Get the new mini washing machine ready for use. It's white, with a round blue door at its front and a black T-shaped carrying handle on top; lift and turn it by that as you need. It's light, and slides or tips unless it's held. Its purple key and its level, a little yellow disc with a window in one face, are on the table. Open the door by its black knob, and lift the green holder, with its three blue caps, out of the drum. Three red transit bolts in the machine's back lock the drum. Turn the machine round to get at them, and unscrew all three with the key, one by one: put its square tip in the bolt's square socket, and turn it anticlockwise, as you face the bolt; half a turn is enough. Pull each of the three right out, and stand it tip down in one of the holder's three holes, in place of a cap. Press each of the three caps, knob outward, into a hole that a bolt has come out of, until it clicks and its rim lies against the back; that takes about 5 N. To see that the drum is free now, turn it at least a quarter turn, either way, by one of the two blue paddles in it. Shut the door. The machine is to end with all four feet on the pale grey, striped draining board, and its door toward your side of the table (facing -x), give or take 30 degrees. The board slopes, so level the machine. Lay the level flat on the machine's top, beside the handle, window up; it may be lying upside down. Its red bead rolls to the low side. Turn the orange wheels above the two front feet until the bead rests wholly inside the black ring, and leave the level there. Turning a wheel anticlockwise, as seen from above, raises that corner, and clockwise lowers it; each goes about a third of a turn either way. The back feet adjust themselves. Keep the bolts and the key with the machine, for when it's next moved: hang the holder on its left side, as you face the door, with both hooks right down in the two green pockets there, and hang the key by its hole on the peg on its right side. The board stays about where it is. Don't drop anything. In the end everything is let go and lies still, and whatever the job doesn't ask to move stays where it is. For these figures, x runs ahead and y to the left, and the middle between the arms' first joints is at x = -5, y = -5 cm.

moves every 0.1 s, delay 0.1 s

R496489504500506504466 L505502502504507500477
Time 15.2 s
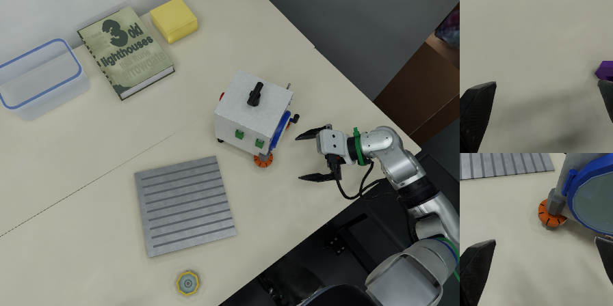C569 R535679318419558504499491600075e592653272 L422685222466557575593507537075e480656170

R493478508499512508466 L510505505507515499477
R488459512499517513481 L521511510512524498488
R485448515499519514500 L530516512515530498500
R481445520499519514500 L533518512515531498500
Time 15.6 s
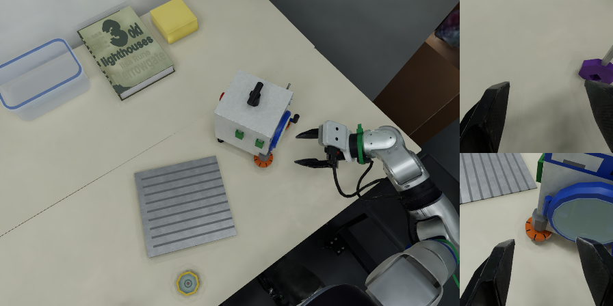C569 R532668322415549519517492598049e590653274 L427687226486546588599502514059e478658174

R478448525498518513500 L531518509514530498500
R476463530498516511500 L524514505510523498500
R476477532497515509500 L517512501507518499500
R480493528497511506500 L511508499503510499500
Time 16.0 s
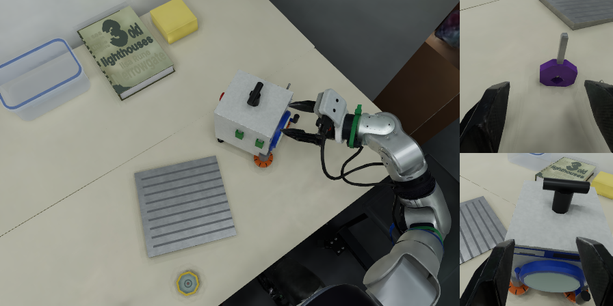C569 R522651333413534537538496592049e584653281 L435691229514532594599502484059e474662181

R484502523497508503500 L506505499501505499500e493495501
R491505513498504501500 L505503500e497495496
R496504506 L503501501
R499501502 L502501502
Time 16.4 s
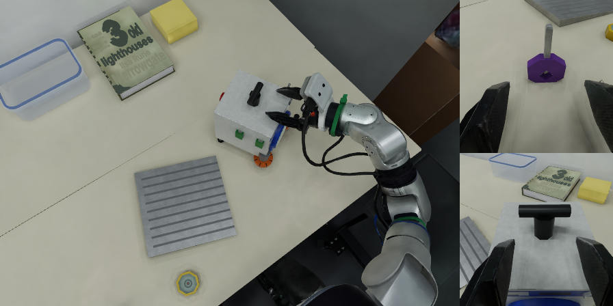C569 R518652338415533541544501590049e579654285 L437692229519531593598502480059e472661183

hold
hold
R498498500
hold
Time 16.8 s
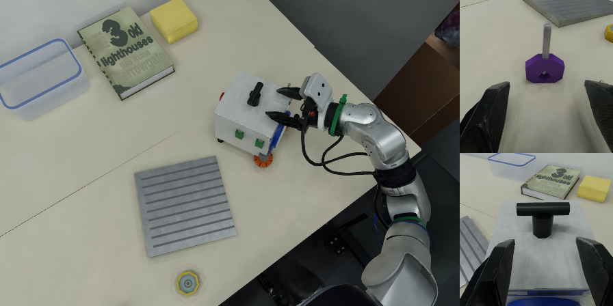C569 R518652338415533541544501590049e579654285 L437692229519531593598501480058e472661183

hold
hold
hold
R494503503 L500504507499498500500
R489506506501501500500 L502509514
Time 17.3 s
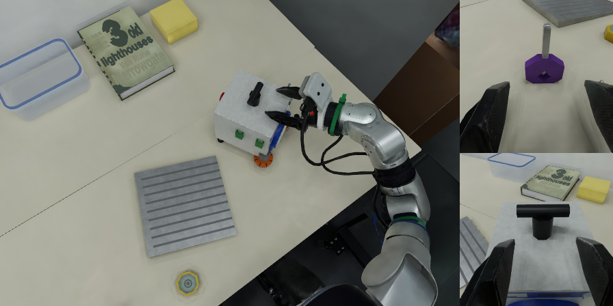C569 R517652338415533541544500590049e578654285 L437692230518531594598501481058e472662184

R486509509 L505511519
R485510510 L506512519
R484509510 L504507514
R484509510 L504505509
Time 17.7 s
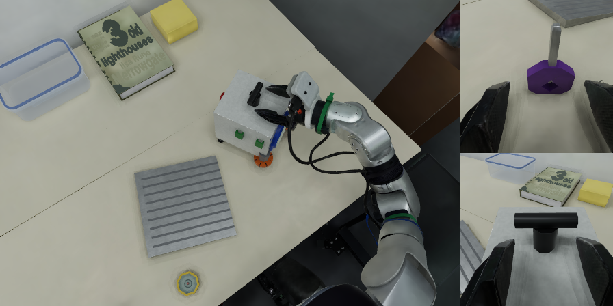C569 R512654341415532542544499590049e574655287 L438695236517531594598501482058e472663185

R488507508 L503504505
R493506505 L503503503e498496497
R497503503 L502502502e498496496
R499501501 L502500501
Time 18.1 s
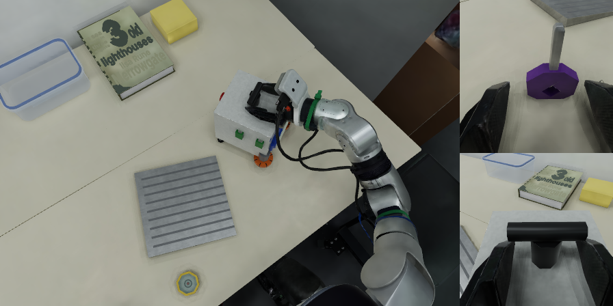C569 R508657343415533542545499590049e571655288 L438696237517532593598501481058e472663185

R499500501501500500460 L502501500501499499460
R500499500501500500460 L501501499500499499460
R500500500500500500467 L500500500500499500460
R500500500500500500479 L500500501500500500461
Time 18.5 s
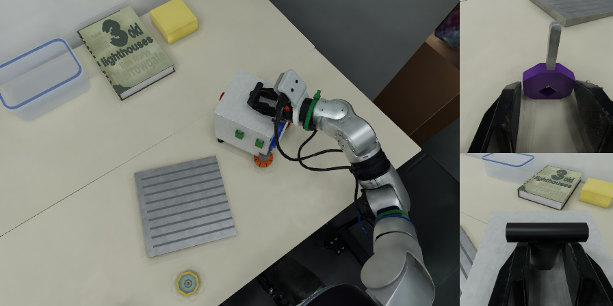C569 R508656343415532542545499590022e571655288 L438696237517532593598501482039e472662184

R500496500500500500479 L500496500500500500461
R500492500500500500479 L500493500500500500461
R500484500 L500488500
R501477500 L499485501
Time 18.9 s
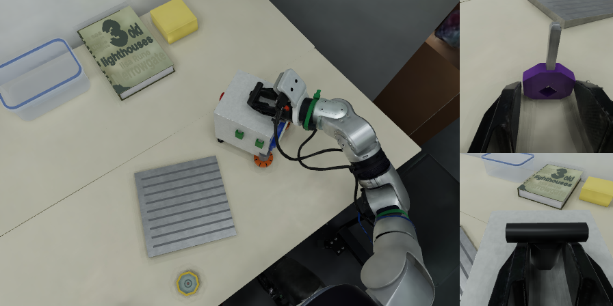C569 R508656343416535542545500589022e570654289 L439694237517532593598500482039e472661183

R500470500 L499485501e497488489
R499463500504499503490 L499487502e496488491
R498462501506499504490 L500493502
R497464501507499505490 L501497502
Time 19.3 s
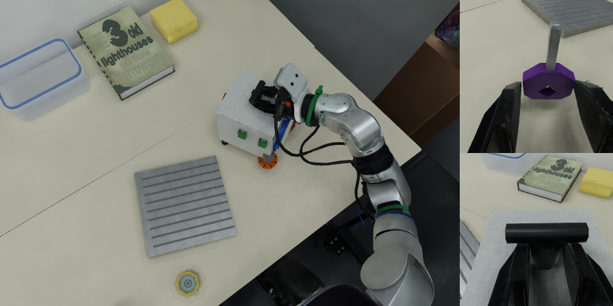C569 R509652343418539542546502589022e570651291 L439690237517532593598501482039e472658180

R497471501506499505490
R497476501506499505490
R497476501506498505490
R498476502507499505490
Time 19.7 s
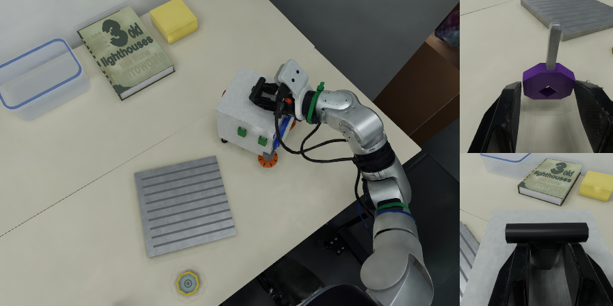C569 R509652343418540541546502589022e570650291 L438690237517531593598501482039e472658179

R498476502507499505490
R497476502507499505490
R497479501506499504490
R498486500504499503490
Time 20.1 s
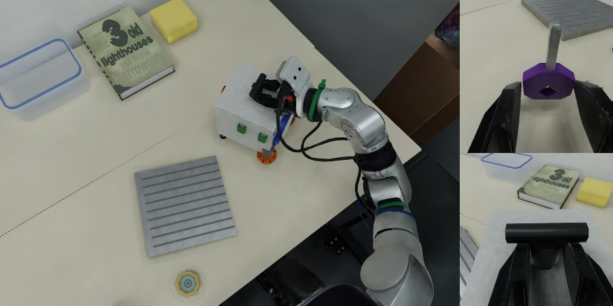C569 R509647344416535543545500589022e570649292 L438690237517532593598501482039e472658179

R500495500
hold
hold
hold
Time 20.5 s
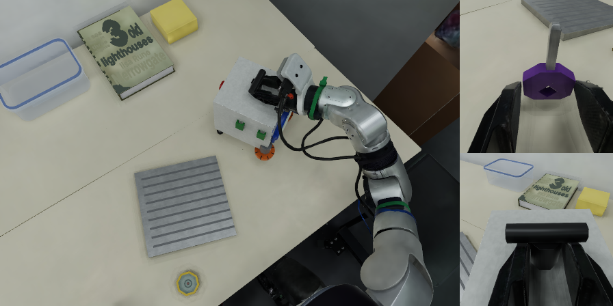C569 R508645343416533542545499589022e570649292 L438690237516533593598501483039e471655178

hold
R493501491500494500490 L500501501492500501490
R485502482500489500490 L499501502485499502490
R473503467499484500490 L500503505474500504490
R465504458499482500490 L500504508469499504490
R461503452498482501490 L499505508465499505490
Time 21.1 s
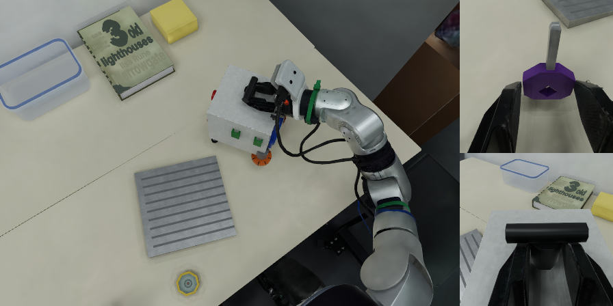C569 R500645333409532527528499596022e567650292 L437690238513561578598501483039e467647177

R460504450498483501490 L498507507464498505490
R461505451498484500490 L495508505463497506490
R461506452499485500490 L494509502462496506490
R461506452499484499490 L494512497461495506490
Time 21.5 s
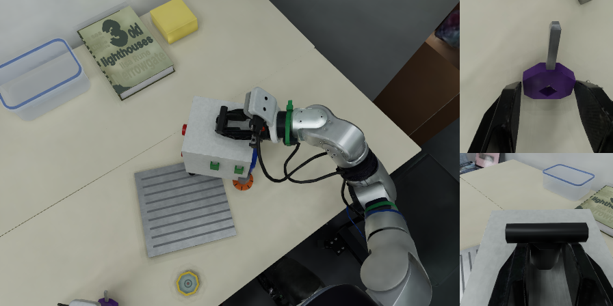C569 R488646318405531511512500599022e562652292 L436689243509585552598500482039e459639185

R461507451499484499490 L493514494459495506490
R464509454499483499490 L494516492458495506490
R467510457498483500490 L492515491458495507490
R474510468499485500490 L490512489461495508490
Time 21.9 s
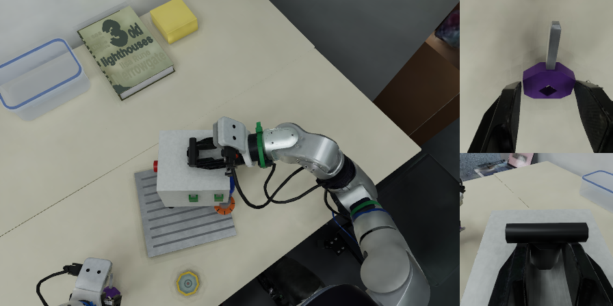C569 R476647302405531492491501600022e555653292 L436692245504600509598498483039e453637204

R479508476499488500490 L489509489465495508490
R488511488500493500490 L488505491473496508490
R492513492499497500490 L488502494479497507490
R495513494 L489501497488498506490
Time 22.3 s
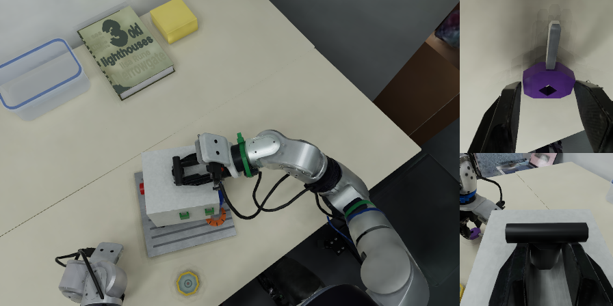C569 R472650298406530483482500598022e552654291 L436695243499597474599497486039e453637220

R496513496 L491502501495499505490
R496511496 L492503503500500504490
R496510496 L494504505501501504490
R495509495 L494503506501501504490e502498506
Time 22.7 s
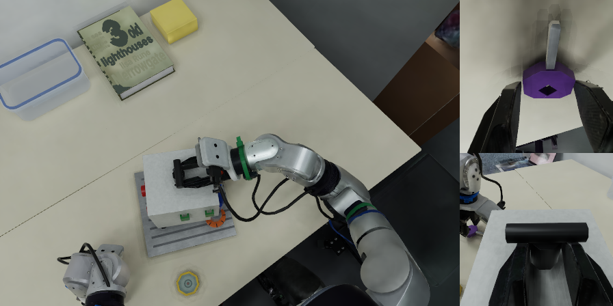C569 R471653298406530484483500599022e553656290 L435698241498595469599498488039e454638224

R496509495 L494501507501501503490e502497507
R496506495 L497501505
R496505494 L497501505500502502490
R497505494 L497500505500503502490
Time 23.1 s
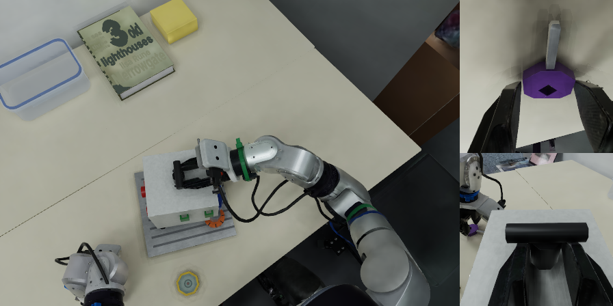C569 R471654298406530484483499598022e553656290 L434698242498595470599499490039e455638224

R497505495 L497500505500504502490
R497505494 L497500505500504502490
R497505494 L497500505500504502490
R498505496 L497500504500503503490
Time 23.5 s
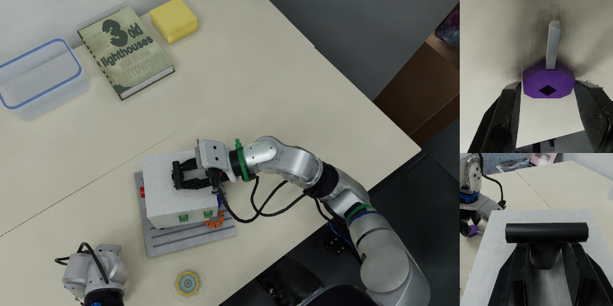C569 R471654297406529484483499598022e552657289 L434698242498595470599499490039e455638224

R499505496 L497500505500503503490
R499505497 L496500504500503503490
R500505498 L497500504500503502490
R500505499 L497500504500503502490
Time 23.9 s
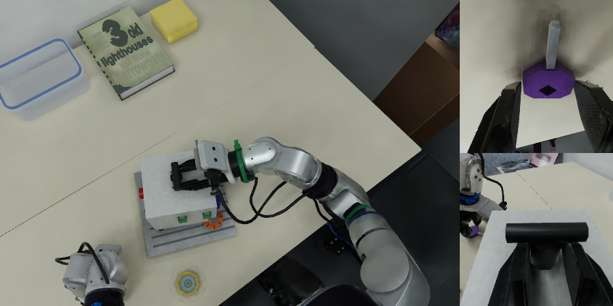C569 R470654297406529483482499598022e552657289 L434698242497595470599500489039e455638224

R500504499 L497500504500503502490
R500504499 L497500504500503502490
R500504499 L497500504500503502490
R501504499 L497500504500503502490
R501503499 L497500504500503502490
R501503499 L497500504500503502490
R500503499 L497500504500503502490
R500503499 L497500504500503502490
R500503499 L497500504500503502490
R501503499 L497500504500503502490
R501503499 L497500504500503502490
R500502499 L497500504500503502490
R500503499 L497500504500503502490
R500503499499499499539 L498500502500501501521
R500502499499499499539 L499500501500500500521
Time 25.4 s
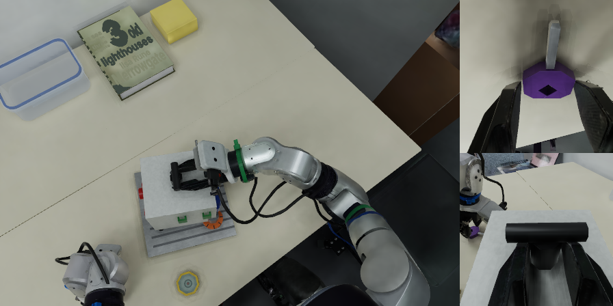C569 R470655296406529482481501598030e552657289 L434698242497595470599500489041e455638224

R501500502500500500530 L499499501500500501517
R502497506501502501510 L496498502
R510495507 L495487502
R518493508 L495476503
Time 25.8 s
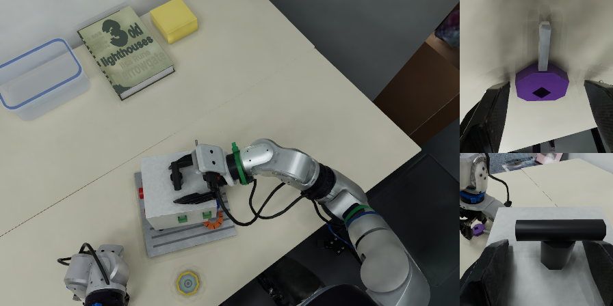C569 R471655296406530481481502598060e554657289 L435698241499595470599498489058e454637222

R529489506 L504470511514500502491
R535486506 L512471520528499502491
R545495512500503506466 L522466530538498502495
R551505518500506511466 L528458541542499503500
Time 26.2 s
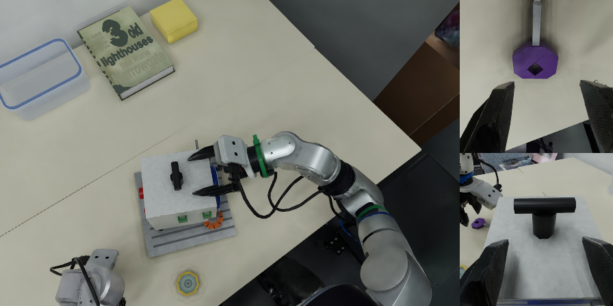C569 R483654300406529483483503598046e563658287 L439691242501600491600499492050e452634213

R549516523501508516480 L531447546544498504500
R542522528504509517500 L539444545543498500500
R532531527504509515500 L546443546543499498500
R525537523504508513500 L544440545543498499500
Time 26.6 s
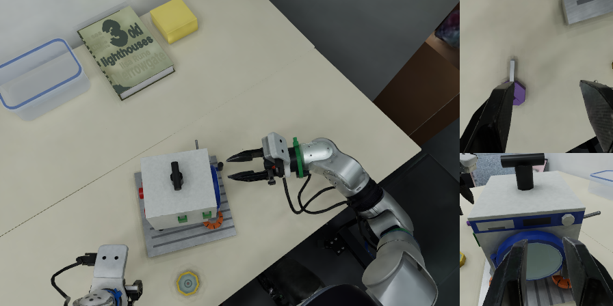C569 R499664308401511493493503600027e574665277 L450677254495593536600506498050e452633201

R517534515503506509500 L542438547544498499500e504484474
R513530510502504506500 L538440546543497499500e505475474
R508518504502502502500 L537447547543497499500
R504510501 L539452547543498497500
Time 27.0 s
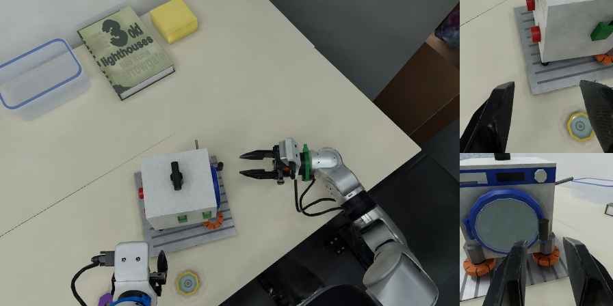C569 R503674312400502499499501600027e572669271 L466658271495561579600504504050e454635195

R502503499 L529457542540497498500
R501502498 L519461538538495501500
R501502498 L509472529529495502500
R501502498 L503479522523496503500
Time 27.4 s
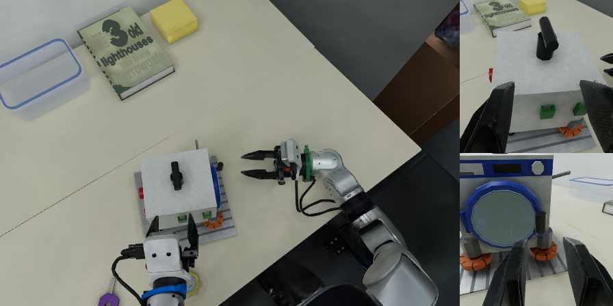C569 R504675312400502499499501600027e572669271 L474649282494529595600498507050e454643198

R500501498 L497487512514497503500
L497491507508498502500
L497493504504499502500
L498493503503499501500
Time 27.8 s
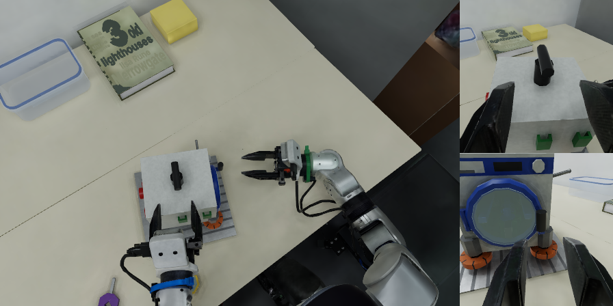C569 R504675312400502499499500600027e572669271 L474647285491520597600499510050e456649201

L498493503503499501500
L498493503503499501500
L498494502
L499496502
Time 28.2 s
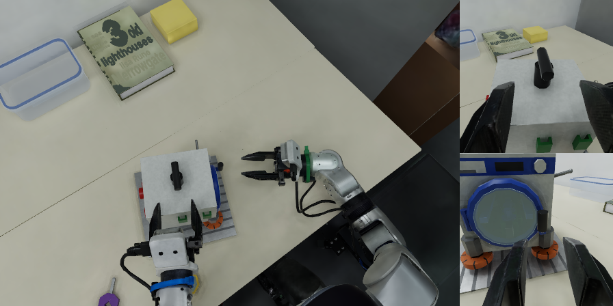C569 R504675311400502499499500600027e572669271 L474646285490519598599500510050e456649201

L499497501
hold
hold
hold
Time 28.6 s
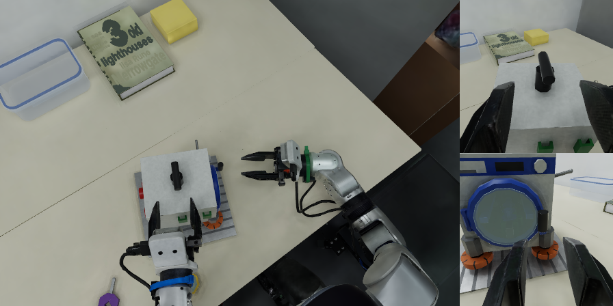C569 R504675311400502499499500600027e572670271 L474645286490518598599500510050e456650203

R493500500 L499509511
R485500500499500501500 L498519522499498501500
R479499501 L498519527498497502500
R477501501 L497515525496496504500
R478502501 L496512522496495504500
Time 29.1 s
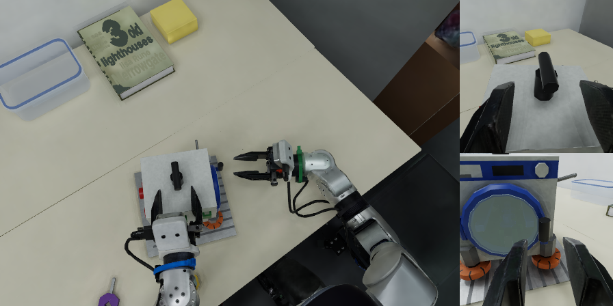C569 R498674311400501499499500600027e569670272 L473650294487518597599501513050e458653209

R479502500 L497511522496495504500
R485502500 L498509515497496503500
R489502500 L498506509497498502500
R494501500 L499504504
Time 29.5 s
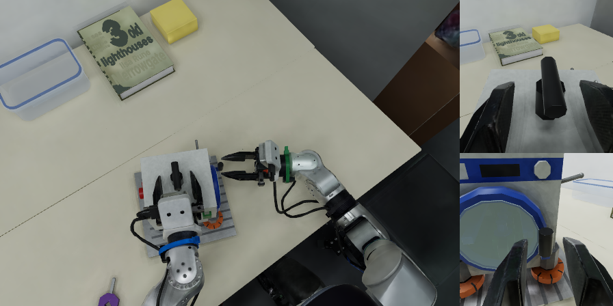C569 R492675311400502499499500600027e565670273 L472653300481521596598504518050e459654216

R496500500 L501501502
R497499500 L503500501500501501460
R498499500 L504499500500501501460
R498499500499500500474 L503499500500501501464
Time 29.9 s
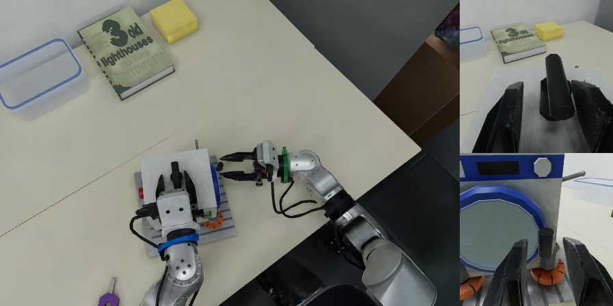C569 R492675311400502499499501600027e565670273 L472653300482522596598505518022e459654217

R498499500499500501474 L500499500500499501479
R505499499500503501488 L500501500500499500479
R513499498500506501489 L500503500500500500479
R524500493499510501489 L500503500
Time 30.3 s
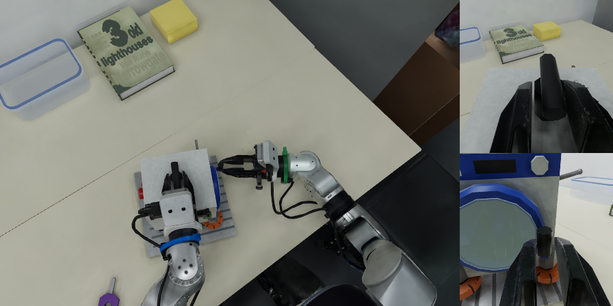C569 R495675311400502505505501600013e568671269 L472653300481521596598505518022e459654217

R529500489499512500490 L500502500
R529500484499513500490 L500502500
R527500481499514500490 L500503500
R524500477499514500490 L500502500
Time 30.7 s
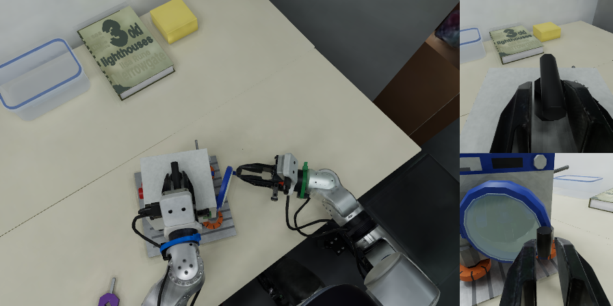C569 R504676307402502520520502598013e576672258 L472653300481521596598505518022e459654217

R522499474499513500490 L500502500
R517499470499513499490 L500502500
R514499468499513499490 L500502500
R509500466499514499490 L500502500
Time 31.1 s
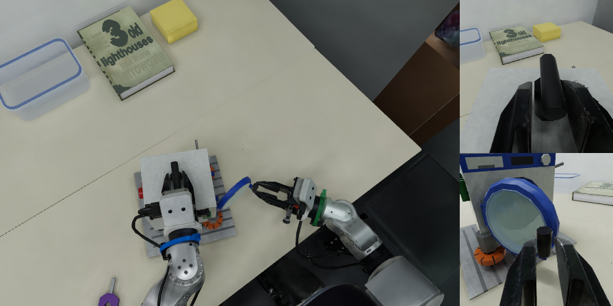C569 R512676298407503537538504593012e581670242 L472653300481521596598505518022e459654217

R506499465500513500490 L500502499
R500498463501505500490 L500502499
R495498462501496500490
R490498464501490500490
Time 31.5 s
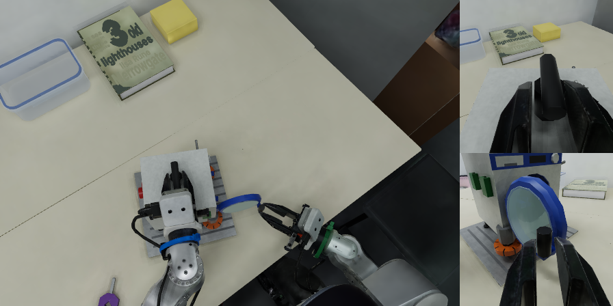C569 R513676287411503546546504589012e581666229 L472653300481521596598505518022e459654217

R488498465500487501490
R487498470500488501490
R488498476500492501490 L502502500
R492498486499496501490 L502502500
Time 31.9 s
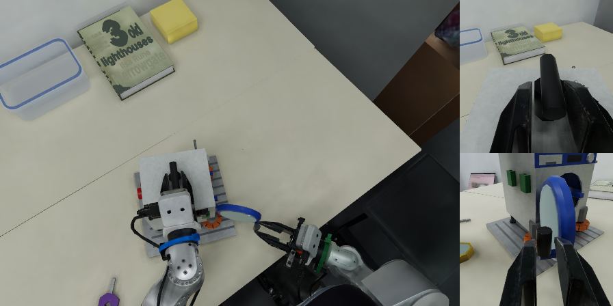C569 R510676277406502535535503594012e583664227 L472653300481521596598505519022e459654217

R496499492 L502502500
R499499496499500500514 L502502500
R500499496499500500514 L501501500
R500499496499500500510
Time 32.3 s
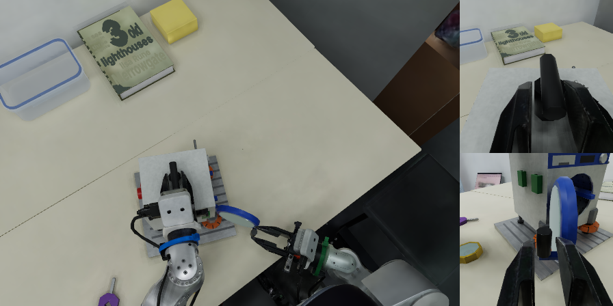C569 R509675277406502534534502594024e583663227 L472653300481521596598505519022e459654217

R500501496
R501501496
R501501497
hold
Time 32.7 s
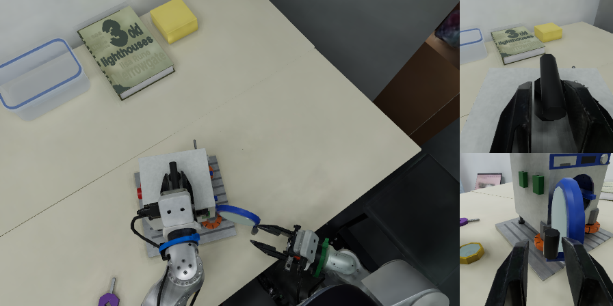C569 R509676276406503534534503594025e583663226 L472653300481521596598505519022e459654217

hold
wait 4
R507500498
R515500495
R522500493
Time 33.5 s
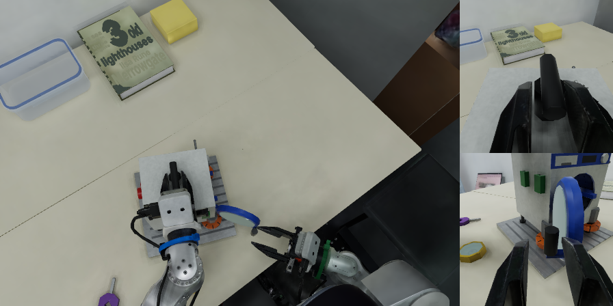C569 R511675274406503533533503594025e584661225 L472653300481521596598505519022e459654217

R526499494
R527496512501491495500
R528493530501481489500
R517489549501479487500
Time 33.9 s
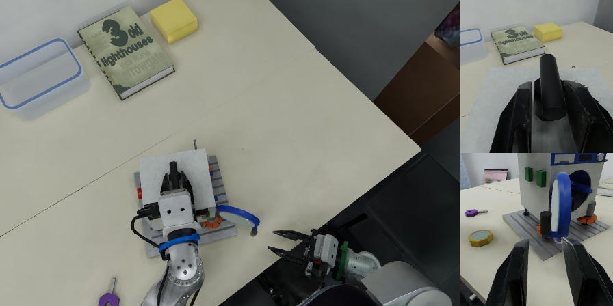C569 R520675276403509521521500598025e590657232 L472653300481521596598505519022e459654217

R507487558500482488500
R490492558499485489500
R479500555498487489500
R465507543498490490500
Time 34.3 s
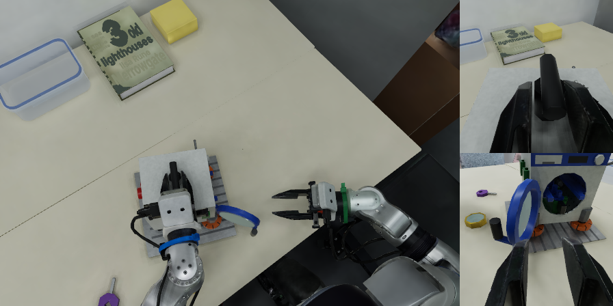C569 R516671294402521496495496600025e592659259 L472653300481521596598505519022e459654217

R458515532498492490500
R457519520498494491500
R459520515499495492500
R468516509500497494500
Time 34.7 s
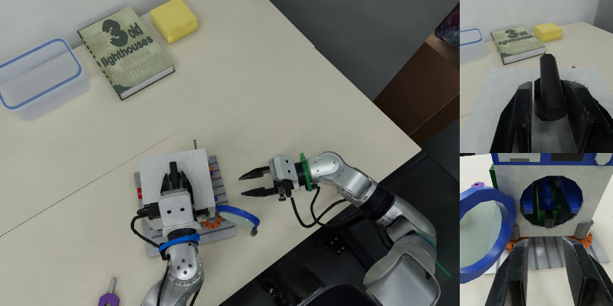C569 R499676300406529483482499598025e580662276 L472653300481521596598505519022e459654217

R475511509501499495500
R488504509501501497500
R495498511
R499495511502503501500
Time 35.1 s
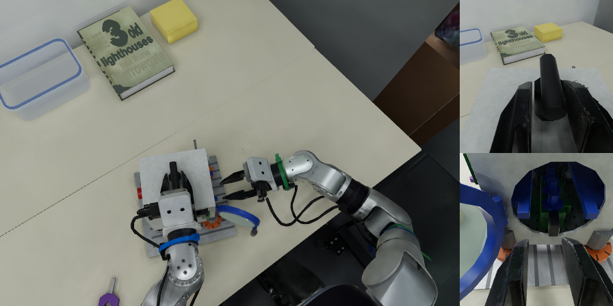C569 R493680299408533479479501598025e573663280 L472653300481521596598505519022e459654217

R499493512502503501500
R499492512503502502500
R499492512502502501500
R500492510502502501500
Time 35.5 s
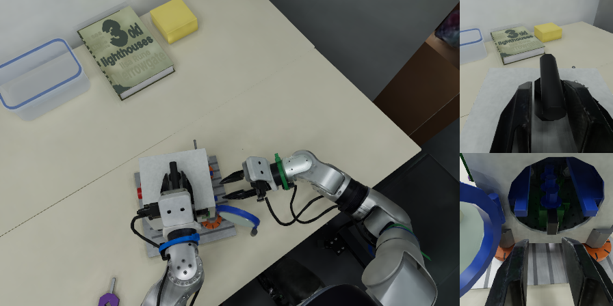C569 R493680300408533481480500598025e572663280 L472653300481521596598505519022e459654217

R500494506
R501497503
R500498501
hold
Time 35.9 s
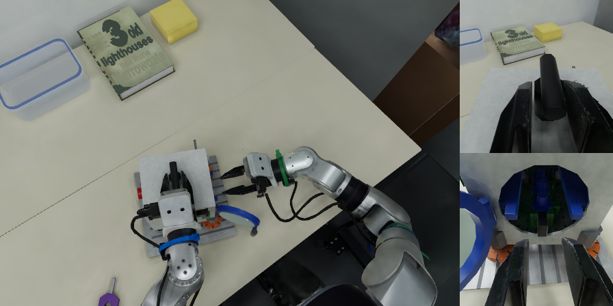C569 R493679302407533482481499598025e572663280 L472653300481521596598505519022e459654217

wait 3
R492502498
R484504496499501501500
R480508495
R482512495
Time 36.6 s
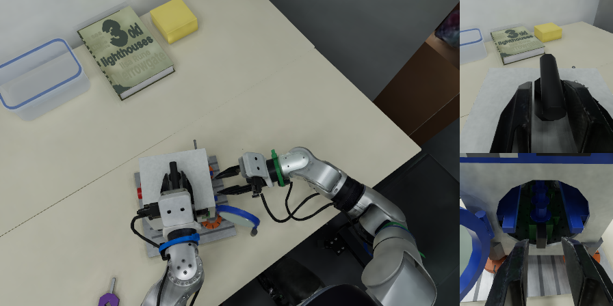C569 R488679301407531482481499598025e569663281 L472653300481521596598505519022e459654217

R487510497
R492509497
R496506499
R497504498
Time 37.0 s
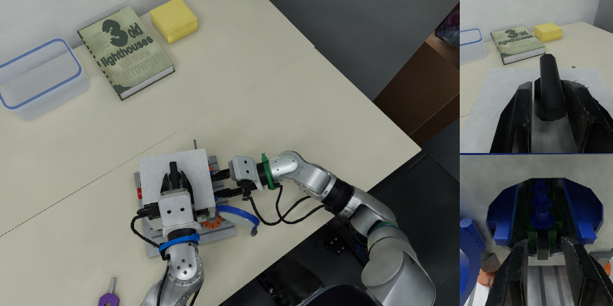C569 R485681300407532483482500598025e566664281 L472653300481521596598505519022e459654217

R498502498500499500476
R498502498500499500476
R498502498500500500489
R498502498500500499491
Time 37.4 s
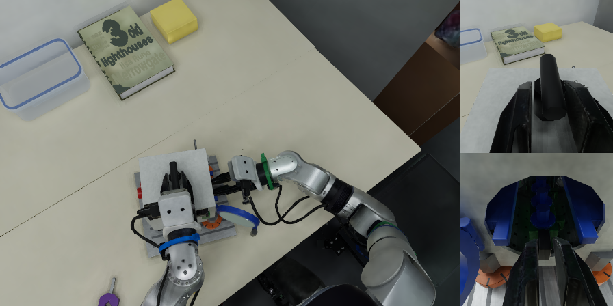C569 R485681300407532483482500598010e566664281 L472653300481521596598505519022e459654217

R499496498500500499491
R500491497500500499491
R501486497
R501482497
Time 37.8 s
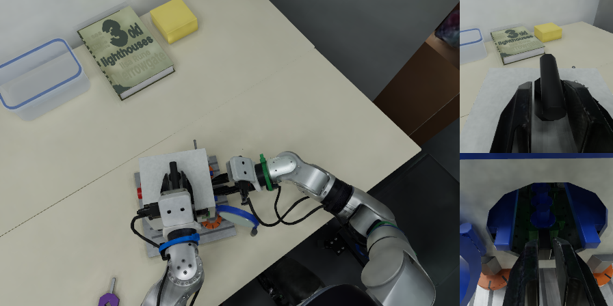C569 R485680300407534483482500598010e566664281 L472653300481521596598505519022e459654217

R501485498
R501489499
R501493500
R501495501
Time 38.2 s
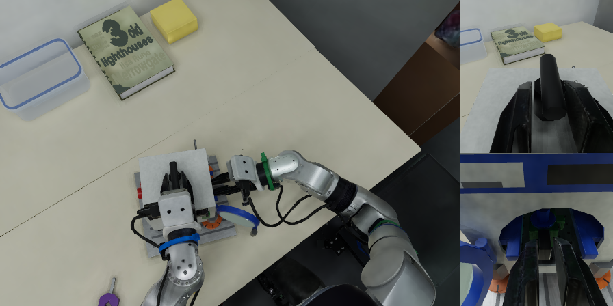C569 R485676299407533483482500598010e567663282 L472653300481521596598505519022e459654217

R500496501
R500496501
R500496501
R500497501
R500497500
R500498500
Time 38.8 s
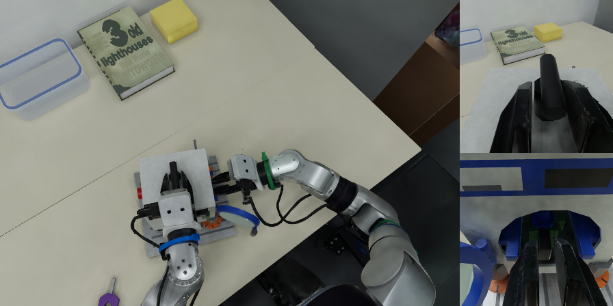C569 R485676299407533483482500598010e567663282 L472653300481521596598505519022e459654217

R500498500
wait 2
R502500500
R504500501
R510501502
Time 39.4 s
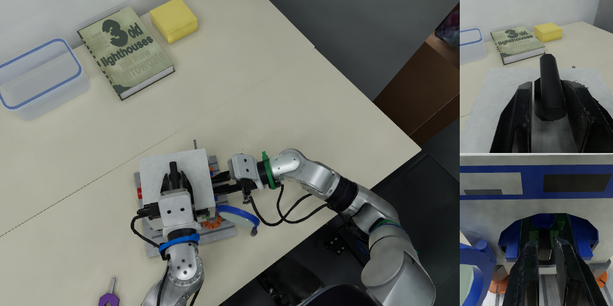C569 R486675300407532483482499598010e569663282 L472653300481521596598505519022e459654217

R516503502
R522503503
R525501504
R528501505
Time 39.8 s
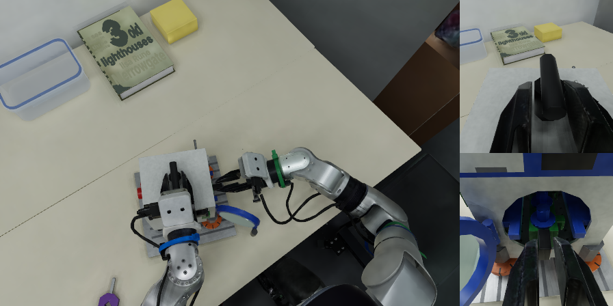C569 R493676301407533483482500598010e573662280 L472653300481521596598505519022e459654217

R529500505
R531501506
R532501506
R534502508
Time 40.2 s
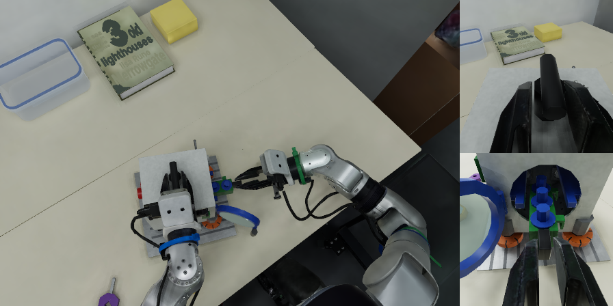C569 R503676302407532482481500598010e580660278 L472653300481521596598505519022e459654217

R535502509
R532501508
R529500507
R518500505
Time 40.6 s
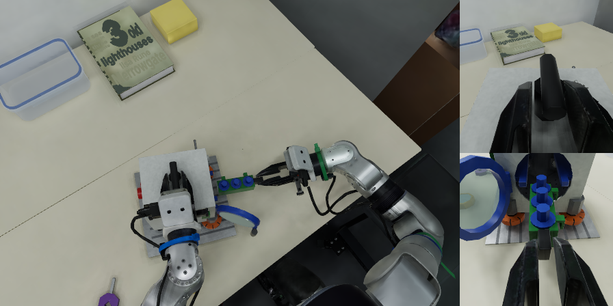C569 R514676304407532482481499598010e585659275 L472653300481521596598505519022e459654217

R510501504
R509496502
R514491501
R519482498499502498491
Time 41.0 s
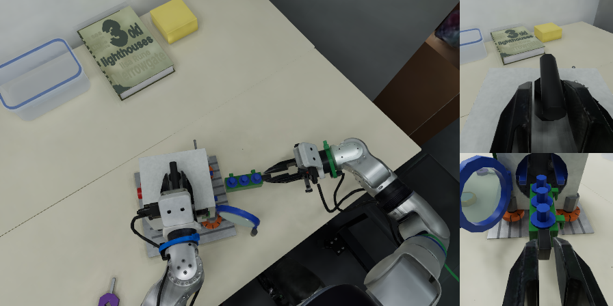C569 R518673305407532483482499598010e589656274 L472653300481521596598505519022e459654217

R521475496
R522471494
R522470493499502499491
R522471490
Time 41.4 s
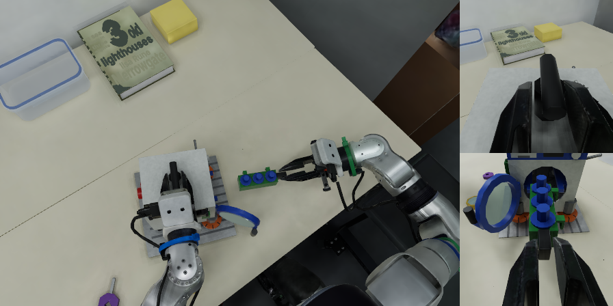C569 R526664303407533484483500599010e595649270 L472653300481521596598505519022e459654217

R521471488499503499491
R519473484500504500491
R518475480500504500491
R515481474500504499491
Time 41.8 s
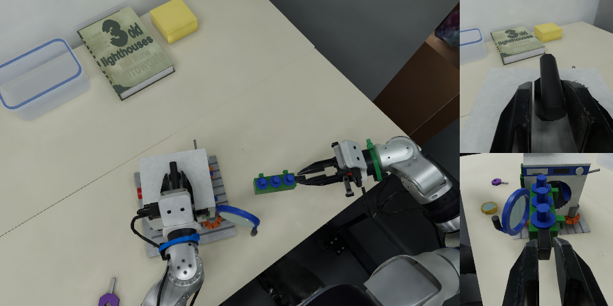C569 R532656297407534486485500599010e600645264 L472653300481521596598505519022e459654217

R512487471500504499491
R505498468499504498491
R500506468499505498491
R495515469499504498491
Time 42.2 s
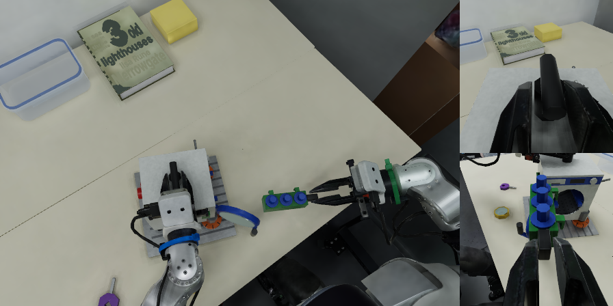C569 R534653285406534490489499599010e603644253 L472653300481521596598505519022e459654217

R492520471499504498491
R489526474498503497491
R488529475497503497491e498500478
R486531478497503497491e498500483
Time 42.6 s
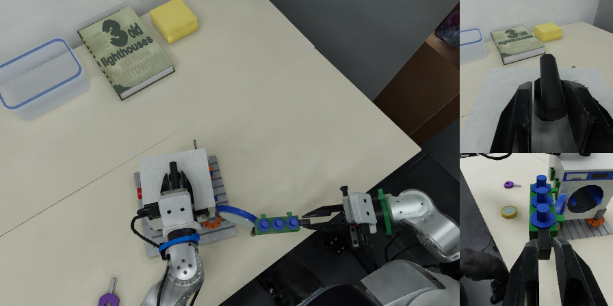C569 R529659276406535494492498600010e602647244 L472653300481521596598505519022e459654217

R485532479497503498491
R484533481498503498491
R483534481497502498491
R482534481497501498491e494510497
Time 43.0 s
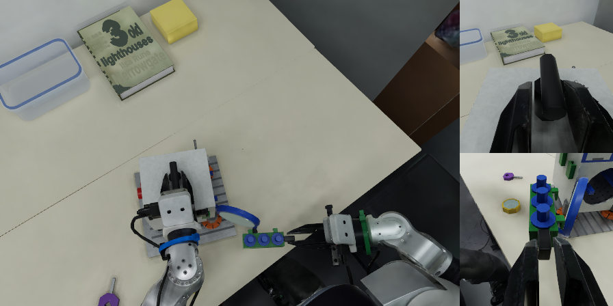C569 R523669271407536497495497600010e600650240 L472653300481521596598505519022e459654217

R482535482497501498491e494511500
R483537484496502498491
R483537484496502498491
R484535485496501498491
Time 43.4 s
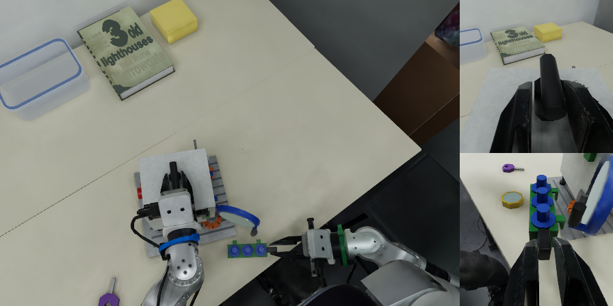C569 R515681267407536499497497600010e596656241 L472653300481521596598505519022e459654217

R485533485496501497491
R488527486496500498491
R492522487496500498491
R496514489497500498491
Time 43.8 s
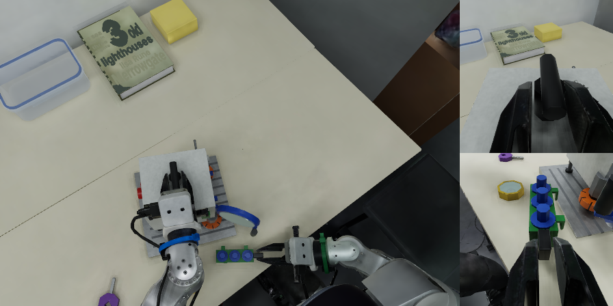C569 R511688266407537499498497600010e593661241 L472653300481521596598505519022e459654217

R499508490497500499491
R500505490497499499491
R500504491496499499491
R500504491496500499491
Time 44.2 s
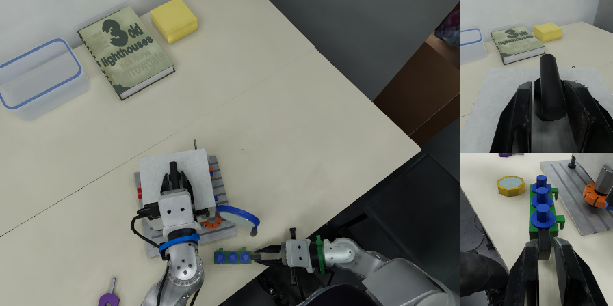C569 R510689265407537499498497600010e592661241 L472653300481521596598505519022e459654217

R501504491496500499491
R501502493
R501501496
R500501497
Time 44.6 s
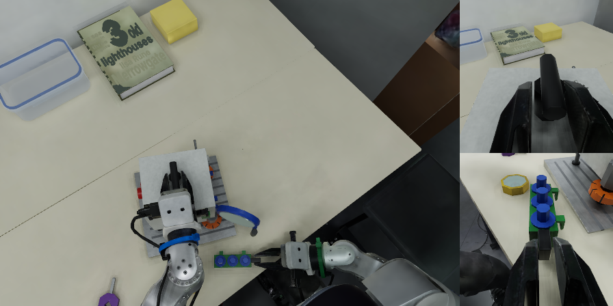C569 R511690264407538498498500600010e592661240 L472653300481521596598505519022e459654217

hold
hold
hold
hold
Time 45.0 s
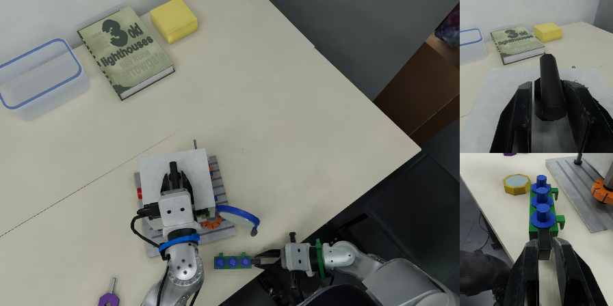C569 R510690263407538498498500600010e592661240 L472653300481521596598505519022e459654217

R501503500
R501506500
R501508501
R501508501
R501507501
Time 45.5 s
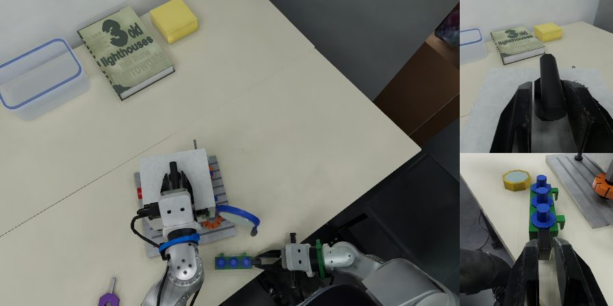C569 R511692263407538498498501600010e592661239 L472653300481521596598505519022e459654217

R500506500
R500503500
hold
hold
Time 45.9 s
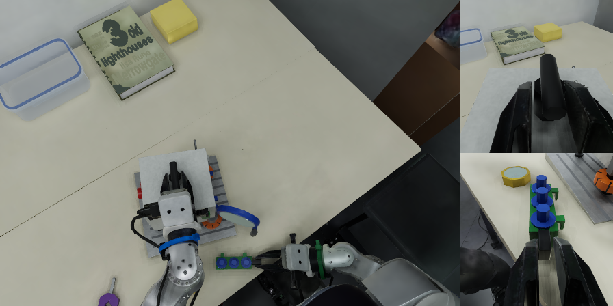C569 R511693263407537498498500600010e592661239 L472653300481521596598505519022e459654217

hold
R500501500500500500516 L501494500
R500501500500500500516 L501487500
R500501501500500500512 L499487500501491500490
L497486502504482500490
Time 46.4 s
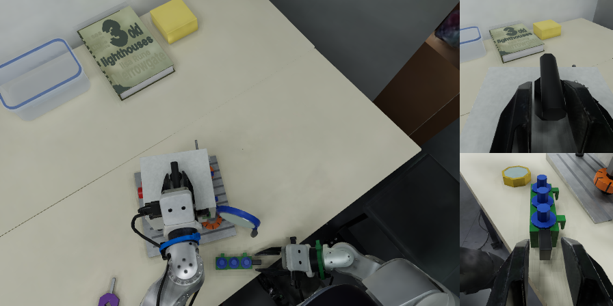C569 R511693263407537498498500600024e592661239 L472653300480524595598506519022e460654220

R510493500 L493487503505474500490
R521485500 L490487503506470501490
R516485501 L486487502506471501490
R505489503 L485487500506475502490
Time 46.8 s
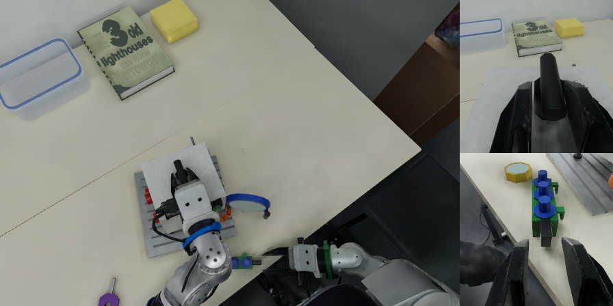C569 R516691263408538498498501600025e594658238 L474653302456524586589506544022e466657228

R500495502 L485488499505483502490
R500497501 L487489498505490502490e509506505
R500497501 L488492498505493502490e508507500
R500498501 L489494498505494502490
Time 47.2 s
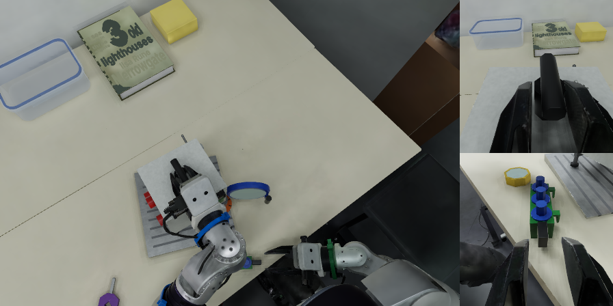C569 R516690263407537498498500600025e595657238 L473653302447523582584505554022e470659231

L490496499504495502490
L490499498503495501490
L490498498502495501490
L491498498502495501490e505505499
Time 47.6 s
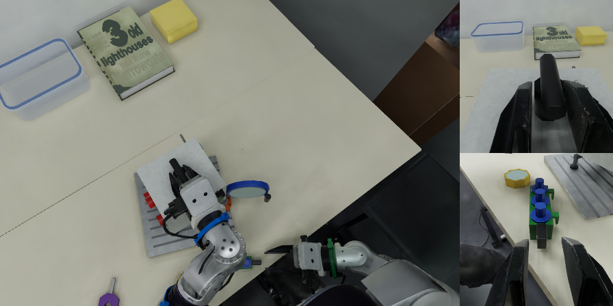C569 R516690263407537498498500600025e595657238 L473653302446520582584505554022e472661231

L491498498501495501529e506506499
L490498497501495501529
L492496498502496500522
L496493499504498499500
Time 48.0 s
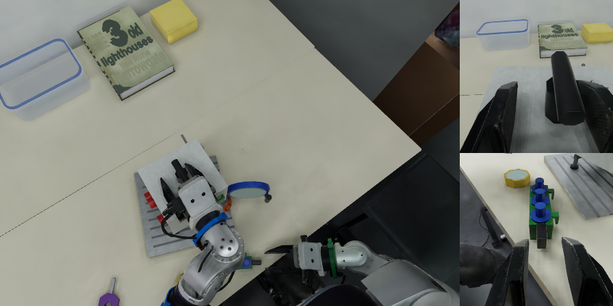C569 R516690263407537498498500600025e595657238 L470654301443521580582507557049e473662230

L498494500503499499500
L499495500
L500497500
L500498500
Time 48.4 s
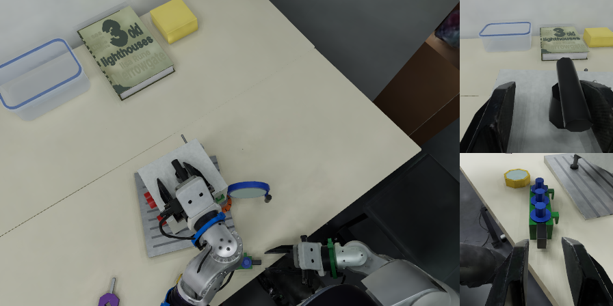C569 R516690263407537498498500600025e595657238 L470653301443520580582505558049e473662230

hold
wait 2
L513495487501510499506
L526491473502520498506
R496485504501501505526 L520493466500525497506
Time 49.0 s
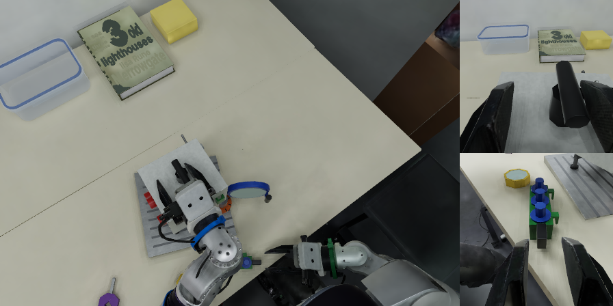C569 R516690263407537498498500600025e595657238 L472651297449518584586504551054e470662225

R493471508501503511526 L509496466498524498500
R487452516501506517513 L492502460495524498500
R484442521501508520500 L485507453494527498500
R481437527501511519500 L477510451495525497500
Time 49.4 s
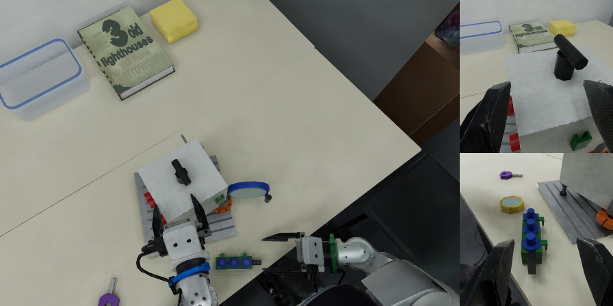C569 R512676268402521504504499600050e594659240 L470654282477526594597505523057e463658204

R481439530501513518500 L475506455498523497500
R478442534500516514500 L468505459501518499500
R475447536499519511500 L461508460501514501500e524488459
R467458534496524504500 L458514460500511503500
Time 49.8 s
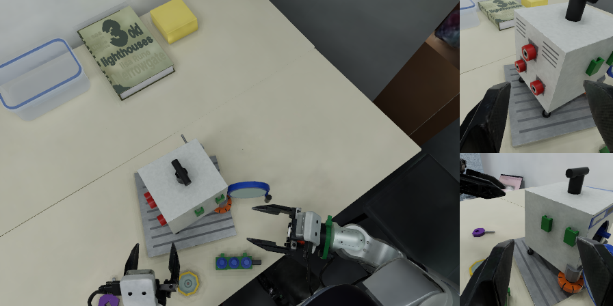C569 R503654281402501522522494597050e587659256 L461660265502531595600498498057e467650178

R463465536491531502500 L457521460498508503500
R467494533484536493500 L458529459496506502500
R466519519482532485500 L458533459495504501500
R472523513491525482500 L460539460494501500500
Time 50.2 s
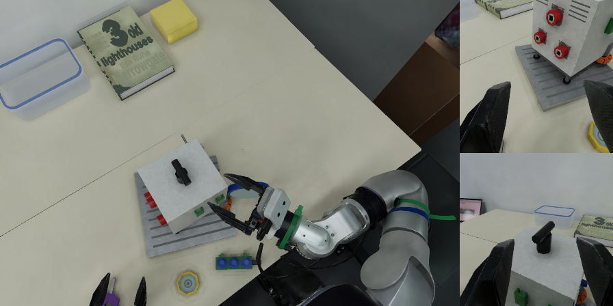C569 R488644289415505552552506585050e568650291 L447669252510533594599501489057e472650173

R480517514497521485500 L462543461494499500500
R491509512500513492500 L468544465494497500500
R496501509502507497500 L473544468493496500500
R499495508503504500500 L482538474494495500500
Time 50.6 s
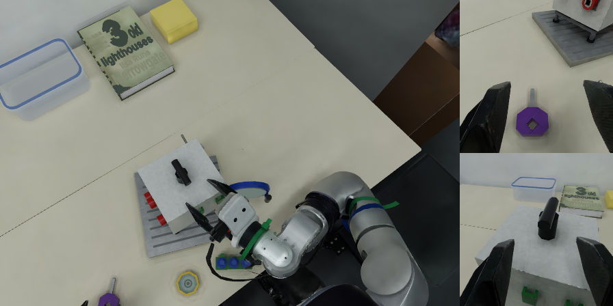C569 R483650291426519564565501576050e550653291 L436683242509538592600501490057e472654176

R499493506502503501500 L487531480495495500500
R498492505502502502500 L494518487497496500500
R498491504502501503500e497503498 L497508491498498500500
R498492504502501503500e498503498 L499503494
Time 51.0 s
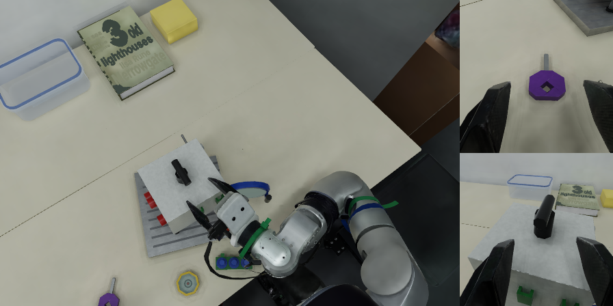C569 R483649292427519565566499575050e550653291 L433690238505541591600502493057e472657178

R499494503 L499503494
R500498502 L499502494
L499501495
L499501496
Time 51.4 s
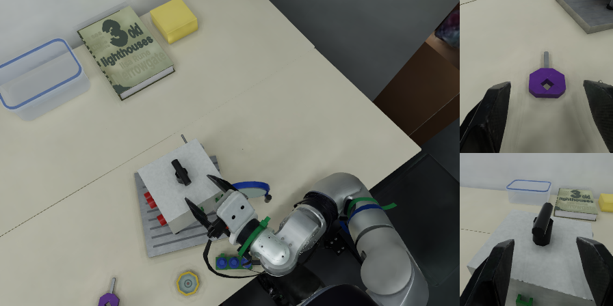C569 R483648293427517566567500574050e550654291 L433691237505542591600501494057e472657178

L499499497
L499499498
hold
hold
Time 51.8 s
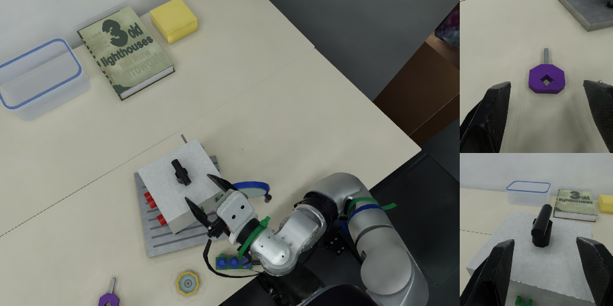C569 R482648293427516566567500574050e549654291 L433691237505542591600501494057e472657178

hold
R496502505500504501500 L501507509500502500500
R492503509499508502500 L503514518500505500500
R488506514499512502500 L504517519499505500500
R486506517500513502500 L505518513498503499500
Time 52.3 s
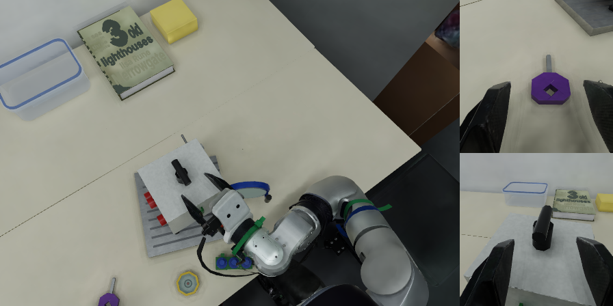C569 R480649295432516571572502569050e546656288 L433693242508541591600501491057e471658181

R485506518500514503500e481514483 L505515510
R485505518500514504500e480515479 L504513512
R490503515501511503500 L503510510
R495500513502508501500 L502508508
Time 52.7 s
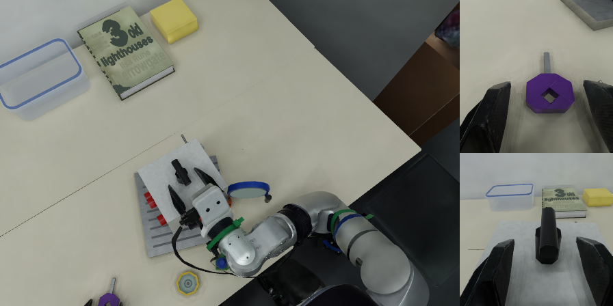C569 R475651301444514581583505556050e540660283 L433697245509542591600500490057e470660185

R498499505501503501500 L502505505
R498498501e497508490 L502504504
R499497499501500501460e498509488 L502502503500500500460
R500497500501500500460 L502502503500500500460
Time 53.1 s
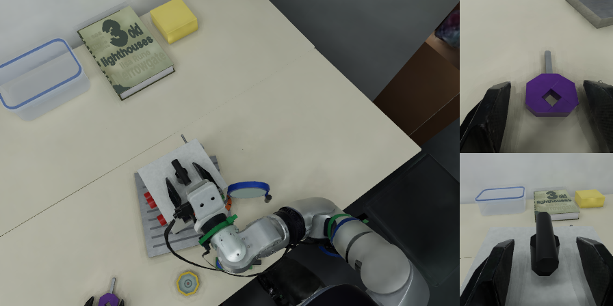C569 R474652301446515583584506554035e539661281 L433698245509542590600500490042e470661186

R500495500502500501466 L503501503500501500460
R500496499501500501479 L503502503500501500461
R499496499500500501479e498507490 L503498502499501500461
R499496499501499501479e498509487 L502494501499501500461
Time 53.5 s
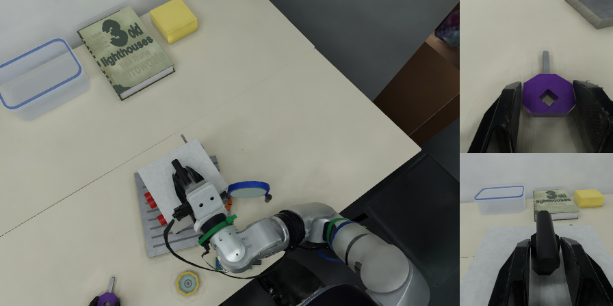C569 R474652301446515583584505554022e539663279 L434698246509542590600501490039e470661185

R500496501 L501489501
R500497500 L499485500
R500497500 L498488500
R500497500e498504493 L498493500
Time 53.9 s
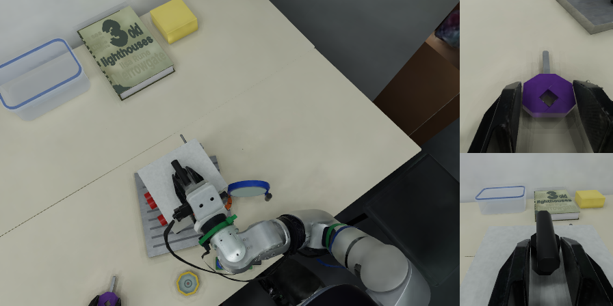C569 R474652302445514582584504555022e538665277 L435695246510543590599500489039e470660184

R499498499e498504493 L498496500
R499498499 L497496500
R499498499 L497497500
L497497499
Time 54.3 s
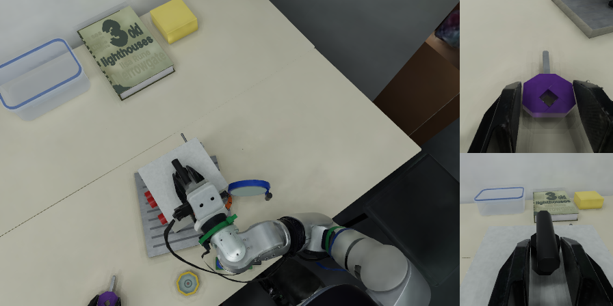C569 R474652302445514583584504555022e538665275 L435694246510543590599500489039e470659183

L498498500
hold
hold
hold
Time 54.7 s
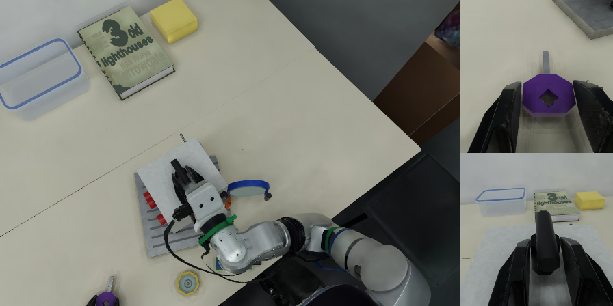C569 R474651301445514582583505555022e538665275 L434694246509542590599500489039e471659182

hold
R501496500 L505496503503501512490
R501492499 L509491506505502523490
R499491498500491500490 L521480515509505539490
R496492496500482500490e513501507 L530471523511507548490
R495495495502471500490e528500515 L540462529513508554490
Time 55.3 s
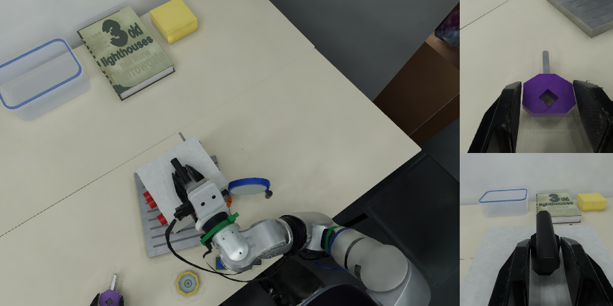C569 R473649301434513574575504566022e543665278 L440688250494536593588545488039e476660177

R495498494502465500490 L544457532513508556490
R496498494503465500490 L547457532513508556490
R494495491500465502490 L546458530512507556490
R494492490498472504490 L540467524511506551490
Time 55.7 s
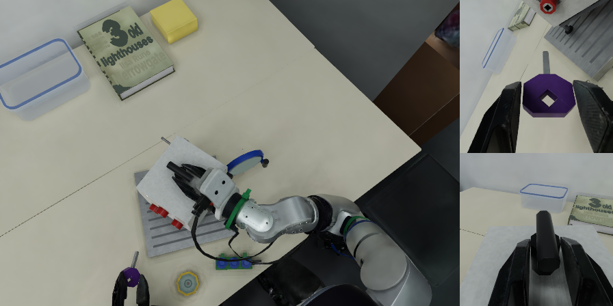C569 R472651299412515545545499589022e552663284 L453674260485516598547588492039e482661174

R497491496498479505490 L534473520510506548490
R499495502498490504490 L524484513507505537490
R500496505499497503490 L518489510505504529490
R500496506499501504490 L512495505503502515490e507506504
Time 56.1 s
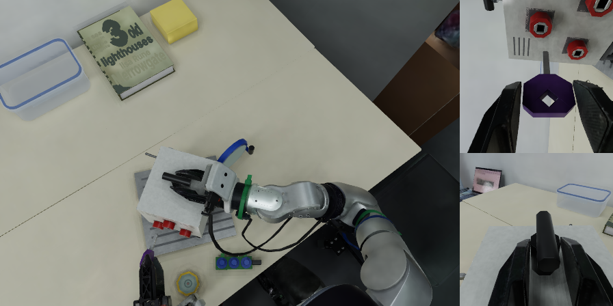C569 R471651297405515527527501596022e557661286 L461666265487500599499600500039e486664176

R500498506499502504490 L508498503502501506490e506505503
R500501505499502503490 L506500502
R500502504499501503490 L505500501
R500504504498501502490 L505500501
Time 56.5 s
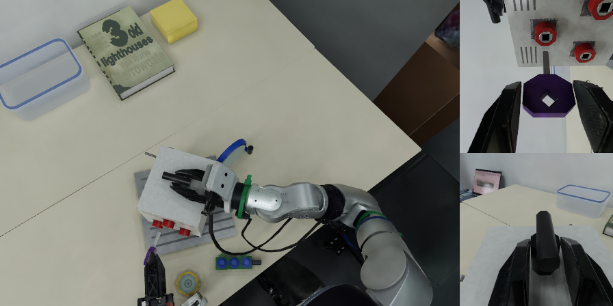C569 R471652297405512528528501596022e558661286 L462665266486498599493600501039e487665176

R500507505 L505500501
R500506504 L504501501
R501506504 L503501501
R501506503 L502501501
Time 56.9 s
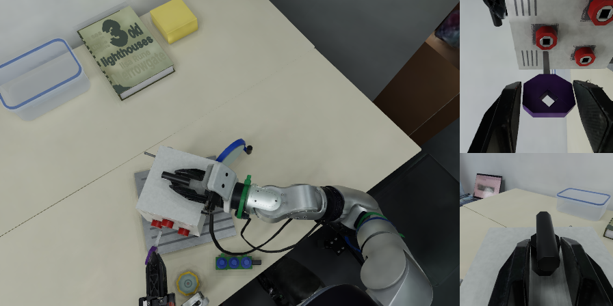C569 R471652297404510528528501596022e558662285 L463665266487498599494600502039e487665176

R501506503
R501506503
R501506503
R501506503
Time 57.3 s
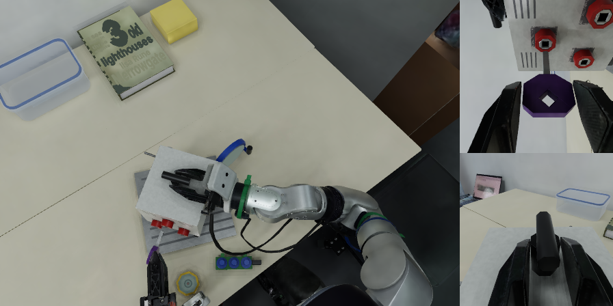C569 R471652298404510528528502596022e558662285 L463666266487498599494600502039e487665176

R501505502
R501505502
R501505502
R501504502
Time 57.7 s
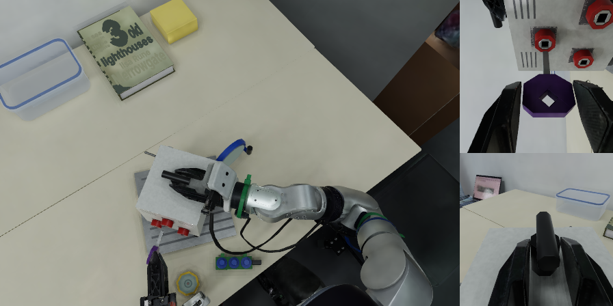C569 R471652298405509528528503596022e558662285 L463666266487498599494600502039e487666176

R501504501
R501504501
R501504501
R501504501
R501503501
R501503501
R501503501
R500503500
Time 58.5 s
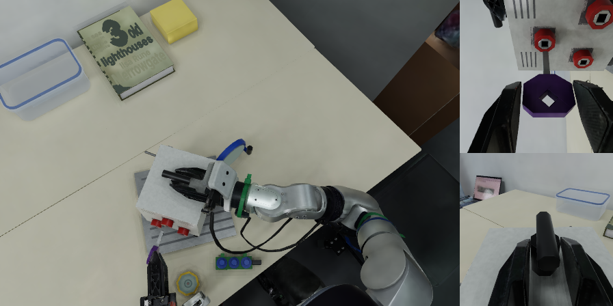C569 R471652298404510528528503596022e558662285 L463666266487498599494600502039e487666177

R500503500
R500503500
R500502500
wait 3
L502499502499499499490
L505499504498498499490
L505498505
L503499505
L502500503
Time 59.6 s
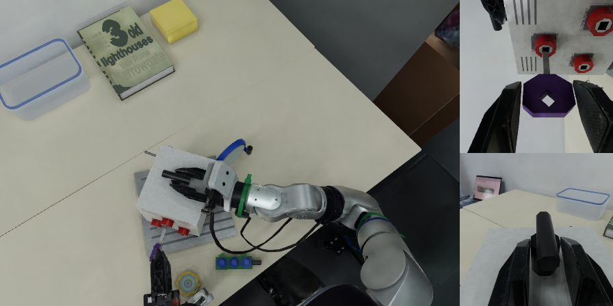C569 R471652298404510528528503596022e559662285 L464665268486499599495600500039e488667178

L502500502
L501500502
hold
hold
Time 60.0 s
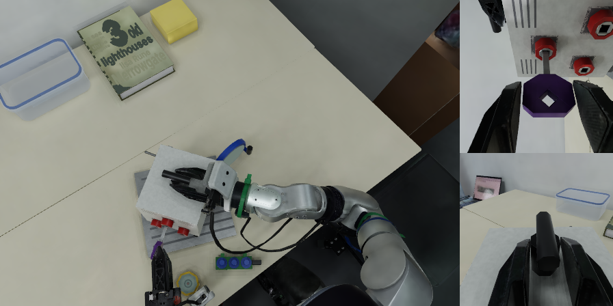C569 R471652298404510528528503596022e559662285 L465665268486499599494600500039e488667178

L501500501
L501500503
L502500505
L502500505
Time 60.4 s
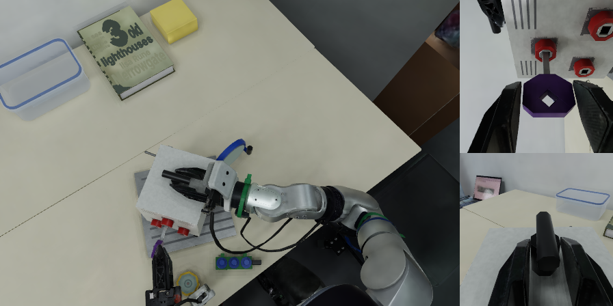C569 R471652298404510528528503596022e559662285 L465665269486499599494600500039e488668179

L502501504
L501501503
hold
hold
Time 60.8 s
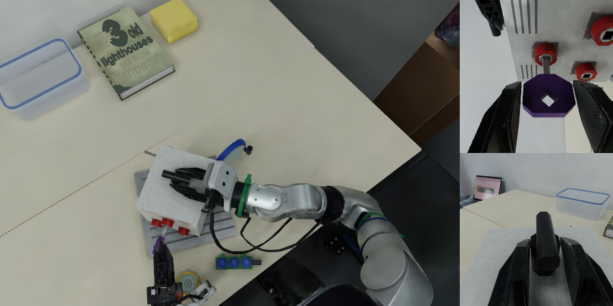C569 R471652298404510528528503596022e559662285 L465665270486499599494600500039e488668180

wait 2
L500500500497500492490
L501500500495500485490
L501498500493500476490
L501498500492499470490
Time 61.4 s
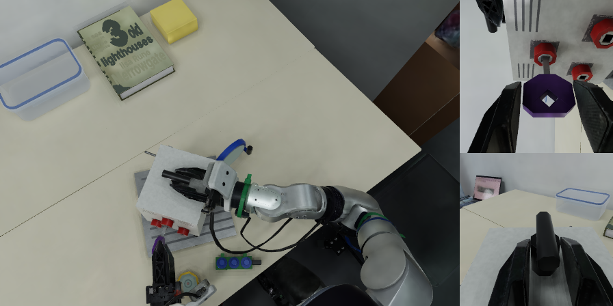C569 R471652298405510528529503596022e558662285 L465665270486508599514599494039e488669181

L501498499491499467490
L500498499491499466490
L500498499491499466490
L500499499491499466490
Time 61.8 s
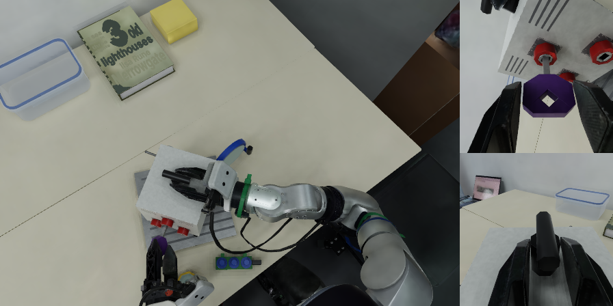C569 R471652298405510528529503596022e558662285 L465665270490523597547587485039e487670184

L499499498491498466490
L499499499490498466490
L499499499490498465490
L499499499490498465490
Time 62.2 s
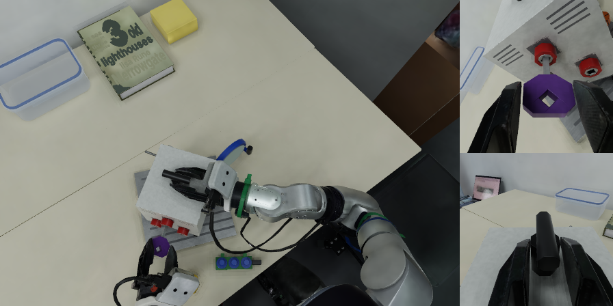C569 R471652298405510529529503596022e558662285 L465665270500536593578559477039e483672192

L498499498491498465490
L498499498491498466490
L498500498491498466490
L498500499490498466490
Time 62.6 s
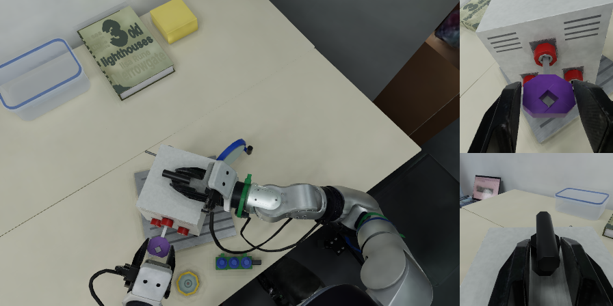C569 R471652298405510529529503596022e558662285 L465665270515543589595519474039e476671200

L498499499490498466490
L498499499490498466490
L498499499491499466490
L498499499491499466490
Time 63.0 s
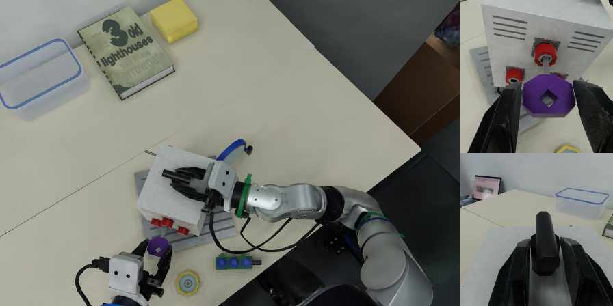C569 R471652298405510529529503596022e558662285 L465665270532544584594477477039e471668206

L498499499491499466490
L498499499490499465490e484486501
L498499499490499465490e480480490
L500497500491499465490
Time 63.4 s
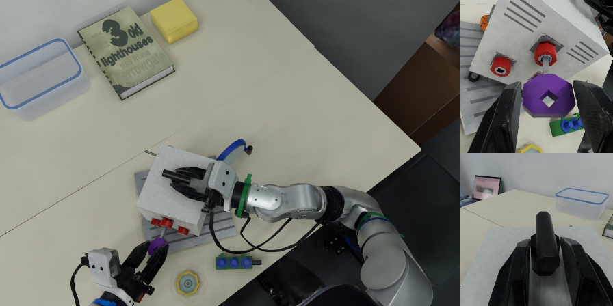C569 R471652298405510529529503596022e558662285 L465666270549537579574435484039e465663208

L500497500491498464490
L499497500491498464490
L499497500491498465490
L499498500491498465490
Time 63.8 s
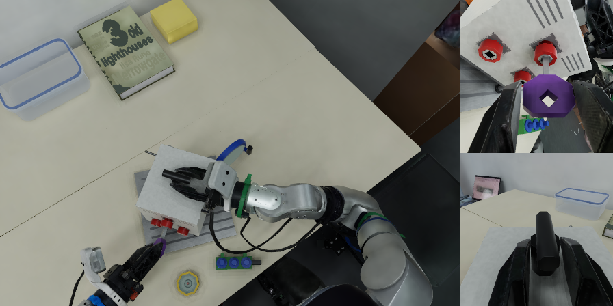C569 R471652298405510529529503596022e558662285 L465666269559525577546411494039e461658206

L499498500492498468490
L498497501493499470490
L498497501494499477490
L499498501496499482490
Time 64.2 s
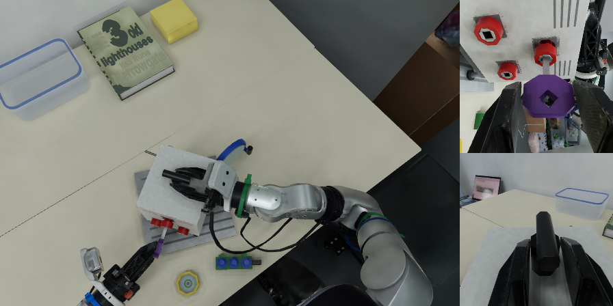C569 R471652298405510529529503596022e558662285 L465666269564511576512401504039e458654206

L499497500500499497490
L498496499504500509490
L497496496504500511490
L495496493503500508490e495489486
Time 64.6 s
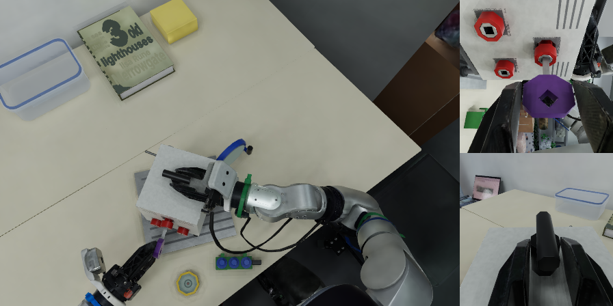C569 R471652298405510529529503596022e558662285 L465666269564511576514401502039e457652205

L495495490501499503490e495487485
L496496490
L497493496503499499490
L495491499504499500490
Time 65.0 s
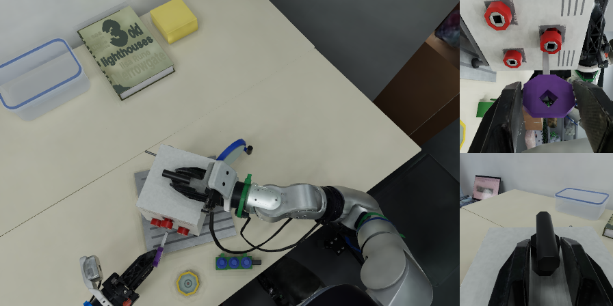C569 R471652298405510529529503596022e558662285 L465667265564513575516401504039e457650201

L495493500503498501490
L494494501
L494493501
L494492502503498500490
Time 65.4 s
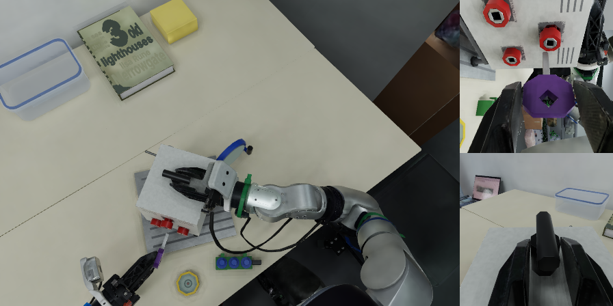C569 R471652298405510529529503596022e558662285 L465667265564514575517401504039e457650201

L495493502
L497495501
L498498500
hold
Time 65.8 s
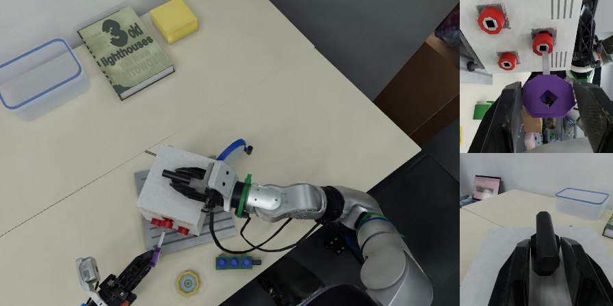C569 R471652298405510529529503596022e558662285 L463665265563512577516401501039e456650201

hold
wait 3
L501502500503501512490
L502503499506501523490
L504506498511502539490
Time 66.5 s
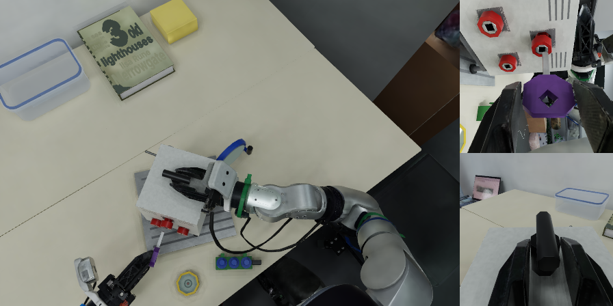C569 R471652298405510529529503596022e558662285 L463666265561519577533406497039e457650197

L505507497515502548490
L505507497517503554490
L505505497519503555490
L505504497520503556490
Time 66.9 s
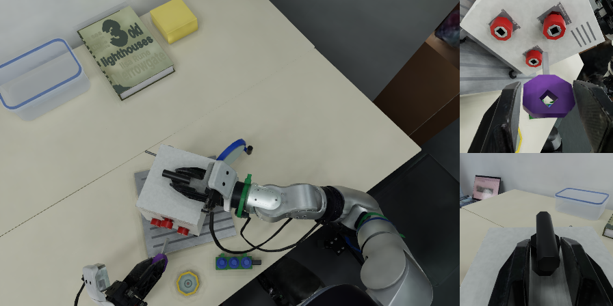C569 R471652298405510529529503596022e558662285 L465671262548537579575436484039e461650187

L505504497520503556490
L504502498520503557490
L504502498520502557490
L504503498520502557490
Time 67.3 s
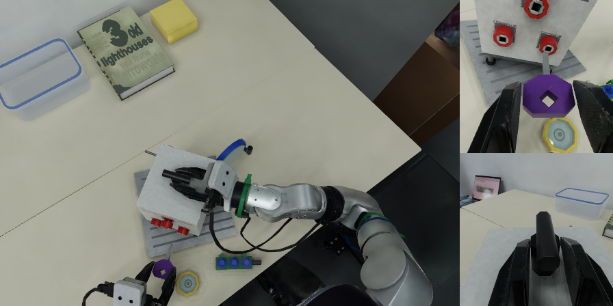C569 R471652298405510529529503596022e558662285 L466675260523544587597500475039e470651176

L506504498520503557490
L509505499518504556490
L512506499517505556490
L512506501517505555490
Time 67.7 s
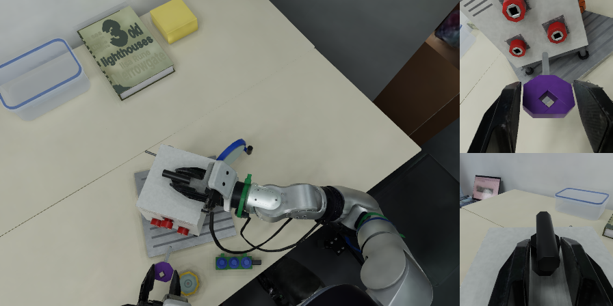C569 R471652298405510529529503596022e558662285 L466676260497531595573566481039e478654171

L512509502516504554490
L512509504514504550490
L512508505513504546490
L510506505510503536490
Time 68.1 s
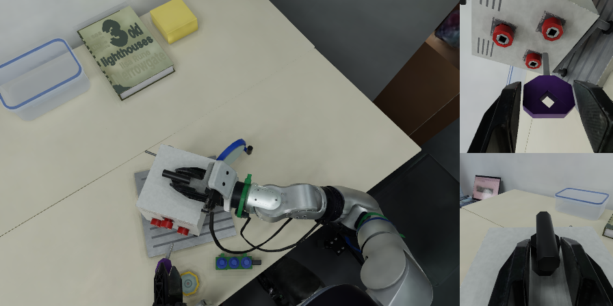C569 R471652298405510529529503596022e558662285 L467677262487507599518598495039e482659172

L509506504507502528490
L507504502504501515490
L507503500502501506490
L506501499
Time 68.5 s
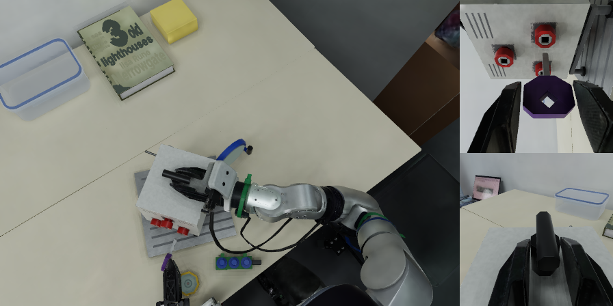C569 R471652298405510529529503596022e558662285 L468678263488499599493600500039e483662174

L506500499
L506500499
L506500499
L505500499
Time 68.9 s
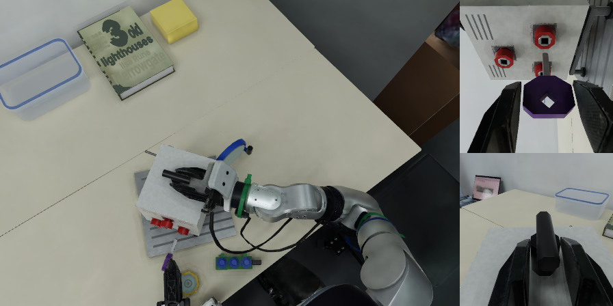C569 R471652298405510529529503596022e558662285 L469678263489499599493600501039e484662174

L503500499
hold
hold
hold
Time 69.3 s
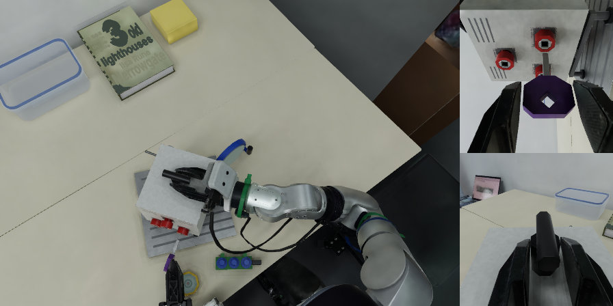C569 R471652298405510529529503596022e558662285 L469678263489498599494600501039e484662174

hold
L503500503499499499490
L505499505498497499490
L504500506497497499490
L503500505
L502501504
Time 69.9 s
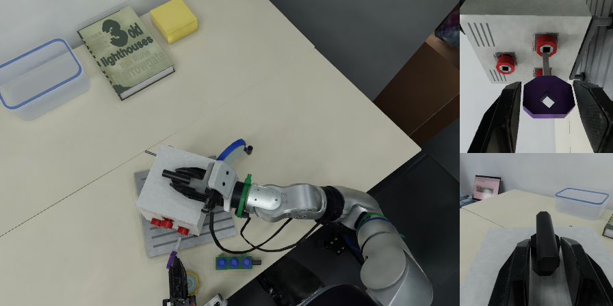C569 R471652298405510529529503596022e558662285 L471678265486501599496600499039e486663174

L501500504
L500500503
L500500502
L500501502
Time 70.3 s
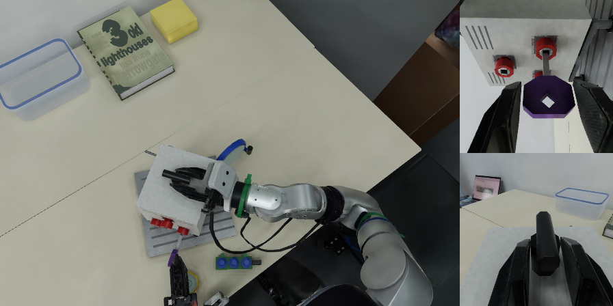C569 R471652298405510529529503596022e558662285 L471678266486501599495600499039e486664175

L501501503
L501501504
L501501505
L501501505
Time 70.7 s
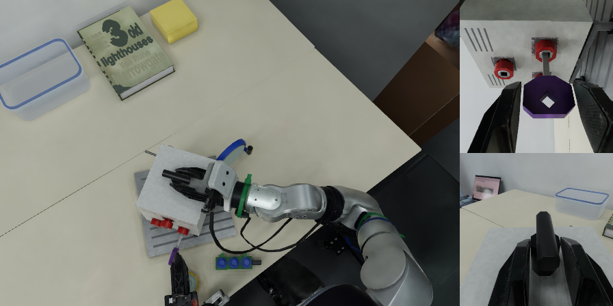C569 R471652298405510529529503596022e558662285 L471678267486500599495600499039e486664176

L501501505
L501501503
hold
hold
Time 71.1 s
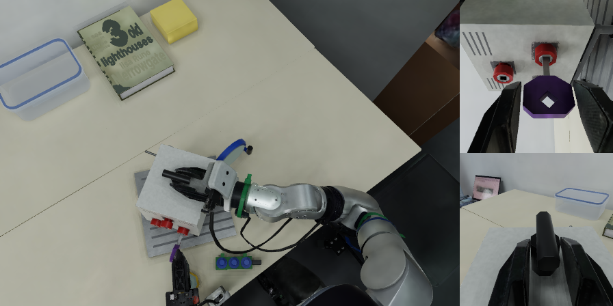C569 R471652298405510529529503596022e558662285 L472678268486501599495600499039e486665176

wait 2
L500500500498500493490
L500500500496500486490
L500498500494500476490
L500498500492499470490
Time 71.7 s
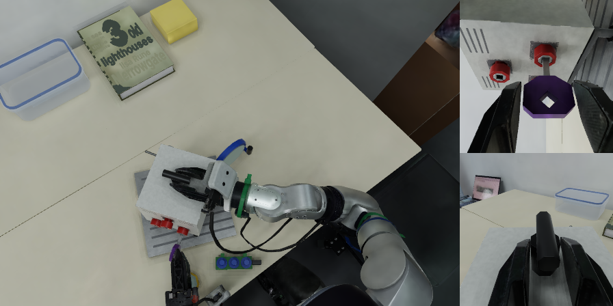C569 R471652298405510529529503596022e558662285 L472678268486508599513599493039e485665176

L499497499490499467490
L499498499490499466490
L499497499490498466490
L498497499490498466490
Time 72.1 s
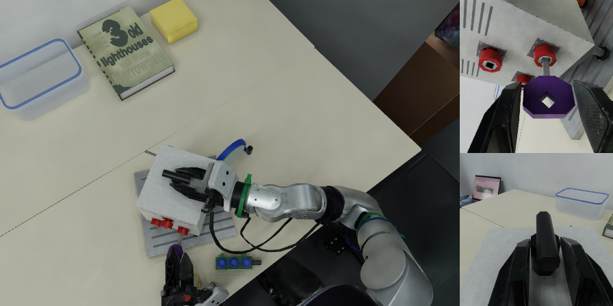C569 R471652298405510529529503596022e558662285 L472678268491523597547587484039e484664177

L498498499490498466490
L497498499490498466490
L497498499490498466490
L497499499490498465490e496509516
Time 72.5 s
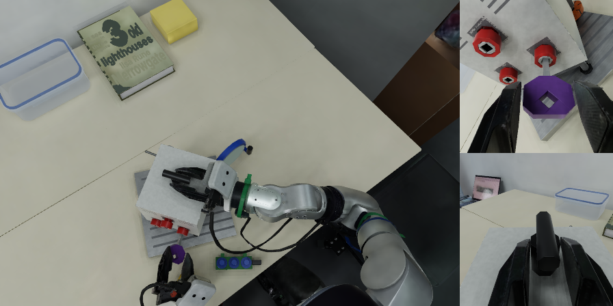C569 R471652298405510529529503596022e558662285 L471678268501537593577559476039e482666180

L497499499490498465490e495509518
L497499499490498466490
L497499499489498466490
L497500499490498466490
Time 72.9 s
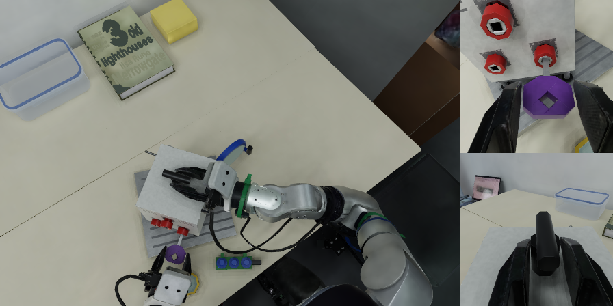C569 R471652298405510529529503596022e558662285 L471678268517544588594520472039e479668186

L497500499490498465490
L497500499490498465490
L497500499490498465490
L497500499490498465490
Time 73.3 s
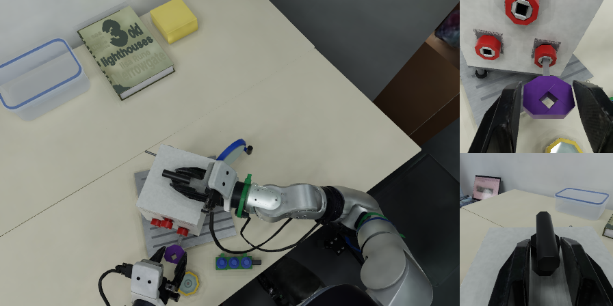C569 R471652298405510529529503596022e558662285 L471678268533544583594477474039e475669193

L497500499490497465490
L497500499490497465490
L497500499490498465490
L496500499490498465490
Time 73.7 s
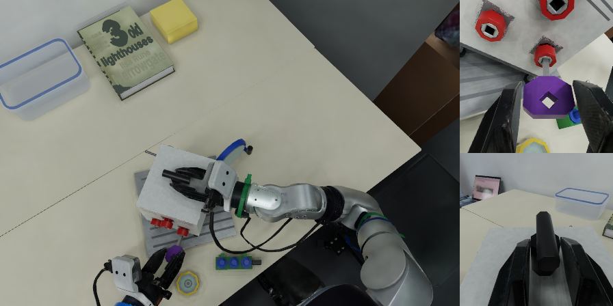C569 R471652298405510529529503596022e558662285 L470678268549537579577439482038e472668200

L497500499490498465490
L497498500491498465474
L498497500491498466494
L498497500491498466500e487489508
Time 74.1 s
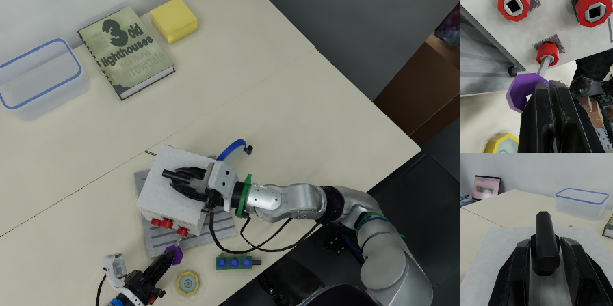C569 R471652298405510529529503596022e558662285 L470679268559525576546411494000e469666204

L500500500500500500500
L500500500500500500500
L500497502
L498497501499499495500
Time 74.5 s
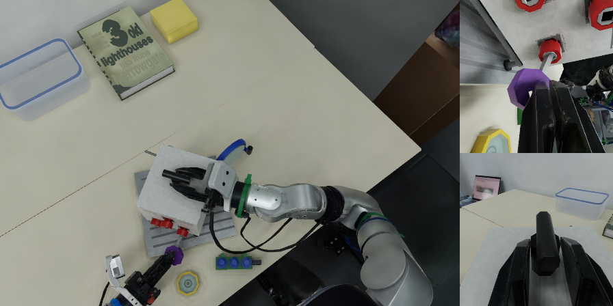C569 R471652298405510529529503596022e558662285 L470680267561523576538408497000e468665204

L499497501
L499497501e501502505
L498497501
L498497501
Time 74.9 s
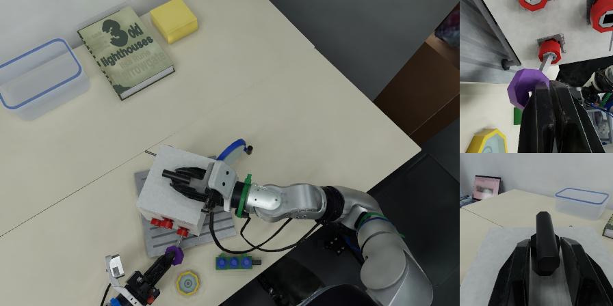C569 R471652298405510529529503596022e558662285 L471680267561522576536407497000e468665205

L498498501
L498498501
L499498501
L499498500
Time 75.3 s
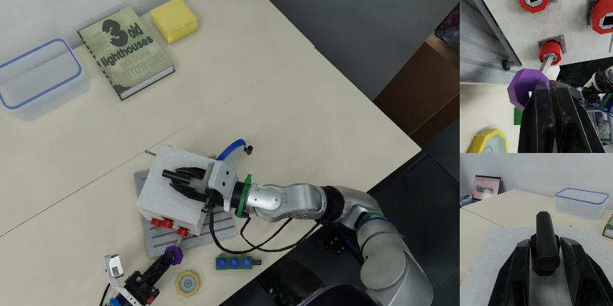C569 R471652298405510529529503596022e558662285 L470680267561522576537407498000e468666205

L499498500
hold
hold
hold
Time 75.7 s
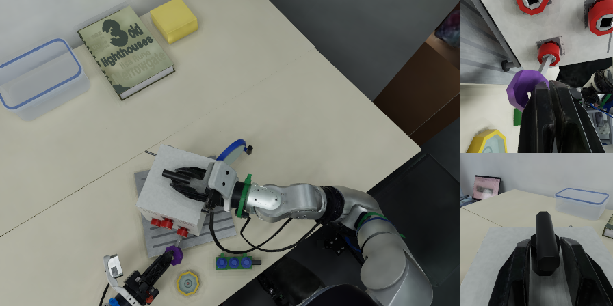C569 R471652298405510529529503596022e558662285 L470679267561522576537407497000e468665205

hold
L499497500
L497494500
L495492499507501508500
L494492497514501516500
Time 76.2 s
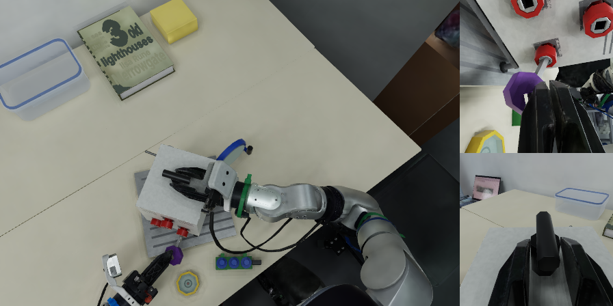C569 R471652298405510529529503596022e558662285 L469678267561522576539408496000e468665204

L495495496524502527500
L495497496530503533500
L496499497532503535500
L497500498530503533500
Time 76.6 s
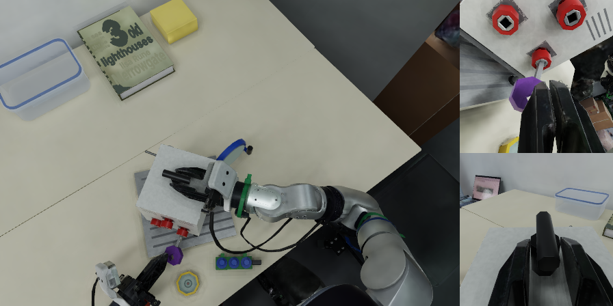C569 R471652298405510529529503596022e558662285 L467677266555517582566432469000e470667198

L499502499524502526540e511505488
L500503499518501521540e507503491
L500503499510500511540
L500501499505500505531
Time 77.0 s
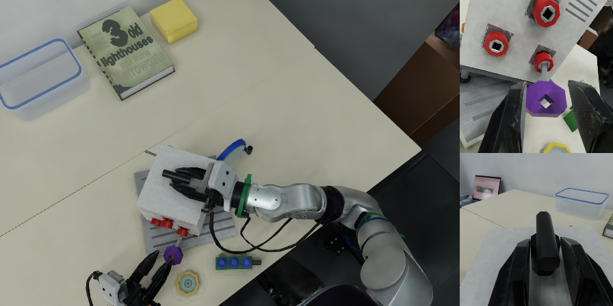C569 R471652298405510529529503596022e558662285 L466677266553511584580461454044e474668194

L501503499501500501517
L501503499500500500506
L500503499
L501503499
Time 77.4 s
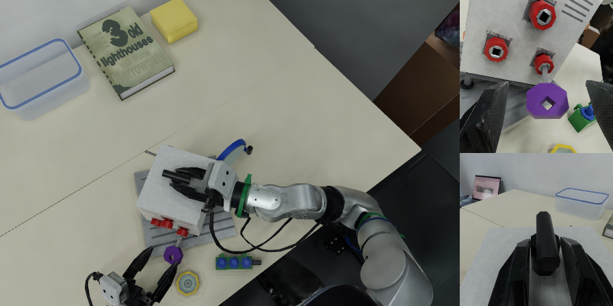C569 R471652298405510529529503596022e558662285 L466677266553510584580463454061e474668194

L501502499
hold
hold
hold
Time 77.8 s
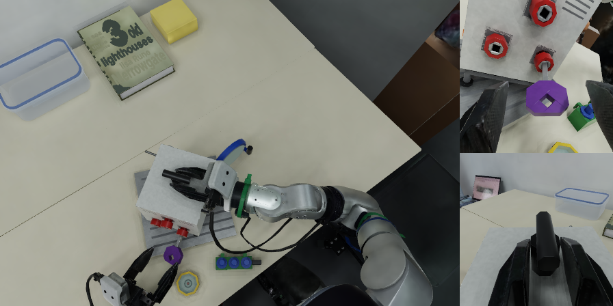C569 R471652298405510529529503596022e558662285 L466677266553510584580462454061e474669194

hold
L504506503499500500500
L508511505
L510514506498501501500
L509514506
L506511505
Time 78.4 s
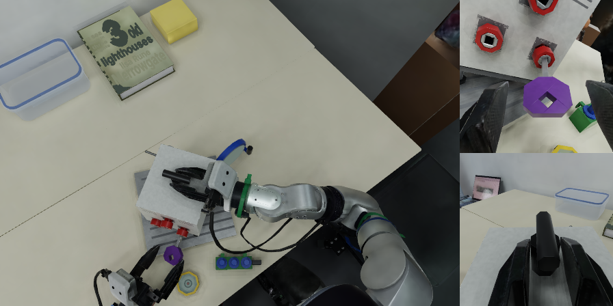C569 R471652298405510529529503596022e558662285 L470682268554512583580462454061e476670195

L504507504
L502503502499500500493
L501501501499501500493
L500500501499501500460
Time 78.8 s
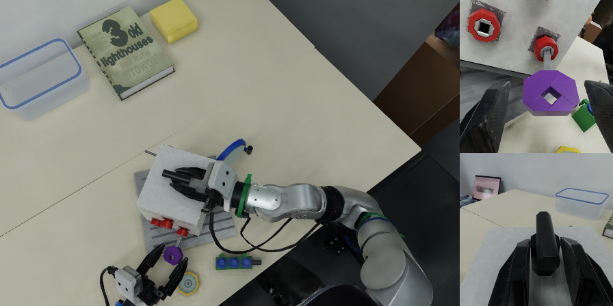C569 R471652298405510529529503596022e558662285 L471683268554513583580462454055e476670195

L500500500500501500460
L500500500500500500460
L500500500500500500461e496497497
L500500500500500500461e495496497
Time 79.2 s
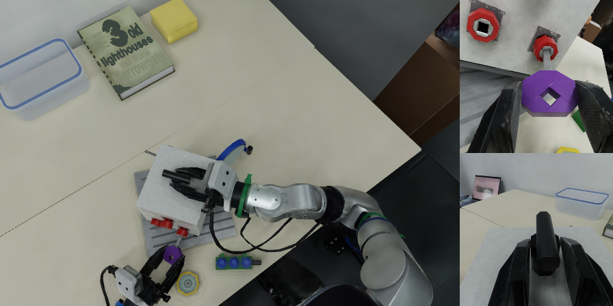C569 R471652298405510529529503596022e558662285 L471683268554513583580462454039e476670195

L500500500500500499461
L500499500496498500490
L500497500492497502490
L501495499487495504490
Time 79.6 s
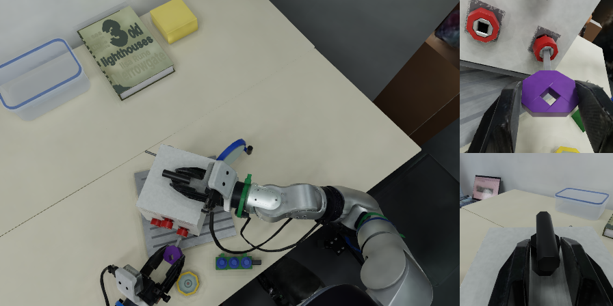C569 R471652298405510529529503596022e558662285 L471683268553517583581461456039e475669194

L501494498485494505490
L501494498484494505490
L501494499485494504490
L501495499488496503490
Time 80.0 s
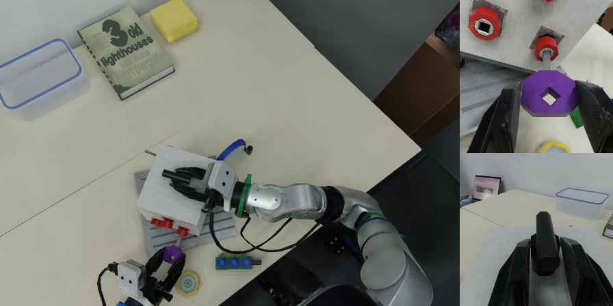C569 R471652298405510529529503596022e558662285 L471681268546535582586459470039e472666192

L501496499491497503490
L500497499495498502490
L499498499
L499498500
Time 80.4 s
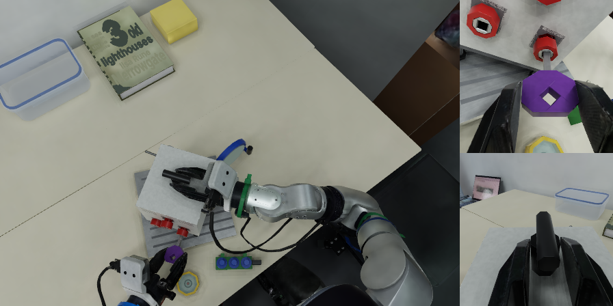C569 R471652298405510529529503596022e558662285 L472680268543543580587458475039e471666193

L499498500
L499498500
L499498500
hold
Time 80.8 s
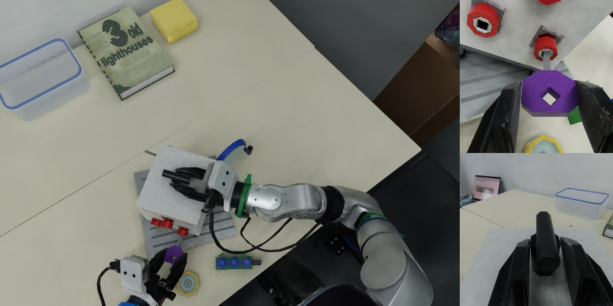C569 R471652298405510529529503596022e558662285 L471680267543543580587458475039e471665193

hold
hold
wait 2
L500500500498500494490
L500500500496499487490
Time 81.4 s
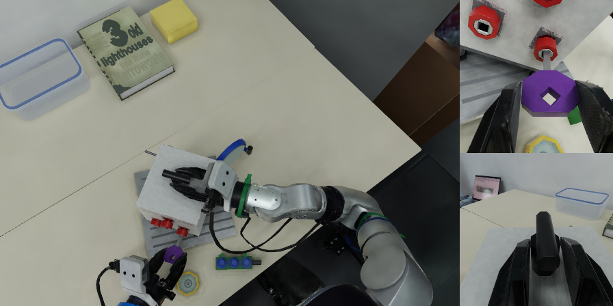C569 R471652298405510529529503596022e558662285 L471680268543543580587458475039e470665194

L500501499493499478490
L500500499492499472490
L501500499491499469490
L500500499491498469490
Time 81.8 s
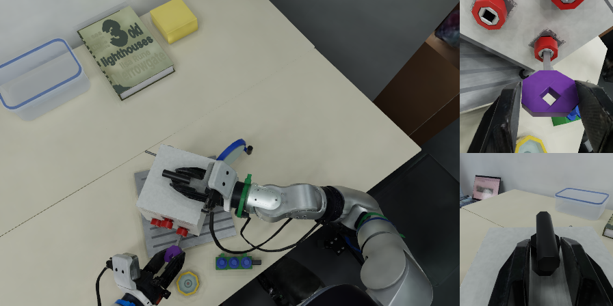C569 R471652298405510529529503596022e558662285 L472680268554536576571433481039e468665197

L501500499490498468490
L500499499490498468490
L500499499490498468490
L500499499491498469490
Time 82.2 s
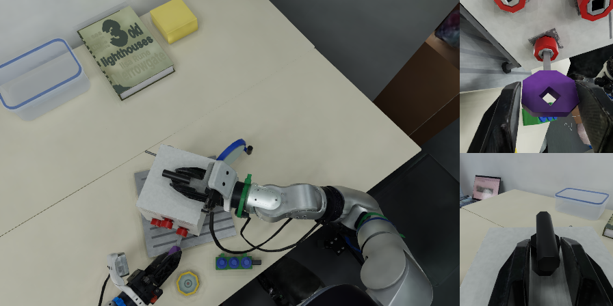C569 R471652298405510529529503596022e558662285 L472679267563522574541409492039e466664202

L500499499491499471490
L500499500492499473490e491491507
L500500500494499478490e492491504
L501500500495499483490
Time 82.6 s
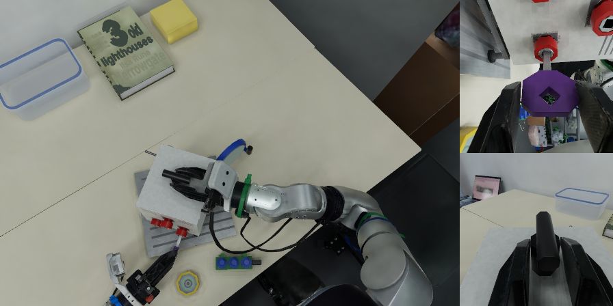C569 R471652298405510529529503596022e558662285 L472679267567509573511401502039e464662205

L500500499500500497490
L500500499503500509490
L499500496504501511490
L498498493503500507490e496494487
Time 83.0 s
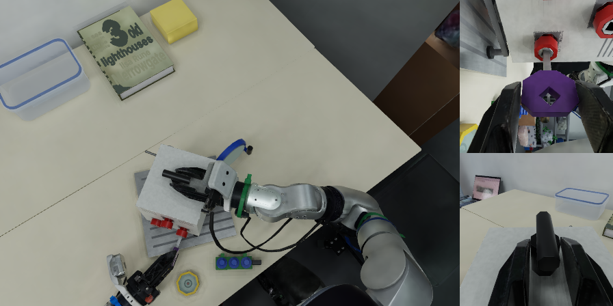C569 R471652298405510529529503596022e558662285 L472679266567510573514401501039e463660204

L497499491e495492487
L498499491
L501500494
L501500497
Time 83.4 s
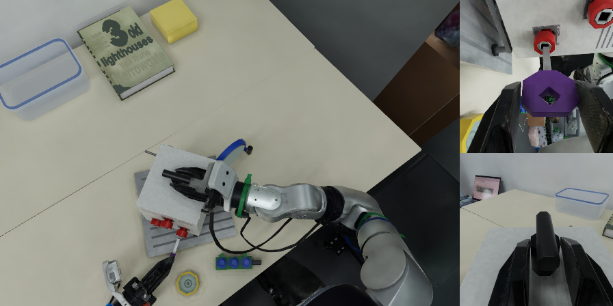C569 R471652298405510529529503596022e558662285 L471679263567512574517402500039e462659200

hold
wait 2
R501494500 L499499494
R501488500 L497499488
R500488499501492500490 L496500490503500516490
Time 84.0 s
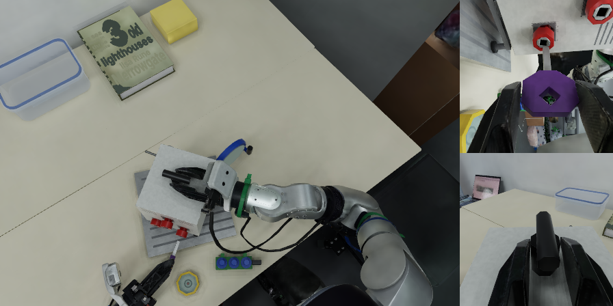C569 R471652298405513527528503596022e559661286 L470679261566512574518402500039e463658197

R499488497502484502490 L497501497507501533490
R498488497502482504490 L497500502510501545490
R497488497502483504490 L495498505511501548490
R497490496501489504490 L493499505511501549490
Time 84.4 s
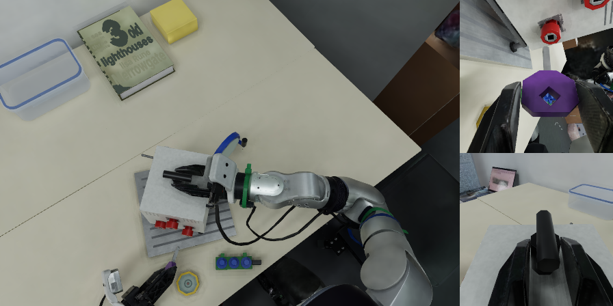C569 R471652298402514512512502599022e560658288 L470680260558533574557418492039e464658191

R497492496501494504490 L492498505511501549490
R498494496501497504490 L491499505511500550490
R498496496501497504490 L490498505512500550490
R497499496501497504490 L489497506512500550490
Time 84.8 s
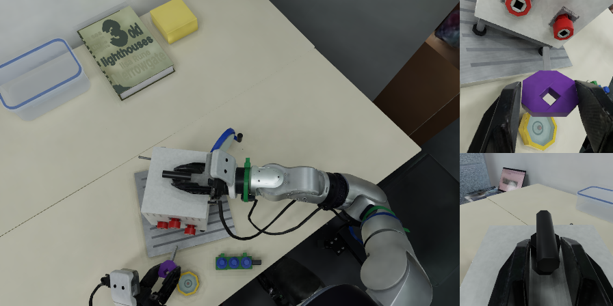C569 R471652298401512509509502600022e561658288 L468681261535551578591463483039e467657184

R497501495501498503490 L488496506512500551490
R498500496 L490496506511501551490
R499499496 L491496505511501550490
R499499496 L492496505511501550490
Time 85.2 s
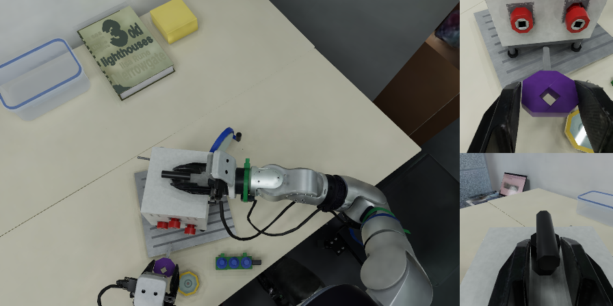C569 R471652298401509508509502600022e561659288 L464681262500552585594529482039e471656178

R499499496 L493496505512501550490
R499499496 L495496504511502550490
R499499496 L497495503511502549490
R499499496 L498496502510502549490
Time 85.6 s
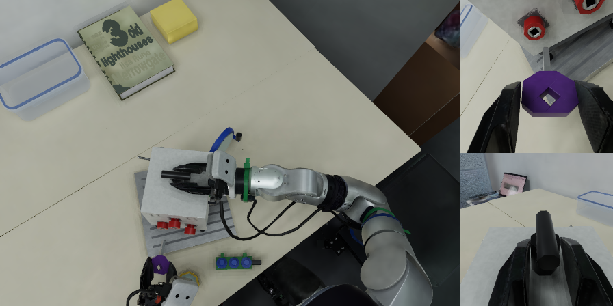C569 R471652298401509508509502600022e561659288 L461680264475534591561578488039e473656176

R499499496 L498498501510502549490
R499499496 L500498501509502546490
R499499496 L501497501509502543490
R499499496 L502497500507501535490
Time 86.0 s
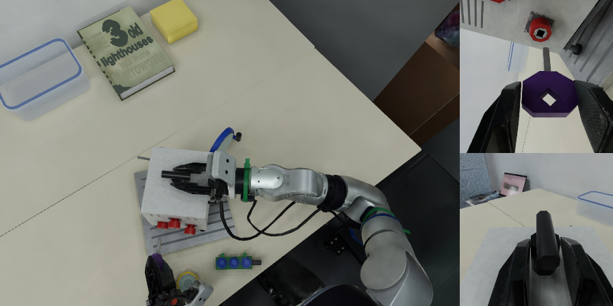C569 R471652298401509508509502600022e561659288 L459679265465508593513599496039e474658178

R499499496 L502498500505501527490
R499499496 L503498499503501516490
R499499496 L503498500502501508490
R499499496 L503498500502501503490
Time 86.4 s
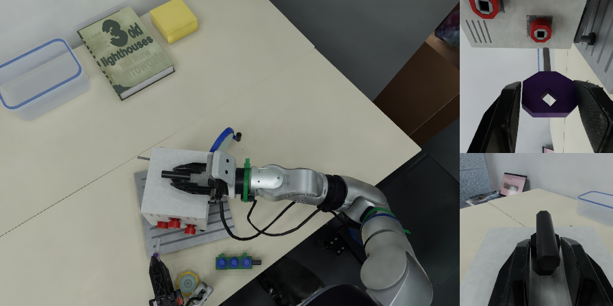C569 R471652298401509508509502600022e561659288 L460679265465500594496600499039e475660179

R499499496 L503498500
R499499496 L504498500
R499499496 L504498500
R499499496 L503498500
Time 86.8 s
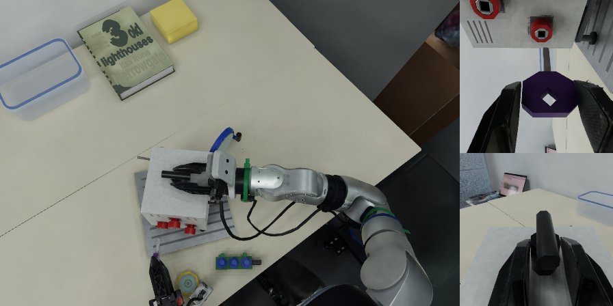C569 R471652298401509508509502600022e561659288 L460678265465499594495600500039e475660179

R499499496 L502499499
R499499496
R499499496
R499499496
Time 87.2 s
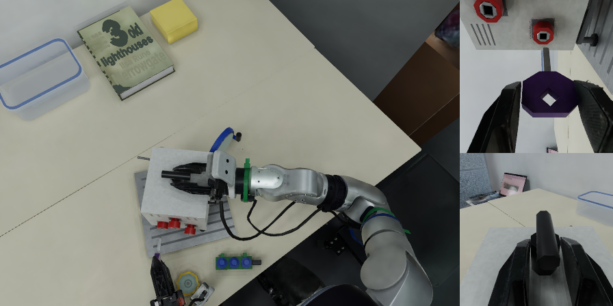C569 R471652298401509508509501600022e561659288 L460678264466498594495600500039e475660179

R499499496
R499499496
R499499496 L501499506499500499490
R499499496 L502498512498500498490
R499499496 L502499513
R499499496 L501500509
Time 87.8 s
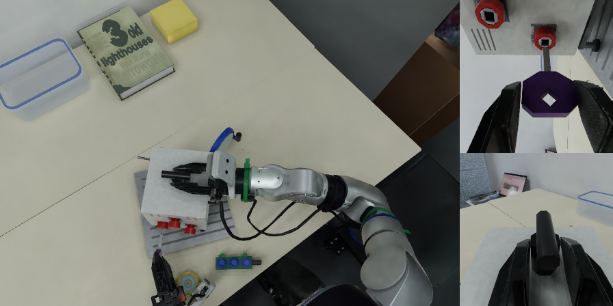C569 R471652298401509508509501600022e561659288 L461677267466500594496600499039e475661180

R499499496 L500501505
R499499496 L499501503
R499499496 L499501502
R499499496 L499501502
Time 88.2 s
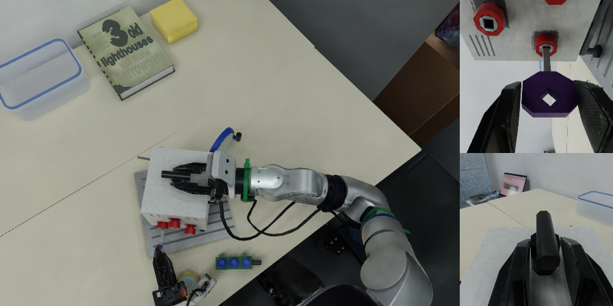C569 R471652298401509508509501600022e561659288 L461678268466500594497600499039e475662181

R499499496 L499501503
R499499496 L499501503
R499499496 L500500504
R499499496 L500500505
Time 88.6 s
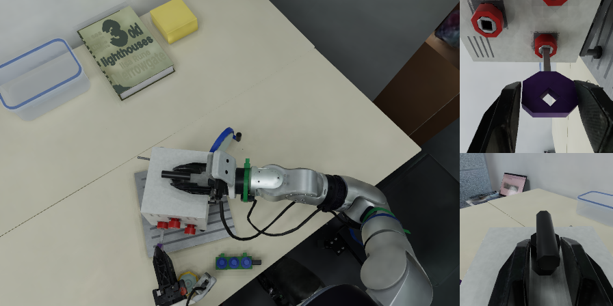C569 R471652298401509508509501600022e561659288 L461678270466500594497600499039e475663182

R499499496 L500500506
R499499496 L500501505
R499499496 L500501503
R499499496
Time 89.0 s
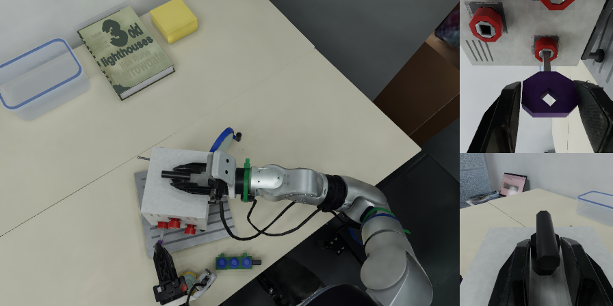C569 R471652298401509508509501600022e561659288 L461678271466500594497600499039e474663183

R499499496
R499499496
R499499496
R499499496
R499499496
R499499496
R499499496
R499499496
R499499496
R499499496
R499499496
R499499496 L500500500500500493490
R499499496 L500500500499500485490
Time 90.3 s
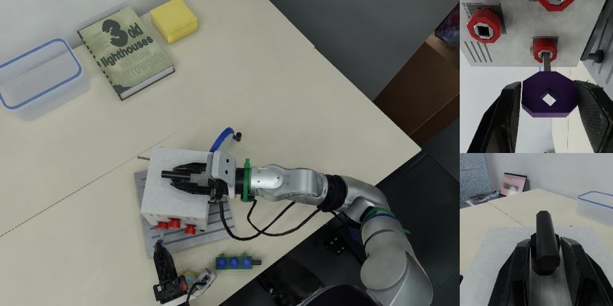C569 R471652298401509508509501600022e561659288 L461678271466502594501600498039e474663183

R499499496 L500500500498499474490
R499499496 L500500499497499469490
R499499496 L500500499497499466490
R499499496 L500501499497499465490
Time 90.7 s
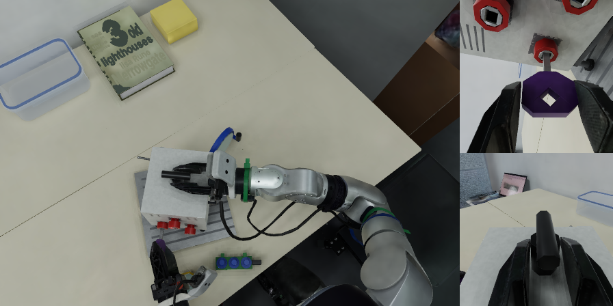C569 R471652298401509508509501600022e561659288 L461678271467515593531595496039e474663183

R499499496 L500501499497499464490
R499499496 L500500498497499464490
R499499496 L500500498497499464490
R499499496 L500500498498498464490
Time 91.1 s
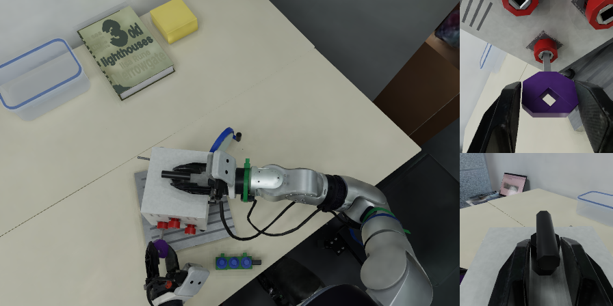C569 R471652298401509508509501600022e561659288 L462679271477532592571570493039e474663182

R499499496 L500500498498498464490
R499499496 L500500498497498464490
R499499496 L500500498497499464490
R499499496 L500501498497499464490
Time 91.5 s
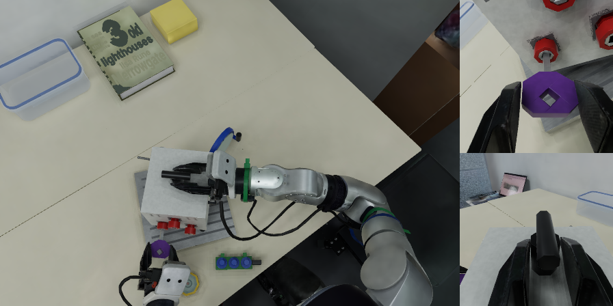C569 R471652298401509508509501600022e561659288 L462679271489541591592539493039e475664184

R499499496 L500501498497499464490
R499499496 L500500498497499464490
R499499496 L501500498497499463490
R499499496 L501500498497499463490
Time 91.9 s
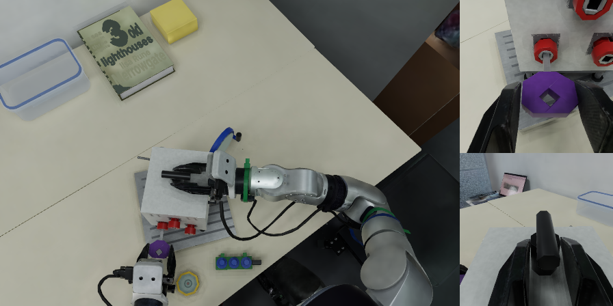C569 R471652298401509508509501600022e561659288 L463679271507544589600498494039e474666188

R499499496 L501500498497499463490
R499499496 L501500498497499463490
R499499496 L501499498497499463490
R499499496 L501499498497499463490
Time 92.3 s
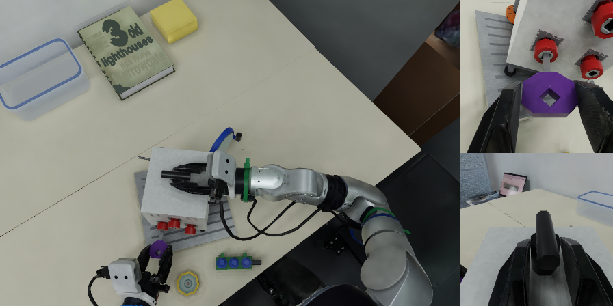C569 R471652298401509508509501600022e561659288 L463679270524540588590456495039e473667193

R499499496 L501499498497498463490
R499499496 L501499498497498463490
R499499496 L500498498497499464490
R499499496 L500498498497499464490
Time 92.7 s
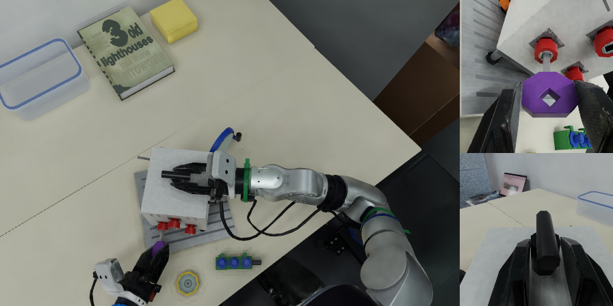C569 R471652298401509508509501600022e561659288 L464679270538530587563423499039e471667198

R499499496 L500498498497499463490
R499499496 L500498498498499463490
R499499496 L500498499498499466490
R499499496 L500498499498499469490
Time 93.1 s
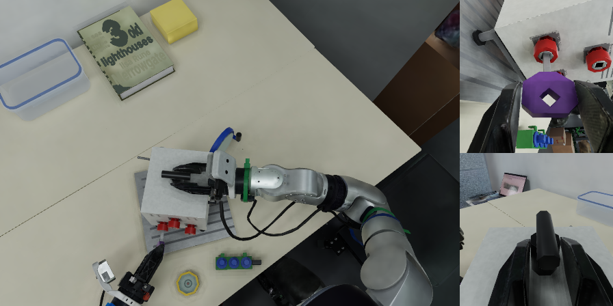C569 R471652298401509508509501600022e561659288 L464679270547515587526403502039e469666202

R499499496 L500498499498499475490e492493501
R499499496 L500498499499499481490e492493498
R499499496 L500497499500500496490
R499499496 L500498499501500509490
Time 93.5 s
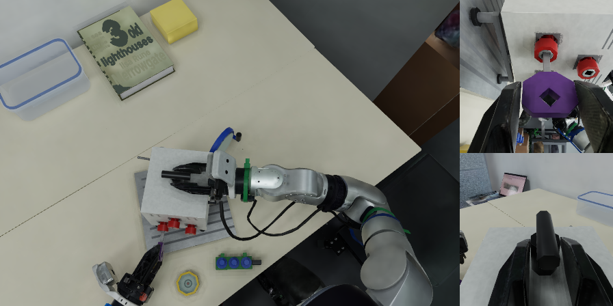C569 R471652298401509508509501600022e561659288 L464679270548506587504400505039e467665203

R499499496 L499497495502500511490
R499499496 L499497492502500507490
R499499496 L498497490e495492484
R499499496 L498497489e495491484
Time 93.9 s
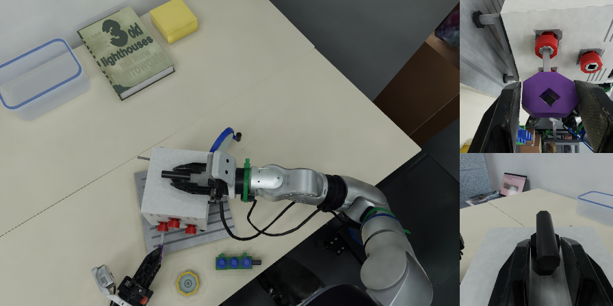C569 R471652298401509508509501600022e561659288 L464680267548512587515401505039e467664200

R499499496 L499494494
R499499496 L500491500504500498490
R499499496 L498491501503499499490
R499499496 L498492501
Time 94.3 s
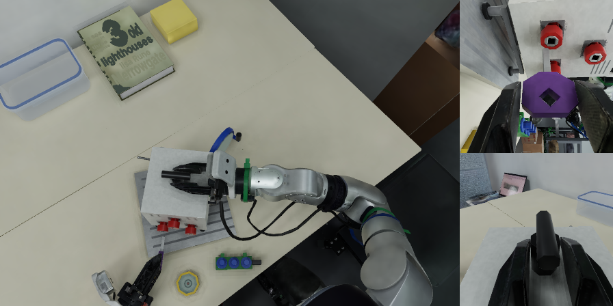C569 R471652298401509508509501600022e561659288 L465680265548512587515401505039e466663197

R499499496 L497492501
R499499496 L497493500
R499499496 L498495500
R499499496 L498496500
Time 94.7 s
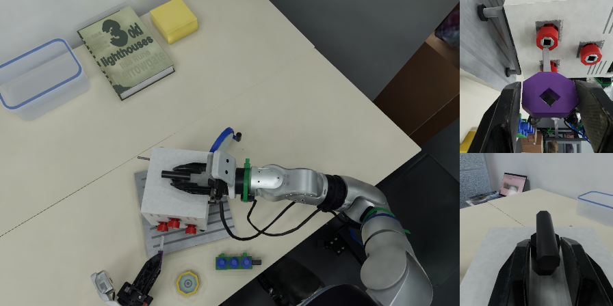C569 R471652298401509508509501600022e561659288 L464679265548510587515401504039e466663197

R499499496 L498497500
R499499496
R499499496
R499499496
R499499496
R499493496 L499500493
R500487496 L499500486
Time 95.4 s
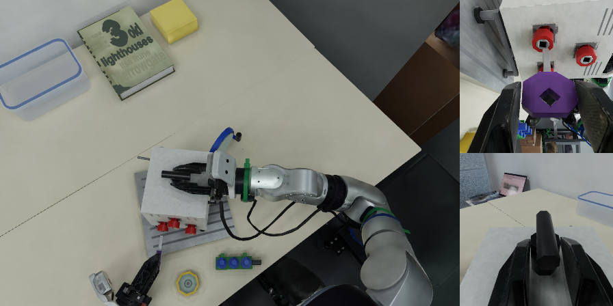C569 R471652298401509508509501600022e561658288 L464678265547510588514401503039e466662196

R499488495500492500490 L480489492497496502490
R500487494501486501490 L462479502494492503490
R499488493501481503490 L460473524492489503490
R498488492501478504490 L470475540492488502490e489495534
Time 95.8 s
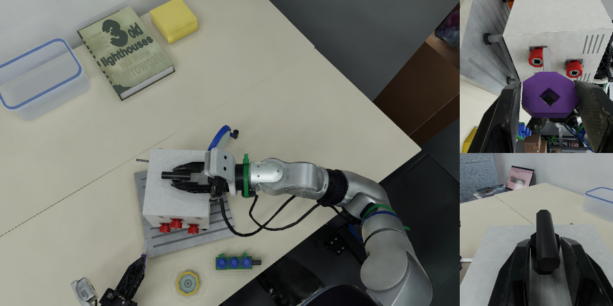C569 R471652298401514498498501600022e560656290 L453673266539518590519403511039e464660200

R497488491501480505490 L483476552493488501490
R497488490501483505490 L488480556492488501490
R498490490501489505490 L493483552493489501490
R498492491501493505490 L490487545491488503490
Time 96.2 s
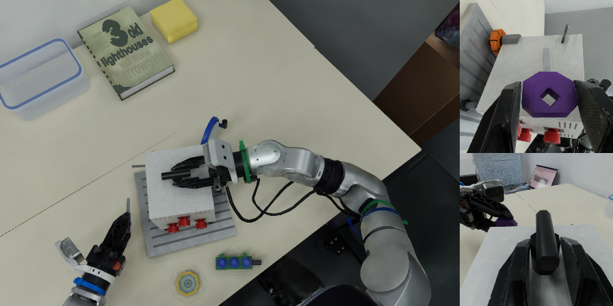C569 R471652298403513482482501598022e559654291 L449665286527525593518404521039e464660218

R498494491501495504490 L494491537491490503490
R498496491501496504490 L496492532492492504490
R498497491501496503490 L500497518494496504490
R498498491500496503490 L503499510497499503490e505496515
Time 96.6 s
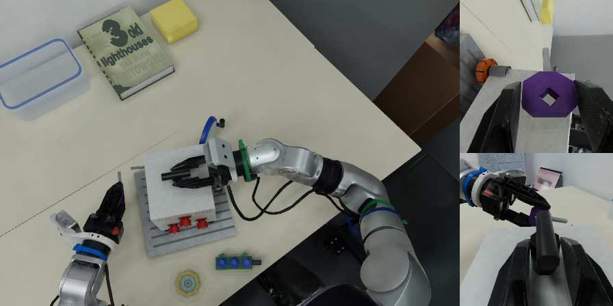C569 R470652298402511481481500598022e559654291 L446662297515533593516406531039e466659227

R498498492500496503490 L505499505498502503490e504497512
R498497492500496503490 L504499504499502503490
R498497492500496502490 L503500503499502503490
R499497492500497501490 L505499504499502502490
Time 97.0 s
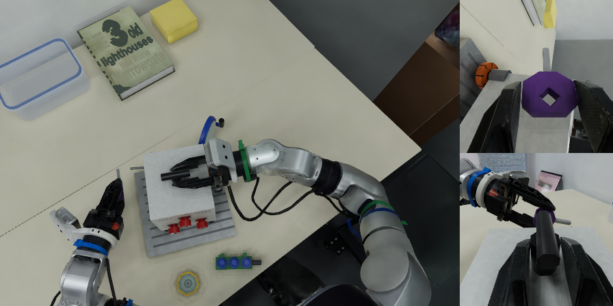C569 R470652298402509480480500598022e559654291 L446662297514534593517407532039e468658230

R499497492500497501490 L505498503
R499497492500497501490 L504498502
R499497492500497501490 L503498502
R499497492500497501490 L502498501
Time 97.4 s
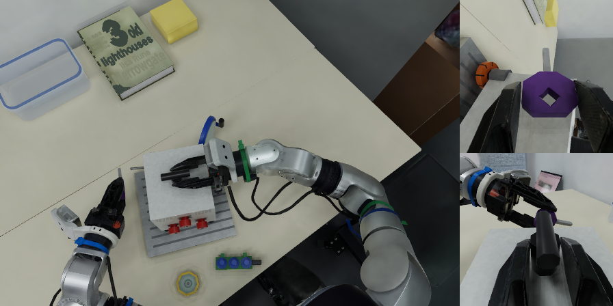C569 R470652298402510481480500598022e559654291 L446662298515535592518407532039e468658230

R499497492500497501490
R499497492500497501490
R499497492500497501490
R499498492501497501490
R499498493501497501490
R499497492500496501490 L501501509501501499490
R499497492500496501490 L502501518503502498490
R499497492500497501490 L500504522
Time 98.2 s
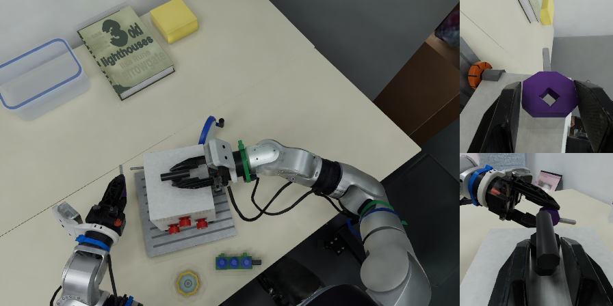C569 R470652298402510481481500598022e559654291 L448660301518531593518406528039e467656231

R499497492500497501490 L496506520
R499497492500497501490 L495504516
R499497492500497501490 L496505512
R499497493500497501490 L497504507
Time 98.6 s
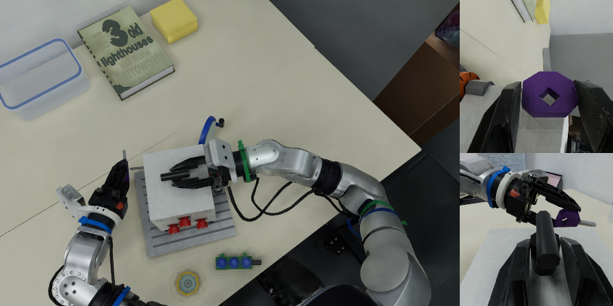C569 R470652298402510481481500598022e559654291 L448661307519532593518406528039e465652233

R499497493500496501490 L497504504
R499498493500497501490 L497502501
R499497493500497501490 L496501500
R499497493500497501490 L496500500
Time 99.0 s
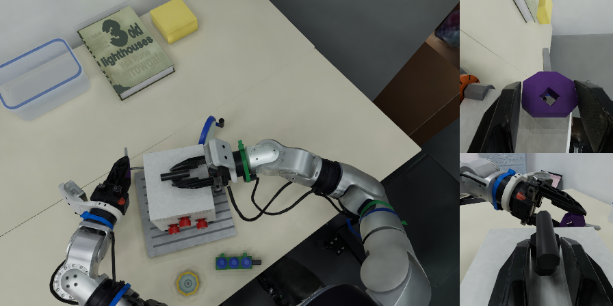C569 R470652298402510481481500598022e559654291 L448662308519532593517406529039e465651234

R499497492500497501490 L497500500
R499497493500497501490 L497500500
R499497493500497501490 L497499499
R499497493500497501490 L498499499
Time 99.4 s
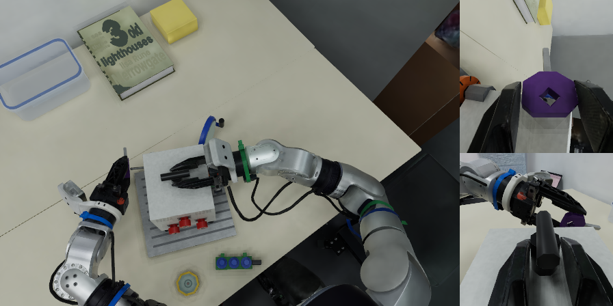C569 R470652298402510481481500598022e559654291 L447662308518533593517406530039e464651234

R499497493500497501490
R499498493500497501490
R499498493500497501490
R499497493501497501490
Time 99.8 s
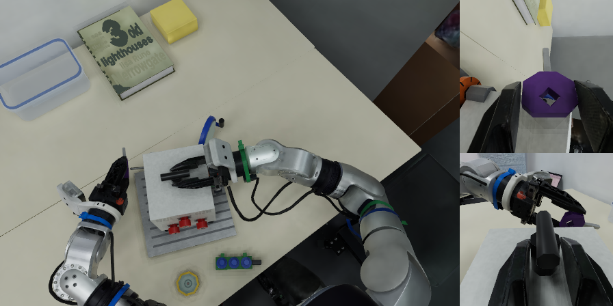C569 R470652298402510481481500598022e559654291 L447662308518533593517406530039e464650234

R499498493500497501490
R499498493500497501490
R499497493500497501490 L500502502
R499497493500497501490 L499503503500499501490
R499497493500497501490 L500505503
R499498493500497501490 L501504502
R499498493500497501490 L504504502
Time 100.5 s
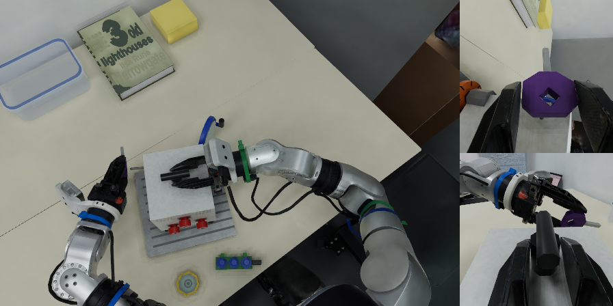C569 R470652298402510481481500598022e559654291 L446662309517532593518406529039e464650234

R499498493500497501490 L505505501
R499498493500497501490 L506506501
R499498493500497501490 L506505501
R499497493500497501490 L507503501
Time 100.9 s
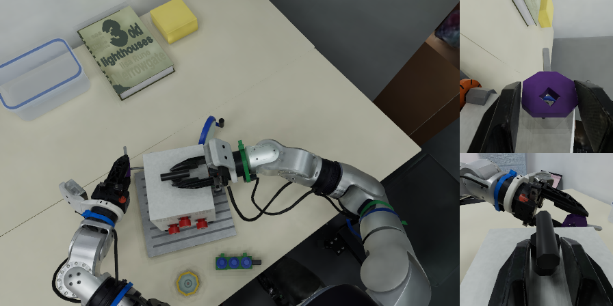C569 R470652298402510481481500598022e559654291 L448663309517533593519406530039e466652234

R499498493500497501490 L508504501
R499498493500497501490 L509504501
R499498493500497501490 L510504502
R499497493500497501490 L509504502
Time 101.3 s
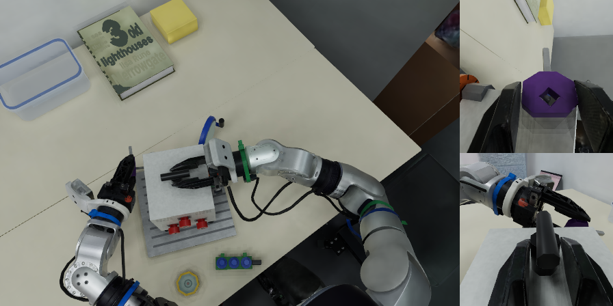C569 R470652298402510481481500598022e559654291 L451664310517533593519406530039e468654235

R499497493500497501490 L509505501
R499498493500497501490 L507506501
R499498493500497501490 L506506501
R499498493500497501490 L504505501
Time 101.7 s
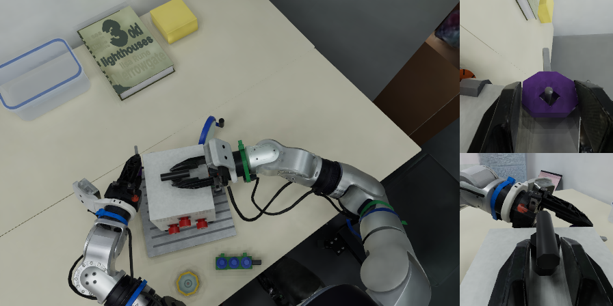C569 R470652298402510481481500598022e559654291 L453664310516532593519406529039e470656235

R499497493500497501490 L503505500
R499498493500497501490 L503504500
R499498493500497501490 L503504500
R499497493500497501490 L503504500
R499498493500497501490 L503505500
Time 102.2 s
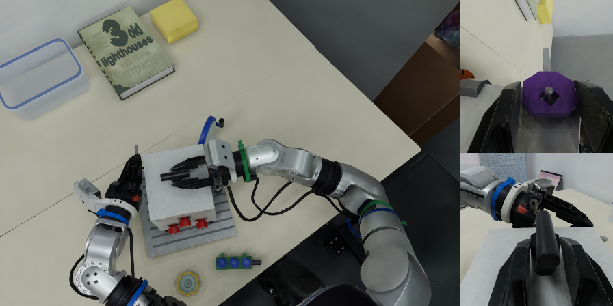C569 R470652298402510481481500598022e559654291 L453665310516532593518406529039e470657235

R499498493500497501490 L502503500
R499497493500497501490 L501502500
R499498493500497501490
R499498493500497501490
R499497493500497501490
R499497493500497501490
R499498493500497501490
R499498493500497501490 L500500500499500500525
R499498493500497501490 L500500500499500500525
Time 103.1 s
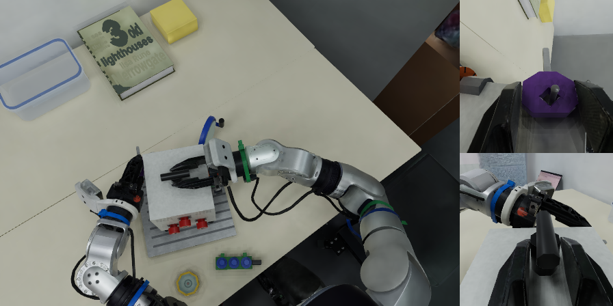C569 R470652298402510481481500598022e559654291 L453665310517533593518406530051e471657235

R499498493500497501490 L500500500499500500521
R499498493500497501490
R499497493500497501490 L501498498
R499497493500497501490 L502497495
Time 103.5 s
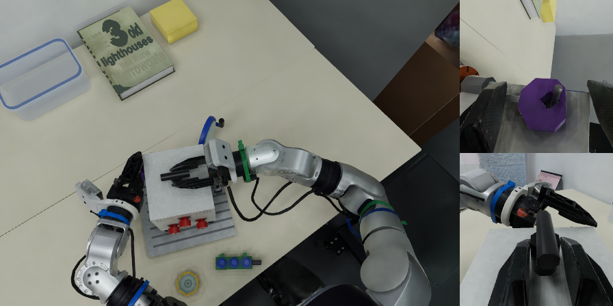C569 R470652298402510481481500598022e559654291 L453666310516534593518407531063e471658235

R499498493500497501490 L502495487
R499498493500497501490 L501495479
R499491493500497501490 L500492471
R500484493500497501490 L498489466
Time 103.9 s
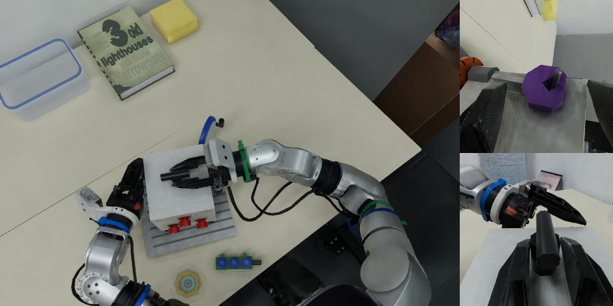C569 R470652297403511481480500598022e559654291 L454664302516535592517407532063e473660233

R500484494500503501490 L498491476
R501484497499510503490 L500494489
R501484499499517504490 L501500497
R500484502500521505490 L500502498e502498505
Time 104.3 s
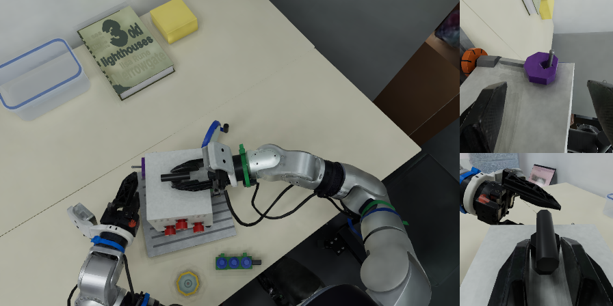C569 R471652297401514491491502600023e560655291 L453662298516533593517406530063e474662232

R500484503500519505490 L500503499e502498505
R500484505501516505490 L499503499
R500485505501510505490 L500503499
R500486504501505506490
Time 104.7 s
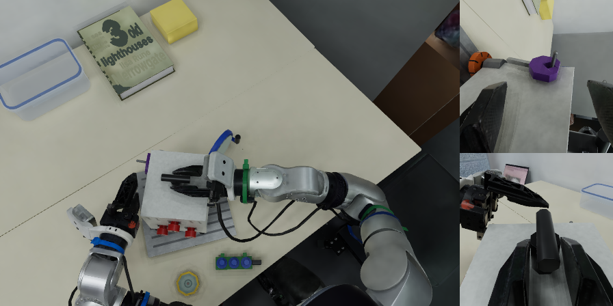C569 R470652297402515510510502599022e560658289 L453662298516533593517406530063e474662233

R500488504501502506490
R500490503502501506490
R499493503501501505490
R499495503501501505490
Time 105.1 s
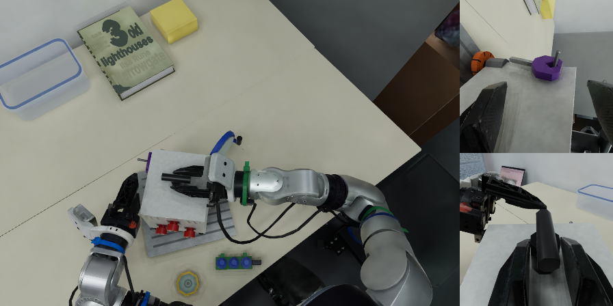C569 R471652297401513510510502599022e560658288 L453662298516533593517406530063e473661232

R499498503501501504490 L502498491501509506464
R499501503501501503490 L504497481501518513464
R499500503 L511495468503530520478
R499499502 L519495460504539524500
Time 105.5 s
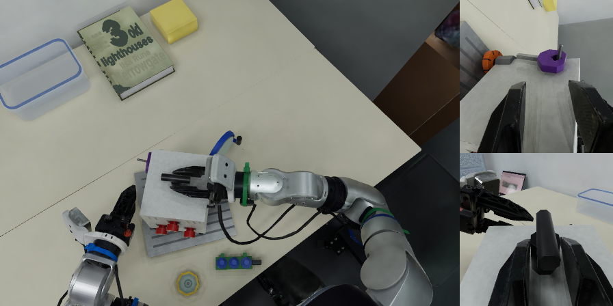C569 R470652297401510510510502599022e561659287 L453661292527534590536410524028e466657226

R499498502 L523504454502542527500
R499498502 L529513454499543527500
R499498502 L528514453500544528500
R500498502 L526515452500543529500
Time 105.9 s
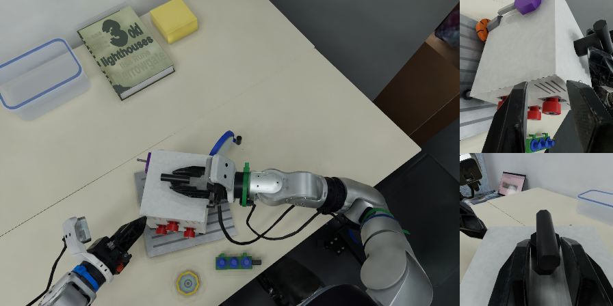C569 R470652297401510510510502599022e561659287 L461663272556550566573432490028e454644210

R500499502 L529512459503543528500
R500498502 L528510462505542528500
R500498502 L528511467505542529500
R500498502 L527512470505541529500
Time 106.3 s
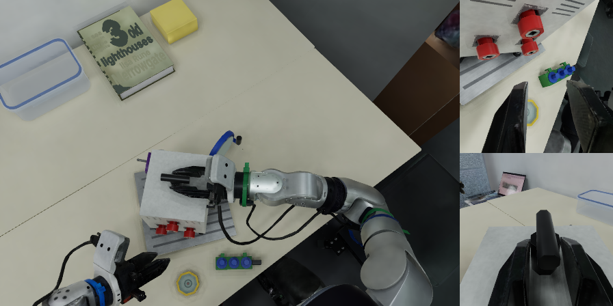C569 R470652297401510510510502599022e561659287 L470667260564567539576455453028e452636203

R500499502 L528513477506540530500
R500499502 L529514483507540530500
R500499503 L531516492507540530500
R500499503 L533518497506540530500
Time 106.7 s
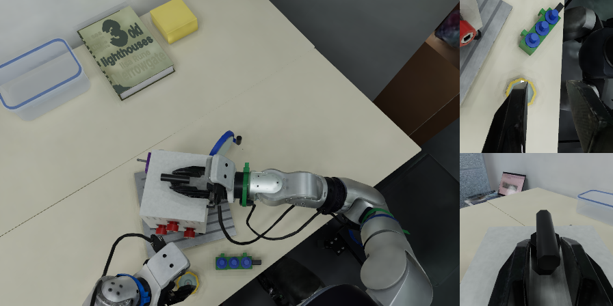C569 R470652297401510510510502599022e560659287 L482672252550586512551482416028e452633207

R500499502 L535521506506538530500
R500498502 L535523512505536530500
R500499502 L534524520505532528500
R500499503 L531523526505528526500
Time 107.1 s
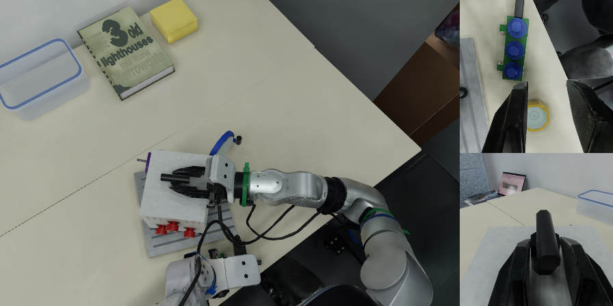C569 R470652297401510510510502599022e560659287 L498679255520598498503498400028e457632229

R500499503 L522518526504519519500
R500499502 L515513526504513514500
R500498502 L507506520504505506500
R500498502 L504500515504501502500
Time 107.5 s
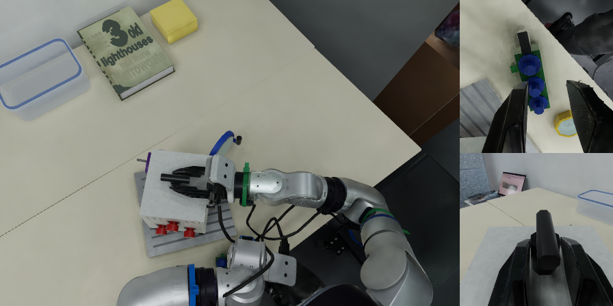C569 R470652297401510510510502599022e561659287 L505685261499600497479497402028e468629246

R500499502 L501497510504498499500
R500499503 L503496510504498498500
R500499503 L503496509504498498500
R500499503 L503495509504499498500
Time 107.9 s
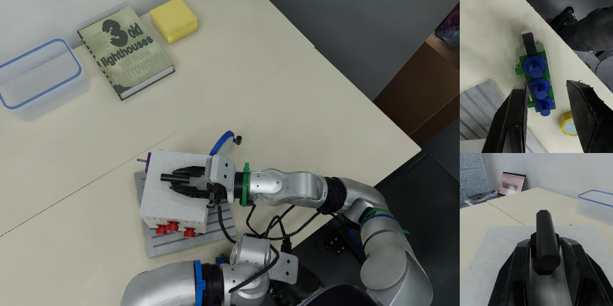C569 R470652297401510510510502599022e561659287 L505685261498600498480498402028e470629247

R500498502 L503496508503499498500
R500498502 L502497505
R500499502 L501499503
R500499503
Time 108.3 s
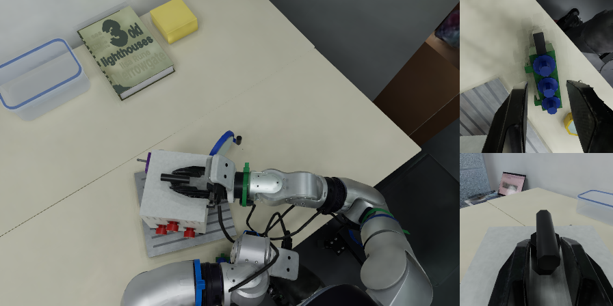C569 R470652297401510510510502599022e561659287 L505684263499600501482500402028e469629247

R500499502
R500499502
R500498502
R500499502 L501506500
R500499502 L502511500
R500499503 L502516500
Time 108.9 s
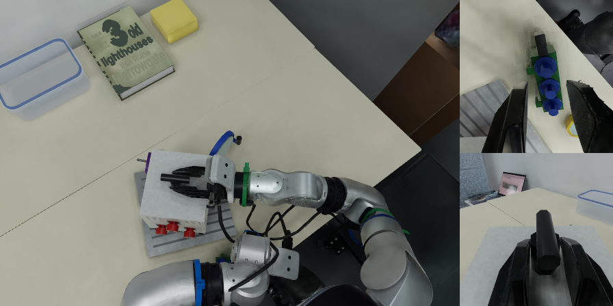C569 R470652297401510510510502599022e561659287 L506686263500600501482501402028e470630247

R500499503 L500517499
R500499502 L499514499
R500499502 L499510499
R500499502 L500505499
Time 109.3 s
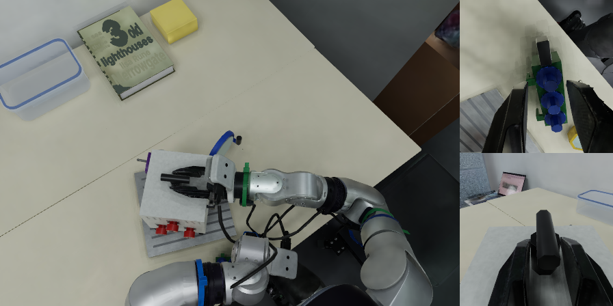C569 R470652297401510510510502599022e561659287 L506691264500600501482501402028e470633247

R500499503 L501503499
R500499502 L501501499500501500472
R500498502 L500501499499501500472
R500498502 L500501499499501500486
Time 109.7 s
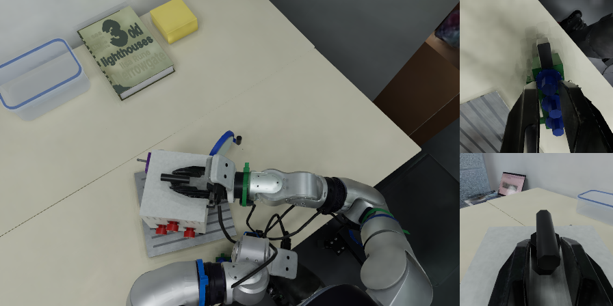C569 R470652297401510510510502599022e561659287 L506691264500600501482501402011e470633247

R500499503 L499501499499501500490
R500499503 L499496499500500501490
R500499502 L499491498500500501490
R500498502 L500484498
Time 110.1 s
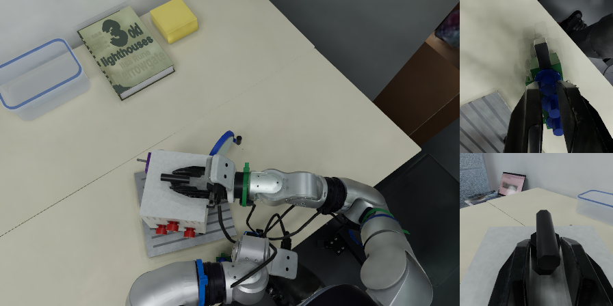C569 R470652297401510510510502599022e561659287 L506689264499600501481501402011e470631247

R500499502 L501480499
R500499503 L500477500
R500499503 L500476499
R500499502 L481479495
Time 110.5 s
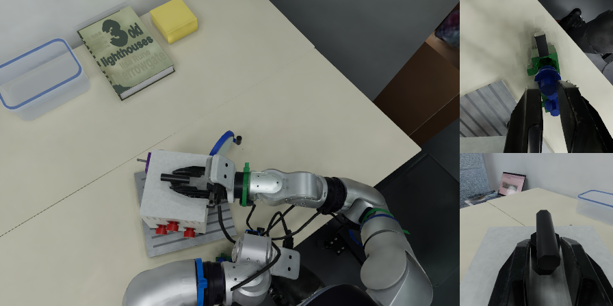C569 R470652297401510510510502599022e561659287 L506683264499600502481501402011e468627245

R500498502 L461484491
R500498502 L449495487
R500499503 L451505485498504500490
R500499503 L451513487499504500490
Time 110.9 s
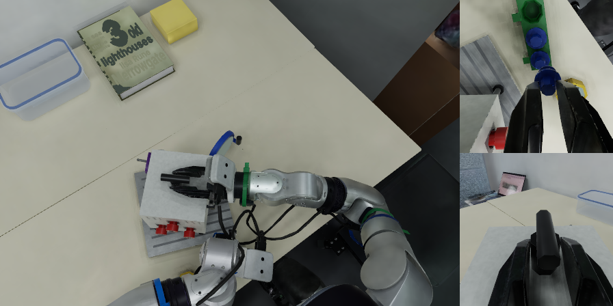C569 R470652297401510510510502599022e561659287 L488680261499600502485502401011e458622232

R500499502 L450517487499504500490
R500498502 L448520488499503500490
R500498502 L448520489499504500490e492509464
R500499502 L452519491499503500490e495510472
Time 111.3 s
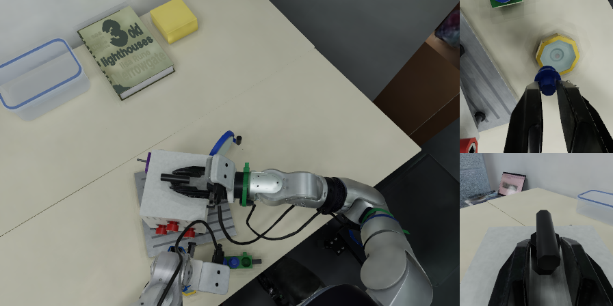C569 R470652297401510510510502599022e561659287 L470686256500600500483500401011e452622217

R500499503 L454516493
R500499503 L464510497
R500499502 L471507497
R500498502 L484508497500500499518
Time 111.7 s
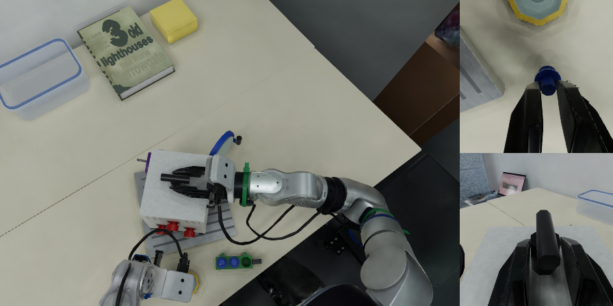C569 R470652297401510510510502599022e561659287 L456691253499600500481500402011e451625211

R500499502 L493509499500499499518
R500499503 L498508500500499499513
R500499503 L500507501
R500499502 L499504500
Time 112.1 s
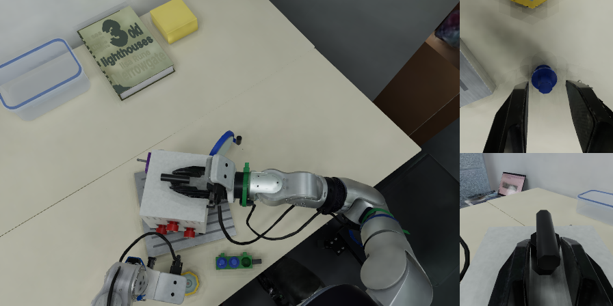C569 R470652297401510510510502599022e561659287 L454694253500600500481500402027e451626211

R500498502
R500498502
R500499502
R500499503
R500499503
R500499502
R500499502
R500499502
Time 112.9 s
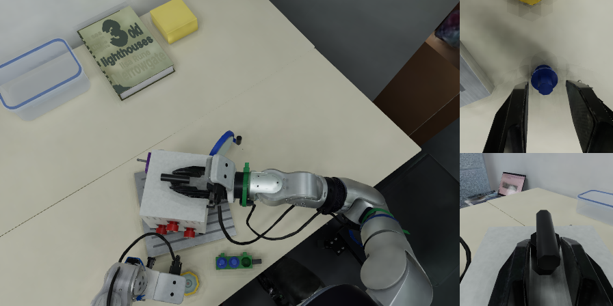C569 R470652297401510510510502599022e561659287 L454695253500600500481500402027e451626210

R500499503
R500499502
R500499502
R500499502
R500499502 L500489500
R500499502 L500479500
R500499503 L504478505512495494510
R500499503 L509483510523491487510
R500499502 L513484514530488483506
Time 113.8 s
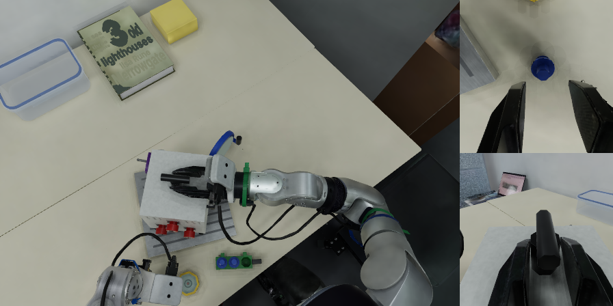C569 R470652297401510510510502599022e561659287 L454689254507598516491517402036e452623204

R500498502 L517481518532488482500
R500498502 L519478520533488482500
R500499502 L519476521533487482500
R500499503 L520474522533487482500
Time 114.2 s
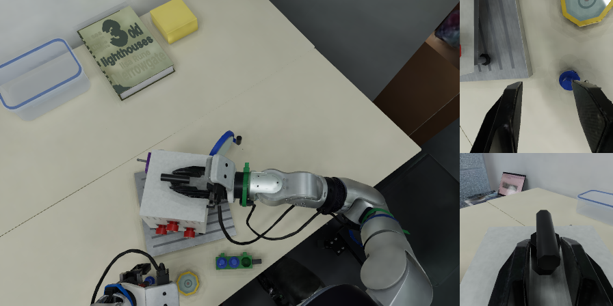C569 R470652297401510510510502599022e561659287 L458684258519585550511549413037e454622195

R500499503 L520473521533487482500
R500499502 L519473520532487482500
R500498502 L517473518532486482500
R500498502 L515476516531486481500
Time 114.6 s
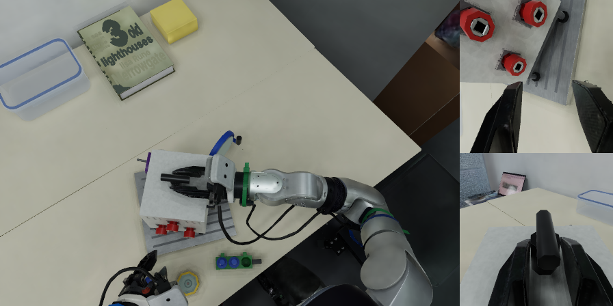C569 R470652297401510510510502599022e561659287 L464675266522553582537573442037e455623190

R500499503 L513477514531486481500
R500499503 L511480512529487483500
R500499503 L510483509527488485500e498526503
R500498502 L507488505521491488500e499525502
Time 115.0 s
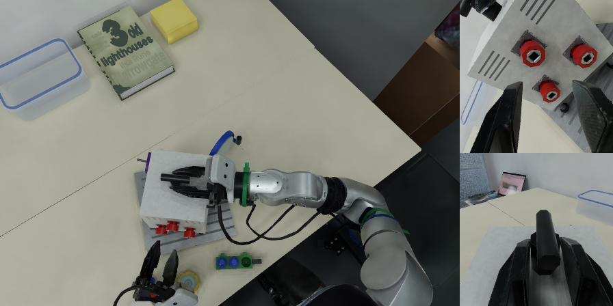C569 R470652297401510510510502599022e561659287 L468670270514518597561576478037e455628191

R500498502 L503487505518493492500
R500499502 L500488504512496497500
R500499503 L501495500505499499500
R500499503 L502498499
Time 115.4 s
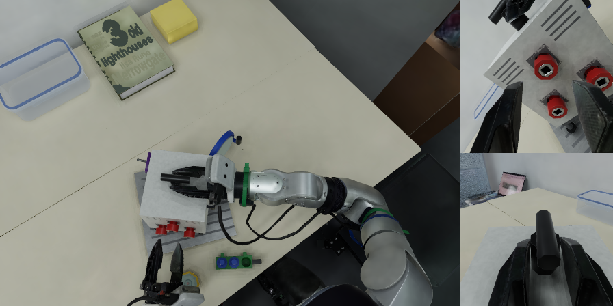C569 R470652297401510510510502599022e561659287 L468667271507502600567574494037e454634192

R500499502 L503499499
R500498502 L502499499
R500498502 L502499499
R500499502 L502499500
R500499503 L502500500
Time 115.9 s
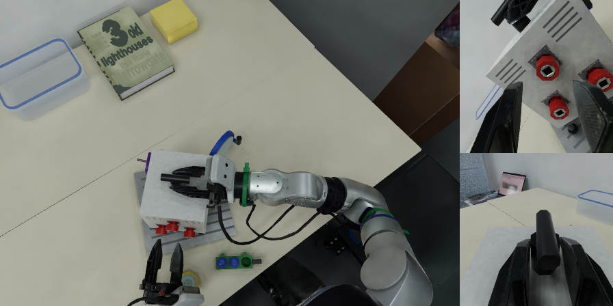C569 R470652297401510510510502599022e561659287 L469666271508501600567574494037e454634192

R500499503
R500499502
R500498502
R500499502
R500499503
R500499503 L502500506499501500500
R500499502 L503500513
R500498502 L503500518
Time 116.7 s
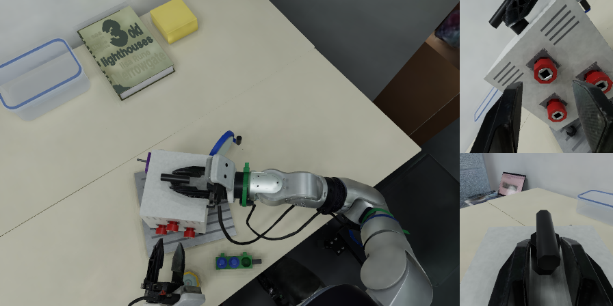C569 R470652297401510510510502599022e561659287 L470666274510502599567574492037e454635194

R500499502 L501500520
R500499503 L498501515
R500499503 L497500511
R500499502 L497499506
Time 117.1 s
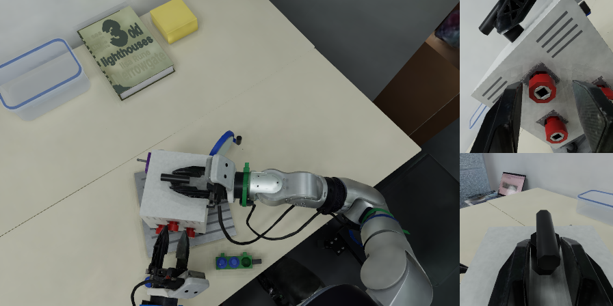C569 R470652297401510510510502599022e561659287 L471667278510502599567574492037e454637196

R500498502 L498498504
R500498502 L498499502500500500462
R500499502 L498498502500500500462
R500499503 L500500501499500500478
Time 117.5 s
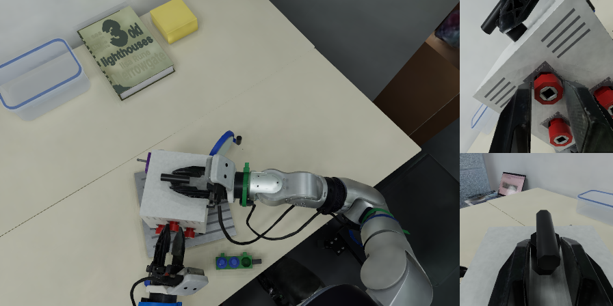C569 R470652297401510510510502599022e561659287 L470666279509502600567574493021e453637197

R500499503 L500501501499500500479
R500499502 L500500500499499501479
R500499502 L500500498500498501479
R500499502 L500500496
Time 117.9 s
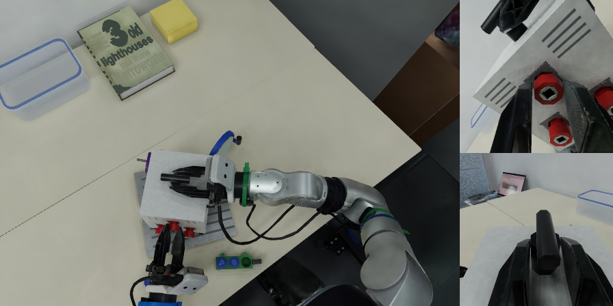C569 R470652297401510510510502599022e561659287 L470666279508503600566574493021e453637196

R500499503 L500500494
R500499503 L499500491
R500499503 L499500490
R500499502 L499500492
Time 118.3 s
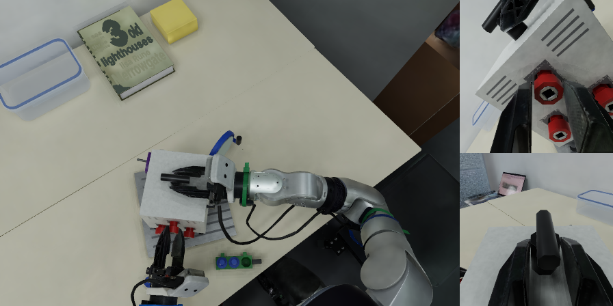C569 R470652297401510510510502599022e561659287 L470666277508503600566574493021e454636196

R500499502 L499500495
R500499502 L499500497
R500499503 L499500497
R500499503 L499500497
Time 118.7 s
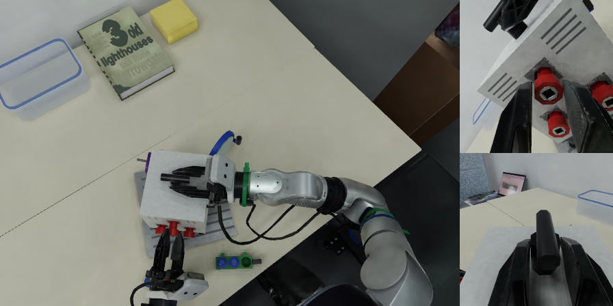C569 R470652297401510510510502599022e561659287 L470666276508503600567574493021e454636195

R500499503 L499500498
R500499502
R500499502
R500499502
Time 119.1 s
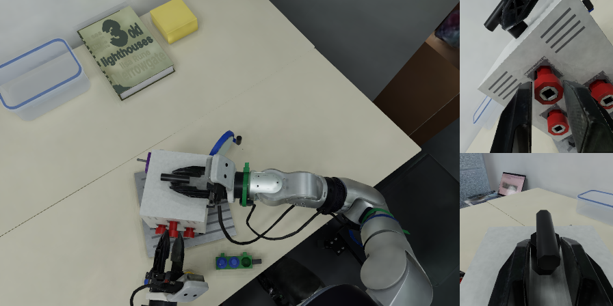C569 R470652297401510510510502599022e561659287 L470666276507502600567574493021e454636194

R500499503
R500499503
R500499502
R500499502
R500499502 L499500497
R500499503 L499500494
R500499503 L499500491
R500499502 L499500490
R500499502 L499500488
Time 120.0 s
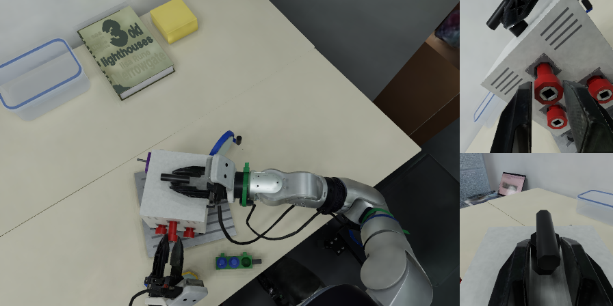C569 R470652297401510510510502599022e561659287 L469666273507502600566574494021e454634193

R500499502 L500500486
R500499502 L499499483
R500499502 L499499481
R500499503 L502500480
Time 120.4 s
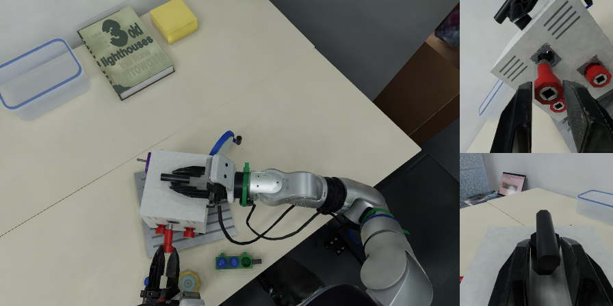C569 R470652297401510510510502599022e561659287 L468666266506502600566575495021e456631189

R500499503 L503500480
R500499503 L512504488488501486490
R500499502 L521509497477499475490
R500499502 L532513503469501474490
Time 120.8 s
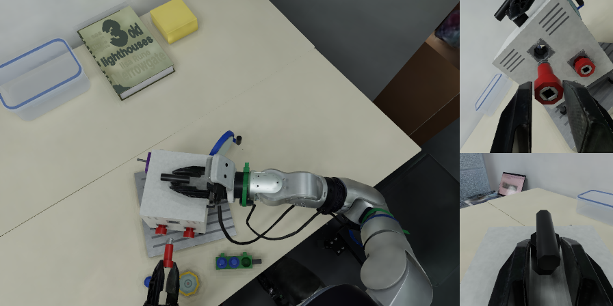C569 R470652297401510510510502599022e561659287 L472667263507517598576563484021e457626187

R500499502 L538517503466505480490
R500499503 L541519501464510492490
R500499503 L541520500465514499490
R500499503 L539520498466519507490
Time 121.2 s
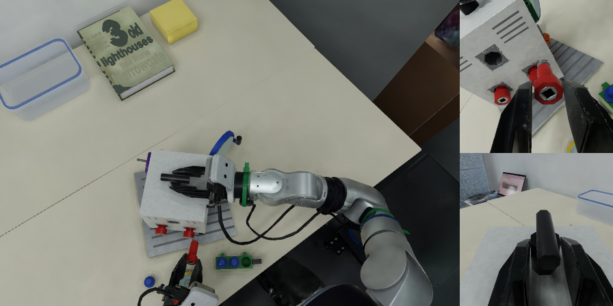C569 R470652297401510510510502599022e561659287 L483671265519547586578546458021e455624191

R500499503 L535521495467521511490
R500499502 L528519494468522516490
R500499502 L522519493469523518490
R500499502 L516516493472524521490e506496572
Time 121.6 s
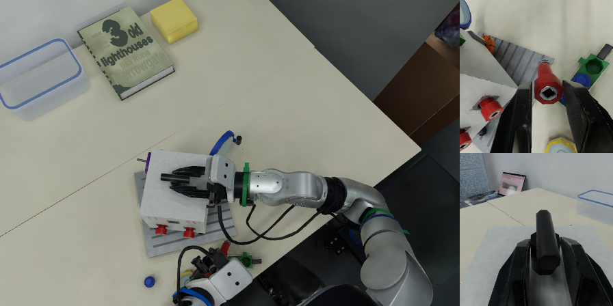C569 R470652297401510510510502599022e561659287 L497675265530577556552536423021e453624211

R500499503 L511514495474524522490e516491569
R500499503 L508509499477525524490
R500499502 L505507501479525525490
R500499502 L502507501481524524490
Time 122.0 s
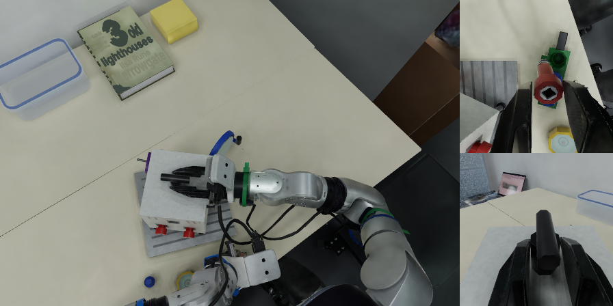C569 R470652297401510510510502599022e561659287 L503679263520596521512519403021e459620234

R500499503 L501505501483523522490
R500499503 L500503502488519517490
R500499503 L499502502491515513490
R500499502 L498501502495507507490
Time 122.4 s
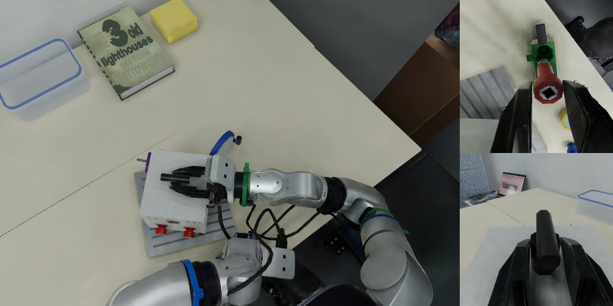C569 R470652297401510510510502599022e561659287 L503680263501600502484502401021e469613244

R500499502 L499499503498503504490
R500499502 L499498503
R500499503 L500498503
R500499503 L500498503
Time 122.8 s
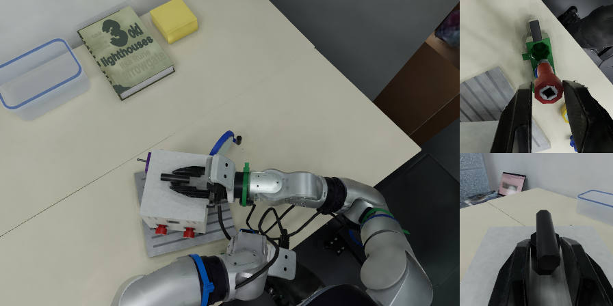C569 R470652297401510510510502599022e561659287 L503680263498600500482499402021e472612246

R500499503 L500498503
R500499502 L500499502
R500499502
R500499502
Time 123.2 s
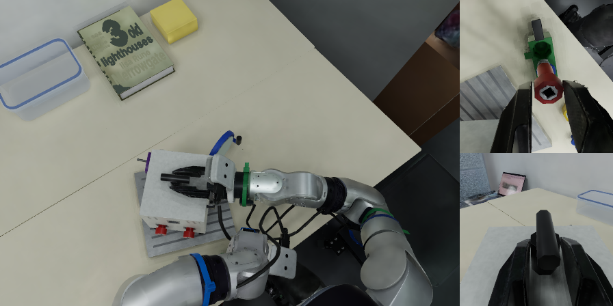C569 R470652297401510510510502599022e561659287 L503680263498600500481500402021e473612247

R500499503
R500499503
R500499503
R500499502
R500499502 L506500499
R500499502 L513501498501499501490
R500499503 L511502499
R500499503 L505504499
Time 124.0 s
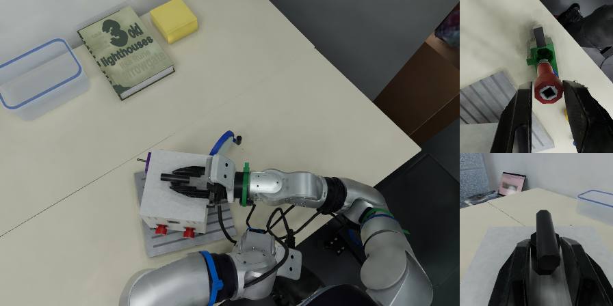C569 R470652297401510510510502599022e561659287 L506680263496600501480500402021e474613248

R500499502 L501509500
R500499502 L501513499
R500499502 L500515499
R500499503 L499515500
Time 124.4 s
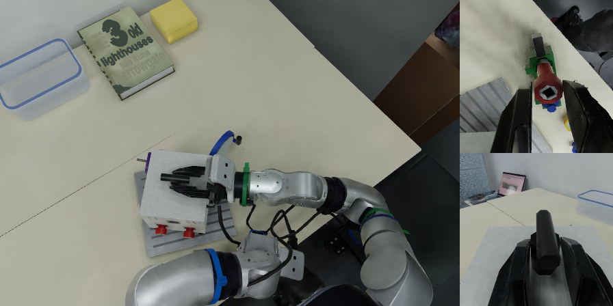C569 R470652297401510510510502599022e561659287 L507684263497600501481500402021e475615249

R500499503 L499512500
R500499503 L499509500
R500499502 L500505500
R500499502 L500503499
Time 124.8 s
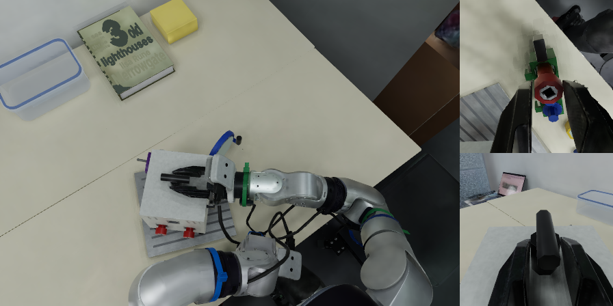C569 R470652297401510510510502599022e561659287 L506687263496600501482500402021e475618250

R500499502 L500501499499499499515
R500499503 L501501499499499499515
R500499503 L500501499499499499512
R500499503 L500502499
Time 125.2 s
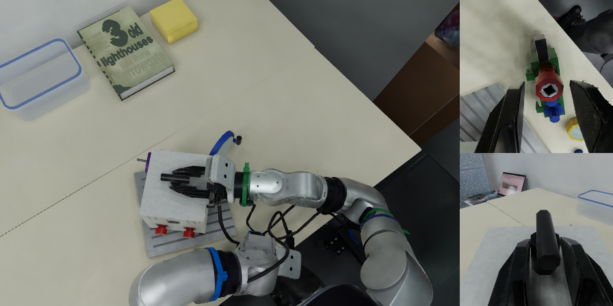C569 R470652297401510510510502599022e561659287 L506687264496600501482500402035e475618250

R500499502 L495497500
R500499502 L489492501
R500499502 L482491501500501499493
R500499502 L479493499500502497493
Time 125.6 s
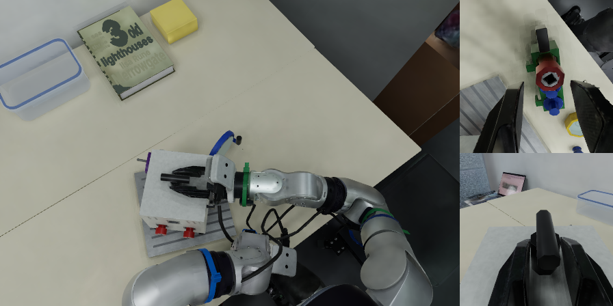C569 R470652297401510510510502599022e561659287 L502685264497600501484500401032e472616247

R500499503 L486497498500502497495
R500499503 L495499498
R500499502
R500499502
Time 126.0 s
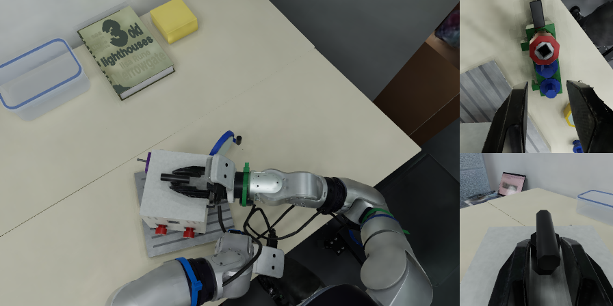C569 R470652297401510510510502599022e561659287 L499685263500600500483500402028e468614244

R500499502
R500499503
R500499503
R500499503
R500499502
R500499502
R500499502
R500499503
R500499503
R500499503 L500505500
R500499502 L500510500
R500499502 L501515501
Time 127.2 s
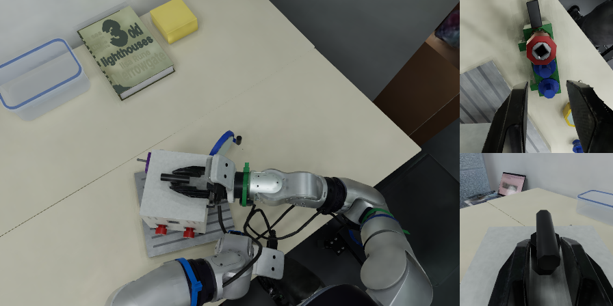C569 R470652297401510510510502599022e561659287 L499686263500600500482500402028e468615244

R500499502 L501517501
R500499503 L500514501
R500499503 L500510500
R500499503 L501505500
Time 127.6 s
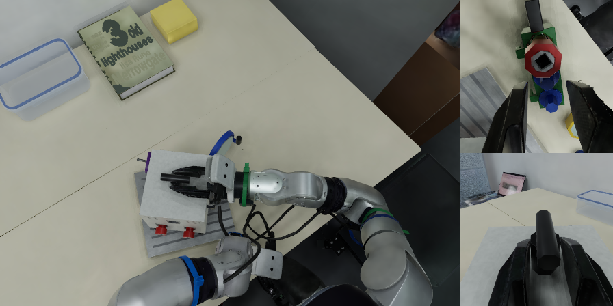C569 R470652297401510510510502599022e561659287 L499690263500600501482500402028e468618245

R500499502 L501503500
R500499502 L501502500500500500472
R500499502 L501502500500500500472
R500499503 L502502499500500500486
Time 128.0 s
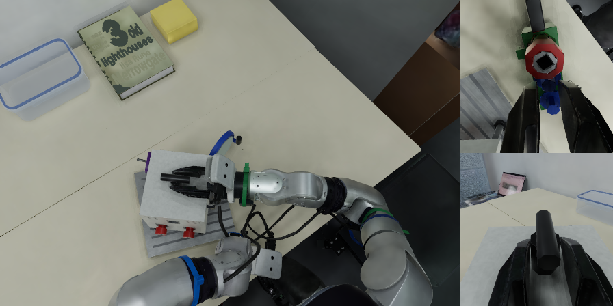C569 R470652297401510510510502599022e561659287 L499691263500600501482501402010e469618245

R500499503 L502502499500500500490
R500499503 L501497499500500500490
R500499502 L501491499500499499490
R500499502 L501484500
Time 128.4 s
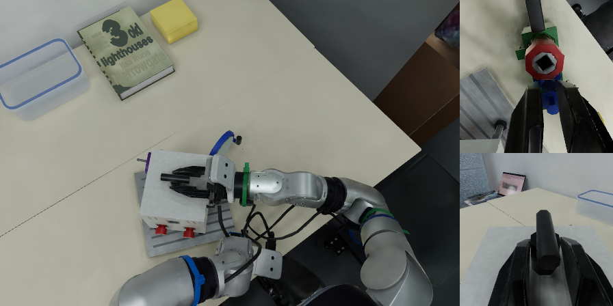C569 R470652297401510510510502599022e561659287 L498690264499600502482502402010e469617245

R500499502 L501479500
R500499503 L502477499
R500499503 L502476498
R500499502 L497476501510495493490
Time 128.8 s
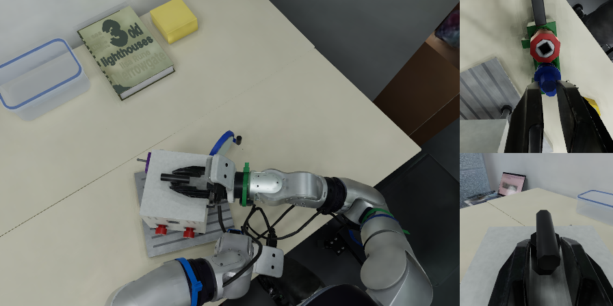C569 R470652297401510510510502599022e561659287 L499682264499600502483502402010e466613241

R500499502 L492476503521491487490
R500499503 L486478504528488484490
R500499503 L486480505530489484490
R500499502 L483483507531490483490
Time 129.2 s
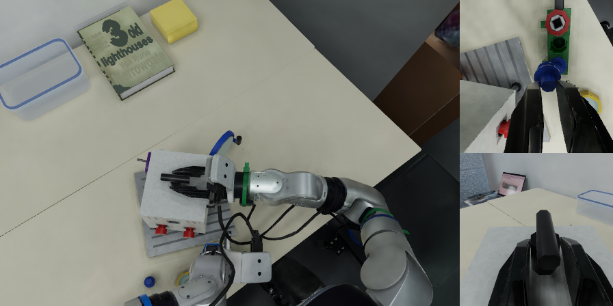C569 R470652297401510510510502599022e561659287 L491674265515592536506536407010e457614221

R500499502 L482484509532491484490
R500499502 L481486509532491484490
R500499503 L482488509531492484490
R500499503 L481489509532492484490
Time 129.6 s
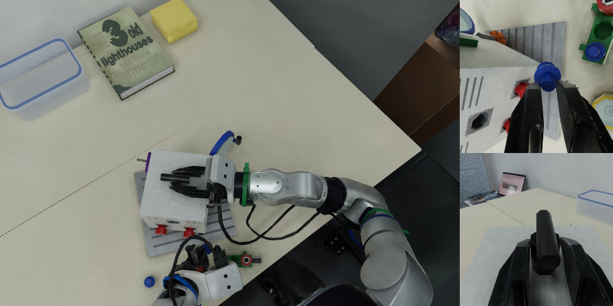C569 R470652297401510510510502599022e561659287 L482671268522568570530564429010e453619200

R500499503 L479489511532490484490
R500499502 L479490509532489483490
R500499502 L479490508532488483490
R500499502 L481490506530488484490
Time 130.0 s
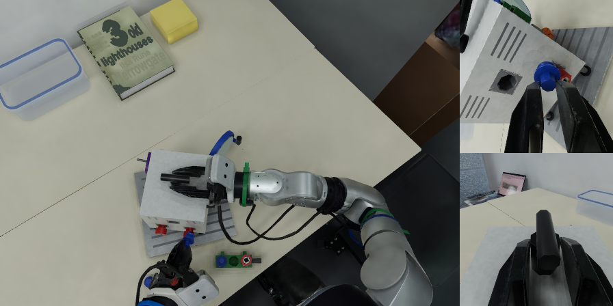C569 R470652297401510510510502599022e561659287 L473669272518532593553577464010e454624194

R500499502 L485490505528489485490
R500499503 L489492503522492488490e498523503
R500499503 L491494501517493491490e500521501
R500499502 L494491502511496495490
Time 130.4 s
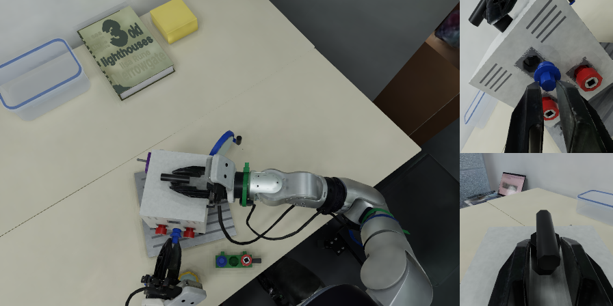C569 R470652297401510510510502599022e561659287 L469669272511509599566574487010e453630195

R500499502 L498491503506499498490
R500499502 L500495500
R500499503 L501498500
R500499502 L501498500
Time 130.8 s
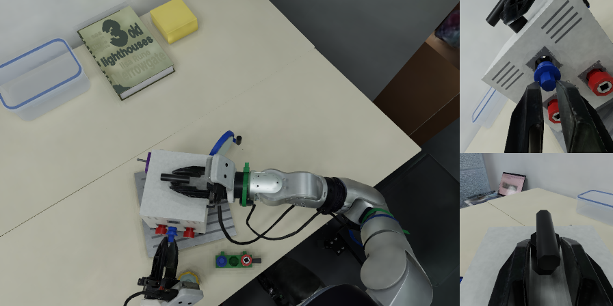C569 R470652297401510510510502599022e561659287 L469667273510504599566574491010e453632195

R500499502
R500499503
R500499503
R500499503
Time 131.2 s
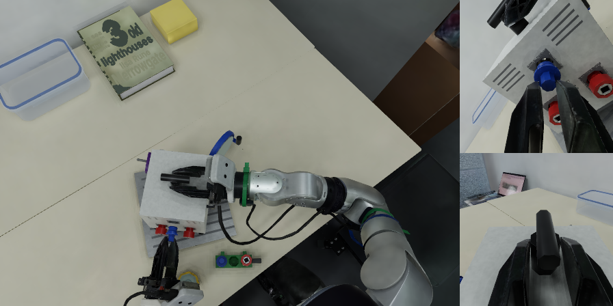C569 R470652297401510510510502599022e561659287 L469666273510503599567574491010e453632195

R500499502
R500499502
R500499502
R500499503
R500499503 L499501503
R500499503 L499503506
R500499502 L499503506
R500499502 L499502504
R500499502 L498500503
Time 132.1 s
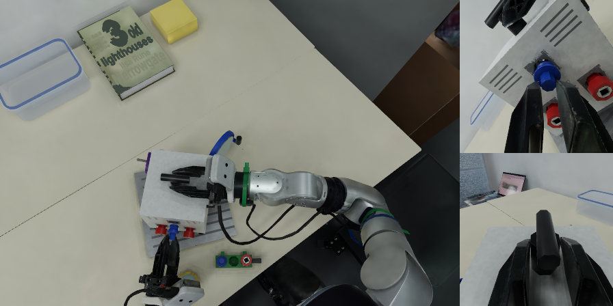C569 R470652297401510510510502599022e561659287 L469667274510503599567574491010e453633196

R500499502 L499500503
R500499502 L499500503
R500499503 L499500502
R500499503
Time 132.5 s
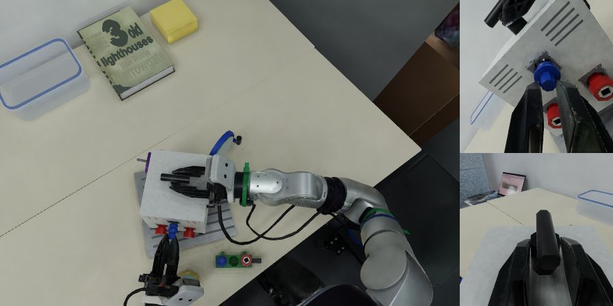C569 R470652297401510510510502599022e561659287 L469667274510503599567574491010e453633196

R500499503
R500499502
R500499502
R500499502
R500499503
R500499503
R500499503
R500499503
R500499503
R500499502
R500499502 L500500501
R500499502 L501500503
R500499503 L500500503
R500499503
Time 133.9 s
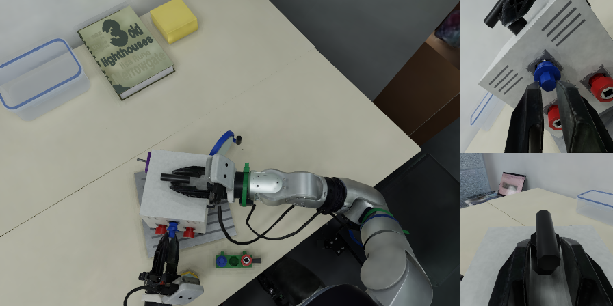C569 R470652297401510510510502599022e561659287 L469667275510503599567574491010e453633196

R500499503 L500500501
R500499502 L500500502
R500499502 L500500503
R500499502 L500500504
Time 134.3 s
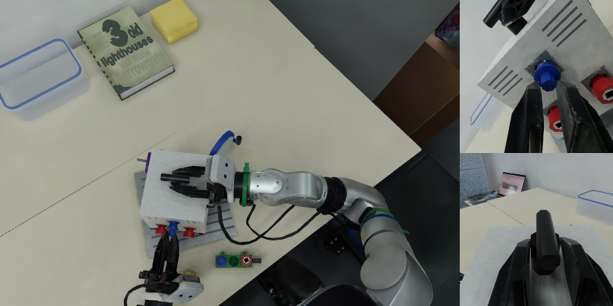C569 R470652297401510510510502599022e561659287 L469667276510503599567574491010e453634197

R500499502 L500500506
R500499502 L501500508
R500499502 L501500509
R500499503 L501500510
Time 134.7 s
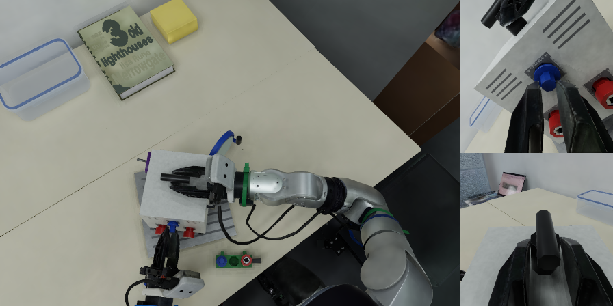C569 R470652297401510510510502599022e561659287 L469667278510503599567574491010e453634198

R500499503 L501500506
R500499502 L501500504
L501500503
L501500503
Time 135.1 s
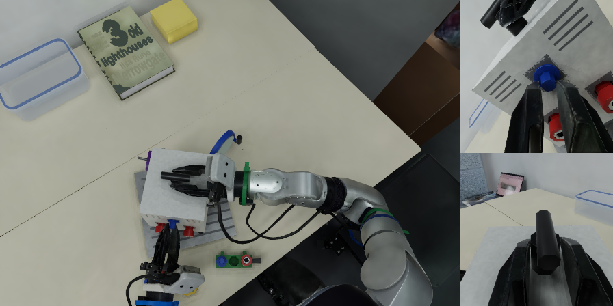C569 R470652298401509511511502599022e561659287 L469667279510503599567574491012e453635199

L501500503
L501500502
L501500502
L501500502
L501500502
L501500502
L501500502
L501500502
L502500502
L502500502500500501520
L501500502500500501520
L501499501500500500515
hold
L499499487500500500505
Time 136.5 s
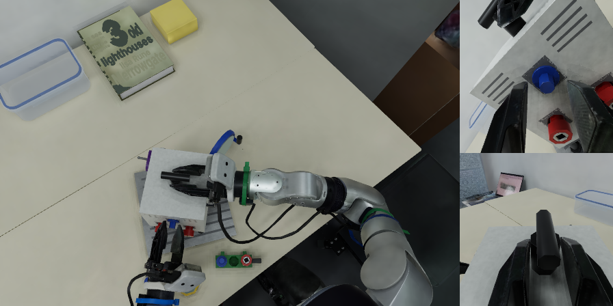C569 R470652298401509511511502599022e561659287 L469667279509503600567574491030e453635198

L497499475500500500505
L509508475500501500507
L523518482500502499505
L522526490
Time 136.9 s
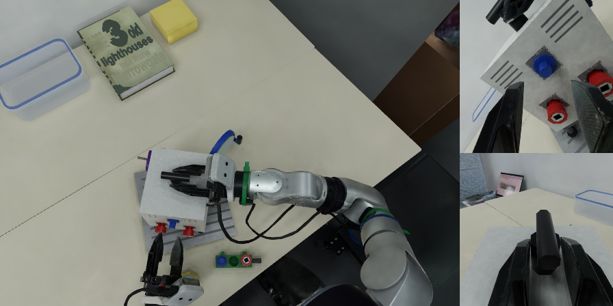C569 R470652298401509511511502599022e561659287 L471669273509503600567574492037e453635196

L515530492
L506527495
L502523495
L500514496
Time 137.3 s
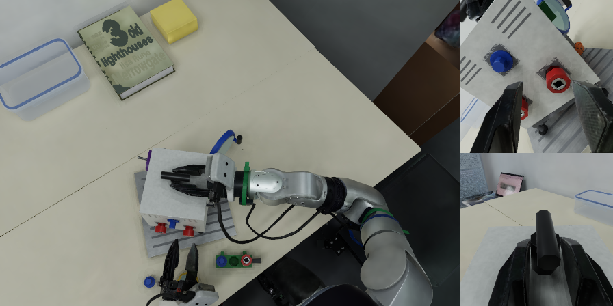C569 R470652298401509511511502599022e561659287 L475677272509502600567574492037e454641198

L502508496
L502504496
L503504496
L503504496
L503504496
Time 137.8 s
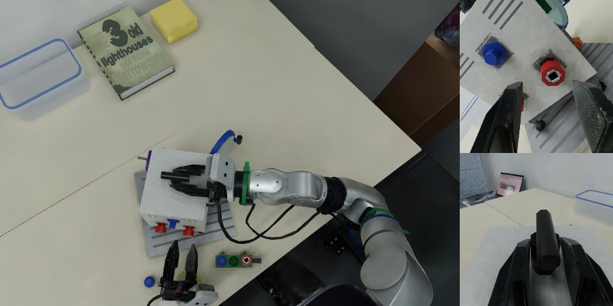C569 R470652298401509511511502599022e560659287 L475678272509503600566574492037e454642199

L502503497
L502502498
L501501499
hold
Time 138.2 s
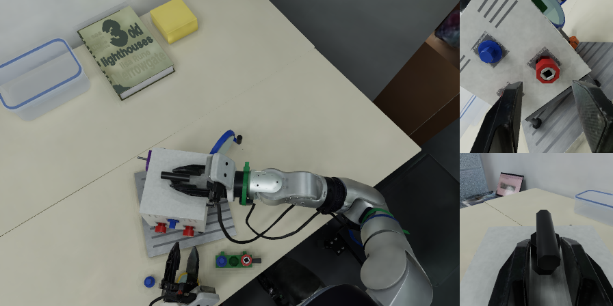C569 R470652298401509511511502599022e560659287 L475679271510503599567574491037e454642199

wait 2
L501500506500501500500
L503500512
L502500517
L499499520
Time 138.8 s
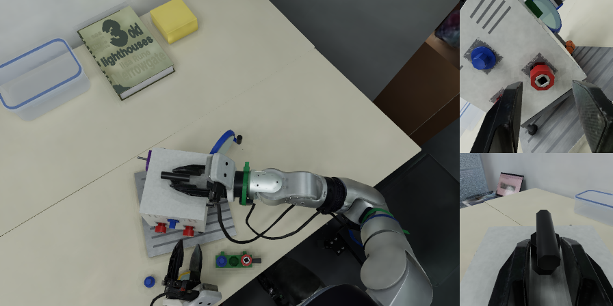C569 R470652298401509511511502599022e560659287 L477679274512503599567573489037e454643200

L497499516
L497499512
L496498507
L497498505
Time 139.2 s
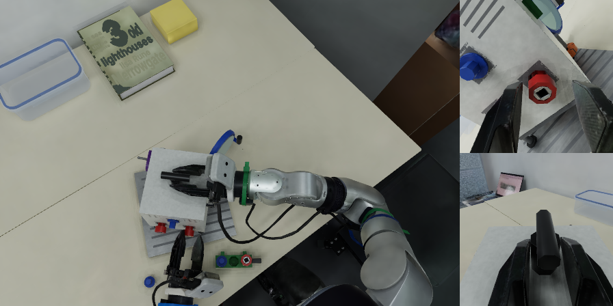C569 R470652298401509511511502599022e560659287 L477680278512504599567573489037e454645203

L497498503501499501462
L497497503501499501462
L499500502499501501477
L500500502499501501479
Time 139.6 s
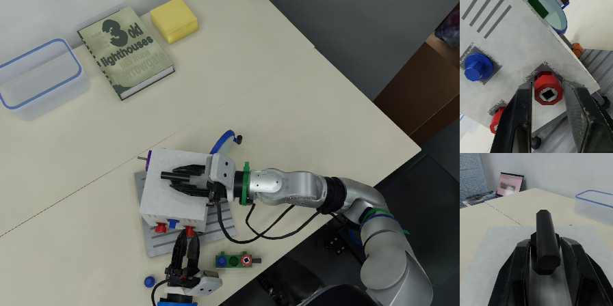C569 R470652298401509511511502599022e560659287 L477679278511502599567574491021e454645203

L500500500499499501479
L500500498500498500479
L499500496
L499500494
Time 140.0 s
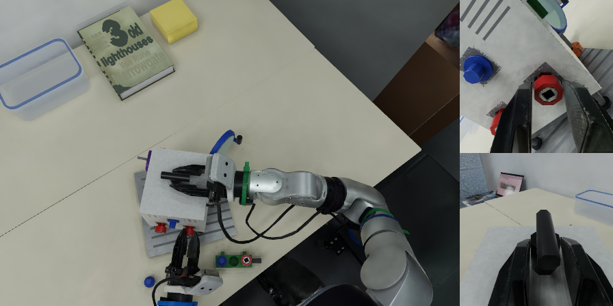C569 R470652298401509511511502599022e560659287 L477679278510503599566574491021e454644203

L499500492
L498500490
L498500492
L499500495
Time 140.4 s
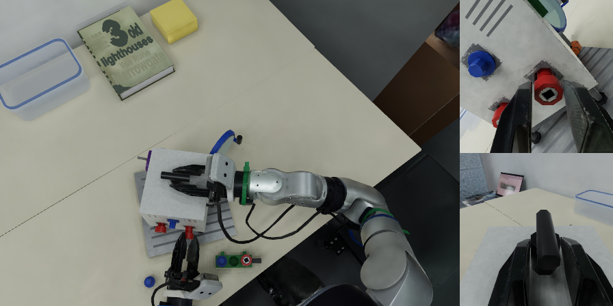C569 R470652298401509511511502599022e560659287 L476679276510503599567574491021e454644202

L499500498
L499500498
L499500498
L499500498
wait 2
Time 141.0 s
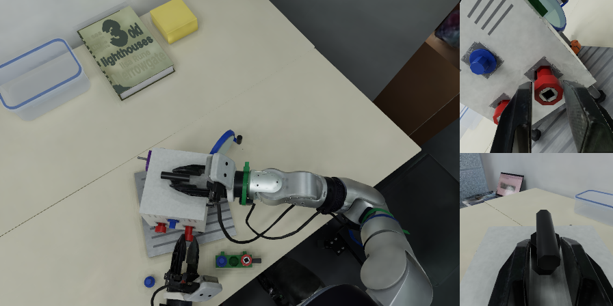C569 R470652298401509511511502599022e560659287 L476679275509503600567574491021e454644201

hold
hold
L499500497
L499500494
L499499491
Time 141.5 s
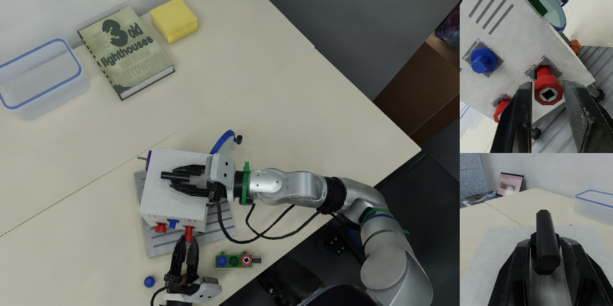C569 R470652298401509511511502599022e560659287 L476679274509503600567574492021e454643200

L498499490
L498499488
L499499487
L499499484
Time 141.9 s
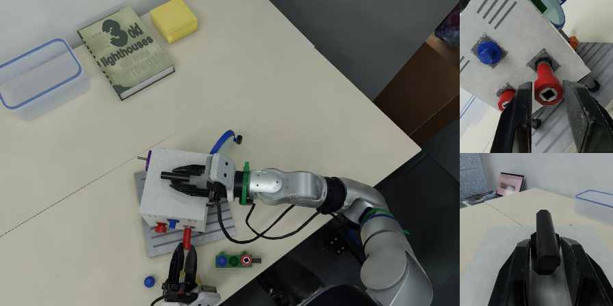C569 R470652298401509511511502599022e560659287 L475679270509503600567574492021e454642197

L499499481
L501498480
L501497480
L506492488489506505490
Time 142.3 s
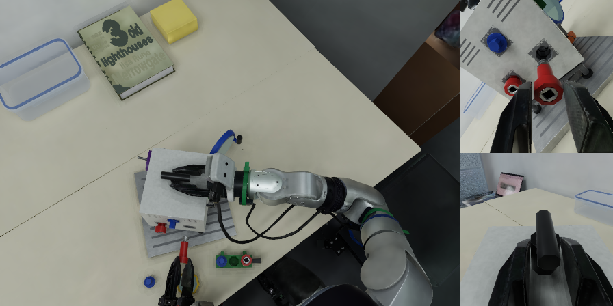C569 R470652298401509511511502599022e560659287 L474679263508503600566575492021e455637193

L512488496478511512490
L518489502471513515490
L523496502468513514490
L524501502468513515490
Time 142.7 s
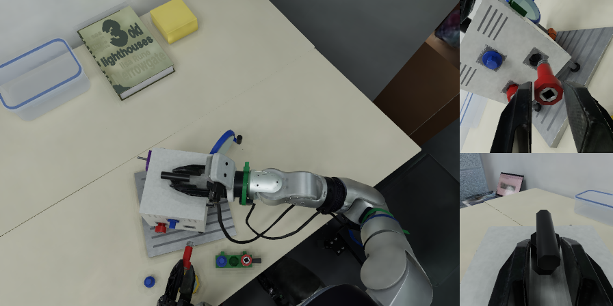C569 R470652298401509511511502599022e560659287 L478674263519535592548578460021e455626190

L524504501468513515490
L523507500467513516490
L521508500467512517490
L518510499467511518490e489502568
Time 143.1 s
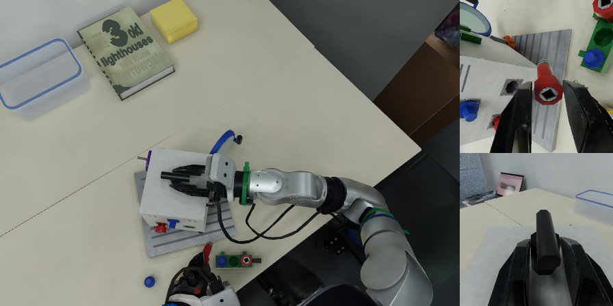C569 R470652298401509511511502599022e560659287 L487675265524569568522564427021e454622200

L517512496467510518490e499498578
L516511495467510518490
L509508499469509519490
L504506502471507518490
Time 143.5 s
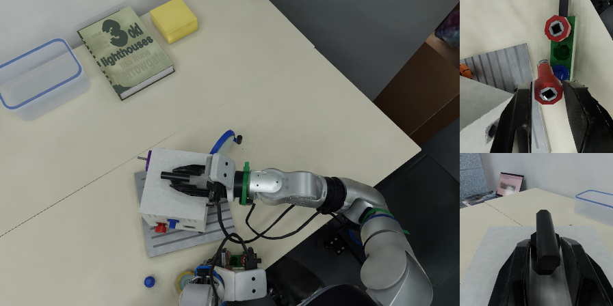C569 R470652298401509511511502599022e560659287 L496679263512596526492527404021e457620228

L503504501473507516490
L501502502479505512490
L501500503485504509490
L499498504493502505490
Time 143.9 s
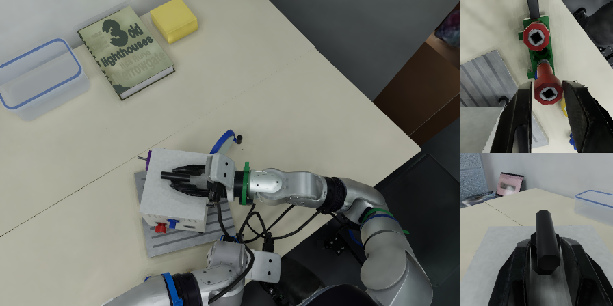C569 R470652298401509511511502599022e560659287 L497681262500600502483502401021e464616240

L499497505498500503490
L499497505
L500497506
L500496505
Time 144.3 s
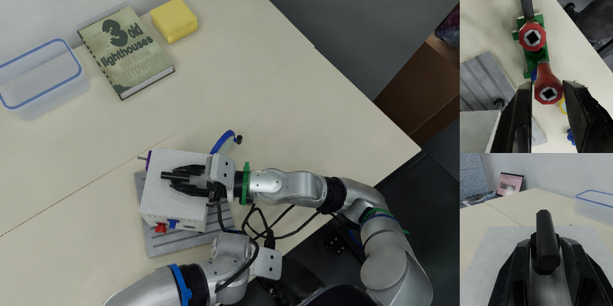C569 R470652298401509511511502599022e560659287 L497681262498600499482498402021e466615242

L500496505
L501497504
L501498503
L501499502
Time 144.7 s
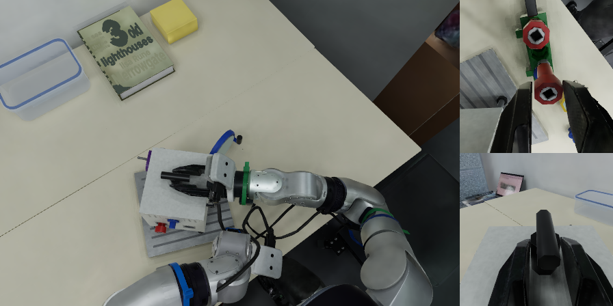C569 R470652298401509511511502599022e560659287 L497680263498600500483499402021e466615242

hold
hold
L506500500501502501490
L512501500501503502490
L510503499
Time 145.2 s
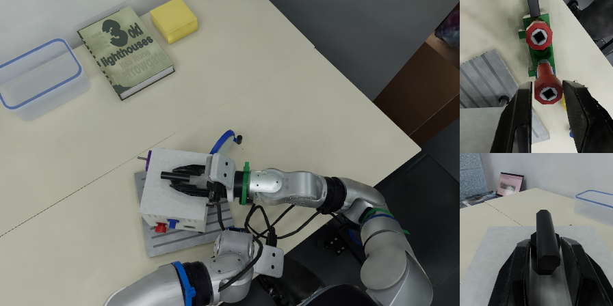C569 R470652298401509511511502599022e560659287 L499680264496600501480500402021e467615243

L503505499
L500509499
L500514498
L499516499
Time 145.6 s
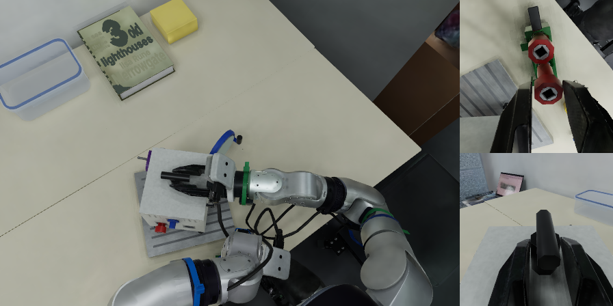C569 R470652298401509511511502599022e560659287 L500682263496600501480500402021e469617245

L498516500
L499513500
L499510499
L499506499
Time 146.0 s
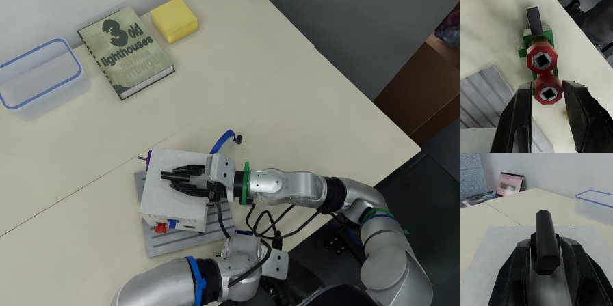C569 R470652298401509511511502599022e560659287 L500687264496600501480500402021e469620246

L499504499
L500503499499500500515
L500502498499500500515
L500503498499500500512
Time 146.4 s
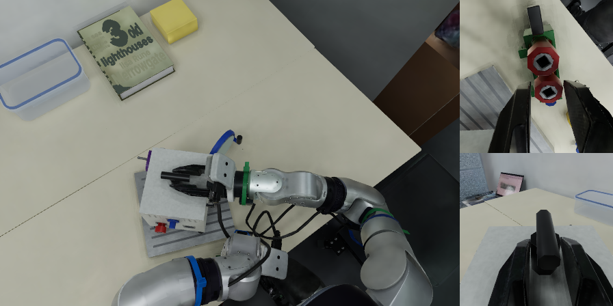C569 R470652298401509511511502599022e560659287 L500687264496600501481500402034e469620246

L499502498
L494497500
L488492502
L481491501500500498493
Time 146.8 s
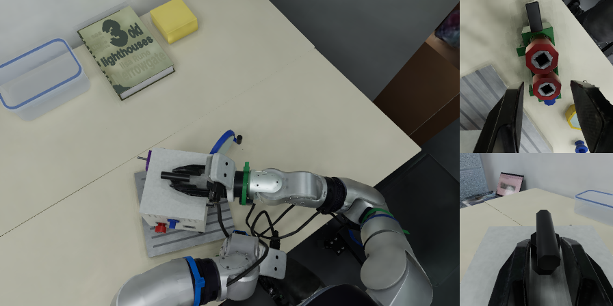C569 R470652298401509511511502599022e560659287 L497686264496600500482500402034e466619243

L479493500501501495493
L486496499500501496495
L496498499500503498500
hold
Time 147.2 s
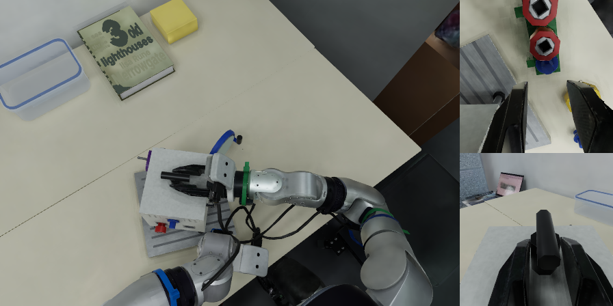C569 R470652298401509511511502599022e560659287 L492685264500600501481501402028e462617239

hold
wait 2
L501504500
L502510499
L502515499500501500500
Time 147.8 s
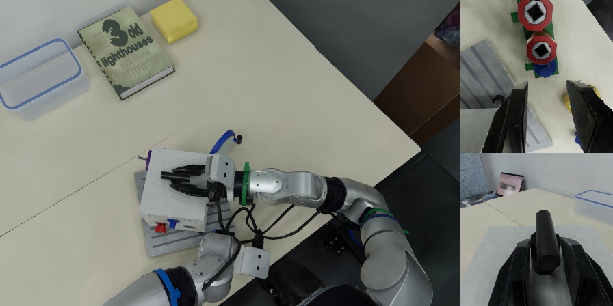C569 R470652298401509511511502599022e560659287 L493686264500600501480501402028e463618239

L500517499
L500513500
L500509501
L501505501
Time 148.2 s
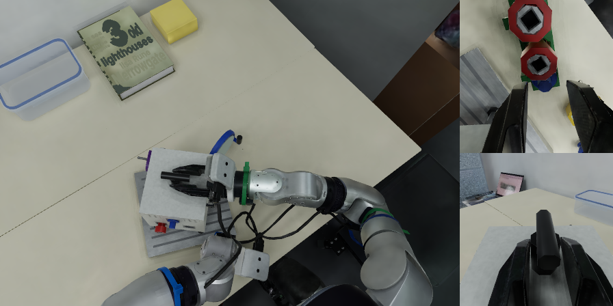C569 R470652298401509511511502599022e560659287 L493690263500600501480501402028e463620240

L500504500
L501502500500500500472
L501501499500500500472
L501501500500500500486
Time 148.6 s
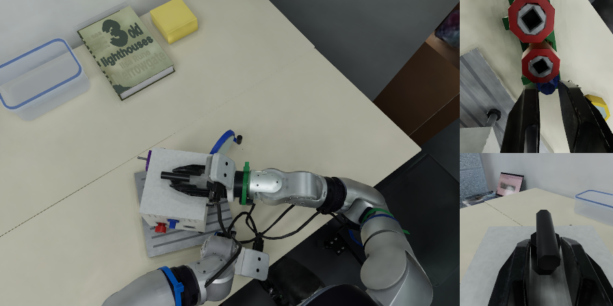C569 R470652298401509511511502599022e560659287 L493691263500600501479501402011e463621240

L501501500500500500489
L501496500500500500489
L501491500500500500489
L501484500
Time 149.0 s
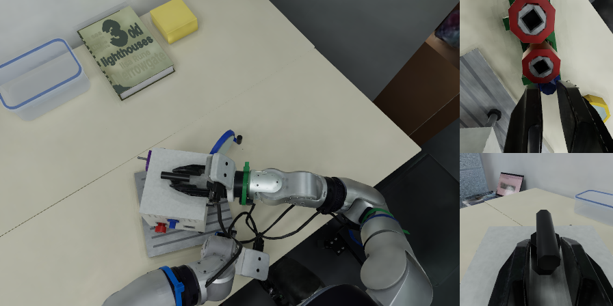C569 R470652298401509511511502599022e560659287 L493690264499600502479501402011e463620240

L500479500
L501477499
L501476499
L499484501510495493490
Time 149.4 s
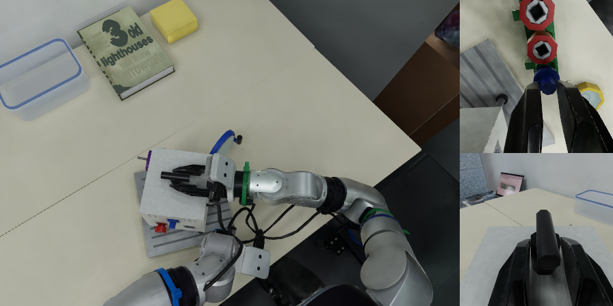C569 R470652298401509511511502599022e560659287 L492683264499600502480502402011e461617236

L496492503521490486490
L494497504528488482490
L494496506530489483490
L493495509531489483490
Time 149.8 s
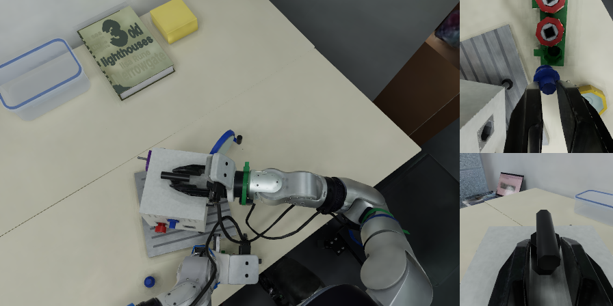C569 R470652298401509511511502599022e560659287 L488682265514594530500530405011e454619222

L492494511532490483490
L491493511533490483490
L491493511533490483490
L491493510532490483490
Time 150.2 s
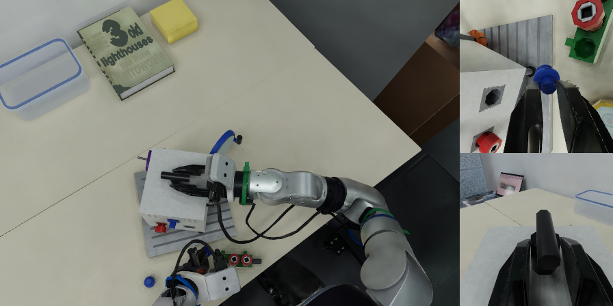C569 R470652298401509511511502599022e560659287 L483681268522572566525561425011e452625204

L490493510532489483490
L488493509532488482490
L487493507531488482490e503527491
L490493506529489483490e504531495
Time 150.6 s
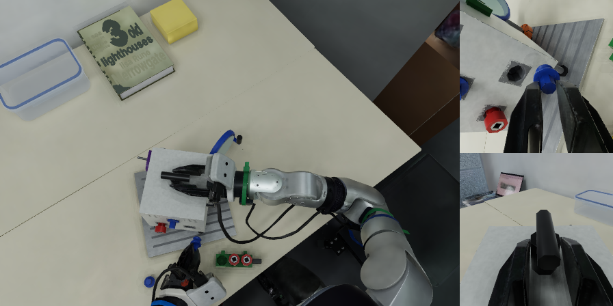C569 R470652298401509511511502599022e560659287 L478681270521537590550575457011e453632197

L490490506528489485490
L492489506523491489490
L494493502517493491490
L497495500509496495490
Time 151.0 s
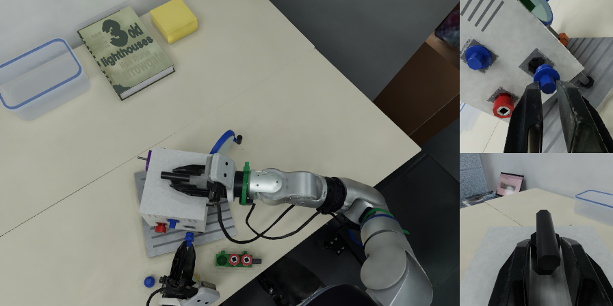C569 R470652298401509511511502599022e560659287 L475679272512508599565575486011e454641197

L499497499504498497490
L500498499
hold
L502500499
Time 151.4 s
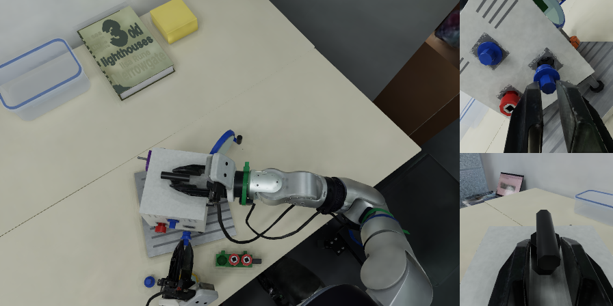C569 R470652298401509511511502599022e560659287 L475679273511504599566575490011e455643197

L502499499
L502499499
hold
hold
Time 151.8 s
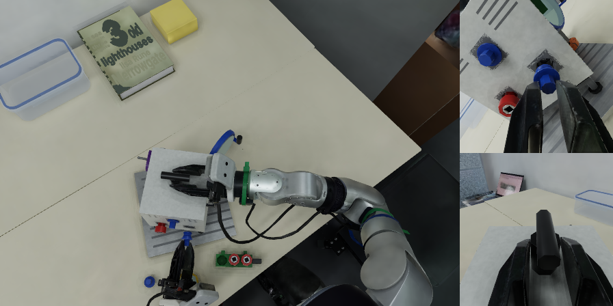C569 R470652298401509511511502599022e560659287 L475679272511504599566574490011e455643197

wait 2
L500501503
L501502507
L501502507
L499502506
L498501504
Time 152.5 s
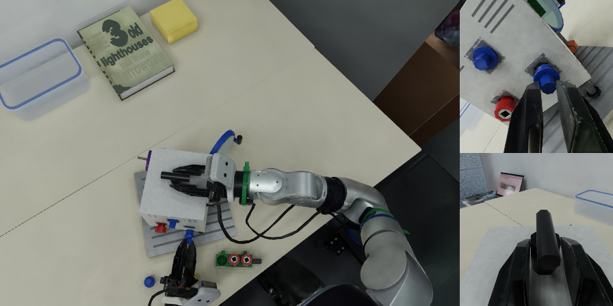C569 R470652298401509511511502599022e560659287 L476679274511504599567574490011e455644198

L499500503
L499500503
L499500502
L499500502
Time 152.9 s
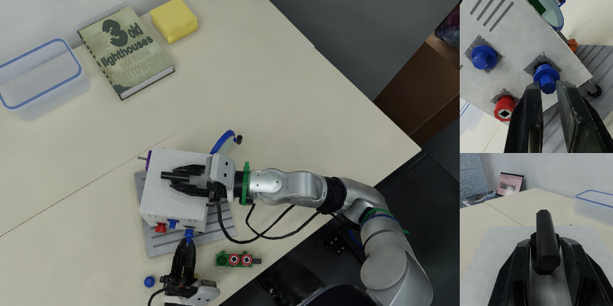C569 R470652298401509511511502599022e560659287 L476679274511504599567574490011e455644198

hold
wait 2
L500500502
L500500503
L500500503
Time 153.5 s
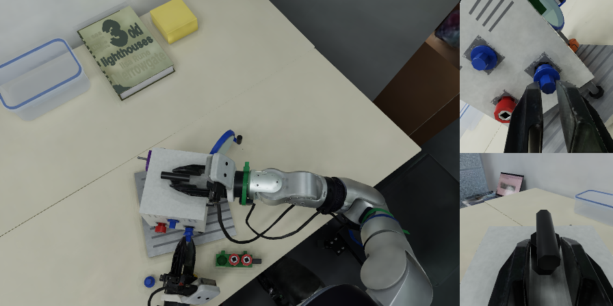C569 R470652298401509511511502599022e560659287 L476679275511504599566574490010e455645198

hold
L500500501
L500500502
L500500503
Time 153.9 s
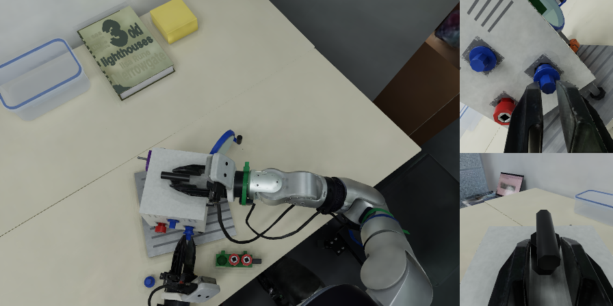C569 R470652298401509511511502599022e560659287 L476679275511504599566574490010e455645199

L501500504
L501500506
L501500508
L501500509
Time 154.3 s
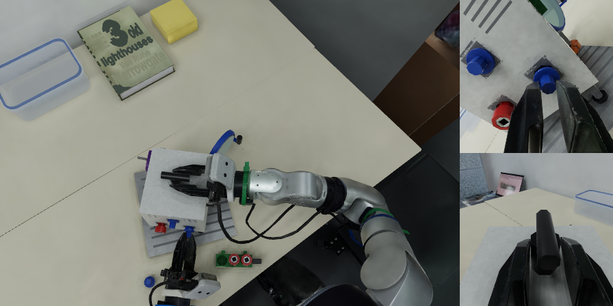C569 R470652298401509511511502599022e560659287 L476679277511504599566574490010e455646200

L501500510
L501500507
L501499505
R499501498 L501499504
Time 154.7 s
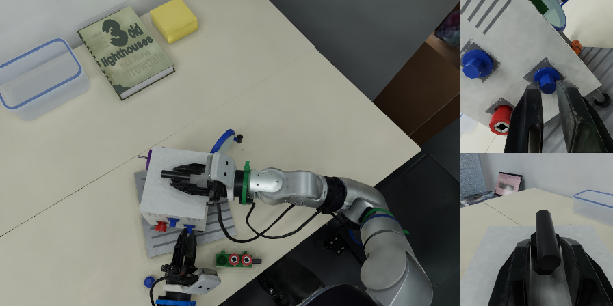C569 R470652298401510512512501599022e561659287 L476679279511504599567574490010e455646201

R499501498 L501499503
R499501498 L501499503
R499501498 L501499503
R499501498 L501499503
R500500498 L501499503
L501499503
L501499503
L501499503
L501499503
L501499503
L501499503500501501520
L501499502500501501520
L501499501501500500514
hold
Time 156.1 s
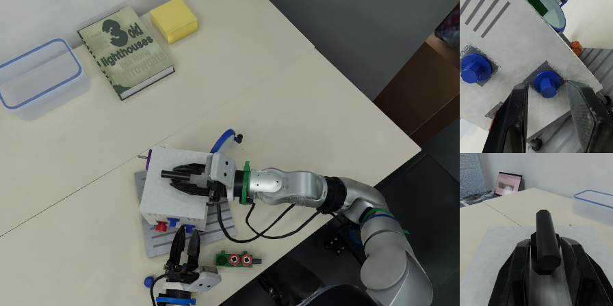C569 R470652298401510512512501599022e561659287 L476679280512504599566574489028e455646201

L498500487500500500505
L497500475500500500505
L488498470500501500507
L481498472500501499505
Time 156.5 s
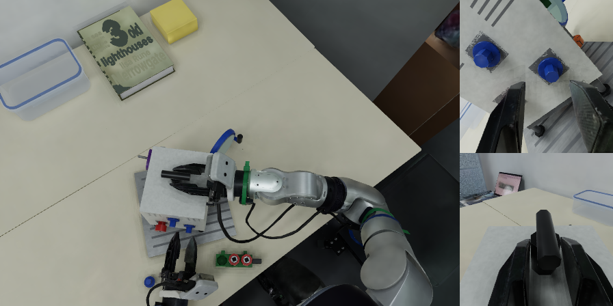C569 R470652298401510512512501599022e561659287 L472679273510504599566575491036e455643198

L473498488
L471499502
L475500508
L478499508
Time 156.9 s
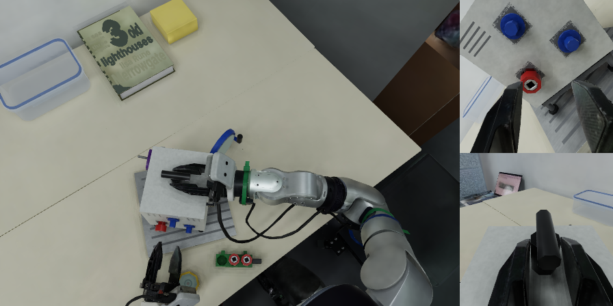C569 R470652298401510512512501599022e561659287 L464678272511504599566575490037e454641197

L487499504
L493499502
L497499500
L498499500
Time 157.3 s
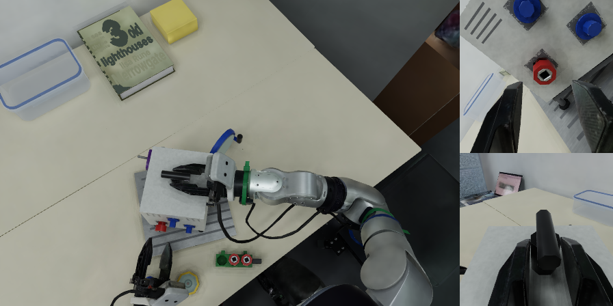C569 R470652298401510512512501599022e561659287 L461678273511504599566574489037e454642198

hold
hold
L498499500
hold
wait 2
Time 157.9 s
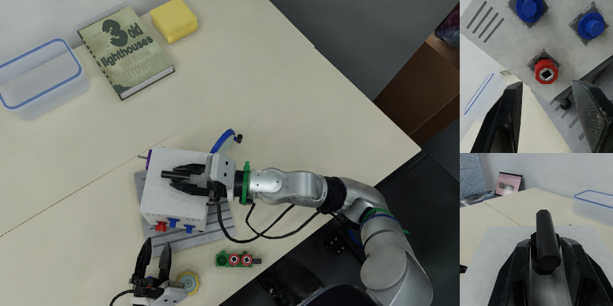C569 R470652298401510512512501599022e561659287 L461678274511504599566574490037e454642199

L501500506501500500500
L502501512
L502501517
L501502518
L500502514
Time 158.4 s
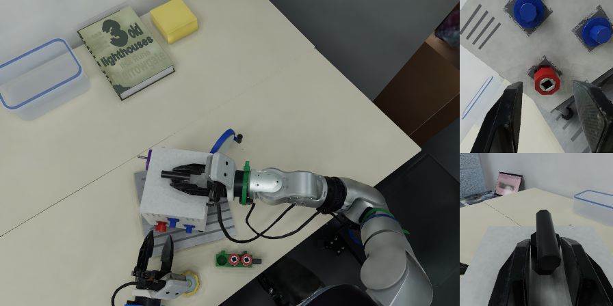C569 R470652298401510512512501599022e561659287 L462678278512503599567574490037e454643201

L500502509
L499501505
L500500503
L500500501501500500463
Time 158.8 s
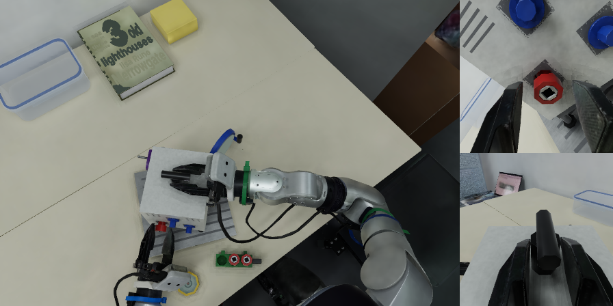C569 R470652298401510512512501599022e561659287 L462679281511503599567574490037e454644202

L500500501501500500463
L501499501501500500478
L501500501500500500479
L501499499500499500479
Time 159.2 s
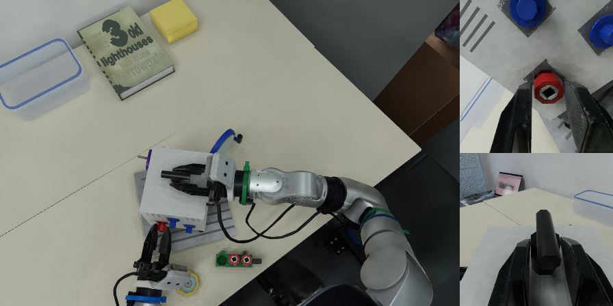C569 R470652298401510512512501599022e561659287 L462679281511503599567574491022e454644203

L501499498500498500490
L500499496
L500499494
L499499492
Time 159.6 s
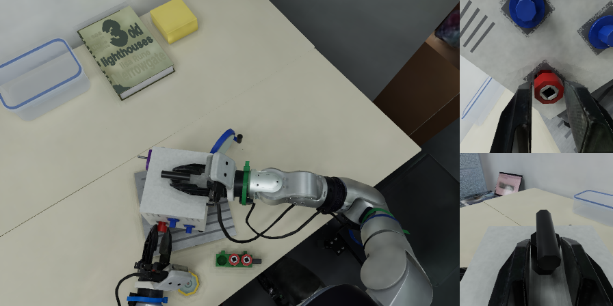C569 R470652298401510512512501599022e561659287 L462679280509503600567574491022e454644202

L499499491
L500499493
L500499496
L500499498
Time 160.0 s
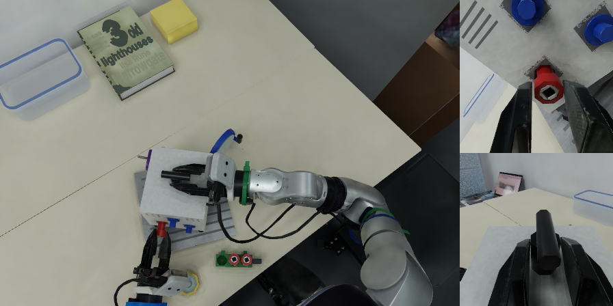C569 R470652298401510512512501599022e561659287 L462679278509503600566574491022e454643200

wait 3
L500499496
L499499493
L499499491
L499499490
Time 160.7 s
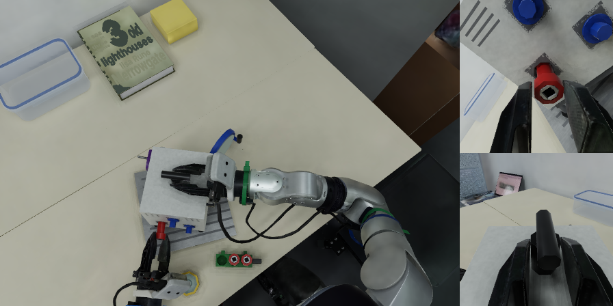C569 R470652298401510512512501599022e561659287 L462678276509503600567574491022e454643199

L499499488
L499500486
R500500502 L499500482
L498500480
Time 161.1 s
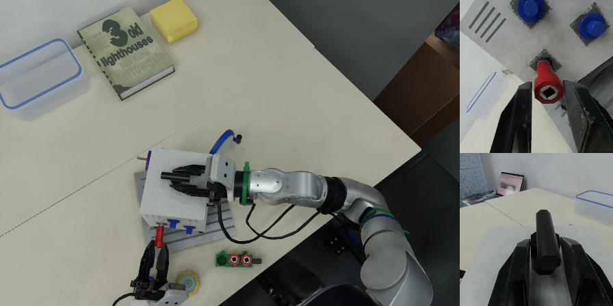C569 R470652298401510511511501599022e561659287 L461677271509502600567574493022e454641196

L499502479
L501503479
L507505486488506507490
L513506493477511513490
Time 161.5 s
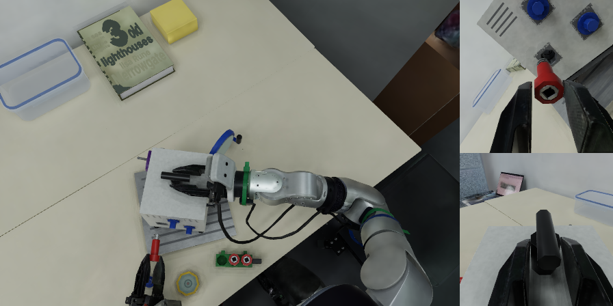C569 R470652298401510511511501599022e561659287 L460677264510504599565575490022e455636193

L521508499469513517490
L525510499467513516490
L528512498466513516490
L529511497466513516490
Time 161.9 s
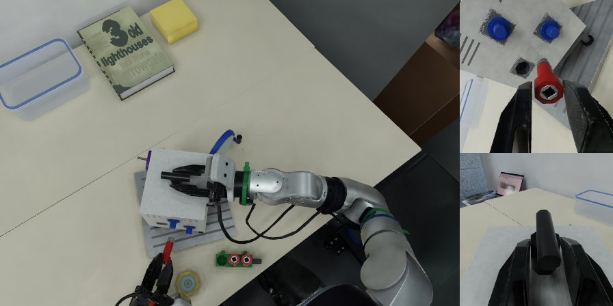C569 R470652298401510511511501599022e561659287 L468677265522542588542577452022e455626191

L529509497466513517490
L528509496466512518490
L526509496466512519490
L524508495466511519490e489513555
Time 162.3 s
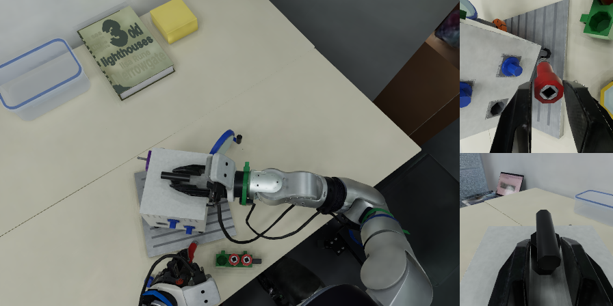C569 R470652298401510511511501599022e561659287 L482679266523580555510555417022e453624203

L518506494467510520490e496509566
L514503496468509520490
L507500498472508520490
L504504496472506518490
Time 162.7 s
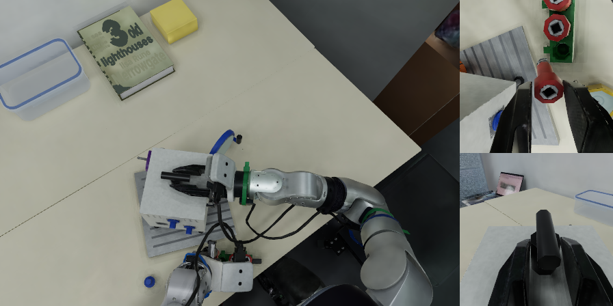C569 R470652298401510511511501599022e561659287 L490679265512596524485526404022e453625222

L500504495477503514490
L499503497482502511490
L497501498490500506490
L497500500495499503490
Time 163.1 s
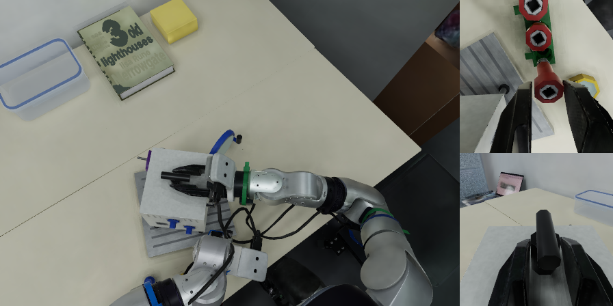C569 R470652298401510511511501599022e561659287 L491680264499600502478502402022e459622235

L497499500
L498499500
L498499501
L498499501
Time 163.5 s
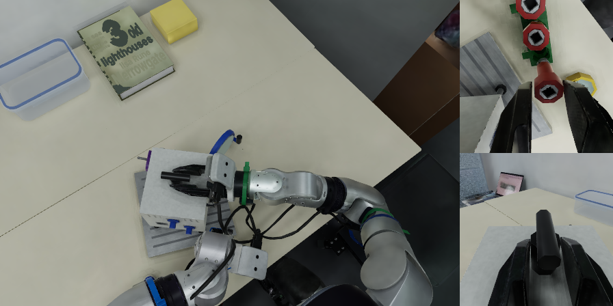C569 R470652298401510511511501599022e561659287 L491680264499600501479500402022e459622236

hold
hold
hold
L505501501500502500490
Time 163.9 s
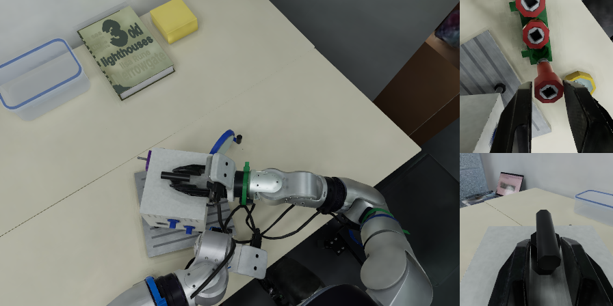C569 R470652298401510511511501599022e561659287 L490680264498600500479500402022e460622236

L511502501499504500490
L509503501
L503504500
L499509500
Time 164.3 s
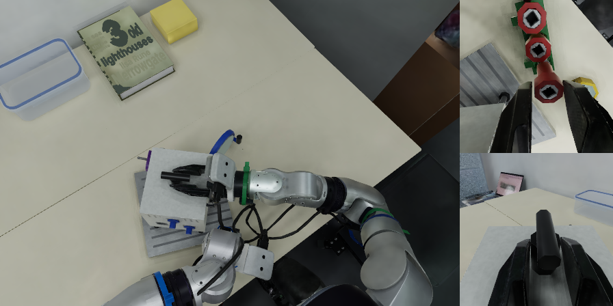C569 R470652298401510511511501599022e561659287 L493681264498600499475498403022e461623238

L500513500
L500515501
L500516500
L500513500
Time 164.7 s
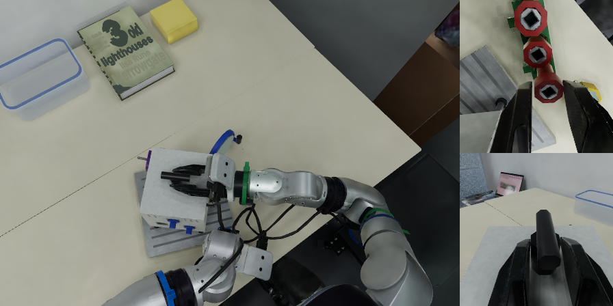C569 R470652298401510511511501599022e561659287 L493685264498600499476498403022e461624239

L500509500
L500505501
L500503500
L500502500501500500515
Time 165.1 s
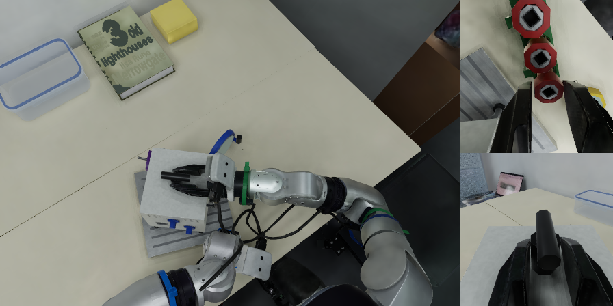C569 R470652298401510511511501599022e561659287 L493687264498600499476498403021e461626239

L501501500501500500515
L500501500500500500512
hold
L495497501
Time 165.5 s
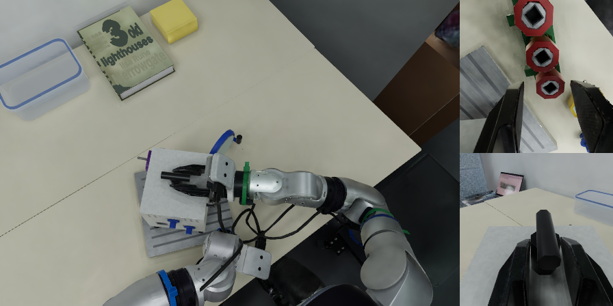C569 R470652298401510511511501599022e561659287 L493687264498600499477499403035e461626238

L489493503
L482485496500500500493
L478479490501500500493
L469484476501501499495
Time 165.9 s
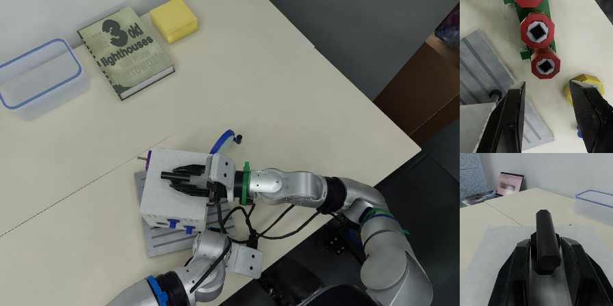C569 R470652298401510511511501599022e561659287 L486684263497600500479499402029e458623231

L463492465501502498500
L455503465500503499500
L454512469499505499500
L454517486499505499500
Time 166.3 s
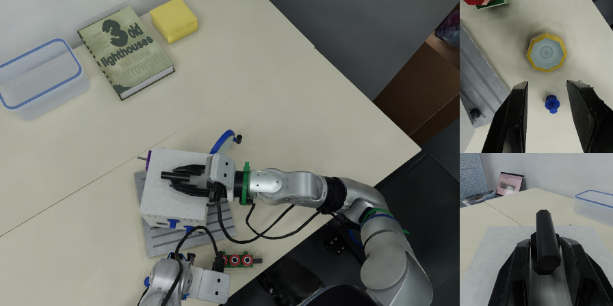C569 R470652298401510511511501599022e561659287 L470683252499600501479500402028e452620214

L453517498500503499500
L463514508
L471509511
L485505508
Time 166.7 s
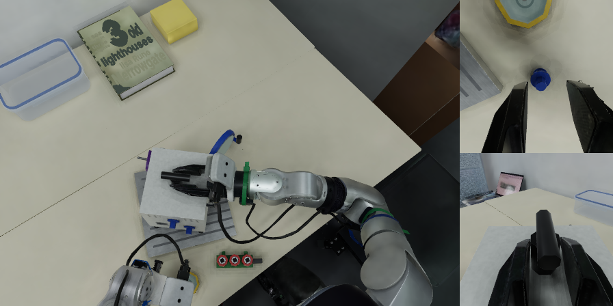C569 R470652298401510511511501599022e561659287 L456688253499600501476501403028e451621209

L493502503e499506500
Le499505498
L500498502
L499496503
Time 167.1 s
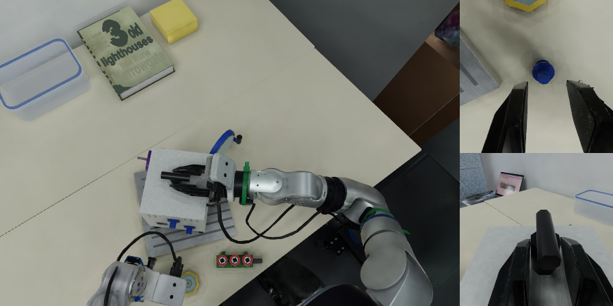C569 R470652298401510511511501599022e560659287 L455689253500600501476501403028e451623210

L499497501
L499498501
L500498501
hold
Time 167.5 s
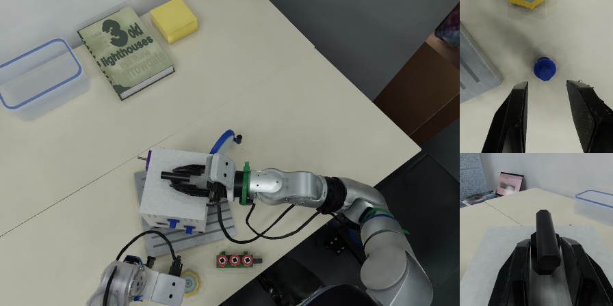C569 R470652298401510511511501599022e560659287 L455689254500600501476501403028e451623210

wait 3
L500505500
L500510500
L500515499
L500518498
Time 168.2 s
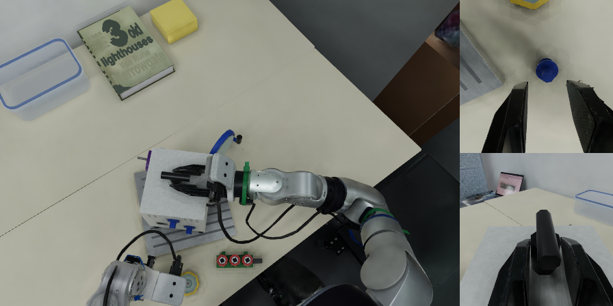C569 R470652298401510511511501599022e560659287 L455690254500600502476502403028e451624210

L500515498
L500512499
L500508498
L501505498
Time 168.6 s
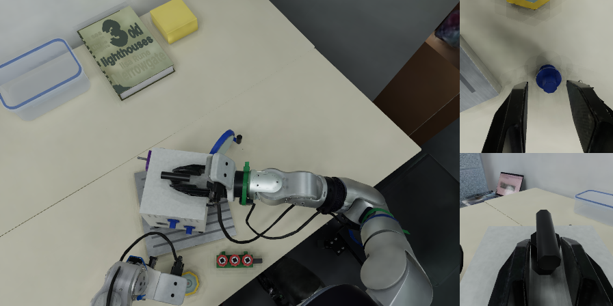C569 R470652298401510511511501599022e560659287 L455694254500600502476502403028e451625211

L501504498499500499472
L501503498499500499472
L501503498499500499486
L502504497499500499490
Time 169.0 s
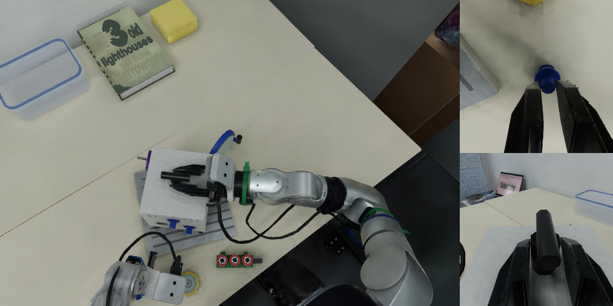C569 R470652298401510511511501599022e560659287 L454694254499600502477502403010e451625211

L502498497499500499490
L502493498499500499490
L501485498
L501479500
L501483501
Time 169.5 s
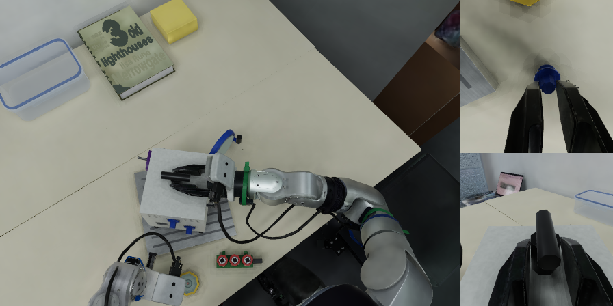C569 R470652298401510511511501599022e560659287 L454691253499600501477500403010e451624211

L501491502
L501496502
L500497502
L500497502
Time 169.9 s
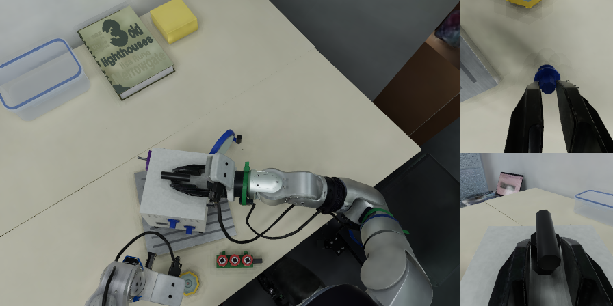C569 R470652298401510511511501599022e560659287 L454689253500600500477500403010e451623210

L499497502
L499497502
L500498501
hold
hold
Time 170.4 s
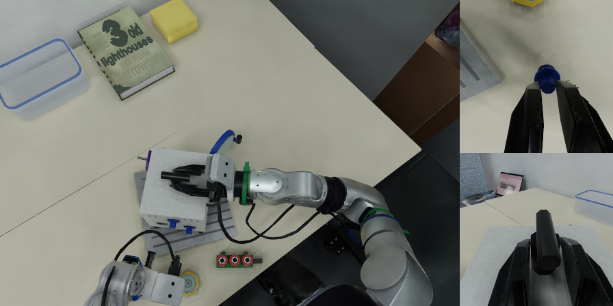C569 R470652298401510511511501599022e560659287 L454688254500600502477502403010e451623208

hold
L501499503507497496490
L502498506514493492490
L505496510523490486490
L508495515528488482490
L511493519532487480490
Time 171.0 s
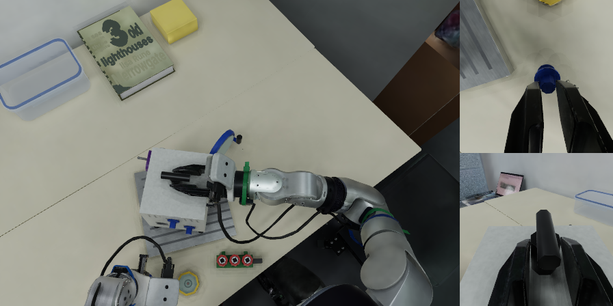C569 R470652298401510511511501599022e560659287 L454687256511596525491526404010e452623202

L512490523533486480490
L511488524533485480490
L510487524533485480490
L509487523533485480490
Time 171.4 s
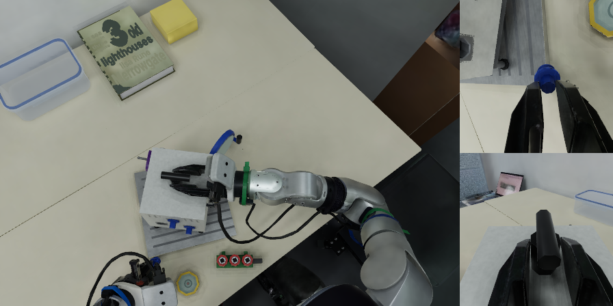C569 R470652298401510511511501599022e560659287 L459684264525574563518560422010e453625196

L507486523533484480490
L507487521533484480490
L506488519533484480490e501531501
L504489515530486481490e502534501
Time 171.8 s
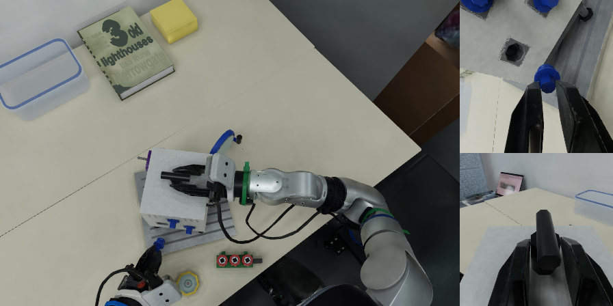C569 R470652298401510511511501599022e560659287 L461681272521532592552576461010e454633196

L501487513529487484490
L499487510523490489490
L500493504517492491490
L500497500509495495490
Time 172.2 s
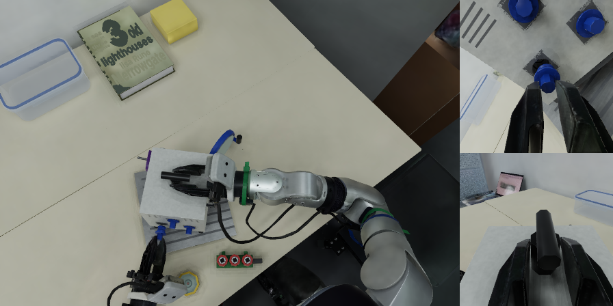C569 R470652298401510511511501599022e560659287 L461678275512506599565575488010e454642197

L501500498504498497490
L502501497
L503503497
L504503498
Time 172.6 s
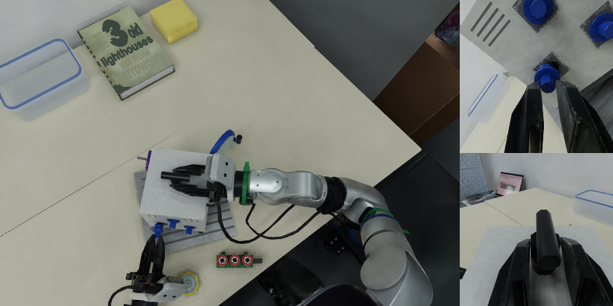C569 R470652298401510511511501599022e560659287 L460677275510502599566575492010e455643197

L504503498
L503502498
L502502498
L502501499
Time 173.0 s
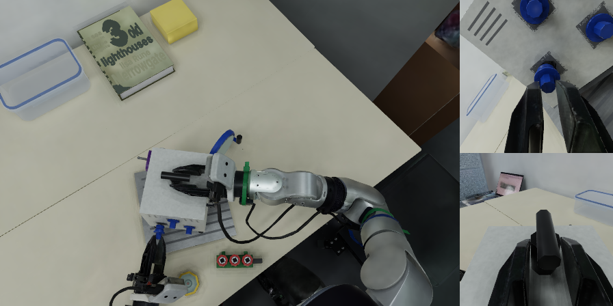C569 R470652298401510511511501599022e560659287 L461678275510502599567574492010e455644197

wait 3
L500502500
L500502501
L499502501
L499501501
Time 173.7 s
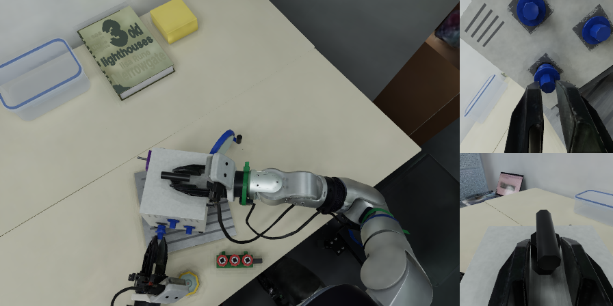C569 R470652298401510511511501599022e560659287 L462678275511502599567574491010e455644197

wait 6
L500500502
L500500503
L500500503
L499499503
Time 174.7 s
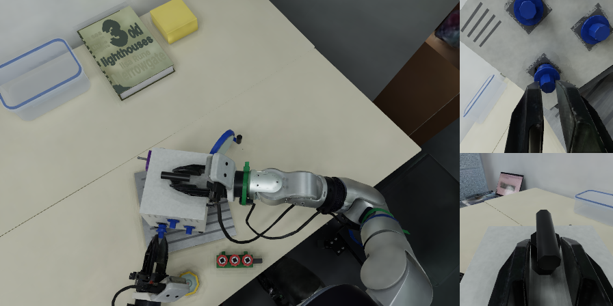C569 R470652298401510511511501599022e560659287 L462678276511502599567574491010e455645198

L499499503
L499499503
L499499504
L499499505
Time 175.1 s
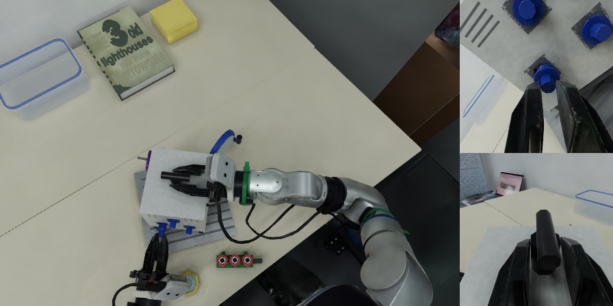C569 R470652298401510511511501599022e560659287 L462678277511502599567574491010e455645198

L500499507
L501499508
L501499509
L501499510
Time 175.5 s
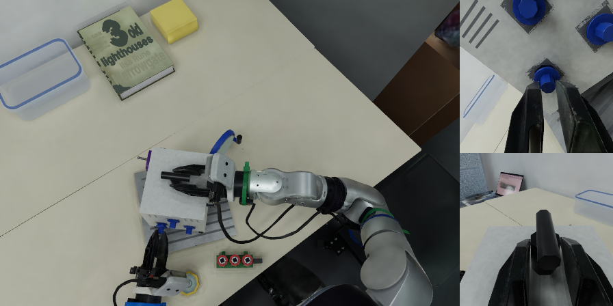C569 R470652298401510511511501599022e560659287 L462679278510502599567574492010e455645199

L501499509
L500499504
L501499504
L501499504
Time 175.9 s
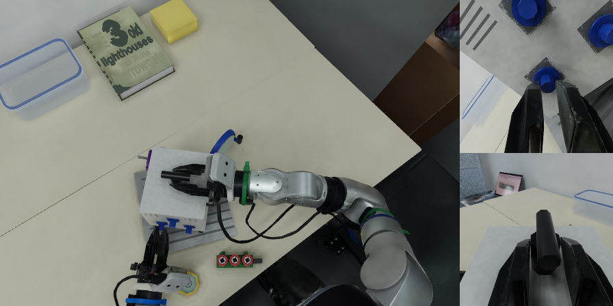C569 R470652298401510512512501599022e560659287 L462679280510502599567574492010e455646200

L501499504
L501499504
L501499504
L501499504
L501499504
L501499504
L501499504
L501499504
L501499504
L501499503500500500520
L501499503500501500520
L501498502501501500514
L498497500
R500493500 L497497488501500500505
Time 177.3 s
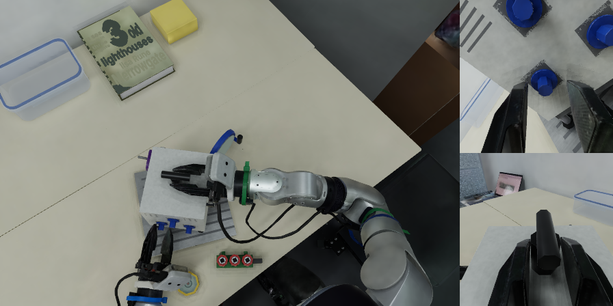C569 R470652298401510512512501599022e560659288 L462679281511503599567574491028e455645200

R501485500 L496498476500500500505
R501484502499509500490 L495485475495497485519
R501484505499518502490 L495471481491495469517
R501484508499529504490 L492459485489493460509
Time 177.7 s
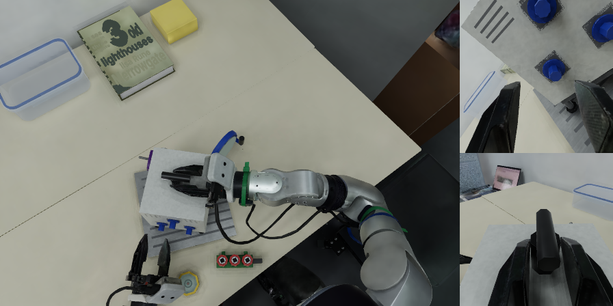C569 R470652297404516522522503597022e556660286 L459672272507508599580559490049e455636193

R502484512500537505490 L493454486490493459500
R503484513500541505490 L493457486491493461500
R504485513500542505490 L495462487490494462500
R505485513500540505490 L496476491491495469500
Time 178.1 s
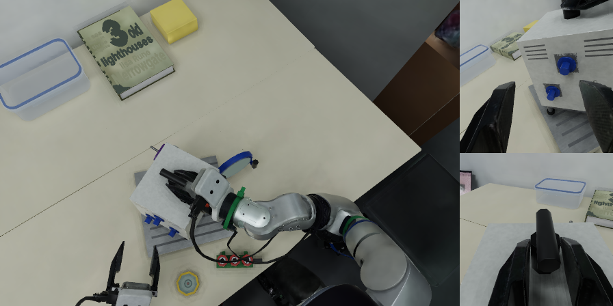C569 R470652298419518556557504582022e546664281 L456657268504516599597523492049e457624187

R506485514501538505490 L498485494493496475500
R506485512502531505490 L500495497496498485500
R506485510502525505490e474499478 L499499498498498494500
R505487507502516505490e484500483 L499501499
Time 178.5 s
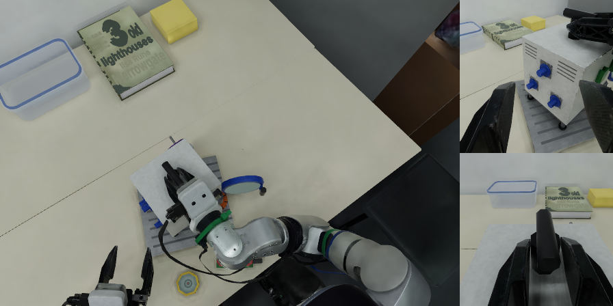C569 R470652301444518581582502557022e535666273 L456654267505520598600500495049e460618184

R504488505502509506490 L498501499
R505490505502505506490 L497502498
R503492503501504506490 L497502498
R502495502501503505490 L498501499
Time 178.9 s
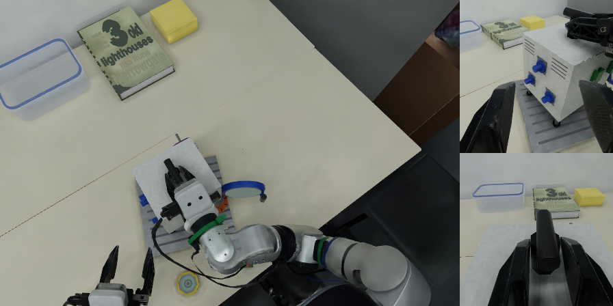C569 R471652302448517583585503553022e533666269 L456654267505520598600500495049e460618184

R501497501502503505490e500504491 L498501499
R501496500501502504490e499504490
R501495500501502503490
R500495500501501502529
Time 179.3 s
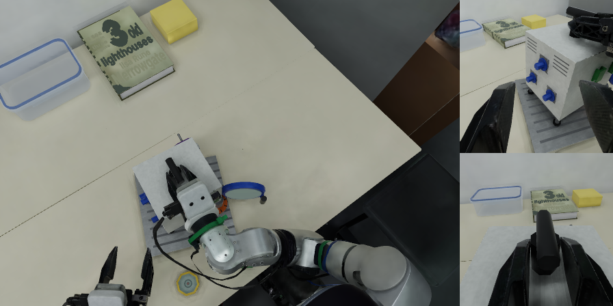C569 R471652302448515584585504552025e533667267 L455654267504521598600501496049e460618184

R501495500501501502529
R501495499500502503522
R502495500500502503500
R501495500500502503500
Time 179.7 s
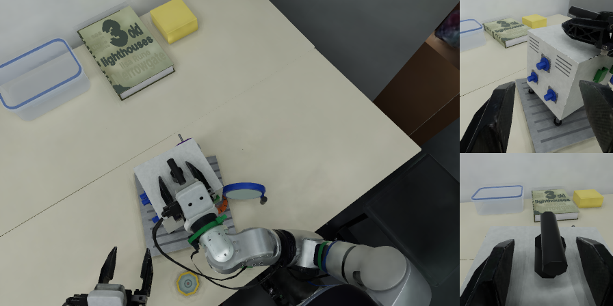C569 R471652302449515585586504551050e533667267 L455654267504521598600501496049e460618184

R500496499
R500497499
R499498499
R499498499
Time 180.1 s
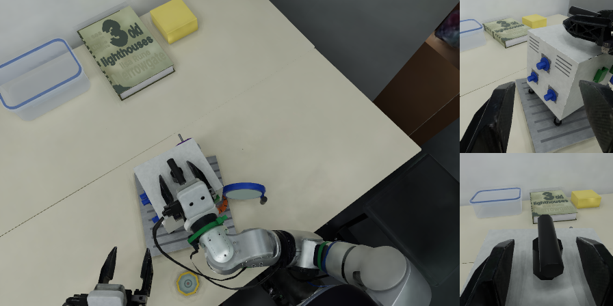C569 R471651302449514585586505551050e533667267 L455654267504521598600501496049e460618184

hold
hold
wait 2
R512496487500490497500
R524492475501480494500
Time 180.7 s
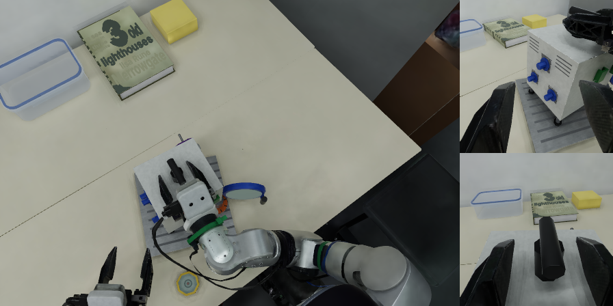C569 R472650301448514584585505552050e534668267 L455654267504521598600501496049e460618184

R520493478501482496500
R509496488501490498500
R508501494500495499477
R515503494499496498477
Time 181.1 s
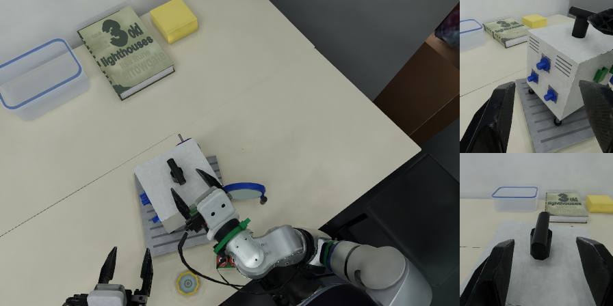C569 R478648295435515574575502566034e539670268 L455654267504521598600501496049e460618184

R525502493499493498487e515508494 L511497508500495500500
R531502494500491499500 L523494516501489500500
R534502500501490499500 L541491528502485499500
R534502505501489498500 L551489535502484500500
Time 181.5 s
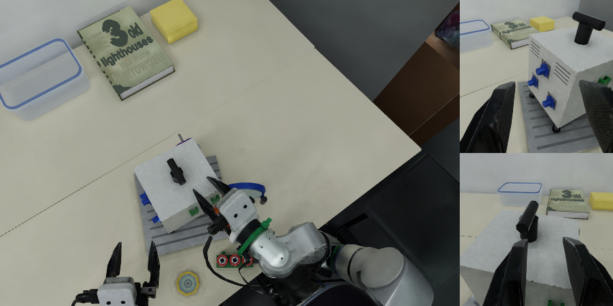C569 R487648295429516569570501571027e549669271 L461652272491519598600499509049e457622190

R531503510500489499500 L547489538501484501500
R528505512498488500500 L535492537500484503500
R522504512494488504500 L517497531499486503500
R518500515495488505500 L504500526499488503500
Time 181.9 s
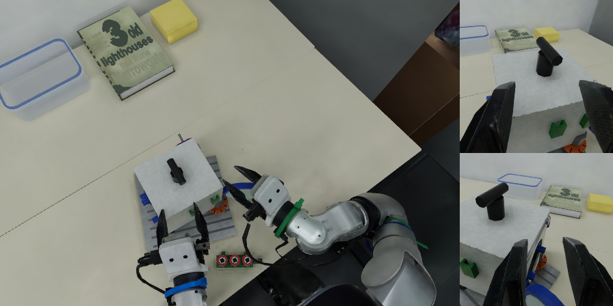C569 R499652299422520559560497580027e574659282 L477649287476518595597497525049e452635208

R517496526499491505500 L496500515499492503500e505512522
R518496534502492503500 L499499507500497502500e503508509
R516498536503493502500 L499496502
R516499538504493501500 L503495501
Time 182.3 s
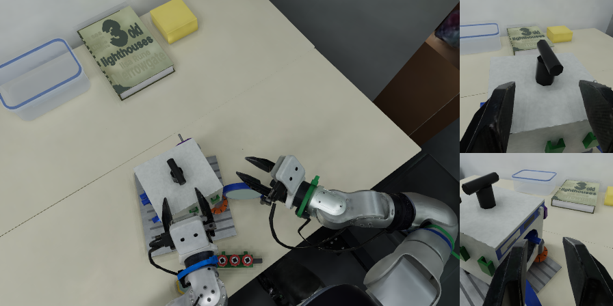C569 R504654307414519548549502587027e588652278 L475650290468519593595500533049e453639217

R513500539503494501500 L504496501
R513503541502494500500 L504496501
R510505541502494499500 L503496501
R509505541502494499500 L503497501
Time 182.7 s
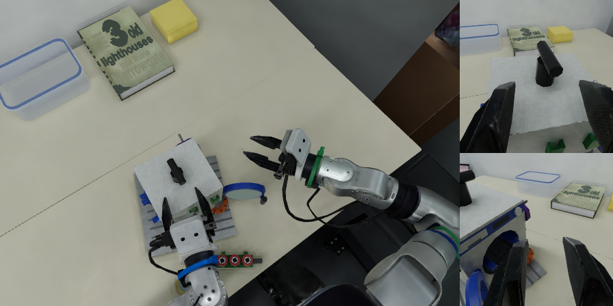C569 R506656319409517538539502592027e589650279 L475650290468519593595500532049e453639217

R507507538502495499500 L502498501
R506508535501496499500
R505507529501497499500
R505505524500498499500
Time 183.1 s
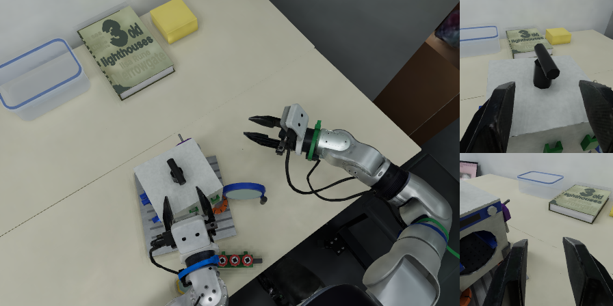C569 R506658329406517530531501595027e584651283 L476649290469518593595500532049e453639217

R505502515
R506499510
R506496507
R505494507
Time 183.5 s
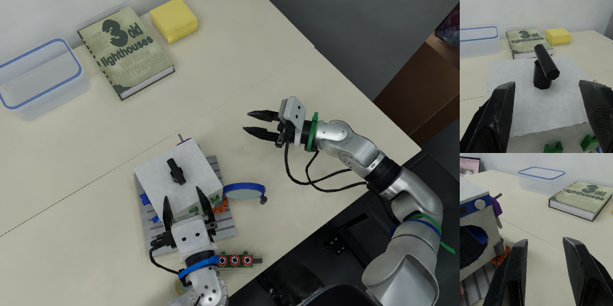C569 R506661332406518528529501596027e582651284 L476649290469518593595500532049e453639217

R505493506
R505493506
R505494506
R504497504
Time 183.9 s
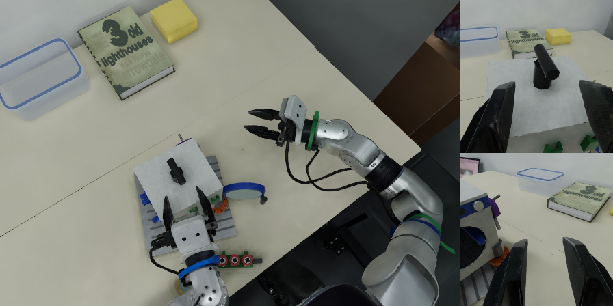C569 R506659333406517529530500595027e582651284 L476649290469518593595500532049e453639217

R503498502
R501499501
hold
hold
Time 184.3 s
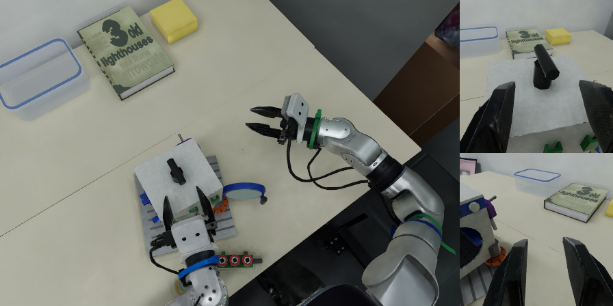C569 R507659333406517530531500595027e582651284 L476649290469518593595500532049e453639218

hold
L497502505499497501500
L495504511499495501500
L493506517498491502500
L490507519497488502500
L489508520496486502500
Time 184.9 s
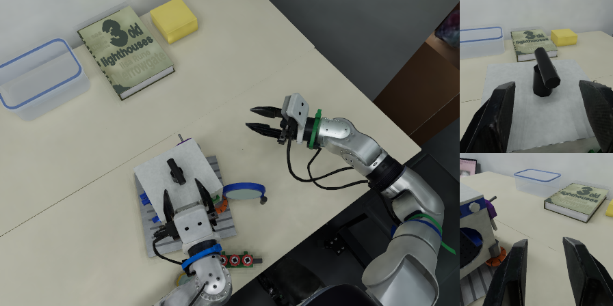C569 R507659333406517530531500595027e582651284 L475650296462518591592502538049e455640224

L486509520496485502500
L489507514497489502500
L490504508498493501500
R498503495489499503500 L494502503498497500500
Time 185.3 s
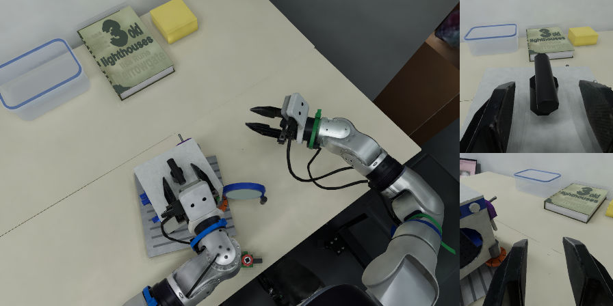C569 R507659333406517530531500595027e582651284 L472653301450520584586506550049e459642231

R496506491478497506500 L498501501
R492512482463496510500 L499500500500499500460e502506500
R489517475454495513500 L500499500500499500460e502506499
R486522467448494515500 L499497500501499500465
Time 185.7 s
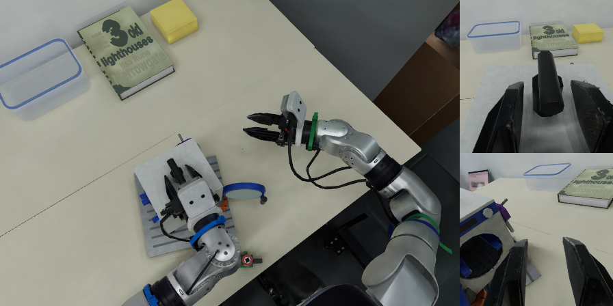C569 R504663328404517520525538589027e580653284 L472654301449521583586507551022e459642232

R484523464447494515500 L499497501501500500479
R484523463447494515500 L499492501501500500479
R485524463447494514500 L500488501501500500479
R488522468450494513500 L501487499501506499490
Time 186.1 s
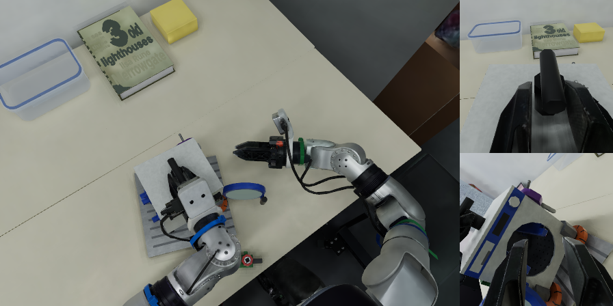C569 R498671314400505505506590542027e575660281 L472653301450523584587508550022e458642229

R489519472454494512500 L501486498502513499490
R493514480464495509500e482517489 L502487497502520500490
R494508485472496507500e483515491 L506488498502524499490
R498503493484497504500 L508489498503521498490
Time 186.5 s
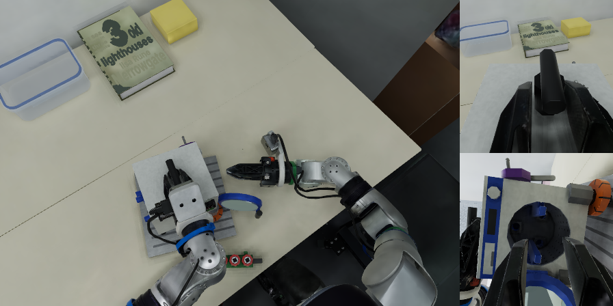C569 R495676308400496500496600504027e571665278 L471653300466525591594510532022e455639224

R500500497493498502500 L508489500503517498490e494497480
R499500496498499501500 L507490501504510498490
R499500496e493507493 L505490502504505499490
R498500496e491508493 L502492502505502500490
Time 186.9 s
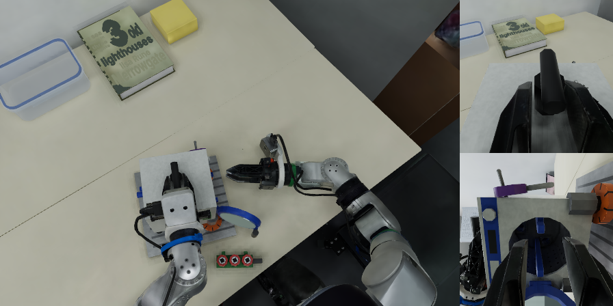C569 R495675308400493501493600499027e569667277 L473653299480526594598508518022e453638218

R499502495 L501495502504501500490
R500502498 L500497502504500499490
R499501498 L499500502503500499490
R499501498e490506495 L499502502503500499490
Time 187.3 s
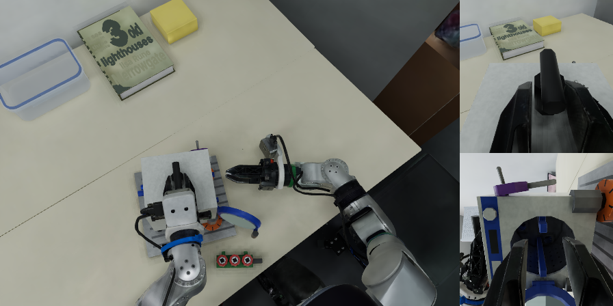C569 R495676307400494500494600499027e567668276 L473653299481524595598507518022e453639217

Re489506494 L499503501
L500503501
L500503500
L500503500
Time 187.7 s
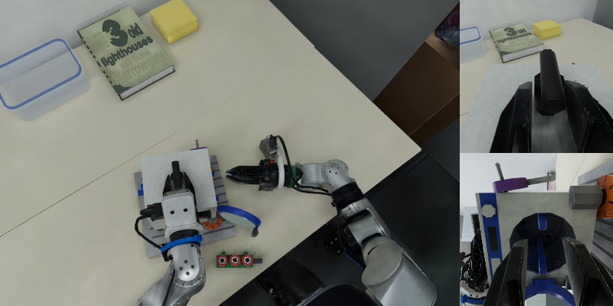C569 R495676307400494500494600499027e565669275 L473653300481522596598507518022e453640217

L500503500
L500503500
L500503500
L500503500
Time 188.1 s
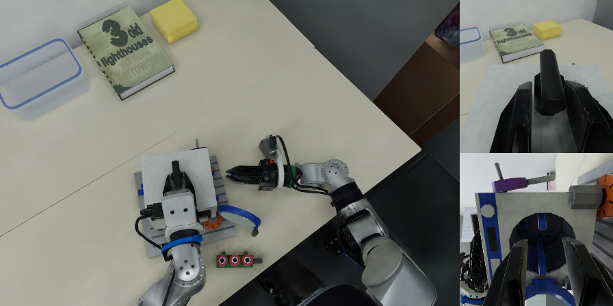C569 R495676307400494500494600498027e565669275 L473654300481522596598507518022e453640217

L500502500
L500502499
L500502499
L500502499
hold
L500502500
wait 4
R493500502501499501500
R487500504503498501500
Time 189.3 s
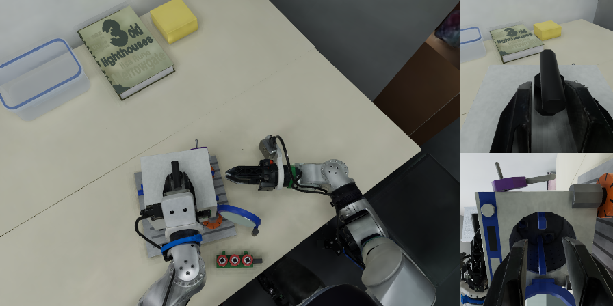C569 R494675307400493499493600499027e564669275 L472654300481522596598506518022e453640217

R482501502
R482503500
R487502500
R491502500
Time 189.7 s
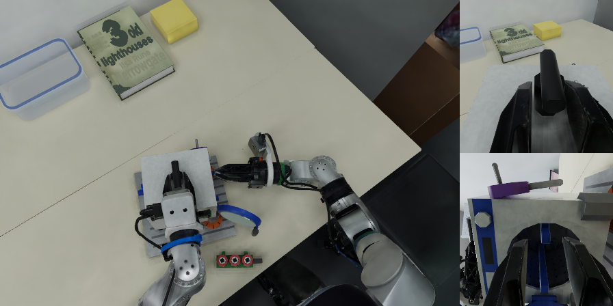C569 R488675308400492497492600501027e560668277 L472654300481522596598506518022e453640217

R495501500
R497501499
R499501500500500500474
R500500500500500500474
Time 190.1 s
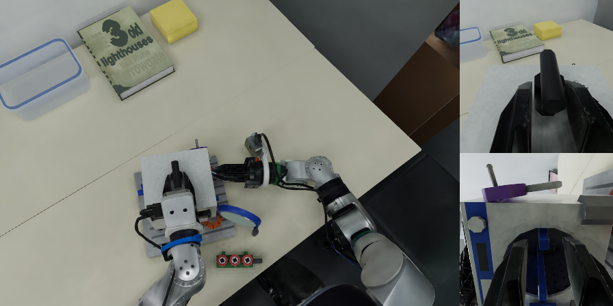C569 R487676308400493498493600501012e559668278 L472654300481522596598506518022e453640217

R499500499500500500488
R499500499500500500493
R499498499508500501493
R500496499517501503493
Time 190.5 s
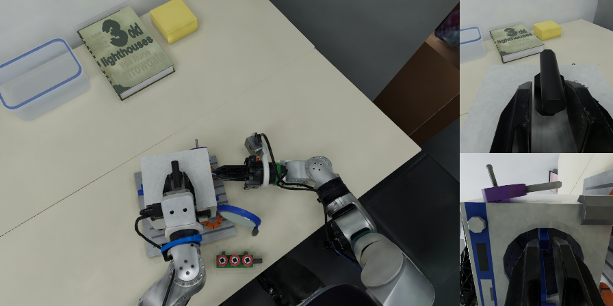C569 R487675308400492498492600502008e559668277 L472654300481522596598506518022e453640217

R500494498528502505493
R501492497535502507493
R501492496539503507493
R501492495540503507493e502505491
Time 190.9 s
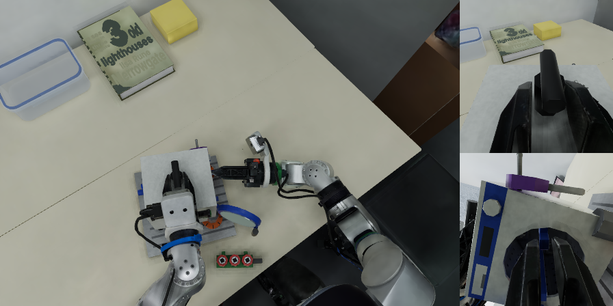C569 R488672307401484496484589544008e561669276 L472654300481522596598506518022e453640217

R501493494540503507493
R501493493540503507493
R502494492540503506493
R502495491540503507493
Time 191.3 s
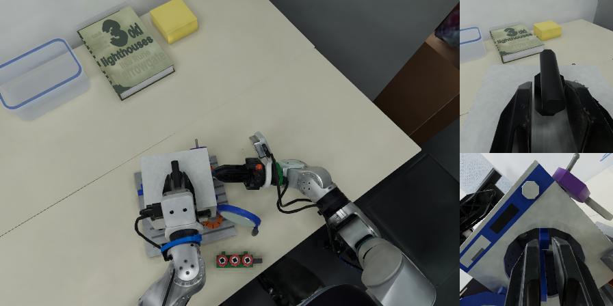C569 R488670305403479491480562575008e561671273 L472654300481522596598506518022e453640217

R502496491540503507493
R502498491540503507493
R502499490540504507493
R502500490540504507493
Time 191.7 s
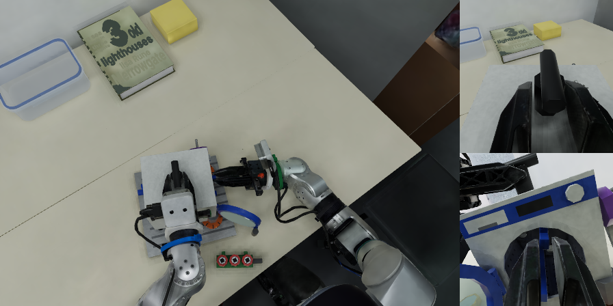C569 R489669302404476484479519596008e560671272 L472654300481522596598506518022e453640217

R502501491537503507493
R502502492535503506493
R501502493527502504493
R501502495521502503493
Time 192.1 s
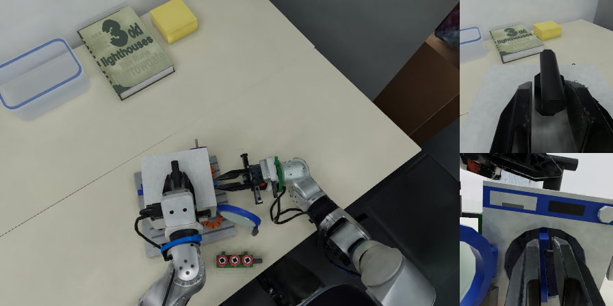C569 R489669299406476477482478596008e557672272 L472654300481522596598506518022e453640217

R501502497512501502493
R500501498506500501493
hold
hold
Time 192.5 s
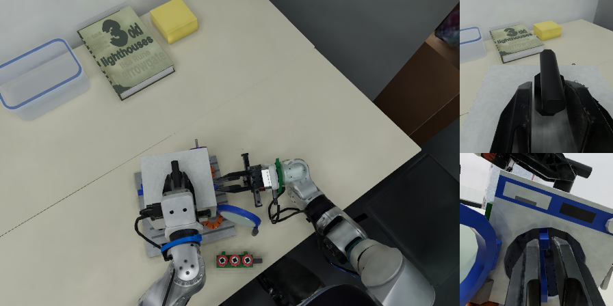C569 R489669299406476475483468593008e555671273 L472654300481522596598506518022e453640217

hold
R500501500501500499517
R500501500501500499517
R500501499500500499512
hold
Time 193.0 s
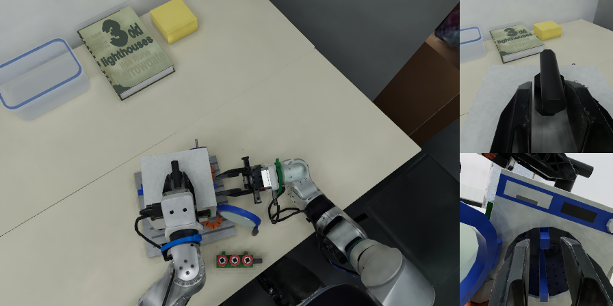C569 R489669298406477475483467593024e556671273 L472654300481522596598506518022e453640217

R511502503
R522507505
R537493504496505498500
R546479501492511497500
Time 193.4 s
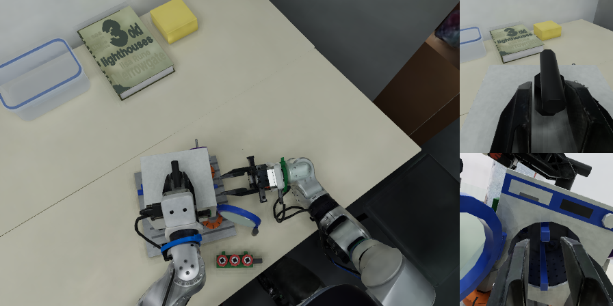C569 R496671300405479477485469594024e563671270 L472654300481522596598506518022e453640217

R548467490490514496500
R544461484489515497500
R541471474487518495500e561475449
R538480466486520494500e552466438
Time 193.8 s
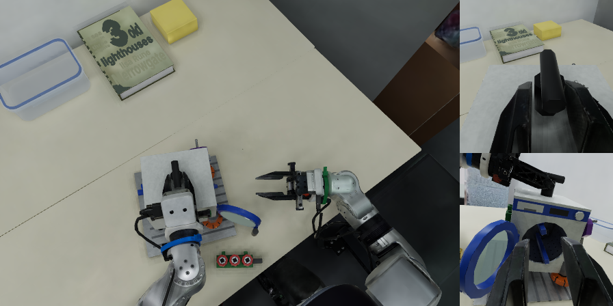C569 R514663295401486501503485599024e583668254 L472654300481522596598506518022e453640217

R522500459487520494500
R507514458489520495500
R494527462492516494500
R488532465493511494500
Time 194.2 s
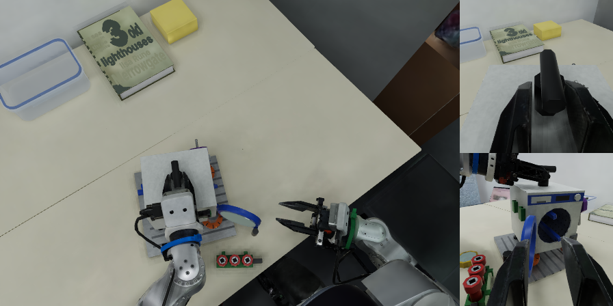C569 R520667281404496527527500596024e590660233 L472654300481522596598506518022e453640217

R487528473495506496500
R489527479495504497500
R494517486496502498500
R498509491497501498500
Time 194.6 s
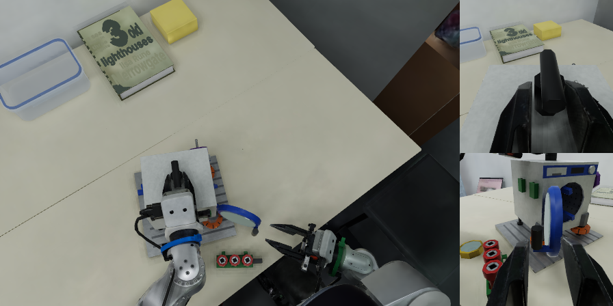C569 R516674275406499534534502594024e586660225 L472654300481522596598506518022e453640217

R501504494
R502503495
R502503496
R501502496
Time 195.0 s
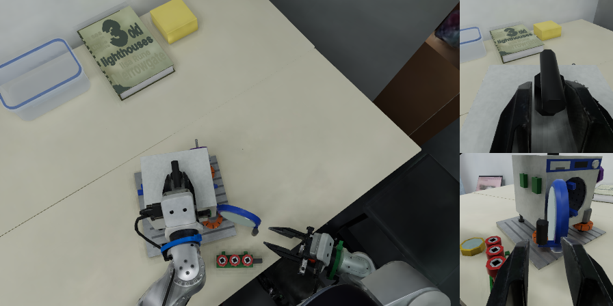C569 R516675274406501534534503594024e585660224 L472654300481522596598506518022e453640217

R500501497
R500501498
hold
hold
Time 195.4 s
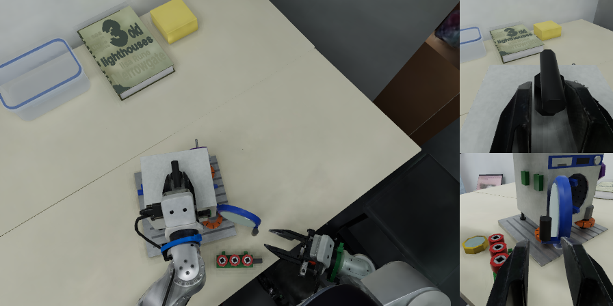C569 R516675274406501534534504594024e585659223 L472654300481522596598506518022e453640217

hold
R495499502
R489498504500499499500
R483498506
R481500506
R486501504
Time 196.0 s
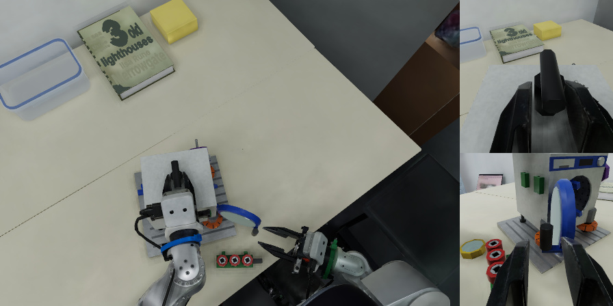C569 R511675276406502533533503594024e584662225 L472654300481522596598506518022e453640217

R491501502
R495500501
R497499501
R498498501
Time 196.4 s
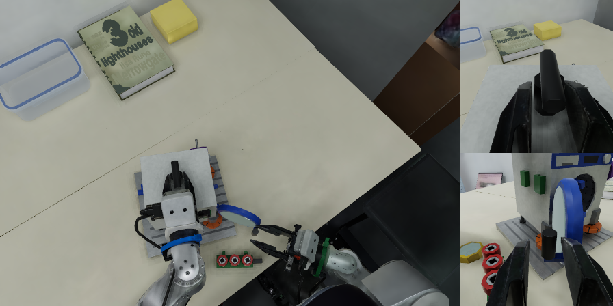C569 R509676276406503533533503594024e582663226 L472654300481522596598506518022e453640217

R499498501
R499498502501500501477
R500498504501500501477
R504499510501503501488
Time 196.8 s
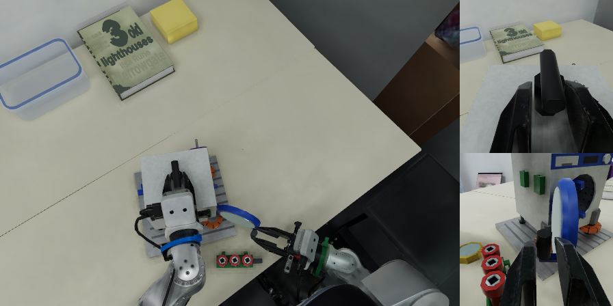C569 R509675276406503533533503594013e582664226 L472654300481522596598506518022e453640217

R508501516500506500488
R511501527500511500489
R511501534499514500490
R506500538500508500490
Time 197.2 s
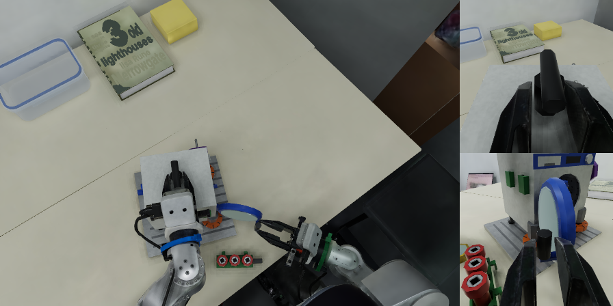C569 R513676286411503545545503589013e581666230 L472654300480522596598506519022e453640217

R501499537501500500490
R496499534501491501490
R492498531501486501490
R487498529501484501490
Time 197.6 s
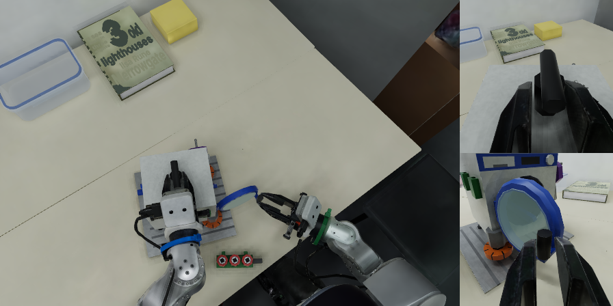C569 R512676297408503540540502592013e580670240 L472654300480522596598506519022e453640217

R484498528500484501490
R480497525500484501490
R478497522500484501490
R475496519500484501490
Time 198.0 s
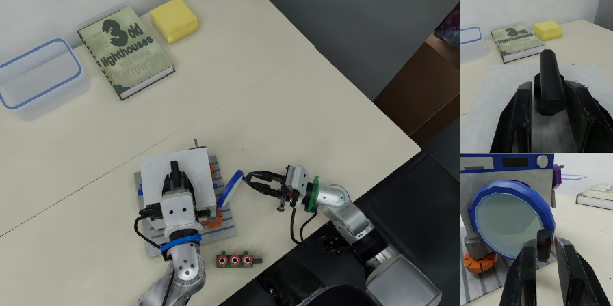C569 R505676307403503523523501597013e575672257 L472654300480522596598506519022e453640217

R472496516500485501490
R472496512500486501490
R473495508501487502490
R479496504501490502490
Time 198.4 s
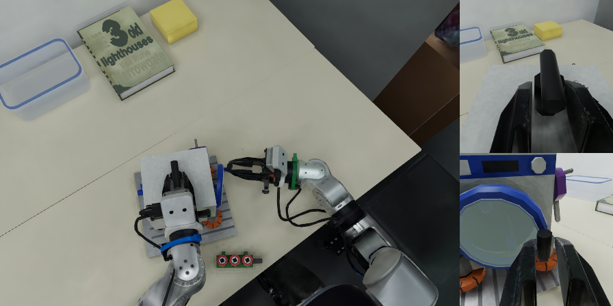C569 R494675312400502506506501600013e568671269 L472654300480522596598506519022e453640217

R484496502501492501490
R491497501501495501490
R495497501
R497496501500499501514
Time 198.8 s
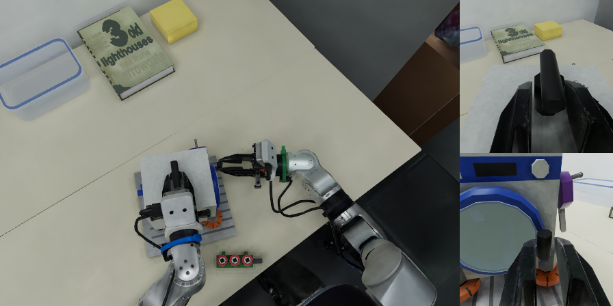C569 R491675312400501500500501600013e564670273 L472654300480522596598506519022e453640217

R499496501500500501514
R499495501500500501510
R501493505
R502494505
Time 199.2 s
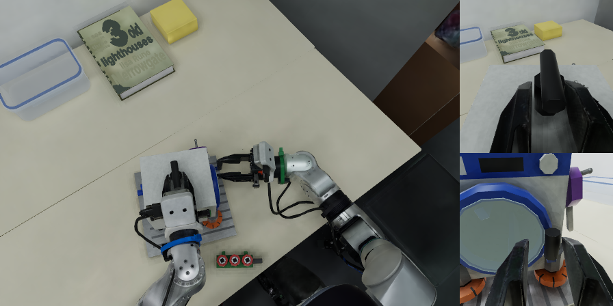C569 R490676311400502498498502600025e563671273 L472654300480521596598506519022e453640217

R502494505
R502494505
R502495505
R501496504
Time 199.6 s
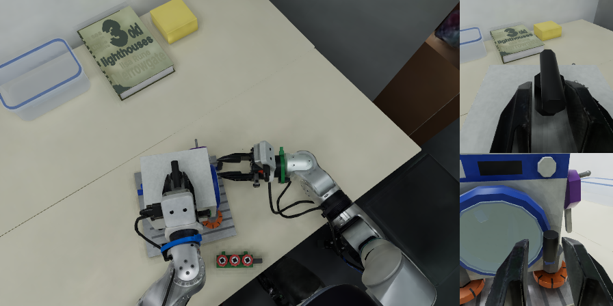C569 R491675311400502498499501600025e563670273 L472654300481521596598506518022e453640217

R500497502
R500498501
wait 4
R508500500
R516500500
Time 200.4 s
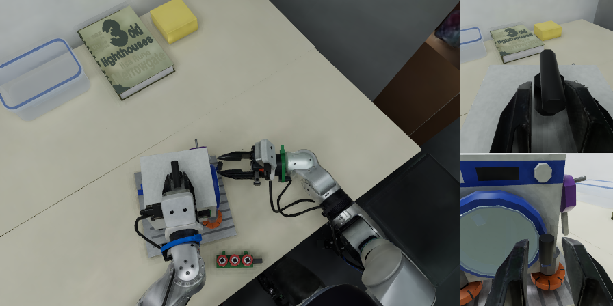C569 R491674312400501499499501600025e564670273 L472654300481521596598506518022e453640217

R524501500
R527500500
R526503480500500495500
R524508461501500489500
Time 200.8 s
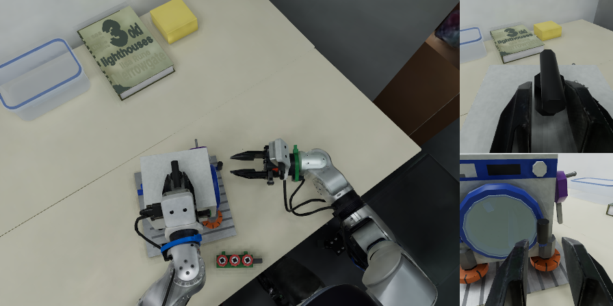C569 R501675311400503500500501600025e571670269 L472654300481521596598506518022e453640217

R520508447501499488500
R517507444502498489500
R518508444501498490500
R520510445502499490500
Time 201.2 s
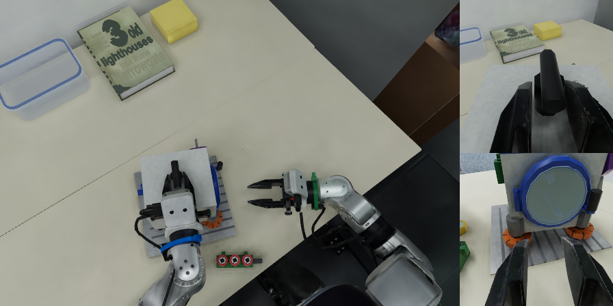C569 R509679292402518499499501600025e584667256 L472654300481521596598506518022e453640217

R520513446501499490500
R520516446501499490500
R517519451501499491500
R515521456502499492500
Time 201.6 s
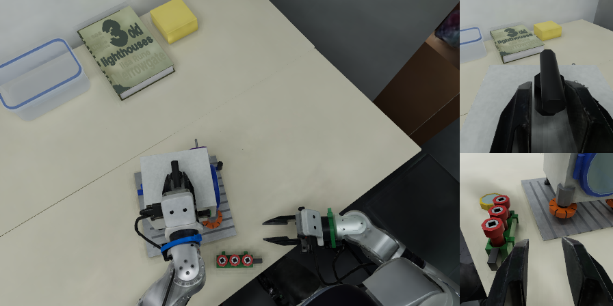C569 R517685273405530498499501600025e592661243 L472654300481521596598506518022e453640217

R510521467501499493500
R508520474500499494500
R505515484499500496500
R504510490498500497500
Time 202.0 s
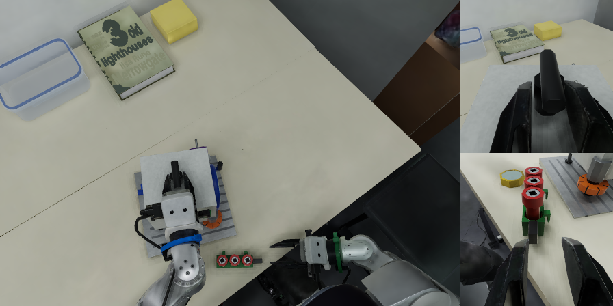C569 R519690266407536498497498600025e594658236 L472654300481521596598506518022e453640217

R502505493
R503505494498501498500
R503505494
R503504494
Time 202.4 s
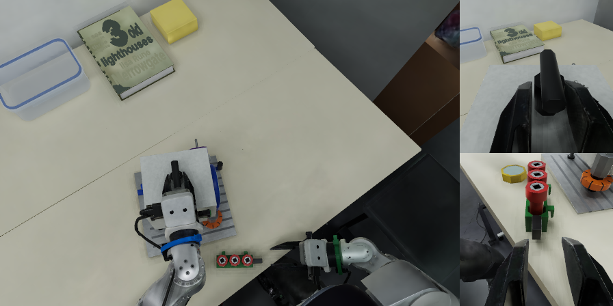C569 R520691265407537499498498600025e594657235 L472654300481521596598506518022e453640217

R501502495
R501501497
hold
hold
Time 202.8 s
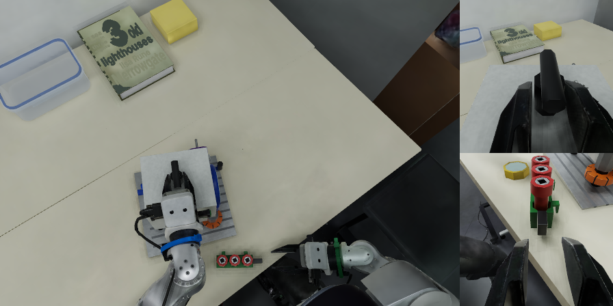C569 R520691264408538499498499600025e594657234 L472654300481521596598506518022e453640217

hold
hold
R491502500
R483505500
R479508500
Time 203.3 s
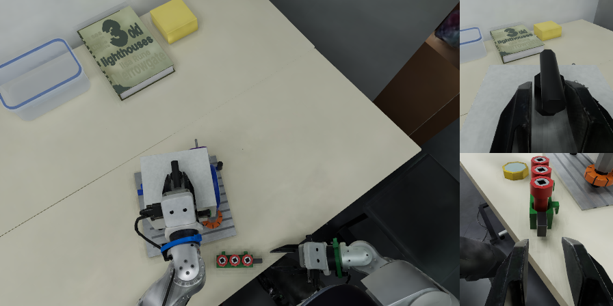C569 R517692264407537499498499600025e593658234 L472654300481521596598506518022e453640217

R480510499
R486510499
R492508499
R497506499
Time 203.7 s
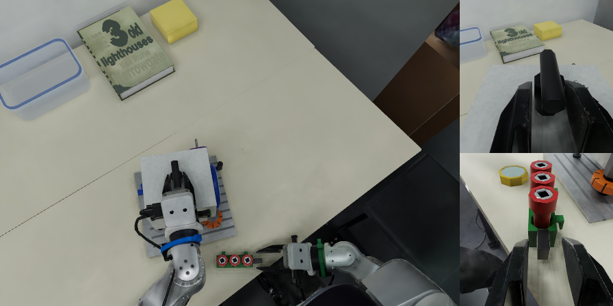C569 R511694264407537499498499600025e590662236 L472654300481521596598506518022e453640217

R498503500
R499502500499500500475
R500501500499500500475
R500501500500500500490
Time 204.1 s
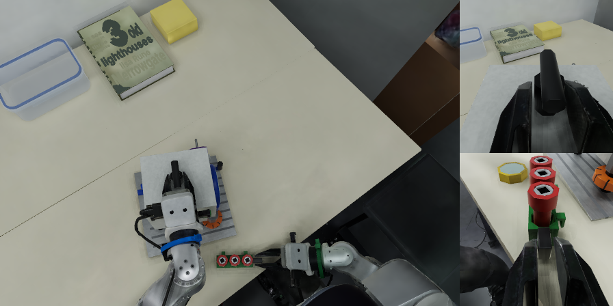C569 R511694264407538499498499600010e589663236 L472654300481521596598506518022e453640217

R499501500500500500491
R499497500500500500491
R500494500500500500491
R500489500
R500484499
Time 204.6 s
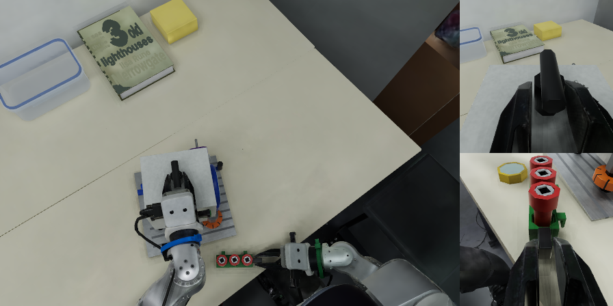C569 R511694264408539499499500600010e589663236 L472654300481521596598506518022e453640217

R499486500
R500492501
R500496501
R500496500
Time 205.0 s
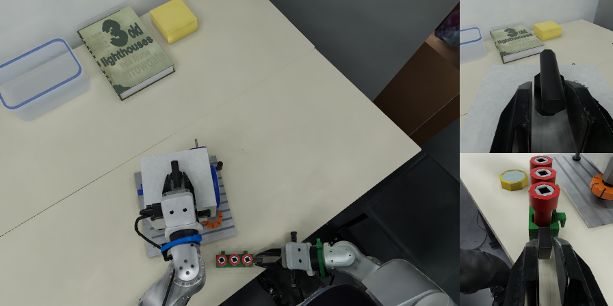C569 R511691264408538499499500600010e590662236 L472654300481521596598506518022e453640217

R500496500
R500497500
R500498500
hold
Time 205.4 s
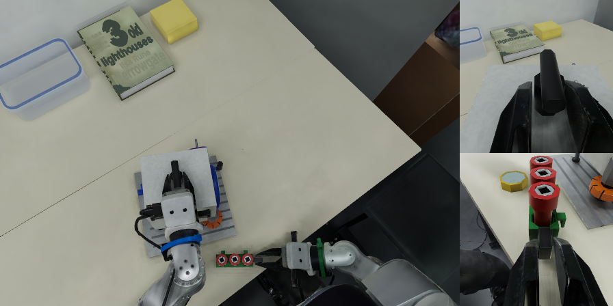C569 R511690264407538499499499600010e589663238 L472654300481521596598506518022e453640217

hold
R492487506500497501491
R484476512500495502491
R474462520499493503491
R470455524498493502491
R471456523498493501491
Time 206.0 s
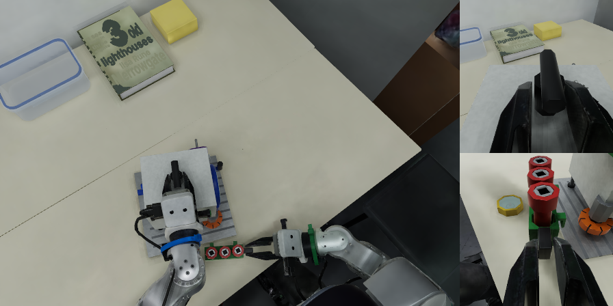C569 R502677271406532492490497599010e583668248 L472654300481521596598506518022e453640217

R476462521497494499491
R482473517497496499491
R486480515497497499491
R493491510497499499491
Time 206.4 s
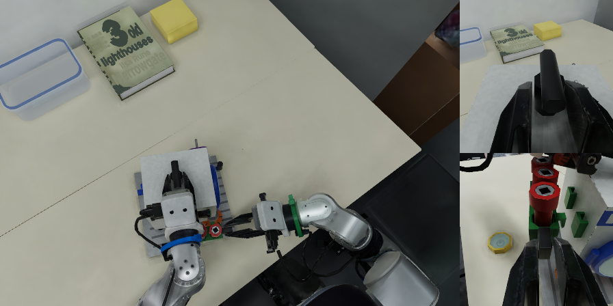C569 R494666276407533482481500598010e571672265 L472654300481521596598506518022e453640217

R495493509
R497493508501502503491
R496493507502502503491
R496493507502502503491
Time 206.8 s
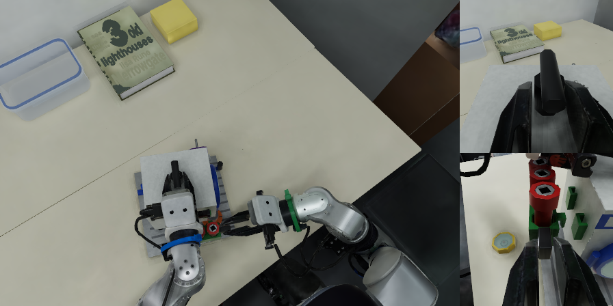C569 R494665276408534481480502598010e568672268 L472654300481521596598506518022e453640217

R496493507502502503491
R497494507502502502491
R498495505502501502491
R499498503
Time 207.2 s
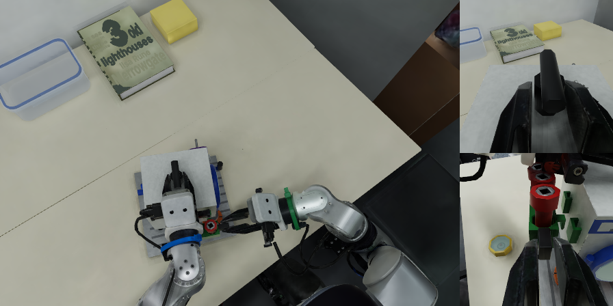C569 R493664278407532482482501598010e568672268 L472654300481521596598506518022e453640217

R499499501
hold
hold
hold
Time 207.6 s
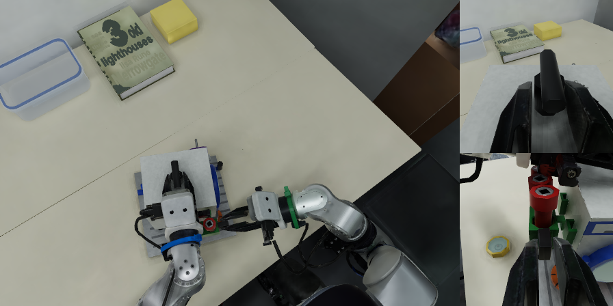C569 R493664278407532482482500598010e568672269 L472654300481521596598506518022e453640217

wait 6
L500500500500500500514
L500500500500500500513
L500499500492500498510
L500497501485499496500
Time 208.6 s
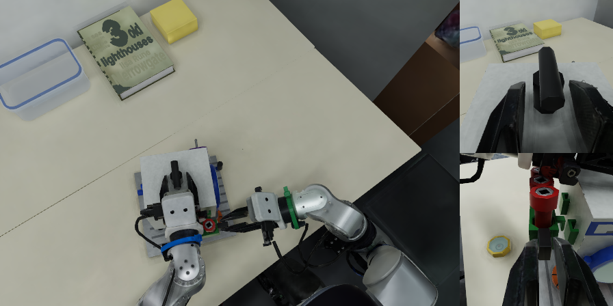C569 R493664278407532482481500598010e567672269 L473655300482525595598507517033e453638218

L498496501483498496500
R502503501 L495495501485497496500
R502504501 L496494502492498497500
R502504501 L496493502498498498500
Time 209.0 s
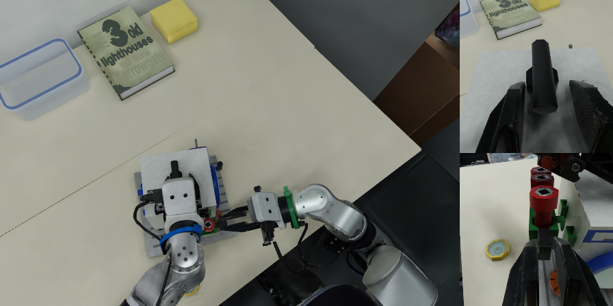C569 R493663278406531483481499598010e568672268 L474656299484546587599507515033e453634221

R501503500498501501491 L496491503502498499500e501505501
R500501500498501504491 L496489503504498499500e501506501
R499499501499501508491e511501489 L495489504504498499467
R499497502499501510491e511501488 L496488504504498500466
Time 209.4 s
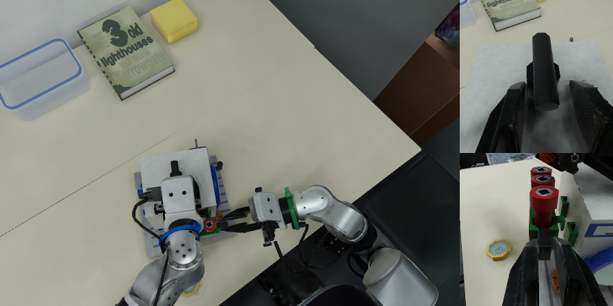C569 R493663278405527483483500599010e569672266 L473656299483547586599507516022e453634222

R499497500499500509491 L498489504504499500479
R498496499499499508491 L499490503504499500479
R499498498499499504491 L499490503504499500479
R499499498 L499491503504499500490
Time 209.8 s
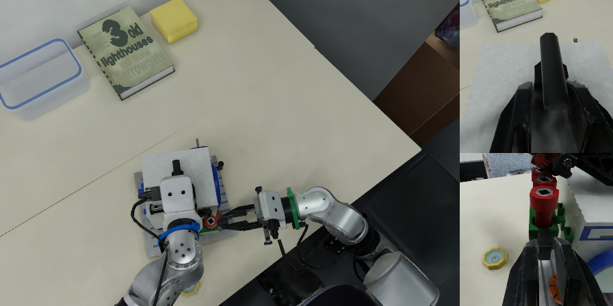C569 R493663279403519484484500599010e571673263 L473656299483547587599507515022e453634222

R500499498 L498492502503499500490
L498494501
L499496501e501504500
L499498501e501504500
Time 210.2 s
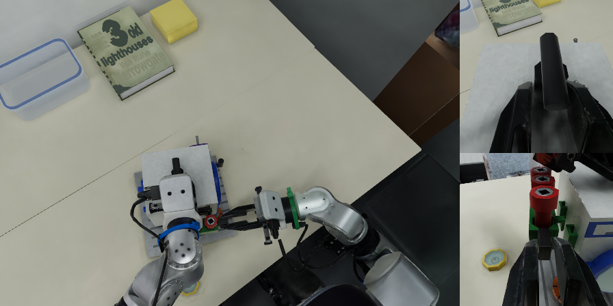C569 R493663279403518484484500599010e571673263 L473654300483545588598506516022e453634222

hold
hold
hold
hold
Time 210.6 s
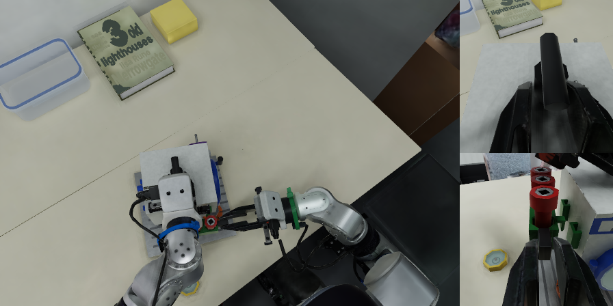C569 R493663279403518484483500599010e571673263 L473654300482545588598506517022e453635222

hold
hold
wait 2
R500502500 L500503500
R500505499500499500491 L500505500499500498490
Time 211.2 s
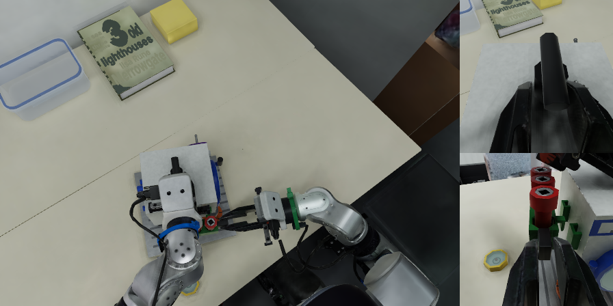C569 R493663278403518483482500598010e571673263 L473655300482545588598506516022e453635222

R500506500 L500507500
R500507502500499499491 L500506500499500498490
R500505502 L501505500
R500504502 L501504500499500498490
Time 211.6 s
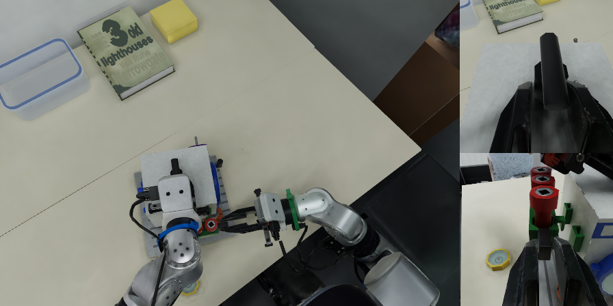C569 R493664277403517481481500598010e572673262 L473656300483546587599505516022e454636222

R500503502 L501503500e502509501
R500503502 L501503500e502509501
R500503502 L501502499499500499514
R501503503 L502502498499501500513
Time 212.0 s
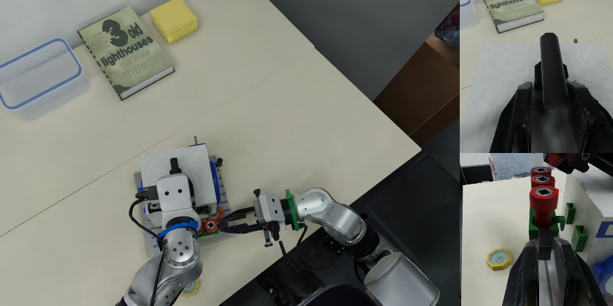C569 R493664277403517481481500598010e572673262 L472656300483546587598504517023e454638222

R501502502 L501500499499500501510
R501501501 L502506498497500502500
R500500502 L501504499497499502500
R500498503 L502503500497499501500
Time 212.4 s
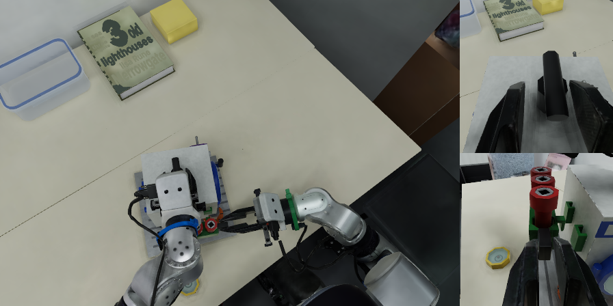C569 R493665278403518481481500598010e572673262 L472652301481542589598504519033e454638223

R500497504 L501504499497500501500e503507504
R500496503 L501506499496500501500e503509503
R500496501e502497507 L499506498497500501500
R499497500e503497506 L498507498497499501500
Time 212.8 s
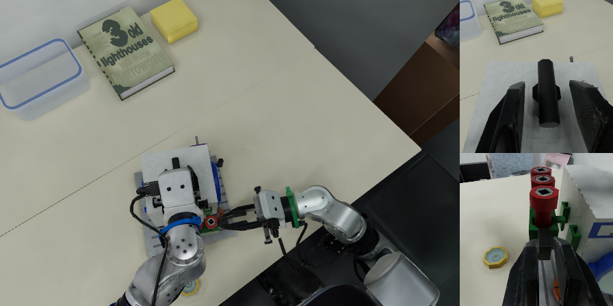C569 R493664279404519482481500598010e572673263 L473651302481542589598505519033e455638224

R499498499 L499509497497500501500
R498497498 L499510497496500500500
R499498499 L500511497496500500500
L500511497496500500500
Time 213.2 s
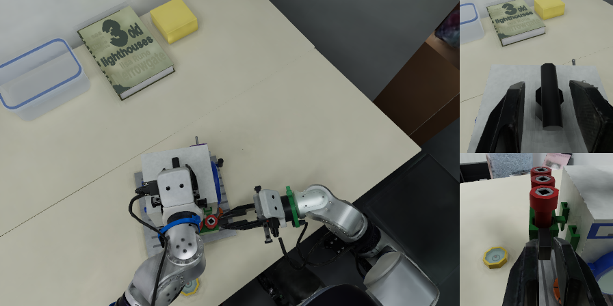C569 R493664279403519482481500598010e572672264 L472651302480542588598506520033e455639224

L501509497497501500500
L501506498
L502504499
L501502499
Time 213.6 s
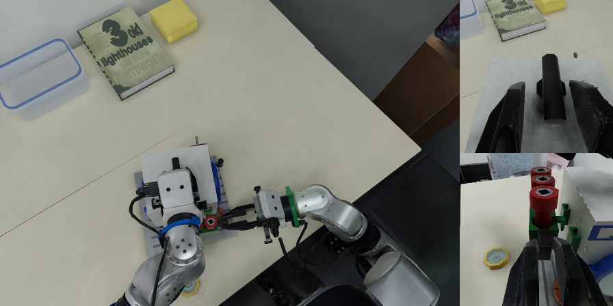C569 R493664279403518481481500598010e572672264 L472653301480544588598506519033e455639224

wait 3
R501499502 L500500501
R502497503499502500491 L500501502
R501497507 L500501502500500500466
R500498510 L500500502500500500466
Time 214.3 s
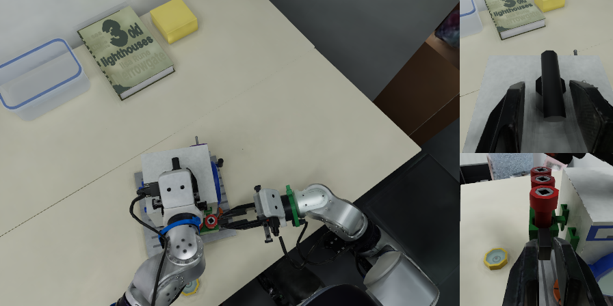C569 R493663280403519482482501598010e572672265 L473653301481544588598506518021e455639224

R499498510 L500499501500500500479
R499501510 L500498501500500500479
R500501507 L500499501500500500479e503507502
R500502505 Le503508503
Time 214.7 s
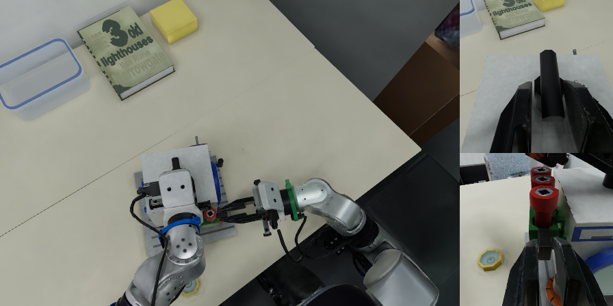C569 R492663283403518482482501598010e571672266 L473653301481545587598506519022e455640225

R500504503 L500498500
R500505502
R500507502
R500508501500503499491
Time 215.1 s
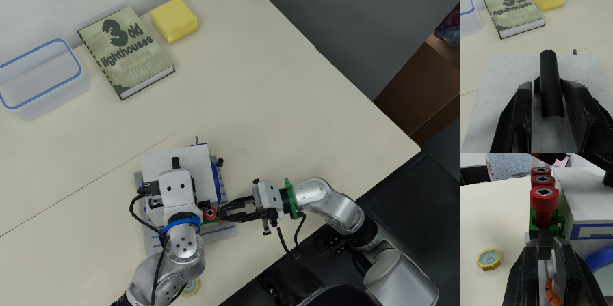C569 R492664283403518482482501598010e571672266 L473653301481545587598506518022e456641225

R500508501500500499491
R500508502501498500491
R500507502 Le503507502
R500506501 Le503508502
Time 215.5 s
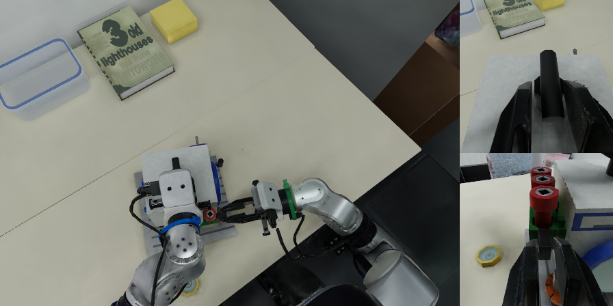C569 R492666283404517480480501598010e572672265 L473653301481545587598506519022e456642225

R500505501
R500504501
R500503501
R500502501
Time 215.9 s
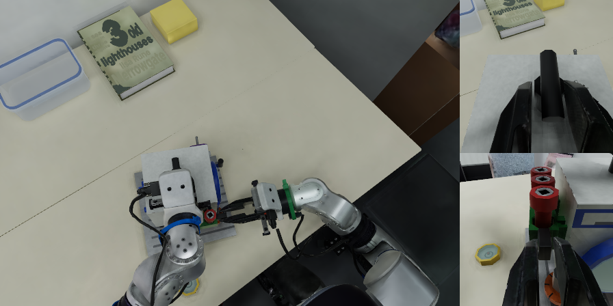C569 R492667283404517480479500598010e572672265 L473653301481545587598506519022e456643225

R501502501
R500502501
hold
hold
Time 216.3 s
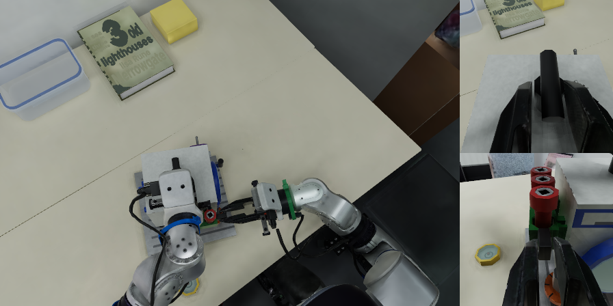C569 R492667283404517480480500598010e572672265 L473653301481545587598506519022e456643225

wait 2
R500501500500500500514
R500500499500500500512
R500499499500499500508
R500497498
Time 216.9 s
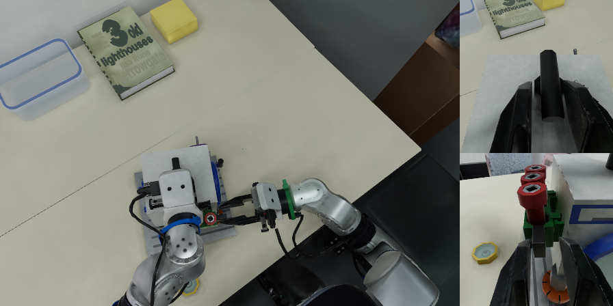C569 R492668283403518482481500598021e573672265 L473653301481545587598506518022e457643226

R512495500 L500495501
R524492502 L500491501
R537492500501499502510 L501490500500507500490e499497499
R542492496502499503510 L501489500500515500490e496495493
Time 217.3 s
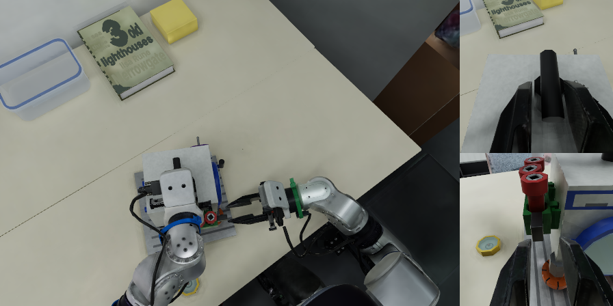C569 R499668284404520482482502598025e577671262 L474653301484547587599507515022e456642225

R524505479503496497540 L500489500501525500490
R503515466505493492539 L496489500501529501490
R482523458505493491524 L495490500501532500490
R472529457504494491505 L499490500501535500490
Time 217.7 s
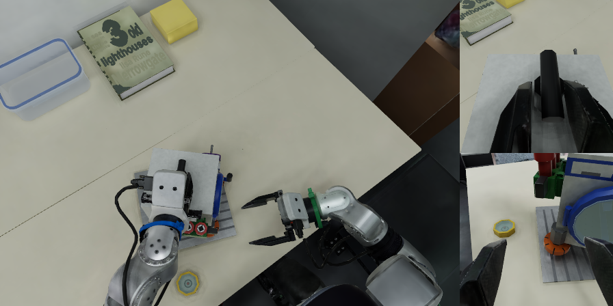C569 R502675274407529478478501597068e580670257 L475653300521550584596504474022e454638221

R464529458503495492500 L501490500502536500490
R461528459502495493500 L501490499502536500490
R463527463501495493500 L500490499502533500490
R465527466501495493500 L498490499502530500490
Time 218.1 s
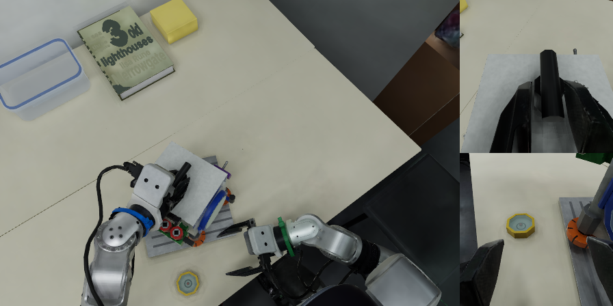C569 R490683263410536476474500597068e574673257 L476653299551551569580501440022e453635222

R472521473501496494500 L498490499503524500490
R479517479500497495500 L497491498503519500490
R489510487500497497500 L496491499503510500490
R496504492 L497491501503504500490
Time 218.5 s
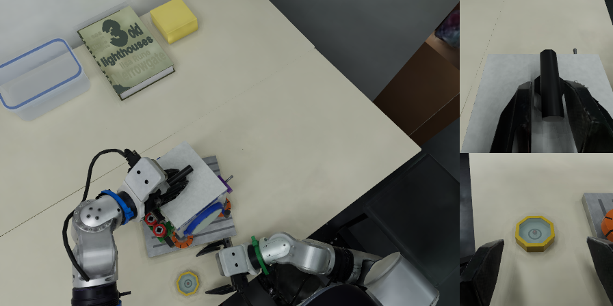C569 R482690256413542474472500596068e566675257 L476653299567550554562501422022e455633228

R499499495 L498493501
R499497496 L499495502
R499497496 L499498502
R499497496 L498500502
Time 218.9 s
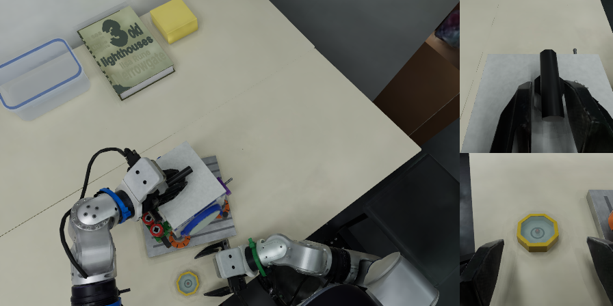C569 R482690256413542474471500596068e565675257 L476653298568550554561502421022e455633228

R499497496 L498500502
R499498497 L498501502
R499498498 L498501502
R499498499 L498500502
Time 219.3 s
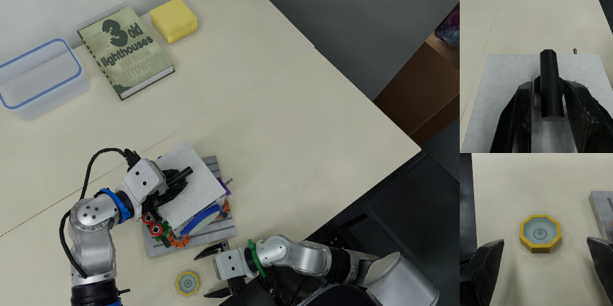C569 R481690255413542473470500595068e565676257 L476653298568549554560503420022e455634228

L498500502
L498500502
L498500502
L498500502
L498500501
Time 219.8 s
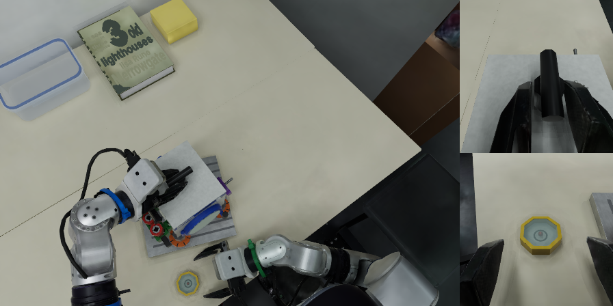C569 R481690255413542473470500595068e565676257 L476653299568549554561503421022e455634228

hold
hold
hold
R492506497 L499499500
R483513493501501500500 L499498500
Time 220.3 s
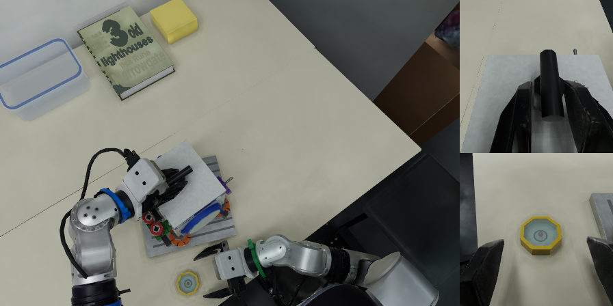C569 R479690254413541473470500595068e564676257 L476653299568548555561503421022e455634228

R483517493 L499499500500499500529
R487517495 L499499500500500500529
R490514497 L500499498499501500522
R490513496 L503499497
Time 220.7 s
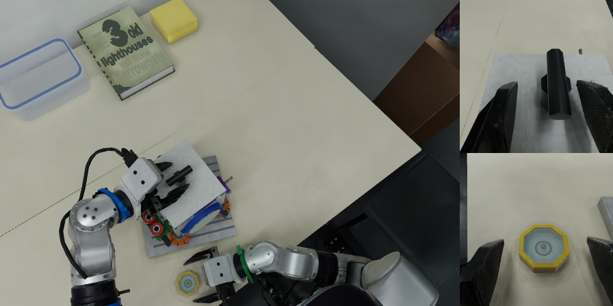C569 R475694253413541474471499596068e560676256 L474653300567548557563504423049e455634225

R492511497 L492492485505492492500
R494508498 L481486473512481484500
R497505499 L487485478511485487500
R499503499 L503485493508496493500
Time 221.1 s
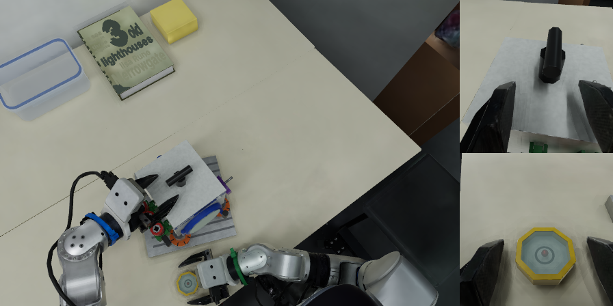C569 R472696252413542474471499596068e558676256 L468652292561536570575501434049e453637217

R500502500500500499460 L506490502504501498500
R501502500500500499460 L501497501
R500502500500500499460
R500502499500500499460
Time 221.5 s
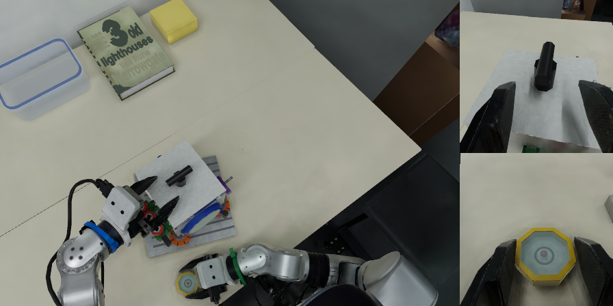C569 R472696252413542474471499596046e558676256 L470650293562533571575502434049e452637214

R501499499500500499460
R501495500500500499460
R501490500
R500485500
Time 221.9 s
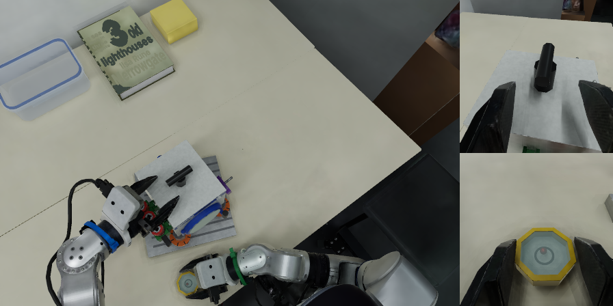C569 R473695252414543474471500596046e558676256 L470649293562533571575502434049e452637214

R500488500
R500493499
R499497499
R499498500
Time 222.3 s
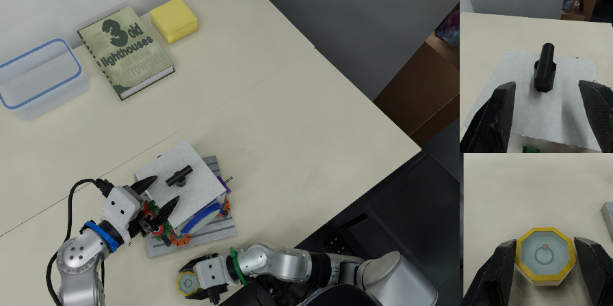C569 R473693252414543474471500596046e557676256 L470650293562533571575502434049e452637214

R499498500
hold
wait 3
R509492509500502501490 L492499488500498500514
R518486518500504501490 L484498476501495500514
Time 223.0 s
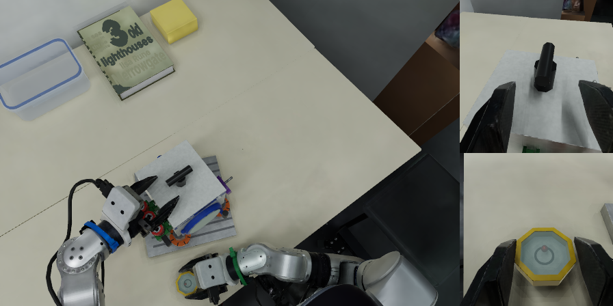C569 R473692252413542474471499596046e559676257 L469650292561533572576502435055e452637210

R530476529499507501490 L480500459502492501507
R537469535499508501490 L480502450503490501500
R540461536499509501490 L488513450504487501500
R540459536499509501490 L497521455506486501500
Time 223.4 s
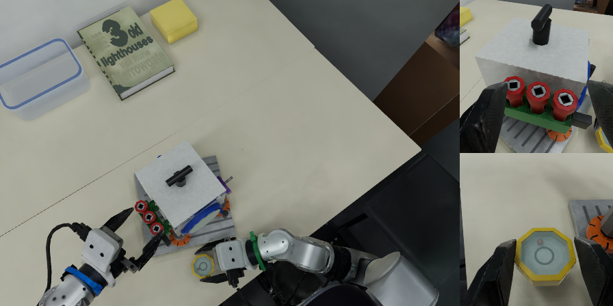C569 R484681263411541482479498598046e565675260 L460656274549535580585500447062e454635195

R538457535499509500490 L505532466507488502500
R537457535498510500490 L507537476508489503500
R531454536498511500490 L505542484507490504500e513526484
R525447529496509502490 L504547485504492503500e514534488
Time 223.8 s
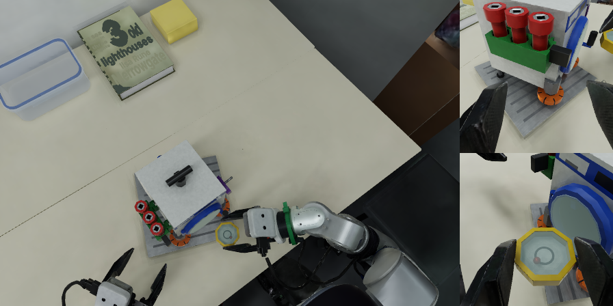C569 R497664279408540494493498600046e568668273 L462673262534529590593502464062e460638182

R507445532496511504490 L499539490502494503500
R494456539496513502490 L497532492500496504500
R477478536495512499490e481473530 L500522493498498502500
R467494532494511498490e487478520 L502514494
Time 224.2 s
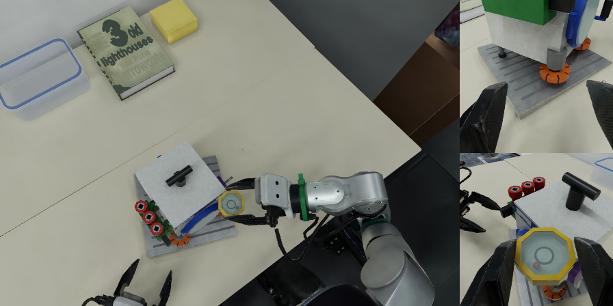C569 R494648288407535503502497600046e563660286 L460681261528527592595506469062e463645180

R466503524495509500490 L503508495
R470504520497507501490 L504507496
R485504516499506500490 L504506496
R494500513500505500490 L504506496
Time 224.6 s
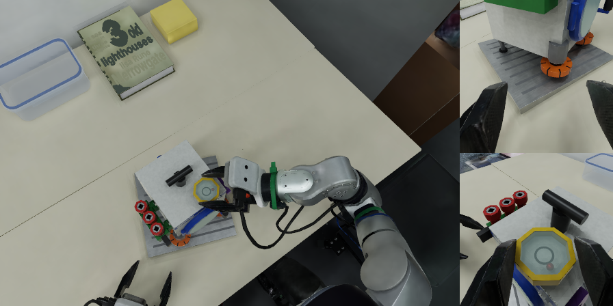C569 R483650292407536507508502600046e558657289 L460682260528528592595507469062e463646180

R500498510500504500490 L503504497
R501497510500503500490e504495503 L502502498
R501497509e504495503 L501501499
R501497509
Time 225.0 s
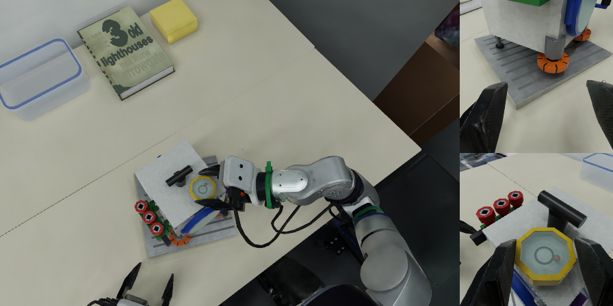C569 R483650294408537509510501599046e558657290 L461683259528529592595506469062e463646180

R500497505
R501498504
R501498503
R501499502
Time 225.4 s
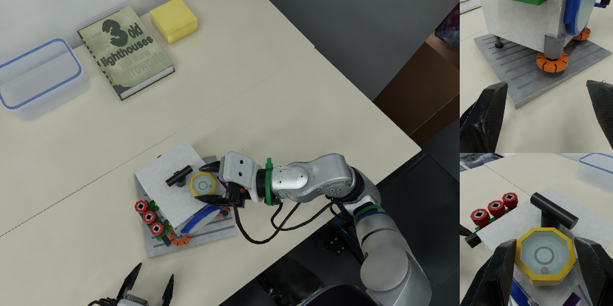C569 R483650295407537510511501599046e558656290 L461683259528529591595506469062e463646180

hold
hold
hold
hold
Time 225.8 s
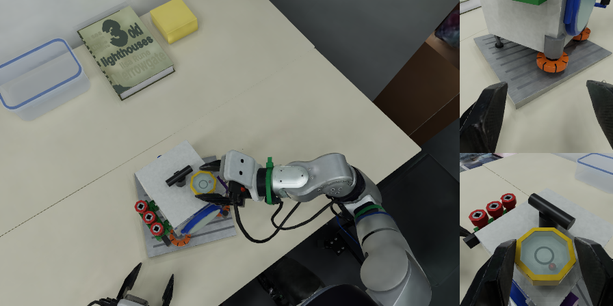C569 R483650295407536510511501599046e558656290 L461683259528529591595506469062e463646180

hold
hold
hold
hold
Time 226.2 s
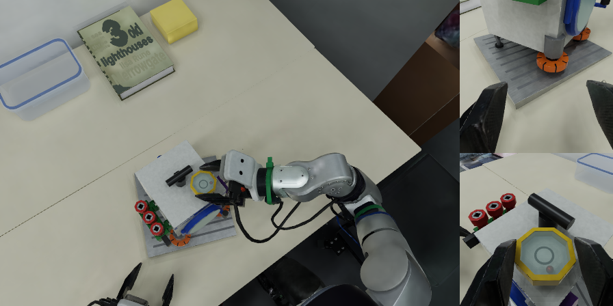C569 R483650295407536510511501599046e559656290 L461683259528529591595506469062e463646180

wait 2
R500504500
R500509500
R500511500
R499511499
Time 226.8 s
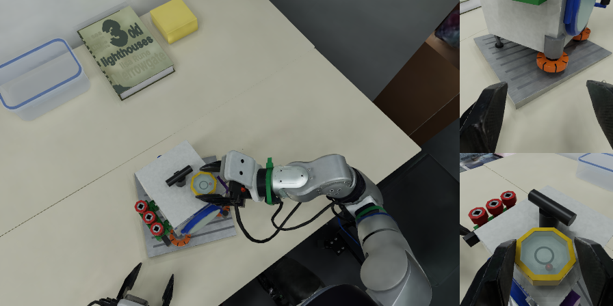C569 R483652295407537509511503599046e559657289 L461683259528529591595506469062e463646180

R499508499
R499507499
R499504499
R500502499
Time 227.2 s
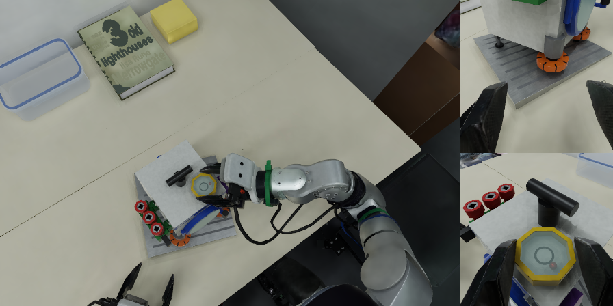C569 R483654295407536510511502599046e561658288 L461683259528529591595506469062e463646180

R500501498501500500515
R501501498501501500515
R500502498501500500513
R500502498
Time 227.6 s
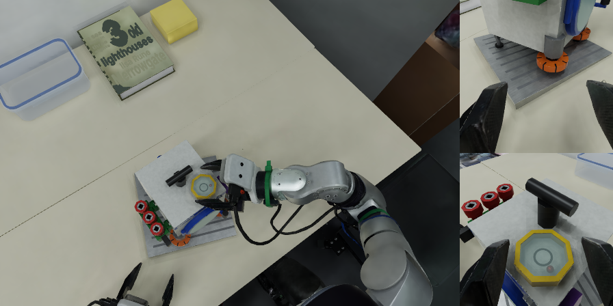C569 R483654295407536511512501599060e561658288 L461683259528529591595506469062e463646180

R500502498
R500502499
hold
hold
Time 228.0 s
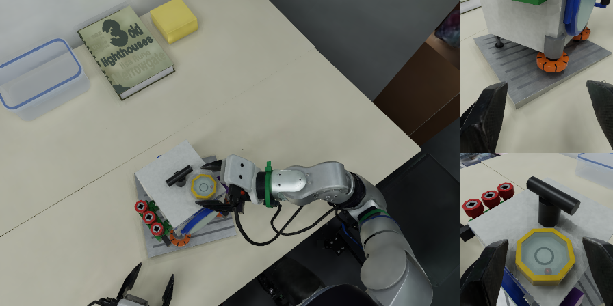C569 R483655295407536510512501599060e561658288 L461683259528529591595506469062e463646180

hold
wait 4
R506490499 L505505506
R512480499 L509510513500498500500
R525489491500507503500 L514515519500497500500
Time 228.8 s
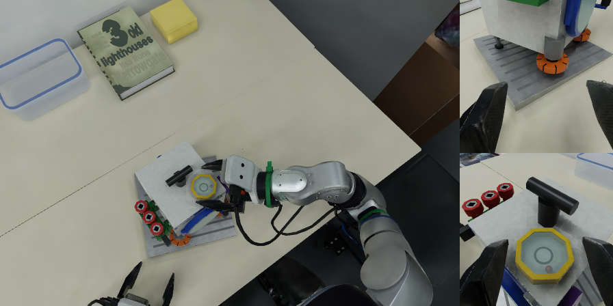C569 R484652295407536511512501599060e563660286 L462683262527528592595506470062e464648181

R536505486500514506500 L516519521499497500500
R538522482501515507500e544532451 L514517518499497500500
R534526485504513508500e576495457 L512515514
R525532491505511508500 L507510507
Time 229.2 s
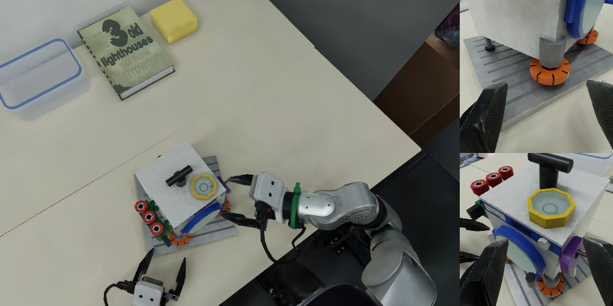C569 R499661291410534528531503595060e574664274 L467688268524528593596506473062e465653184

R516534487504507510500 L504505503
R504535492504507511500 L501503501
R502546499505508506500 L501502501
R494547500504506504500 L501502501
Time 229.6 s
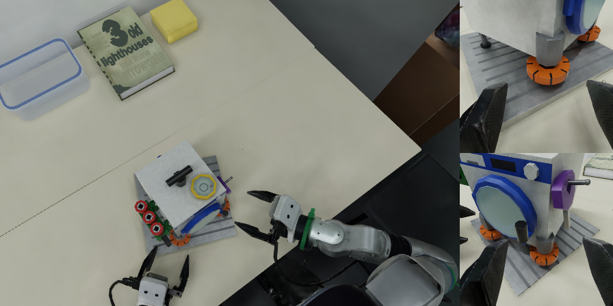C569 R503678289412524541543504590060e587665257 L467690269524528593596506473062e465655185

R491546500502504503500 L502501501
R490537500501502502500
R492529500500502501500
R495516498
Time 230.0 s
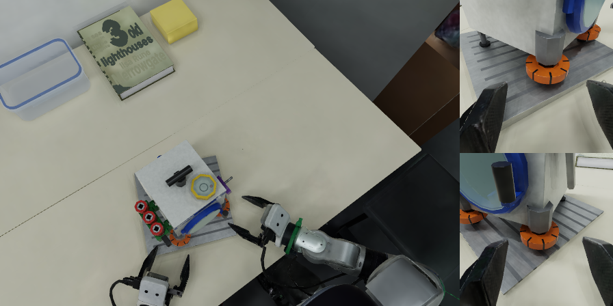C569 R500689291413521545547504588060e583669253 L468690269524529593596506473062e465655185

R498508496
R499502495
R499501495
R499500495
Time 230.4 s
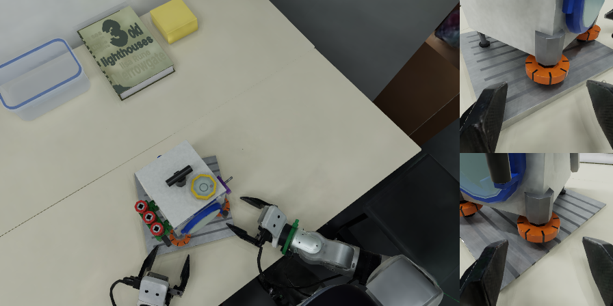C569 R499691291413521545547503588060e582670252 L468690269524529593596506473062e465655185

R499500496
R499500497
R500500497
hold
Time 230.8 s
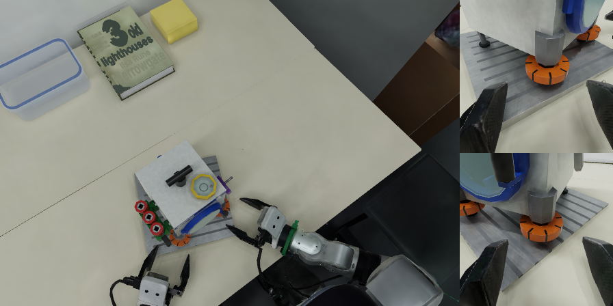C569 R499691290413521545546504589060e582670252 L468690269524529593596506473062e465655185

hold
hold
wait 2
R491501504500507500500 L504503509
R482503508500515500500 L507507519500502500500
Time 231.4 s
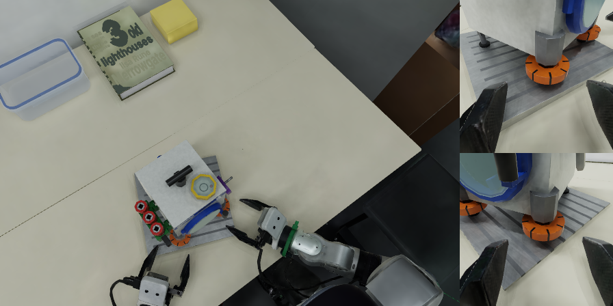C569 R499691290414521547549504587060e580671252 L468690270524528593596506473062e465656187

R482505509500513499500 L508510522
R489509507500507497500 L506512519
R492508506500504498500 L504510511
R491506506500503499500 L501507506
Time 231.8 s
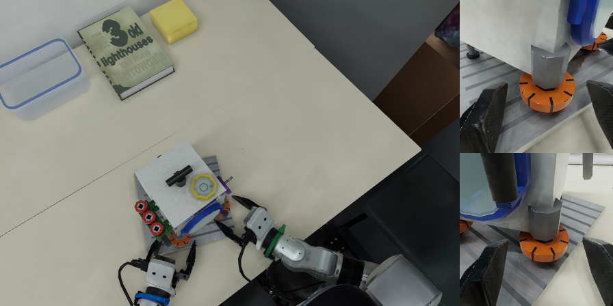C569 R493691293420520557559505581060e574674250 L471692278526528592596506471062e465659192

R492505505 L500504502
R494503504500502499500
R496502502
R498502501
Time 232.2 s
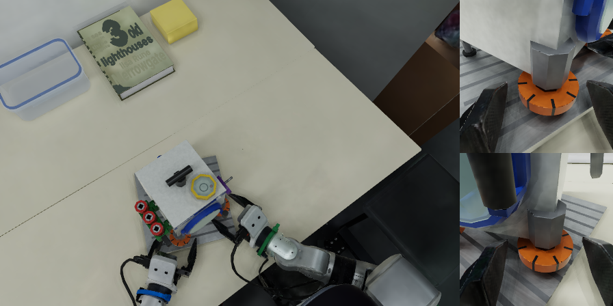C569 R491692294422520559561505579060e571675251 L471693278526529592596506471062e466660193

R499502500500500499460 L500500500500500500460
R498501500500499499460 L500500500500500500460
R498501500500499499460 L500499500500500500460
R498501500500499499460 L500500500500500500460
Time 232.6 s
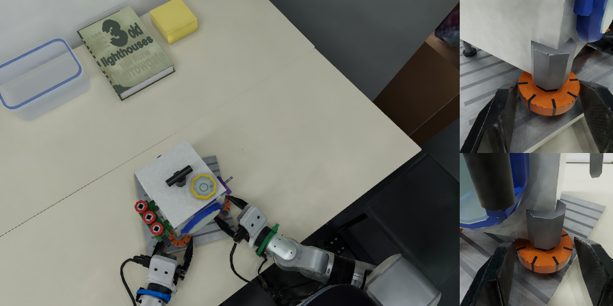C569 R491692294422521560562505579046e571675251 L471693278526529592596506472045e465660193

R499501500501492499460 L501500500500504500460
R499501499502485499490 L501500500499507500460
R499500498502475499490 L500500500499508500490
R499500498502469499490 L501500500499508500490
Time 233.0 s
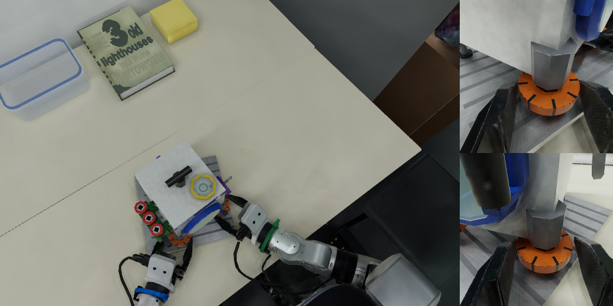C569 R491692294414520547549503587046e573673256 L471693278531530590594506465045e465660194

R499500498502466500490 L501500500500505500490
R500500498501466500490
R501500498500466500490
R501500498500466500490
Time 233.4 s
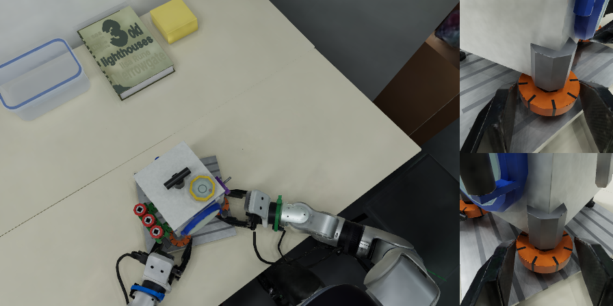C569 R490692294402520503503498600046e573669270 L471693278535530589592506462045e464660195

R501501498500467500490
R502501498500467500490
R502500499500469500490
R503501499500472500490
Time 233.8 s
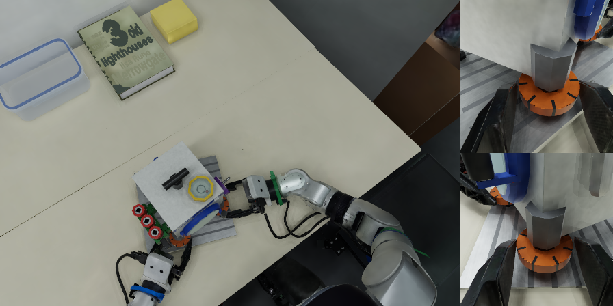C569 R490691294408521468466496594046e566666279 L471693278535530589592505462045e464660195

R503501499500479500490
R503501499499484500490
R502501499499491500490
R503501499499496500490
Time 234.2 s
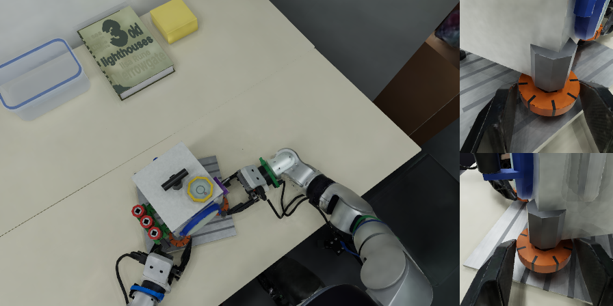C569 R490691294417521449447495584046e555663283 L471693278535530589592505462045e464660195

R502501499498499500518 L501499501500500500518
R502501499499499500518 L501499501500500500518
R501501500499500500515 L501499501500500500515
R500498505
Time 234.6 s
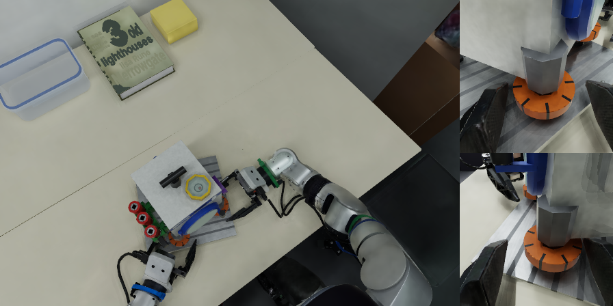C569 R491692292418521446444497583063e553663284 L472693278536530589592506461062e464660195

R500497504
R500497504
R500497503
R500498502
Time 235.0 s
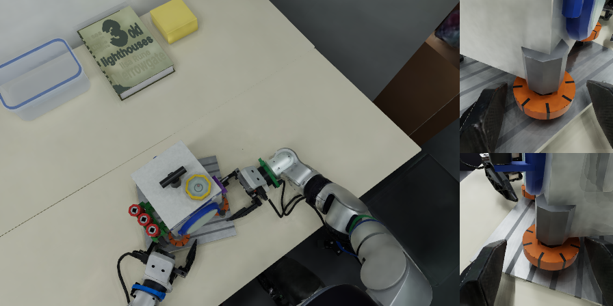C569 R491692292418521447445497584063e554663284 L472693278535530589592506461062e464660195

R500499502
hold
hold
hold
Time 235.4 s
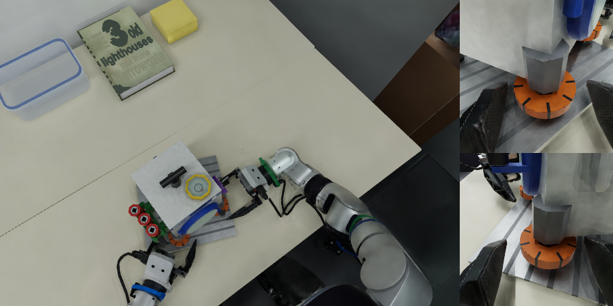C569 R491692293417520448446497584063e554663284 L471693278535530589592506461062e464660195

hold
hold
hold
hold
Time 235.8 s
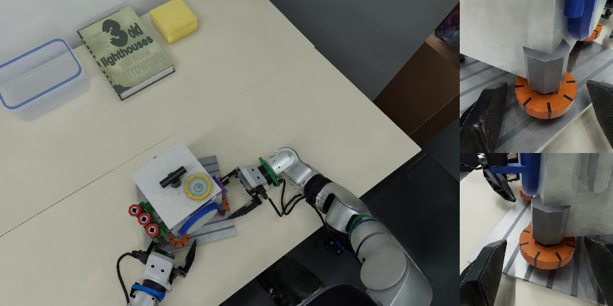C569 R491692293417521448446497584063e554663284 L471693278535530589592506462062e464660195

hold
hold
hold
hold
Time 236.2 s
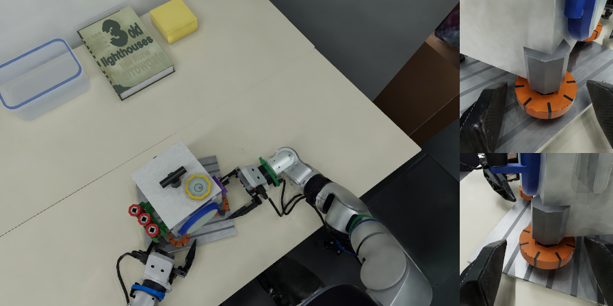C569 R491692293417521448446497584063e556663284 L471693278535530589592506462062e464660195

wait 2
R498499500501506497500 L498499499501499497500
R497499501501513494500 L496497498501499495500
R497500497501521495500 L496497498501499496500
R495499496500527498500
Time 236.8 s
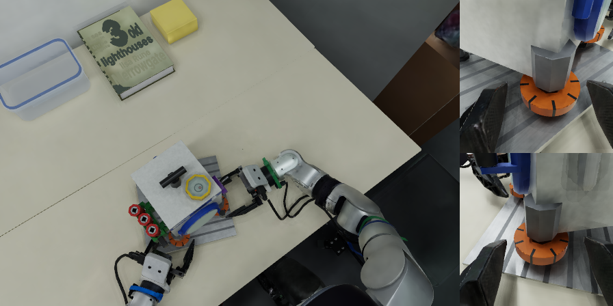C569 R491692294411525461460498592063e563664281 L470692278535528589593503463062e464660195

R496497497500528500500
R496495500501527501500
R498495502501521501500
R500497502501517501500
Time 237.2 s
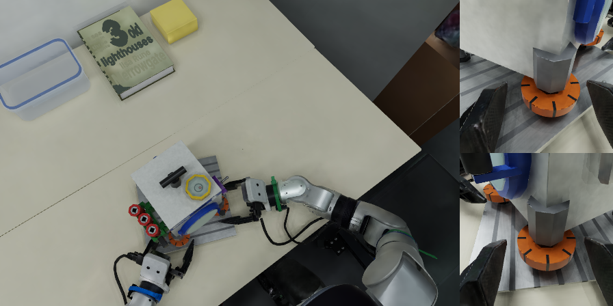C569 R490692294404525492492499600063e573666275 L470692278535528589593502463062e464660195

R500498501501509500500
R500499500501504500500 L500501500
R501500500501501499460 L500501500500500500460
R502500499501500500460 L501500500500500500460
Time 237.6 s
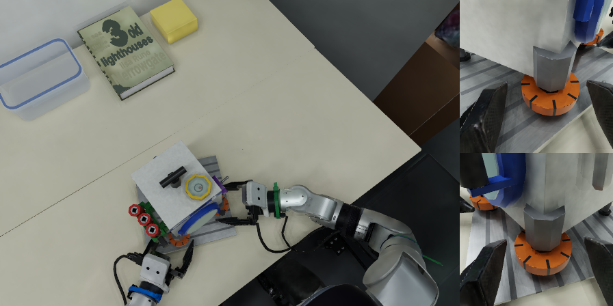C569 R490691294403524500500500600048e574667273 L470693278535528589593502463048e464660195

R501500499501500500460 L501500500500500500460
R501500500501500500460 L500500501500499500460
R501500499501494500460 L500500501500495500460
R501500499501488499460 L500500501500490500460
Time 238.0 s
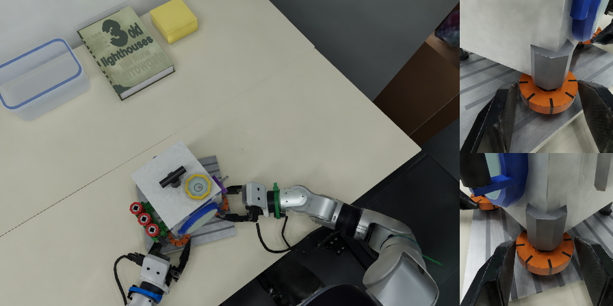C569 R490691294403525496496499600046e573666275 L470693278532527591594502466046e465660193

R501500499501479499490 L499499501500485500490
R502500499501474499490 L499499501500483501490
R502500499501474500490 L499499501500485501490
R503501498501476500490 L499499501500488501490
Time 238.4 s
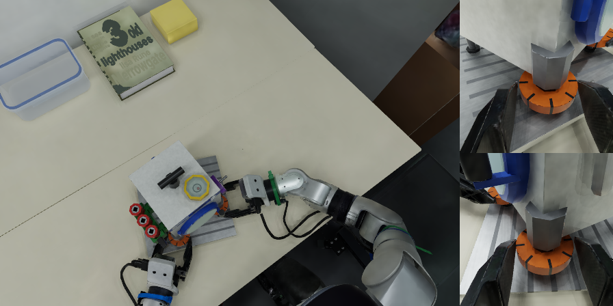C569 R489691294408526471470498595046e568665279 L470692278517527595598502482046e466660191

R503501499500481500490 L499499501500493501490
R503501499500485499490 L500500501500497501490
R502501500500492500490
R501501501500497500490
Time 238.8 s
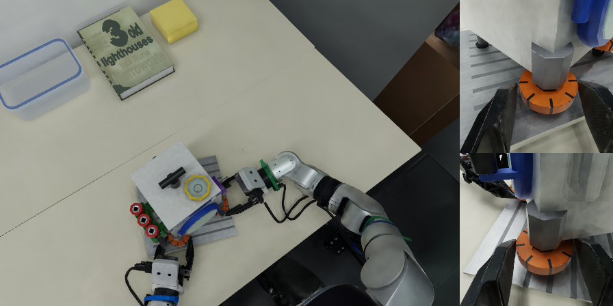C569 R490691293415526454452498588046e561663283 L470692278511528595599502488046e467661190

R501500501500499500518 L499500501500499500518
R501500501500499500518 L499500501500499500518
R501500501500499500515 L500500501500500500515
L503501500
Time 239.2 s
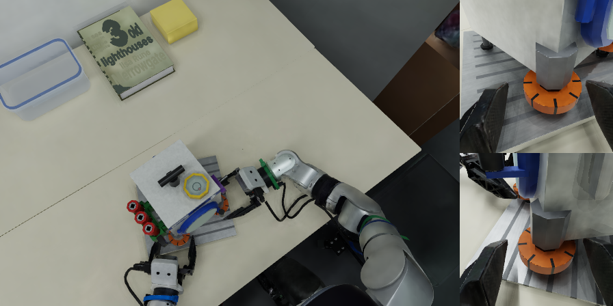C569 R490691293415526453451498587063e560663283 L469692278510527596599502489062e467661190

L502500500
hold
hold
hold
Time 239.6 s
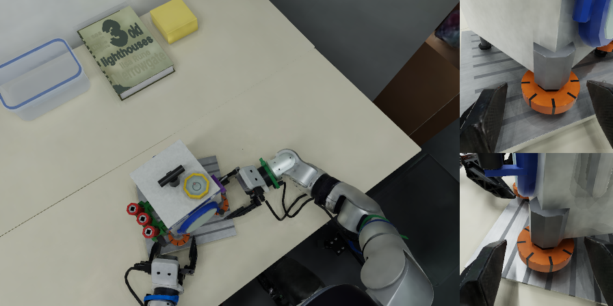C569 R490691294415526453451498587063e560663284 L470692278510527596599502489062e468661190

hold
hold
hold
hold
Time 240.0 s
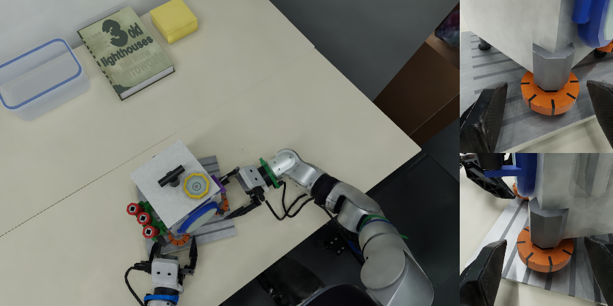C569 R490691294415526453451498587063e560663284 L470692278511527596599502488062e467661190

hold
hold
hold
hold
hold
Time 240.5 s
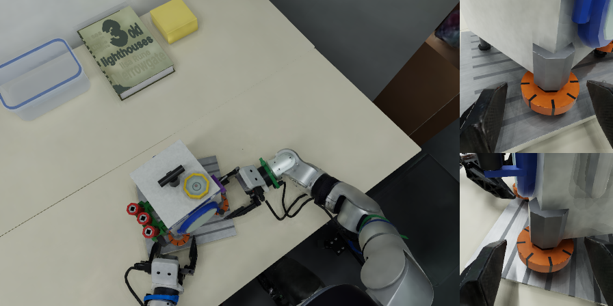C569 R490691294415525453451498587063e561663284 L470692278511527596599502488062e467660188

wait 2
R513496507 L499496485
R526492514 L497492471
R531475515498506502500 L497471467505500499500
R528459510497510506500 L498451472511500497500
R522450505496510507500 L499444477512500496500
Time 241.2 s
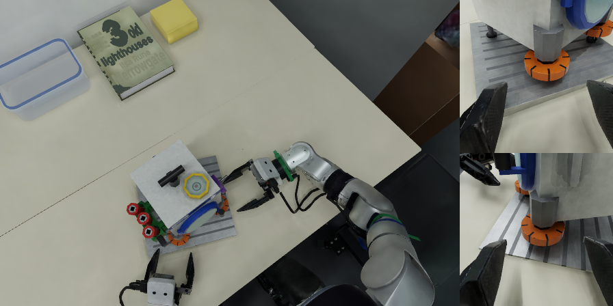C569 R501683298412523459458499591063e570659284 L468685265511526596599502488062e467650180

R516449504496509508500 L499445480512500496500
R513459504497508507500 L498455486510499497500
R511468504497507506500 L498463489509499498500
R506481504499505504500 L498477495507499498500
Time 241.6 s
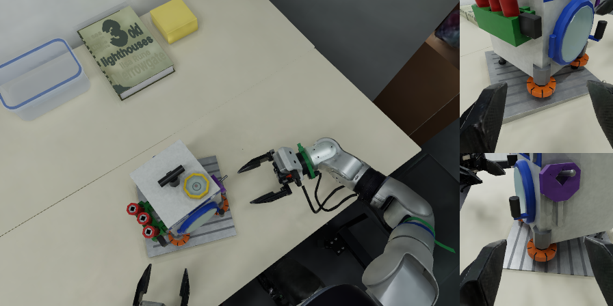C569 R506671299407515466465500594063e580656282 L468672259511518598599501488062e467642174

R503491503500503501500 L498488498504499499500e504499496
R502497503 L499495500
R503499502
R503500503
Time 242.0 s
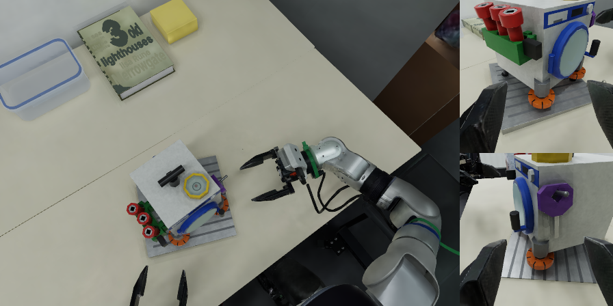C569 R506669299407514467467500594063e582655282 L468669259511514598599501489062e467640173

R503500502 L499501499
R502500502
hold
hold
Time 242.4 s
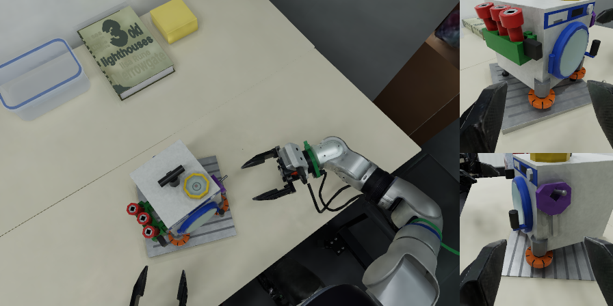C569 R506669300406514468468500595063e582654282 L468669259511514598599500489062e467640173

hold
hold
hold
hold
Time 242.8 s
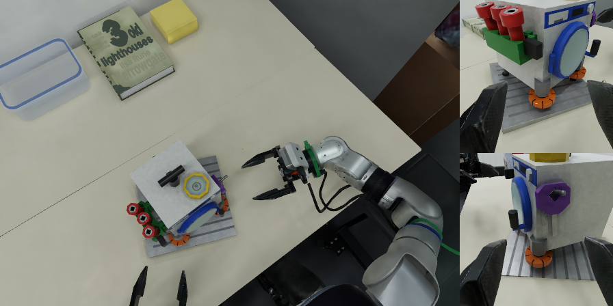C569 R506669300406514468468500595063e582654282 L467669259511514598599500489062e467640173

hold
hold
hold
hold
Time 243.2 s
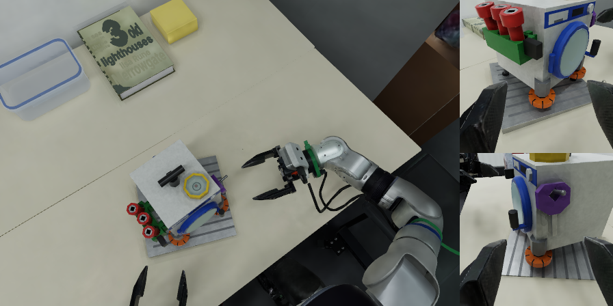C569 R506669300406514468468500595063e582654282 L467669259511514598599500489062e467640173

hold
hold
hold
hold
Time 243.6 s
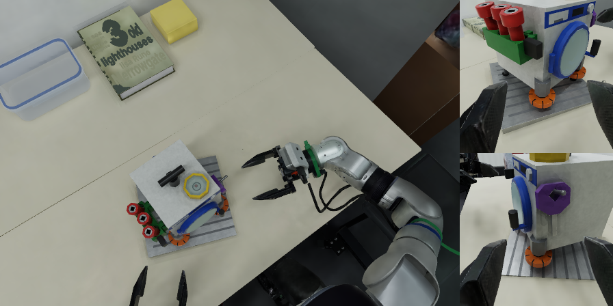C569 R506669300406514468468500595063e582654282 L467669259511514598599500489062e467640173

done
